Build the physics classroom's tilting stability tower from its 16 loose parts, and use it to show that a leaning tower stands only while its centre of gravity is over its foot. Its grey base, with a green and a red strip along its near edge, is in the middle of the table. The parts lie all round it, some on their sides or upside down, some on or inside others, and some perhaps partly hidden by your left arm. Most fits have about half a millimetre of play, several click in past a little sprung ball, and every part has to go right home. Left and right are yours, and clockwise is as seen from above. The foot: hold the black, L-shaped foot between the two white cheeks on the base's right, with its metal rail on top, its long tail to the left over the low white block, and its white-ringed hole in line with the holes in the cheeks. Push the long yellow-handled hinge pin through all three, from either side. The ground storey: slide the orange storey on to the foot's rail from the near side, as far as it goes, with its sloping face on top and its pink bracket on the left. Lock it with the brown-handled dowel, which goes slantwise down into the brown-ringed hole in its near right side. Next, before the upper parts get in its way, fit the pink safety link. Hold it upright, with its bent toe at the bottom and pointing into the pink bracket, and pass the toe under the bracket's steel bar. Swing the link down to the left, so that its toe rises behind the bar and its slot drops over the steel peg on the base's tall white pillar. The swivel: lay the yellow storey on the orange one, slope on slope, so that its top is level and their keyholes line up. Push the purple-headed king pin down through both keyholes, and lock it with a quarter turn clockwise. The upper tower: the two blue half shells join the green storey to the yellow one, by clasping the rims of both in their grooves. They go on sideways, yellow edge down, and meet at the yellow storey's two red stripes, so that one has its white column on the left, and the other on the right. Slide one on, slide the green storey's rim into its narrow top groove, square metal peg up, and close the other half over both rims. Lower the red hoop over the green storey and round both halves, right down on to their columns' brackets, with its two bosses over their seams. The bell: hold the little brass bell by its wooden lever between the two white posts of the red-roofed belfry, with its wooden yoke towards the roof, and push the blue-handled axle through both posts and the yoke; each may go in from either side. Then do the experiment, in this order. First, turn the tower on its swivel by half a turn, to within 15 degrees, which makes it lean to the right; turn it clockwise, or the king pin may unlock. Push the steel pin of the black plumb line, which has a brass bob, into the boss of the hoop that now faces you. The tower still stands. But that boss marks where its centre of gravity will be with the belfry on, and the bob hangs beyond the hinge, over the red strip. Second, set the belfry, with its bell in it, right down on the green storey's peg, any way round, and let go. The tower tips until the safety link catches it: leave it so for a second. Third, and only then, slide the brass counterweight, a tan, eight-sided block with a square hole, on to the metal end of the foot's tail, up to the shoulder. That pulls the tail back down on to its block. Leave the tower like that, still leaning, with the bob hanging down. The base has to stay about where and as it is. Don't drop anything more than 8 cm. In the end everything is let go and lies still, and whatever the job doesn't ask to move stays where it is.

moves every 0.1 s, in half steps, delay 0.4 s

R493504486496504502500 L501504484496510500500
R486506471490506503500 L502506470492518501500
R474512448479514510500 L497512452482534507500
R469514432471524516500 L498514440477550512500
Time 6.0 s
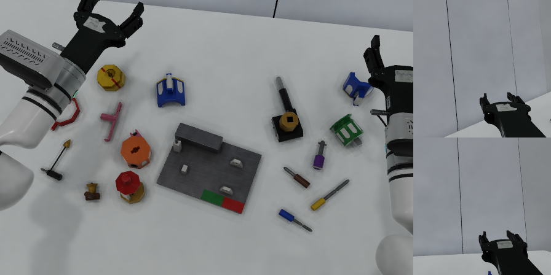C566 R575646354510500599599503490062e573616228 L465644376546500589589504454062e424613259

R463508424466526526500 L489514435473556520500
R458508419460526531500e471498452 L493516432469556522500
R441520406447520538500e506496475 L495514428468552530500
R418536395435512545500e518498503 L495516424464546535500
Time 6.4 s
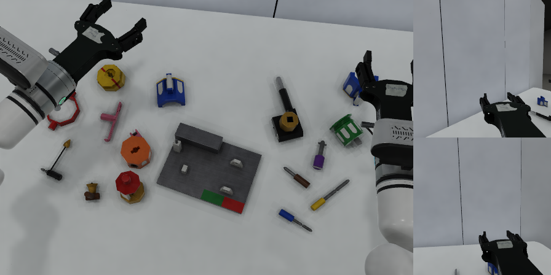C566 R571649347518512598598500482062e566618218 L467646368562509578578498438062e416610259

R406544388429498547500 L496514418463530543500
R411526400437490545500 L496516414461516549500
R446506422448488536500e557492576 L496514412465496549500
R465504432452482531500e579480591 L491516422467476546500
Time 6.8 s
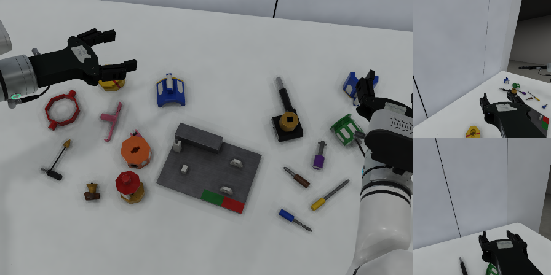C566 R569649334531536588592509463062e559619211 L466651352582537544551488415062e402594270

R476502440453472521500 L498508436475468538500
R492496470475484510500 L498498468490482523500
R490500471473484510500e546470553 L502492474489478521500
R477510456463472513500e554460562 L497504464477452522500
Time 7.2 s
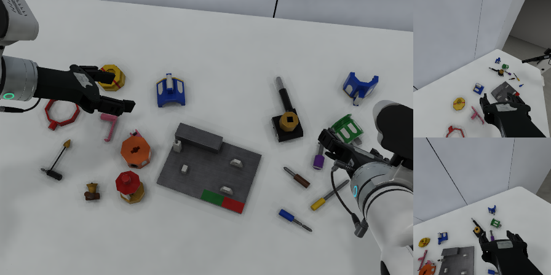C566 R552657313507579561591520463062e566618221 L466656335566571524556476421062e391573273

R491504461465468509500 L505498458476448524500
R492504472472476506500 L505498460475440522500e550472533
R497502484482486501500 L503502458473432522500e540500529
R497502492492492501500 L502498474481440517500e528516522
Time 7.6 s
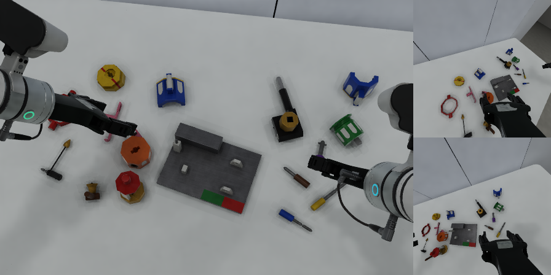C566 R547658303488592538594523474062e576613234 L464658326546585524576476440062e395552280

L505494490489456513500e517524517
Re514492503 L506498494496488506500
Re512492503 L502502494
hold
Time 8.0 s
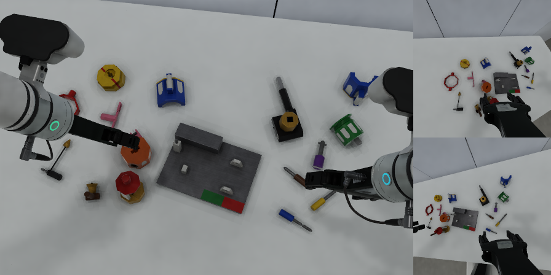C566 R545658298481596520596523485062e581608242 L464659319528593522594478473062e402546286

hold
hold
hold
R500488504502500498500
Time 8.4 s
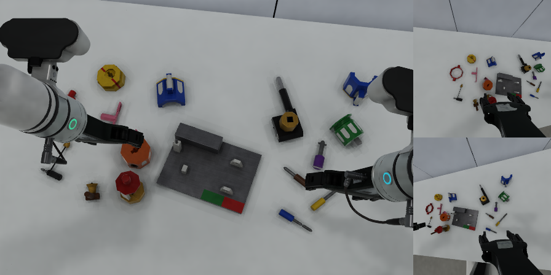C566 R545658298480596519596523486062e582607243 L464659318522595522597481486062e404549288

R500476506504498498500
R492490531512494493500
R488510553517492489500
R477534572523488484483
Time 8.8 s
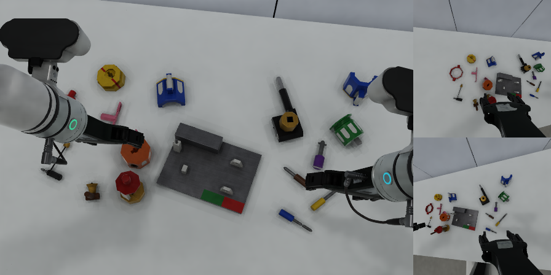C566 R545658298481596519596522486062e582607243 L464659318522595522597481486062e404549288

R474548586527488482483
R468556588525488480489
R468558588525488480500e473502520
R471558578521490483500e477498522
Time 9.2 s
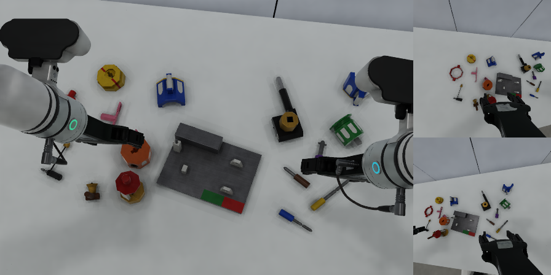C566 R544658306486595528598517492059e580607245 L464659318522595522597481486062e404549288

R481558570517490483500
R487546549509494489500
R494536528504498496500
R501518514
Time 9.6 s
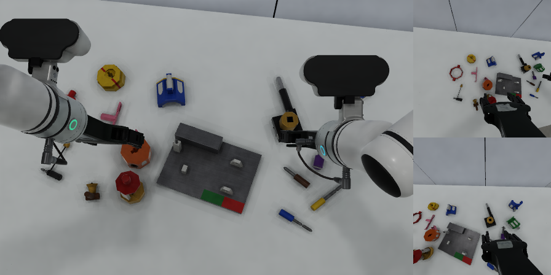C566 R539669325496589545600504501045e575608248 L464659318522595522597481486062e404549288

R500506502e507492508
Re509492507
hold
hold
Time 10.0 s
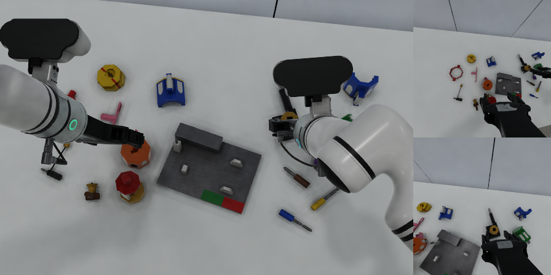C566 R537677334500586551600497504045e570608251 L464659318522595522597481486062e404549288

hold
R499514508502498502500
R499526516504496504500
R505526508
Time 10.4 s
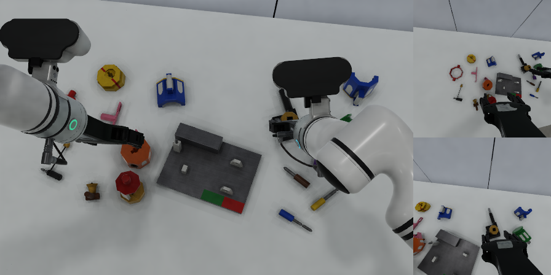C566 R537678334501586551600497504045e571607251 L464659318522595522597481486062e404549288

R502522506500498502500
R498518506e511490507
R502518506500500502500e513488511
R505514508
R504510506
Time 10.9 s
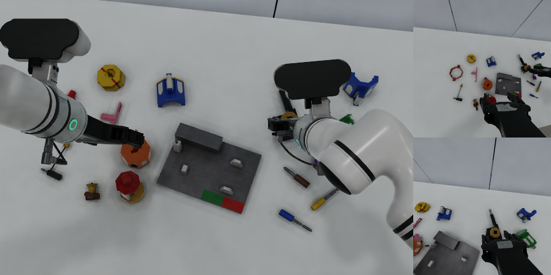C566 R537681337498585553600498507045e571607251 L464659318522595522597481486062e404549288

R500510506500500500491
R496512506500498502491
R498512504500500500494
R500506502500500500463
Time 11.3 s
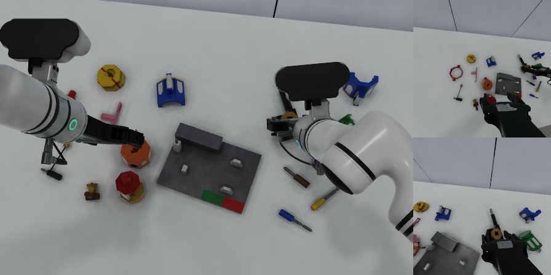C566 R537684339497585553600499507045e572606252 L464659318522595522597481486062e404549288

R500502502500500500464e507492508
R502500500500500500470e509492507
R504500500500500498470
R502502500500500500470
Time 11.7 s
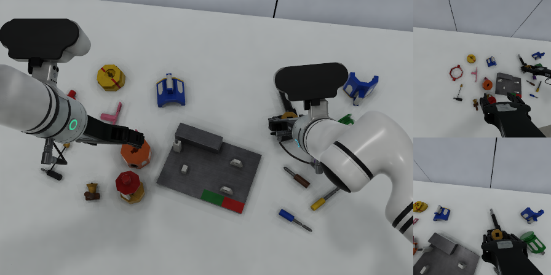C566 R537686340496584553600500507034e571606253 L464659318522595522597481486062e404549288

hold
hold
hold
hold
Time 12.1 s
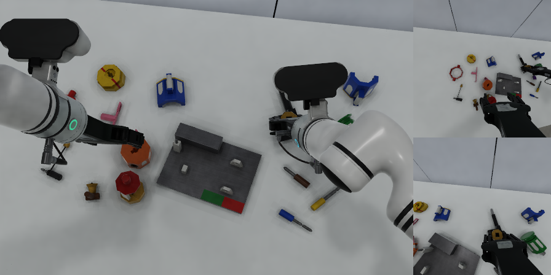C566 R537686340496584553600500508031e572605254 L464659318522595522597481486062e404549288

R502484498
R502466498
R511460481500496500490
R521466462500492500490
R543486431498488498490
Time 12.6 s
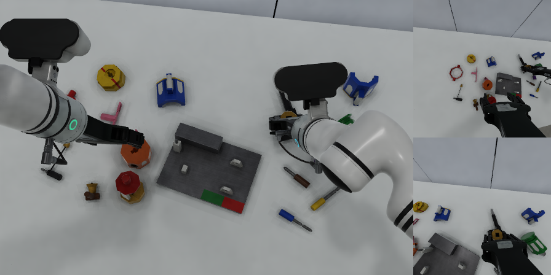C566 R537686340496585553600500508031e573605254 L464659318522595522597481486062e404549288

R554498412498484498490
R559506402496486500490
R557506402498486500490
R557508402498484500490
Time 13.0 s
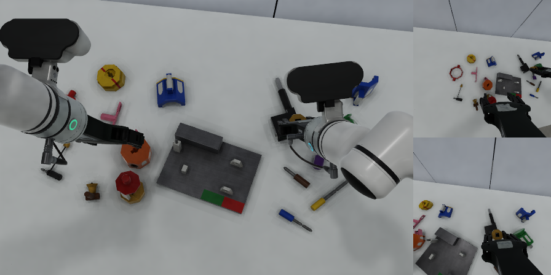C566 R540680334494585553599500512031e580604249 L464659318522595522597481486062e404549288

R557510402498484500490e568448417
R554514414498488500490e555448430
R547522421498486500490
R529528450498492500490
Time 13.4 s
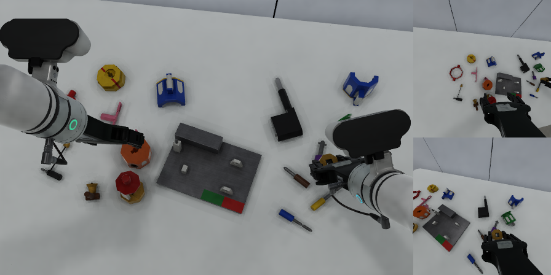C566 R552681314489586550597500523031e595601233 L464659318522595522597481486062e404549288

R516534475
R502518496
R500506498
R498498504
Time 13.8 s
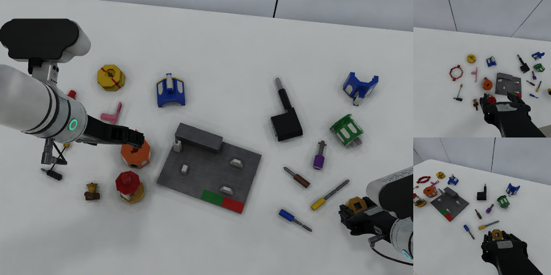C566 R562685297484587547595500532031e605592219 L464659318522595522597481486062e404549288

hold
hold
hold
hold
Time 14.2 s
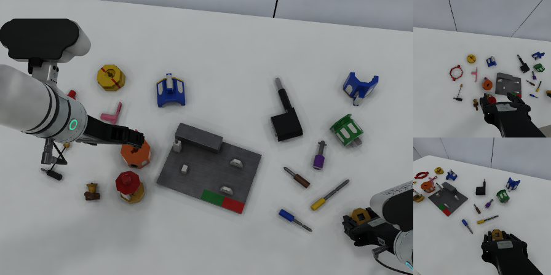C566 R563688295484587546595500532031e605592217 L464659318522595522597481486062e404549288

R500504502
R500510500
R500510498
R500512496502498500490
R500514498
R500512496
R500506498
hold
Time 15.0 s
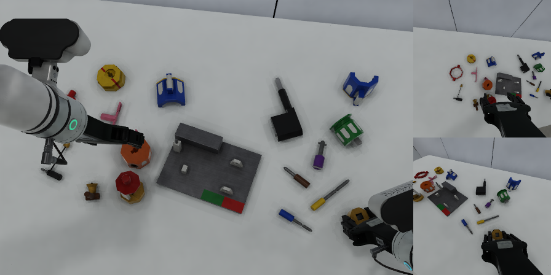C566 R563690295484587547594500533031e605593217 L464659318522595522597481486062e404549288

hold
hold
hold
R500500500500500500514
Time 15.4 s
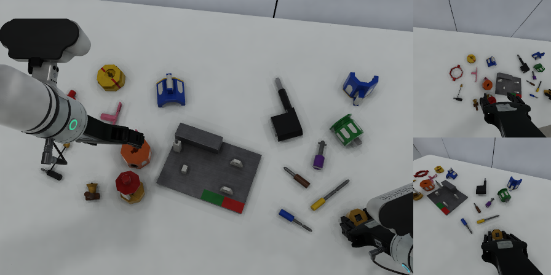C566 R563691295484586548594500533031e604594217 L464659318522595522597481486062e404549288

R500500500500500500508
R500500500500500500505
hold
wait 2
R503486492
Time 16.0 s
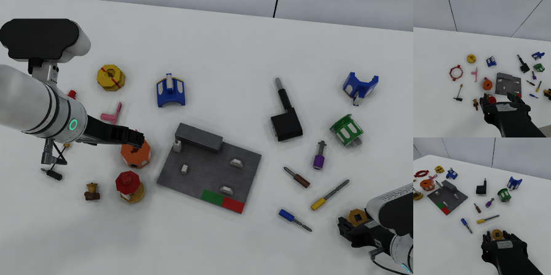C566 R563691295483586548594500533039e604594216 L464659318522595522597481486062e404549288

R505472486
R509460481
R509454479
R496460498506502502500
R483468517514502503500
R463484545524504504524
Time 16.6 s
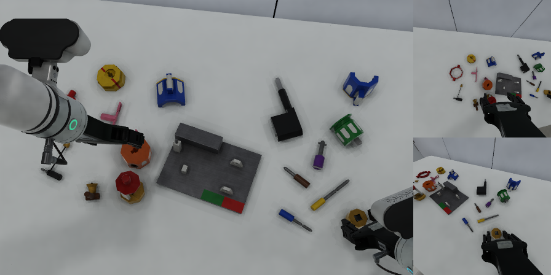C566 R564688293484586548594500533038e605592215 L464659318522595522597481486062e404549288

R448496566528506506524
R437506577531506508515e427578487
R438510583532506506500
R435514581533506508500
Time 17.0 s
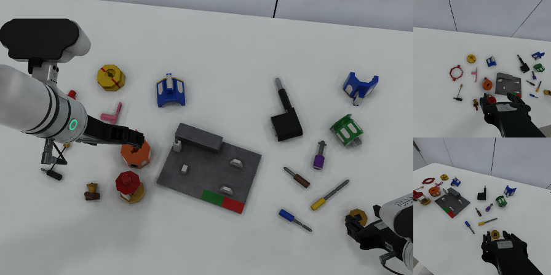C566 R562680295484582554594497533042e604592210 L464659318522595522597481486062e404549288

R438516583533506508500
R447518574526506506500
R457520567521506507500
R475518550512504505500
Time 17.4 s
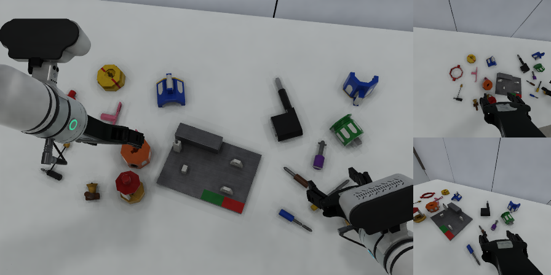C566 R550681311483566573596493529062e588607207 L464659318522595522597481486062e404549288

R486516535
R495510518
R497502508
hold
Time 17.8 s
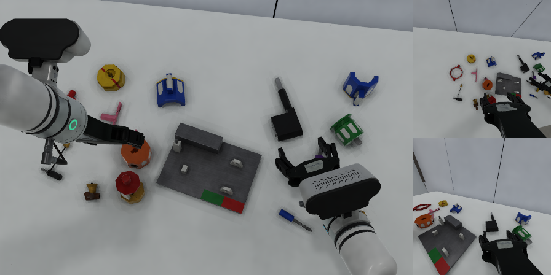C566 R540684326483551584597492524062e568618209 L464659318522595522597481486062e404549288

hold
hold
hold
R499504510
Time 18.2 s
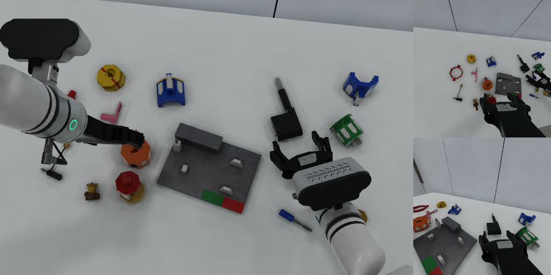C566 R539686329483550585597492524062e564619213 L464659318522595522597481486062e404549288

R495512520
R492514525
R492514523500498498500
R495512520
R497508512
R497506510
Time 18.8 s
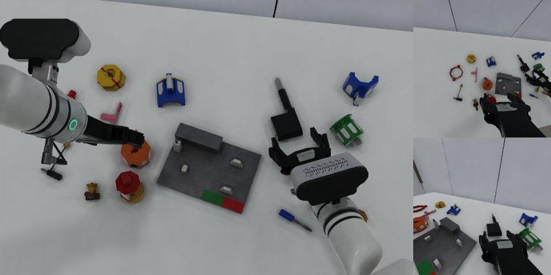C566 R538687332483550585597492524062e563619216 L464659318522595522597481486062e404549288

R497506512
R497506514
R499506510
R499506508500500500491
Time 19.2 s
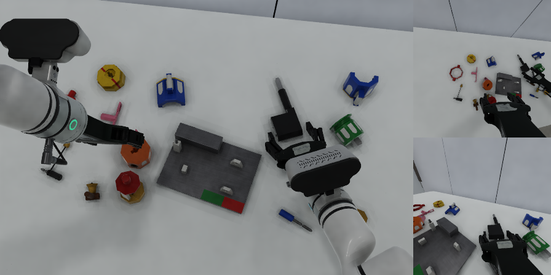C566 R537689336483550585597492524062e561620220 L464659318522595522597481486062e404549288

R497506510500500500491
R496502506500500500460
R498500502500500500460
R500500500500500500460
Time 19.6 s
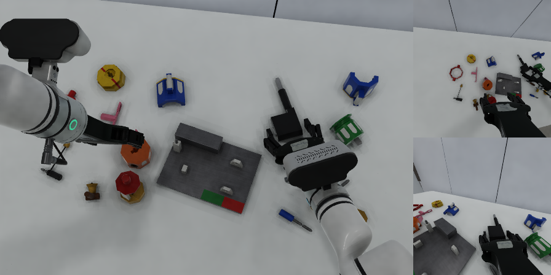C566 R537691338483550585597492524060e560619223 L464659318522595522597481486062e404549288

R500500500500500500460
R500500500500500500460
hold
hold
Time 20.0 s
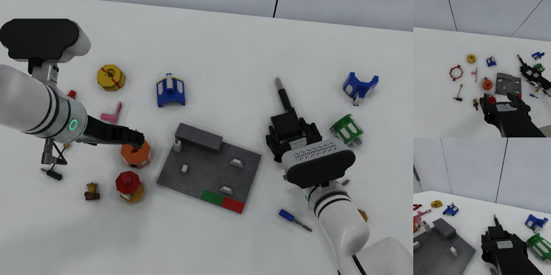C566 R537691339483550585597492524048e559619224 L464659318522595522597481486062e404549288

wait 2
R498482498 L500490498500496498500
R498462496 L500482494500490496500
R491452485497502514490 L505482490495472486500
R486452473492504527490 L509488483492458478500e462526475
R481456463483506543490 L514498477490450475500e454546469
R479458457478510558490 L516508471488446471500
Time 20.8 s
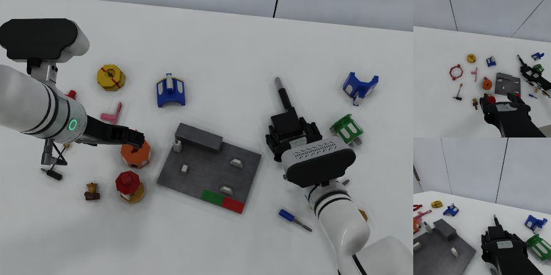C566 R536689339483551585597492524048e561619223 L465658317522595522597480488062e403549287

R479464455474510558490 L522516464488448467500
R475468456472510556490 L523518462488448465500
R475470456470510554490 L527522456483450459500
R477472456468512554490 L527524454481452457500
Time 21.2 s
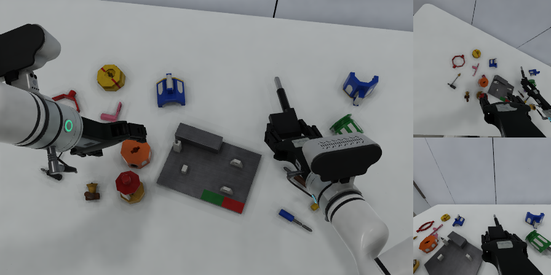C566 R533680333474553581596520518048e574616220 L467655315530592525591465521062e396554282

R477474458464512555490 L529528452477456456464
R477476456462512553490e565432546 L535528451477460452464e474584386
R479476455459512549490 L533530454470466448476e482552409
R477478454459508545490 L533532450464472446494
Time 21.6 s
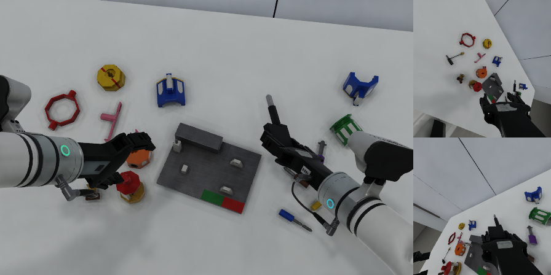C566 R528673324458555572579562499048e590607222 L472659308543585531564447556062e388569271

R479480455455510545490 L531532456458486451500
R481482455453510543490 L531532458457498453500
R481486455453510539490 L527524488463510462500e566496606
R481488455451510538490 L538524475468524468500
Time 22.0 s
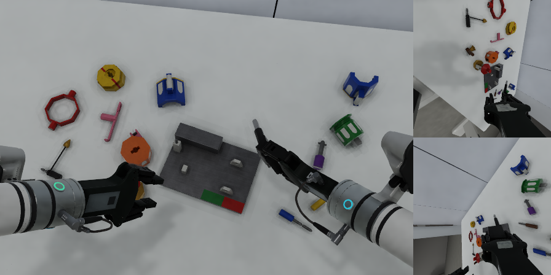C566 R523668314443555561547583469048e601594231 L481664298565571529526444579027e384581256

R481488453446510536490 L540524475477520480500
R481490453446510534490e501488508 L531526484491514493500
R481494455450510530490 L522508496498504496500
R481496457450508528490 L508502499
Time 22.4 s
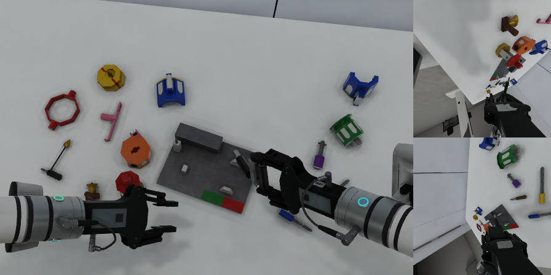C566 R518664305429553547514576436048e605580246 L488669290584553511509468594026e391578272

R481502459459506521490
R484508469471504514490 Le489512481
R486516469484502507490 Le488514477
R488524473
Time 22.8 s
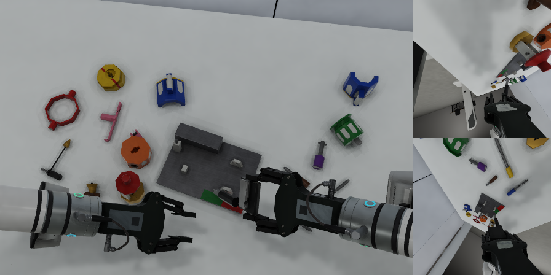C566 R514662295420550532491543410048e604576250 L493673287588548500514474596026e398585274

R491514483
R496504494e503512484
Re503508488
hold
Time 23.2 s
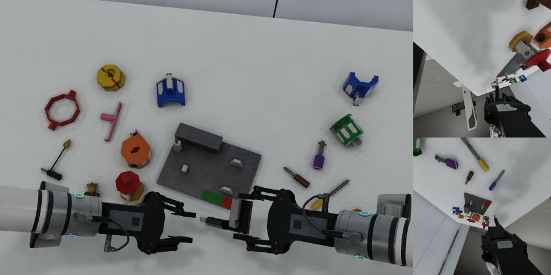C566 R511665289416548525486527405048e603579249 L493673287588548500514473595026e397586272

hold
hold
hold
hold
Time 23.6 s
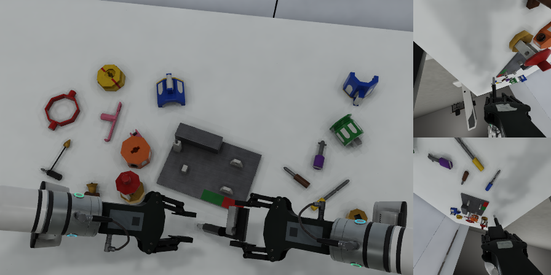C566 R510666287416548525486526405048e603582247 L493673287588548500514474595026e397586272

L514508501
L526514500
L522512500
L518510503
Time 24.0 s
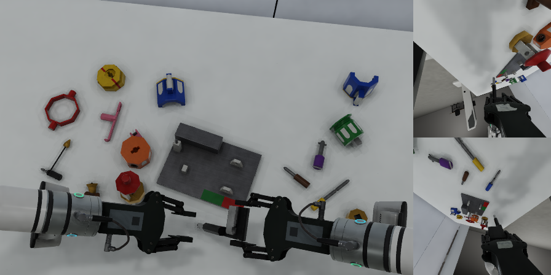C566 R510666287416548526486526405048e603582247 L493673287588548500514474595026e397587272

L518510505e507522487
L518508503e505522486
L512510503
L506508502
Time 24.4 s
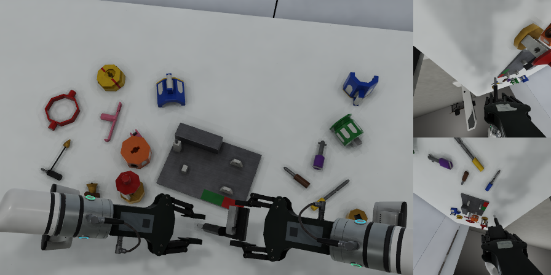C566 R510666287416548526486526405048e603582247 L497675287588548500514474596026e399589272

L506506504
L510506503
L512508503e505516490
L510506501e503516488
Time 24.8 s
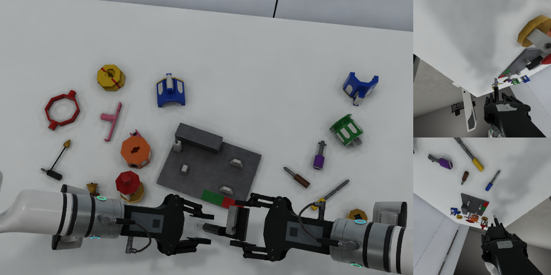C566 R510666287416548526486526405048e603582247 L500676287588548500514474596026e400593270

L502504502502500500474
L500502502502500500474
L498502502500500500486
L498502502500500500488
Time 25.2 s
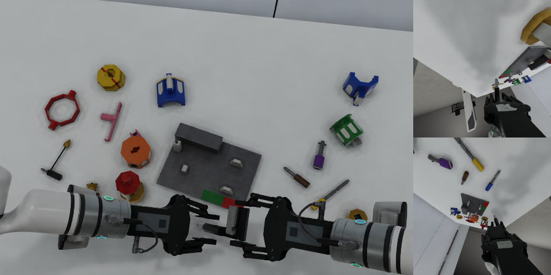C566 R510666287416548526486526405048e603582247 L503677287588548500514474596026e401594270

L498500502500500500488
L498500502500500502488
hold
hold
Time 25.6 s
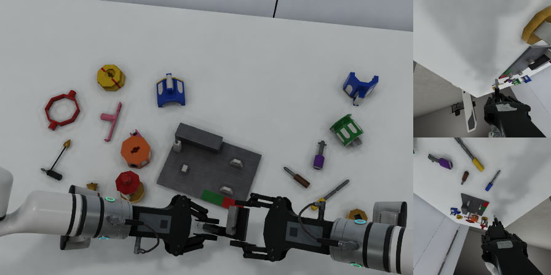C566 R510666287416548525486526405048e603582247 L503678287588548500514474595014e402595269

hold
hold
R500500500500500500514
R500500500500500500508
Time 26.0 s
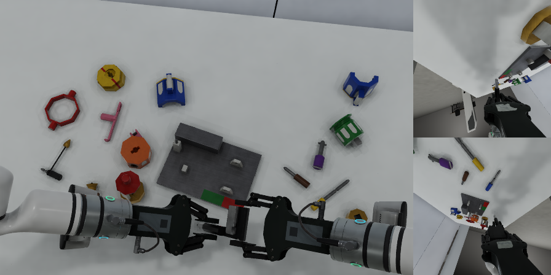C566 R510666287416548526486526405048e603582247 L503678287588548500514474595014e402595269

R500500500500500500505
L502498496
L502498496
L502498496
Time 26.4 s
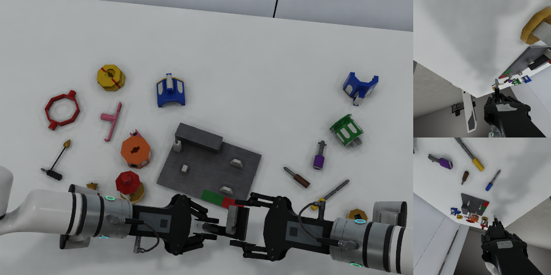C566 R510666287416548526486526405052e603582247 L503678288587548500514474595014e401595269

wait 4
L500490502500496502490
L500482506500492504490
L495482518499480518490
L490488531498468530490
Re505512480 L483494549497464542490
R497502492e504514476 L479502568494462551490
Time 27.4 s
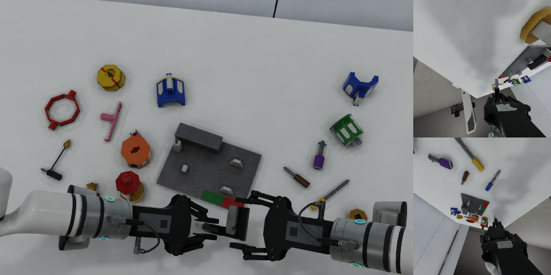C566 R510666287416548526486526405055e603582247 L503677287587549502513474596014e400594269

R493500488 L472506584494474559486
R489498483 L469508594494486565484e635390623
R502486476500494504500 L468506609498504564483e663370595
R516478467498494504500 L470506610494514563481
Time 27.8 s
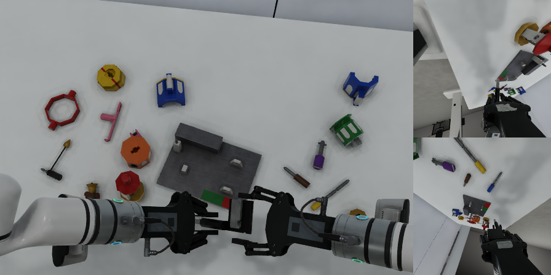C566 R511666289417549527484526405056e604582245 L502675290572568514499481598016e401585275

R530472466e526480464 L480500610498528558480e640450526
R545472485e527476458 L495498575492538555490e633504505
R540474499513500491500 L509504539489538543500e614534492
R528480502521498486500 L509510519492532533500e595546483
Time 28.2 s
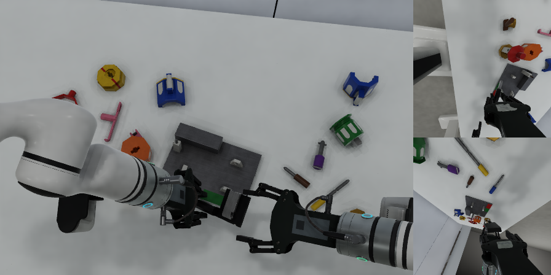C566 R513665288417548527485527405056e605582243 L496678301538592509502490599016e424568295

R500500500500500500500 L500500500500500500500
R500500500500500500500 L500500500500500500500
R502496502506498498500 L486502503499510508500
R504496502 L504500504
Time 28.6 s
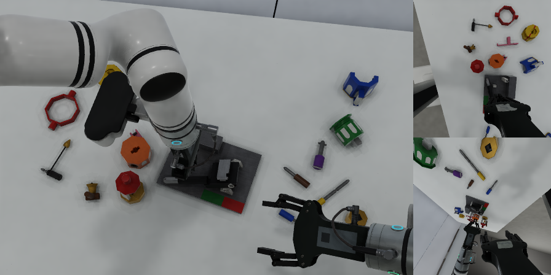C566 R520660284418550527488532406055e610578236 L493680315507600502530497595000e445566297

hold
hold
hold
hold
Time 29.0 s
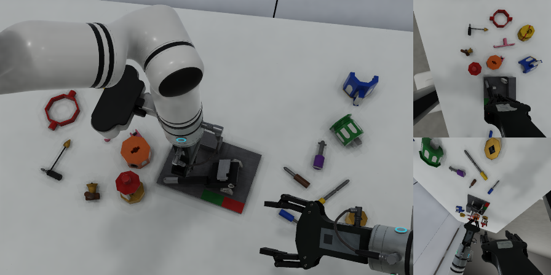C566 R520659284418550528489533406055e611577235 L492680316504600501533497594000e448568296

hold
hold
hold
L500496496504496496500
L501490492507494489500
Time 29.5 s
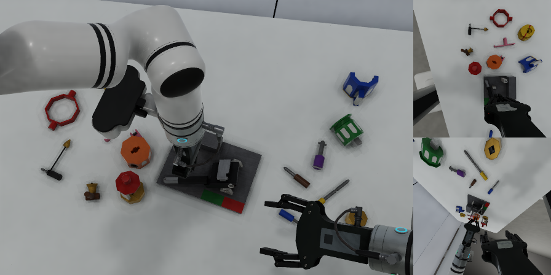C566 R520659284418550528489533406055e611577235 L492680316504600501533498594000e448568296

L493494484518492477527
L487498481528486466527e386504500
L481502459529488458521e346566471
L485502457533482450505
L487504455529482450500e331644380
L489502457527480450500e348646336
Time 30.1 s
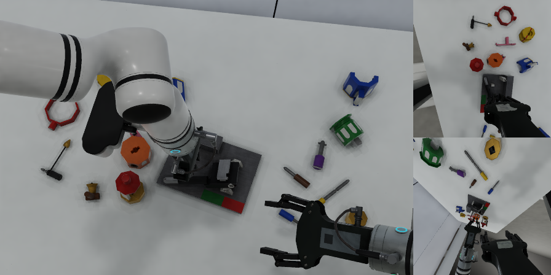C566 R520659284418550528489533406055e611577235 L493679315515598513523483596015e438566296

L488510467513482463500e404604358
L492518472505490480500
L500508494503496492500
L500504494
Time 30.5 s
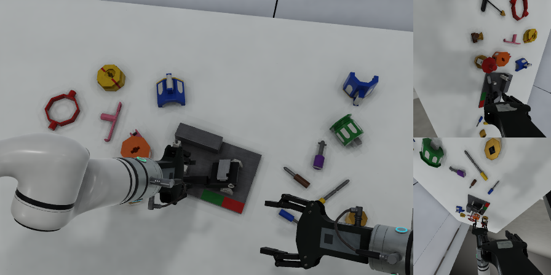C566 R520659284418550528489533406055e611577235 L492678311542583537506457590028e412583285

hold
hold
hold
L508512505
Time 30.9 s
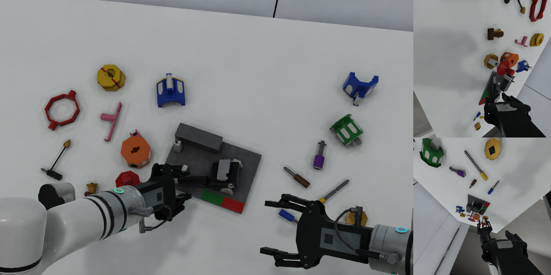C566 R520659284418550528489533406055e611577235 L490680307549575544494453588028e401596267

L515522511
L513518511
L513514509
L511514509e509516489
L511514509e509516487
L508514505
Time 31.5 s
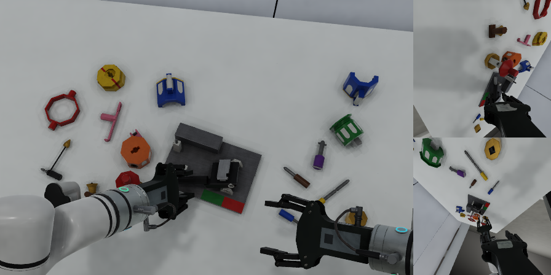C566 R520659284418550528489533406055e611577235 L492683308549575543494453588028e403598267

L504510504
L506508504500500498491
L508510505500500498491
L506510506500500500494
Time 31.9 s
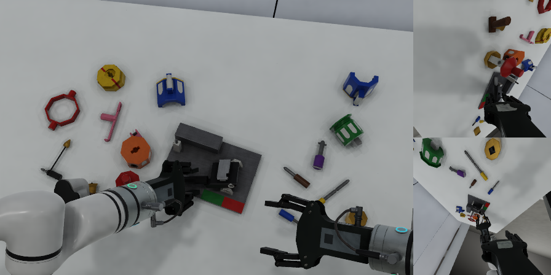C566 R520659284418550528489533406055e611577235 L494685310550575544494453588028e405600266

L502504504500502500481
L502500502500502500481
L500502500500500500488e500504494
L498502500500500502488e499506492
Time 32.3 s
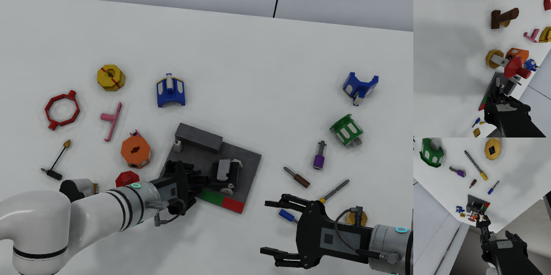C566 R520659284418550528489533406055e611577235 L495688311550575543494453588020e406602266

L498502500500500500488
hold
hold
hold
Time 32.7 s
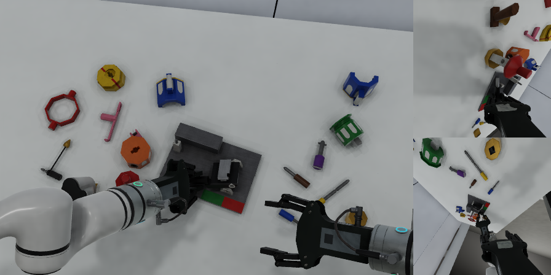C566 R520659284418550528489533406055e611577235 L496688311550575543494453588014e407602266

hold
R510492501502504496469 L500488498
R520484501501506492469 L500476498
R533492510498518476480 L502474504504504502490
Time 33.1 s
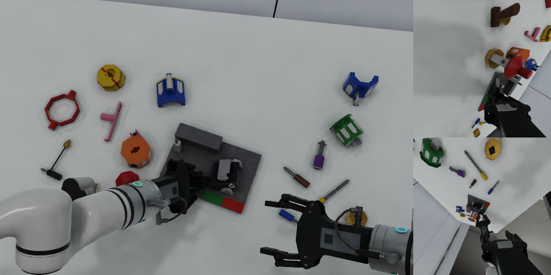C566 R520659284418550528489533406055e611576235 L496688311551575543494453588013e407602265

R541506519497528460495 L503480508510508503490
R544522525492520448500 L503486512523516510490
R545534535486510443500 L501492512531524516490
R547540541484488441500 L503494512531524518490
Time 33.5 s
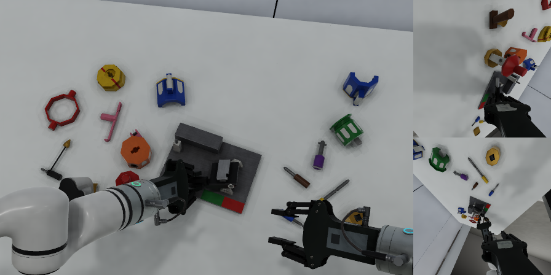C566 R524659285423555532486535407026e612572235 L495685311550575543495453588013e406601266

R547544537480470443500 L501494512529522518490e504518476
R545542541478462449500e417466600 L503498508521516515490e504518474
R543542537477452452500e416492586 L500502506513508507490
R534540534475442454500e417518576 L502502504508504503490
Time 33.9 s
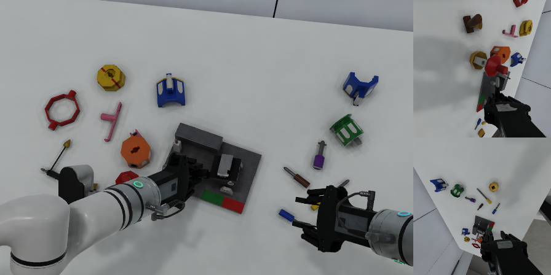C566 R534665291452581534488533406024e609561247 L495683314550571549511438578014e406602265

R526538532475436458500e416542566
R512534523480444467500e427554549
R507532518488460477500
R507532508493476486500
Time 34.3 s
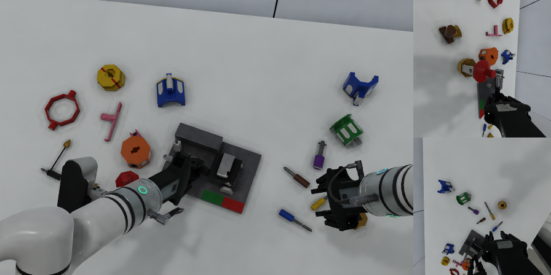C566 R544673297476596516521521405024e596555265 L495682316549568554524430567014e407604262

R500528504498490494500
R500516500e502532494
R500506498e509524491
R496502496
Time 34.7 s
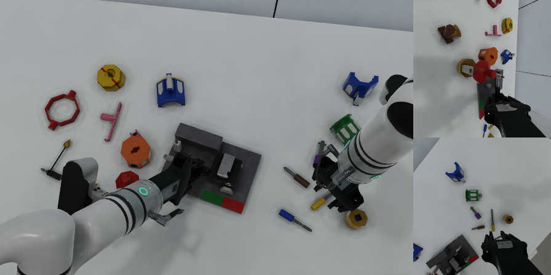C566 R548680302495600499557502418024e583564273 L496683315549568555525429566014e407605261

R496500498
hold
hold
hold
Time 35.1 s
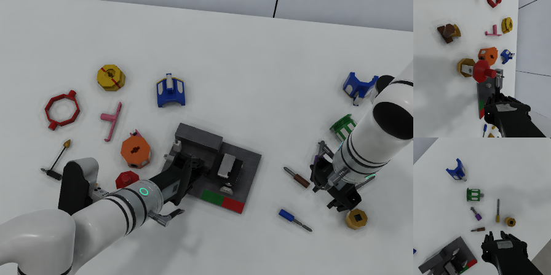C566 R549683302498600498560500420024e582568273 L496682315549568555525429566014e407605261

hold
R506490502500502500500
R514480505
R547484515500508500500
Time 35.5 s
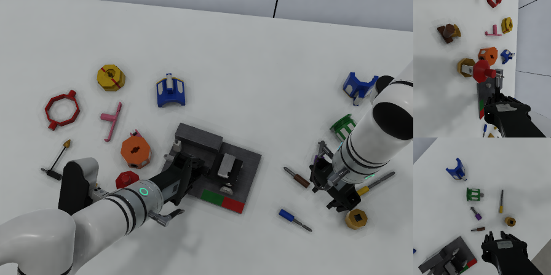C566 R548683302497600498560500420024e582568273 L496683315549568555525429566014e407605261

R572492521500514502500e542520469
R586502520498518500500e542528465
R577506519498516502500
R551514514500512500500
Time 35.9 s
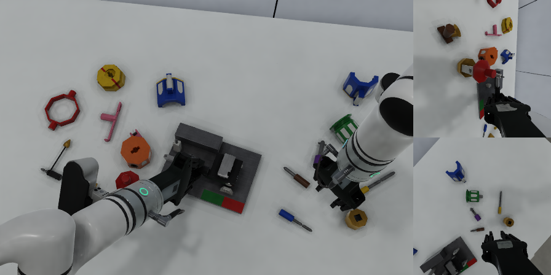C566 R551681303497600498559500419024e584568272 L496683315549568555525429566014e407605261

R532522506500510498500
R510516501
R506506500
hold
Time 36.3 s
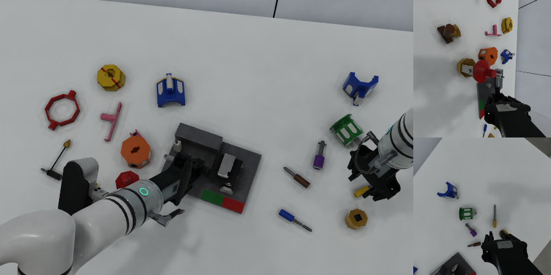C566 R565681307496600498552500414024e589571268 L496683315549568555525429566014e407605261

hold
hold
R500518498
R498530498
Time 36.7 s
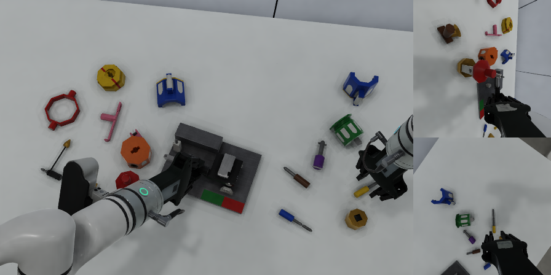C566 R568684307497600498549500413024e589573267 L496683315549568555525429566014e407605261

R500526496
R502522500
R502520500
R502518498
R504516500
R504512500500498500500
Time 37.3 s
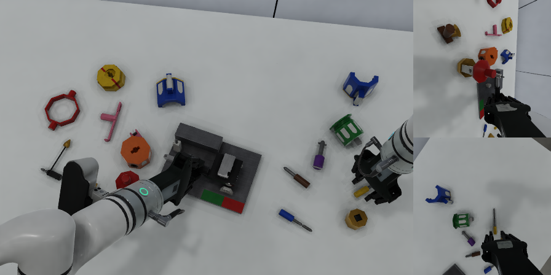C566 R567688307496600497549500413024e588576267 L496683315549568555525429566014e407605261

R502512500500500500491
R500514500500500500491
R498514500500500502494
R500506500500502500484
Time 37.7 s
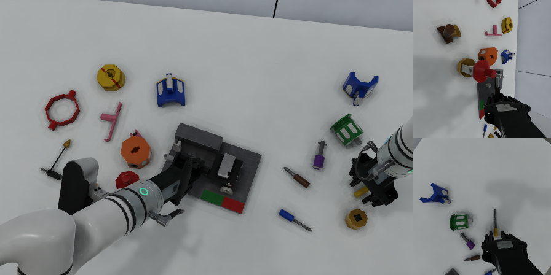C566 R567692307496600497549500413024e586578267 L496683315549568555525429566014e407605261

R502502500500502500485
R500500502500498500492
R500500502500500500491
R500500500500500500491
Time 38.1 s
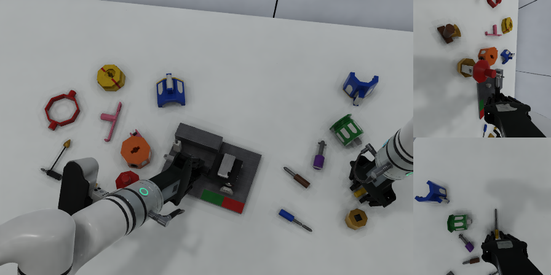C566 R567694307496600497549500413012e585580267 L496683315549568555525429566014e407605261

hold
hold
hold
hold
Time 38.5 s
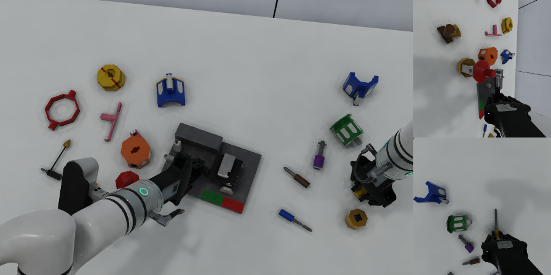C566 R567694307496600497549500413010e585581267 L496683315549568555525429566014e407605261

L498502500
L498506500
L500510500
L502510500
L502512500
L500512500
L500512500
L500512500
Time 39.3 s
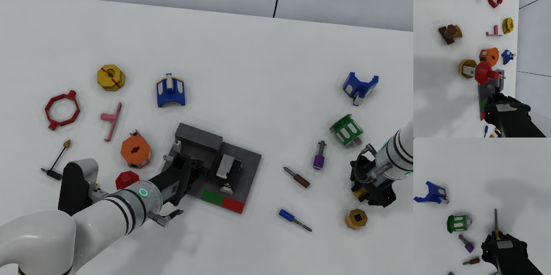C566 R567694307496600497549500413010e585581267 L495684316549568555525429566014e407605260

L502508500
hold
hold
hold
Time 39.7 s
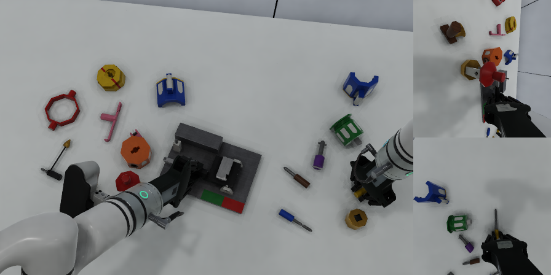C566 R567694307496600497549500413010e585581267 L495687316549568555525429566014e408606259

hold
R498484500
R496468498
R474448494502504502491
R451436485502508504491
R424446475504506506491
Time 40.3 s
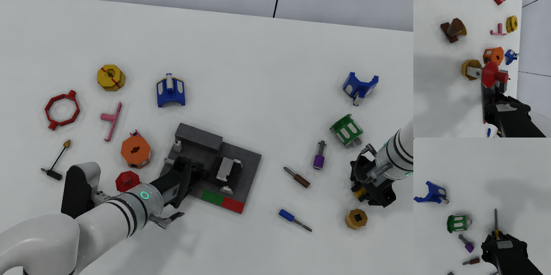C566 R567694306495600497549500413010e586580267 L495687316549568555525429566014e408607259

R410460468506508506491
R397476459509500507491e502502498
R397486459511492507491e496518498
R390498454509484509491
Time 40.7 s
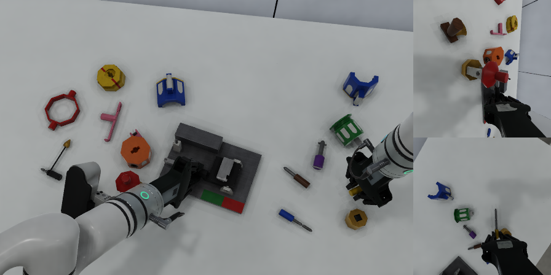C566 R560684304494600499543502410010e590573267 L495687316549568555525429566014e408607259

R392504453511474507491
R395510455510464505491
R395514455510458505491
R397520459510450505491e450554505
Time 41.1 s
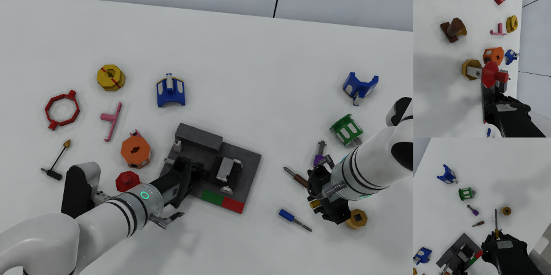C566 R541680297489599506542510410010e589572267 L495687316549568555525429566014e408607259

R399526459510442505491e448556500
R412528468508444505491
R424528477508444503491
R446524496508462503491
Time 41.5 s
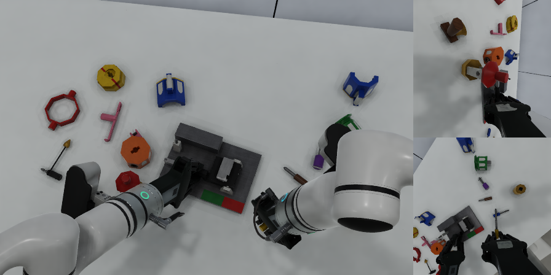C566 R520682288484598510564519426010e581578270 L495687316549568555525429566014e408607259

R460522505504476502491e473528492
R483516521502488500491e487526489
R496508526
R503504520
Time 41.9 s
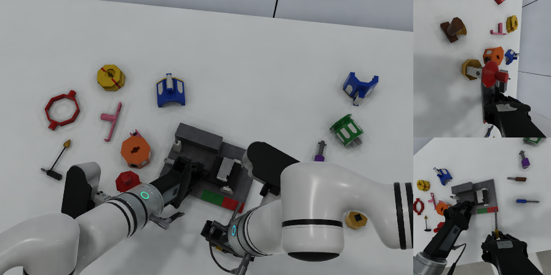C566 R503687283476597509588525459010e572585271 L495687316549568555525429566014e408607259

R499500508
hold
hold
hold
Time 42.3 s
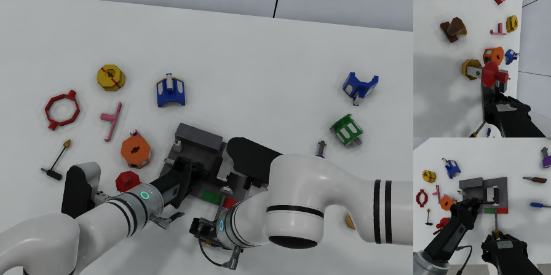C566 R499690286475596508591526467010e569589270 L495687316549568555525429566014e408607259

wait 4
R502500502
R502502506498502500491
R503502510
R505500512
R505498512e506510494
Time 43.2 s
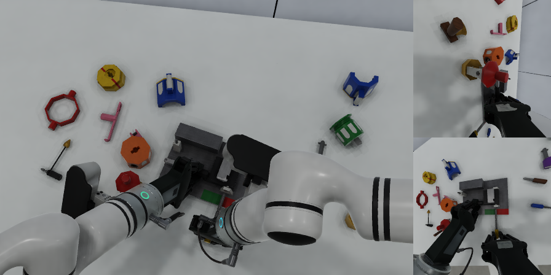C566 R499690287475596508590526466010e568589271 L495687316549568555525429566014e408607259

R505500514e505510492
R505502516
R505500516
R505500512
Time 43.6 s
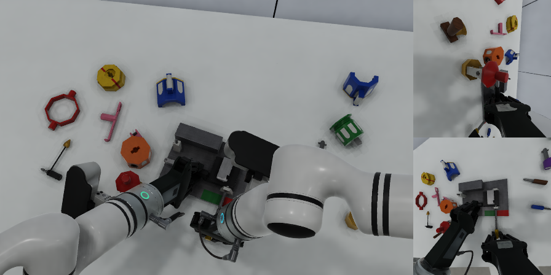C566 R500690288475597507590526466010e568589271 L495687316549568555525429566014e408607259

R503500508
hold
hold
hold
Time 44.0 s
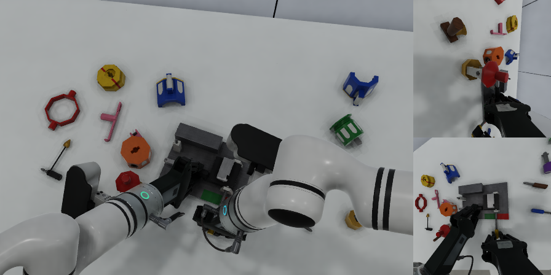C566 R501691291475597507590526465010e569589270 L495687316549568555525429566014e408607259

hold
R503500510
R507500520
R510500529
R510498531
R512498531
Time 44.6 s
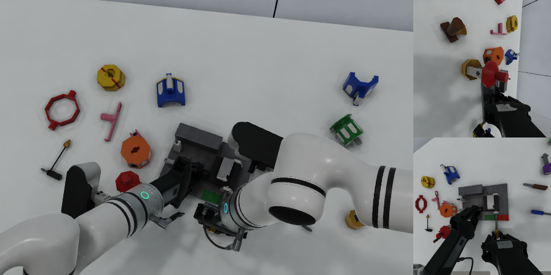C566 R501691291475597507590526465010e569589270 L495687316549568555525429566014e408607259

R512498531
R508498522
R507500520
R508500522
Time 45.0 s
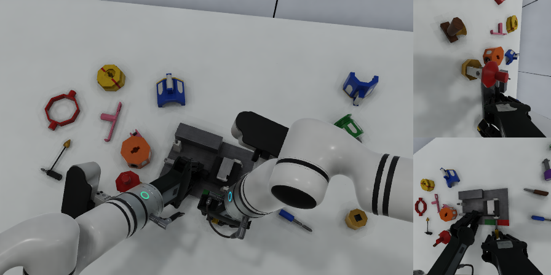C566 R503691295475597507590526466010e568588271 L495687316549568555525429566014e408607259

R505498518
R505498516
R505500518
R507500520
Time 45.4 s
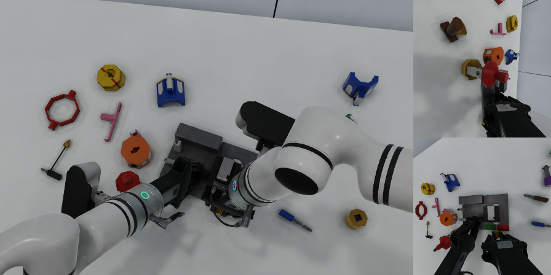C566 R504691299475597507590526465010e568588271 L495687316549568555525429566014e408607259

R507498518
R505500514
R503500508
R502500506
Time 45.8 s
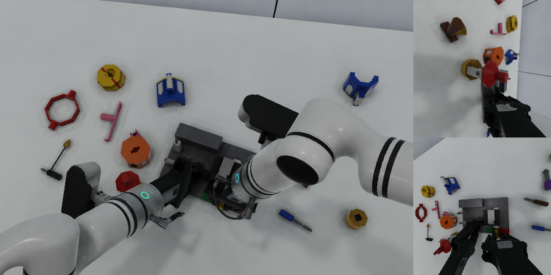C566 R505691302475597507590526465010e568588271 L495687316549568555525429566014e408607259

R502500506
R502500506
R502500506
R502500506
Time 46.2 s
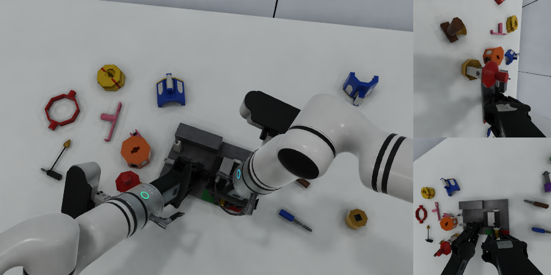C566 R505691303475597507590526465010e568588271 L495687316549568555525429566014e408607259

R502500506
R502500506
R502500506
R502500506
R502500506
R502500506
R502500506
R500500506
R503500508
R505500510
R503500510
R503500510
R503500510
R503500510
R503500510
R503500510
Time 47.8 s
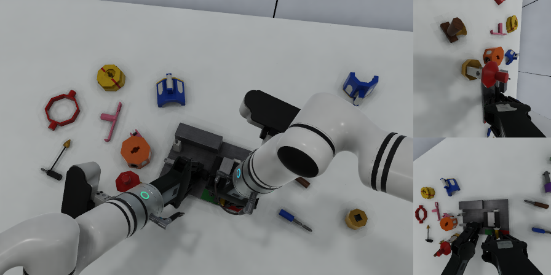C566 R505691303475597506590526465010e567588271 L495687316549568555525429566014e408607259

R503500510
R503500510
R503500510
R503500510
R503500510
R503500510
R503500510
R503500508
R502500506
R503500510
R505500514
R505500514
R505500514
R505500514
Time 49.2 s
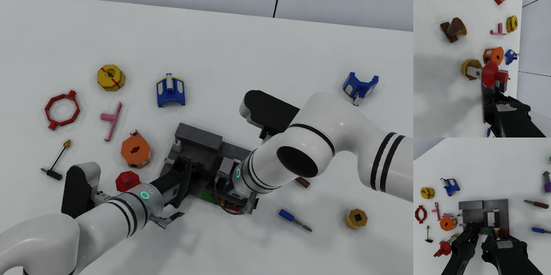C566 R505691303475597506590526465010e567588271 L495687316549568555525429566014e408607259

R505500514
R505500514
R505500514
R505500514
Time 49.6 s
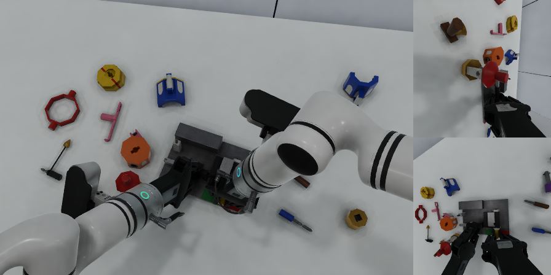C566 R505691303475597506590526465010e567588272 L495687316549568555525429566014e408607259

R505500512
R505500512
R505500514
R505500514
R505500512
R505500512
R503500508502500500514 L500500500500500500514
R500498502500500500509 L500500500500500500509
R498498498500500500506 L498500500500500500506
R497500486
R499502488
R499502490
R499502490
R499502490
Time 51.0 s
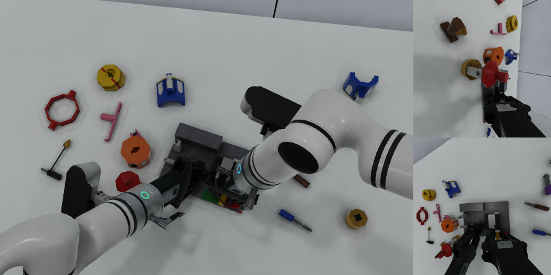C566 R505690305475596507590526465018e567587272 L495687316549568555525429566022e408607259

R499502492
R500502494
R500502496
hold
hold
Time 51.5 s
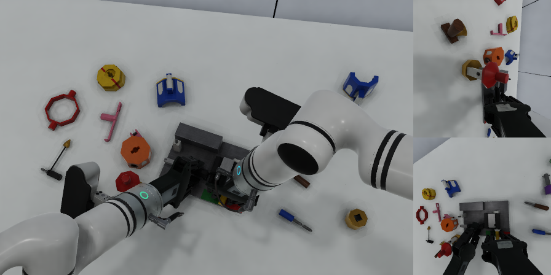C566 R505690304475597507590526465018e567587272 L495687316549568555525429566022e408607259

hold
hold
R504482500 L491488491
R506466498 L483476481
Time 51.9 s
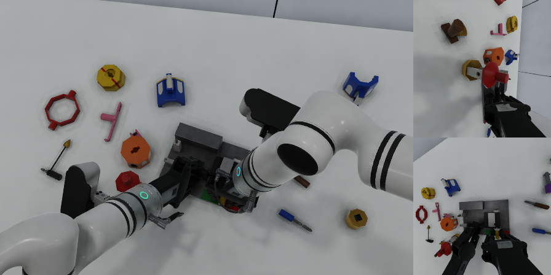C566 R505690303475597506590526465018e568587272 L495687316549568555525429566022e408607259

R514442501 L474468476
R520428499504500504500 L472462474
R546430495513502509500 L469450484501506510500
R571438485519504515500 L466444496503512520500e470458530
R593450477523506518500e641486400 L465444514509526535540e487442565
R598456475526506522500e635486368 L463454519507534546540
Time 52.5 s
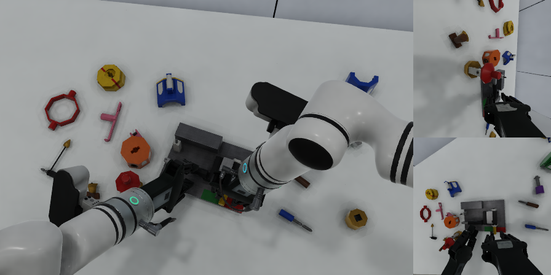C566 R508682302474596506590526464018e574583271 L492682312549568555525429566022e403604258

R593458475521508519500 L466460528509542549528
R583458480517508515500 L470470528507546550509
R557464488511504509500 L468480530505546550500e537420572
R544476493 L468484532505546548500e538432553
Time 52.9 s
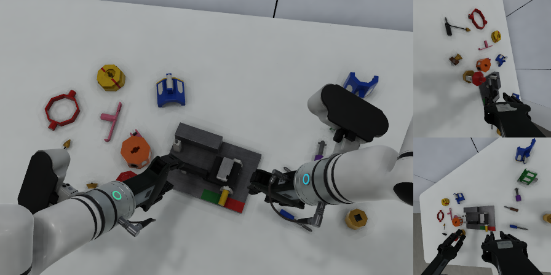C566 R523671300464591521585541467018e596577259 L485672310542576550547435560044e399594266

R516484499 L468496528499544544500
R506494500 L468502530497548544500
L470510534497548540500e542460527
L470518534495548538500e535488516
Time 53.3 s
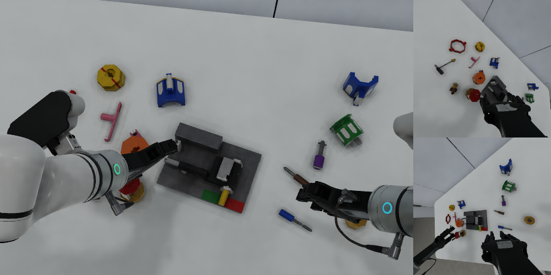C566 R537664296457585531580552468018e611570240 L478668314528587540583457535062e406576285

L474534524492532529500
L480540523493524519500
L487542515497512510500e508540495
L495538514e497552488
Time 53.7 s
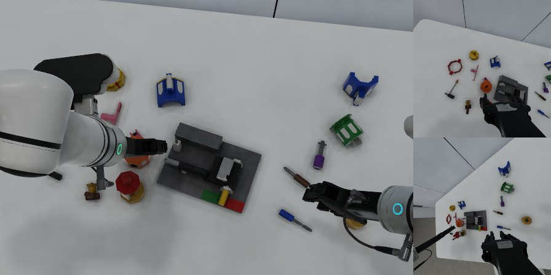C566 R539662295457585531579552468018e612568239 L470670319511595530599488500062e414565293

L498526500
L498508498
hold
hold
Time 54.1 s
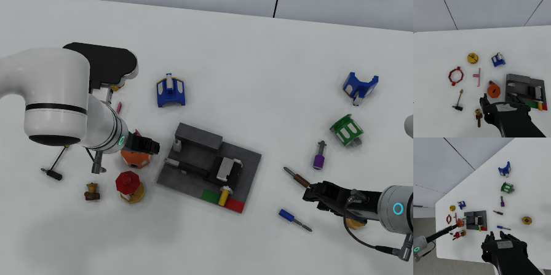C566 R539662295457585531579552468018e612568239 L467678323504596526599500485062e419569294

hold
L502516506
L503530508
L502526504
L500522502e497532488
L502520506e497534486
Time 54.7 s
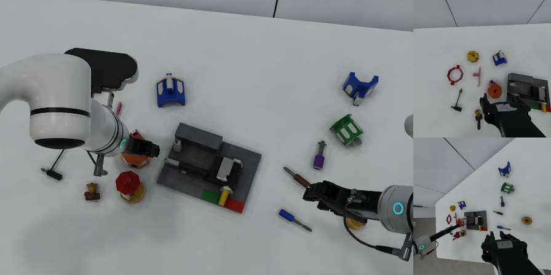C566 R539662295457585531579552468018e612568239 L466680323504597526599500486062e418573293

L498522500
L500518502
L502512502
L502512502500502500494
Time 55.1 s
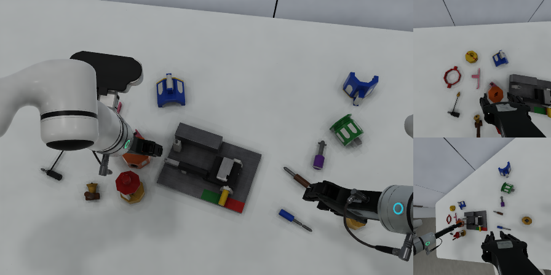C566 R539662295457585531579552468018e612568239 L467685325504597526599500486062e419577292

L500516502500502500494
L500516502e499520490
L498508500500500500460e497516492
L500504498498498500460
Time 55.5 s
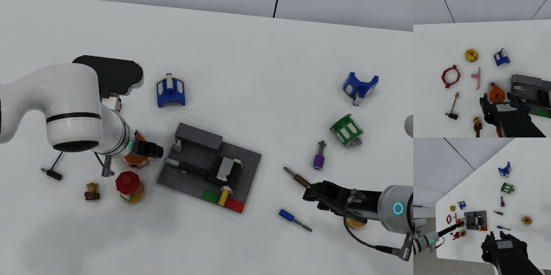C566 R539662295457585531579552468018e612568239 L467688326504597526599500486061e420580290

L500502498500498500460
L500502498500500500460
L498502496498502500460
hold
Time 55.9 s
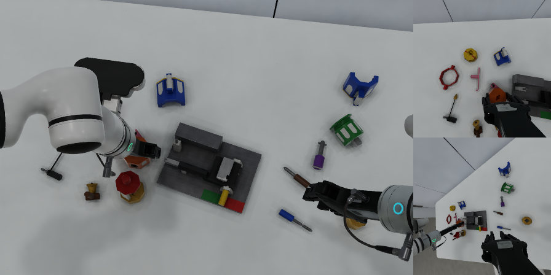C566 R539662295457585531579552468018e612568239 L467690326504597526599500485050e420583289

hold
hold
hold
L500486498
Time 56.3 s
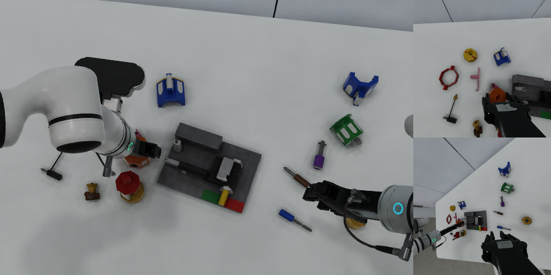C566 R539662295457585531579552468018e612568239 L467690326504597526599500485050e420583289

L502470498
L522448494502494500490
L539438487502488500490
L566444467502480500490
L581456454502470498490
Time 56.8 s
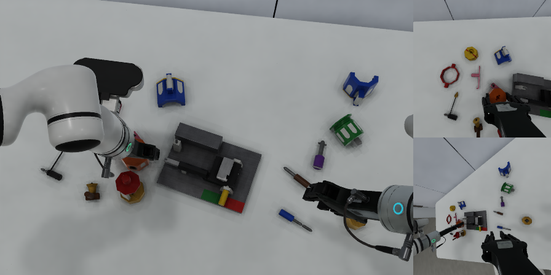C566 R539662295457585531579552468018e612568239 L467689325503597524599500486050e420582290

L594470441500470498490e590528502
L592478441502468500490e602532493
L594490439502466500490
L592498443502468500490
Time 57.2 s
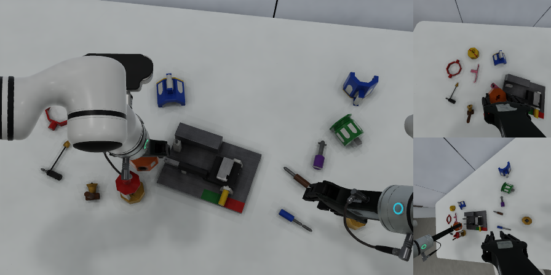C566 R539662295457585531579552468018e612568239 L474679320499597524600500503050e426579292

L577514458502474500490
L562526472502482500490
L537530491502490500490
L526528502
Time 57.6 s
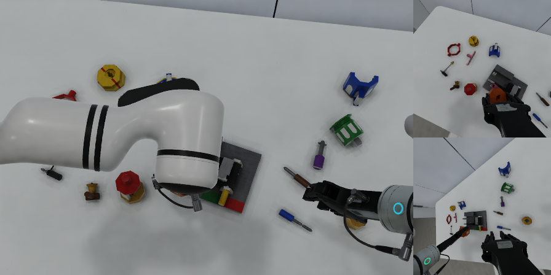C566 R539662295457585531579552468018e612568239 L491676307492597524595500531050e445585291

L511514507
L506504504e508490501
L504498506e506490504
L505496510
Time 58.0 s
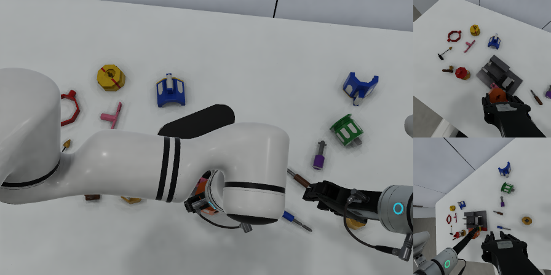C566 R539662295457585531579552468018e612568239 L501681302489597523591501542050e459588286

L503496508
L504496506
hold
hold
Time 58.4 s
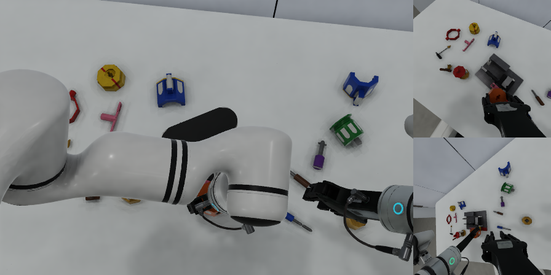C566 R539662295457585531579552468018e612568239 L502683302489597523591501542050e460588285

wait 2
L502502502
L502506504502502500490
L505508508
L502508506
L503504508e508484505
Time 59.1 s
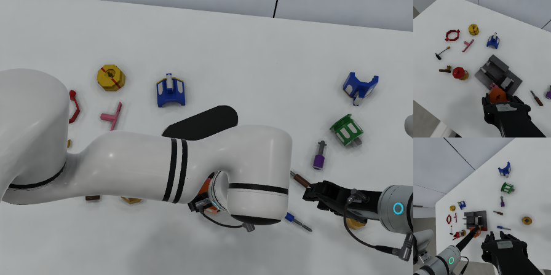C566 R539662295457585531579552468018e612568239 L502682303489597523591500542050e461588285

L505504508e511480507
L503500514
L501500512
L501500508
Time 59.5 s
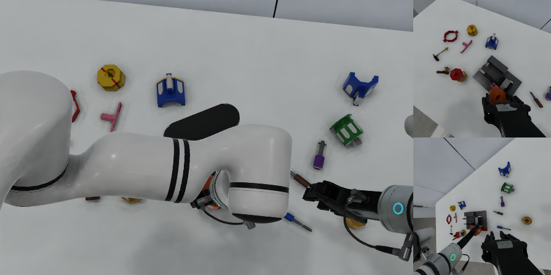C566 R539662295457585531579552468018e612568239 L503683304489596524591500541050e461587285

L503502508
L502502504
Le504490504
Le504490504
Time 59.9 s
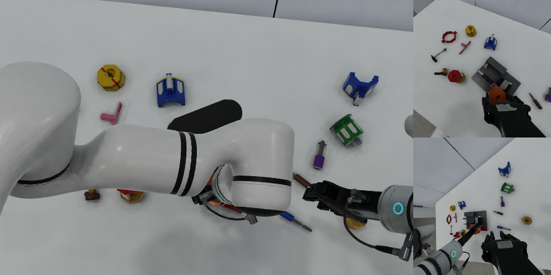C566 R539662295457585531579552468018e612568239 L503683306489596525591500541050e463585286

hold
hold
hold
hold
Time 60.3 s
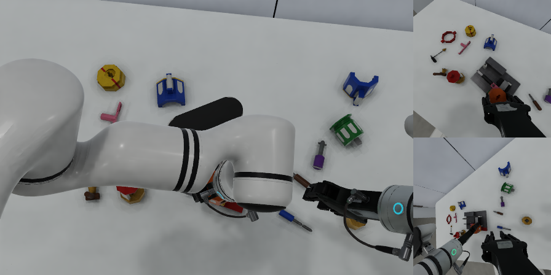C566 R539662295457585531579552468018e612568239 L504683307489596524591500541050e463584286

hold
L503500510
L508500522
L510500527
L510500523
L509500519
L507500516
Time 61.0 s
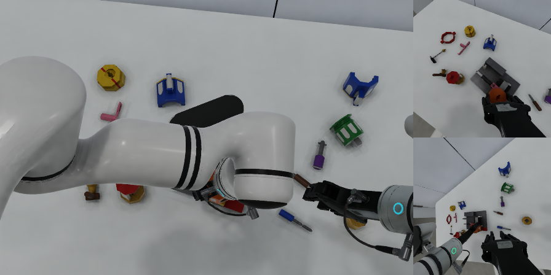C566 R539662295457585531579552468018e612568239 L504683308489596524591500541050e464584286

L507500514e514486499
L505500512e514486499
L507500516
L507500516
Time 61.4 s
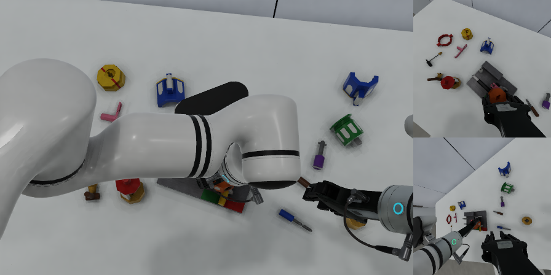C566 R539662295457585531579552468018e612568239 L506683313489596524591500541050e466583285

L505500510
hold
hold
hold
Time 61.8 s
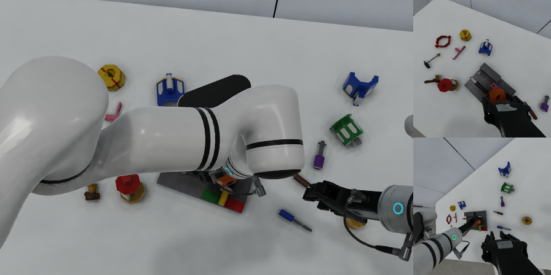C566 R539662295457585531579552468018e612568239 L507683315489596524591500541050e468581285

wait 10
L500500502500500500514
L500500500500500500508
L500500500500500500505
hold
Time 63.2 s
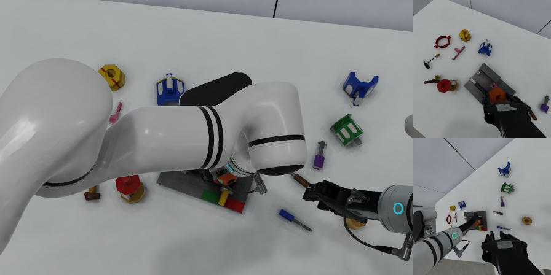C566 R539662295457585531579552468018e612568239 L507683316489596524591500541050e469581284

hold
hold
hold
R504494500502496498500 L502482494
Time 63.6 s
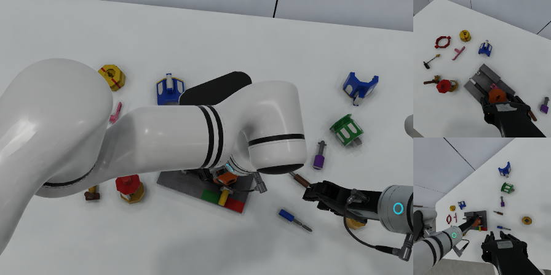C566 R539662295457585531579552468018e612568239 L507683316489596524591500541057e469581285

R506486500504490496500 L503466492
R509498507511474487500 L504446494500504498500
R509512515519460481500 L501436492502506496500
R512530521520452477506 L480446503505526488500
R512538525520448473506 L461460513507544479500
R512544527520448473500 L433476519510552477500
R512544527520444473500 L431482521514556475500
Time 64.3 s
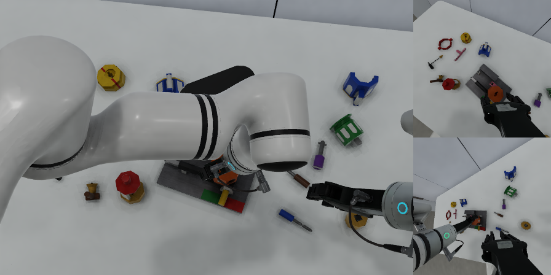C566 R540662296459586531586548484018e611565241 L507676314490597524592499540057e464577288

R512546527520444473500 L425488517516556475500
R510546529518446475500 L423488519520554475500
R508546526516450477500 L419486518522548476500
R508542526515454479500e477536518 L421482518523542478500e363482427
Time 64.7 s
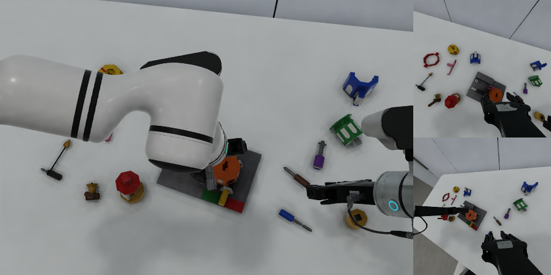C566 R543669301464589529592529527024e608566248 L501668317514594530598483506057e440571295

R501536518509470485500e484544505 L433484515515524487500e410484444
R495532512502488494500 L445488516506504494500
R494518506500494498500 L473492510
R498506504 L488498505
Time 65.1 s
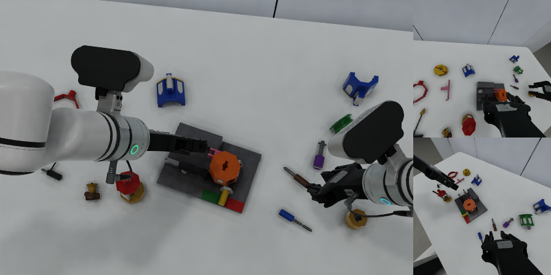C566 R545678307469591528576506565024e602569256 L489664320544584532587469462057e408567289

hold
hold
hold
R494516504
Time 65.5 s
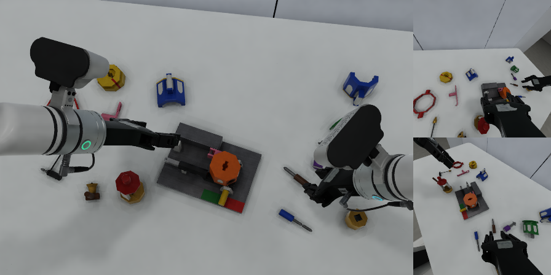C566 R545683309471592527569501572024e600575257 L481662323550580533583467454057e397563282

R490528507
R492524505
R494520504e493530492
R496520504e493530490
R496518502
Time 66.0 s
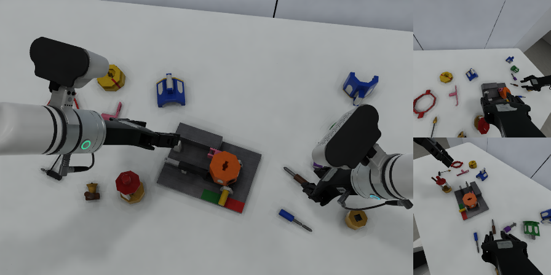C566 R544685310471592527569500573024e599576257 L481662323550580533583467454057e397563282

R498514504
R496510502
R496510502500500500492
R496514502500500500492
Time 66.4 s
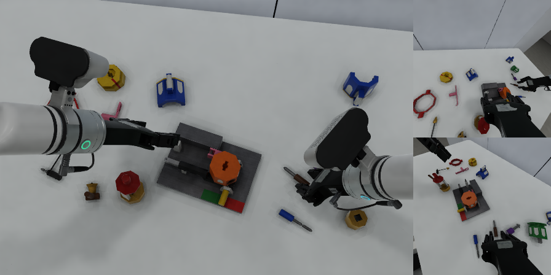C566 R543690311471592527569500573024e596581257 L480662323550580533583467455057e397563282

R496514502500500500494e494518494
R498508500500500500483
R502502500500502500484
R502502500500500500491
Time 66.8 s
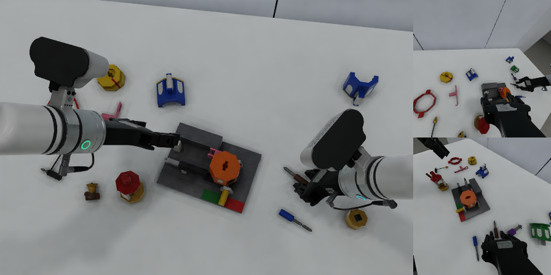C566 R542692312471592527569500573019e595583257 L480662323550580533583467455057e397563282

R500500498500500500491
R502500498500502500491
hold
hold
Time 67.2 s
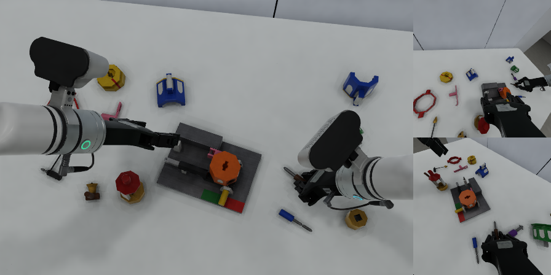C566 R542693312471592528569500573010e594585257 L480662323550580533583467455057e397563282

hold
hold
R498486500
R496472498
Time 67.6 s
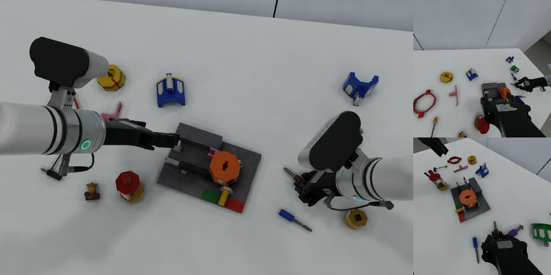C566 R542693312471591528569500572010e595585257 L480662323550580533583467455057e397563282

R477460492492506497491
R461454483483514491491
R434456471479518485491
R421464455475522482491
R412468452475522482491
R417470454475524482491
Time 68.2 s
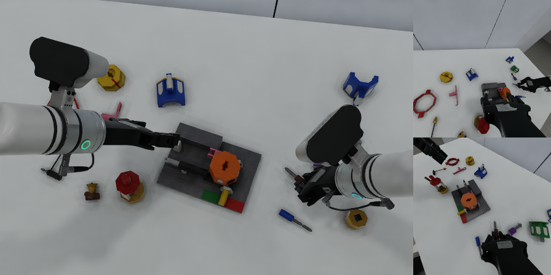C566 R540688310474593524573503568010e593582259 L480662323550580533583467455057e397563282

R428478469481520483491
R439486486485516485491
R460498505489510491491
R475506516496506496491
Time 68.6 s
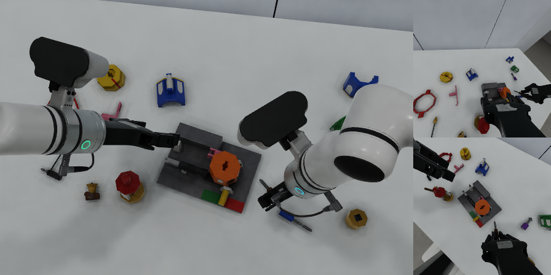C566 R525681301490599510586504551010e579578271 L480662323550580533583467455057e397563282

R493506513
R494500502
hold
hold
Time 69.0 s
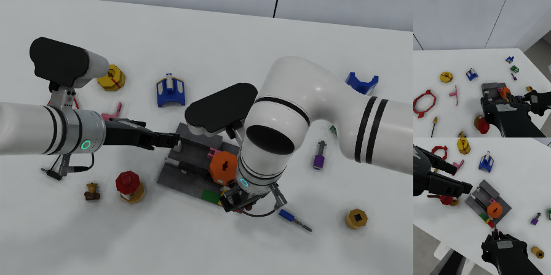C566 R514679299498600500591501542010e562578277 L480662323550580533583467455057e397563282

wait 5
R498502502
R496502506
R495504510
R495506512
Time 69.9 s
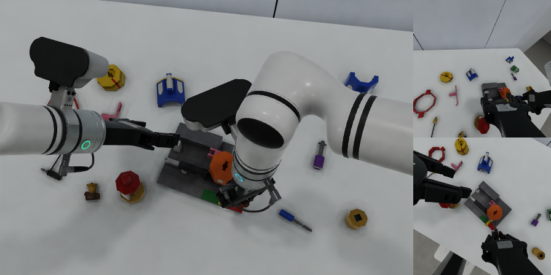C566 R514679300499600500591501541010e559578277 L480662323550580533583467455057e397563282

R495508510
R495506510
R493506513
R493508515
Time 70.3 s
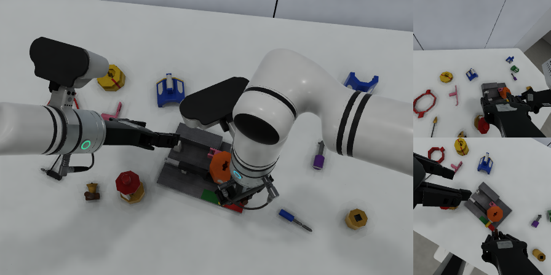C566 R513680301499600500591501541010e558579277 L480662323550580533583467455057e397563282

R493508515
R493508513
R495506510
R495506510
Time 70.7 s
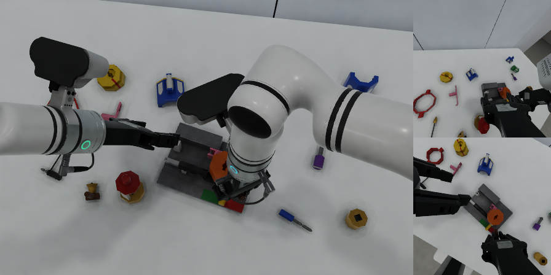C566 R512681304499600500591501541010e555579277 L480662323550580533583467455057e397563282

R493506513
R495506510
R496504506
hold
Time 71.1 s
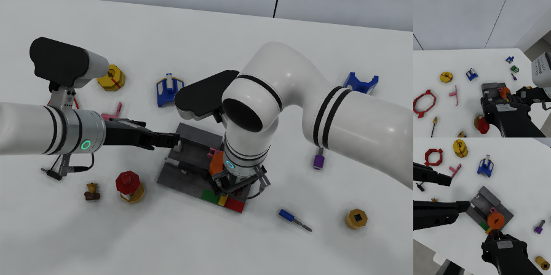C566 R511683306499600500591501541010e552580277 L480662323550580533583467455057e397563282

hold
hold
hold
hold
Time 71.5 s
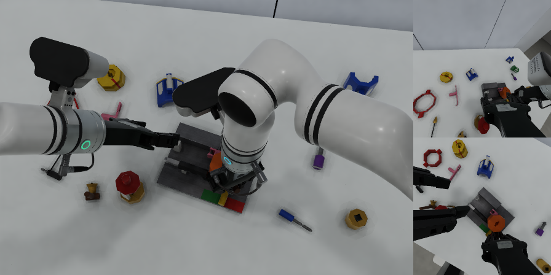C566 R510684307499600500591501541010e550581277 L480662323550580533583467455057e397563282

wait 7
R498500500502500500514
R500500500500500500507
hold
hold
hold
hold
R500480498 L492490501496496500500
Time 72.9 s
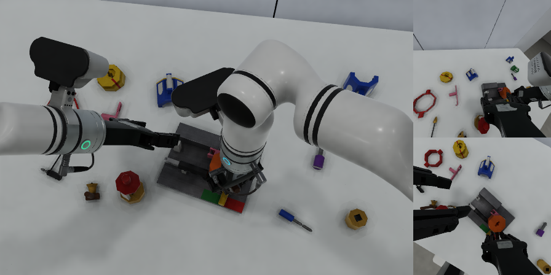C566 R510684307499600500591501541017e550581277 L480662323550580533583467455057e397563282

R500462500 L486480499494492500500
R504444504502500502500 L479486510484474499500
R512434503504502502500 L469498516472458498500
R549444507517512509500 L464510527468448498500e509498507
R579458507527520514500 L460516535466444500500e506516506
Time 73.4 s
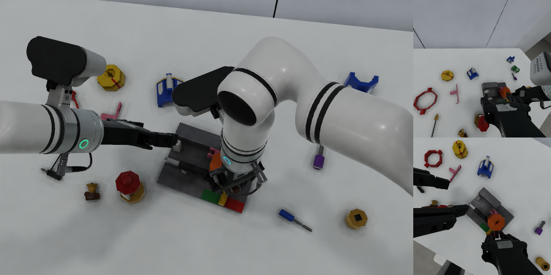C566 R510681307499600499591501541017e552579277 L479661322549581532584466457057e397561283

R610476500529522518500 L460526531466440500500
R612484500532522522500e668514406 L460528535468438502500
R622490497530524524500e656520375 L464528535472438502469
R616488498528526528500 L466528536474438502469
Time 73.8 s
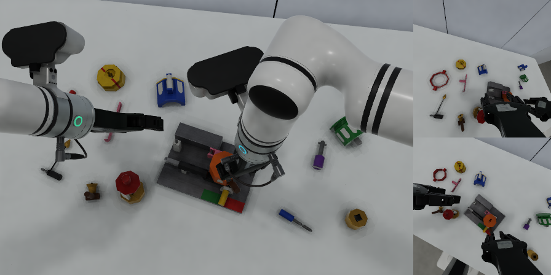C566 R516670309495600508594502533017e566573277 L473661326540587529591460493057e399558284

R610484500526524524500 L464530535476438504480
R602482499521522521500 L464528537478436506500
R576486501513512513500 L466530534480436505500e541532517
R556490500504506506500 L468532532482434507500e547536517
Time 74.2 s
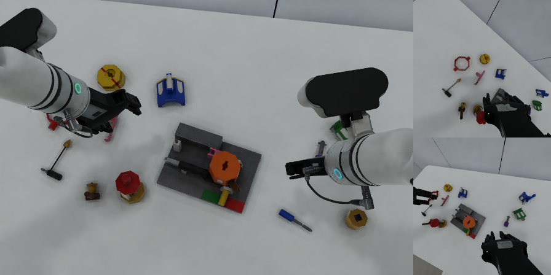C566 R539666310482593533598512518017e598574259 L463667332527593524583465544038e403561287

R526494502 L472536526484440507500
R514500499 L480538523488446507500
R502502498 L489538517494464504500
R504502498 L497536510496484502500
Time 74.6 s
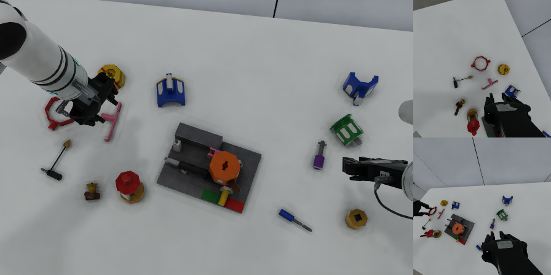C566 R557663310475585546597523510017e612570237 L455674339513598518552478582026e411566291

R502502498 L500522504498492500500
R502502498 L502506502
hold
hold
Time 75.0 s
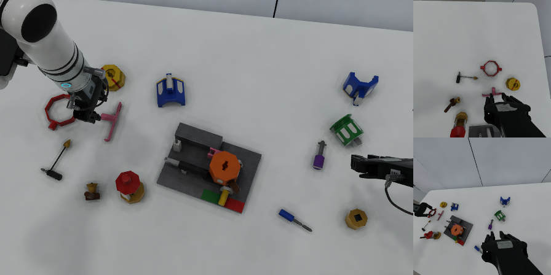C566 R559662311475585547597523509017e613568236 L450681343503599514524486596026e420573293

hold
hold
L504516504
L504530504
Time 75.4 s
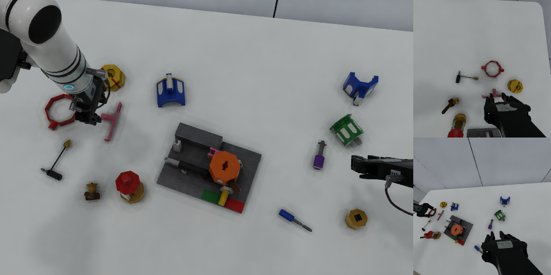C566 R559662310475585547597523509017e613568236 L450683343503599513521487597026e423575293

L504528500
L502524498
L502522502
L502520500
L502518500
L502514500
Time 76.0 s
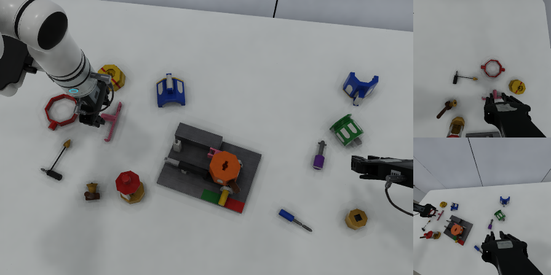C566 R559662310475585547597523509017e613568236 L451687344503599513522486597026e426578293

L502512500500500500491
L502514500500500500491
L502514502500498500494
L502508500500498498483
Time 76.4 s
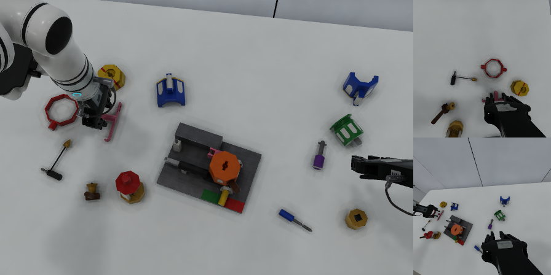C566 R559662310475585547597523509017e613568236 L451690345503599513522486597026e428581292

L502502500500500498483
L500502500500500500490
L498502500500498500490
L500502498500500500490
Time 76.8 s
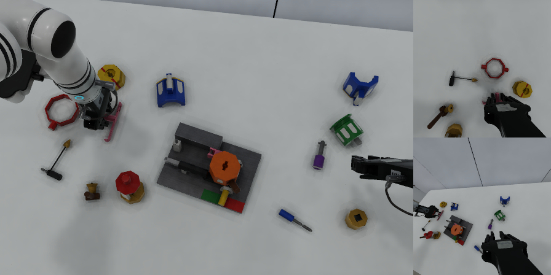C566 R559662310475585547597523509017e613568236 L451693345503599513521486597014e431583292

L498502498
L498502498
hold
hold
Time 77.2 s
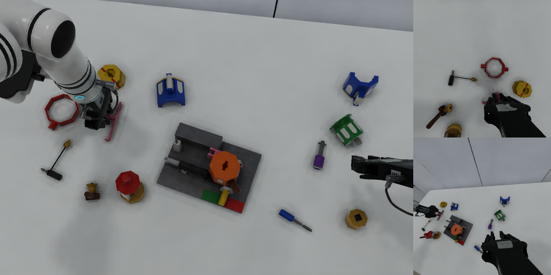C566 R559662310475585547597523509017e613568236 L451693345503599514521486597011e430583292

L500484498500504500490
L502466498500508498490
L508452493502524500490
L513450483502538500490
L524458470500550502490
L526464466500556504490
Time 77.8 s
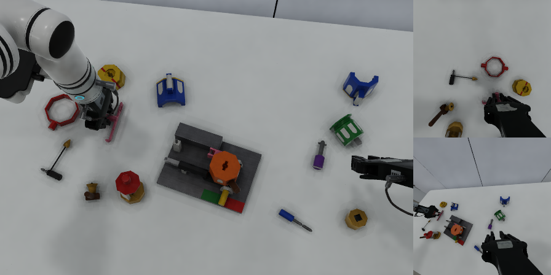C566 R559662310475585547597523509017e613568236 L452691344504599513523486596011e428581292

L533472462500564506490
L532474464501566508490
L534480464501566508490
L534482466503566508490
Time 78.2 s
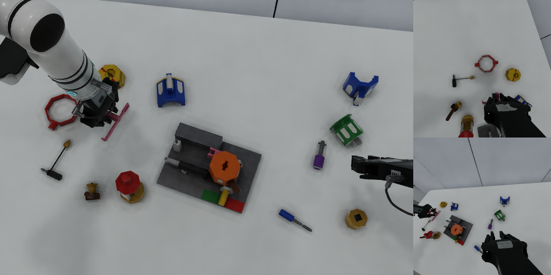C566 R559662310475585547597523509017e613568236 L456683340508599512550486585011e421574293

L533484462503566508490
L533486462503566508490
L533488462502566506490
L535488461502566506490
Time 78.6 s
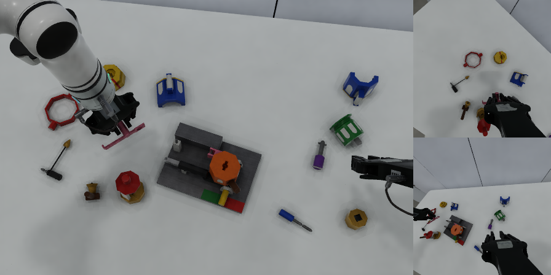C566 R559662310475585547597523509017e613568236 L463678332508599509585489551011e421570294

L535490461502566506490
L537492459502566506490
L537494457502566506490
L537496457502568506490e522508502
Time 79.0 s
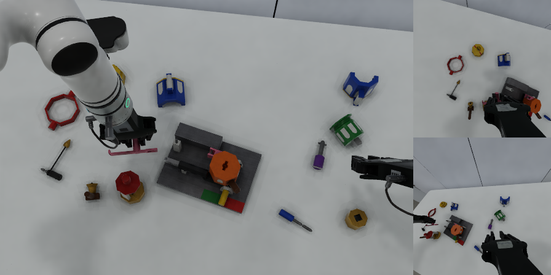C566 R559662310475585547597523509017e613568236 L470676324507600507600493505011e423568295

L539496459502568506490e522512502
L541498455502566504490
L541498455504566502490
L539500455504566504490
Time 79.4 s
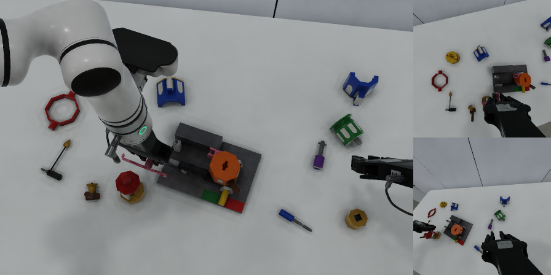C566 R559662310475585547597523509017e613568236 L477675316506600505590497457011e427567296

L543500455504566504490
L543500455502568502490
L541504455502568502490e534518498
L543506453504566502490e536522495
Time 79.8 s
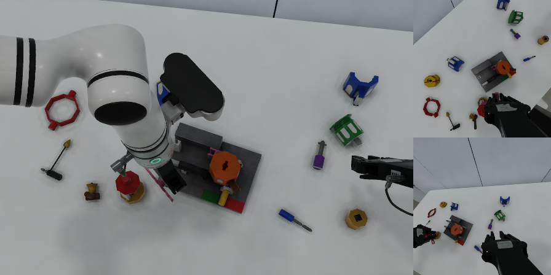C566 R559662310475585547597523509017e613568236 L485675307505600505559501419011e432568297

L546508447502566502490
L546510447502566504490
L543514451504562504490
L543514453502558502490e547524485
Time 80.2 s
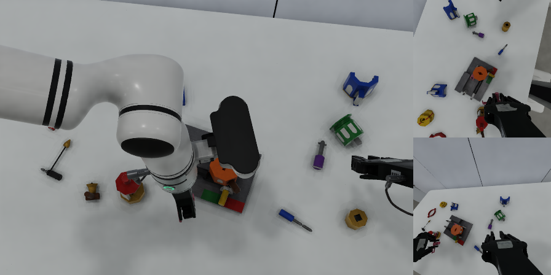C566 R559662310475585547597523509017e613568236 L493675298506600504513504401011e440570297

L541518457500552504490e545530481
L539522457500546504490
L539534457496526506490
L537546457493506511490
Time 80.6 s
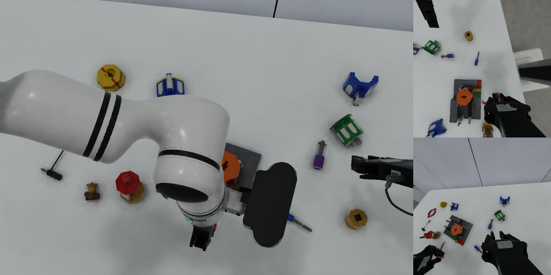C566 R559662310475585547597523509017e613568236 L502678287506600503466505406011e450572295

L524542470491492511490
L513534483493484509490
L504518498496488506490
L502504498
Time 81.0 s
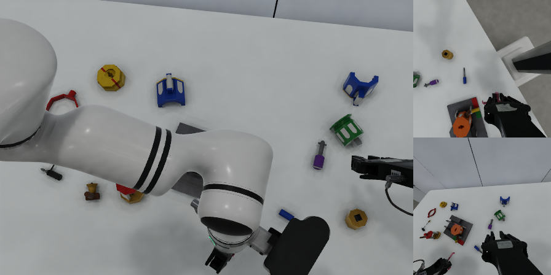C566 R559662310475585547597523509017e613568236 L509684279502600500443501418011e459578290

hold
hold
hold
L502504500
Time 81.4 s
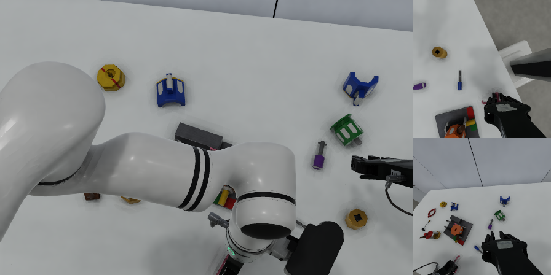C566 R559662310475585547597523509017e613568236 L512690276497600496449495414011e466583285

L502510500
L500512498
L500514498
L500514500
L500512500
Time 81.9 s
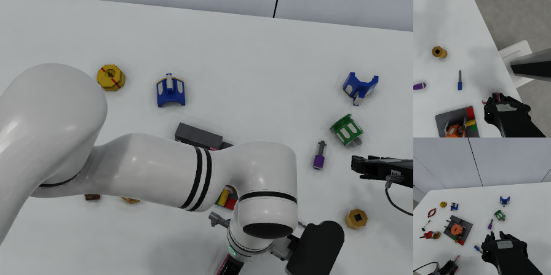C566 R559662310475585547597523509017e613568236 L512690276497600496449495414011e467583285

L500506500
hold
hold
hold
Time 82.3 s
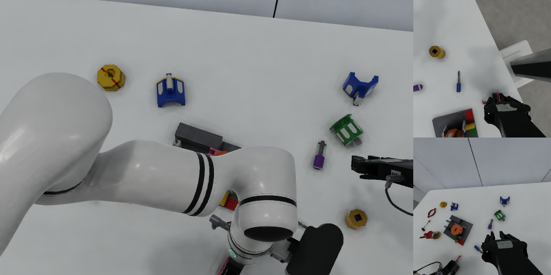C566 R559662310475585547597523509017e613568236 L512692275497600495449494414011e467584284

L500500500500500500514
L500500500500500500507
hold
hold
hold
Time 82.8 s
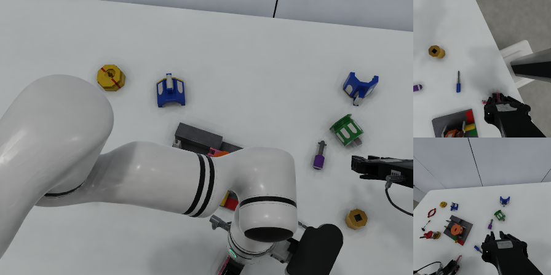C566 R559662310475585547597523509017e613568236 L512693275497600496449495414012e467585283

hold
R497490492502496500500 L500482500
R495480484502494502500 L502466502
R476492468508480505500 L500446506500498498500
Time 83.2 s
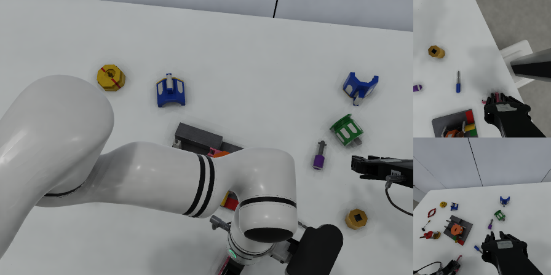C566 R559662310475585547597523509017e613568236 L512693275497600496449495414018e467584284

R459506453513468507500 L499434508502494498500
R445530434515462507509 L483440519505472492500
R437540432519460509509 L474452528507454483500
R435550426519462509506 L458466537505446480500
R437550428523462508500 L454472537503442480500
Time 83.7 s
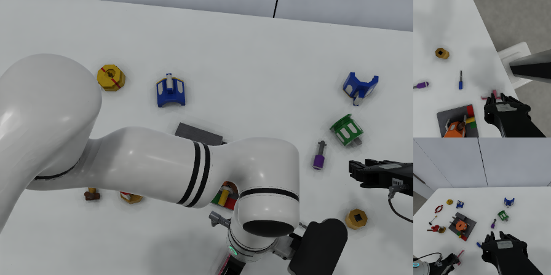C566 R556660306469582548595524521017e614566232 L512685275497600495451495413018e464581287

R435550428523464510500 L449476538500440478500
R435550428523464508500 L451480538498440476500
R433550431527466508500 L448482536496440476500
R433548433529466510500e463580464 L452480535494440474500
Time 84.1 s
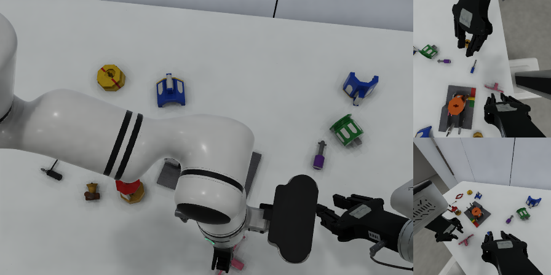C566 R543668293451573548583522552025e614572226 L507676281510600500485502401018e449576293

R436546446527470510500e458580467 L450480536490440473500
R441542466527476508500 L451480538488440471500
R455530487514488505500 L447480540486440471500e385516426
R468524498504496502500 L445478540484440471500e396512419
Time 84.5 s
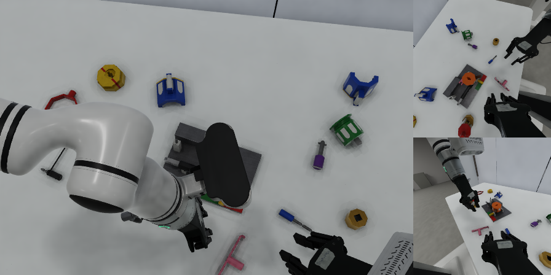C566 R529678278434560545564514576025e609584223 L497672289525596507530499405018e425577293

R482510503 L445478538482444473500
R492500503 L446476536482452475500
Re495506486 L456478533489470485500
Re495506484 L462484531496484494500
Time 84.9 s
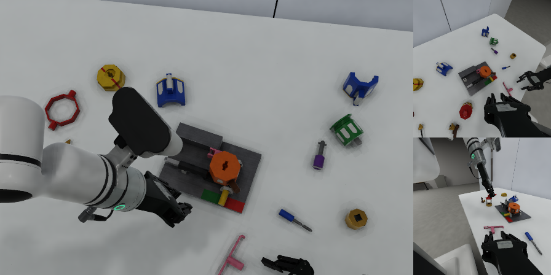C566 R519686272425551543552505585025e602597219 L488667297542590513565480426018e402579281

R498498504 L481488519500494498500
R498498502 L491496509
hold
hold
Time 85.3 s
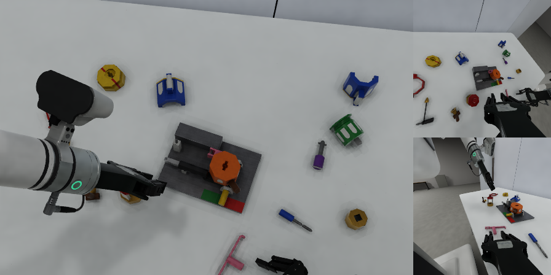C566 R517687272425551542551505586025e600599219 L479663303550585516578463449018e390576271

hold
hold
hold
hold
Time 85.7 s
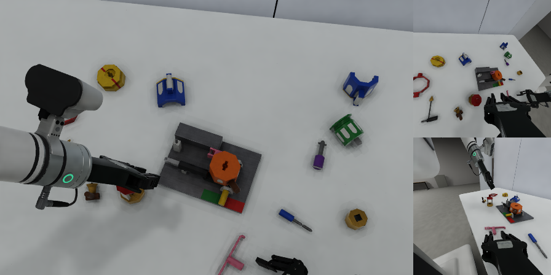C566 R517686272425550543551504586025e600599218 L478663304550585517579463451018e389574270

hold
hold
R486510507
R477516514502498500500
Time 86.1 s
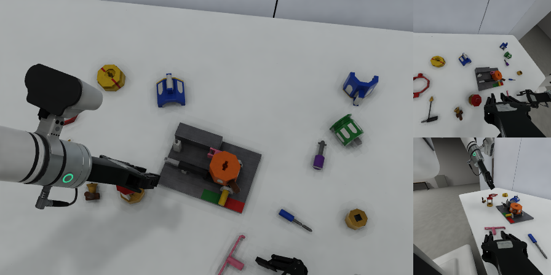C566 R517686272425550543552504586025e600599218 L478662304550585517579463451018e389574270

R481514511
R487512509
R487510509
R487510511
R491510509e486514495
R494506506e487510491
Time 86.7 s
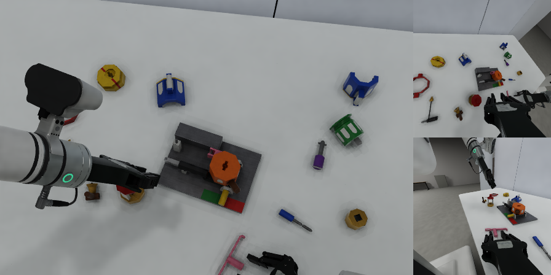C566 R514689274425550543551504586025e597602219 L478662305550585517579463451018e389574270

R495506508502500500491
R493508509500500500491
R490508507500500500494
R494504504500500498483
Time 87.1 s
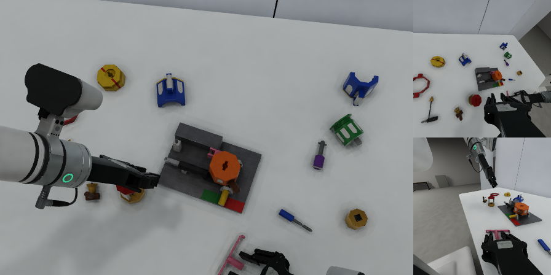C566 R511690275424550542550504586025e595604220 L478662305550585517579463451018e389574270

R500502502500500498483
R502500502500500500490
R502500502500500500490
R502500502500500500490
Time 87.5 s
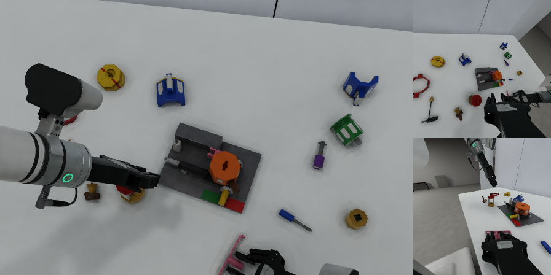C566 R510692277424550542551504586014e593606220 L478662305550585517579463451018e389574270

hold
hold
hold
hold
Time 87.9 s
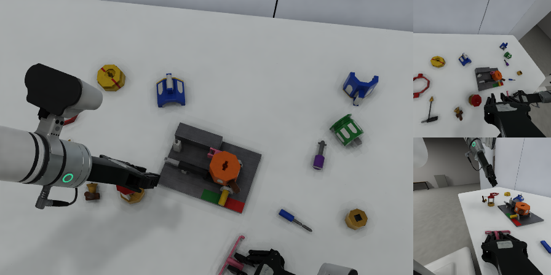C566 R510692277425550542551504586011e593605220 L478662305550585517579463451018e389574270

hold
R500484500
R500468500
R498466500490508503490
R498472500480518505490
R498476500467530508490
R500476500457538511490
R498478498453540511490
R498480500453540513490
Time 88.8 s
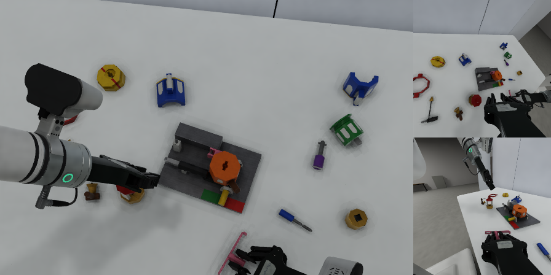C566 R510687278426551543555509583011e597602219 L478662305550585517579463451018e389574270

R498480500453540513490
R498484502451540513490
R498486502451538515490
R498486504451536515490
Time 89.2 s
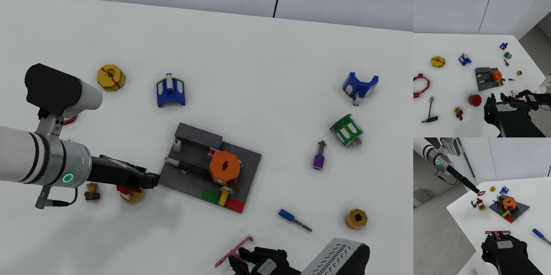C566 R510683278434560545573538557011e600599217 L478662305550585517579463451018e389574270

R498490504451536511490e508486554
R498490506451534511490e507482566
R498494504451528509490
R500498504446532508490
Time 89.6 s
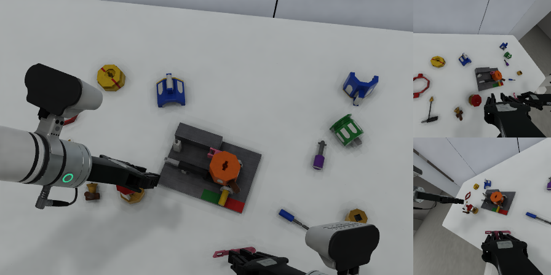C566 R510680278439569539578560515011e601598220 L478662305550585517579463451018e389574270

R503500508446530502490
R502504506444526500490
R503508510444524496490e471462598
R505512510443522490490e456474591
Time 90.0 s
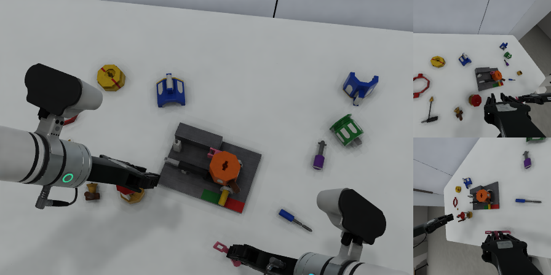C566 R509679278441577525570564469011e601594233 L478662305550585517579463451018e389574270

R503516508445518484490
R500520506444514480490
R500522506458508479490
R500522506469504480490
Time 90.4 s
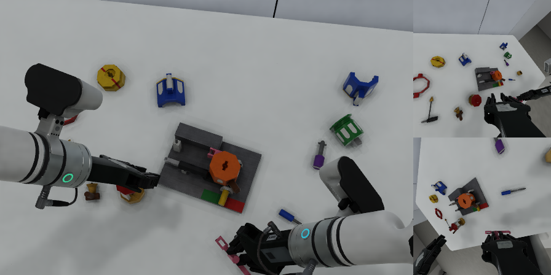C566 R510680278445583502560541431011e596589250 L478662305550585517579463451018e389574270

R500526502483502489490
R498528504
R500518498
R500508496
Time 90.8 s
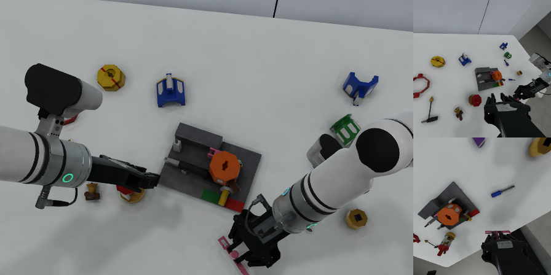C566 R510684278456586476557506418011e582588264 L478662305550585517579463451018e389574270

hold
hold
hold
R500508498
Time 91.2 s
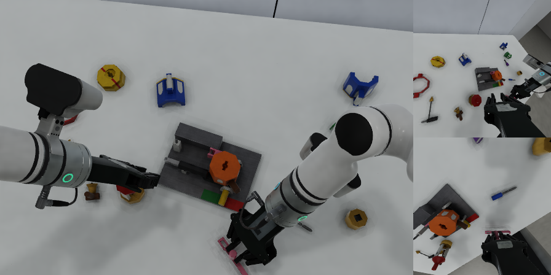C566 R510688279458587472556501417011e576590267 L478662305550585517579463451018e389574270

R500514500498500502490
R500510500
R498508498
R498510498498500502490
R498510498
R500504498
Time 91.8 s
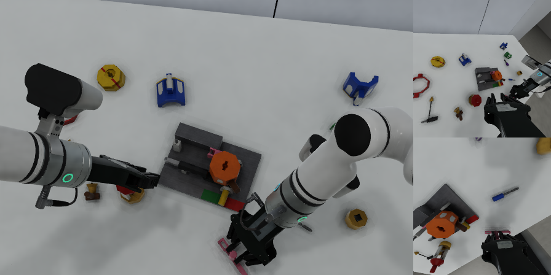C566 R510690279458586472556501417011e575591267 L478662305550585517579463451018e389574270

hold
hold
hold
hold
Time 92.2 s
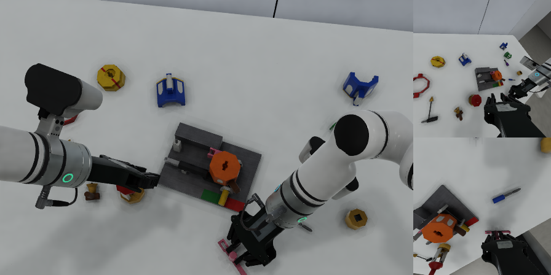C566 R510691279457586471556500417011e573592266 L478662305550585517579463451018e389574270

R500500500500500500514
R500500500500500500507
hold
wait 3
R506486506 L500490494502498498500
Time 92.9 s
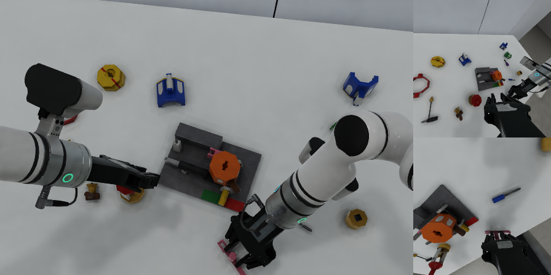C566 R510691279457586471556500417018e573592266 L478662305550585517579463451018e389574270

R515472509 L499480488
R523454516 L512498473511504491508
R525444520504498500500 L528518464521508486508
R540444531526484502500 L544546439527524482505
R555448538544472505500 L556558436533540482500
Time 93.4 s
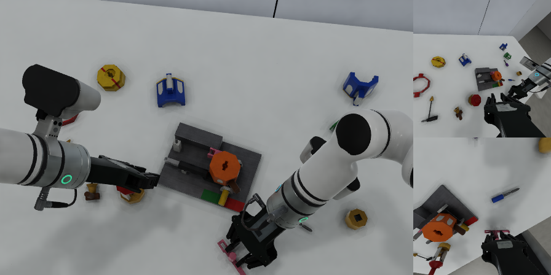C566 R511690279457586471556500417018e575591266 L478661304551584518579463451018e388575268

R567460541552468500500 L546560443531546484500
R567468541554466498500e576472447 L539552453531552486500
R565472540554464494500e566478443 L534542466531556486500
R565474540554466492500 L532538470529558486500
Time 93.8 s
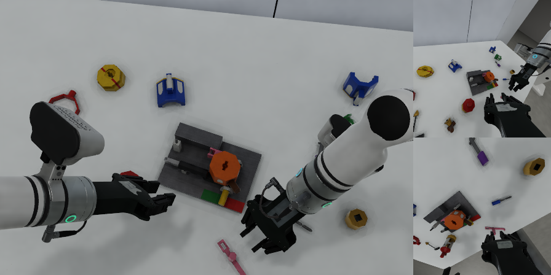C566 R518679284458588479562511422018e584584265 L484665297562574525567467433025e386583260

R565474540553464488500 L534532476529562486500
R569476537551466484500 L536532473527562484500
R569476537549466481500 L532530476525556486500
R569474539546468477500 L531528478519546489500
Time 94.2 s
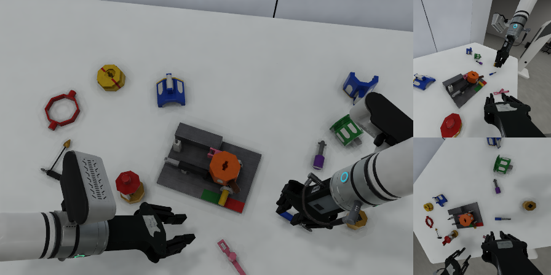C566 R532673294463593505580534450018e599577255 L492675286578562514533479408025e392585268

R565472538542472477500 L531522486509528491500
R563472536537474477500 L529518490504514496500
R550478527521484486500 L518510493502506498500
R535484520510496495500 L508504497e499514486
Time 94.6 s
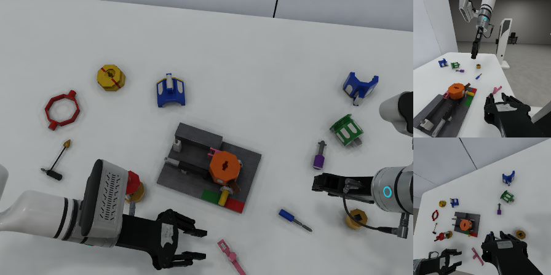C566 R546668303470590532593535487018e608572245 L499681281585552490491496400025e405591276

R521492511 Le493510486
R508498501
hold
hold
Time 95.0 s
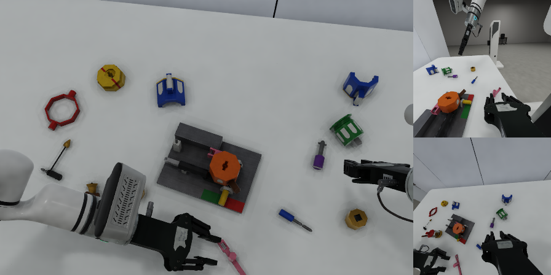C566 R557663310475585547597524509018e612568238 L503684279585550483481499402025e412596277

hold
hold
hold
hold
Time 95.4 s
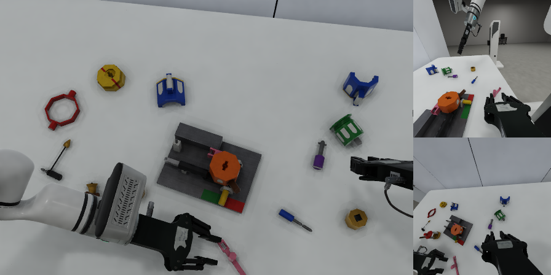C566 R559663310476585547597523508018e613567237 L503684280585550484481500402025e412597276

hold
hold
L514508497
L526514494
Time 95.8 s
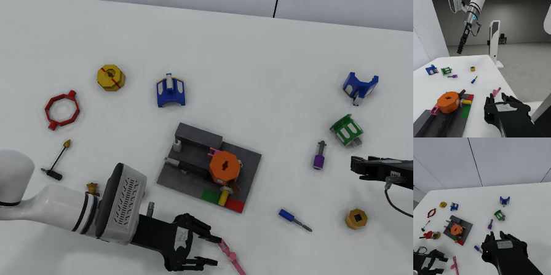C566 R559663310476585547597523508018e613567237 L503684279585550483481500402025e412597276

L524512494
L520512499
L518512501e511520485
L518510499e507520481
L514508499
L510506497
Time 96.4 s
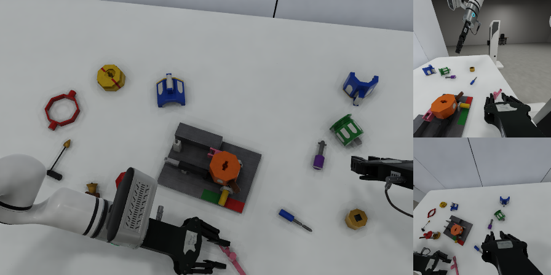C566 R559662310476585547597523508018e613567237 L507686278585550483481499402025e415600275

L510506497500500500492
L510508499500500500492
L510508499500500500494e507514485
L508502499500500500482e501510488
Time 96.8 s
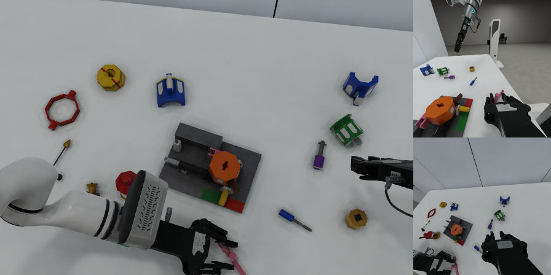C566 R559662310476585547597523508018e613567237 L510688278585550483481500402025e417603273

L504500500500500500483
L500500500500500500490
L500500502500500500490
L500500500500500500490
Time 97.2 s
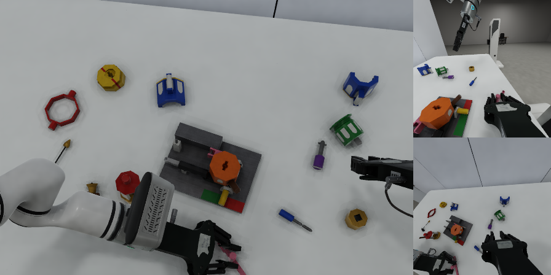C566 R559662310476585547597523508018e613567237 L512689278585550483481499402014e419604271

hold
hold
hold
hold
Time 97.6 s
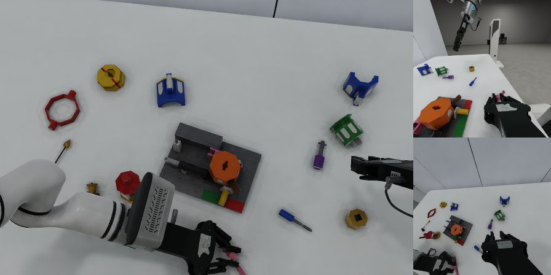C566 R559662310476585547597523508018e613567237 L512689278585550483481499402011e419604271

L500482502
L500464502
L495452512505498508490
L489448521509496515490
L486450531520492533490
L484460535528488550490
L483456541532488556490
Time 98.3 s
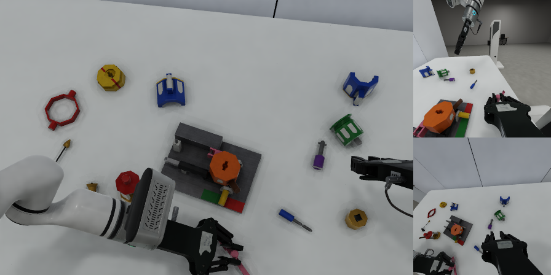C566 R559662310476585547597523508018e613567237 L513685278585551484482499402011e415600274

L479460550532488562490
L454474559527480576490e631396563
L444470562530486580490e654402545
L460470583532490558490
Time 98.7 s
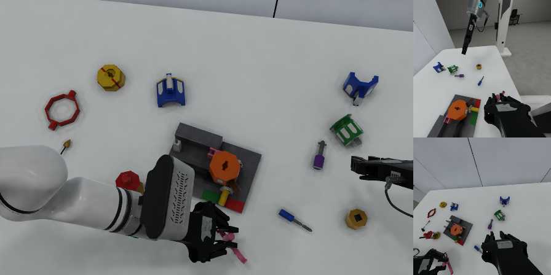C566 R559662310476585547597523508018e613567237 L511676285571570499490509401011e414580287

L469478602535490540490
L467494603545488537490e571540489
L470506590553486536490e579584476
L486518553546486533490
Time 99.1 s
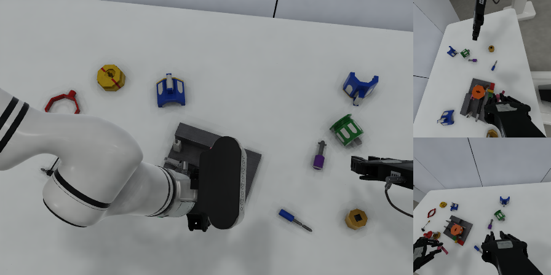C566 R559662310476585547597523508018e613567237 L503671299531592523495525403011e436564297

L497518536542490531490
L512512523532494522490e568576445
L515512513521496515490e539570451
L518516499506494506490
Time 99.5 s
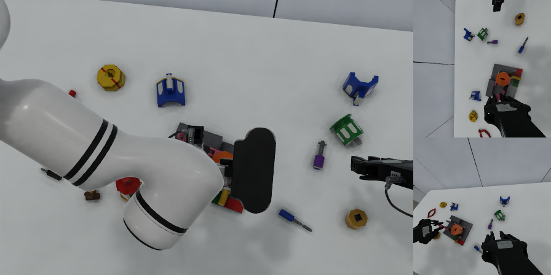C566 R559662310476585547597523508018e613567237 L495669320502584554494554416011e453569295

L530514492
L524506496
L510502497e499516492
Le494514496
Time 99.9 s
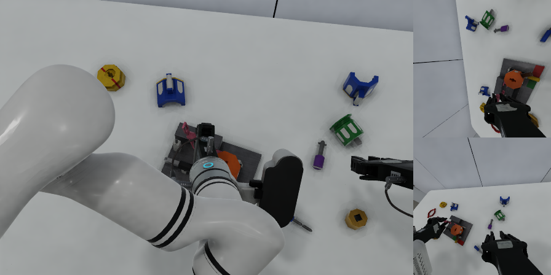C566 R559662310476585547597523508018e613567237 L497672325488571570489569428011e467582285

L496502498
hold
hold
hold
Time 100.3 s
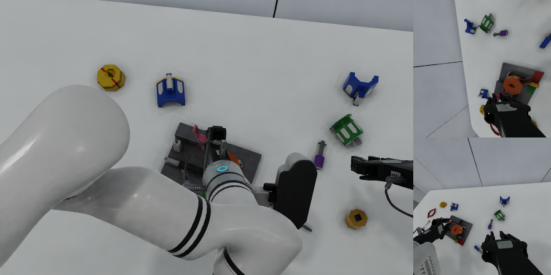C566 R559662310476585547597523508018e613567237 L500673325488571570489569428011e469585283

L504500498
L506498498
L508498497
L508500497e497516490
L508502495e495520490
L506504496
L508502495
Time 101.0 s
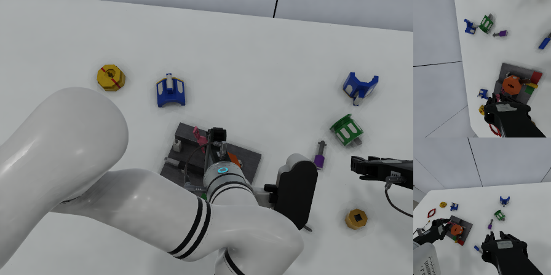C566 R559662310476585547597523508018e613567237 L501673324488571569489569428011e469586282

L510500497
L508500497
L504500498
hold
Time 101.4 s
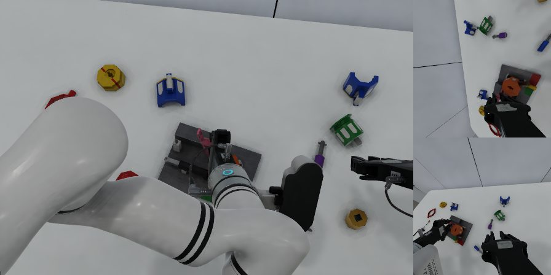C566 R559662310476585547597523508018e613567237 L502673323487571569489569428012e469588281

hold
L500500500498502494490
L498498502495502488490
L492500505490502479490
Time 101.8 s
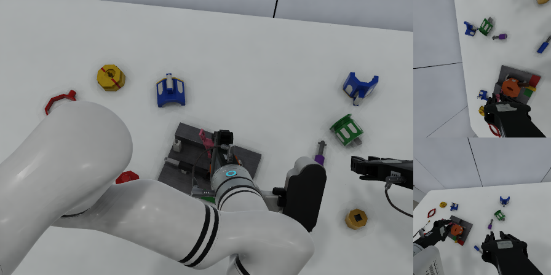C566 R559662310476585547597523508018e613567237 L503673323487571570489569428012e469588280

L490500505488502469490
L486502505486502465490e386506536
L486502505485502463490e375514521
L484504505483498461490
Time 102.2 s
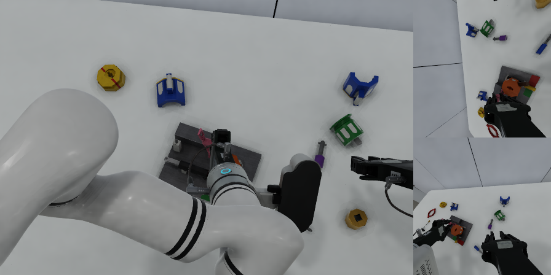C566 R559662310476585547597523508018e613567237 L503672323492573568493568427012e464587283

L484504503483498461490
L486504505485498461490e378514480
L484506505485500463490e381518466
L484508503483498461490
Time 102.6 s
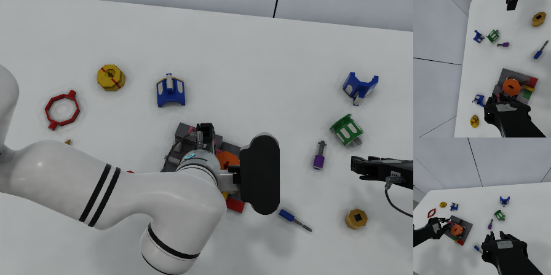C566 R559662310476585547597523508018e613567237 L501673324512579561508560420012e444588289

L486506503485498461490
L488508503487498463490
L488508503488498465490
L492506501490500477490
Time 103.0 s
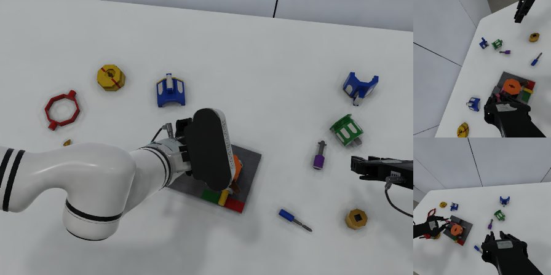C566 R559662310476585547597523508018e613567237 L498674325533579552523547415012e421589286

L494506500490500477490
L492506503490500471490e472512468
L492506501490500477490
L494506500493498484490
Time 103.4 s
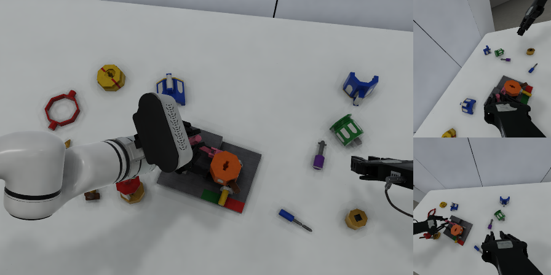C566 R559662310476585547597523508018e613567237 L496675326552573546533532411012e406590278

L496502502497500492490
L498502500
hold
hold
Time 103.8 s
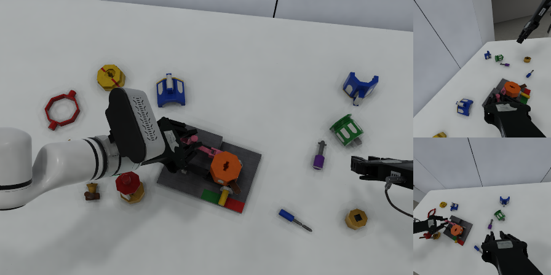C566 R559662310476585547597523508018e613567237 L495676326563566541538520410012e402591274

hold
L496504500498498498490
L494506500498498496490
L494506500495498488490
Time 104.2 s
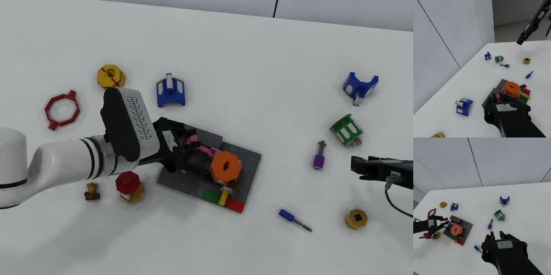C566 R559662310476585547597523508018e613567237 L495676326565565541538519409012e402591273

L496506502495500484490
L494508502495500486490
L496506500495498488490
L498504500496498494490
hold
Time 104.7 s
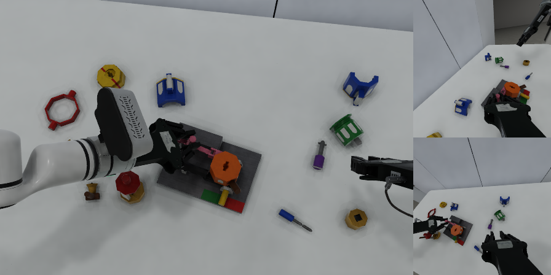C566 R559662310476585547597523508018e613567237 L494677326568562539539514409011e401592272

hold
hold
hold
L500500500500500500514
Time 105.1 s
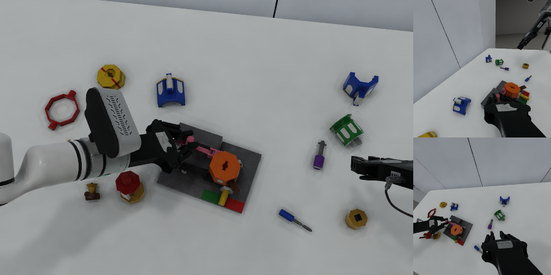C566 R559662310476585547597523508018e613567237 L494678326572558538541509409011e402593271

L500500500500500500507
hold
hold
hold
hold
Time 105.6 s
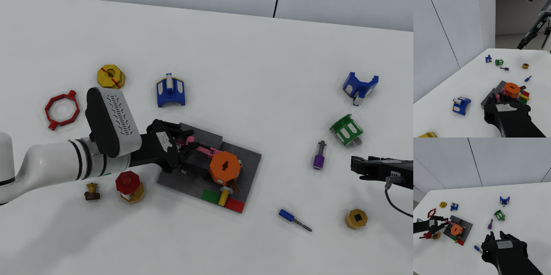C566 R559662310476585547597523508018e613567237 L494678326572558538541509409016e402593271

L487490493
L475480486
L465472484
L461466487
L450472507490482503500
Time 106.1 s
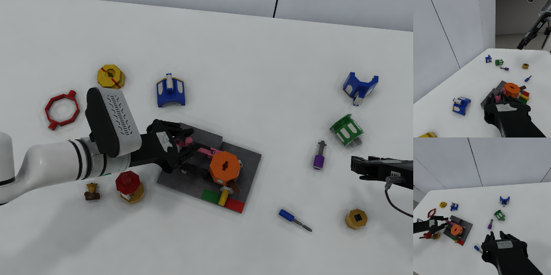C566 R559662310476585547597523508018e613567237 L494677326572558538541509409018e401593271

L442482528480466505500
L432498553474452506540
L423510570472444506540
L419516578476440506532
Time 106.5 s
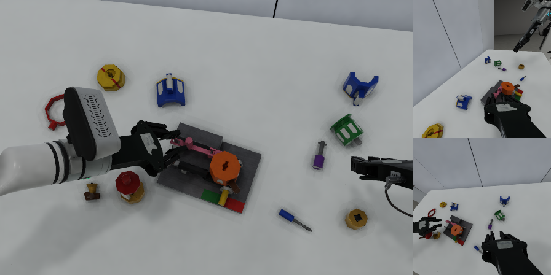C566 R559662310476585547597523508018e613567237 L487672324571559539543507410018e395587269

L423516580478438506513
L425520577480436501500
L425520579484436501500e534556494
L435526573488440499500e547568491
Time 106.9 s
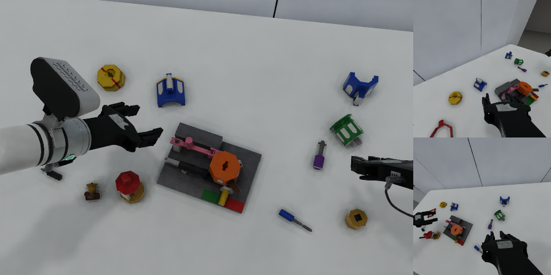C566 R559662310476585547597523508018e613567237 L472672335552570549573494431054e393583270

L448536560490442495500
L471536544494464498500
L496528532498486500500
L503514516
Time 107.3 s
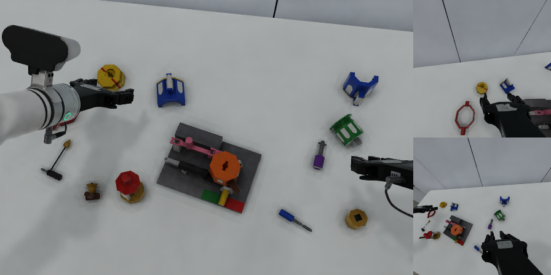C566 R559662310476585547597523508018e613567237 L455676353526577558595489472062e398589271

L502504504
hold
hold
hold
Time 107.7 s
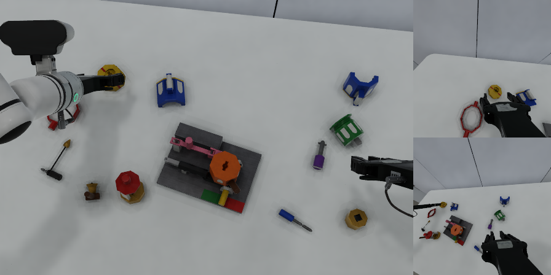C566 R559662310476585547597523508018e613567237 L450682361513579559599488494062e406596273

L505514510
L507524518
L509520513
L509516511
L507516510
L507516510
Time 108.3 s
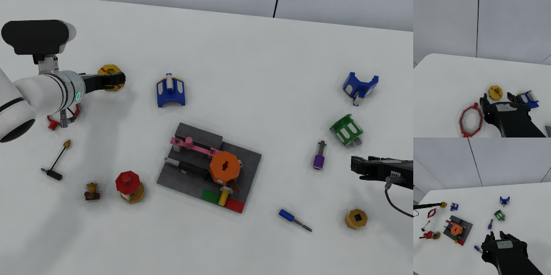C566 R559662310476585547597523508018e613567237 L450684363513579560599487495062e408597273

L505514508
L504510506
L504510506500500500494
L505510508500500500494
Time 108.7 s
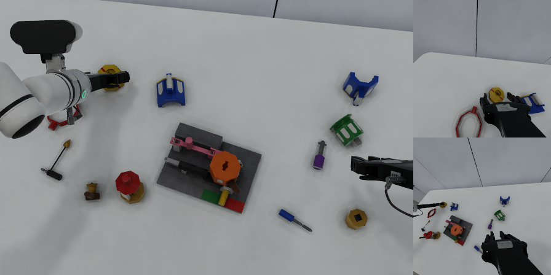C566 R559662310476585547597523508018e613567237 L451688365513579560599487495062e412597275

L504510506
L504506504500502500460
L504502500500502500460
L500500500500500500460
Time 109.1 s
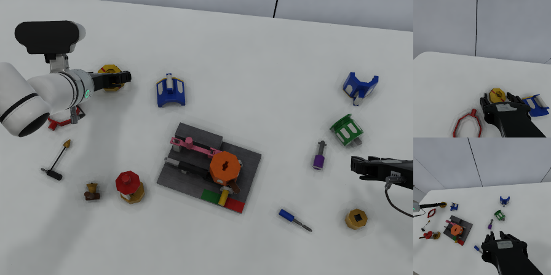C566 R559662310476585547597523508018e613567237 L451690367513579560599487495058e415598277

L500502498500500500460
L500502498500500500460
hold
hold
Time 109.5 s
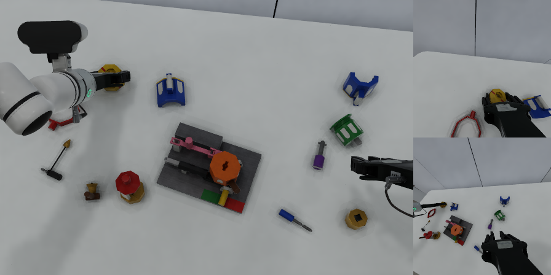C566 R559662310476585547597523508018e613567237 L452691367514579560599487494050e416598277

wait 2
L502484498
L504466496
L525446480498512504490
L545438461497522508490
L566444443495536510490
L574456435495542510490
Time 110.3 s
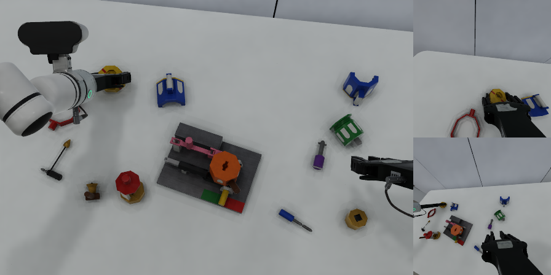C566 R559662310476585547597523508018e613567237 L453689366514579559599487495050e415597277

L577462432495544510490e491478511
L581464430495546510490e499482512
L583468430497546508490
L583472430498548506490
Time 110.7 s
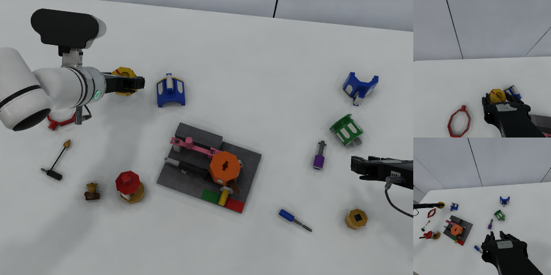C566 R559662310476585547597523508018e613567237 L463679357520582553597492476050e409592278

L581478428498548506490
L581478428498548506490
L585482426500548504490
L585488428502548502490e531502514
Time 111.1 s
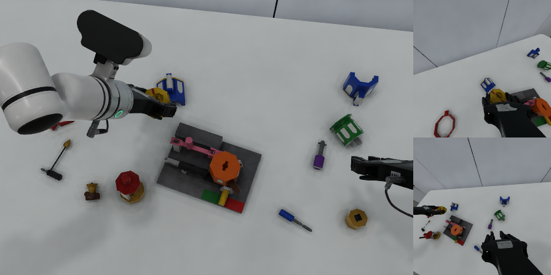C566 R559662310476585547597523508018e613567237 L480673341530586542584497445050e409588281

L579504432502544500490e532514506
L572514439500536498490
L544524463500520498490
L521528484
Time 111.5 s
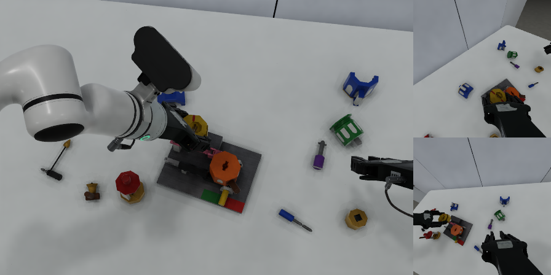C566 R559662310476585547597523508018e613567237 L497670326539587529559500420050e414585286

L506520496
L502508498
hold
hold
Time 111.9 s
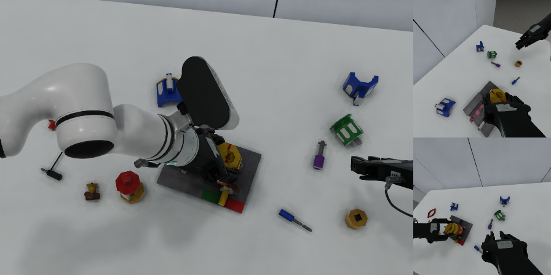C566 R559662310476585547597523508018e613567237 L508673316546587520541500409050e419588286

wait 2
L498504502
L498508504500502500490
L498512502
L500512500
L502506498
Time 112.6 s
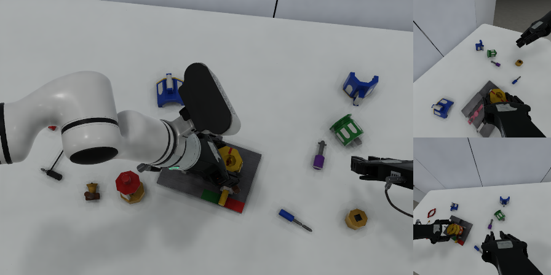C566 R559662310476585547597523508018e613567237 L509675315546587520541500409050e420589286

hold
hold
hold
L500500500500500500514
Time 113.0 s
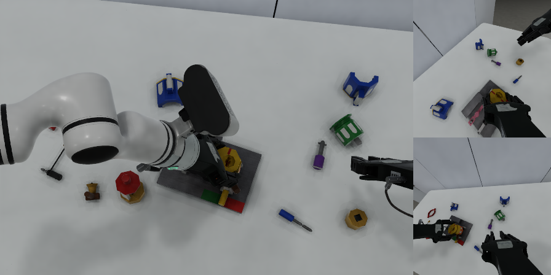C566 R559662310476585547597523508018e613567237 L508677316546587520541500409050e420590286

L500500500500500500508
L500500500500500500505
hold
hold
hold
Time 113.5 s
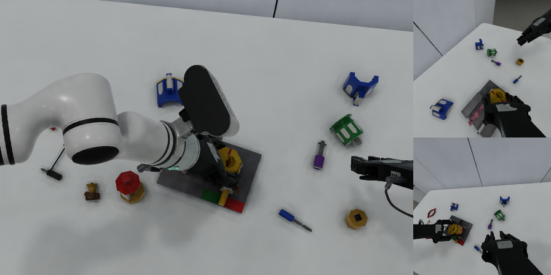C566 R559662310476585547597523508018e613567237 L509677316546587520541499409054e420590285

R500494496504502498500 L494486498
R499488492510504497500 L488474495
R483514491528508492512 L479458493
R476544496543514487513 L473450490
R457572491553522486508e363718323 L459454487
R464574497553526488500e307682317 L445460482500500498500
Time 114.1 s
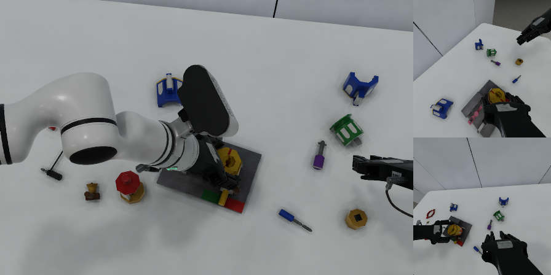C566 R559662310477584550597522508018e612571233 L508675315546587520540500408057e419589286

R467568486537520491500e316618357 L459480489
R467578484535520488500e194584365 L445490486498500496500
R467586490541520485500 L422492473497504492500
R481594489527518488500e436536555 L404492475e413476436
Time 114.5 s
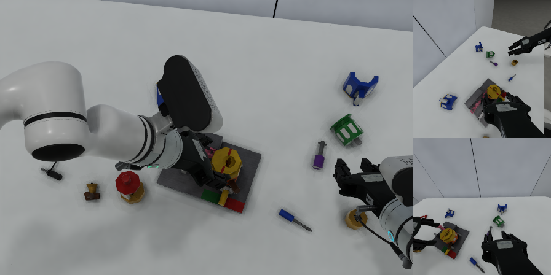C566 R556669311490566575599510505030e598598212 L502666312546586520540499408057e411584285

R464572501529504486500e478532584 L412490476498498498500e428474439
R441526514528490492500e487524569 L441488482
R451504511518486495500e495512542 L457490489
R484502503504494496500 L482492495
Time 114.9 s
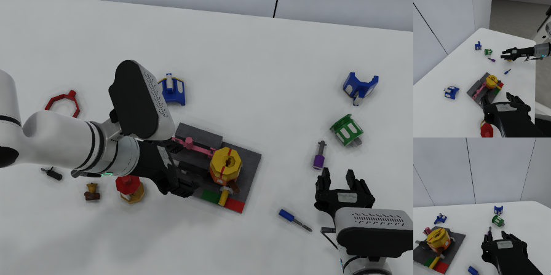C566 R555681310507550587599504489030e567614195 L489664308550585518538497407057e399579278

L494496500
L502496502
L502496502
L502496502
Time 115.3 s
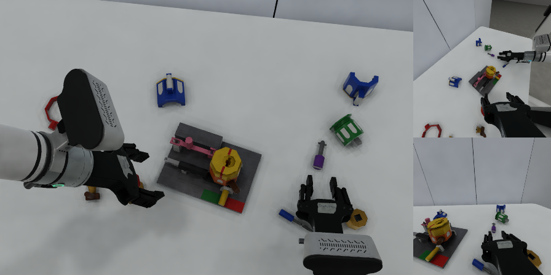C566 R549687311508538592600500491030e565617204 L478662305550585517538496408057e389575270

L502496502
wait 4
R501506516
R502512528
R502510524
R501508518
R501508518
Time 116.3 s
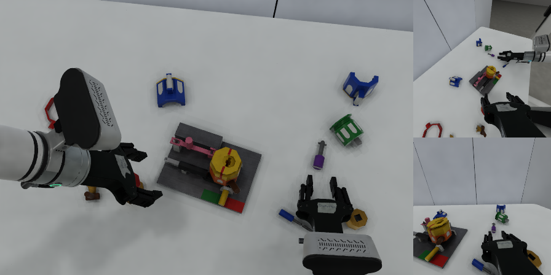C566 R549688312508538592600500491030e564618205 L477662305550585517538496408057e389574270

R501506518e508502530
R503506514e510500529
R499504510
R501504510500500500491
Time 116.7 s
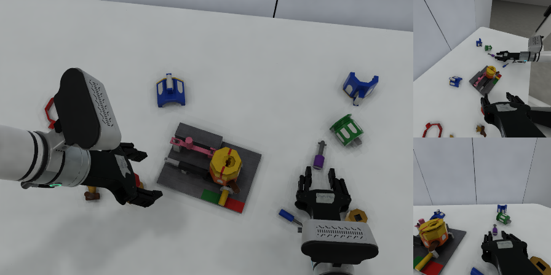C566 R549689316508538592600500491030e564619210 L477662305550585517538496408057e389574270

R501504512500500500491
R501504512500500500494
R500504506500500500478
R500502502500500500479e505500512
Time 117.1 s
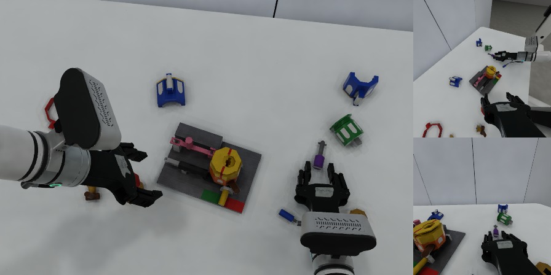C566 R550691319508538592600500491028e565619214 L477662305550585517538496408057e389574270

R502502500500500498483e507498510
R500502500500498498483
R500502500500500500483
hold
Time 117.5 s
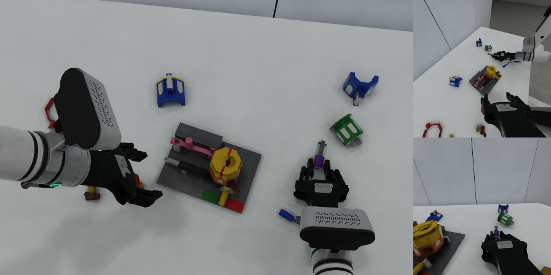C566 R550691321509538592600501490018e564619216 L477662305550585517538496408057e389574270

hold
hold
hold
R498486500498500498490
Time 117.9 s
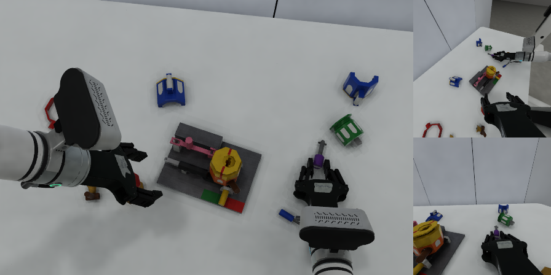C566 R550691321509538592600500491018e565619217 L477662305550585517538496408057e389574270

R496470498
R494464500487490487490
R494472500474480472490e527490460
R490466503468474468490e554484498
R482466501463464462490
R470464500463454458490e594464590
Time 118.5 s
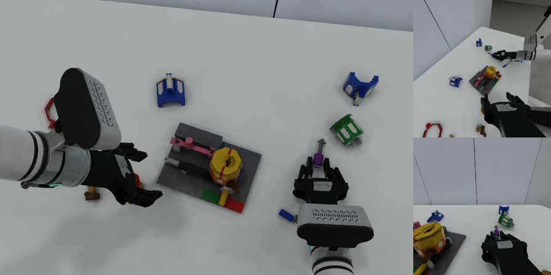C566 R549689320508542591600495493018e567618215 L477662305550585517538496408057e389574270

R466466498463448456490e584454616
R470468502471450460490
R478472504477452460490
R480474503479448461490
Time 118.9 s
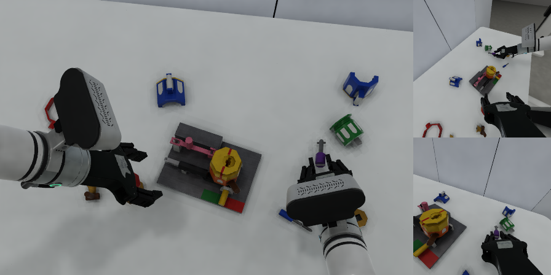C566 R548685319505560580594470517018e576615216 L477662305550585517538496408057e389574270

R480474503481446463490
R482474505485444463490
R480476501486442465490
R480476501488442467490
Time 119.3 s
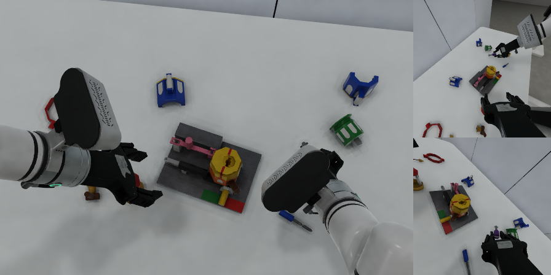C566 R542681318498577564568454557018e588604239 L477662305550585517538496408057e389574270

R480476503490442469490
R480478503492440468490
R482478503494438470490
R480478501496438472490
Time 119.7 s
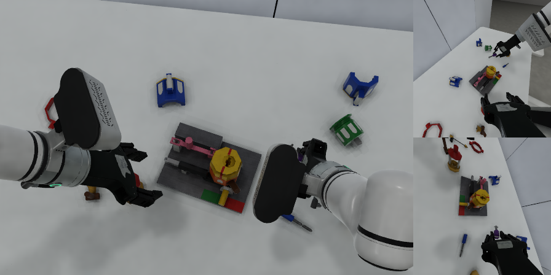C566 R538677317495585552524451584018e589590257 L477662305550585517538496408057e389574270

R480478503498438474490
R478480502500438476490
R480480501500438476490
R480480499500436478490
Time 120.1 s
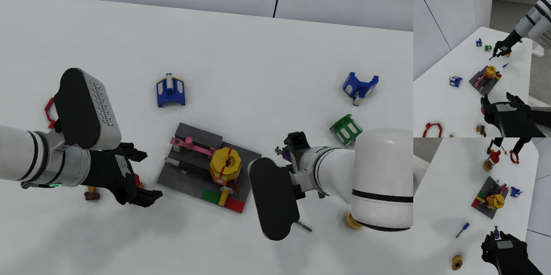C566 R533673317493590543473457586018e586577268 L477662305550585517538496408057e389574270

R480478501503436480490e494480506
R482480501505436480490e500492502
R478482498503438484490
R478480500505436484490
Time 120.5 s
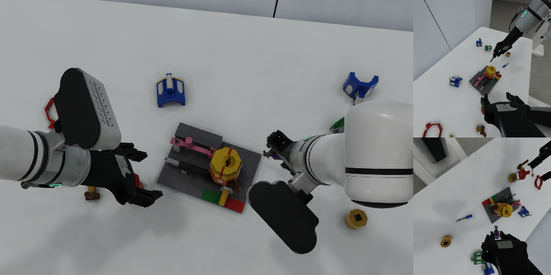C566 R528669316490592538430467563018e581566274 L477662305550585517538496408057e389574270

R480480501507436485490
R480482499507436485490e506496498
R480482499507436487490e510504495
R478484498507438491490
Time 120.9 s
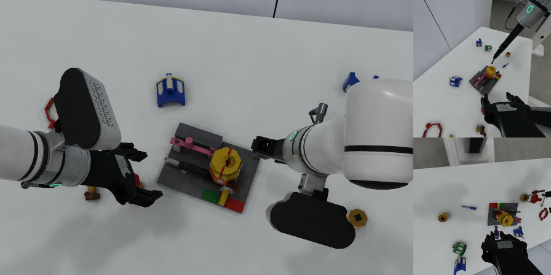C566 R523666315485593534404478519018e580562275 L477662305550585517538496408057e389574270

R480484499510436493490
R480486499510436493490
R482488501510436495490e514510493
R482492501510438499490e519526489
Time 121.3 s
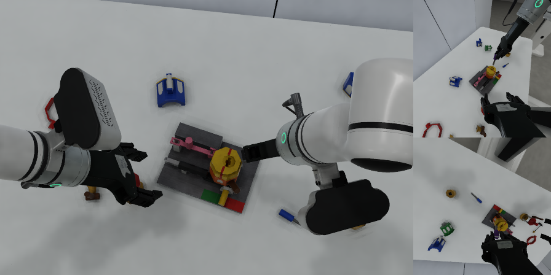C566 R518662314479593529406488469018e580559275 L477662305550585517538496408057e389574270

R482496499508442501490
R484500499506450504490
R488504501506462504490
R494512500502480502490
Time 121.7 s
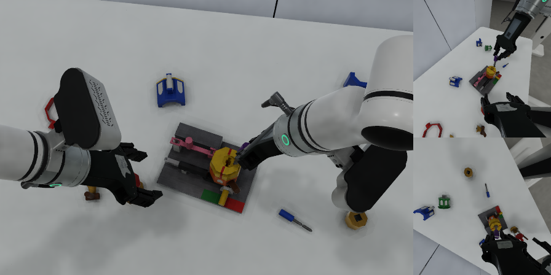C566 R514659314469592523433496426018e582558275 L477662305550585517538496408057e389574270

R492518499500490502490e498530498
R496512498e500522498
R500506498
hold
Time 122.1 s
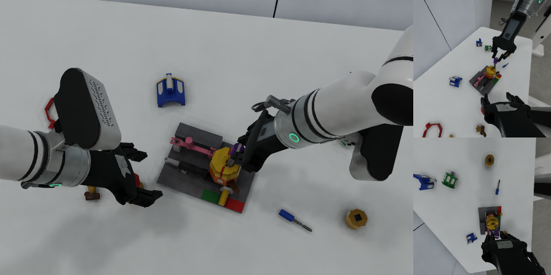C566 R511659314461591516462500407018e583562273 L477662305550585517538496408057e389574270

hold
hold
hold
hold
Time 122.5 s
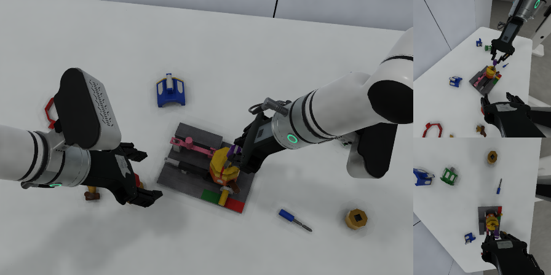C566 R510661314460590515465500406018e583564273 L477662305550585517538496408057e389574270

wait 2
R500484500502500500490
R500468500506500498490
R502474504520500493490
R502490502533502490490
R499514490526498492490
R493528486514492495490e505546492
R500522494e505540492
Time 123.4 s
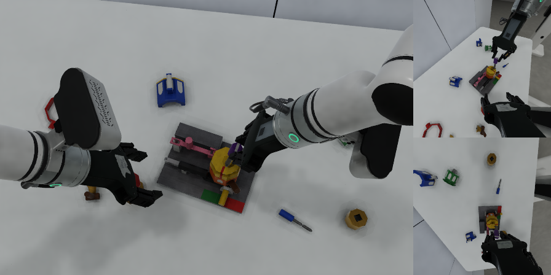C566 R511658315462590519463504407018e584563273 L477662305550585517538496408057e389574270

R498506494
hold
hold
hold
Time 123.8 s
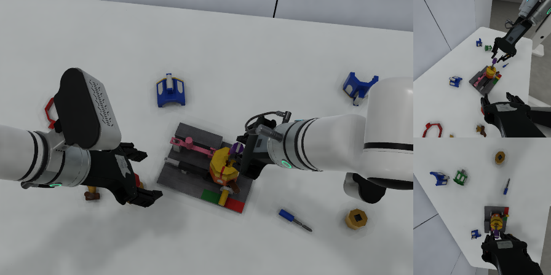C566 R511661314466588533464521409018e585564272 L477662305550585517538496408057e389574270

hold
R500504502
R500506502498502500490
R498510500
R496514500
R496516500
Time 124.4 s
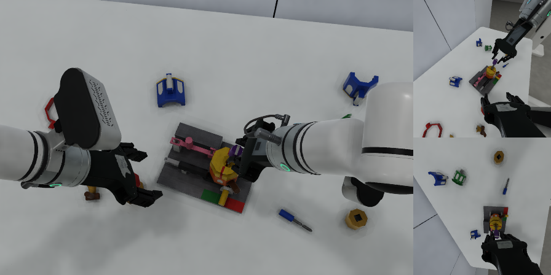C566 R511661314466588533464520409018e585565272 L477662305550585517538496408057e389574270

R498516500e500524494
R498514500e502524494
R498514502
R498514502
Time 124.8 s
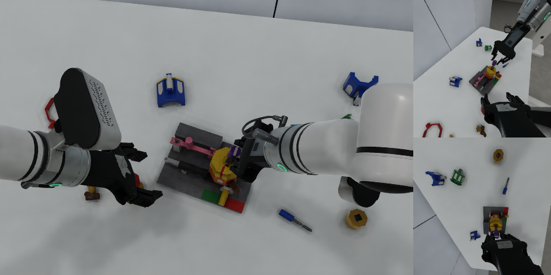C566 R510663314466588533464520409018e584567272 L477662305550585517538496408057e389574270

R496514500
R498514500
R498512500
R498512500
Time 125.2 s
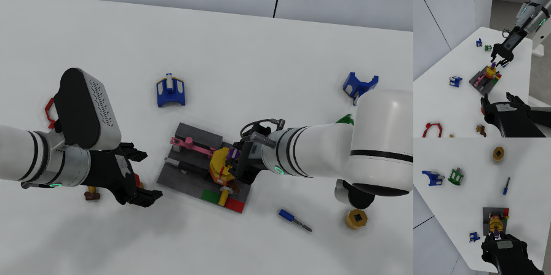C566 R510666314466588533464520409018e584571272 L477662305550585517538496408057e389574270

R498510500
R500510500
R498510500e500520494
R498512500e499522492
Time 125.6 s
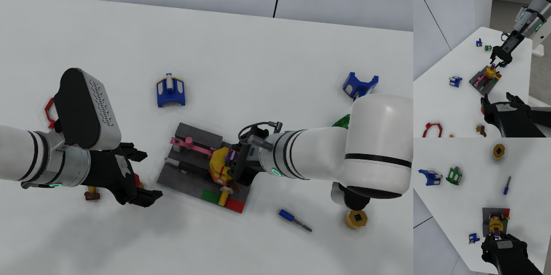C566 R509668315466588533464520409018e583573271 L477662305550585517538496408057e389574270

R498512500
R500508500
hold
hold
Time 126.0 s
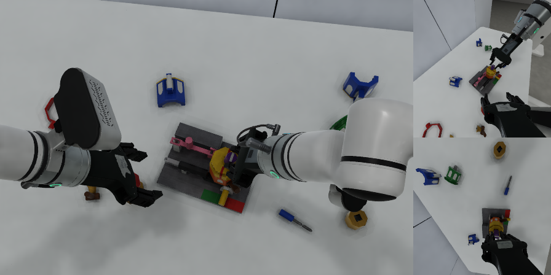C566 R509670315466588533464520409018e583575271 L477662305550585517538496408057e389574270

hold
R500500500500506500490
R500500500498512500490
R500500498496522500490
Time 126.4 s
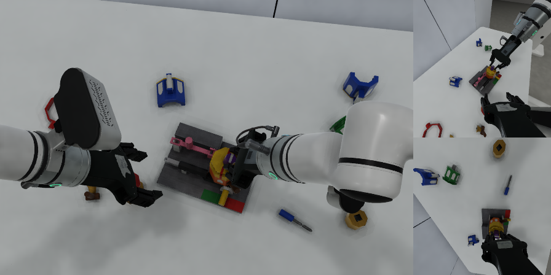C566 R509671315466588533463520409018e582577270 L477662305550585517538496408057e389574270

R500500498494532500490
R498500498494534500490
R498500498494536500490
R500500498492536501490
R500500498492536501490
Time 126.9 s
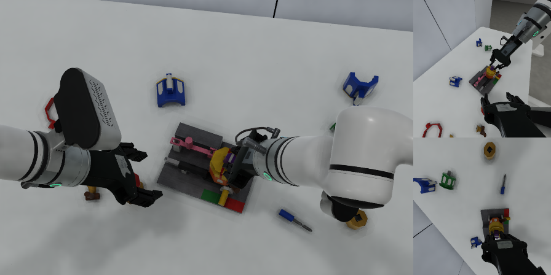C566 R509671315470589535451517414018e581579270 L477662305550585517538496408057e389574270

R498500498494536500490
R498500498494536500490
R498500498494536502490
R500500498494536502490e467502510
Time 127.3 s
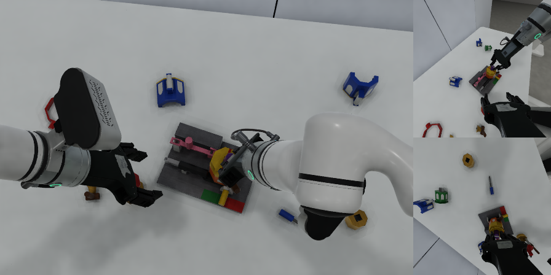C566 R509671315479590537430512430018e576583271 L477662305550585517538496408057e389574270

R498500498494538500490e463498511
R498500498492536501490
R498500498492536501490
R498500498494538502490
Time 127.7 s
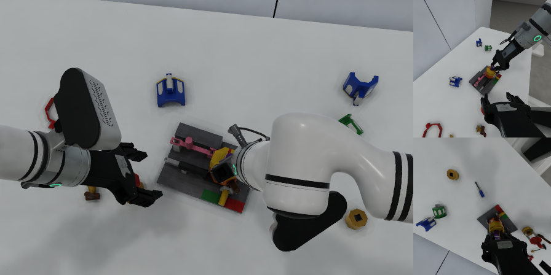C566 R509671314488592538413508452018e569586272 L477662305550585517538496408057e389574270

R498500498494538502490
R498500498492536501490
R498500498492536501490
R498500498492538503490
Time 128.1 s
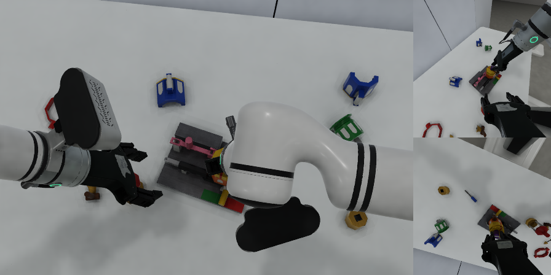C566 R508671314497593536403505478018e561587273 L477662305550585517538496408057e389574270

R498500498492538503490
R498500498494538502490e465480509
R498500498494536502490e469478510
R498500500494530500490
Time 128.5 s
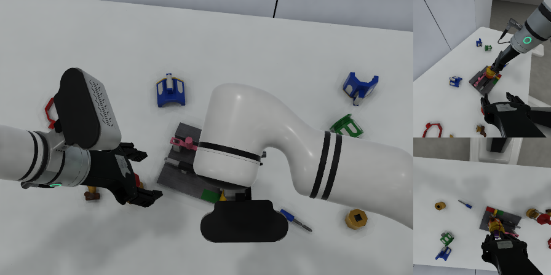C566 R508671314505595531400504506018e554587274 L477662305550585517538496408057e389574270

R498500500496522500490
R498500500496516500490
R498500500498508500490
hold
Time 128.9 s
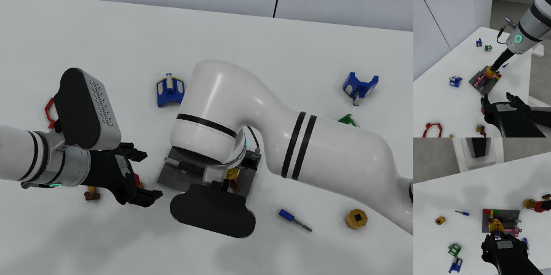C566 R508671314511596524405503532018e548585275 L477662305550585517538496408057e389574270

hold
hold
R500500500500500500514
R500500500500500500507
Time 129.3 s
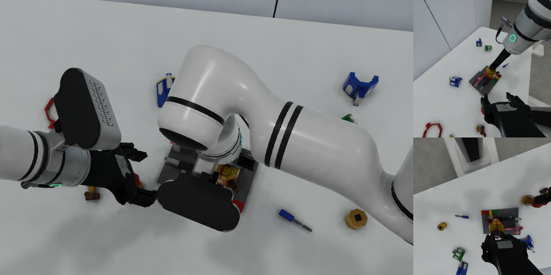C566 R508671314513597521409503541018e544584275 L477662305550585517538496408057e389574270

hold
hold
hold
hold
R498482496
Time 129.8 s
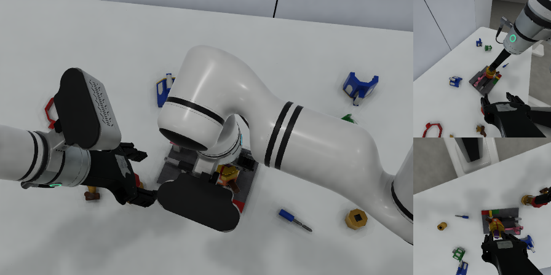C566 R508671314513597521409503541025e544584275 L477662305550585517538496408057e389574270

R495464492
R496450494504490502500
R498444494510482501500
R514458497513502511500
R528472502514522521500e578502499
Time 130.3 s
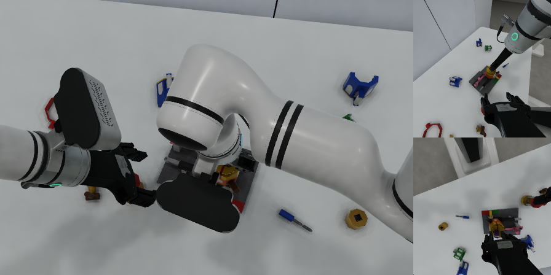C566 R508669314513597521409504541024e545583275 L477662305550585517538496408057e389574270

R536486505508544526500e574510491
R532494504502556528500
R532498504500560528500
R534500506500562528500
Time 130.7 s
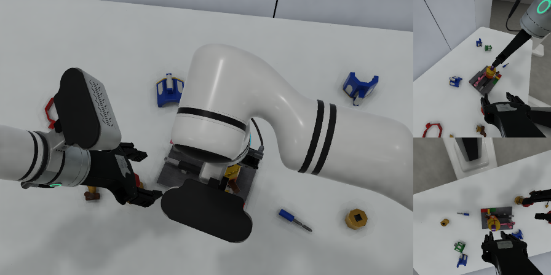C566 R509660313507596528409495541024e552582276 L477662305550585517538496408057e389574270

R532502506498562526500
R532502504496562524500
R532502504496564524500
R532504506496564524500
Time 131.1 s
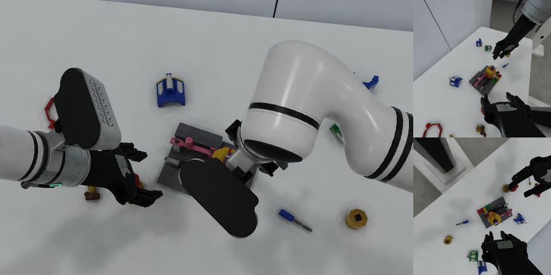C566 R516659313500596528436478574024e565586273 L477662305550585517538496408057e389574270

R532506506494562523500
R532506504492562523500
R530506504492564523500
R532508504492564523500
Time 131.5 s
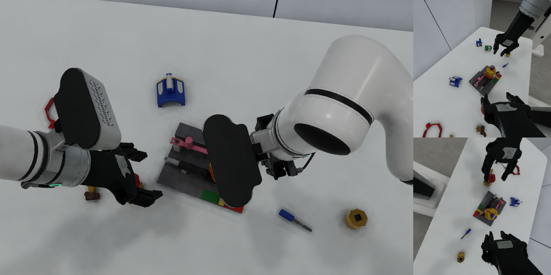C566 R522660314495596527482472594024e571591268 L477662305550585517538496408057e389574270

R532508504492564523500
R532508504489564521500
R530508504489562521500
R532508504490564523500
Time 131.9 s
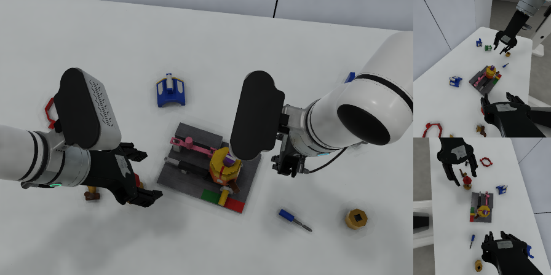C566 R528661315490596525532479592024e574596262 L477662305550585517538496408057e389574270

R532510502490564523500
R532510502487564521500
R532510502487564521500
R532510504488564523500
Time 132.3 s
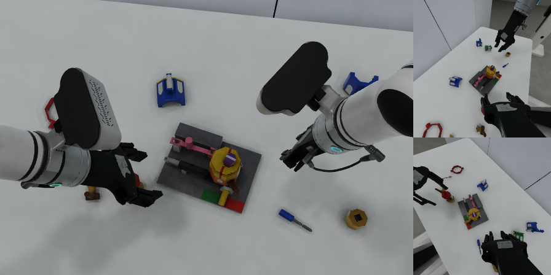C566 R534662316486596524573494568024e576601257 L477662305550585517538496408057e389574270

R532510502488562523500
R532510504488562523500
R530510504488564523500
R530512504488564523500e509508479
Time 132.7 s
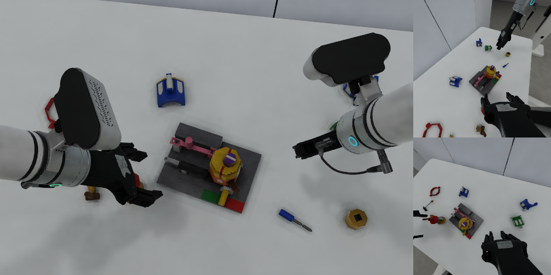C566 R540664316481596523596512526024e576604253 L477662305550585517538496408057e389574270

R530512504488562523500e511506481
R534510504488562523500
R532510504488562523500
R532512504488562523500
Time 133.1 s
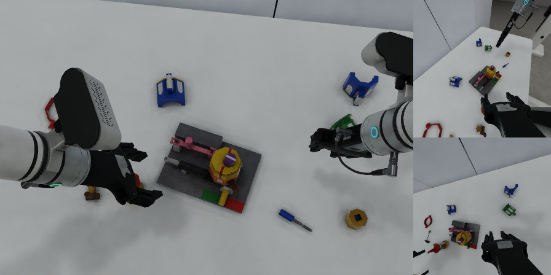C566 R546666317476594524593529478024e575607249 L477662305550585517538496408057e389574270

R530512504488562525500
R530512504488562525500
R530514504486562525500e505506484
R530514504486562527500e509504483
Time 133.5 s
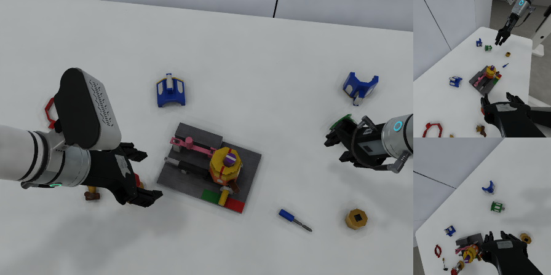C566 R552669318472592527566539436024e575609245 L477662305550585517538496408057e389574270

R534514504488560525500
R532514504488562525500
R528514504488562527500
R528516504488560529500
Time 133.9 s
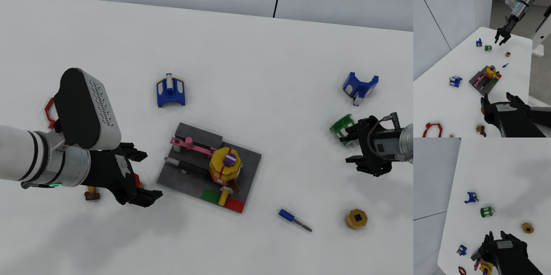C566 R558671319468589532522540411024e574611242 L477662305550585517538496408057e389574270

R528518504488560529500e501504486
R528518506486560527500e503504484
R528520506488556525500
R527520508490554525500
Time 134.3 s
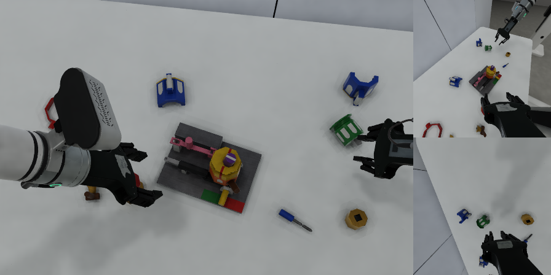C566 R564674320467586539472531409024e573613239 L477662305550585517538496408057e389574270

R518522505489542521500
R512518505493532515500
R507520512495522508500e508496499
R503528514494514506500e517492507
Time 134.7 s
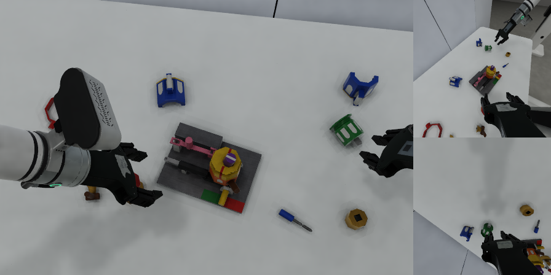C566 R569677322468583545431513429024e572614237 L477662305550585517538496408057e389574270

R506520506496506502500
R502504504
R500498504
hold
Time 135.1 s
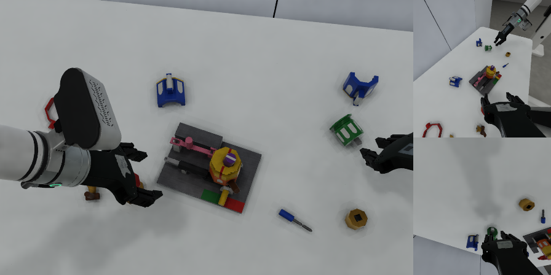C566 R571682324470583548416501445024e571614237 L477662305550585517538496408057e389574270

hold
hold
R495512508
R491524517
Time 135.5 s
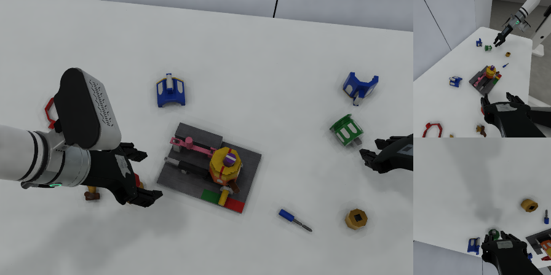C566 R571684324470583547415500447024e572614238 L477662305550585517538496408057e389574270

R491522513
R493518509
R493516509
R493514509e512494505
R493512509e514494503
R500512502
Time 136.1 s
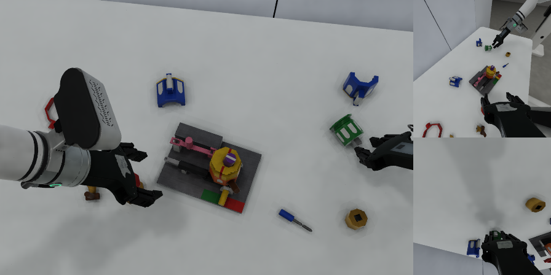C566 R570687327470583547415500447024e572613240 L477662305550585517538496408057e389574270

R498512502500500500492
R496510506500500500492
R496510506500500500495
R498506504500500500483
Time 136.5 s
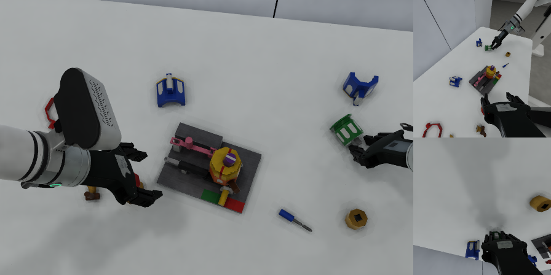C566 R569690329470583547415500447024e573612241 L477662305550585517538496408057e389574270

R500502502500500500484
R500500500500500500490
R502500500500500500490
R502500500500500500490
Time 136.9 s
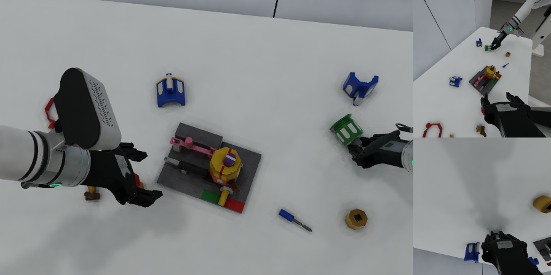C566 R568692329470583547416500446014e573612242 L477662305550585517538496408057e389574270

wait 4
R498484498 L500490498496492496500
R496470498 L500480496492486495500
R488466495510480493490 L504480494483474489500
R479470489515462485490 L508484493477462484500
R473472484521454483490 L513490491471454480500
R467470484525446480490e520504467 L519490489466452478500
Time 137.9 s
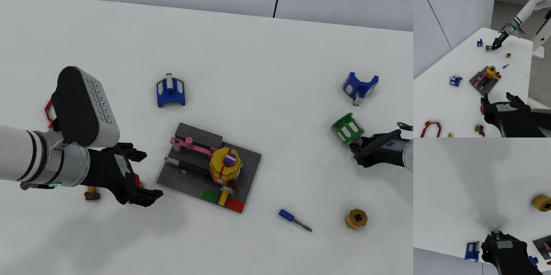C566 R568690329470583547415500447012e573612241 L478661304551584517542494409057e388574269

R464474478525446478490e522502464 L521490488462452477500
R464476478529446478490 L521492488462452477500
R462478479529448478490 L517494491462450477500e499540462
R462478479529448478490 L519494489462452477500e501542460
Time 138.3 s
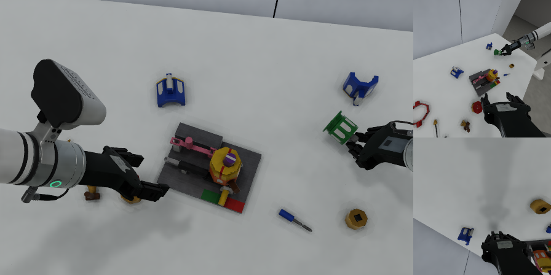C566 R563683328465580548435517426012e574613237 L479658303556581518564472429057e386576265

R458476479531448478490 L521496486458454475500
R460480477531450478490 L521494488458454475500
R458480479533450478490e518498469 L518496493458452477500
R458480479535450480490e520494471 L519494491458454475500
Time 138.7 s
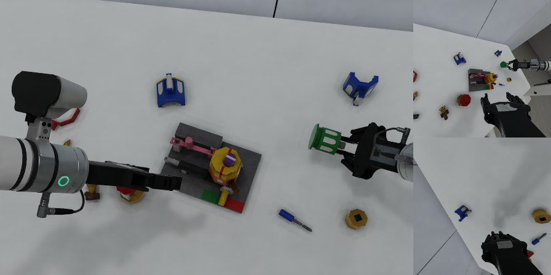C566 R556678324459576549475542413012e577614231 L483656302563576517576445467057e386582259

R460482477535450478490 L521492490458456475500
R460482477535454478490 L520494493456456475500
R456480479537454477490 L520494493456458475500
R456480477537454479490 L518496493456458475500
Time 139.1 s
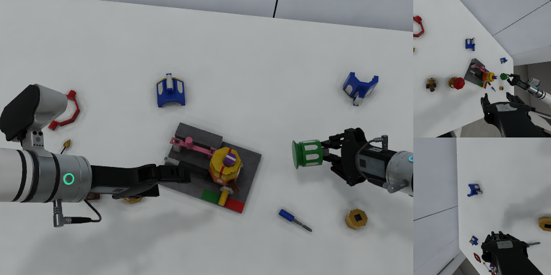C566 R547674320452572550517564425012e579614225 L487655299569570517569428513057e386588253

R458480479539454479490 L518494493456458475500e517532457
R460480479539456477490 L518494493454458475500
R458480477539458477490 L520496493452460473500
R456478477541458479490 L520496493454462473500
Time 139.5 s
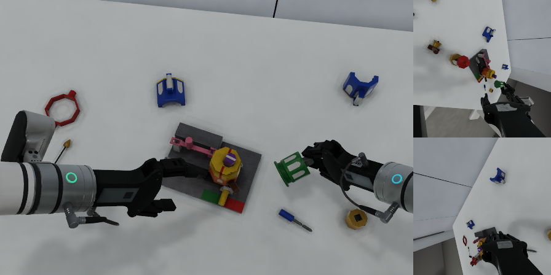C566 R539670315446567551552574457012e581614220 L491654297576563519545430555057e388594246

R458480477543458479490 L520498497454462473500
R458480479542458477490 L520498497454462473500
R456478477542460477490 L518500499460470479500
R456476477545462479490 L516500499469478482500
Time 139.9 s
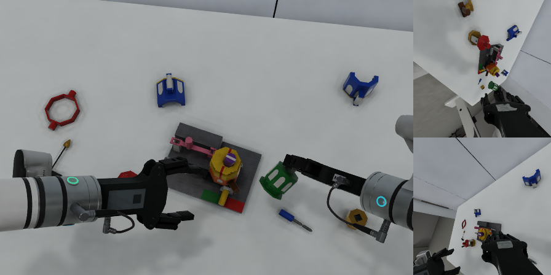C566 R531666311440562551572569501012e581613215 L495653295581555522512449585057e391599238

R456478477545462479490 L518504503477484488500
R456478479545464479490 L520508503481488489500
R456474477545464479490 L514504501492494495500
R456474477547466481490 L506500502
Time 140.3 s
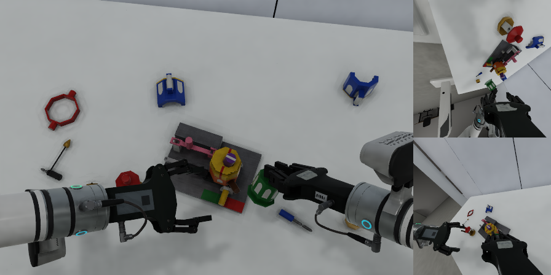C566 R522661307435556551576547545012e581613212 L498652295584548525483478596057e395603233

R460476479541470483490
R465480480533476486490
R469480486522486492490
R473484486508496497490
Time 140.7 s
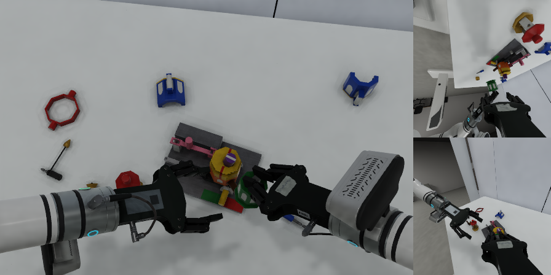C566 R514656303430550550564512576012e580613208 L501653295585546526476490596057e397605232

R483490493
R492494497e506498502
hold
R498498498
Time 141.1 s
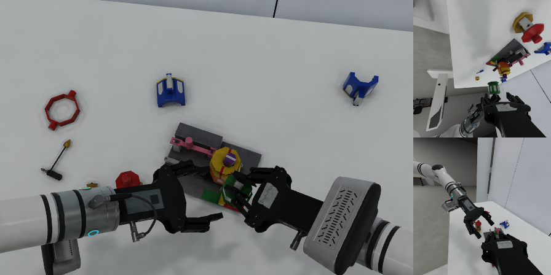C566 R507653299427547550552490585012e580613206 L501653295585546527475490596057e398605232

R496496500
R496496500
R498496500
hold
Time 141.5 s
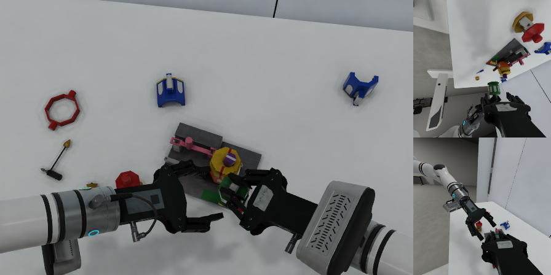C566 R506652298427547550552489585012e580613205 L501653295585546527475490596057e398605232

hold
hold
L514508505
L527514508500502498500
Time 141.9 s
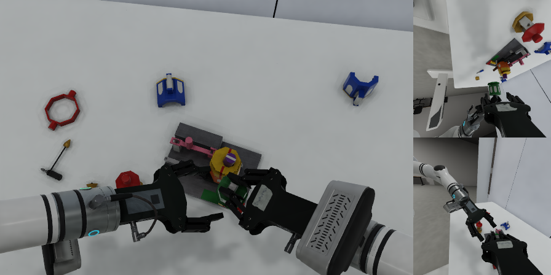C566 R506652298427546550552489585012e580613205 L501653295585546527475490596057e398606232

L521510507
L517508507
L517510507500500498500
L517510507
L512510505
L508506503
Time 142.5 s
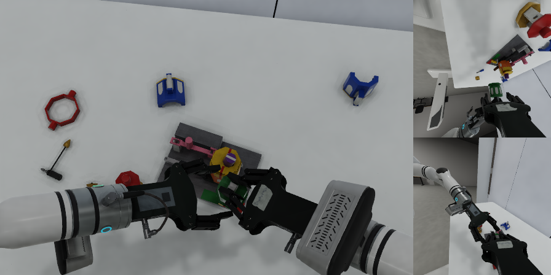C566 R506652298427546550552489585012e580613205 L505655296585545526476490597057e400607234

L508506503
L510508503
L512508503
L508506503
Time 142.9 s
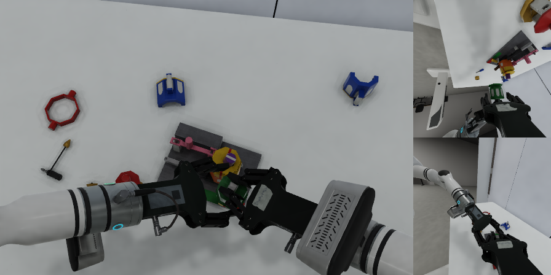C566 R506652298427546550552489585012e580613205 L508656297586545526476490597057e403609236

L502504502500500500460
L498504500500500500460
L498502500500500500460
L498502500500498500462
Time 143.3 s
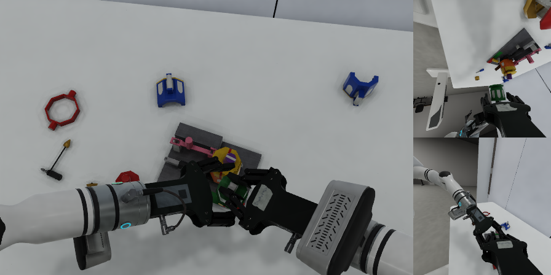C566 R506652298427546550552489585012e580613205 L510657298586545526476490597057e404610237

L498502500500498500462
L498502500500500500462
hold
hold
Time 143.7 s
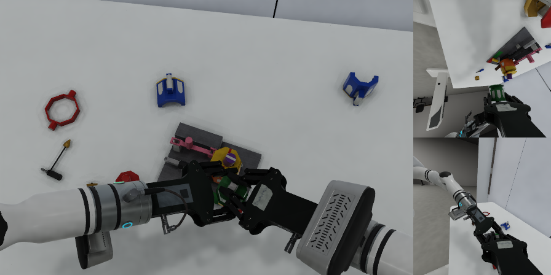C566 R506652298427546550552489585012e580613205 L511658298586544526476489597040e405610237

hold
hold
R500500500500500500514
R500500500500500500507
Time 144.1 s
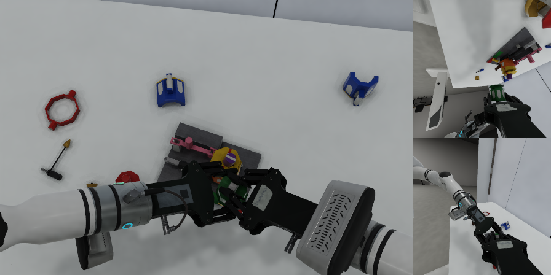C566 R506652298427546550552489585012e580612205 L511658298586544526476489597040e405610237

hold
hold
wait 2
L500488506500498500490
L499476510498496500490
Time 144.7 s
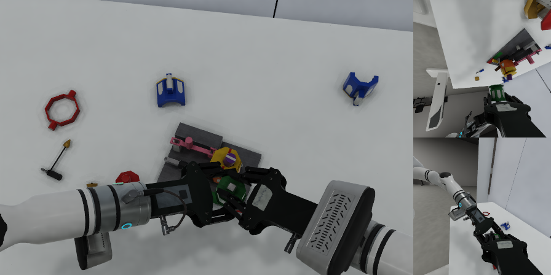C566 R505651298427546550552489585018e580612205 L510658298586545526476490597040e404610237

L484484533496492500490
L472494552494488500490
R513498489 L459504575492484503490
R522490474 L448512592494480502490
R536480471 L458510581496482502490
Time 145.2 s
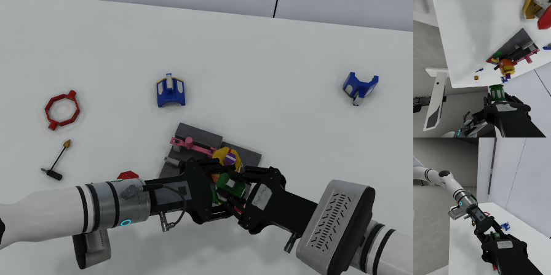C566 R505651299427546551552489585018e580612205 L510656299585546527474492596040e404610238

R542468477 L472514552492486503490
R548476493496510498500 L494508532494492500490
R549484511492518497500 L509506515498494500490
R559504538488528495500 L512500505
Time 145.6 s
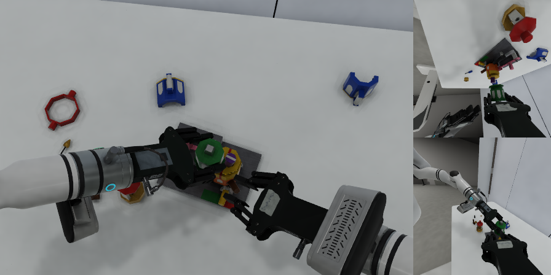C566 R509650296427547550551490585018e582611203 L502658313581548533464497593040e403609243

R572526557481538493500 L508498497
R575534569483542493505
R571536571486542495505
R569542573486542495500
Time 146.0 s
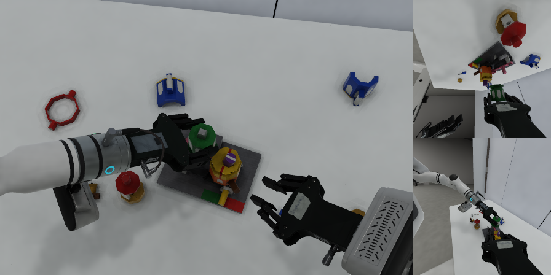C566 R519647295432551553559494581018e586608199 L500659319578550537458500591040e404609246

R569544573488542495500
R567542573490544497500
R567544573492544499500e473518548
R565544574494544498500e480512552
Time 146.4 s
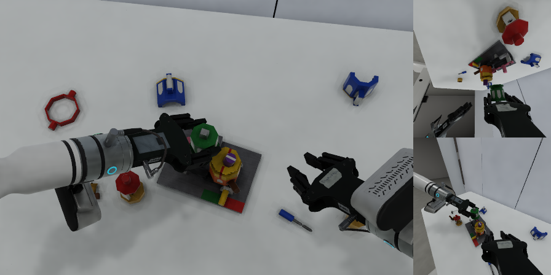C566 R535656308454562563581501559022e582611204 L501659319579550537458499591040e404609246

R567546573496542496500
R563546574496544498500
R565546574498546500500
R551544569500542500500e477498566
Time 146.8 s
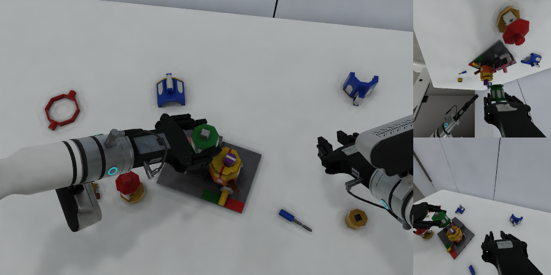C566 R551666323478569569596502529022e574616213 L501659319579550537458499591040e404609246

R545544563502536500500e489490567
R527532548502516496500
R512526533500508500500
R503512520
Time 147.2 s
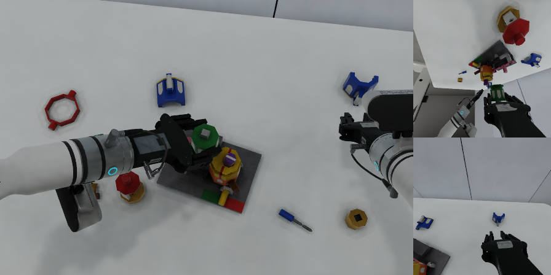C566 R566677337503572570600501495022e565618225 L501659319579550537458499591040e404609246

R497500508e515496507
R496496504e516496501
R498496504
R496496504
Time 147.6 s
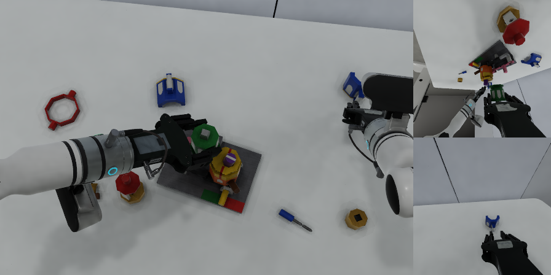C566 R571684345513572568598500482022e564617235 L501659319579550537458499591040e404609246

R496496504
R496498502
hold
hold
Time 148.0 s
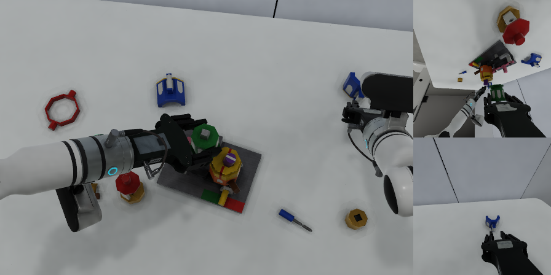C566 R571684346513572568598499481022e565616236 L501659319579550537458499591040e404609246

hold
hold
hold
R503512512
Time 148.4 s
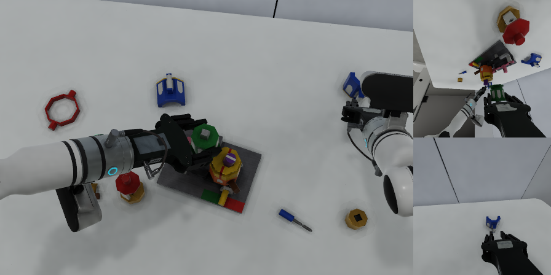C566 R571684346513571569598500482022e565616236 L501659319579550537458499591040e404609246

R506520522
R505518518
R505516514e519488521
R505514514e521486521
R505512512
R503512510
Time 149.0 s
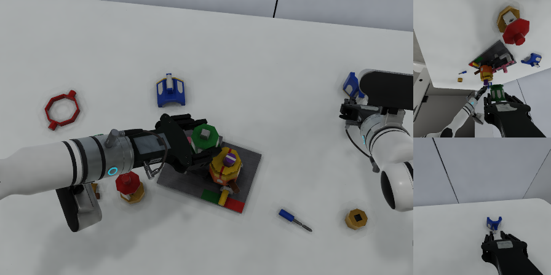C566 R571686349513571569598500482022e565615239 L501659319579550537458499591040e404609246

R503508508
R505506508502500500492
R505508510502500500492e511488517
R505510508500500498494e514486521
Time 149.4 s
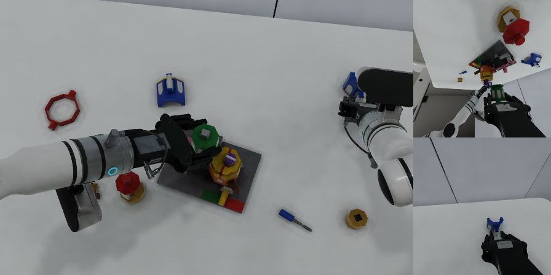C566 R572689351513571569598500482022e567613243 L501659319579550537458499591040e404609246

R502504506500498496485
R502502502500498498486
R502500502500500498492
R502500500500500498492
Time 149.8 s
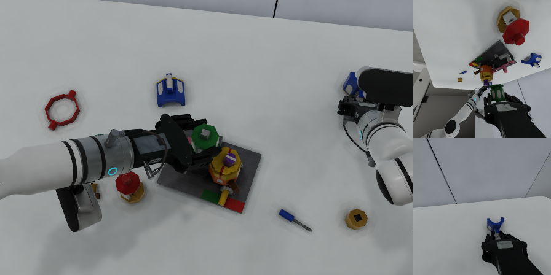C566 R572691353513571569598502481015e568612245 L501659319579550537458499591040e404609246

R500500500498500500492
hold
hold
hold
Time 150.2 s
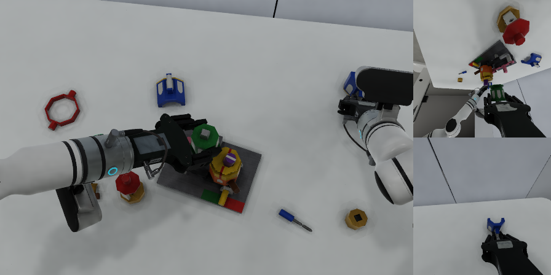C566 R572691353513571570598500481009e569611246 L501659319579550537458499591040e404609246

hold
R498484498
R496468496500498500492
R474458476494476498492
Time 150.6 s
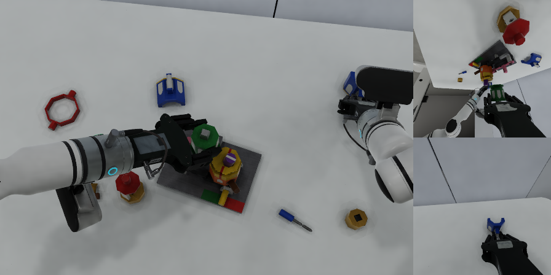C566 R572691353513571569598500481010e570611246 L501659319579550537458499591040e404609246

R455458455486454497492
R442464438486442499492e607448484
R435472426486438499492e602434493
R434482416490436497492
R430482417494434500492
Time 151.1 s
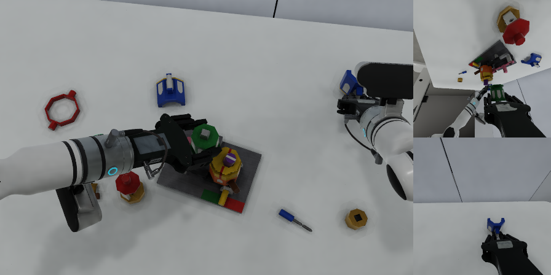C566 R568685350505574567600499494010e576609244 L501659319579550537458499591040e404609246

R430484415496434504492
R434482418500436504492
R430480423503440508492
R424480423505440512492
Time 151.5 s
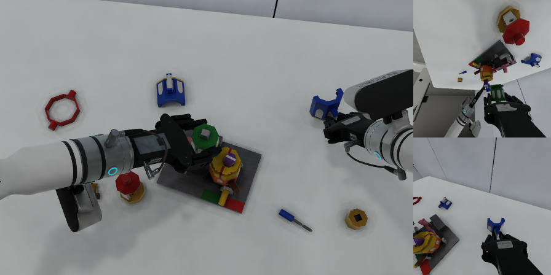C566 R553679335476579556592499540010e595598242 L501659319579550537458499591040e404609246

R429484437507446514492
R430484449507452514492
R444488476503472510492
R456492497500488506492
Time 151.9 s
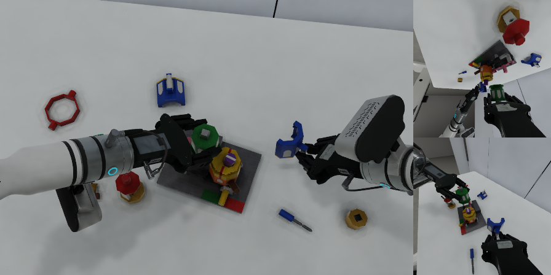C566 R537675317449577539561500579010e601591242 L501659319579550537458499591040e404609246

R470494506
R478498504
R484500505
R484500505
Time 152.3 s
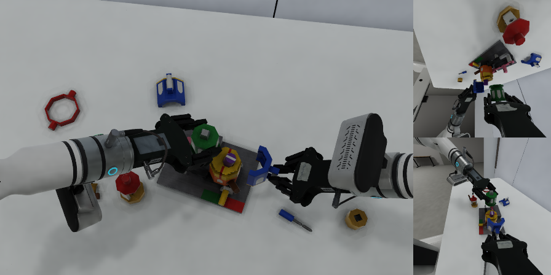C566 R525673309435572525536500593010e598594242 L501659319579550537458499591040e404609246

R490498503
hold
hold
hold
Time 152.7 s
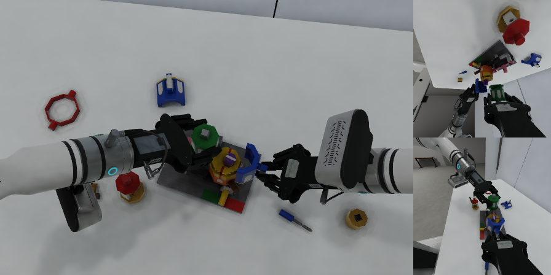C566 R521673310434571524535500594010e596595244 L501659319579550537458499591040e404609246

hold
R500500500500502502492
hold
R496500500
R490498503
R488500505
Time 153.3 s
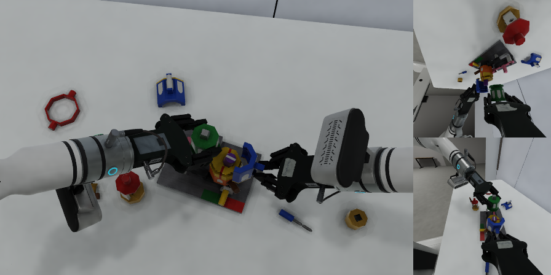C566 R520673310434571524535500594010e596595245 L501659319579550537458499591040e404609246

R490502503
R490502503
R490502505
R494500502
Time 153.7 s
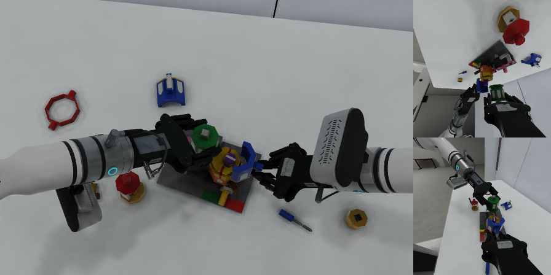C566 R519673311433570525535501594010e595595245 L501659319579550537458499591040e404609246

hold
hold
hold
hold
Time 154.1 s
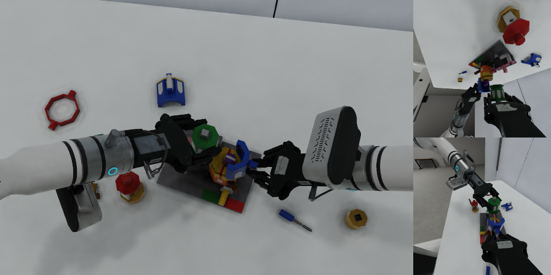C566 R517673311433570525535501594010e594595246 L501659319579550537458499591040e404609246

R496500502
R490500505
R486500505
R486502505
R492502505
R496500502
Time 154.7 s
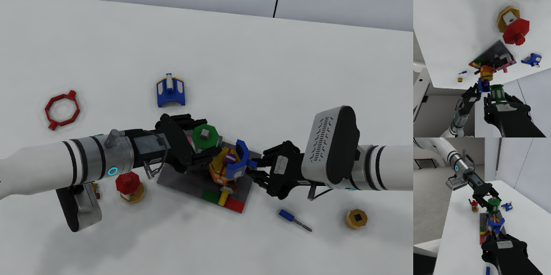C566 R517673311434570525536501593010e594596246 L501659319579550537458499591040e404609246

hold
hold
L506500498
L512500495498502500490
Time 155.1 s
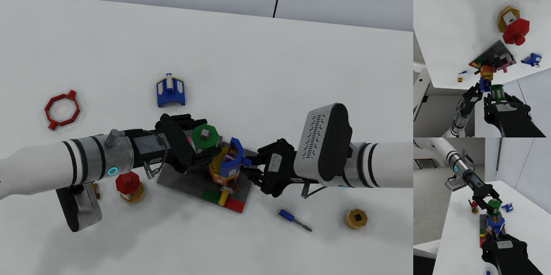C566 R515673312433570525535501594009e593596247 L501659319579550537458499591040e404609246

L514498495
L514500495498504500490
L514500493
L512500495
L506500496
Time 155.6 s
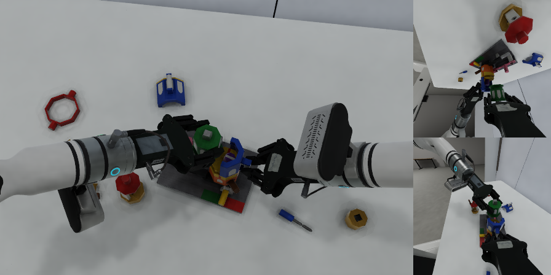C566 R515673312433570525535501594009e593596247 L502659319579550536458500591040e405609246

L504500498
hold
hold
hold
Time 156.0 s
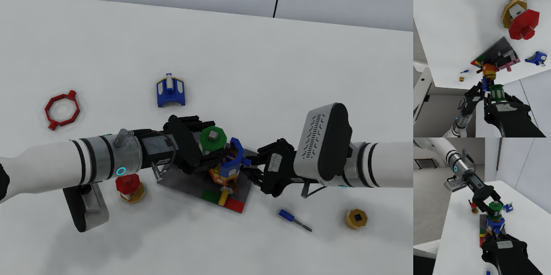C566 R515673312433570525535501594009e593596247 L504659318579550535459501591040e406609247

hold
L504500500
L508500499500502498490
L512500497
L512502495
L514500495
L514498495
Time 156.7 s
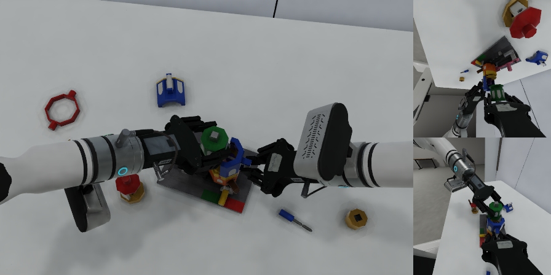C566 R515673312433570525535501594009e593596247 L505659318579550535460501592040e406610247

L517498491
L521498488
R496500498 L521500486
R496500498 L519500485
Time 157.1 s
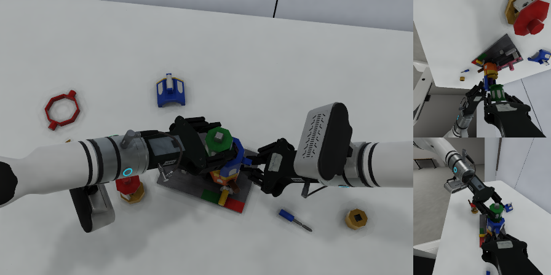C566 R515673312434570525536501593009e593596247 L506659318580550535460501591040e407610248

R494500498 L515500485
R494500498 L513500485
R496500498 L513500485
R496500498 L513500485
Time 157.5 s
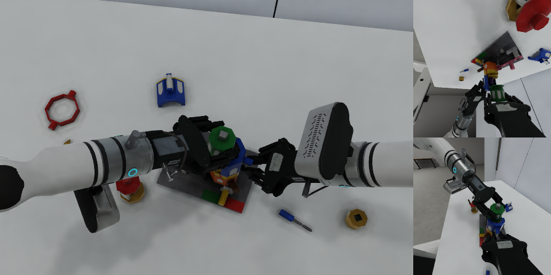C566 R515673313434571525536501593010e593596247 L507659318579550536459500591040e408611247

R494500498 L513500485
R494500498 L513500485
R494500498 L511500485
R494500498 L511500485
R496500498 L511500485
R496500498 L511500485
R494500498 L511500485
R494500498 L511500487
R496500498 L507500491498502496490
R496500498 L502500494500502496490
R494500498 L498500498500500494490
R496500500 L498500500
R496500500 L494498500501500492490
R496500498 L492498501505500488490
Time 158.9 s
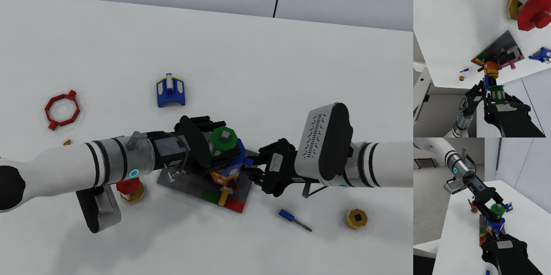C566 R515673312434571525536500593009e593596247 L508659318580549536459499591040e408611247

R496500498 L490500503501498486490
L490502503497498490490
L494500502498498494490
hold
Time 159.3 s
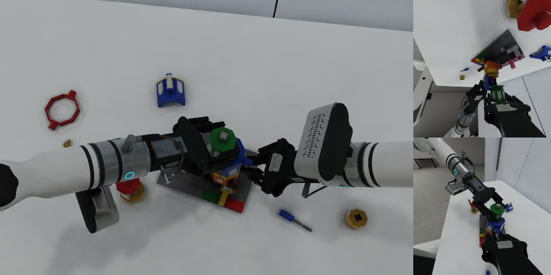C566 R515673312434571525535500594009e593596247 L507659318582544536461499592040e408611246

hold
hold
hold
hold
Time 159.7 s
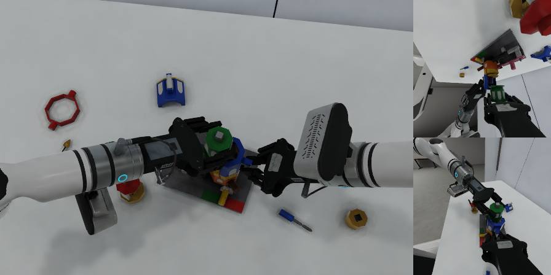C566 R515673312434571525535500594009e593596247 L506659318585539536461501592040e410612243

hold
hold
L496500502
L494500502500500496490
L496502502
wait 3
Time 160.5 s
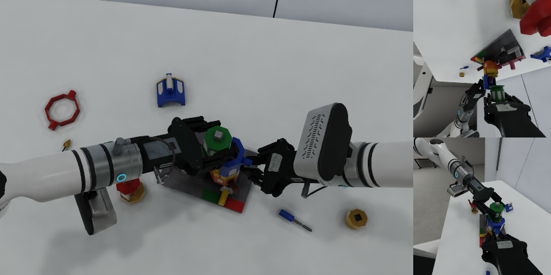C566 R515673312434571525535500594009e593596247 L506658318585538536460501592040e410613243

hold
L502498500
L506498498
L510500495
L512500495
L514500495
L514500493
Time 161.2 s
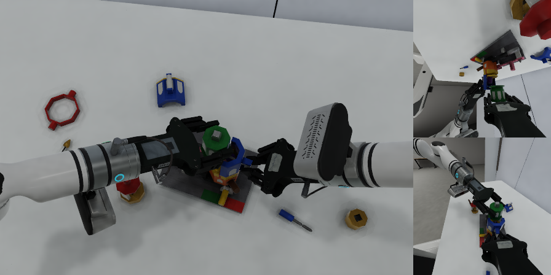C566 R515673312434571525535500594009e593596247 L506659318585537536460502592040e410613243

L517500491
L521500488
R496500498 L521500486
R496500498 L519500487
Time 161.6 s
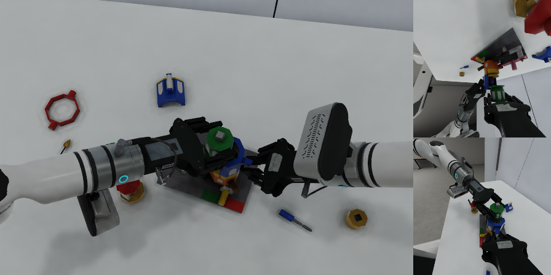C566 R515673312434571525536501593009e593596247 L507659318585538537460502591040e411613242

R496500498 L515500487e496498506
R496498498 L515500487e494496506
R494498498 L513500485
R494500498 L513500485
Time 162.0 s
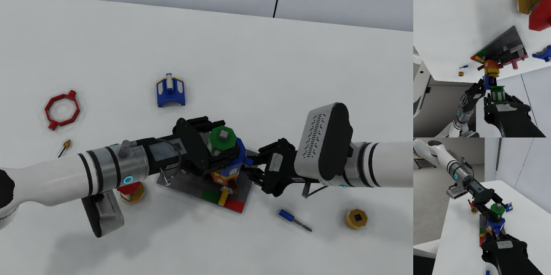C566 R515673312434571525536500593010e593596247 L508659318584538538458501591040e411613242

R494500498 L513500485
R494498498 L513500485
R494498498 L513500485
R494498498 L513500487
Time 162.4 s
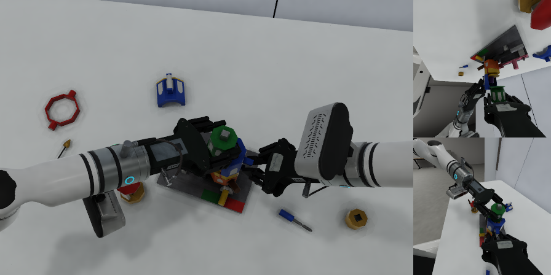C566 R515673312434571525536501593010e593596247 L508659319584538538458501591040e411613243

R494498498 L513500487
R494498498 L513500485
R494498498 L513500485
R494498498 L513500485
R494498498 L507500491
R494498498 L502500494502502496490
R494498498 L498500498502502494490
R496500498 L498500500
R496498500 L496498500501502492490
R496498500 L494498500505504488490
L494500502501502488490
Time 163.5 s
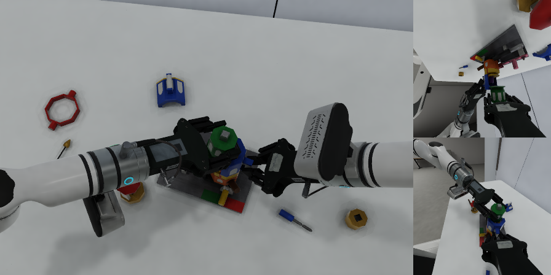C566 R515673312434571525536500593010e593596247 L508659318585536538459500591040e412614242

L496502500499500492490
hold
Le494496506
Le492496507
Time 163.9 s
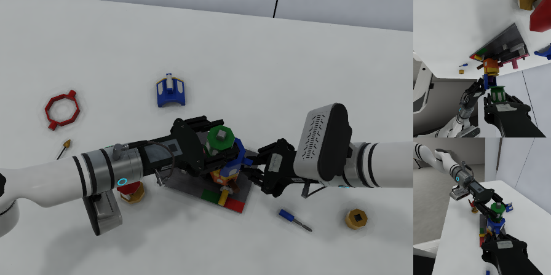C566 R515673312434571525535500594010e593596247 L507658318588529537461501592040e414615241

hold
hold
hold
hold
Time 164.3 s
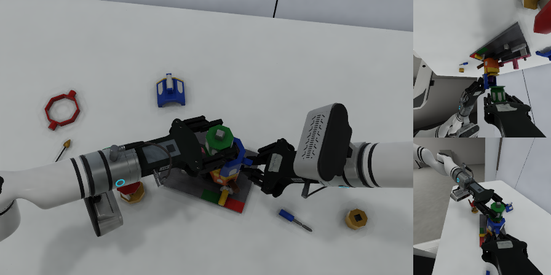C566 R515673312434571525535500594010e593596247 L507658319589527537461502592040e415615241

hold
hold
hold
hold
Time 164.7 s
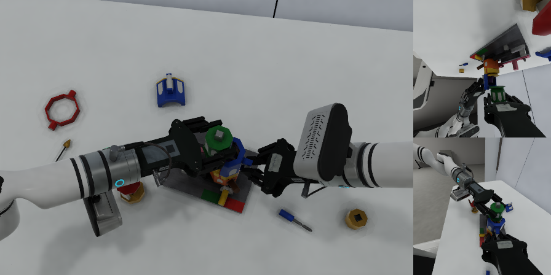C566 R515673312434571525535500594010e593596247 L507658319589527537461502592040e415615242

hold
hold
L496500500502500498490
L494500500
L496500500
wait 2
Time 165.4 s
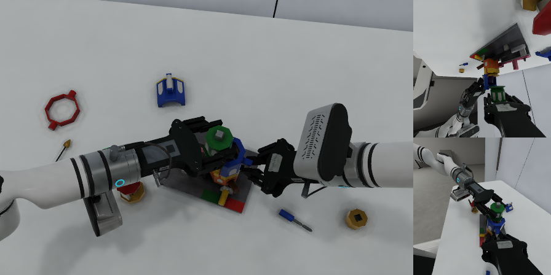C566 R515673312434571525535500594010e593596247 L507659319589527537461501592040e415615242

hold
hold
L502498500
L506498498
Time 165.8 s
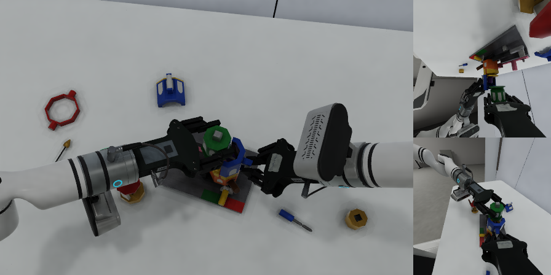C566 R515673312434571525535500594009e593596247 L506659319589526537461501592040e415615242

L510498495
L512500495
L514502495
L514502493
L515502491e494496506
L517502491e493496509
L517502489
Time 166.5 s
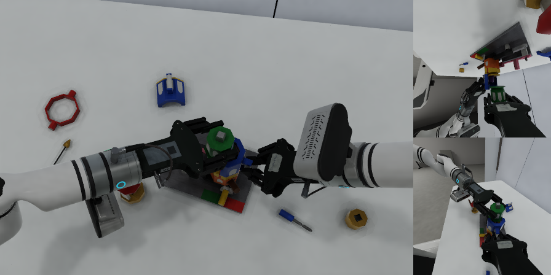C566 R515673312434571525535500594009e593596247 L508658318589526537461502592040e415615241

R496498498 L515502489
R494498498 L513502487
R494498498 L513502487
R494498498 L513502487
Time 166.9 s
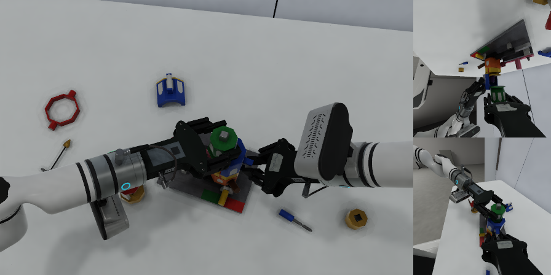C566 R515673312434571525536501593010e593596247 L509658318588526539459502591040e415615241

R494498498 L513502487
R494498498 L513502487
R494498498 L513502487
R494498498 L513502487
R494498498 L513502487
R494498498 L513502487
R494498498 L513502487
R494498498 L513502487
R494498498 L513502487
R494498498 L507502491
R494498498 L502502494
R494498498 L498500496
R494498500 L498500496
R496498500
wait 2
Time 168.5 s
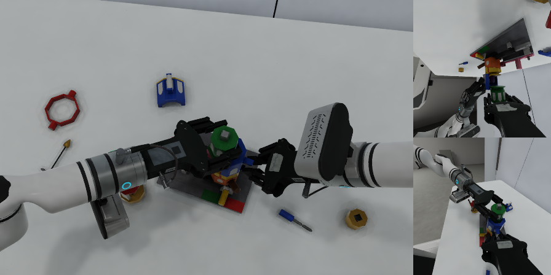C566 R515673312434571525536500593010e593596247 L509658318589526538460501592040e415615242

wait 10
L502502498502502498490
L502502496
L506502496
L508502495
L508502495
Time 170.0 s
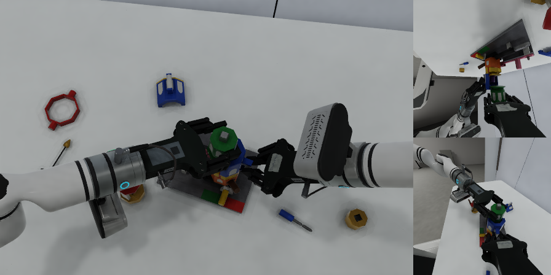C566 R515673312434571525535500594010e593596247 L509658318589526537461501592040e414615242

L508502495
R496498500 L506502496
R496498500 L506502494
R496498500 L506502496
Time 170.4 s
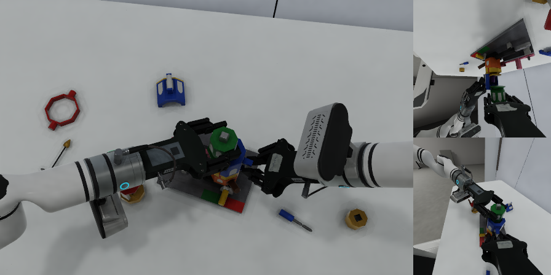C566 R515673312434571525535500594010e593596247 L509658318589525537461501592040e415615242

R496498500 L506502496
R496498500 L506502494
R496498500 L506502494
R496498500 L506502496
R496498500 L506502496
R496498500 L506502496
R496498500 L506502496
R496498500 L506502496
R496498500 L504500494
R496498500 L500500494
R496498500 L504502494
L506502496
L504502496
L502502496
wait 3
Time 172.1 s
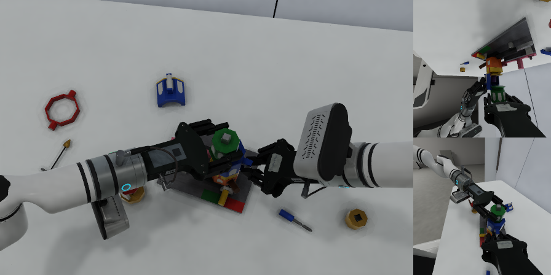C566 R515673312434571525535501594010e593596247 L509658317590525537462501592040e415615242

hold
L504502498
L504500498
L506502496500498498490
L508502493
L504502496
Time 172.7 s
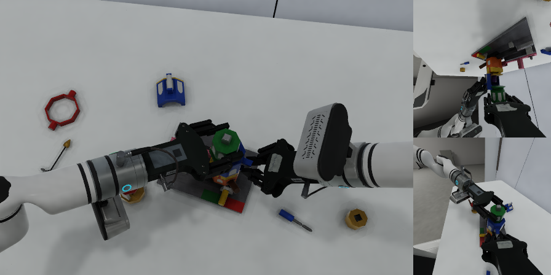C566 R515673312434571525535501594009e593596247 L510658317590525537462501592040e415615241

hold
hold
hold
hold
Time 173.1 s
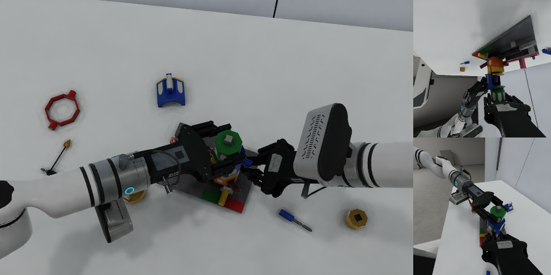C566 R515673312434571525535501594009e593596247 L510658317589524538461501592040e416616240

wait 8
L502500498500500500514
L500500500500500500508
L500500500500500500505
L496496506
L496496506
L496496506
L498496506
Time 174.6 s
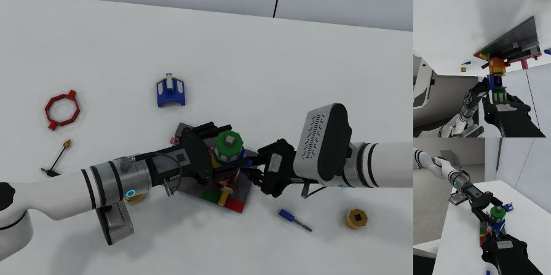C566 R515673312434571525535500594009e593596247 L511659316590524537461501592048e416616240

L498498506
L498498506
L498498504
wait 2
L483496493
L469492486
L459490481
L457486481
L461488493511500509500
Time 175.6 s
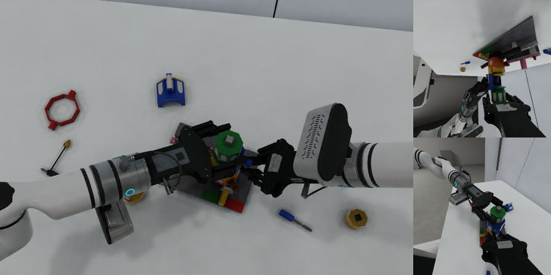C566 R515673312434571525535500594009e593596247 L510658316589524538461501592047e416616240

L468492504523498520500
L471502518538498533500
L472510524547500541500e472484494
L472514532547502547500e470482508
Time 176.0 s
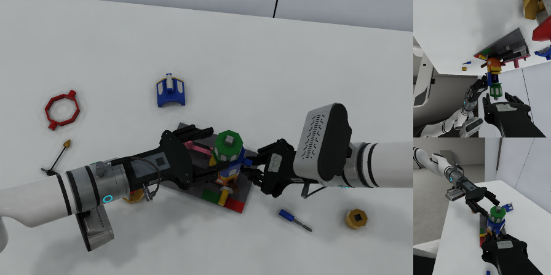C566 R515673312434571525535500594009e593596247 L503656313589524538461500592047e411614236

L474520532546504549500
L479516538546508549500
L480520535544508551500
L479518540544512555500
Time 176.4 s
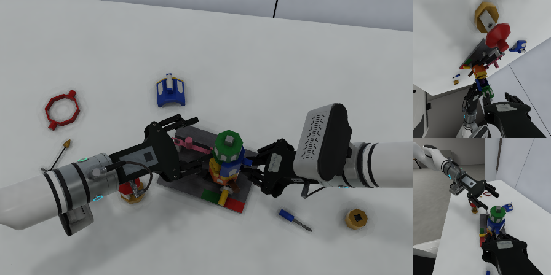C566 R515673312434571525535500594009e593596247 L497657318581534548464464586047e406611233

L483518537542514555500
L481518539538512553477
L482522535534512556477
L483522537530514556486
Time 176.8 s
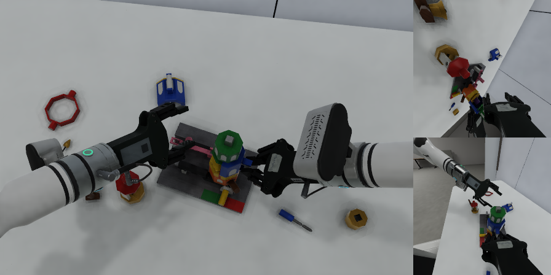C566 R515673312434571525535500594009e593596247 L491661326569545557489429570047e403609237

L484522535528516556500
L483520539526516558500
L483524537522516559500
L485524539518520559500
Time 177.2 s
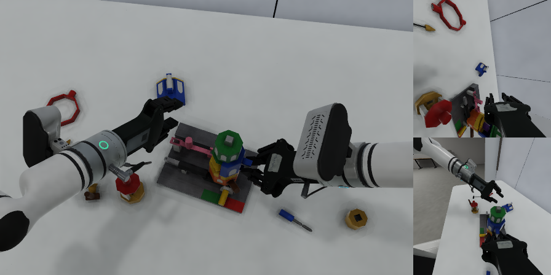C566 R515673312434571525535500594009e593596247 L486666335554554565529416547026e413615235

L485526539516520561500
L487522541514518555500
L495524536509518549500e512490561
L498524530506512532500e500486556
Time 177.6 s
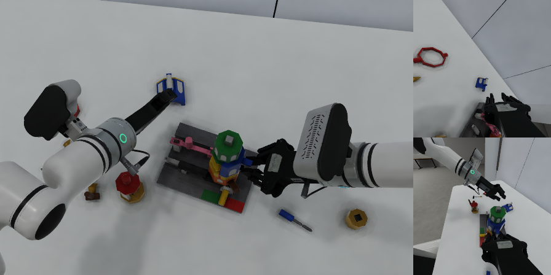C566 R515673312434571525535500594009e593596247 L482670343536562570568431526024e422617240

L500520528503508516500
L499512514501502508500
L500502504
hold
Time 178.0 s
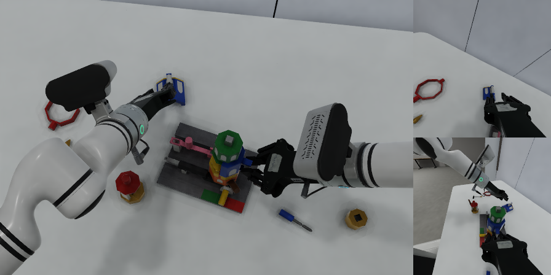C566 R515673312434571525535500594009e593596247 L479675350522566572590458511024e426617249

hold
hold
hold
hold
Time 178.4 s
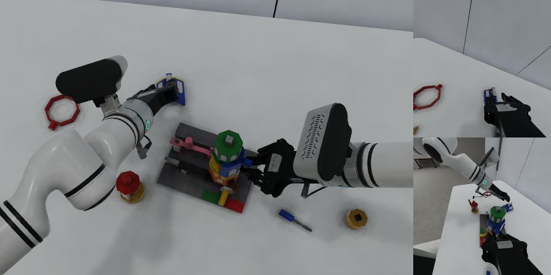C566 R515673312434571525535500594009e593596247 L479677353520566572592463509024e427616254

hold
L503512512
L508522522502500498500
L510514521
L507512516e496488528
L507510516e492486533
L503508518502504504500
L505506516
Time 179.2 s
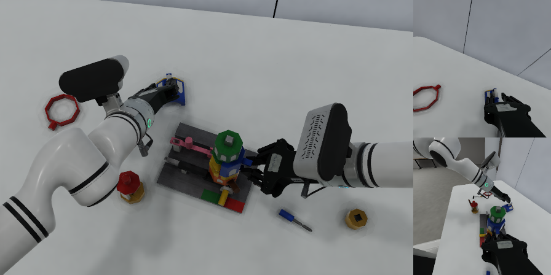C566 R515673312434571525535500594009e593596247 L480680355519566572592463509024e428616255

L505504510
L505504510500502500491
L507506512500502498491e500490522
L505506512502500498494e500488522
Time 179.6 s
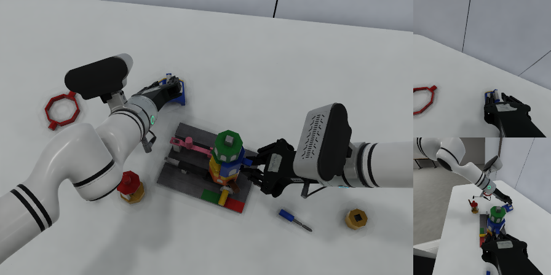C566 R515673312434571525535500594009e593596247 L480683358520566572592463509024e428614260

L503502508502502502484
L502498504500502502485
L502498502500502500492
L500498502500502502492
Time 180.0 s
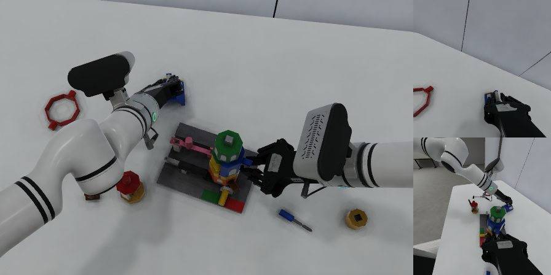C566 R515673312434571525535500594009e593596247 L481684360520566572592461509016e429613262

L502498500500500500492
hold
hold
hold
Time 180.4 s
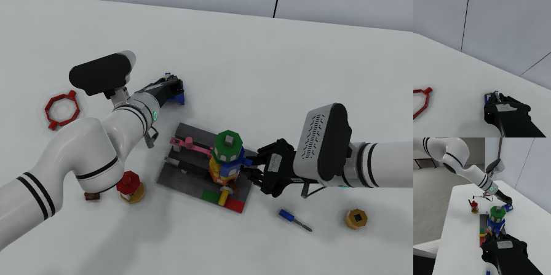C566 R515673312434571525535500594009e593596247 L481684361520566572592462509010e429612264

hold
L500482500
L500466498
L503446488495498490492
L504434474489494483492
L502438468478488467492
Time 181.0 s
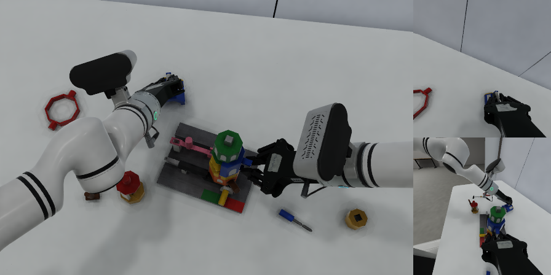C566 R515673312434571525535500594009e593596247 L482684360520566572592462509010e428612264

L503448462467482454492
L495460462461478453492
L499466462461478453492
L497474464457476457492
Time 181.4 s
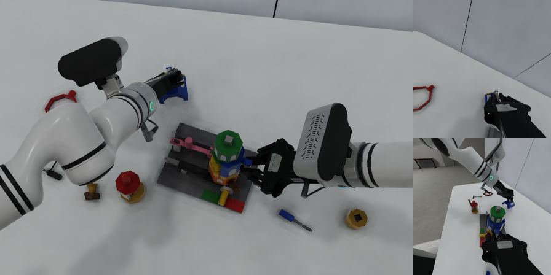C566 R515673312434571525535500594009e593596247 L483673356525569568587453515010e422610265

L495480462453476459492
L497484464453476463492e492496501
L497490464449474465492e500502500
L503498458445474466492
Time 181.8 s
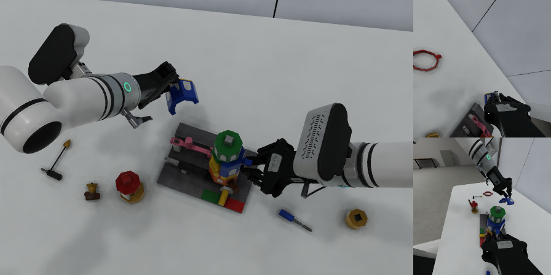C566 R515673312434571525535500594009e593596247 L485665347542575552562435543010e413605266

L503498458446476470492
L501502460444476474492
L503508460442476476492
L507514461445478482492
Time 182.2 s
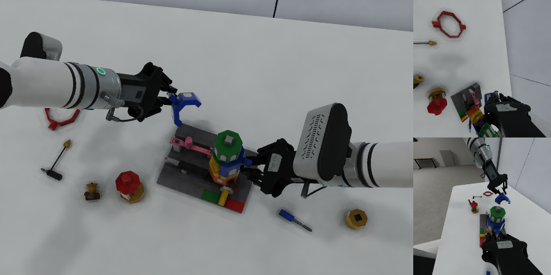C566 R515673312434571525535500594009e593596247 L485662339555577533534443575010e411604267

L509520461445480484492
L518528465461486489492
L518536469474492494492
L522534476488498497492
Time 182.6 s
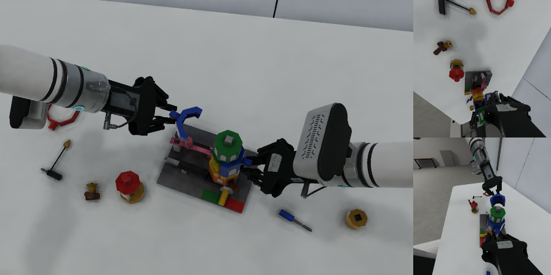C566 R515673312434571525535500594009e593596247 L486664330566574512510475596010e412602270

L521532483
L513520491
L502510496
hold
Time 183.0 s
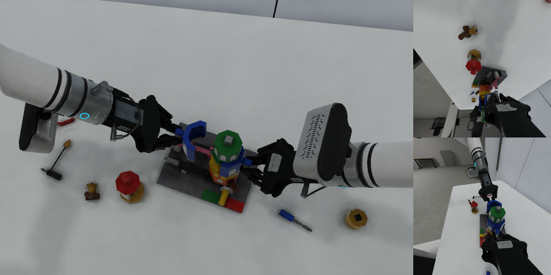C566 R515673312434571525535500594009e593596247 L488670323570571500501500600010e416602272

hold
hold
hold
hold
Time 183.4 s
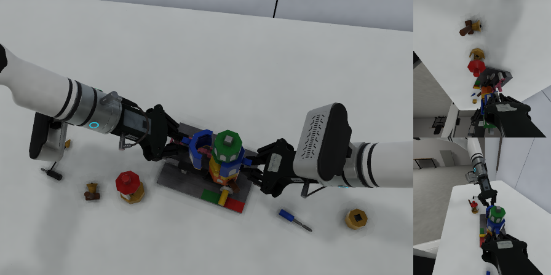C566 R515673312434571525535500594009e593596247 L490673322570571499501500600010e418604272

L502498502500500498492
L502498502500498494492
L506498500
L508500497
L510500495
L512500495
L512502493
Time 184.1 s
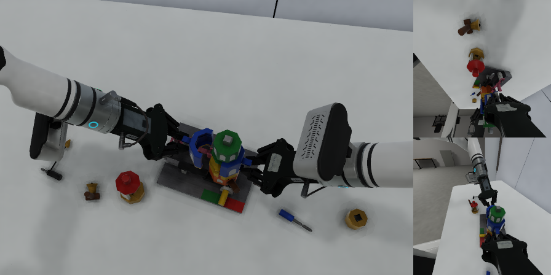C566 R515673312434571525535500594009e593596247 L491673322572570500500500600010e418604272

L510502493
L510502493
L510502495
L510502495
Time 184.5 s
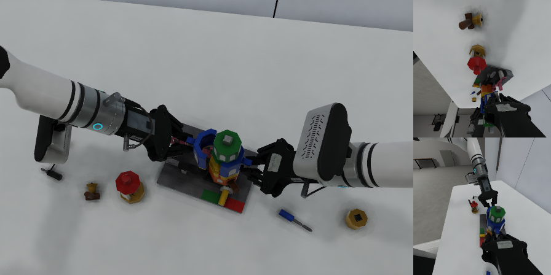C566 R515673312434571525535500594009e593596247 L493672321572569500500501600010e419604271

L508502495
L510502493
L510502493
L506502496
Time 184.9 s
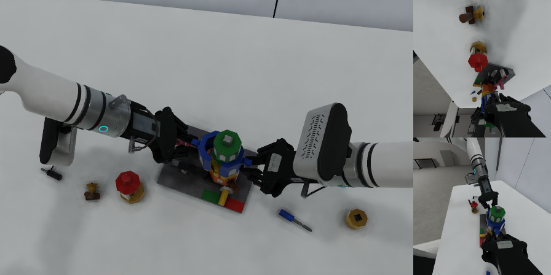C566 R515673312434571525535500594009e593596247 L495673321572569500500501600010e419605271

L504500498
L504500498
L504502498
L504502498
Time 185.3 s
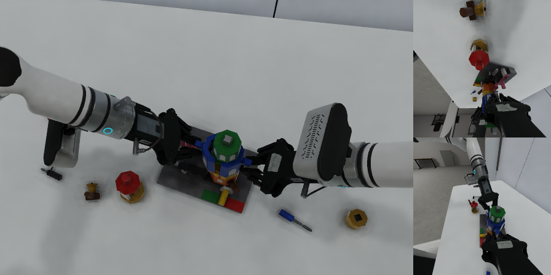C566 R515673312434571525535500594009e593596247 L496673320572569500499501600010e420606270

L504500498
L504500496
L504500496
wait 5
L506500496
L512500495
L514500493
L512502495
L508502495
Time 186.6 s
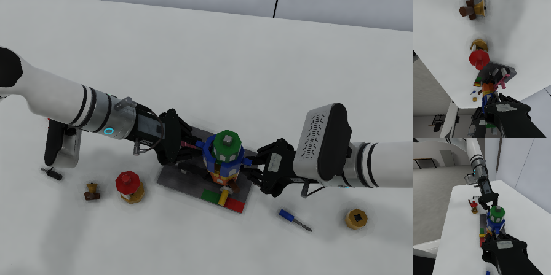C566 R515673312434571525535500594010e593596247 L496673320572569500500500600009e420606270

L506502496
L504500496
L504500496
L506502496
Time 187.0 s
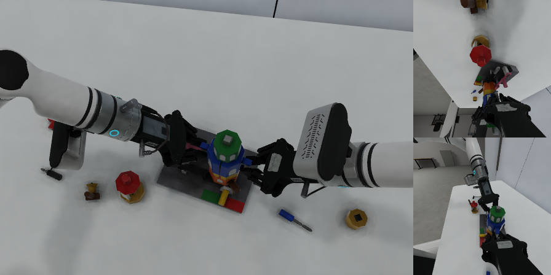C566 R515673312434571525535500594009e593596247 L498673319572569500499501600009e421606270

L506502496
L504500496
L504500496
L504502496
L504502496
L504500496
L504500496
L504502496
L508502495
L510500495498498502492
L510500495
L508502495
L508502495
L508502495
L508502495
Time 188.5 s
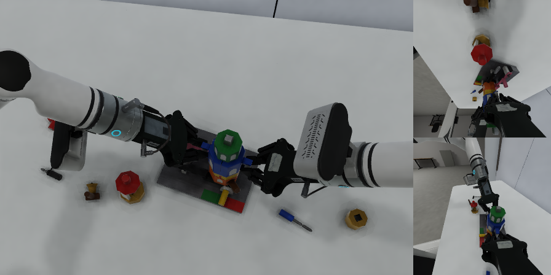C566 R515673312434571525536500593009e593596247 L499673319571570500498501600009e421606270

L508502495
L508502495
L508502495
L508502495
L508502495
L508502495
L508502495
L508502495
R500500498500500500514 L504500498500500500514
R500500498500500500507 L500500500500500500507
hold
R504504496
R506504498
R506504498
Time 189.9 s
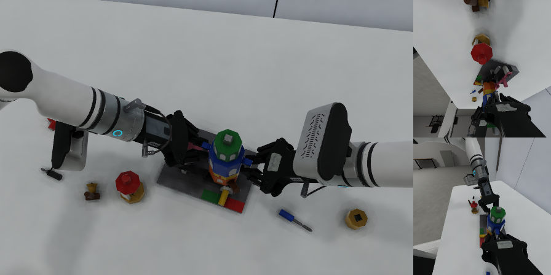C566 R515672313433570525535500594014e593596247 L499673319571571501498501600014e421606270

R504504498
R504502498
hold
hold
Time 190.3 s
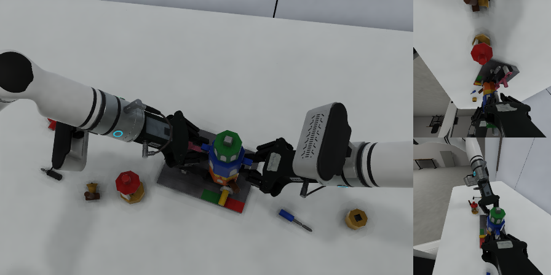C566 R514672312433570525535500594016e593596247 L499673319571570501498501600016e421606270

hold
hold
R512488495 L488488499
R523476490 L476476500
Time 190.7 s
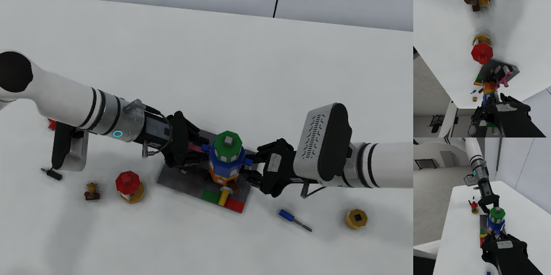C566 R515673312433570525536501593016e594596247 L499673319571570500498501600016e420606270

R529466490 L464466503
R529462490 L458460503502500500500
R546468499505512488500 L450472505519514509500
R565474507510524475500 L445486510533526516500
R573480509518524469500 L433500513542536521500
R579488511518526467500e526476466 L423510515544542523500
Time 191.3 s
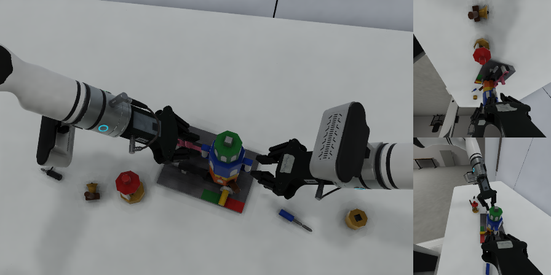C566 R520668310434571525535500594016e598592244 L494667319571570500498501600016e416605269

R556488504512514477500e514494471 L419516518542544525510
R536486501505504492500 L419518518542544527510
R518492503 L419520516540546527507
R506498502 L419520518538546527500
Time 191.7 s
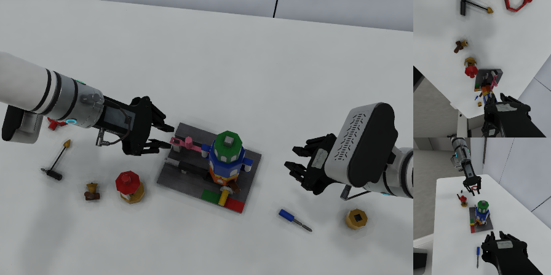C566 R535664313454579541552486584016e606583240 L482664322564577504521477595016e409602269

L417520520534546528500
L417520518532548530500
L417520518530548532500
L419520518528552532500
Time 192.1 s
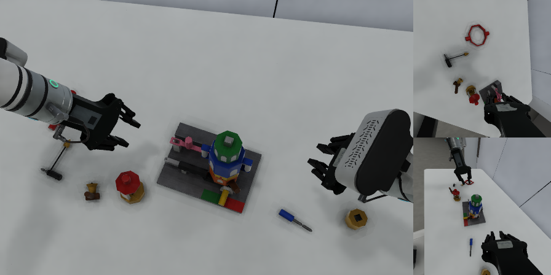C566 R542662313462580546554479582016e608582236 L466668325551586510558458570025e403597268

L421520520526552532500
L419520520524550532500
L421522518520552533500
L421526518518552535500
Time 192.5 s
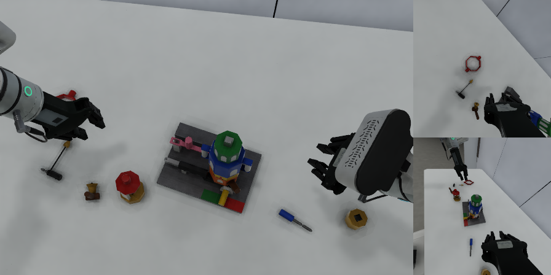C566 R542662313462580546554479581016e608582236 L449672329536592515587461532026e399593267

L437528518514546531500
L451528517512542527500
L471528514507526518500
L487528509503510508500
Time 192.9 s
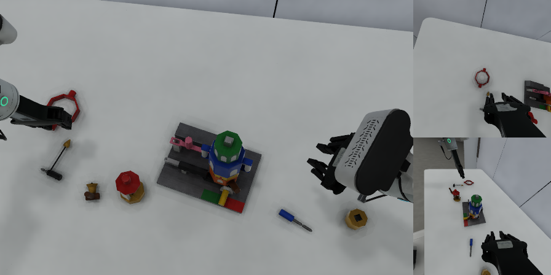C566 R542662313462580546554479581016e608582236 L433676333520596520598482488026e396590268

L498518504
L502506500
L502502502
hold
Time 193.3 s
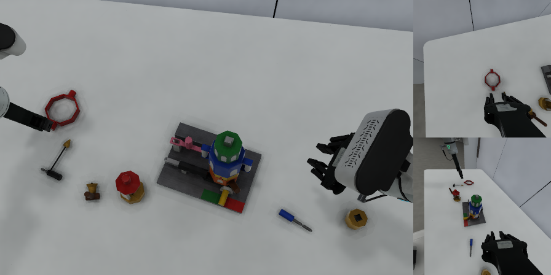C566 R542662313462580546554479581016e608582236 L424681337510597523593499464026e396589269

hold
hold
hold
hold
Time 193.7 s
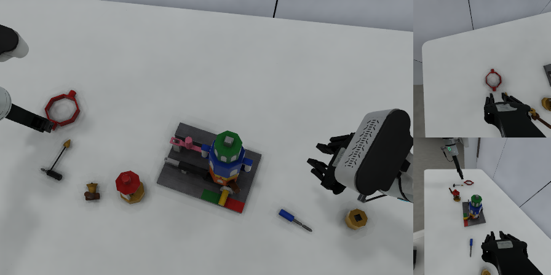C566 R542662313462580546554479581016e608582236 L424683337510597523593500463026e397590269

hold
L502512502
L502522506
L504530506
L504528506
L504524504
L502514504
L502510504
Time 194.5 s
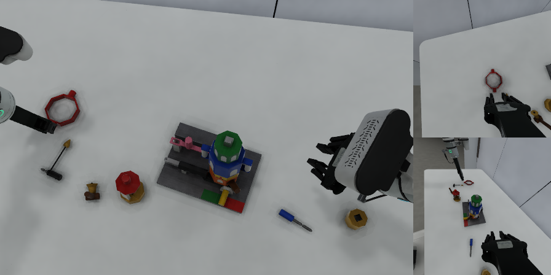C566 R542662313462580546554479581016e608582236 L425686338510597523593500462026e398591270

L502512504
L502514502
L500512502
L500510502500500498491
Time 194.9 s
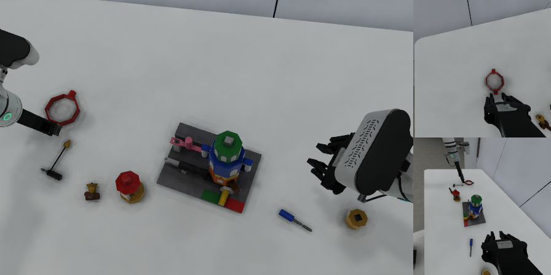C566 R542662313462580546554479581016e608582236 L425690339510597523593500463026e401593271

L502510504500500498491
L502506502500500500478
L502500502502500500482
L502500502502500500490
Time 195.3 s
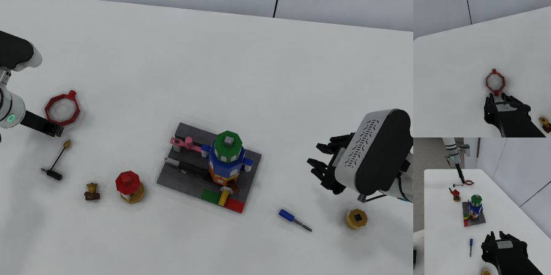C566 R542662313462580546554479581016e608582236 L425692339510597523593500462024e402594271

L500502500500500500490
L498500498500500500490
hold
hold
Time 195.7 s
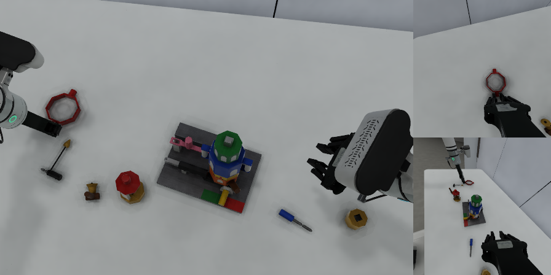C566 R542662313462580546554479581016e608582236 L426693340510597524592500462011e403594271

hold
hold
L502484500
L506468498
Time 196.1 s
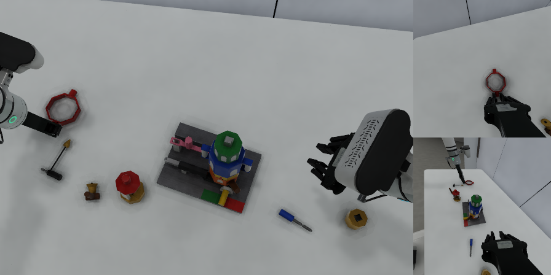C566 R542662313462580546554479581016e608582236 L426693340510597524592500462011e403594271

L527448490
L545434481
L566430473
L574434469
L584440464
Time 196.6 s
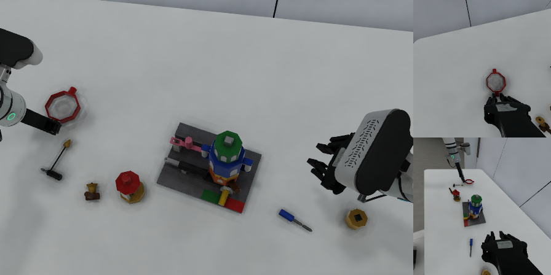C566 R542662313462580546554479581016e608582236 L427689339510597524593499463011e401593271

L588440466
L590444466
L594446465
L596448463
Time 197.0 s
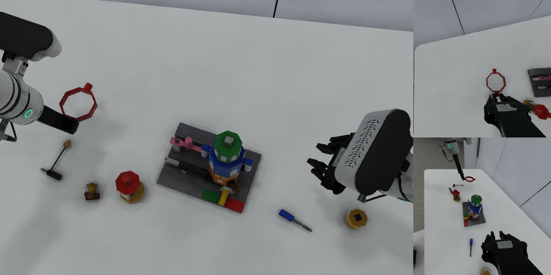C566 R542662313462580546554479581016e608582236 L440676333510597524593499464011e399590272

L596448463502504500490
L596450463e575508539
L598452463e585506538
L602452461
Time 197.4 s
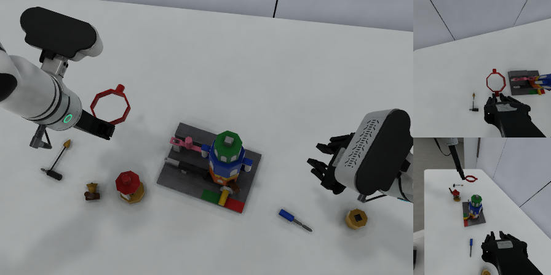C566 R542662313462580546554479581016e608582236 L458665325509597524593500464011e405589277

L602452463500502500490
L602458461
L603462459
L588478462
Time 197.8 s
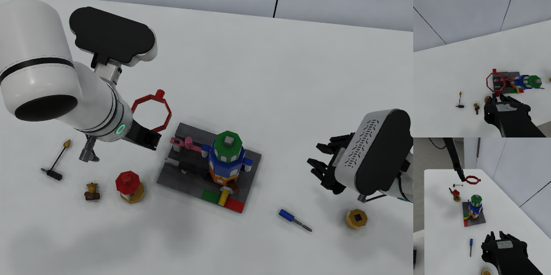C566 R542662313462580546554479581016e608582236 L476655317509597524593500464011e420590285

L576490469
L547510481
L527522488
L510530495
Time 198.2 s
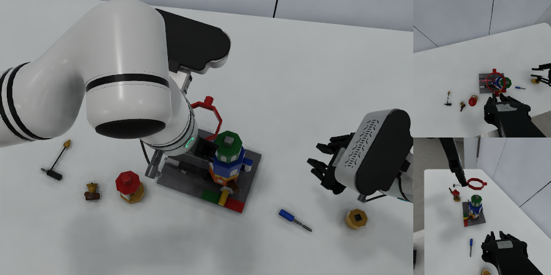C566 R542662313462580546554479581016e608582236 L495648309509597523594500465011e438587290

L504534498e492506497
L500544498e486510497
L498550500
L498544500
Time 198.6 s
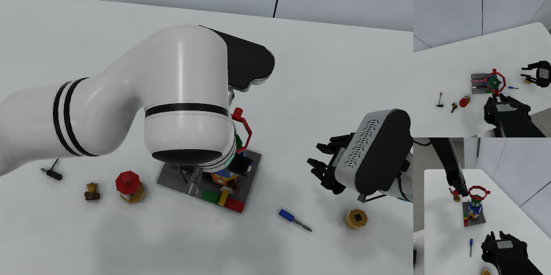C566 R542662313462580546554479581016e608582236 L504650306509597524593500463011e447587289

L500536498
L502520500
L500506498
hold
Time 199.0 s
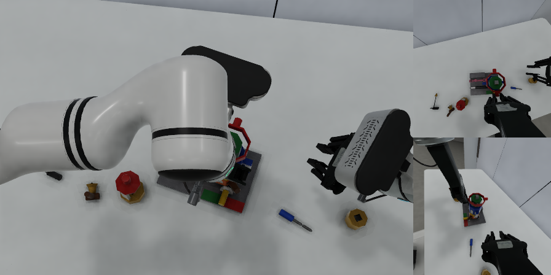C566 R542662313462580546554479581016e608582236 L504659306509597524593500463011e445590288

hold
hold
hold
L500500500500496500490
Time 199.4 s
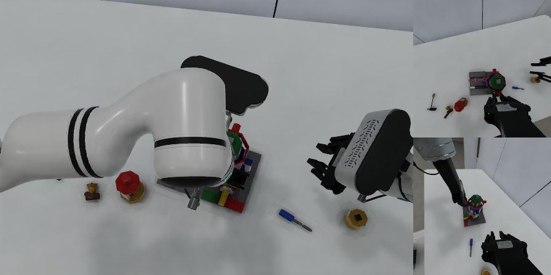C566 R542662313462580546554479581016e608582236 L504662305509597523593500464011e444592287

L500500498500494500490
L500506498
L500510500
L500514500e496494504
L502514500e496492506
L500514502
L500514502
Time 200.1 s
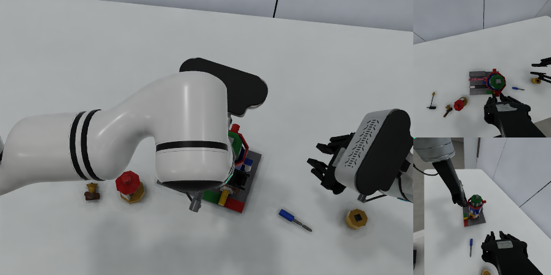C566 R542662313462580546554479581016e608582236 L504663305509597524594500466011e445592287

L500512502
L500506500
hold
hold
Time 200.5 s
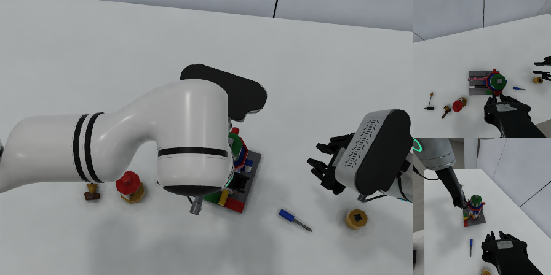C566 R542662313462580546554479581016e608582236 L504666305508597524594500466011e444592287

hold
L500502500500500500514
L500500500500500500507
hold
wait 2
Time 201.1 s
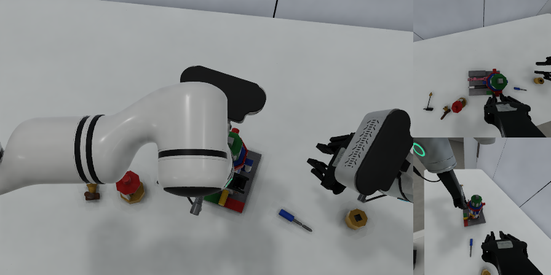C566 R542662313462580546554479581016e608582236 L504666305509597524594500466012e444592287

hold
R501484492 L500484496
R501468482 L497468492
R477460461498500500500 L495452492
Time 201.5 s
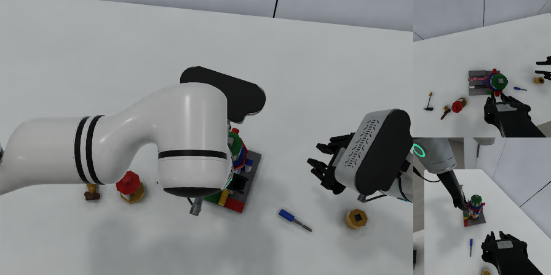C566 R542662313462580546554479581016e608581236 L504667305508597524594500466018e444592287

R452458443494498500500 L492442495
R418472442492496501534 L475456518508502493500
R398490451490496501534 L458472537513502489500
R381504462490494503523 L434498559515498485500
R382514472490494503506 L423512572517500483500
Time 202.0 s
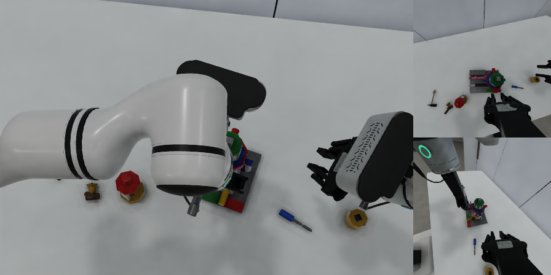C566 R539656307462581545555481581016e609581236 L503660303508597523594500466018e443590288

R383524484490494503500e415542578 L409522577517498483500
R385532494490496501500e407534575 L411526574517498483500
R390540504490498499500 L409528573517496483500
R388544508490498501500 L409526573515496483500
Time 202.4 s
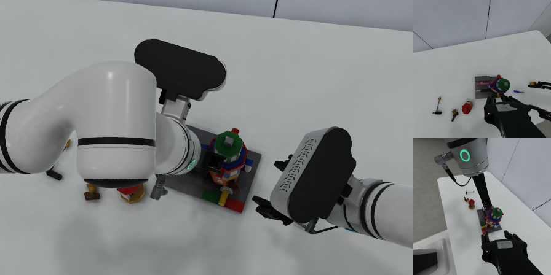C566 R518655298460583538555488583049e600589245 L495655312518593532593494464018e429590287

R395550517492498501500 L413520570513496485500
R399554523492498501500 L420516564511496487500e446492442
R416562526494498498500 L441510544505498492500e469494464
R428564525e421496522 L456506531502496496500
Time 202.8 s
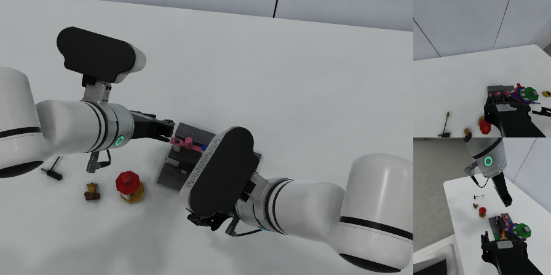C566 R495662298458585531554495584050e581596258 L479659328531585543591486461018e404591275

R457554517e449492516 L479500517
R479544510 L492500507
R494524504
R498506500
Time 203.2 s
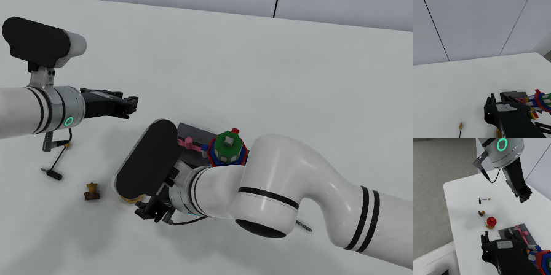C566 R475673303458586527552499585050e562600264 L466662339537579549590482461018e393589265

hold
hold
R494516506
R489528509
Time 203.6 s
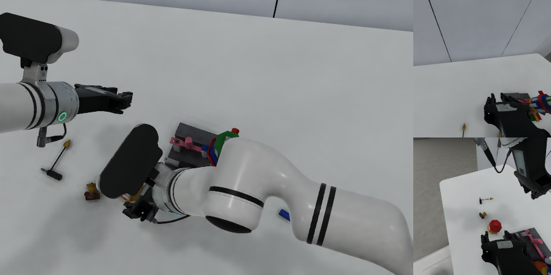C566 R471680304458587527553499585050e555599265 L465662340537579549590482461018e393588265

R490522505
R492518505e487486513
R492518505498500502500e487482517
R497516508
R499514508
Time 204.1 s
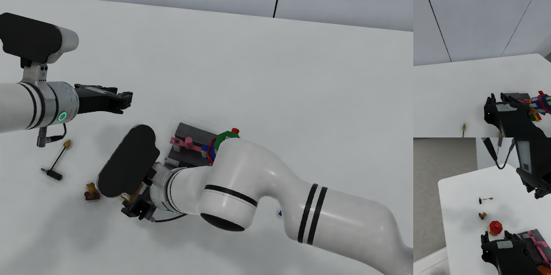C566 R469683306458587527552499585050e553600265 L465662340537579549590482461018e393588265

R494510502
R494510502500500500491
R494512502500500500491e485484511
R496512502500500500494e485482513
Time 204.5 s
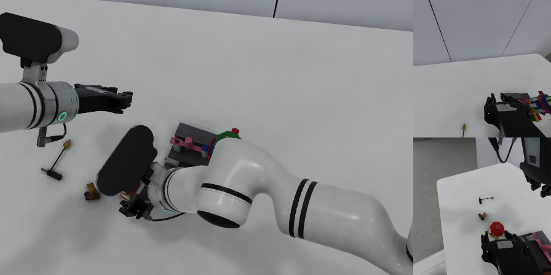C566 R468687307457587526552500585050e551598266 L465662340537579549590482461018e393588265

R500506506502498498460
R502502504500500498460
R500500500500500500465
R500500500500500500465
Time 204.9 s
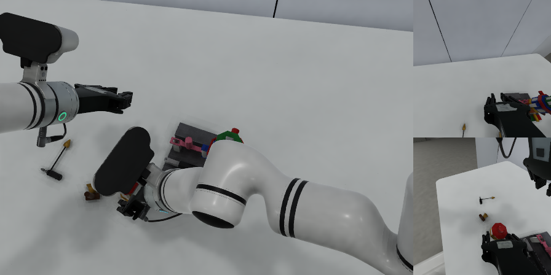C566 R466689307457586526553501585042e549597267 L465662340537579549590482461018e393588265

R500502500500500500465
hold
hold
hold
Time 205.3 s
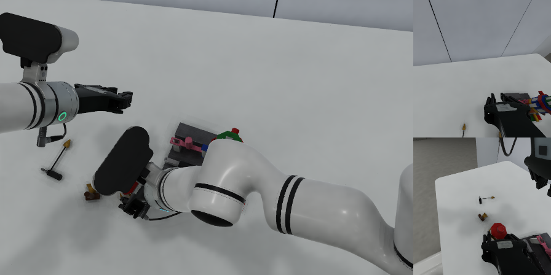C566 R466689307457587526552500585036e548596268 L465662340537579549590482461018e393588265

hold
R502484498
R502470498500498500490
R513462485502478498490
R528464468500464496490
R553476450498450496490e564456526
R566484435498440498490e571460517
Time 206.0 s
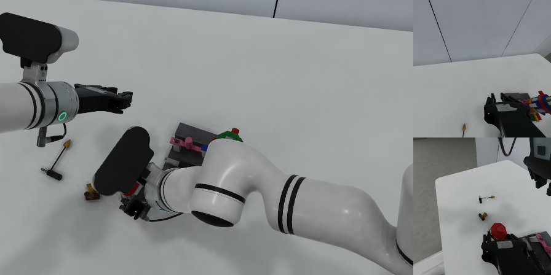C566 R467688307458587525552501585036e549595269 L465662340537579549590482461018e393588265

R575490433500440500490
R573492429498442502490
R562502440498450504490
R549508454498458506490
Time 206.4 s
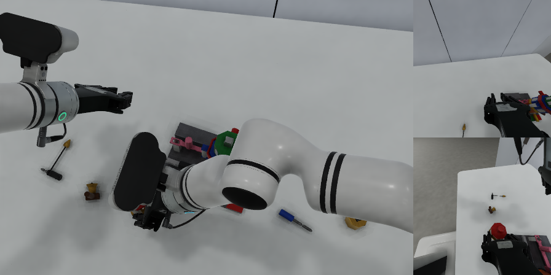C566 R474682297454588510522500597036e559589272 L465662340537579549590482461018e393588265

R528518476498476504490
R513528491498492502490
R502516496
R500504498
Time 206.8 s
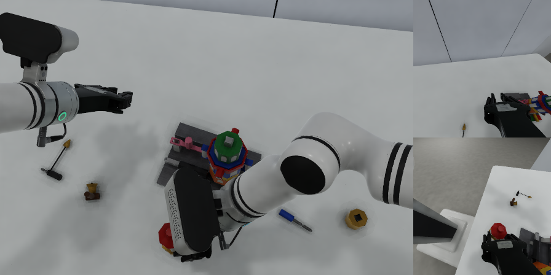C566 R488682283452587490479500598036e570587271 L465662340537579549590482461018e393588265

R496498502
hold
hold
hold
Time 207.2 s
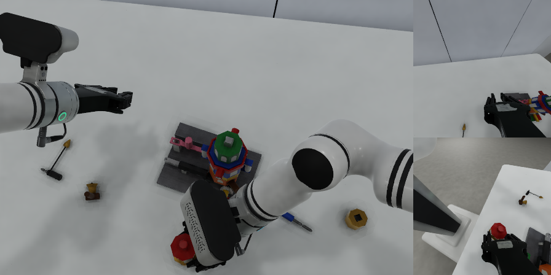C566 R491686281452587485471500596036e571590269 L465662340537579549590482461018e393588265

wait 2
R500504500
R502512500
R502510500
R502510500
R502514502
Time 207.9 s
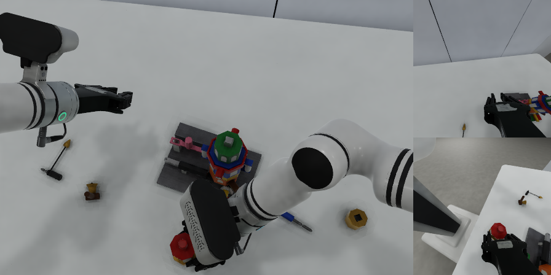C566 R491686281452586485471500596036e571590269 L465662340537579549590482461018e393588265

R502512502
R502504500
hold
hold
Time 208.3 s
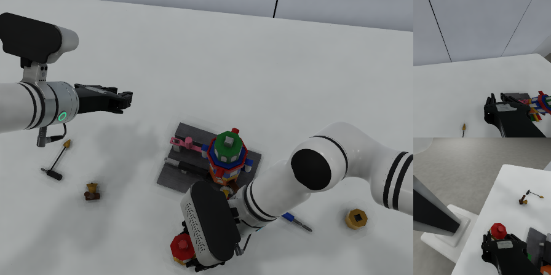C566 R491688281452586486471500596036e571591268 L465662340537579549590482461018e393588265

hold
hold
R500500500500500500514
R500500500500500500508
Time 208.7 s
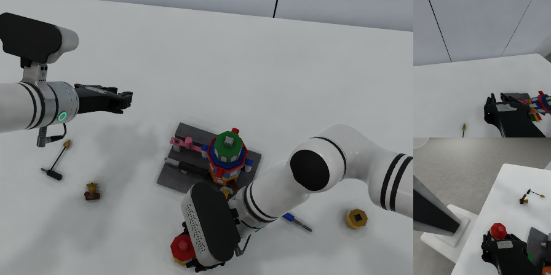C566 R491688281452586485471500596036e570591268 L465662340537579549590482461018e393588265

R500500500500500500505
hold
hold
hold
R508486501 L495490490502498500500
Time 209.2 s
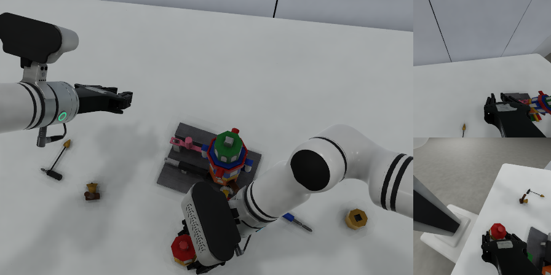C566 R491689281452586485471500596043e571591268 L465662340537579549590482461018e392588265

R516470505 L491480481
R527454510 L478494449508492503500
R531442512502500500500 L467508428517484507500
R557442518514506499500 L471532400516482505505
R580446524522512496500 L473544394516480503505
R598460523526514496500e600460445 L472550388514478501500e573556282
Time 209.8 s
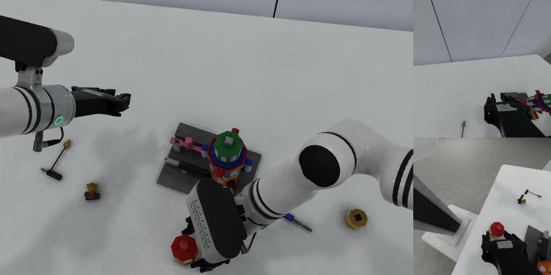C566 R493684282452586485472500596043e574588268 L463659338536577552591483463018e392590260

R602466527530516498500e597470427 L474548390514478501500e600522274
R604470525530518498500 L471550394514476499500
R604468527530518498500 L469554396516478501500
R594470523524514498500 L472552414514480501500
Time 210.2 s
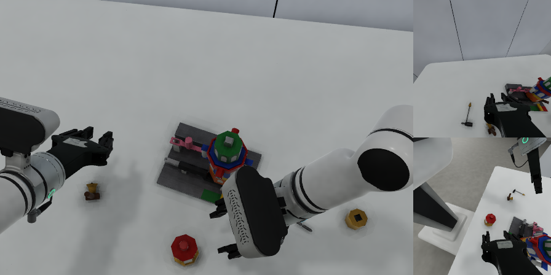C566 R506673286452588498479490597043e589579265 L456665321524570567596493472022e396601230

R586470520520512499500 L475550434510480501500
R563476518512508499500 L482536473506486502500
R545484511 L490530499502490498500
R521490509 L499512510
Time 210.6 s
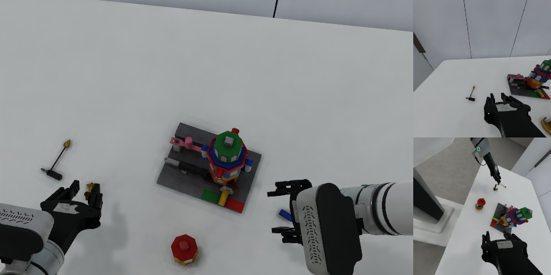C566 R527667293455586523491470595043e605572249 L451673302514559579599498484022e421600193

R508498505 L500504504
hold
hold
hold
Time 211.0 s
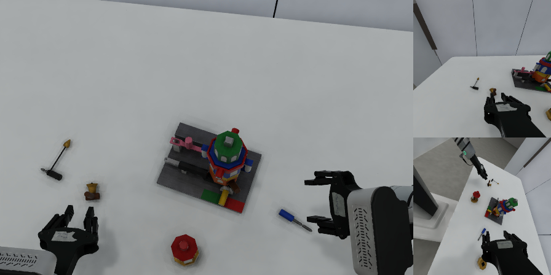C566 R539662295456585531495464593043e611566241 L448680296507556582600499492022e443599187

hold
L503510516
L504518526
L504512522
L501510518
L501512516
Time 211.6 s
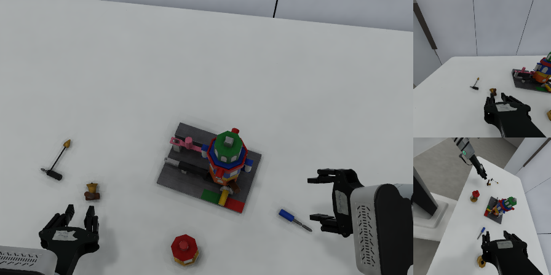C566 R539662296457585531495464593043e611565241 L448681297507556583600499492022e444599187

L503512516
L503510514
L501506510500498500500
L501506510500498502491
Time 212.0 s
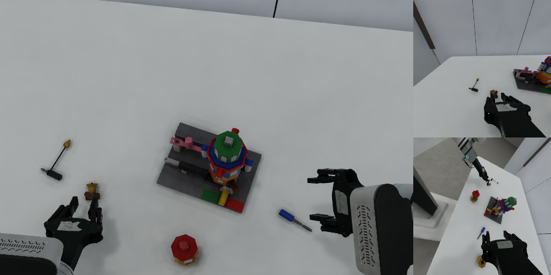C566 R539662296457585531495463593043e611565241 L448683301507556583600499492022e442603191

L501508510500498500491
L503510510500498498494
L500506506500498500486
L502502502500498500487
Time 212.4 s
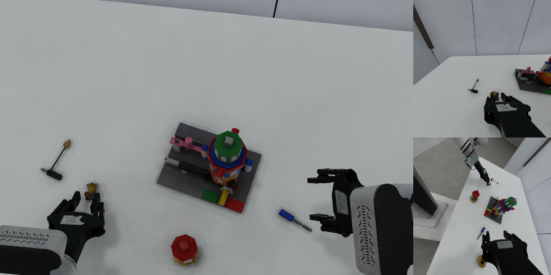C566 R539662296457585531495463593043e611565241 L448685304507556583600500492021e440605193

L502502500500498500493
L504502500500498498493
L504502500500498498493
L504502500
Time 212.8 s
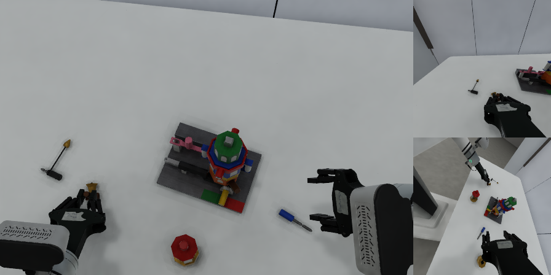C566 R539662296457585531495463593043e611565241 L448686305507556583600500492009e439606194

L504502500
hold
hold
hold
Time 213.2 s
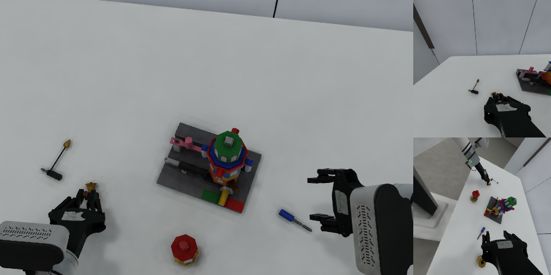C566 R539662296457585531495463593043e611565241 L448686306506556583600500493009e439606195

hold
hold
hold
hold
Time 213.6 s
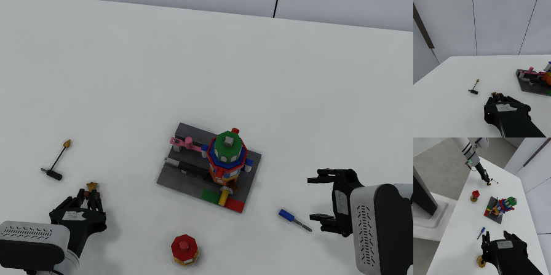C566 R539662296457585531495463593043e611565241 L448686306506556583600500493009e439606195

hold
hold
R502496498496506500500 L502486498
R504492496492510501500 L502470498500500498493
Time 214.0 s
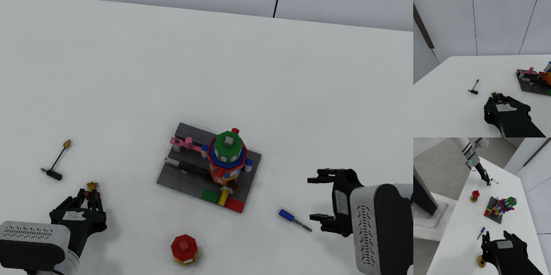C566 R539662296457585531495463593043e611565241 L448686306506556583600500493009e439606195

R498510498484524501500 L502464496494492478493
R494534498474538502500 L505470490489486461493
R486556499468544502481 L511478481483484451493
R486566501466550500481 L517484479478482445493
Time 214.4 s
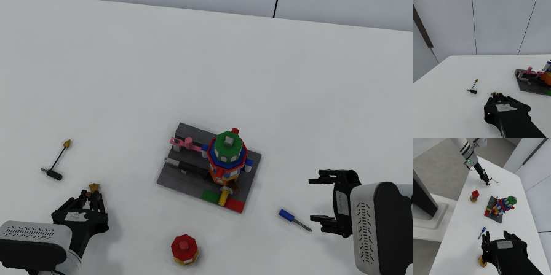C566 R539662295457585530498466594043e611566242 L450685305507557582600499493009e439606194

R486564501470548498488 L518488477476480446492
R486560501474544498500 L520492475474480446492
R486548503484528499500 L518496475472478446492
R488536505492514499500 L514498475470476450492e467494508
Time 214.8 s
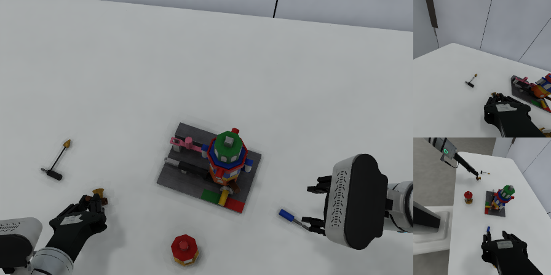C566 R539671295465590524527486595031e607572246 L452681301516562576594467507009e430603192

R494520502496508500500 L514498475467476452492e484498505
R498506500 L516498477464472450492
L516498477463472454492
L516502475459474457493
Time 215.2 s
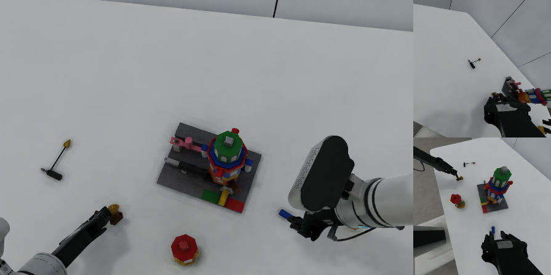C566 R536682295471594518552500586024e600582252 L457682294531568566570436533009e419601193

L516500475457472459493
L514500477457472461493
L518500477455472463493
L519502479453472465493
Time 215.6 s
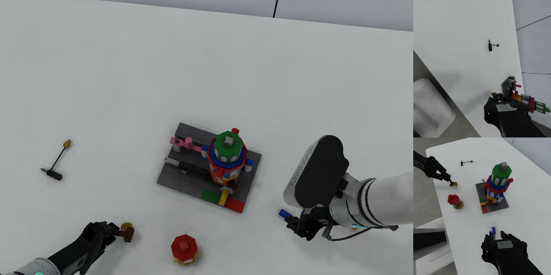C566 R535683295472594517554501584024e599583252 L462683287545572553535432564009e416601195

L523500480452472469493
L527498482450472471493
L529496490456478477493
L528496498463480481493
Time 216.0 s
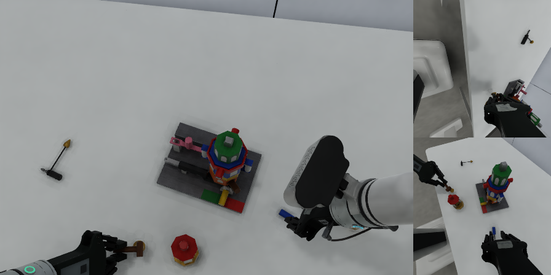C566 R536683295472594517554501584024e599583252 L466685280557573537500455589009e414604199

L529494508479488487493
L527496510492496495493e495506518
L515496511e493500509
L503498508
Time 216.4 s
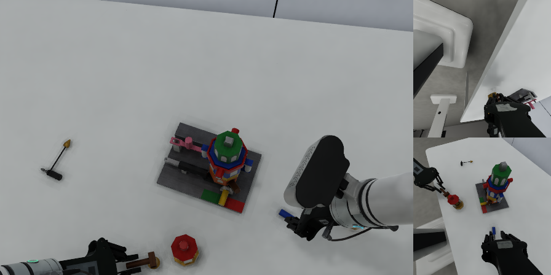C566 R536683295472594517554501584024e599583252 L472685275565572522475493597009e413608206

L497498508
L497498508
L497498508
L497496508
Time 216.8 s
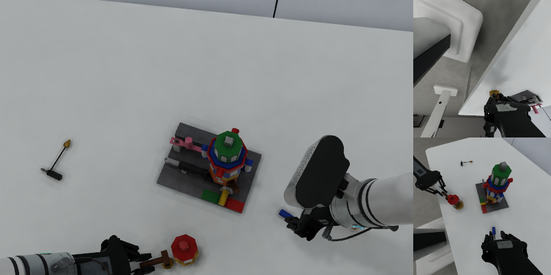C566 R536683295471594517554501584024e599583252 L476685275568571518472502596009e413609210

L496496506
L498498504
hold
hold
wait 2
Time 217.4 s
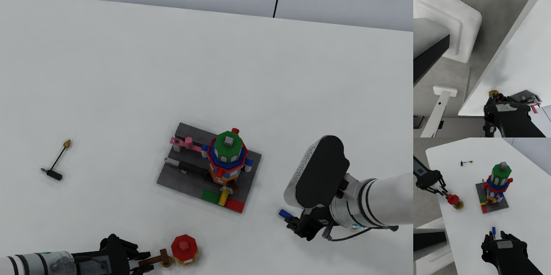C566 R536683295471594517554501584024e599584252 L476685276568571519472501596009e413609210

R496516502
R492528505
R494526502
R496522502
R496522502
R496520502
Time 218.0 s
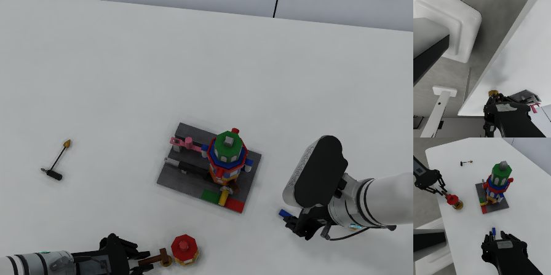C566 R535685296471594518554501584024e598584252 L476685276568571519472501596009e413609210

R496516502
R498512502
R498512502500500498491
R498514502500500498491
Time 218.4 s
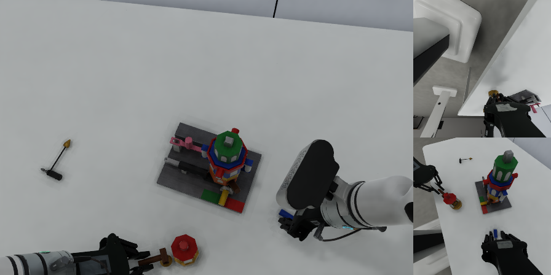C566 R534689296471594517554501584024e596587253 L476685276568571519472501596009e413609210

R496512502502500500494
R498508502502498500484
R500504500500500500485
R500502500498500498491
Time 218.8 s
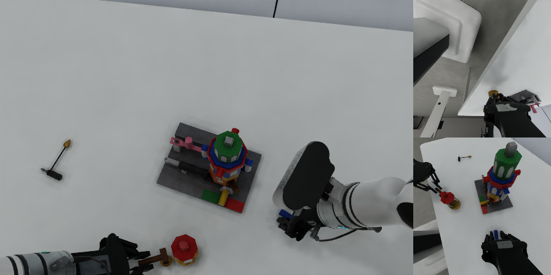C566 R533692297472594517554501584018e595589253 L476685276568571519472501596009e413609210

R500502500500500498491
R500502500500500500491
hold
R502502498
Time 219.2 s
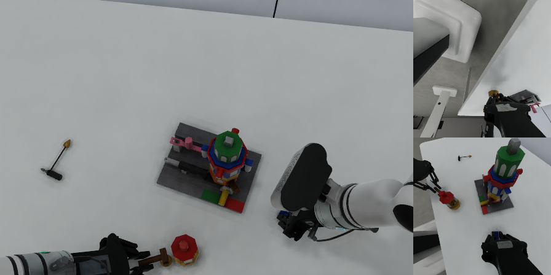C566 R533693297471594518554500584010e594590253 L476685276568571519472501596009e413609210

R504502498
R502502498
hold
hold
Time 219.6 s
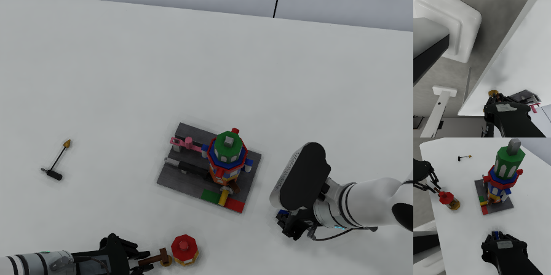C566 R532693297471594518554500584010e594590253 L476685276568571519472501596009e413609210

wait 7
L506500504
L512500505
L516500505
L518500503
L516500505e490498507
L516500505e486498507
L506500502
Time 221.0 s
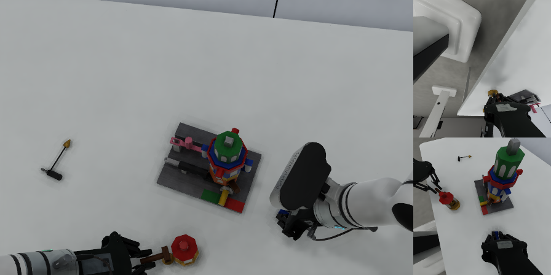C566 R532693297471594518554500584010e594590253 L477685277567571520471501596009e413610210

hold
hold
hold
hold
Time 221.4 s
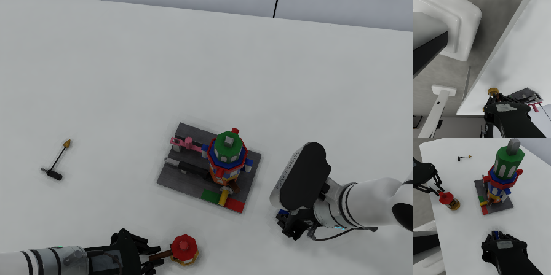C566 R532693297471594518554500584010e594590253 L480685278568571520471501596009e413610211

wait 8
L500500500506500502492
L500500500510500503492
L500500498514498503492
L500498498520498505492
L500500498516498503492e500484470
L500500498512498501492e493486480
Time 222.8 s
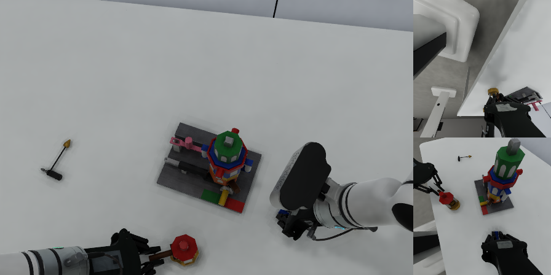C566 R532693297471594518554500584010e594590253 L480685278567571521472498596009e413610210

L496502498506500502492
L496502496
hold
hold
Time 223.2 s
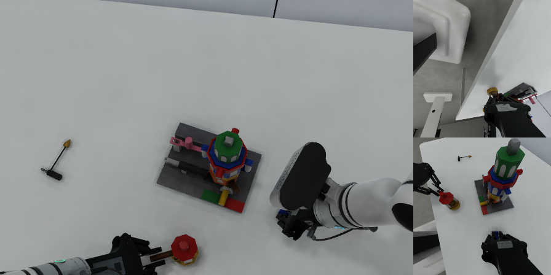C566 R532693297471594518554500584010e594590253 L480684278565570530473485595009e414607204

hold
L502500500
L504500502
L506500502
L510500501
L514500503
L516498505
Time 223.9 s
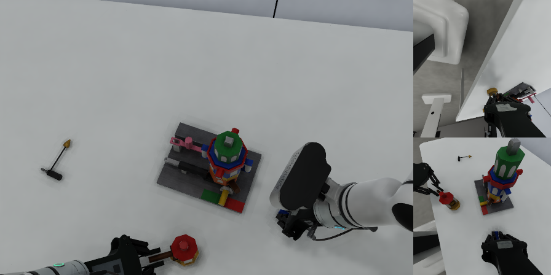C566 R532693297471594518554500584010e594590253 L480685278565570531472483595009e414607204

L518498505e493502509
L518498503e491502509
L510498503
L502500502
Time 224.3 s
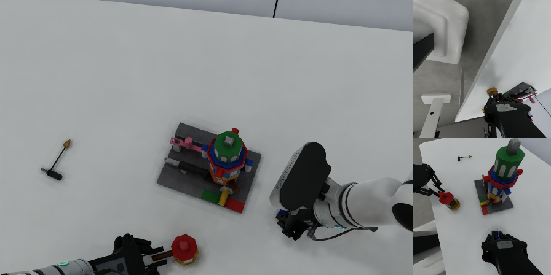C566 R532693297471594518554500584010e594590253 L481685278564570531472483595009e415607204

hold
hold
hold
hold
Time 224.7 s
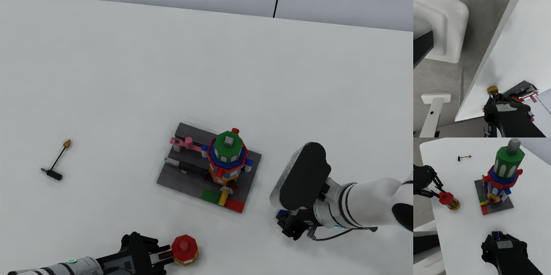C566 R532693297471594518554500584010e594590253 L484685279565570531472483595009e414608205

R502484500
R500466500
R489430509
R479406512
R473392512
R469386510
R459386515
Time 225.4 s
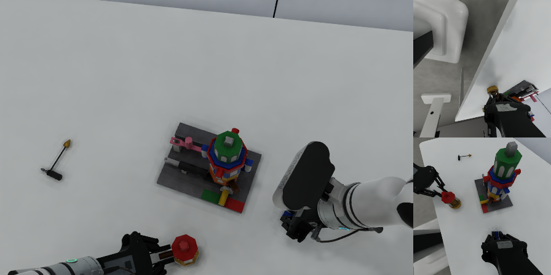C566 R534689296473595516555501584010e595587254 L484685279565569531472483595009e414608205

R455388515
R449396516502524504491
R445404518500550506491
R439420516499554508491
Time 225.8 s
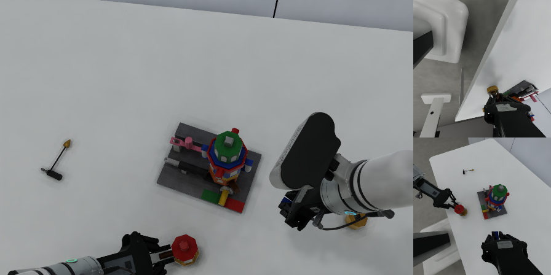C566 R529669297473595516555501583010e597577258 L484685279565569531472483595009e414608205

R437434516497554510491
R433450517497554510491
R427460517495552512491
R415486518493536515491
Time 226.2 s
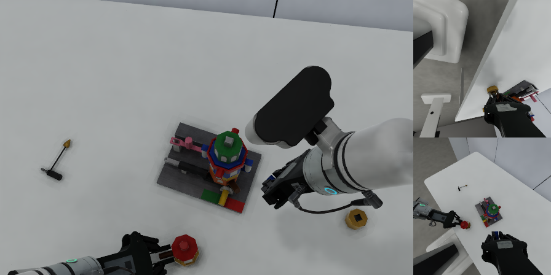C566 R521650299476595522576504565010e592569266 L484685279565569531472483595009e414608205

R407508521491526517491
R411542516489506517491e444550506
R417566512489486513491e456560497
R434586505491490509491
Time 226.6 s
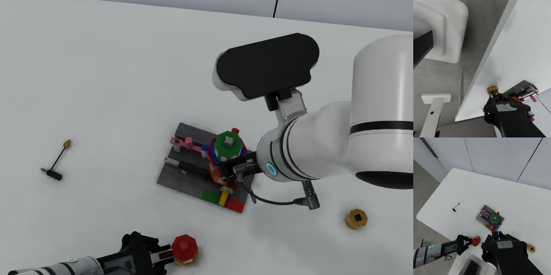C566 R508642302479594526595513529010e579568274 L484685279565569531472483595009e414608205

R444594502496494506491
R459600491
R467600486
R479592479
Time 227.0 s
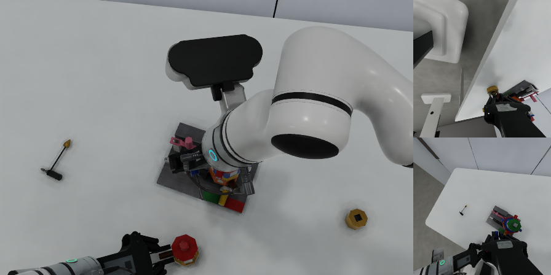C566 R492652305471594520594523526010e568577276 L484685279565569531472483595009e414608205

R486580475
R492556476
R495536480
R493514492
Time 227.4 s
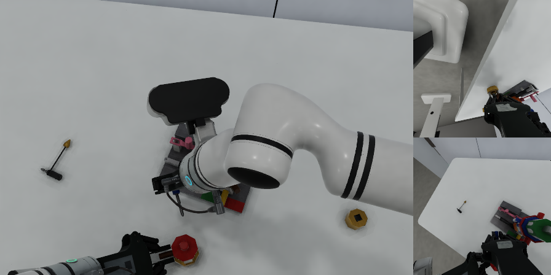C566 R485673304470594518593525528010e561588272 L484685279565569531472483595009e414608205

R492502501
R492494505
R492494503
R492494503
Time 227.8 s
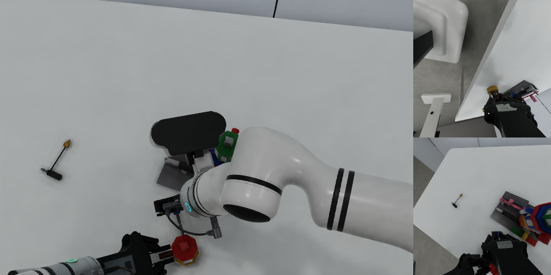C566 R485685299470594518593524528010e560595268 L484685279565569531472483595009e414608205

R494494504
R494494504
R496496502
hold
hold
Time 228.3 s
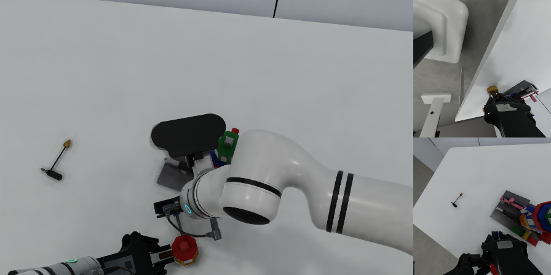C566 R485685299470594518593525528010e560595268 L484685279565569531472483595009e414608205

hold
hold
R500496500
R498494500
R500496500
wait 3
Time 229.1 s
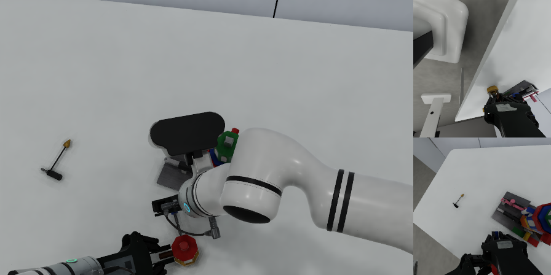C566 R484684299469593518593525528010e560595268 L484685279565569531472483595009e414608205

R502500498502500500491
R502498496504498502491
R503500492
R503500490
R505500488
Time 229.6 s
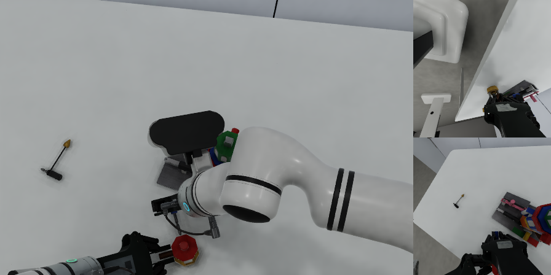C566 R484683299469593518593525528010e560595268 L484685279565569531472483595009e414608205

R507502487e508492505
R505502484e506490506
R503500484
R503498486
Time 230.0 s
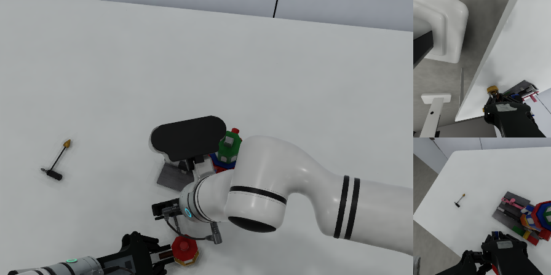C566 R484683298468593519592526529010e561595268 L484685279565569531472483595009e414608205

R505500482
R504502478
R504502474 L496500504
R502502478 L494500506
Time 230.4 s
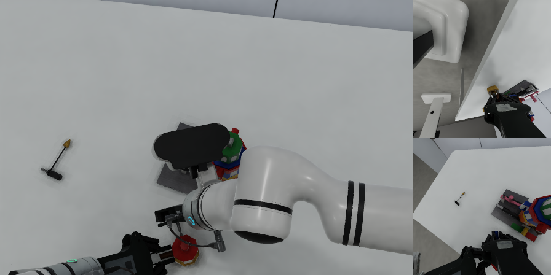C566 R485683296468593520592525529010e563594268 L484684279565569531472484595009e414608205

R501500488 L498500504
R503500484e504494504
R503502482e502492506
R503502480 L496500504
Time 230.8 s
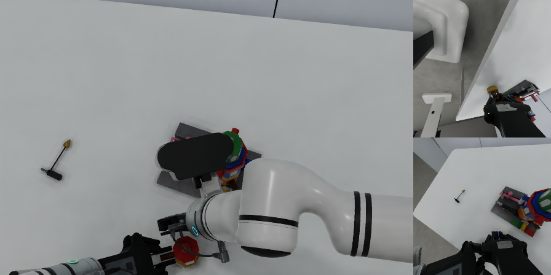C566 R486683292468593520592525529010e565595267 L485685278565569531473484595009e414608205

R502502476 L496500504
R502502476 L496500506
R501504482 L496500506
R501502488 L496500506
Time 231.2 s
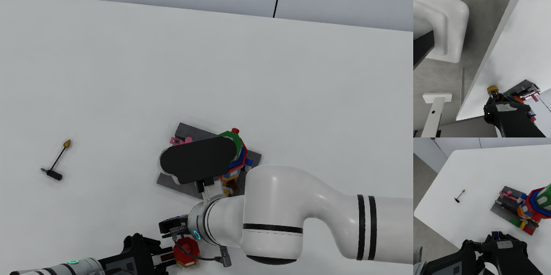C566 R487683292468592521592526529010e565594268 L485685278565569530473484595009e414608205

R499502490 L496500506
R499502490 L496500504
R499502490 L496500504
R500502496
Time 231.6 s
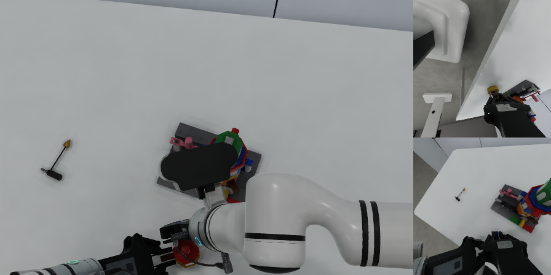C566 R487683290468593520592525529010e566594267 L485685278565569530473484595009e414608205

R500502496
R500502496
hold
hold
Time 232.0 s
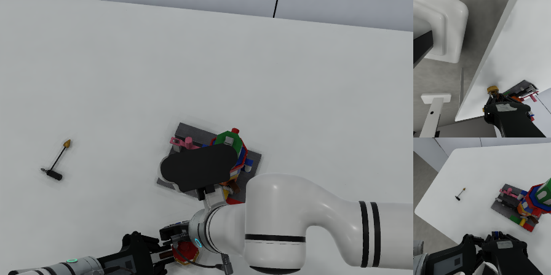C566 R487683289468593520592526530010e566595267 L484685279565569531472483595009e414608205

hold
R502500494500502500491
R501500492502504500491
R502500494
R500502494
R500502494
R500502494
R500502494
R500502494
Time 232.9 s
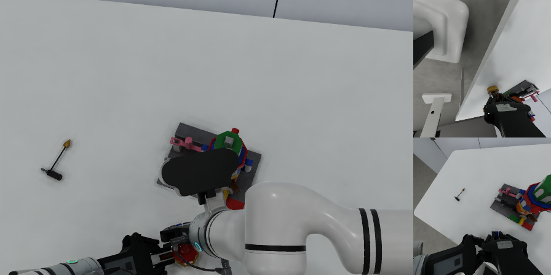C566 R488683288468592522593525528010e566595266 L484685278565569531473484595009e414608205

R500502494
R500502494
R500502494
R500502494
R500502494
R500502494
R500502494
R500500496500500500514 L500500502500498500514
R500500500500500500507 L500500502500500500507
hold
R498498504 L506500494
R498498504 L504500496
R498498504 L504498496
R498498504 L504500496
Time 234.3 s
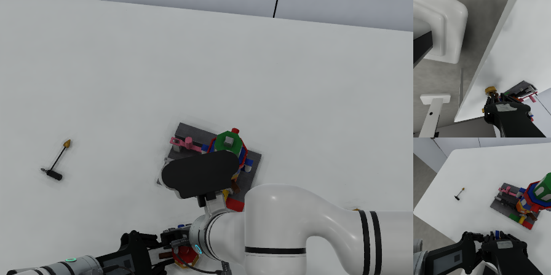C566 R488683288469593521593525528018e566596266 L483685279564570532472483594017e414608205

R498498504 L502500496
R498498504
R498498504
R498498504
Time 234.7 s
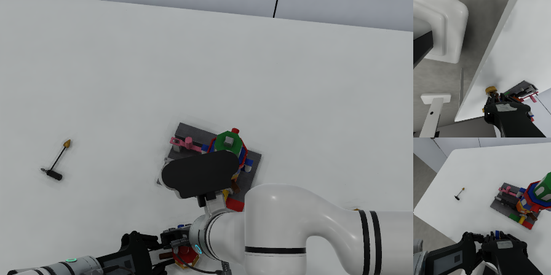C566 R488683288469593521593525528017e566596266 L484685279565570531472483595016e414608206

R498498504
R498498504
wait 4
R506482496
R511466491
R521448490
R529438490
R558446504502502504500 L490490495
R587458512505504508500 L479478489e471480492
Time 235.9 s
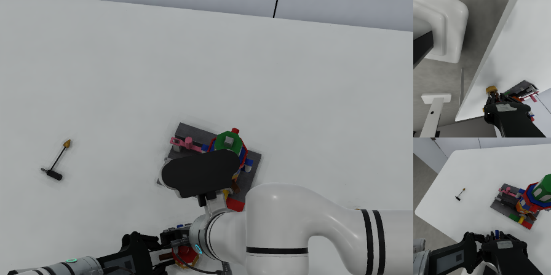C566 R488681287468592521593525528017e568594267 L484685279565569531473483595015e414608205

R612476518505508510500 L469468488e467474486
R616482520505506512500 L467462488
R622488522505508510500 L454466507501506514500
R620486522505510510500 L442472526502512526500
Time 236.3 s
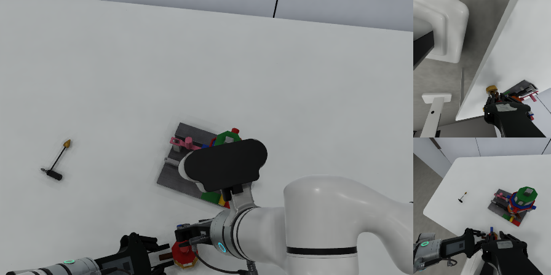C566 R497670287466591523592527528017e578588266 L483683278565569531472484595015e413607205

R612484518503508510500 L432482555505522536509
R606484519502508506500 L423492570501528542509
R581488516502508502500 L420496582503530542506
R557492510 L422498586501530542500e474502644
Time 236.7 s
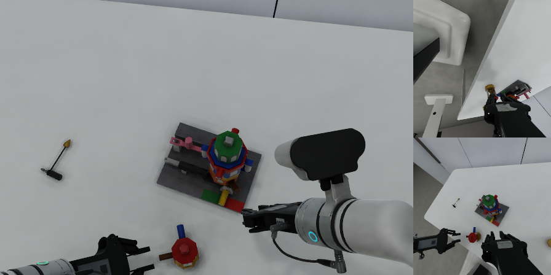C566 R519666291460587528590533527017e601578253 L475677277561574529475484596015e406603206

R528496502e504468500 L420502582497530540500e488490645
R512500501 L424498586497530538500
L422502584493530539500
L422502584491530539500
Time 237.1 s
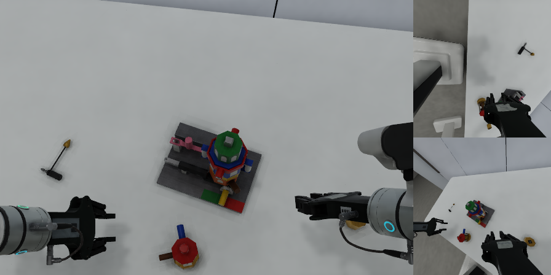C566 R537662295457585531590537524017e610564244 L459676289542589518499481598024e398604228

L429510573488528535500
L440516562488526531500
L464522537493514521500
L485526521499506510500
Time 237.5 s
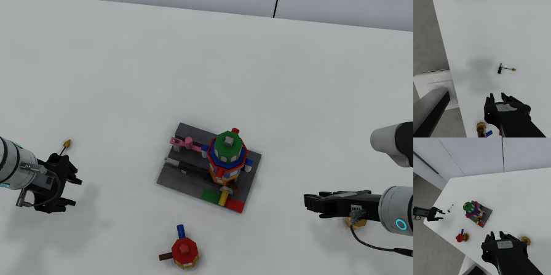C566 R539662295457585531590537524017e611561244 L442678305519598506525489596024e397600255

L498518504
L500504504
L502500504
L502500504
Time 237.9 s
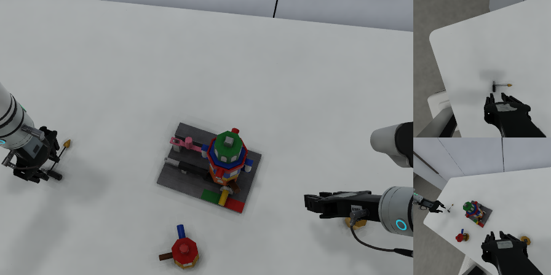C566 R539662295457585531590536524017e611561244 L431682315501600498540501592024e403594271

L502500504
L504500502
L502500502
hold
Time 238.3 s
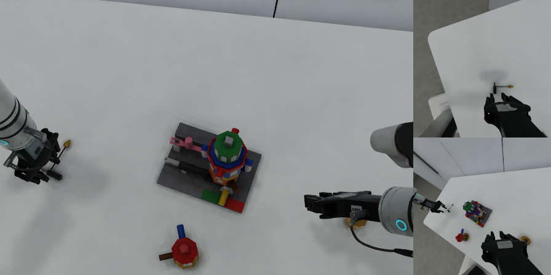C566 R539662295457585531590536524017e611561244 L431683315500600498540502591024e404595272

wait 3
L502516500
L502528500500502500500
L502526496
L500522496
L500522496
L500520496500500498500
L500518496
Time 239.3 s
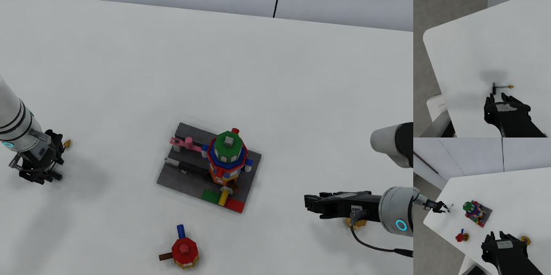C566 R539662295457585531590536524017e611561244 L431686316500600499542501591024e405596272

L498512494
L498512496498500500491
L498514496500500500491
L500514498500500500494
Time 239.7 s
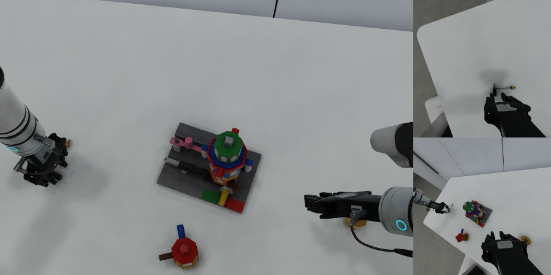C566 R539662295457585531590536524017e611561244 L432690316501600499542501591024e406597271

L500508496498500500484
L498504496498500502485
L500500498500500500492
L500500498500500500492
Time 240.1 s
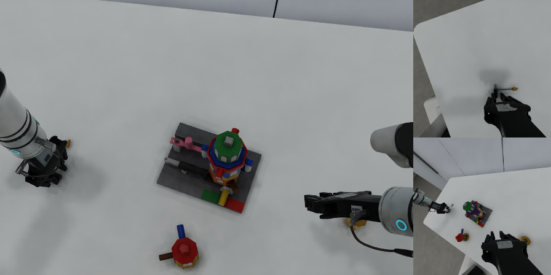C566 R539662295457585531590536524017e611561244 L432693316501600499542500591016e407598271

L498500498500500500492
hold
hold
hold
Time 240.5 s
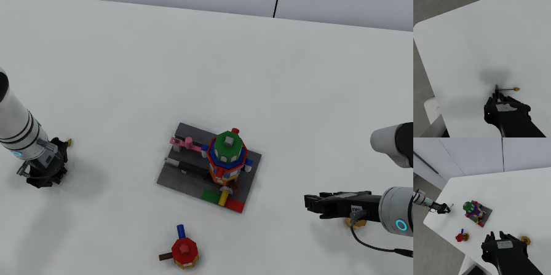C566 R539662295457585531590536524017e611560244 L432693315501600499542501591010e407598271

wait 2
R500486500500496498500 L502486500
R500472500502494496500 L504472500502500498492
R481464513507478487500 L512446495511500491492
R465466522509462481500 L517428489517500487492
R442466536508450477536 L525418480525502482492
R437474545508448473536 L535412480531502478492
R427474549508444475524e426498583 L531420480527502482492
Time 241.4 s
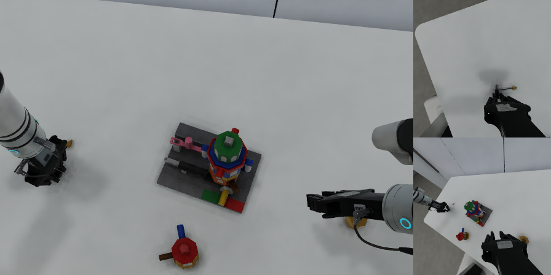C566 R539659295459586530590533528017e609557246 L433689315502600501542498591010e404597269

R427476547506444477507e419506576 L523430484519500487492
R425476549507446479500 L515448489509500491492
R427478549505444480500 L509464491
R439490540503452484500 L504482498e502504498
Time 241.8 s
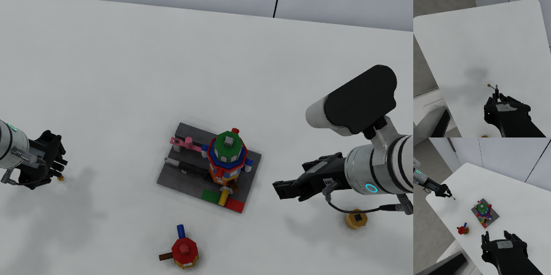C566 R528653302465591521578516561049e598551261 L439672312515597519541477588010e394596257

R446500534501460488500 L502494502e504508498
R465516518499476492500
R475522512500492498500
R490514505e488520503
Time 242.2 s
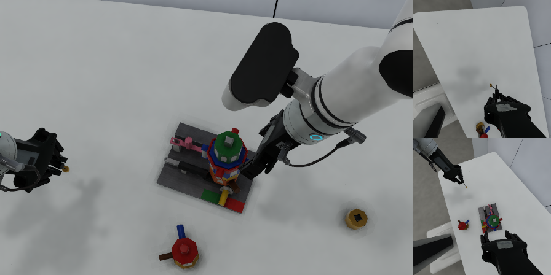C566 R515649311473596512547502588053e581553275 L442663310520595524540469587010e390594251

R494504502
R496500500
hold
hold
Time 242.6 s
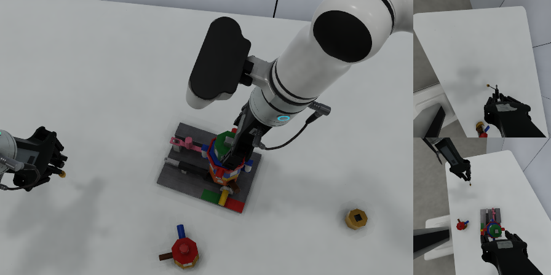C566 R509652314476597508533500594053e571556279 L442662310521595525540469586010e391595251

hold
R496512500
R496522502
R498520500500502502500
R498516502500502502494
R498514500500500502494
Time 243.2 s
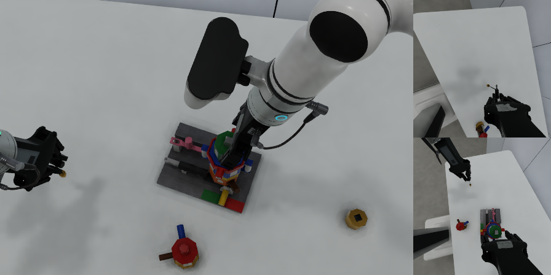C566 R508653315476597508533500594053e570557279 L442662310521595525540469586010e391595251

R498514502
R498512502
R496512502
R496514502
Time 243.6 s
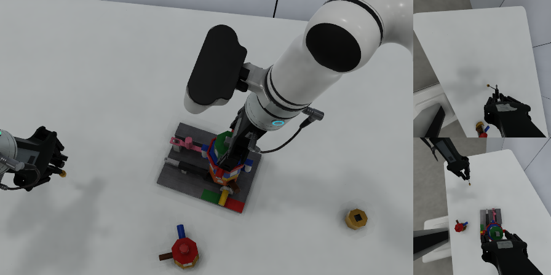C566 R507657315475597508534500594049e570560279 L442662310521595525540469586010e391595251

R500510500
R500504500500500500460
R500502500500500500460
R500500500500500500461
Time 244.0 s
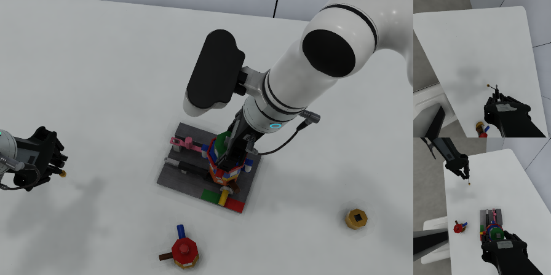C566 R507659315475596508534501594047e569562279 L442662310521595525540469586010e391595251

R500500500500500500461
R500500500500500500461
hold
hold
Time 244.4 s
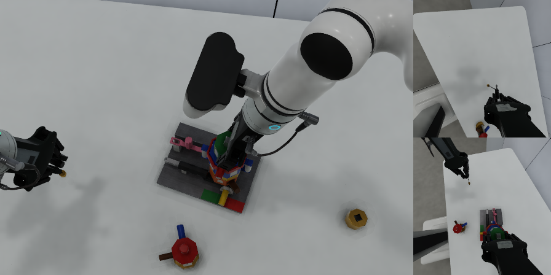C566 R507660315475596508534501594040e569562279 L442662310521595525540469586010e391595251

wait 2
R500500500500506500490
R500500502498512500490
R502500502496522500490
R502500504494530502490
R504500504494532502490
R504500504494536502490
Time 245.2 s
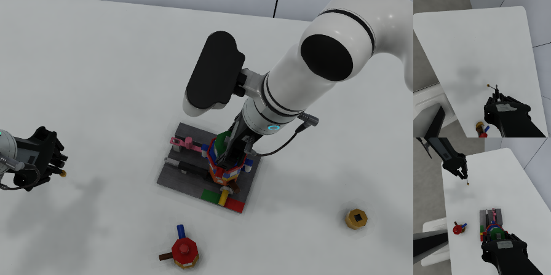C566 R507660315475596509537501593040e569562279 L442662310521595525540469586010e391595251

R504502502494536500490
R504502502494534500490
R504500502494534500490e502508498
R506500502494536502490e504510498
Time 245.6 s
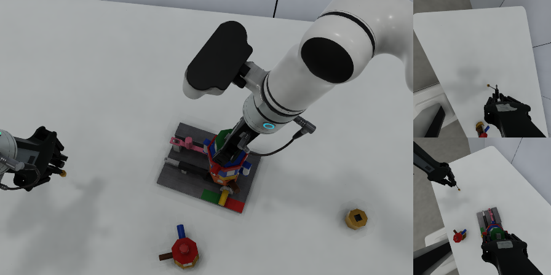C566 R507660316475596511558506581040e569562279 L442662310521595525540469586010e391595251

R504502502494536502490
R504502502494536502490
R506502500494534500490
R506502500492534501490
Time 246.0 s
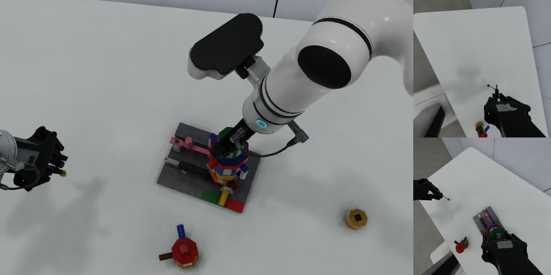C566 R508660317478597513578510562040e569561279 L442662310521595525540469586010e391595251

R506502500492536503490
R506502500494536502490
R506502500494534500490
R506502498494534500490e498512500
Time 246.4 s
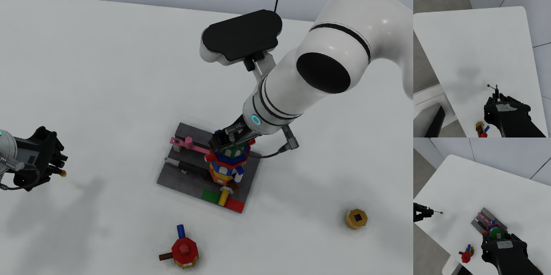C566 R509660318479597514592514538040e569561279 L442662310521595525540469586010e391595251

R506502498494536500490e500514498
R506502498492536503490
R506502498492536503490
R506502498492538503490
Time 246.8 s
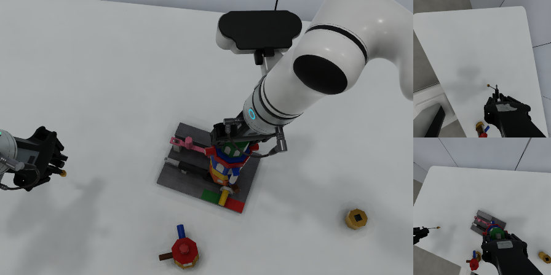C566 R510660318482597515598517510040e568561279 L442662310521595525540469586010e391595251

R506502496494536500490
R506502496494536500490
R504502496494534500490
R504502496494534502490
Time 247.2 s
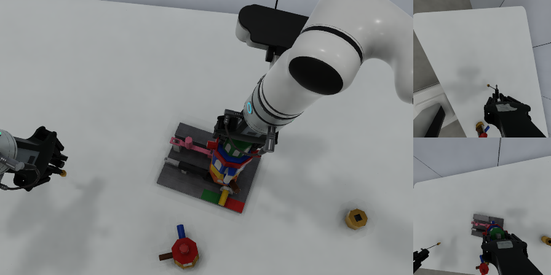C566 R511660318484598515596519481040e568563279 L442662310521595525540469586010e391595251

R506502496492536503490
R506502496492536503490
R504502496494536500490e496514498
R504502494494536500490e496516498
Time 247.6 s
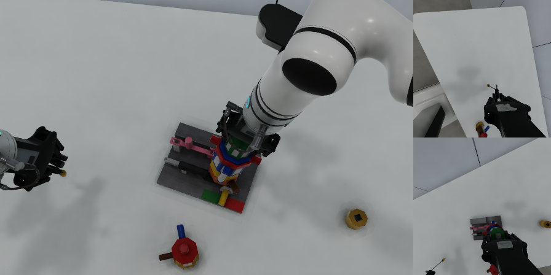C566 R512661318487598514587519454040e567562280 L442662310521595525540469586010e391595251

R504502494492536503490
R504502494492536503490
R504502494492538503490
R502502494494536502490
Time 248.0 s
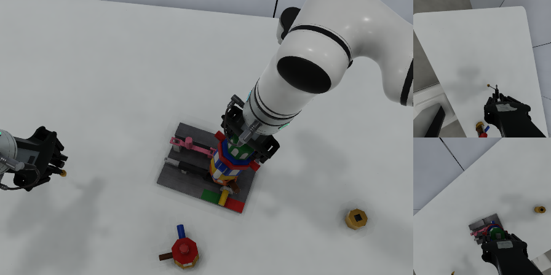C566 R513661317489598513571517431040e566564280 L442662310521595525540469586010e391595251

R502500494494536502490
R502500494492536501490
R502502494492536501490
R502502494494536502490e498514498
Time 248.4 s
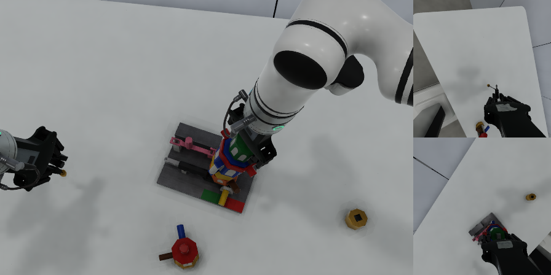C566 R514661316490599511548515414040e565565280 L442662310521595525540469586010e391595251

R502500494494536502490e500514498
R499500492492536503490
R500500494492536503490
R500500494494538502490
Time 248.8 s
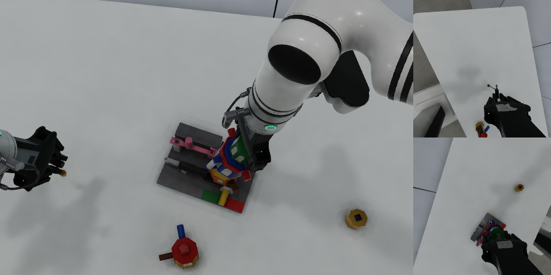C566 R514661315491599509522510403040e564565280 L442662310521595525540469586010e391595251

R498500494494538502490
R498500494494536502490
R498500494494532502490
R498500494494528502490
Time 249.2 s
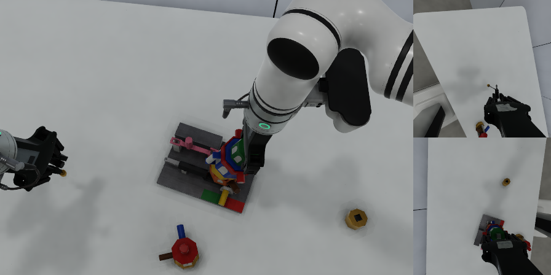C566 R514661314491599506494506400040e564567280 L442662310521595525540469586010e391595251

R498500496494522500490
R498500496496516500490
R498500498498508500490e500512498
Re502512498
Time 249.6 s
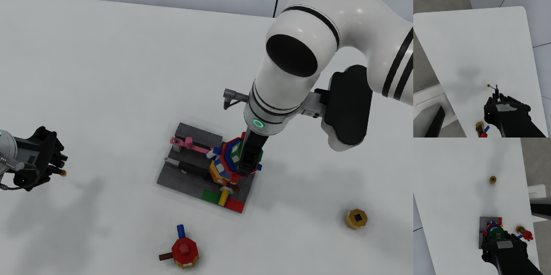C566 R514661313491600504469501405040e563567280 L442662310521595525540469586010e391595251

hold
hold
hold
L508486497500506500492
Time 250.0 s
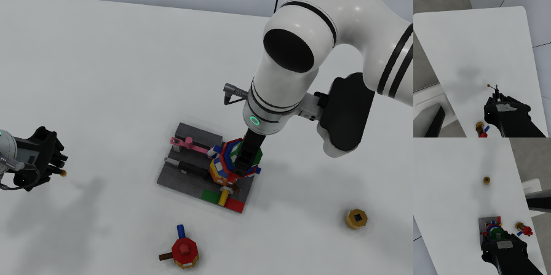C566 R514661313491600503460499408040e563568280 L442662310521595525540469586010e391595251

L516474495498512498492
L545476487500534494492
L567486477499552490492
L586500466497560486492
L594510463499562484492
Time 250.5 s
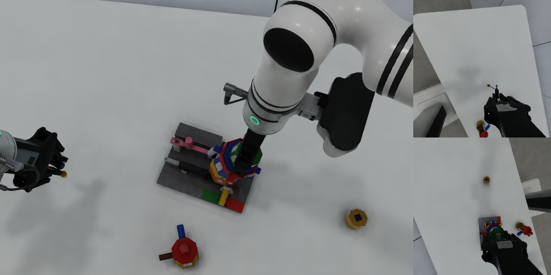C566 R514661313491600503460499409040e563569280 L443661309521595523542470586010e391595252

L603516459503562480492
L605516457504562478492
L605518455506560475492
L605518455508560473492
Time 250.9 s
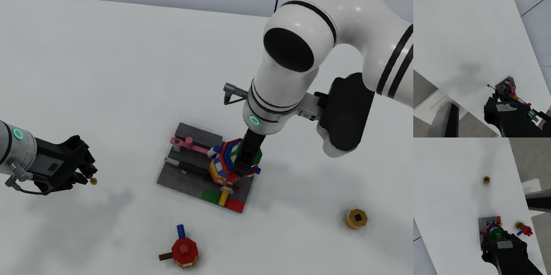C566 R514661312491600503460499409040e563569280 L457659303535593511569466564010e392593257

L605518457510558471492
L605514461512556469492
L594512473512548469492
L585508486510544471492
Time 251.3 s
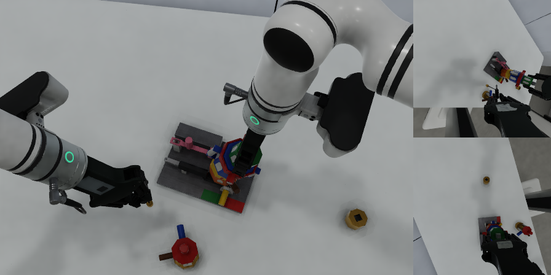C566 R514661312491600503460499409040e563569280 L478663294551586495584451524010e398598261

L559504506507526481492
L537500517501512490492
L520500523
L513498519
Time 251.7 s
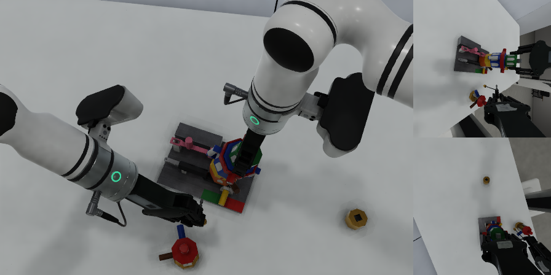C566 R514661312491600503460499409040e563569280 L498666288564574480573433485010e408603265

L509498515
L509498515
L505498510
L504498504
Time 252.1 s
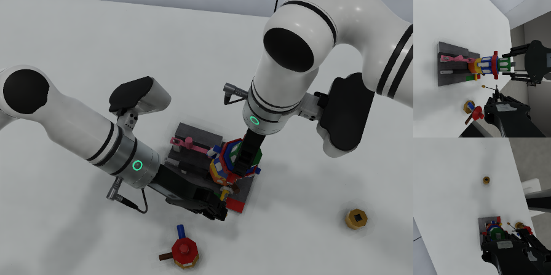C566 R514661312491600503460499409040e563569280 L505667291566570475567429477010e415603270

hold
hold
hold
hold
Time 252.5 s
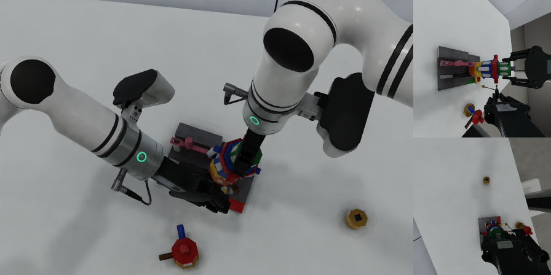C566 R514661312491600503460499409040e563569280 L506667293566570475567429477010e417603272

L498498500500504500491
L494500502500506502491
L492500505500508502491
L492500505500508502491
L496500504
hold
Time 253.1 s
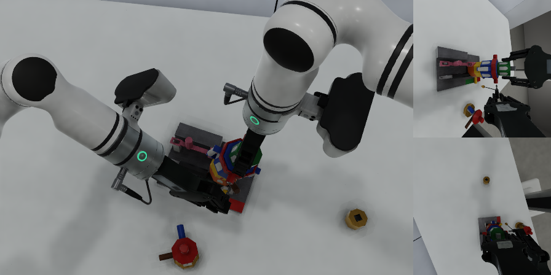C566 R514661312491600503460499409040e563569280 L506667293566570474566429476010e417602273

hold
hold
hold
L498500504
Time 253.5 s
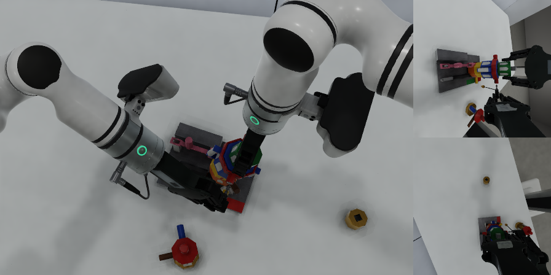C566 R514661312491600503460499409040e563569280 L505667293564571471566430473010e419601275

L500500506
L503500508
L505500508
L505500510
L507500510
L507500512
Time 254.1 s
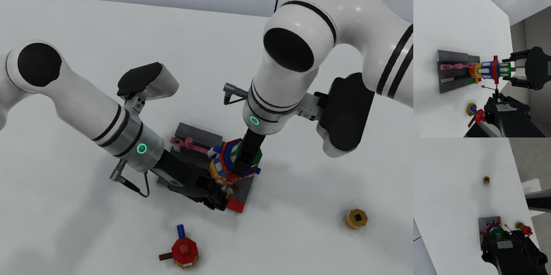C566 R514661312491600503460499409040e563569280 L505667294564571471566430473010e419601276

L507500512
L507500512
L507498512
L507498508
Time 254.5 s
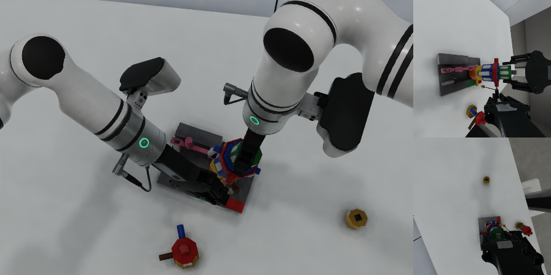C566 R514661312491600503460499409040e563569280 L505667296564571471566430473010e421600277

L504500504
L504500504
L502500504
L502500504
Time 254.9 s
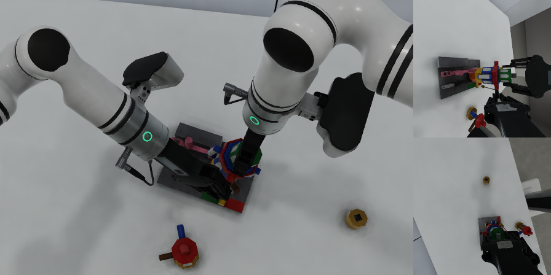C566 R514661312491600503460499409040e563569280 L506667298564571471566430473010e423599279

L502500504
L502500504
L502500504
L502500504
L502500504
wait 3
R500500500500500500514 L500500502500500500514
R500500500500500500509 L500500500500500500508
R500500500500500500506 L500500500500500500505
L497502492
L495502492
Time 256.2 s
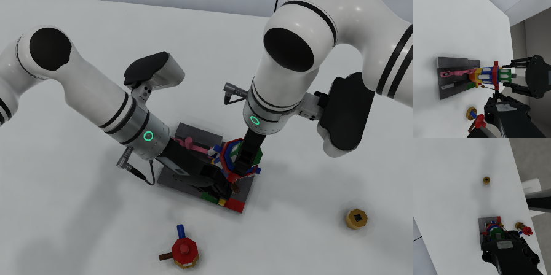C566 R514661313491600503460499409040e563569280 L506667298564571470566430473011e423599279

L495502492
L495502492
L498502496
hold
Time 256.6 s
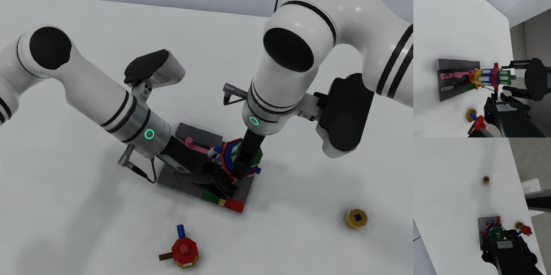C566 R513661312491600502460499409048e563569280 L507667299564571471566430473018e424599279

hold
hold
hold
hold
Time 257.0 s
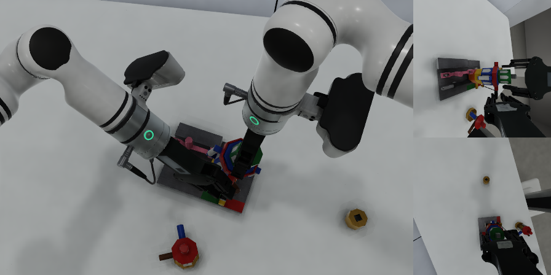C566 R514661312491600503460499409048e563569280 L507667299564571471566430473018e423599279

L488486505
L477474512
L471462520
L469458520502498500500
R500484500 L462468533520490505500
R502468500 L453482545537480507500
R498448498 L442502556551476510500
R498436496 L438516560557472514500
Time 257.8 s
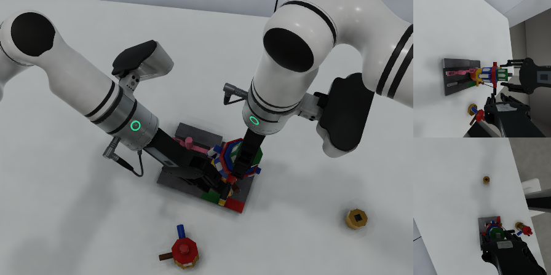C566 R514661312491600503460499409048e563568280 L502662300564571470566430473018e419597279

R485446481500490500500 L440514558553472514500
R474462468502482498500 L444508554549476515500
R452486441502468496500 L457504541531486510500
R441502426502458494500 L474500524512494501500
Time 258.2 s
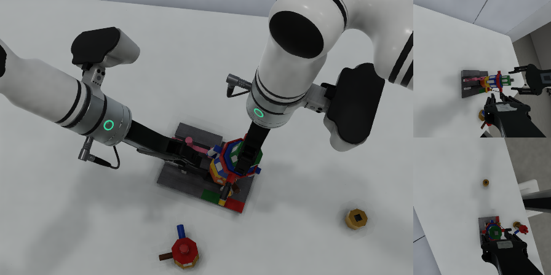C566 R514654312492600502459499409048e564565280 L492660311560580501575444466018e407597271

R436520416500454494479e448526504 L483498517
R438530420500456494479e442534500 L491500509
R436540418498458494487
R438544422500456494500
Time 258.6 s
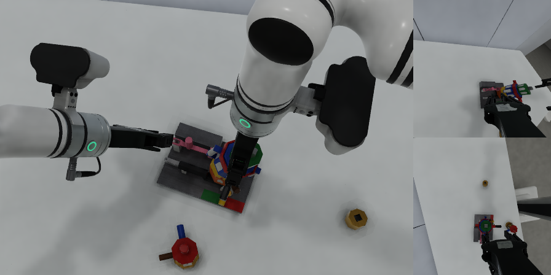C566 R508648304494600502475501403048e561561281 L482662321551580532585461463018e400601259

R451552437500466496500
R462558451500476496500
R480550473500488498500
R489538487
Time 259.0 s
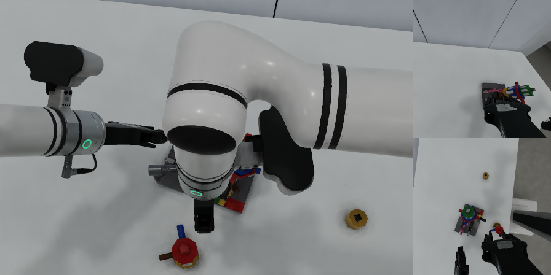C566 R496655287498600501506501400027e550567281 L480662322550580533585461464018e399600258

R498520498
R498506498
hold
hold
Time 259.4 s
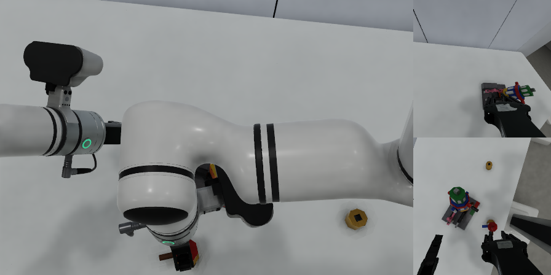C566 R489665279500600501520501402027e541572279 L480662323550580533585461464018e399600258

hold
R500518498
R500532500500498500500
R502526500
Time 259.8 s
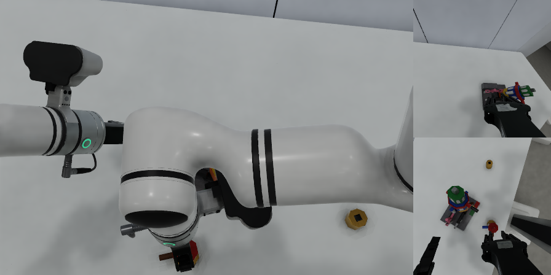C566 R489667279500600501520501402027e541573278 L480662323550580533585461464018e399600258

R500520500
R500520500
R502520498
R502518498498498500500
R500512500e496490502
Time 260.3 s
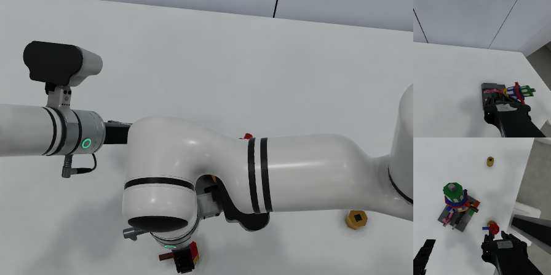C566 R489671279500600501521501402027e541576277 L480662323550580533585461464018e399600258

R500512500500500500491e494488502
R500512504502500500491
R502512502500500500494
R500508500500500500481
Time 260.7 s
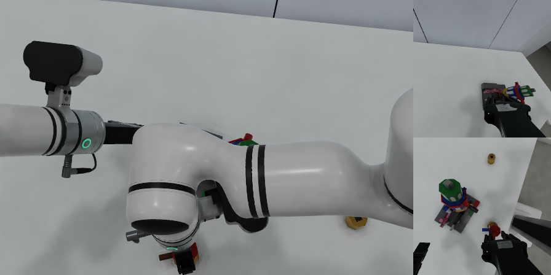C566 R489675279500600500522500402027e540577277 L480662323550580533585461464018e399600258

R500504500500500500482
R500502500500500500488
R500502500500500500488
R500502500500500500488
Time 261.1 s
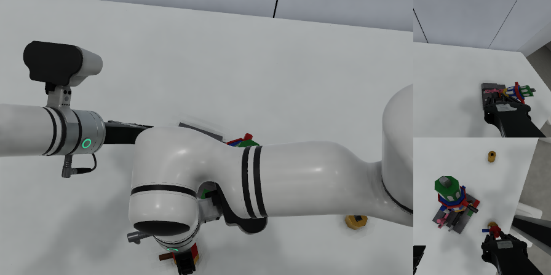C566 R489677279500600500522500403016e540577277 L480662323550580533585461464018e399600258

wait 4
R500484500
R500468500
R509440509500502502490
R517420517500504502490
R528410530504512506490
R534406534505518512490
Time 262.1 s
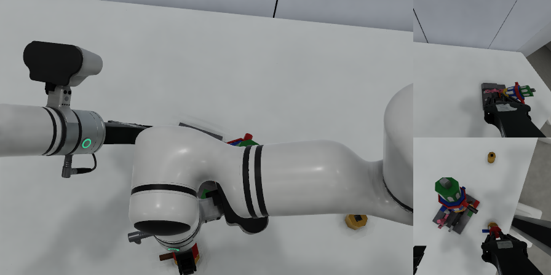C566 R490676279500600500522500402013e541575277 L480662323550580533585461464018e399600258

R547410539505522516490
R551414541503526516490
R555420542503530516490
R557422546503532518490e601482477
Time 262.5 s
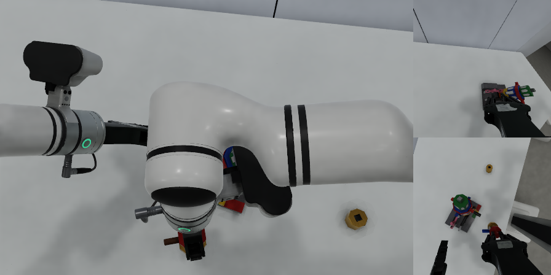C566 R494660283497600501516502401013e549567280 L480662323550580533585461464018e399600258

R564428550501532520490e604490467
R564432552502534522490
R564444554502534522490
R560456552500532524490
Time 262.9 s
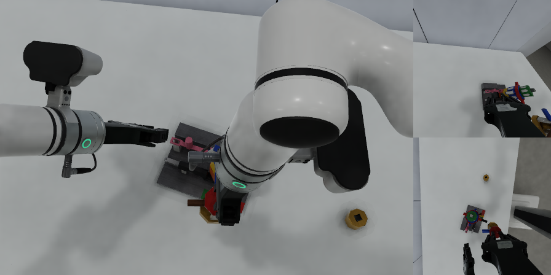C566 R505643292486599506495505400013e568559279 L480662323550580533585461464018e399600258

R545484545497526518490
R533506540499520512490
R510520523498510506490
R499528514
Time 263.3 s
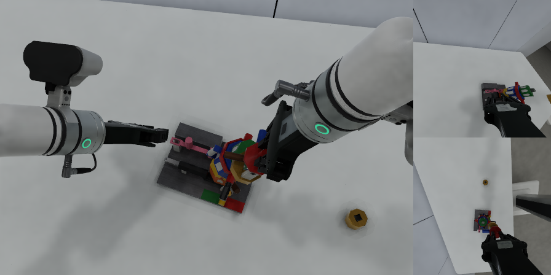C566 R518630302473596511472503404013e586557272 L480662323550580533585461464018e399600258

R488524505
R492520503
R492516505e496522500
R492516505e496522500
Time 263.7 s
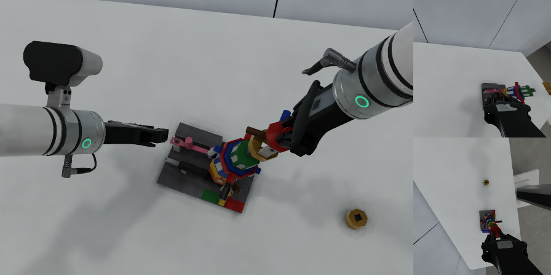C566 R523632309468594513461500408013e593560267 L480662323550580533585461464018e399600258

R492508501
R496502500
hold
hold
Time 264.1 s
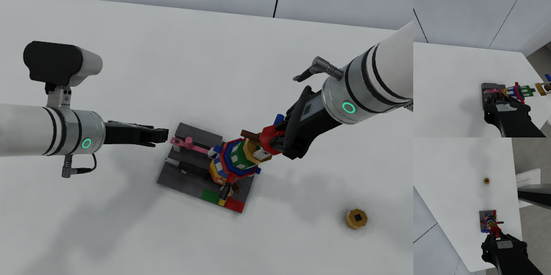C566 R522636309468594513461499408013e591563268 L480662323550580533585461464018e399600258

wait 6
R502500500
R502502502
R500506502
R498510502
R496514500
R496516502
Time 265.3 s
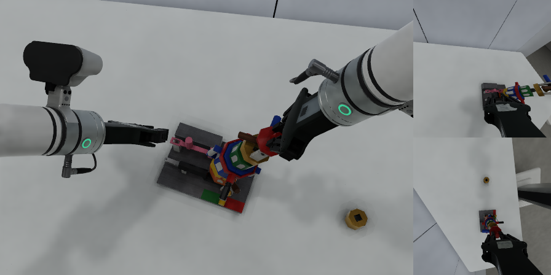C566 R522637309467594513461499408013e591564268 L480662323550580533585461464018e399600258

R498510500
R498510500
R496512502
R498510500
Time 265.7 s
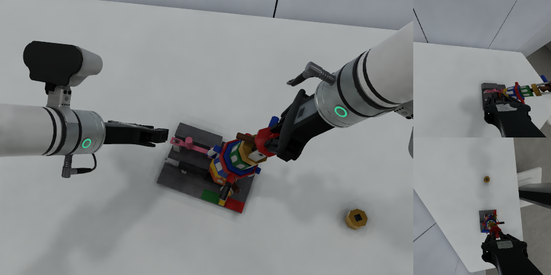C566 R521639310467594513461499408013e591565268 L480662323550580533585461464018e399600258

hold
hold
hold
hold
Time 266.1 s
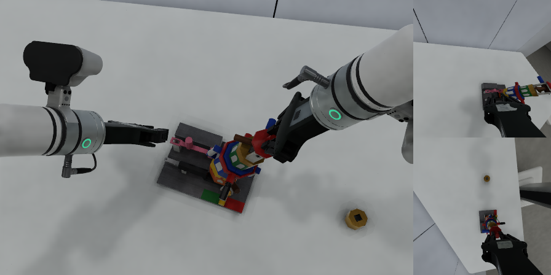C566 R520641310467594513461499408013e590567269 L480662323550580533585461464018e399600258

R500502500500500500522
R500500500500500500522
R500500498500500500517
hold
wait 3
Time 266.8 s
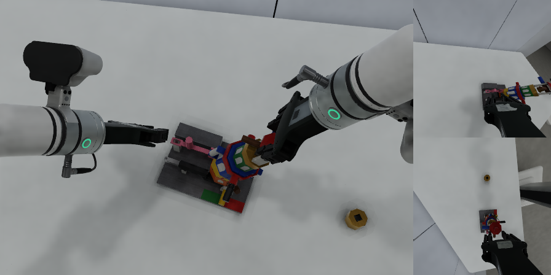C566 R520641310467593513461499408032e590567269 L480662323550580533585461464018e399600258

hold
hold
hold
hold
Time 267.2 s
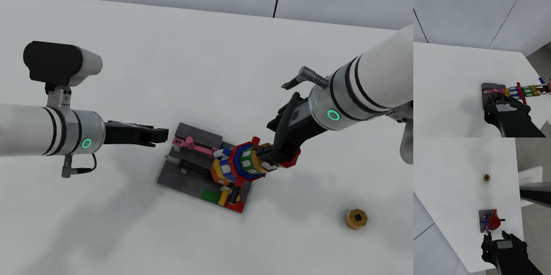C566 R520641310467593513461499408033e590567268 L480662323550580533585461464018e399600258

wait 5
R506482498
R512466495
R514452495
R516450495
R528480492498500494500
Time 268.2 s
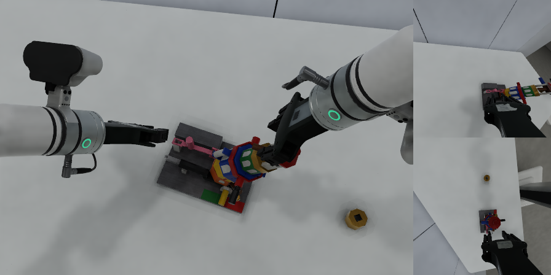C566 R520641310467594513461499408033e590566268 L480662323550580533585461464018e399600258

R539510485495500490500
R555548478493502486512
R566572473493502484512
R568586471493502484507
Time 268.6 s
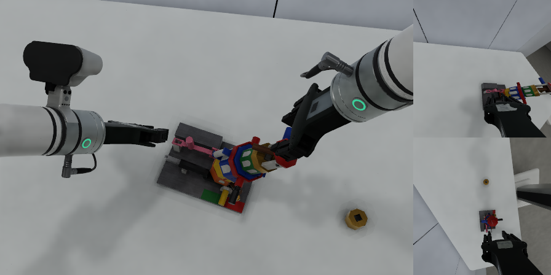C566 R524633308468594513461499408033e593562267 L480662323550580533585461464018e399600258

R566588471493502486500e514548477
R566588469491502487500e510550477
R566588469491504485500
R566590471493502484500
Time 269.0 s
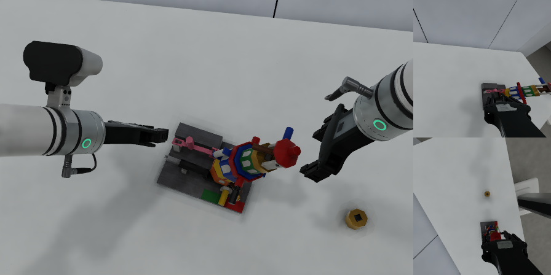C566 R537643304478597509460500409044e596564264 L480662323550580533585461464018e399600258

R564590471491502487500
R556586474491504487500
R547582481495504486500
R525564486497500492500
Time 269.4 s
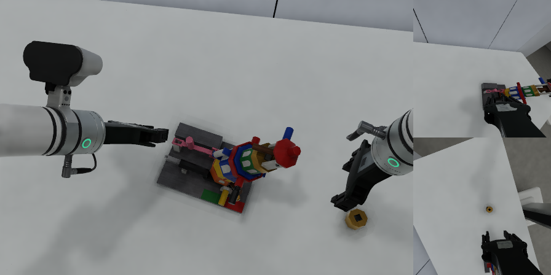C566 R551662299490599505458500409045e598573260 L480662323550580533585461464018e399600258

R511546491
R502522498
R500508498e496514496
Re496510498
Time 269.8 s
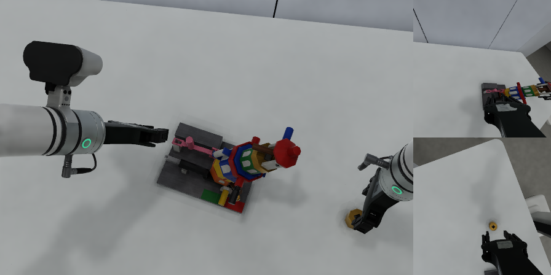C566 R562679295500600501457500410045e597580257 L480662323550580533585461464018e399600258

hold
hold
hold
hold
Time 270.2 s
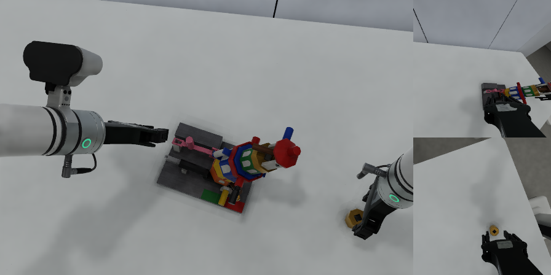C566 R564683294500600500457500410045e596583256 L480662323550580533585461464018e399600258

hold
R498516502
R498530502
R502528500
R502522500
R502520500
R502520498
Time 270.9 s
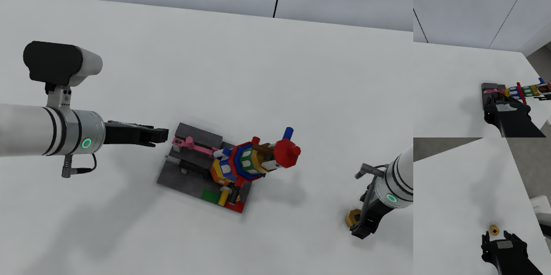C566 R563685294500600500457500410045e596584256 L480662323550580533585461464018e399600258

R502518500
R502514500
R502512498500500500491
R502514498500500500491
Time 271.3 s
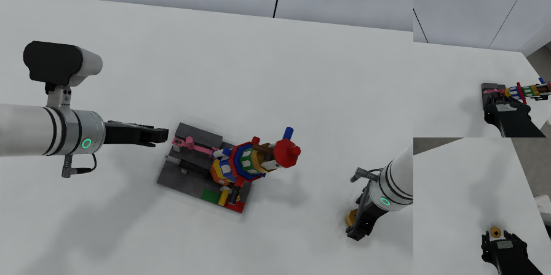C566 R563689295500600500457500410045e594586256 L480662323550580533585461464018e399600258

R502514498500500498494
R502508500500500498463
R502504500500500500464
R502502500500500500470
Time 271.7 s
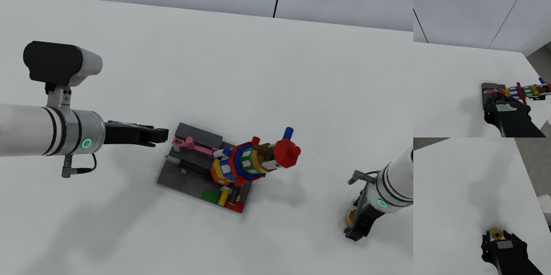C566 R563692295499600500457500410039e593588256 L480662323550580533585461464018e399600258

R502502500500500500470
R502502500500500500470
hold
hold
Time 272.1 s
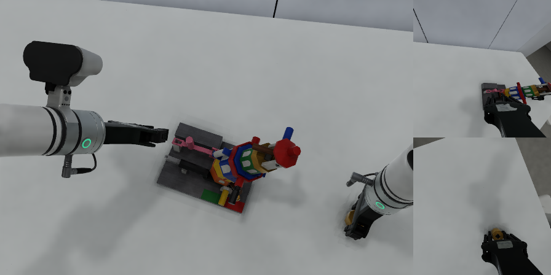C566 R563693294500600500457500410031e592589256 L480662323550580533585461464018e399600258

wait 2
R498484500 L498484494502506500500
R496466498500498500490 L497470486504510500500
R478448500505474510490 L502456472512528503500
R462440501511454519490 L509450457520546505500
R452442497516446523490 L516448449526554502525
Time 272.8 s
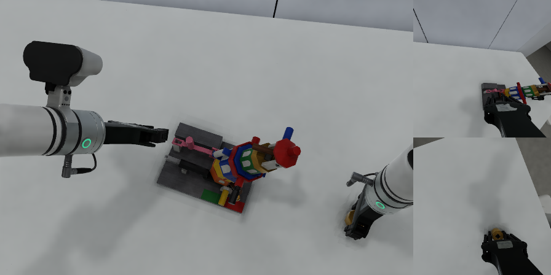C566 R563693294500600500457500410031e593588256 L480661322551579533585461463018e398600258

R447444494518442525490 L520450444528558500525
R441446492520444525490 L522454440528556500516
R441448494524446522490 L522454442530554500500e481480487
R437450492525444520490e521498462 L524454438534554496500e483486483
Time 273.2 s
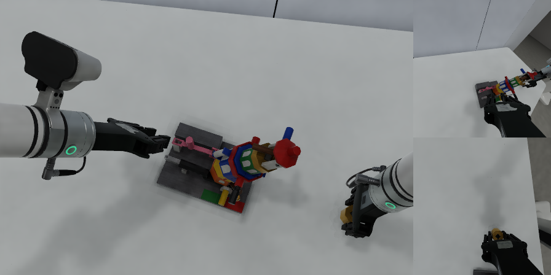C566 R557683294490599504479502402031e598583253 L482652316558577528572468439022e393594258

R439450494527446520490e517502463 L524454440534554494500
R437450494531448520490 L524456442536552493500
R439452494535450520490 L528456446537550491500
R437452490535450520490 L531466452533544490500
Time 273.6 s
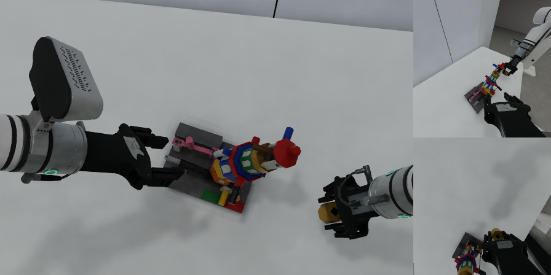C566 R545672292471595510522517404031e605579247 L488642303568571518538486409043e388588257

R439450492537452517490 L533476460531538490500
R439448494541456515490 L534492476520524493500
R439450492543456515490 L533504484508512495500
R437448490545458515490 L520504495504506500500
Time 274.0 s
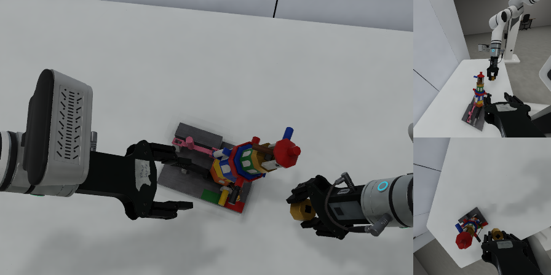C566 R531662291452586517553544428031e608580239 L494633291577563508500513401043e386587254

R435446494547460515490 L506500498
R437446492545464513490
R441448494541472513490
R453460493525482508490
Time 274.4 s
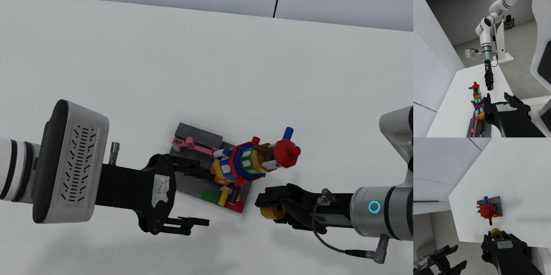C566 R519652289437574522567567468031e609581234 L500632287581559504486525404043e388589255

R466470496510494503490
R482482499506496502490e494508502
R492490497e496508496
hold
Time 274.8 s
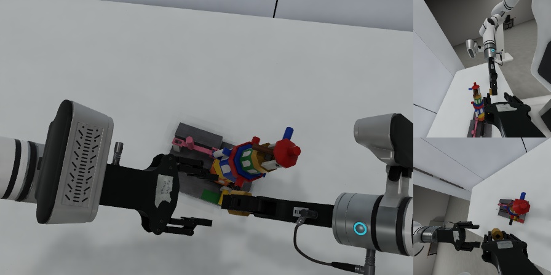C566 R507642288425561526564576507031e608585230 L500632287580559503485526404043e388589256

hold
hold
hold
L512510501498498498500
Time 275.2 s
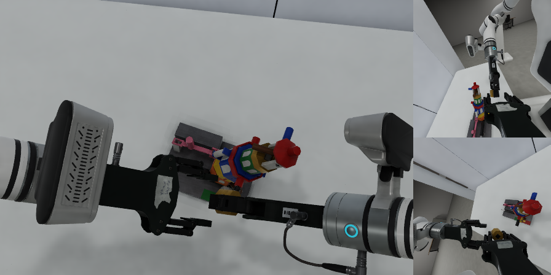C566 R504639288424559526563577511031e608586230 L500632286580559503485526404043e388589256

L524520502
L520514503
L518510503
L518512503500496500500
L518512501
L516506499
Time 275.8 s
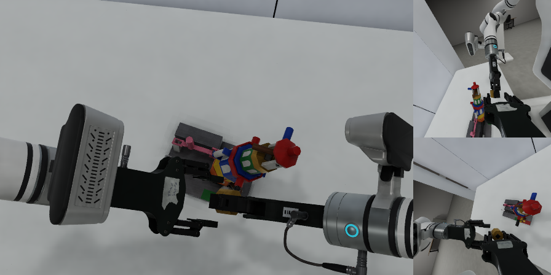C566 R504639288424559527563577511031e608586230 L502634287581559503486525404043e390591256

L510504499
L510504501
L512506501
L514508501
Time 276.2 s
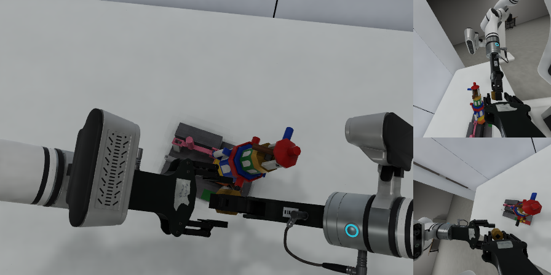C566 R504639288424559527563577511031e608586230 L505637287580559504487525404043e392594257

L512506499
L506502500500500498460
L504500502500500498460
L502500500498498498471
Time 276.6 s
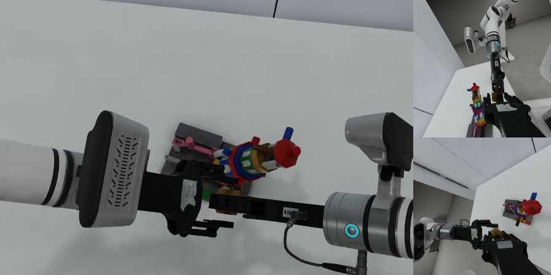C566 R504639288424559526563577511031e608586230 L507638287580559504487525404043e394595258

L502500500498498500471
L502500500498500500471
hold
hold
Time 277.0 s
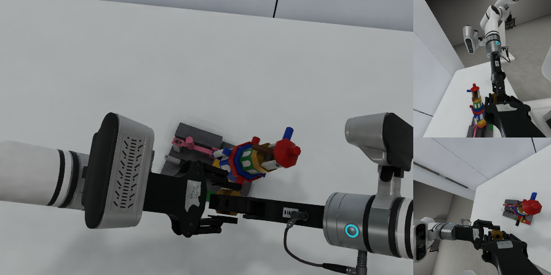C566 R504639288424559526563577511031e608586230 L508638287581559504487525404031e394596258

hold
hold
R498500500500500500514
R498500500500500500507
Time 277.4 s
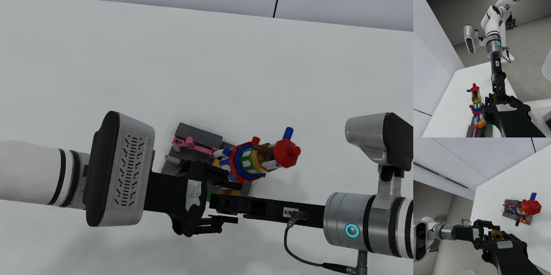C566 R504639288424559526563577511031e608586230 L508638287581559504487524404031e394596258

R500500500500500500505
R504504498
R502504498
R502504500
hold
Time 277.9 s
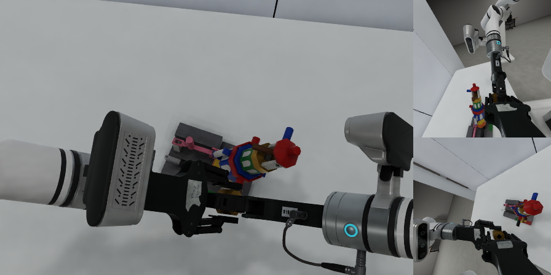C566 R503638288423558527563577511038e607586230 L508638287581559504487524404031e395596259

hold
hold
hold
R512492495
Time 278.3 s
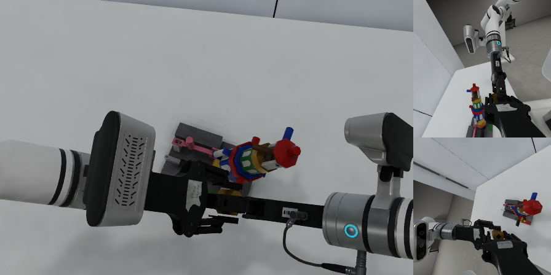C566 R504639288424559527563577511038e608586230 L508638287581559504487524404031e395596259

R522482492
R535474490
R543468487
R542472493500502496500 L496492504504498502490
R538476499499504492500 L491484511508498503490
R547498509499506482500 L472506530521498511490
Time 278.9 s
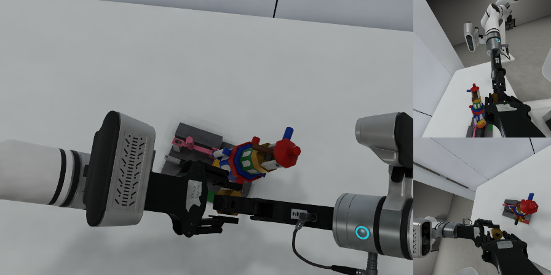C566 R507636286423559526563577511038e609584228 L508638287581559504487524404031e394596259

R560520520498508472500 L455534549529496518490
R570538531499508462500 L444558556531494520490
R575550535499510458500 L440570560534494522490
R570546531499506464500e495488538 L434580563532492522490
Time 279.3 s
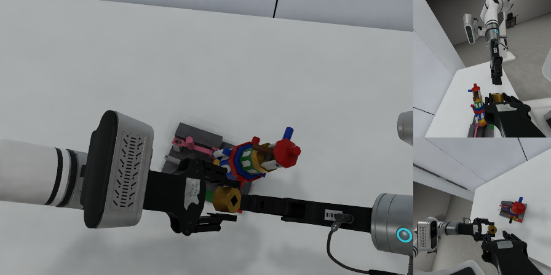C566 R515632285427562527566574509038e613576225 L507637289579561507487528405031e394595258

R562536526498504472500 L436580561530494522490
R548524523499506484500 L436582561526492524490
R533514516499502492500 L436580561526494524490
R519508507 L440578558528494524490
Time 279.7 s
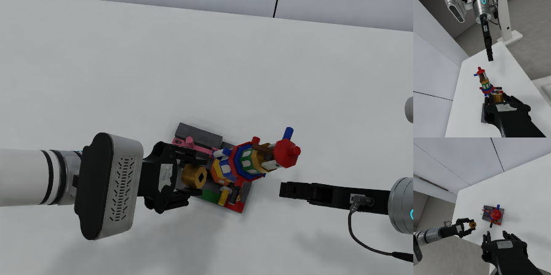C566 R530640291447579531584555502038e614568231 L495650301569568525484549414031e392596253

R506502504 L438580560528494528490e537546457
L457572547524496526490
L469562542522494523490
L497540520513496515490
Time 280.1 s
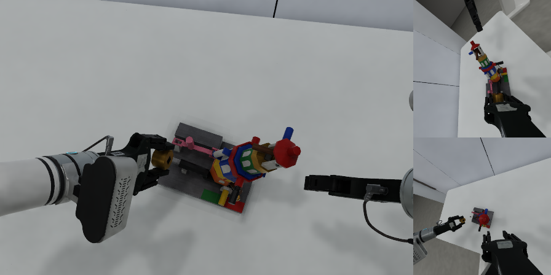C566 R538645295457585531589546499038e613567233 L482666314555572543477562425031e394601247

L516526503507496508490
L524510496
L520506493
L518504493
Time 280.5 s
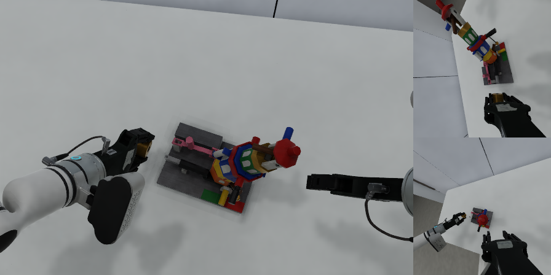C566 R539645295457585531589545499038e613567234 L473680324540572557466569436031e403609240

L516504493
L508504495
hold
hold
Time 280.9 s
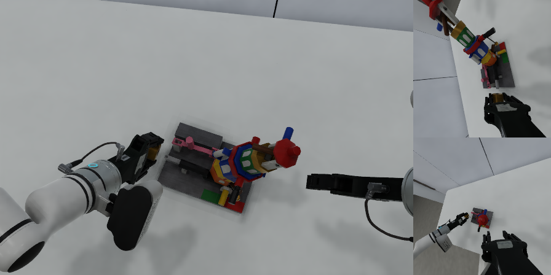C566 R539645295457585531589545499038e613567234 L477682324538572559465570437031e409613237

hold
hold
hold
hold
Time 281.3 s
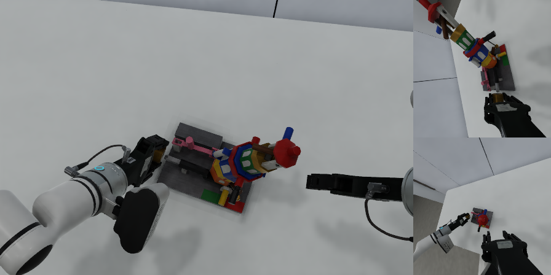C566 R539645295457585531589545499038e613567234 L479683323538572559465570437031e411614236

hold
L500502498498502498490
L502504496498502496490
L504502500
L510502497
L512500495
L512502495
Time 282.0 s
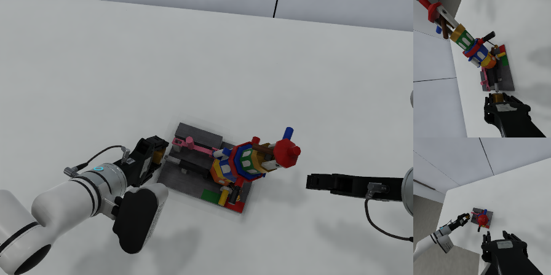C566 R539645295457585531589545499038e613567234 L479683323538572558466569437031e410614236

L508502495
L504500498
hold
hold
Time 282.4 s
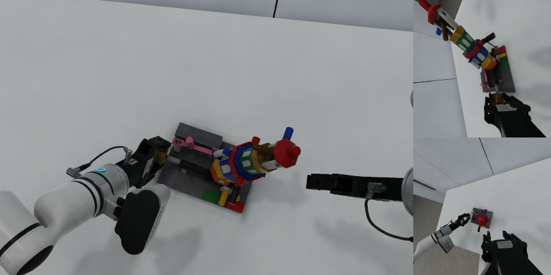C566 R539645295457585531589545499038e613567234 L480683322539572558466570437031e411614236

L508500497
L512502495
L518502493
L520502493
L512502495
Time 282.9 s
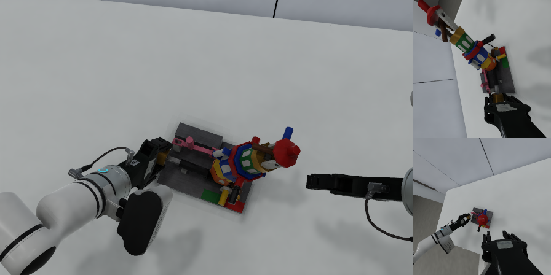C566 R539645295457585531589545499038e613567234 L481684322539572558465570437031e412614236

L512502495
L514502493
L514502493e497498508
L514502493e495498510
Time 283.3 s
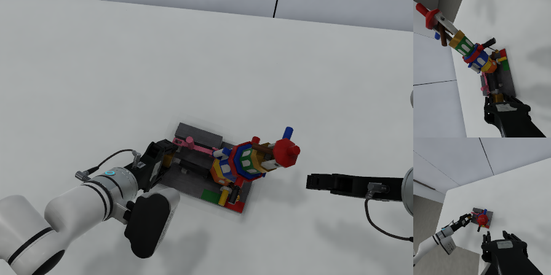C566 R539645295457585531589545499038e613567234 L483684321539572558466570437031e414615235

L514500495
L510500497
L506500498
L504500500
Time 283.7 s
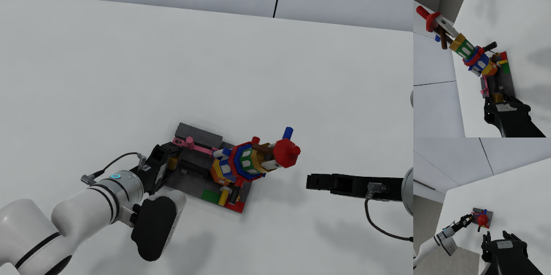C566 R539645295457585531589545499038e613567234 L486684320539572558467570436031e415616236

L504500500
L504500498
L504500498
L504500498
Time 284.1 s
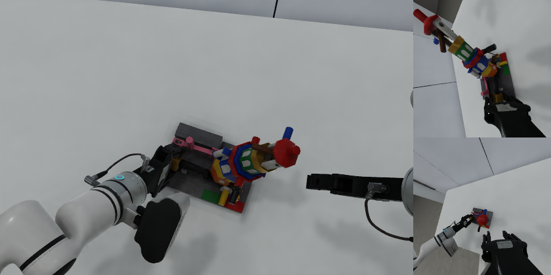C566 R539645295457585531589545499038e613567234 L486685320539572558466569437031e415615236

L504500498
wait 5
L502502500498500494490
L500504500497500490490
L498506500495500490490
L498508500495500492490
L500506500
hold
hold
hold
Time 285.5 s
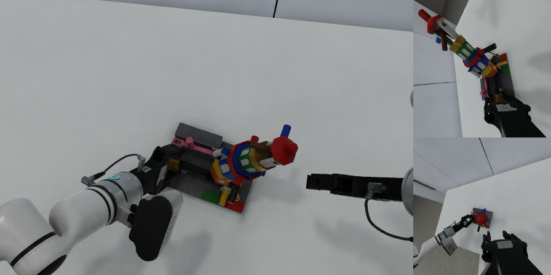C566 R539645295457585531589545499038e613567234 L486686320543571556470570435031e412614237

hold
hold
hold
L500500500500500500514
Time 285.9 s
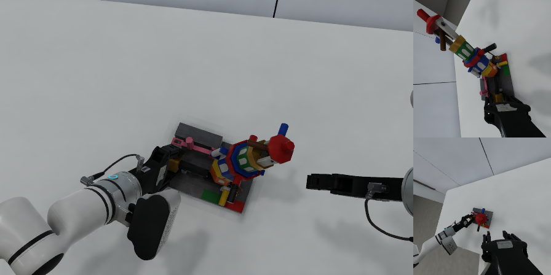C566 R539645295457585531589545499038e613567234 L486686320544571556471570435031e412614238

L500500500500500500508
L500500500500500500505
L490500505
L490500505
L492500505
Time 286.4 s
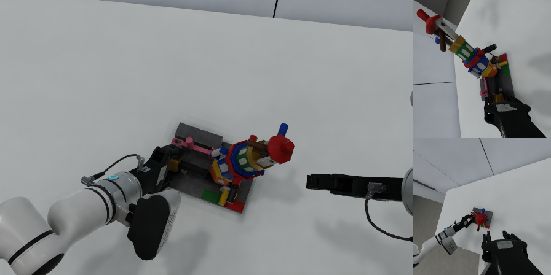C566 R539645295457585531589545499038e613567234 L487686319544570555471570435035e412614238

L494500502
L496500502
hold
hold
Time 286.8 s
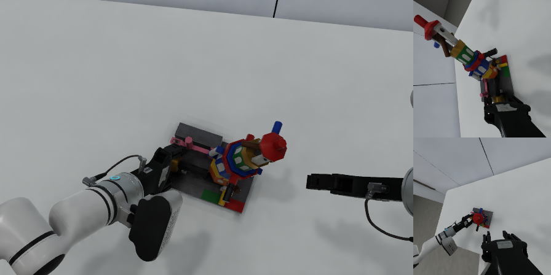C566 R539645295457585531589545499038e613567234 L487686319544570555471570435038e412614238

hold
hold
hold
L493488490
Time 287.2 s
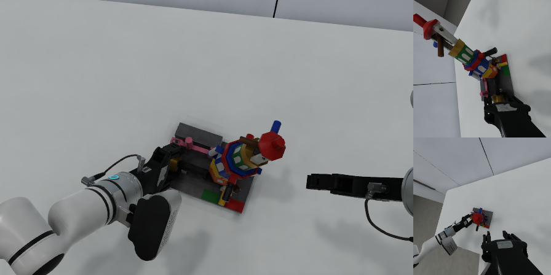C566 R539645295457585531589545499038e613567234 L487686319544571556471570434038e412614238

L487478481
L480468471
L477464463
L482464469
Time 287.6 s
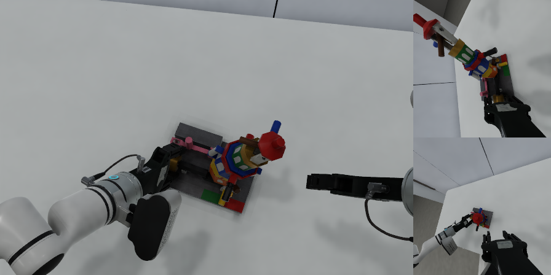C566 R539645295457585531589545499038e613567234 L486686319544571556471570434038e411614237

L488468479
L495452484
L493438484
L495444488
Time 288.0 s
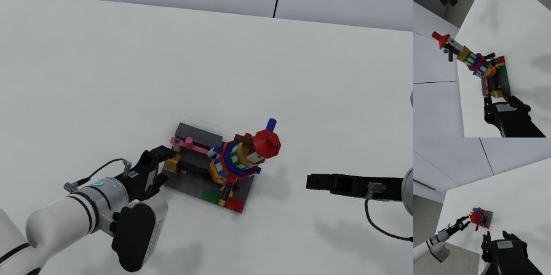C566 R539645295457585531589545499038e613567234 L482678315544570556471570435038e406611233

L495462490
L497482492
L502494496e504502494
L502502496e506504494
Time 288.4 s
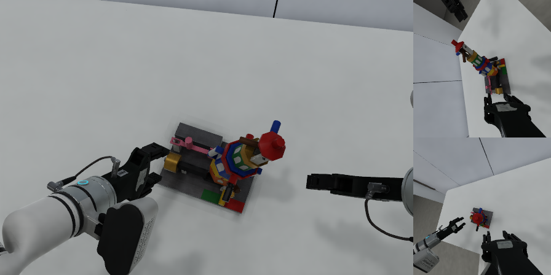C566 R539645295457585531589545499038e613567234 L481668312544570556471570435038e403609232

L504502496
L504502496
L504502496
L504502496
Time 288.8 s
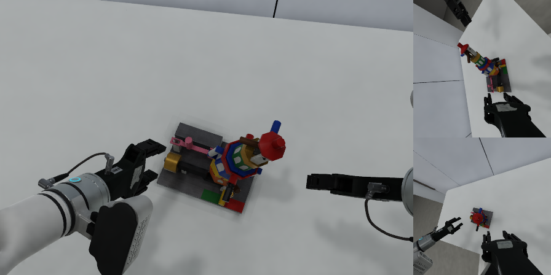C566 R539645295457585531589545499038e613567234 L480664312544570556471570435038e402608231

L502502498
hold
hold
hold
hold
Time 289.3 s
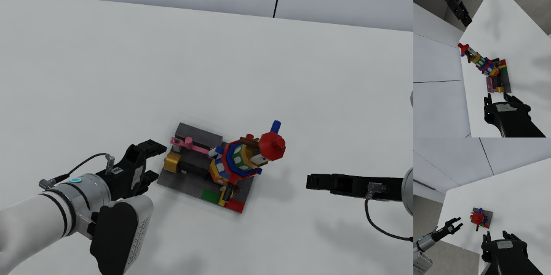C566 R539645295457585531589545499038e613567234 L480664311544570556471570435038e402609231

hold
hold
hold
hold
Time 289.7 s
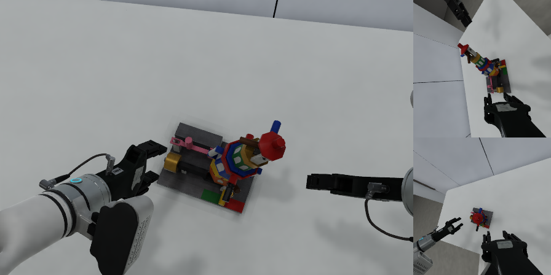C566 R539645295457585531589545499038e613567234 L480664311544570556471570435038e402609231

hold
hold
hold
hold
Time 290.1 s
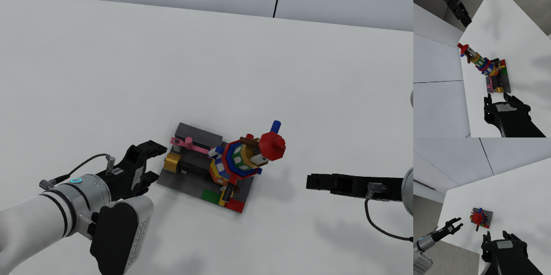C566 R539645295457585531589545499038e613567234 L480664311544571556471570435038e402609231

hold
hold
hold
hold
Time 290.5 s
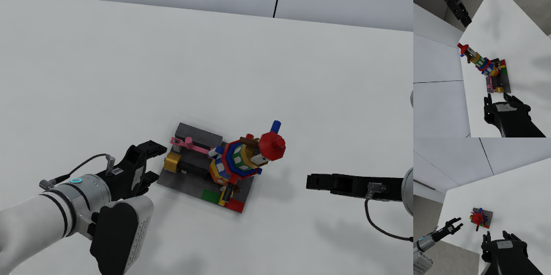C566 R539645295457585531589545499038e613567234 L480664311544571556471570435038e402609231

done
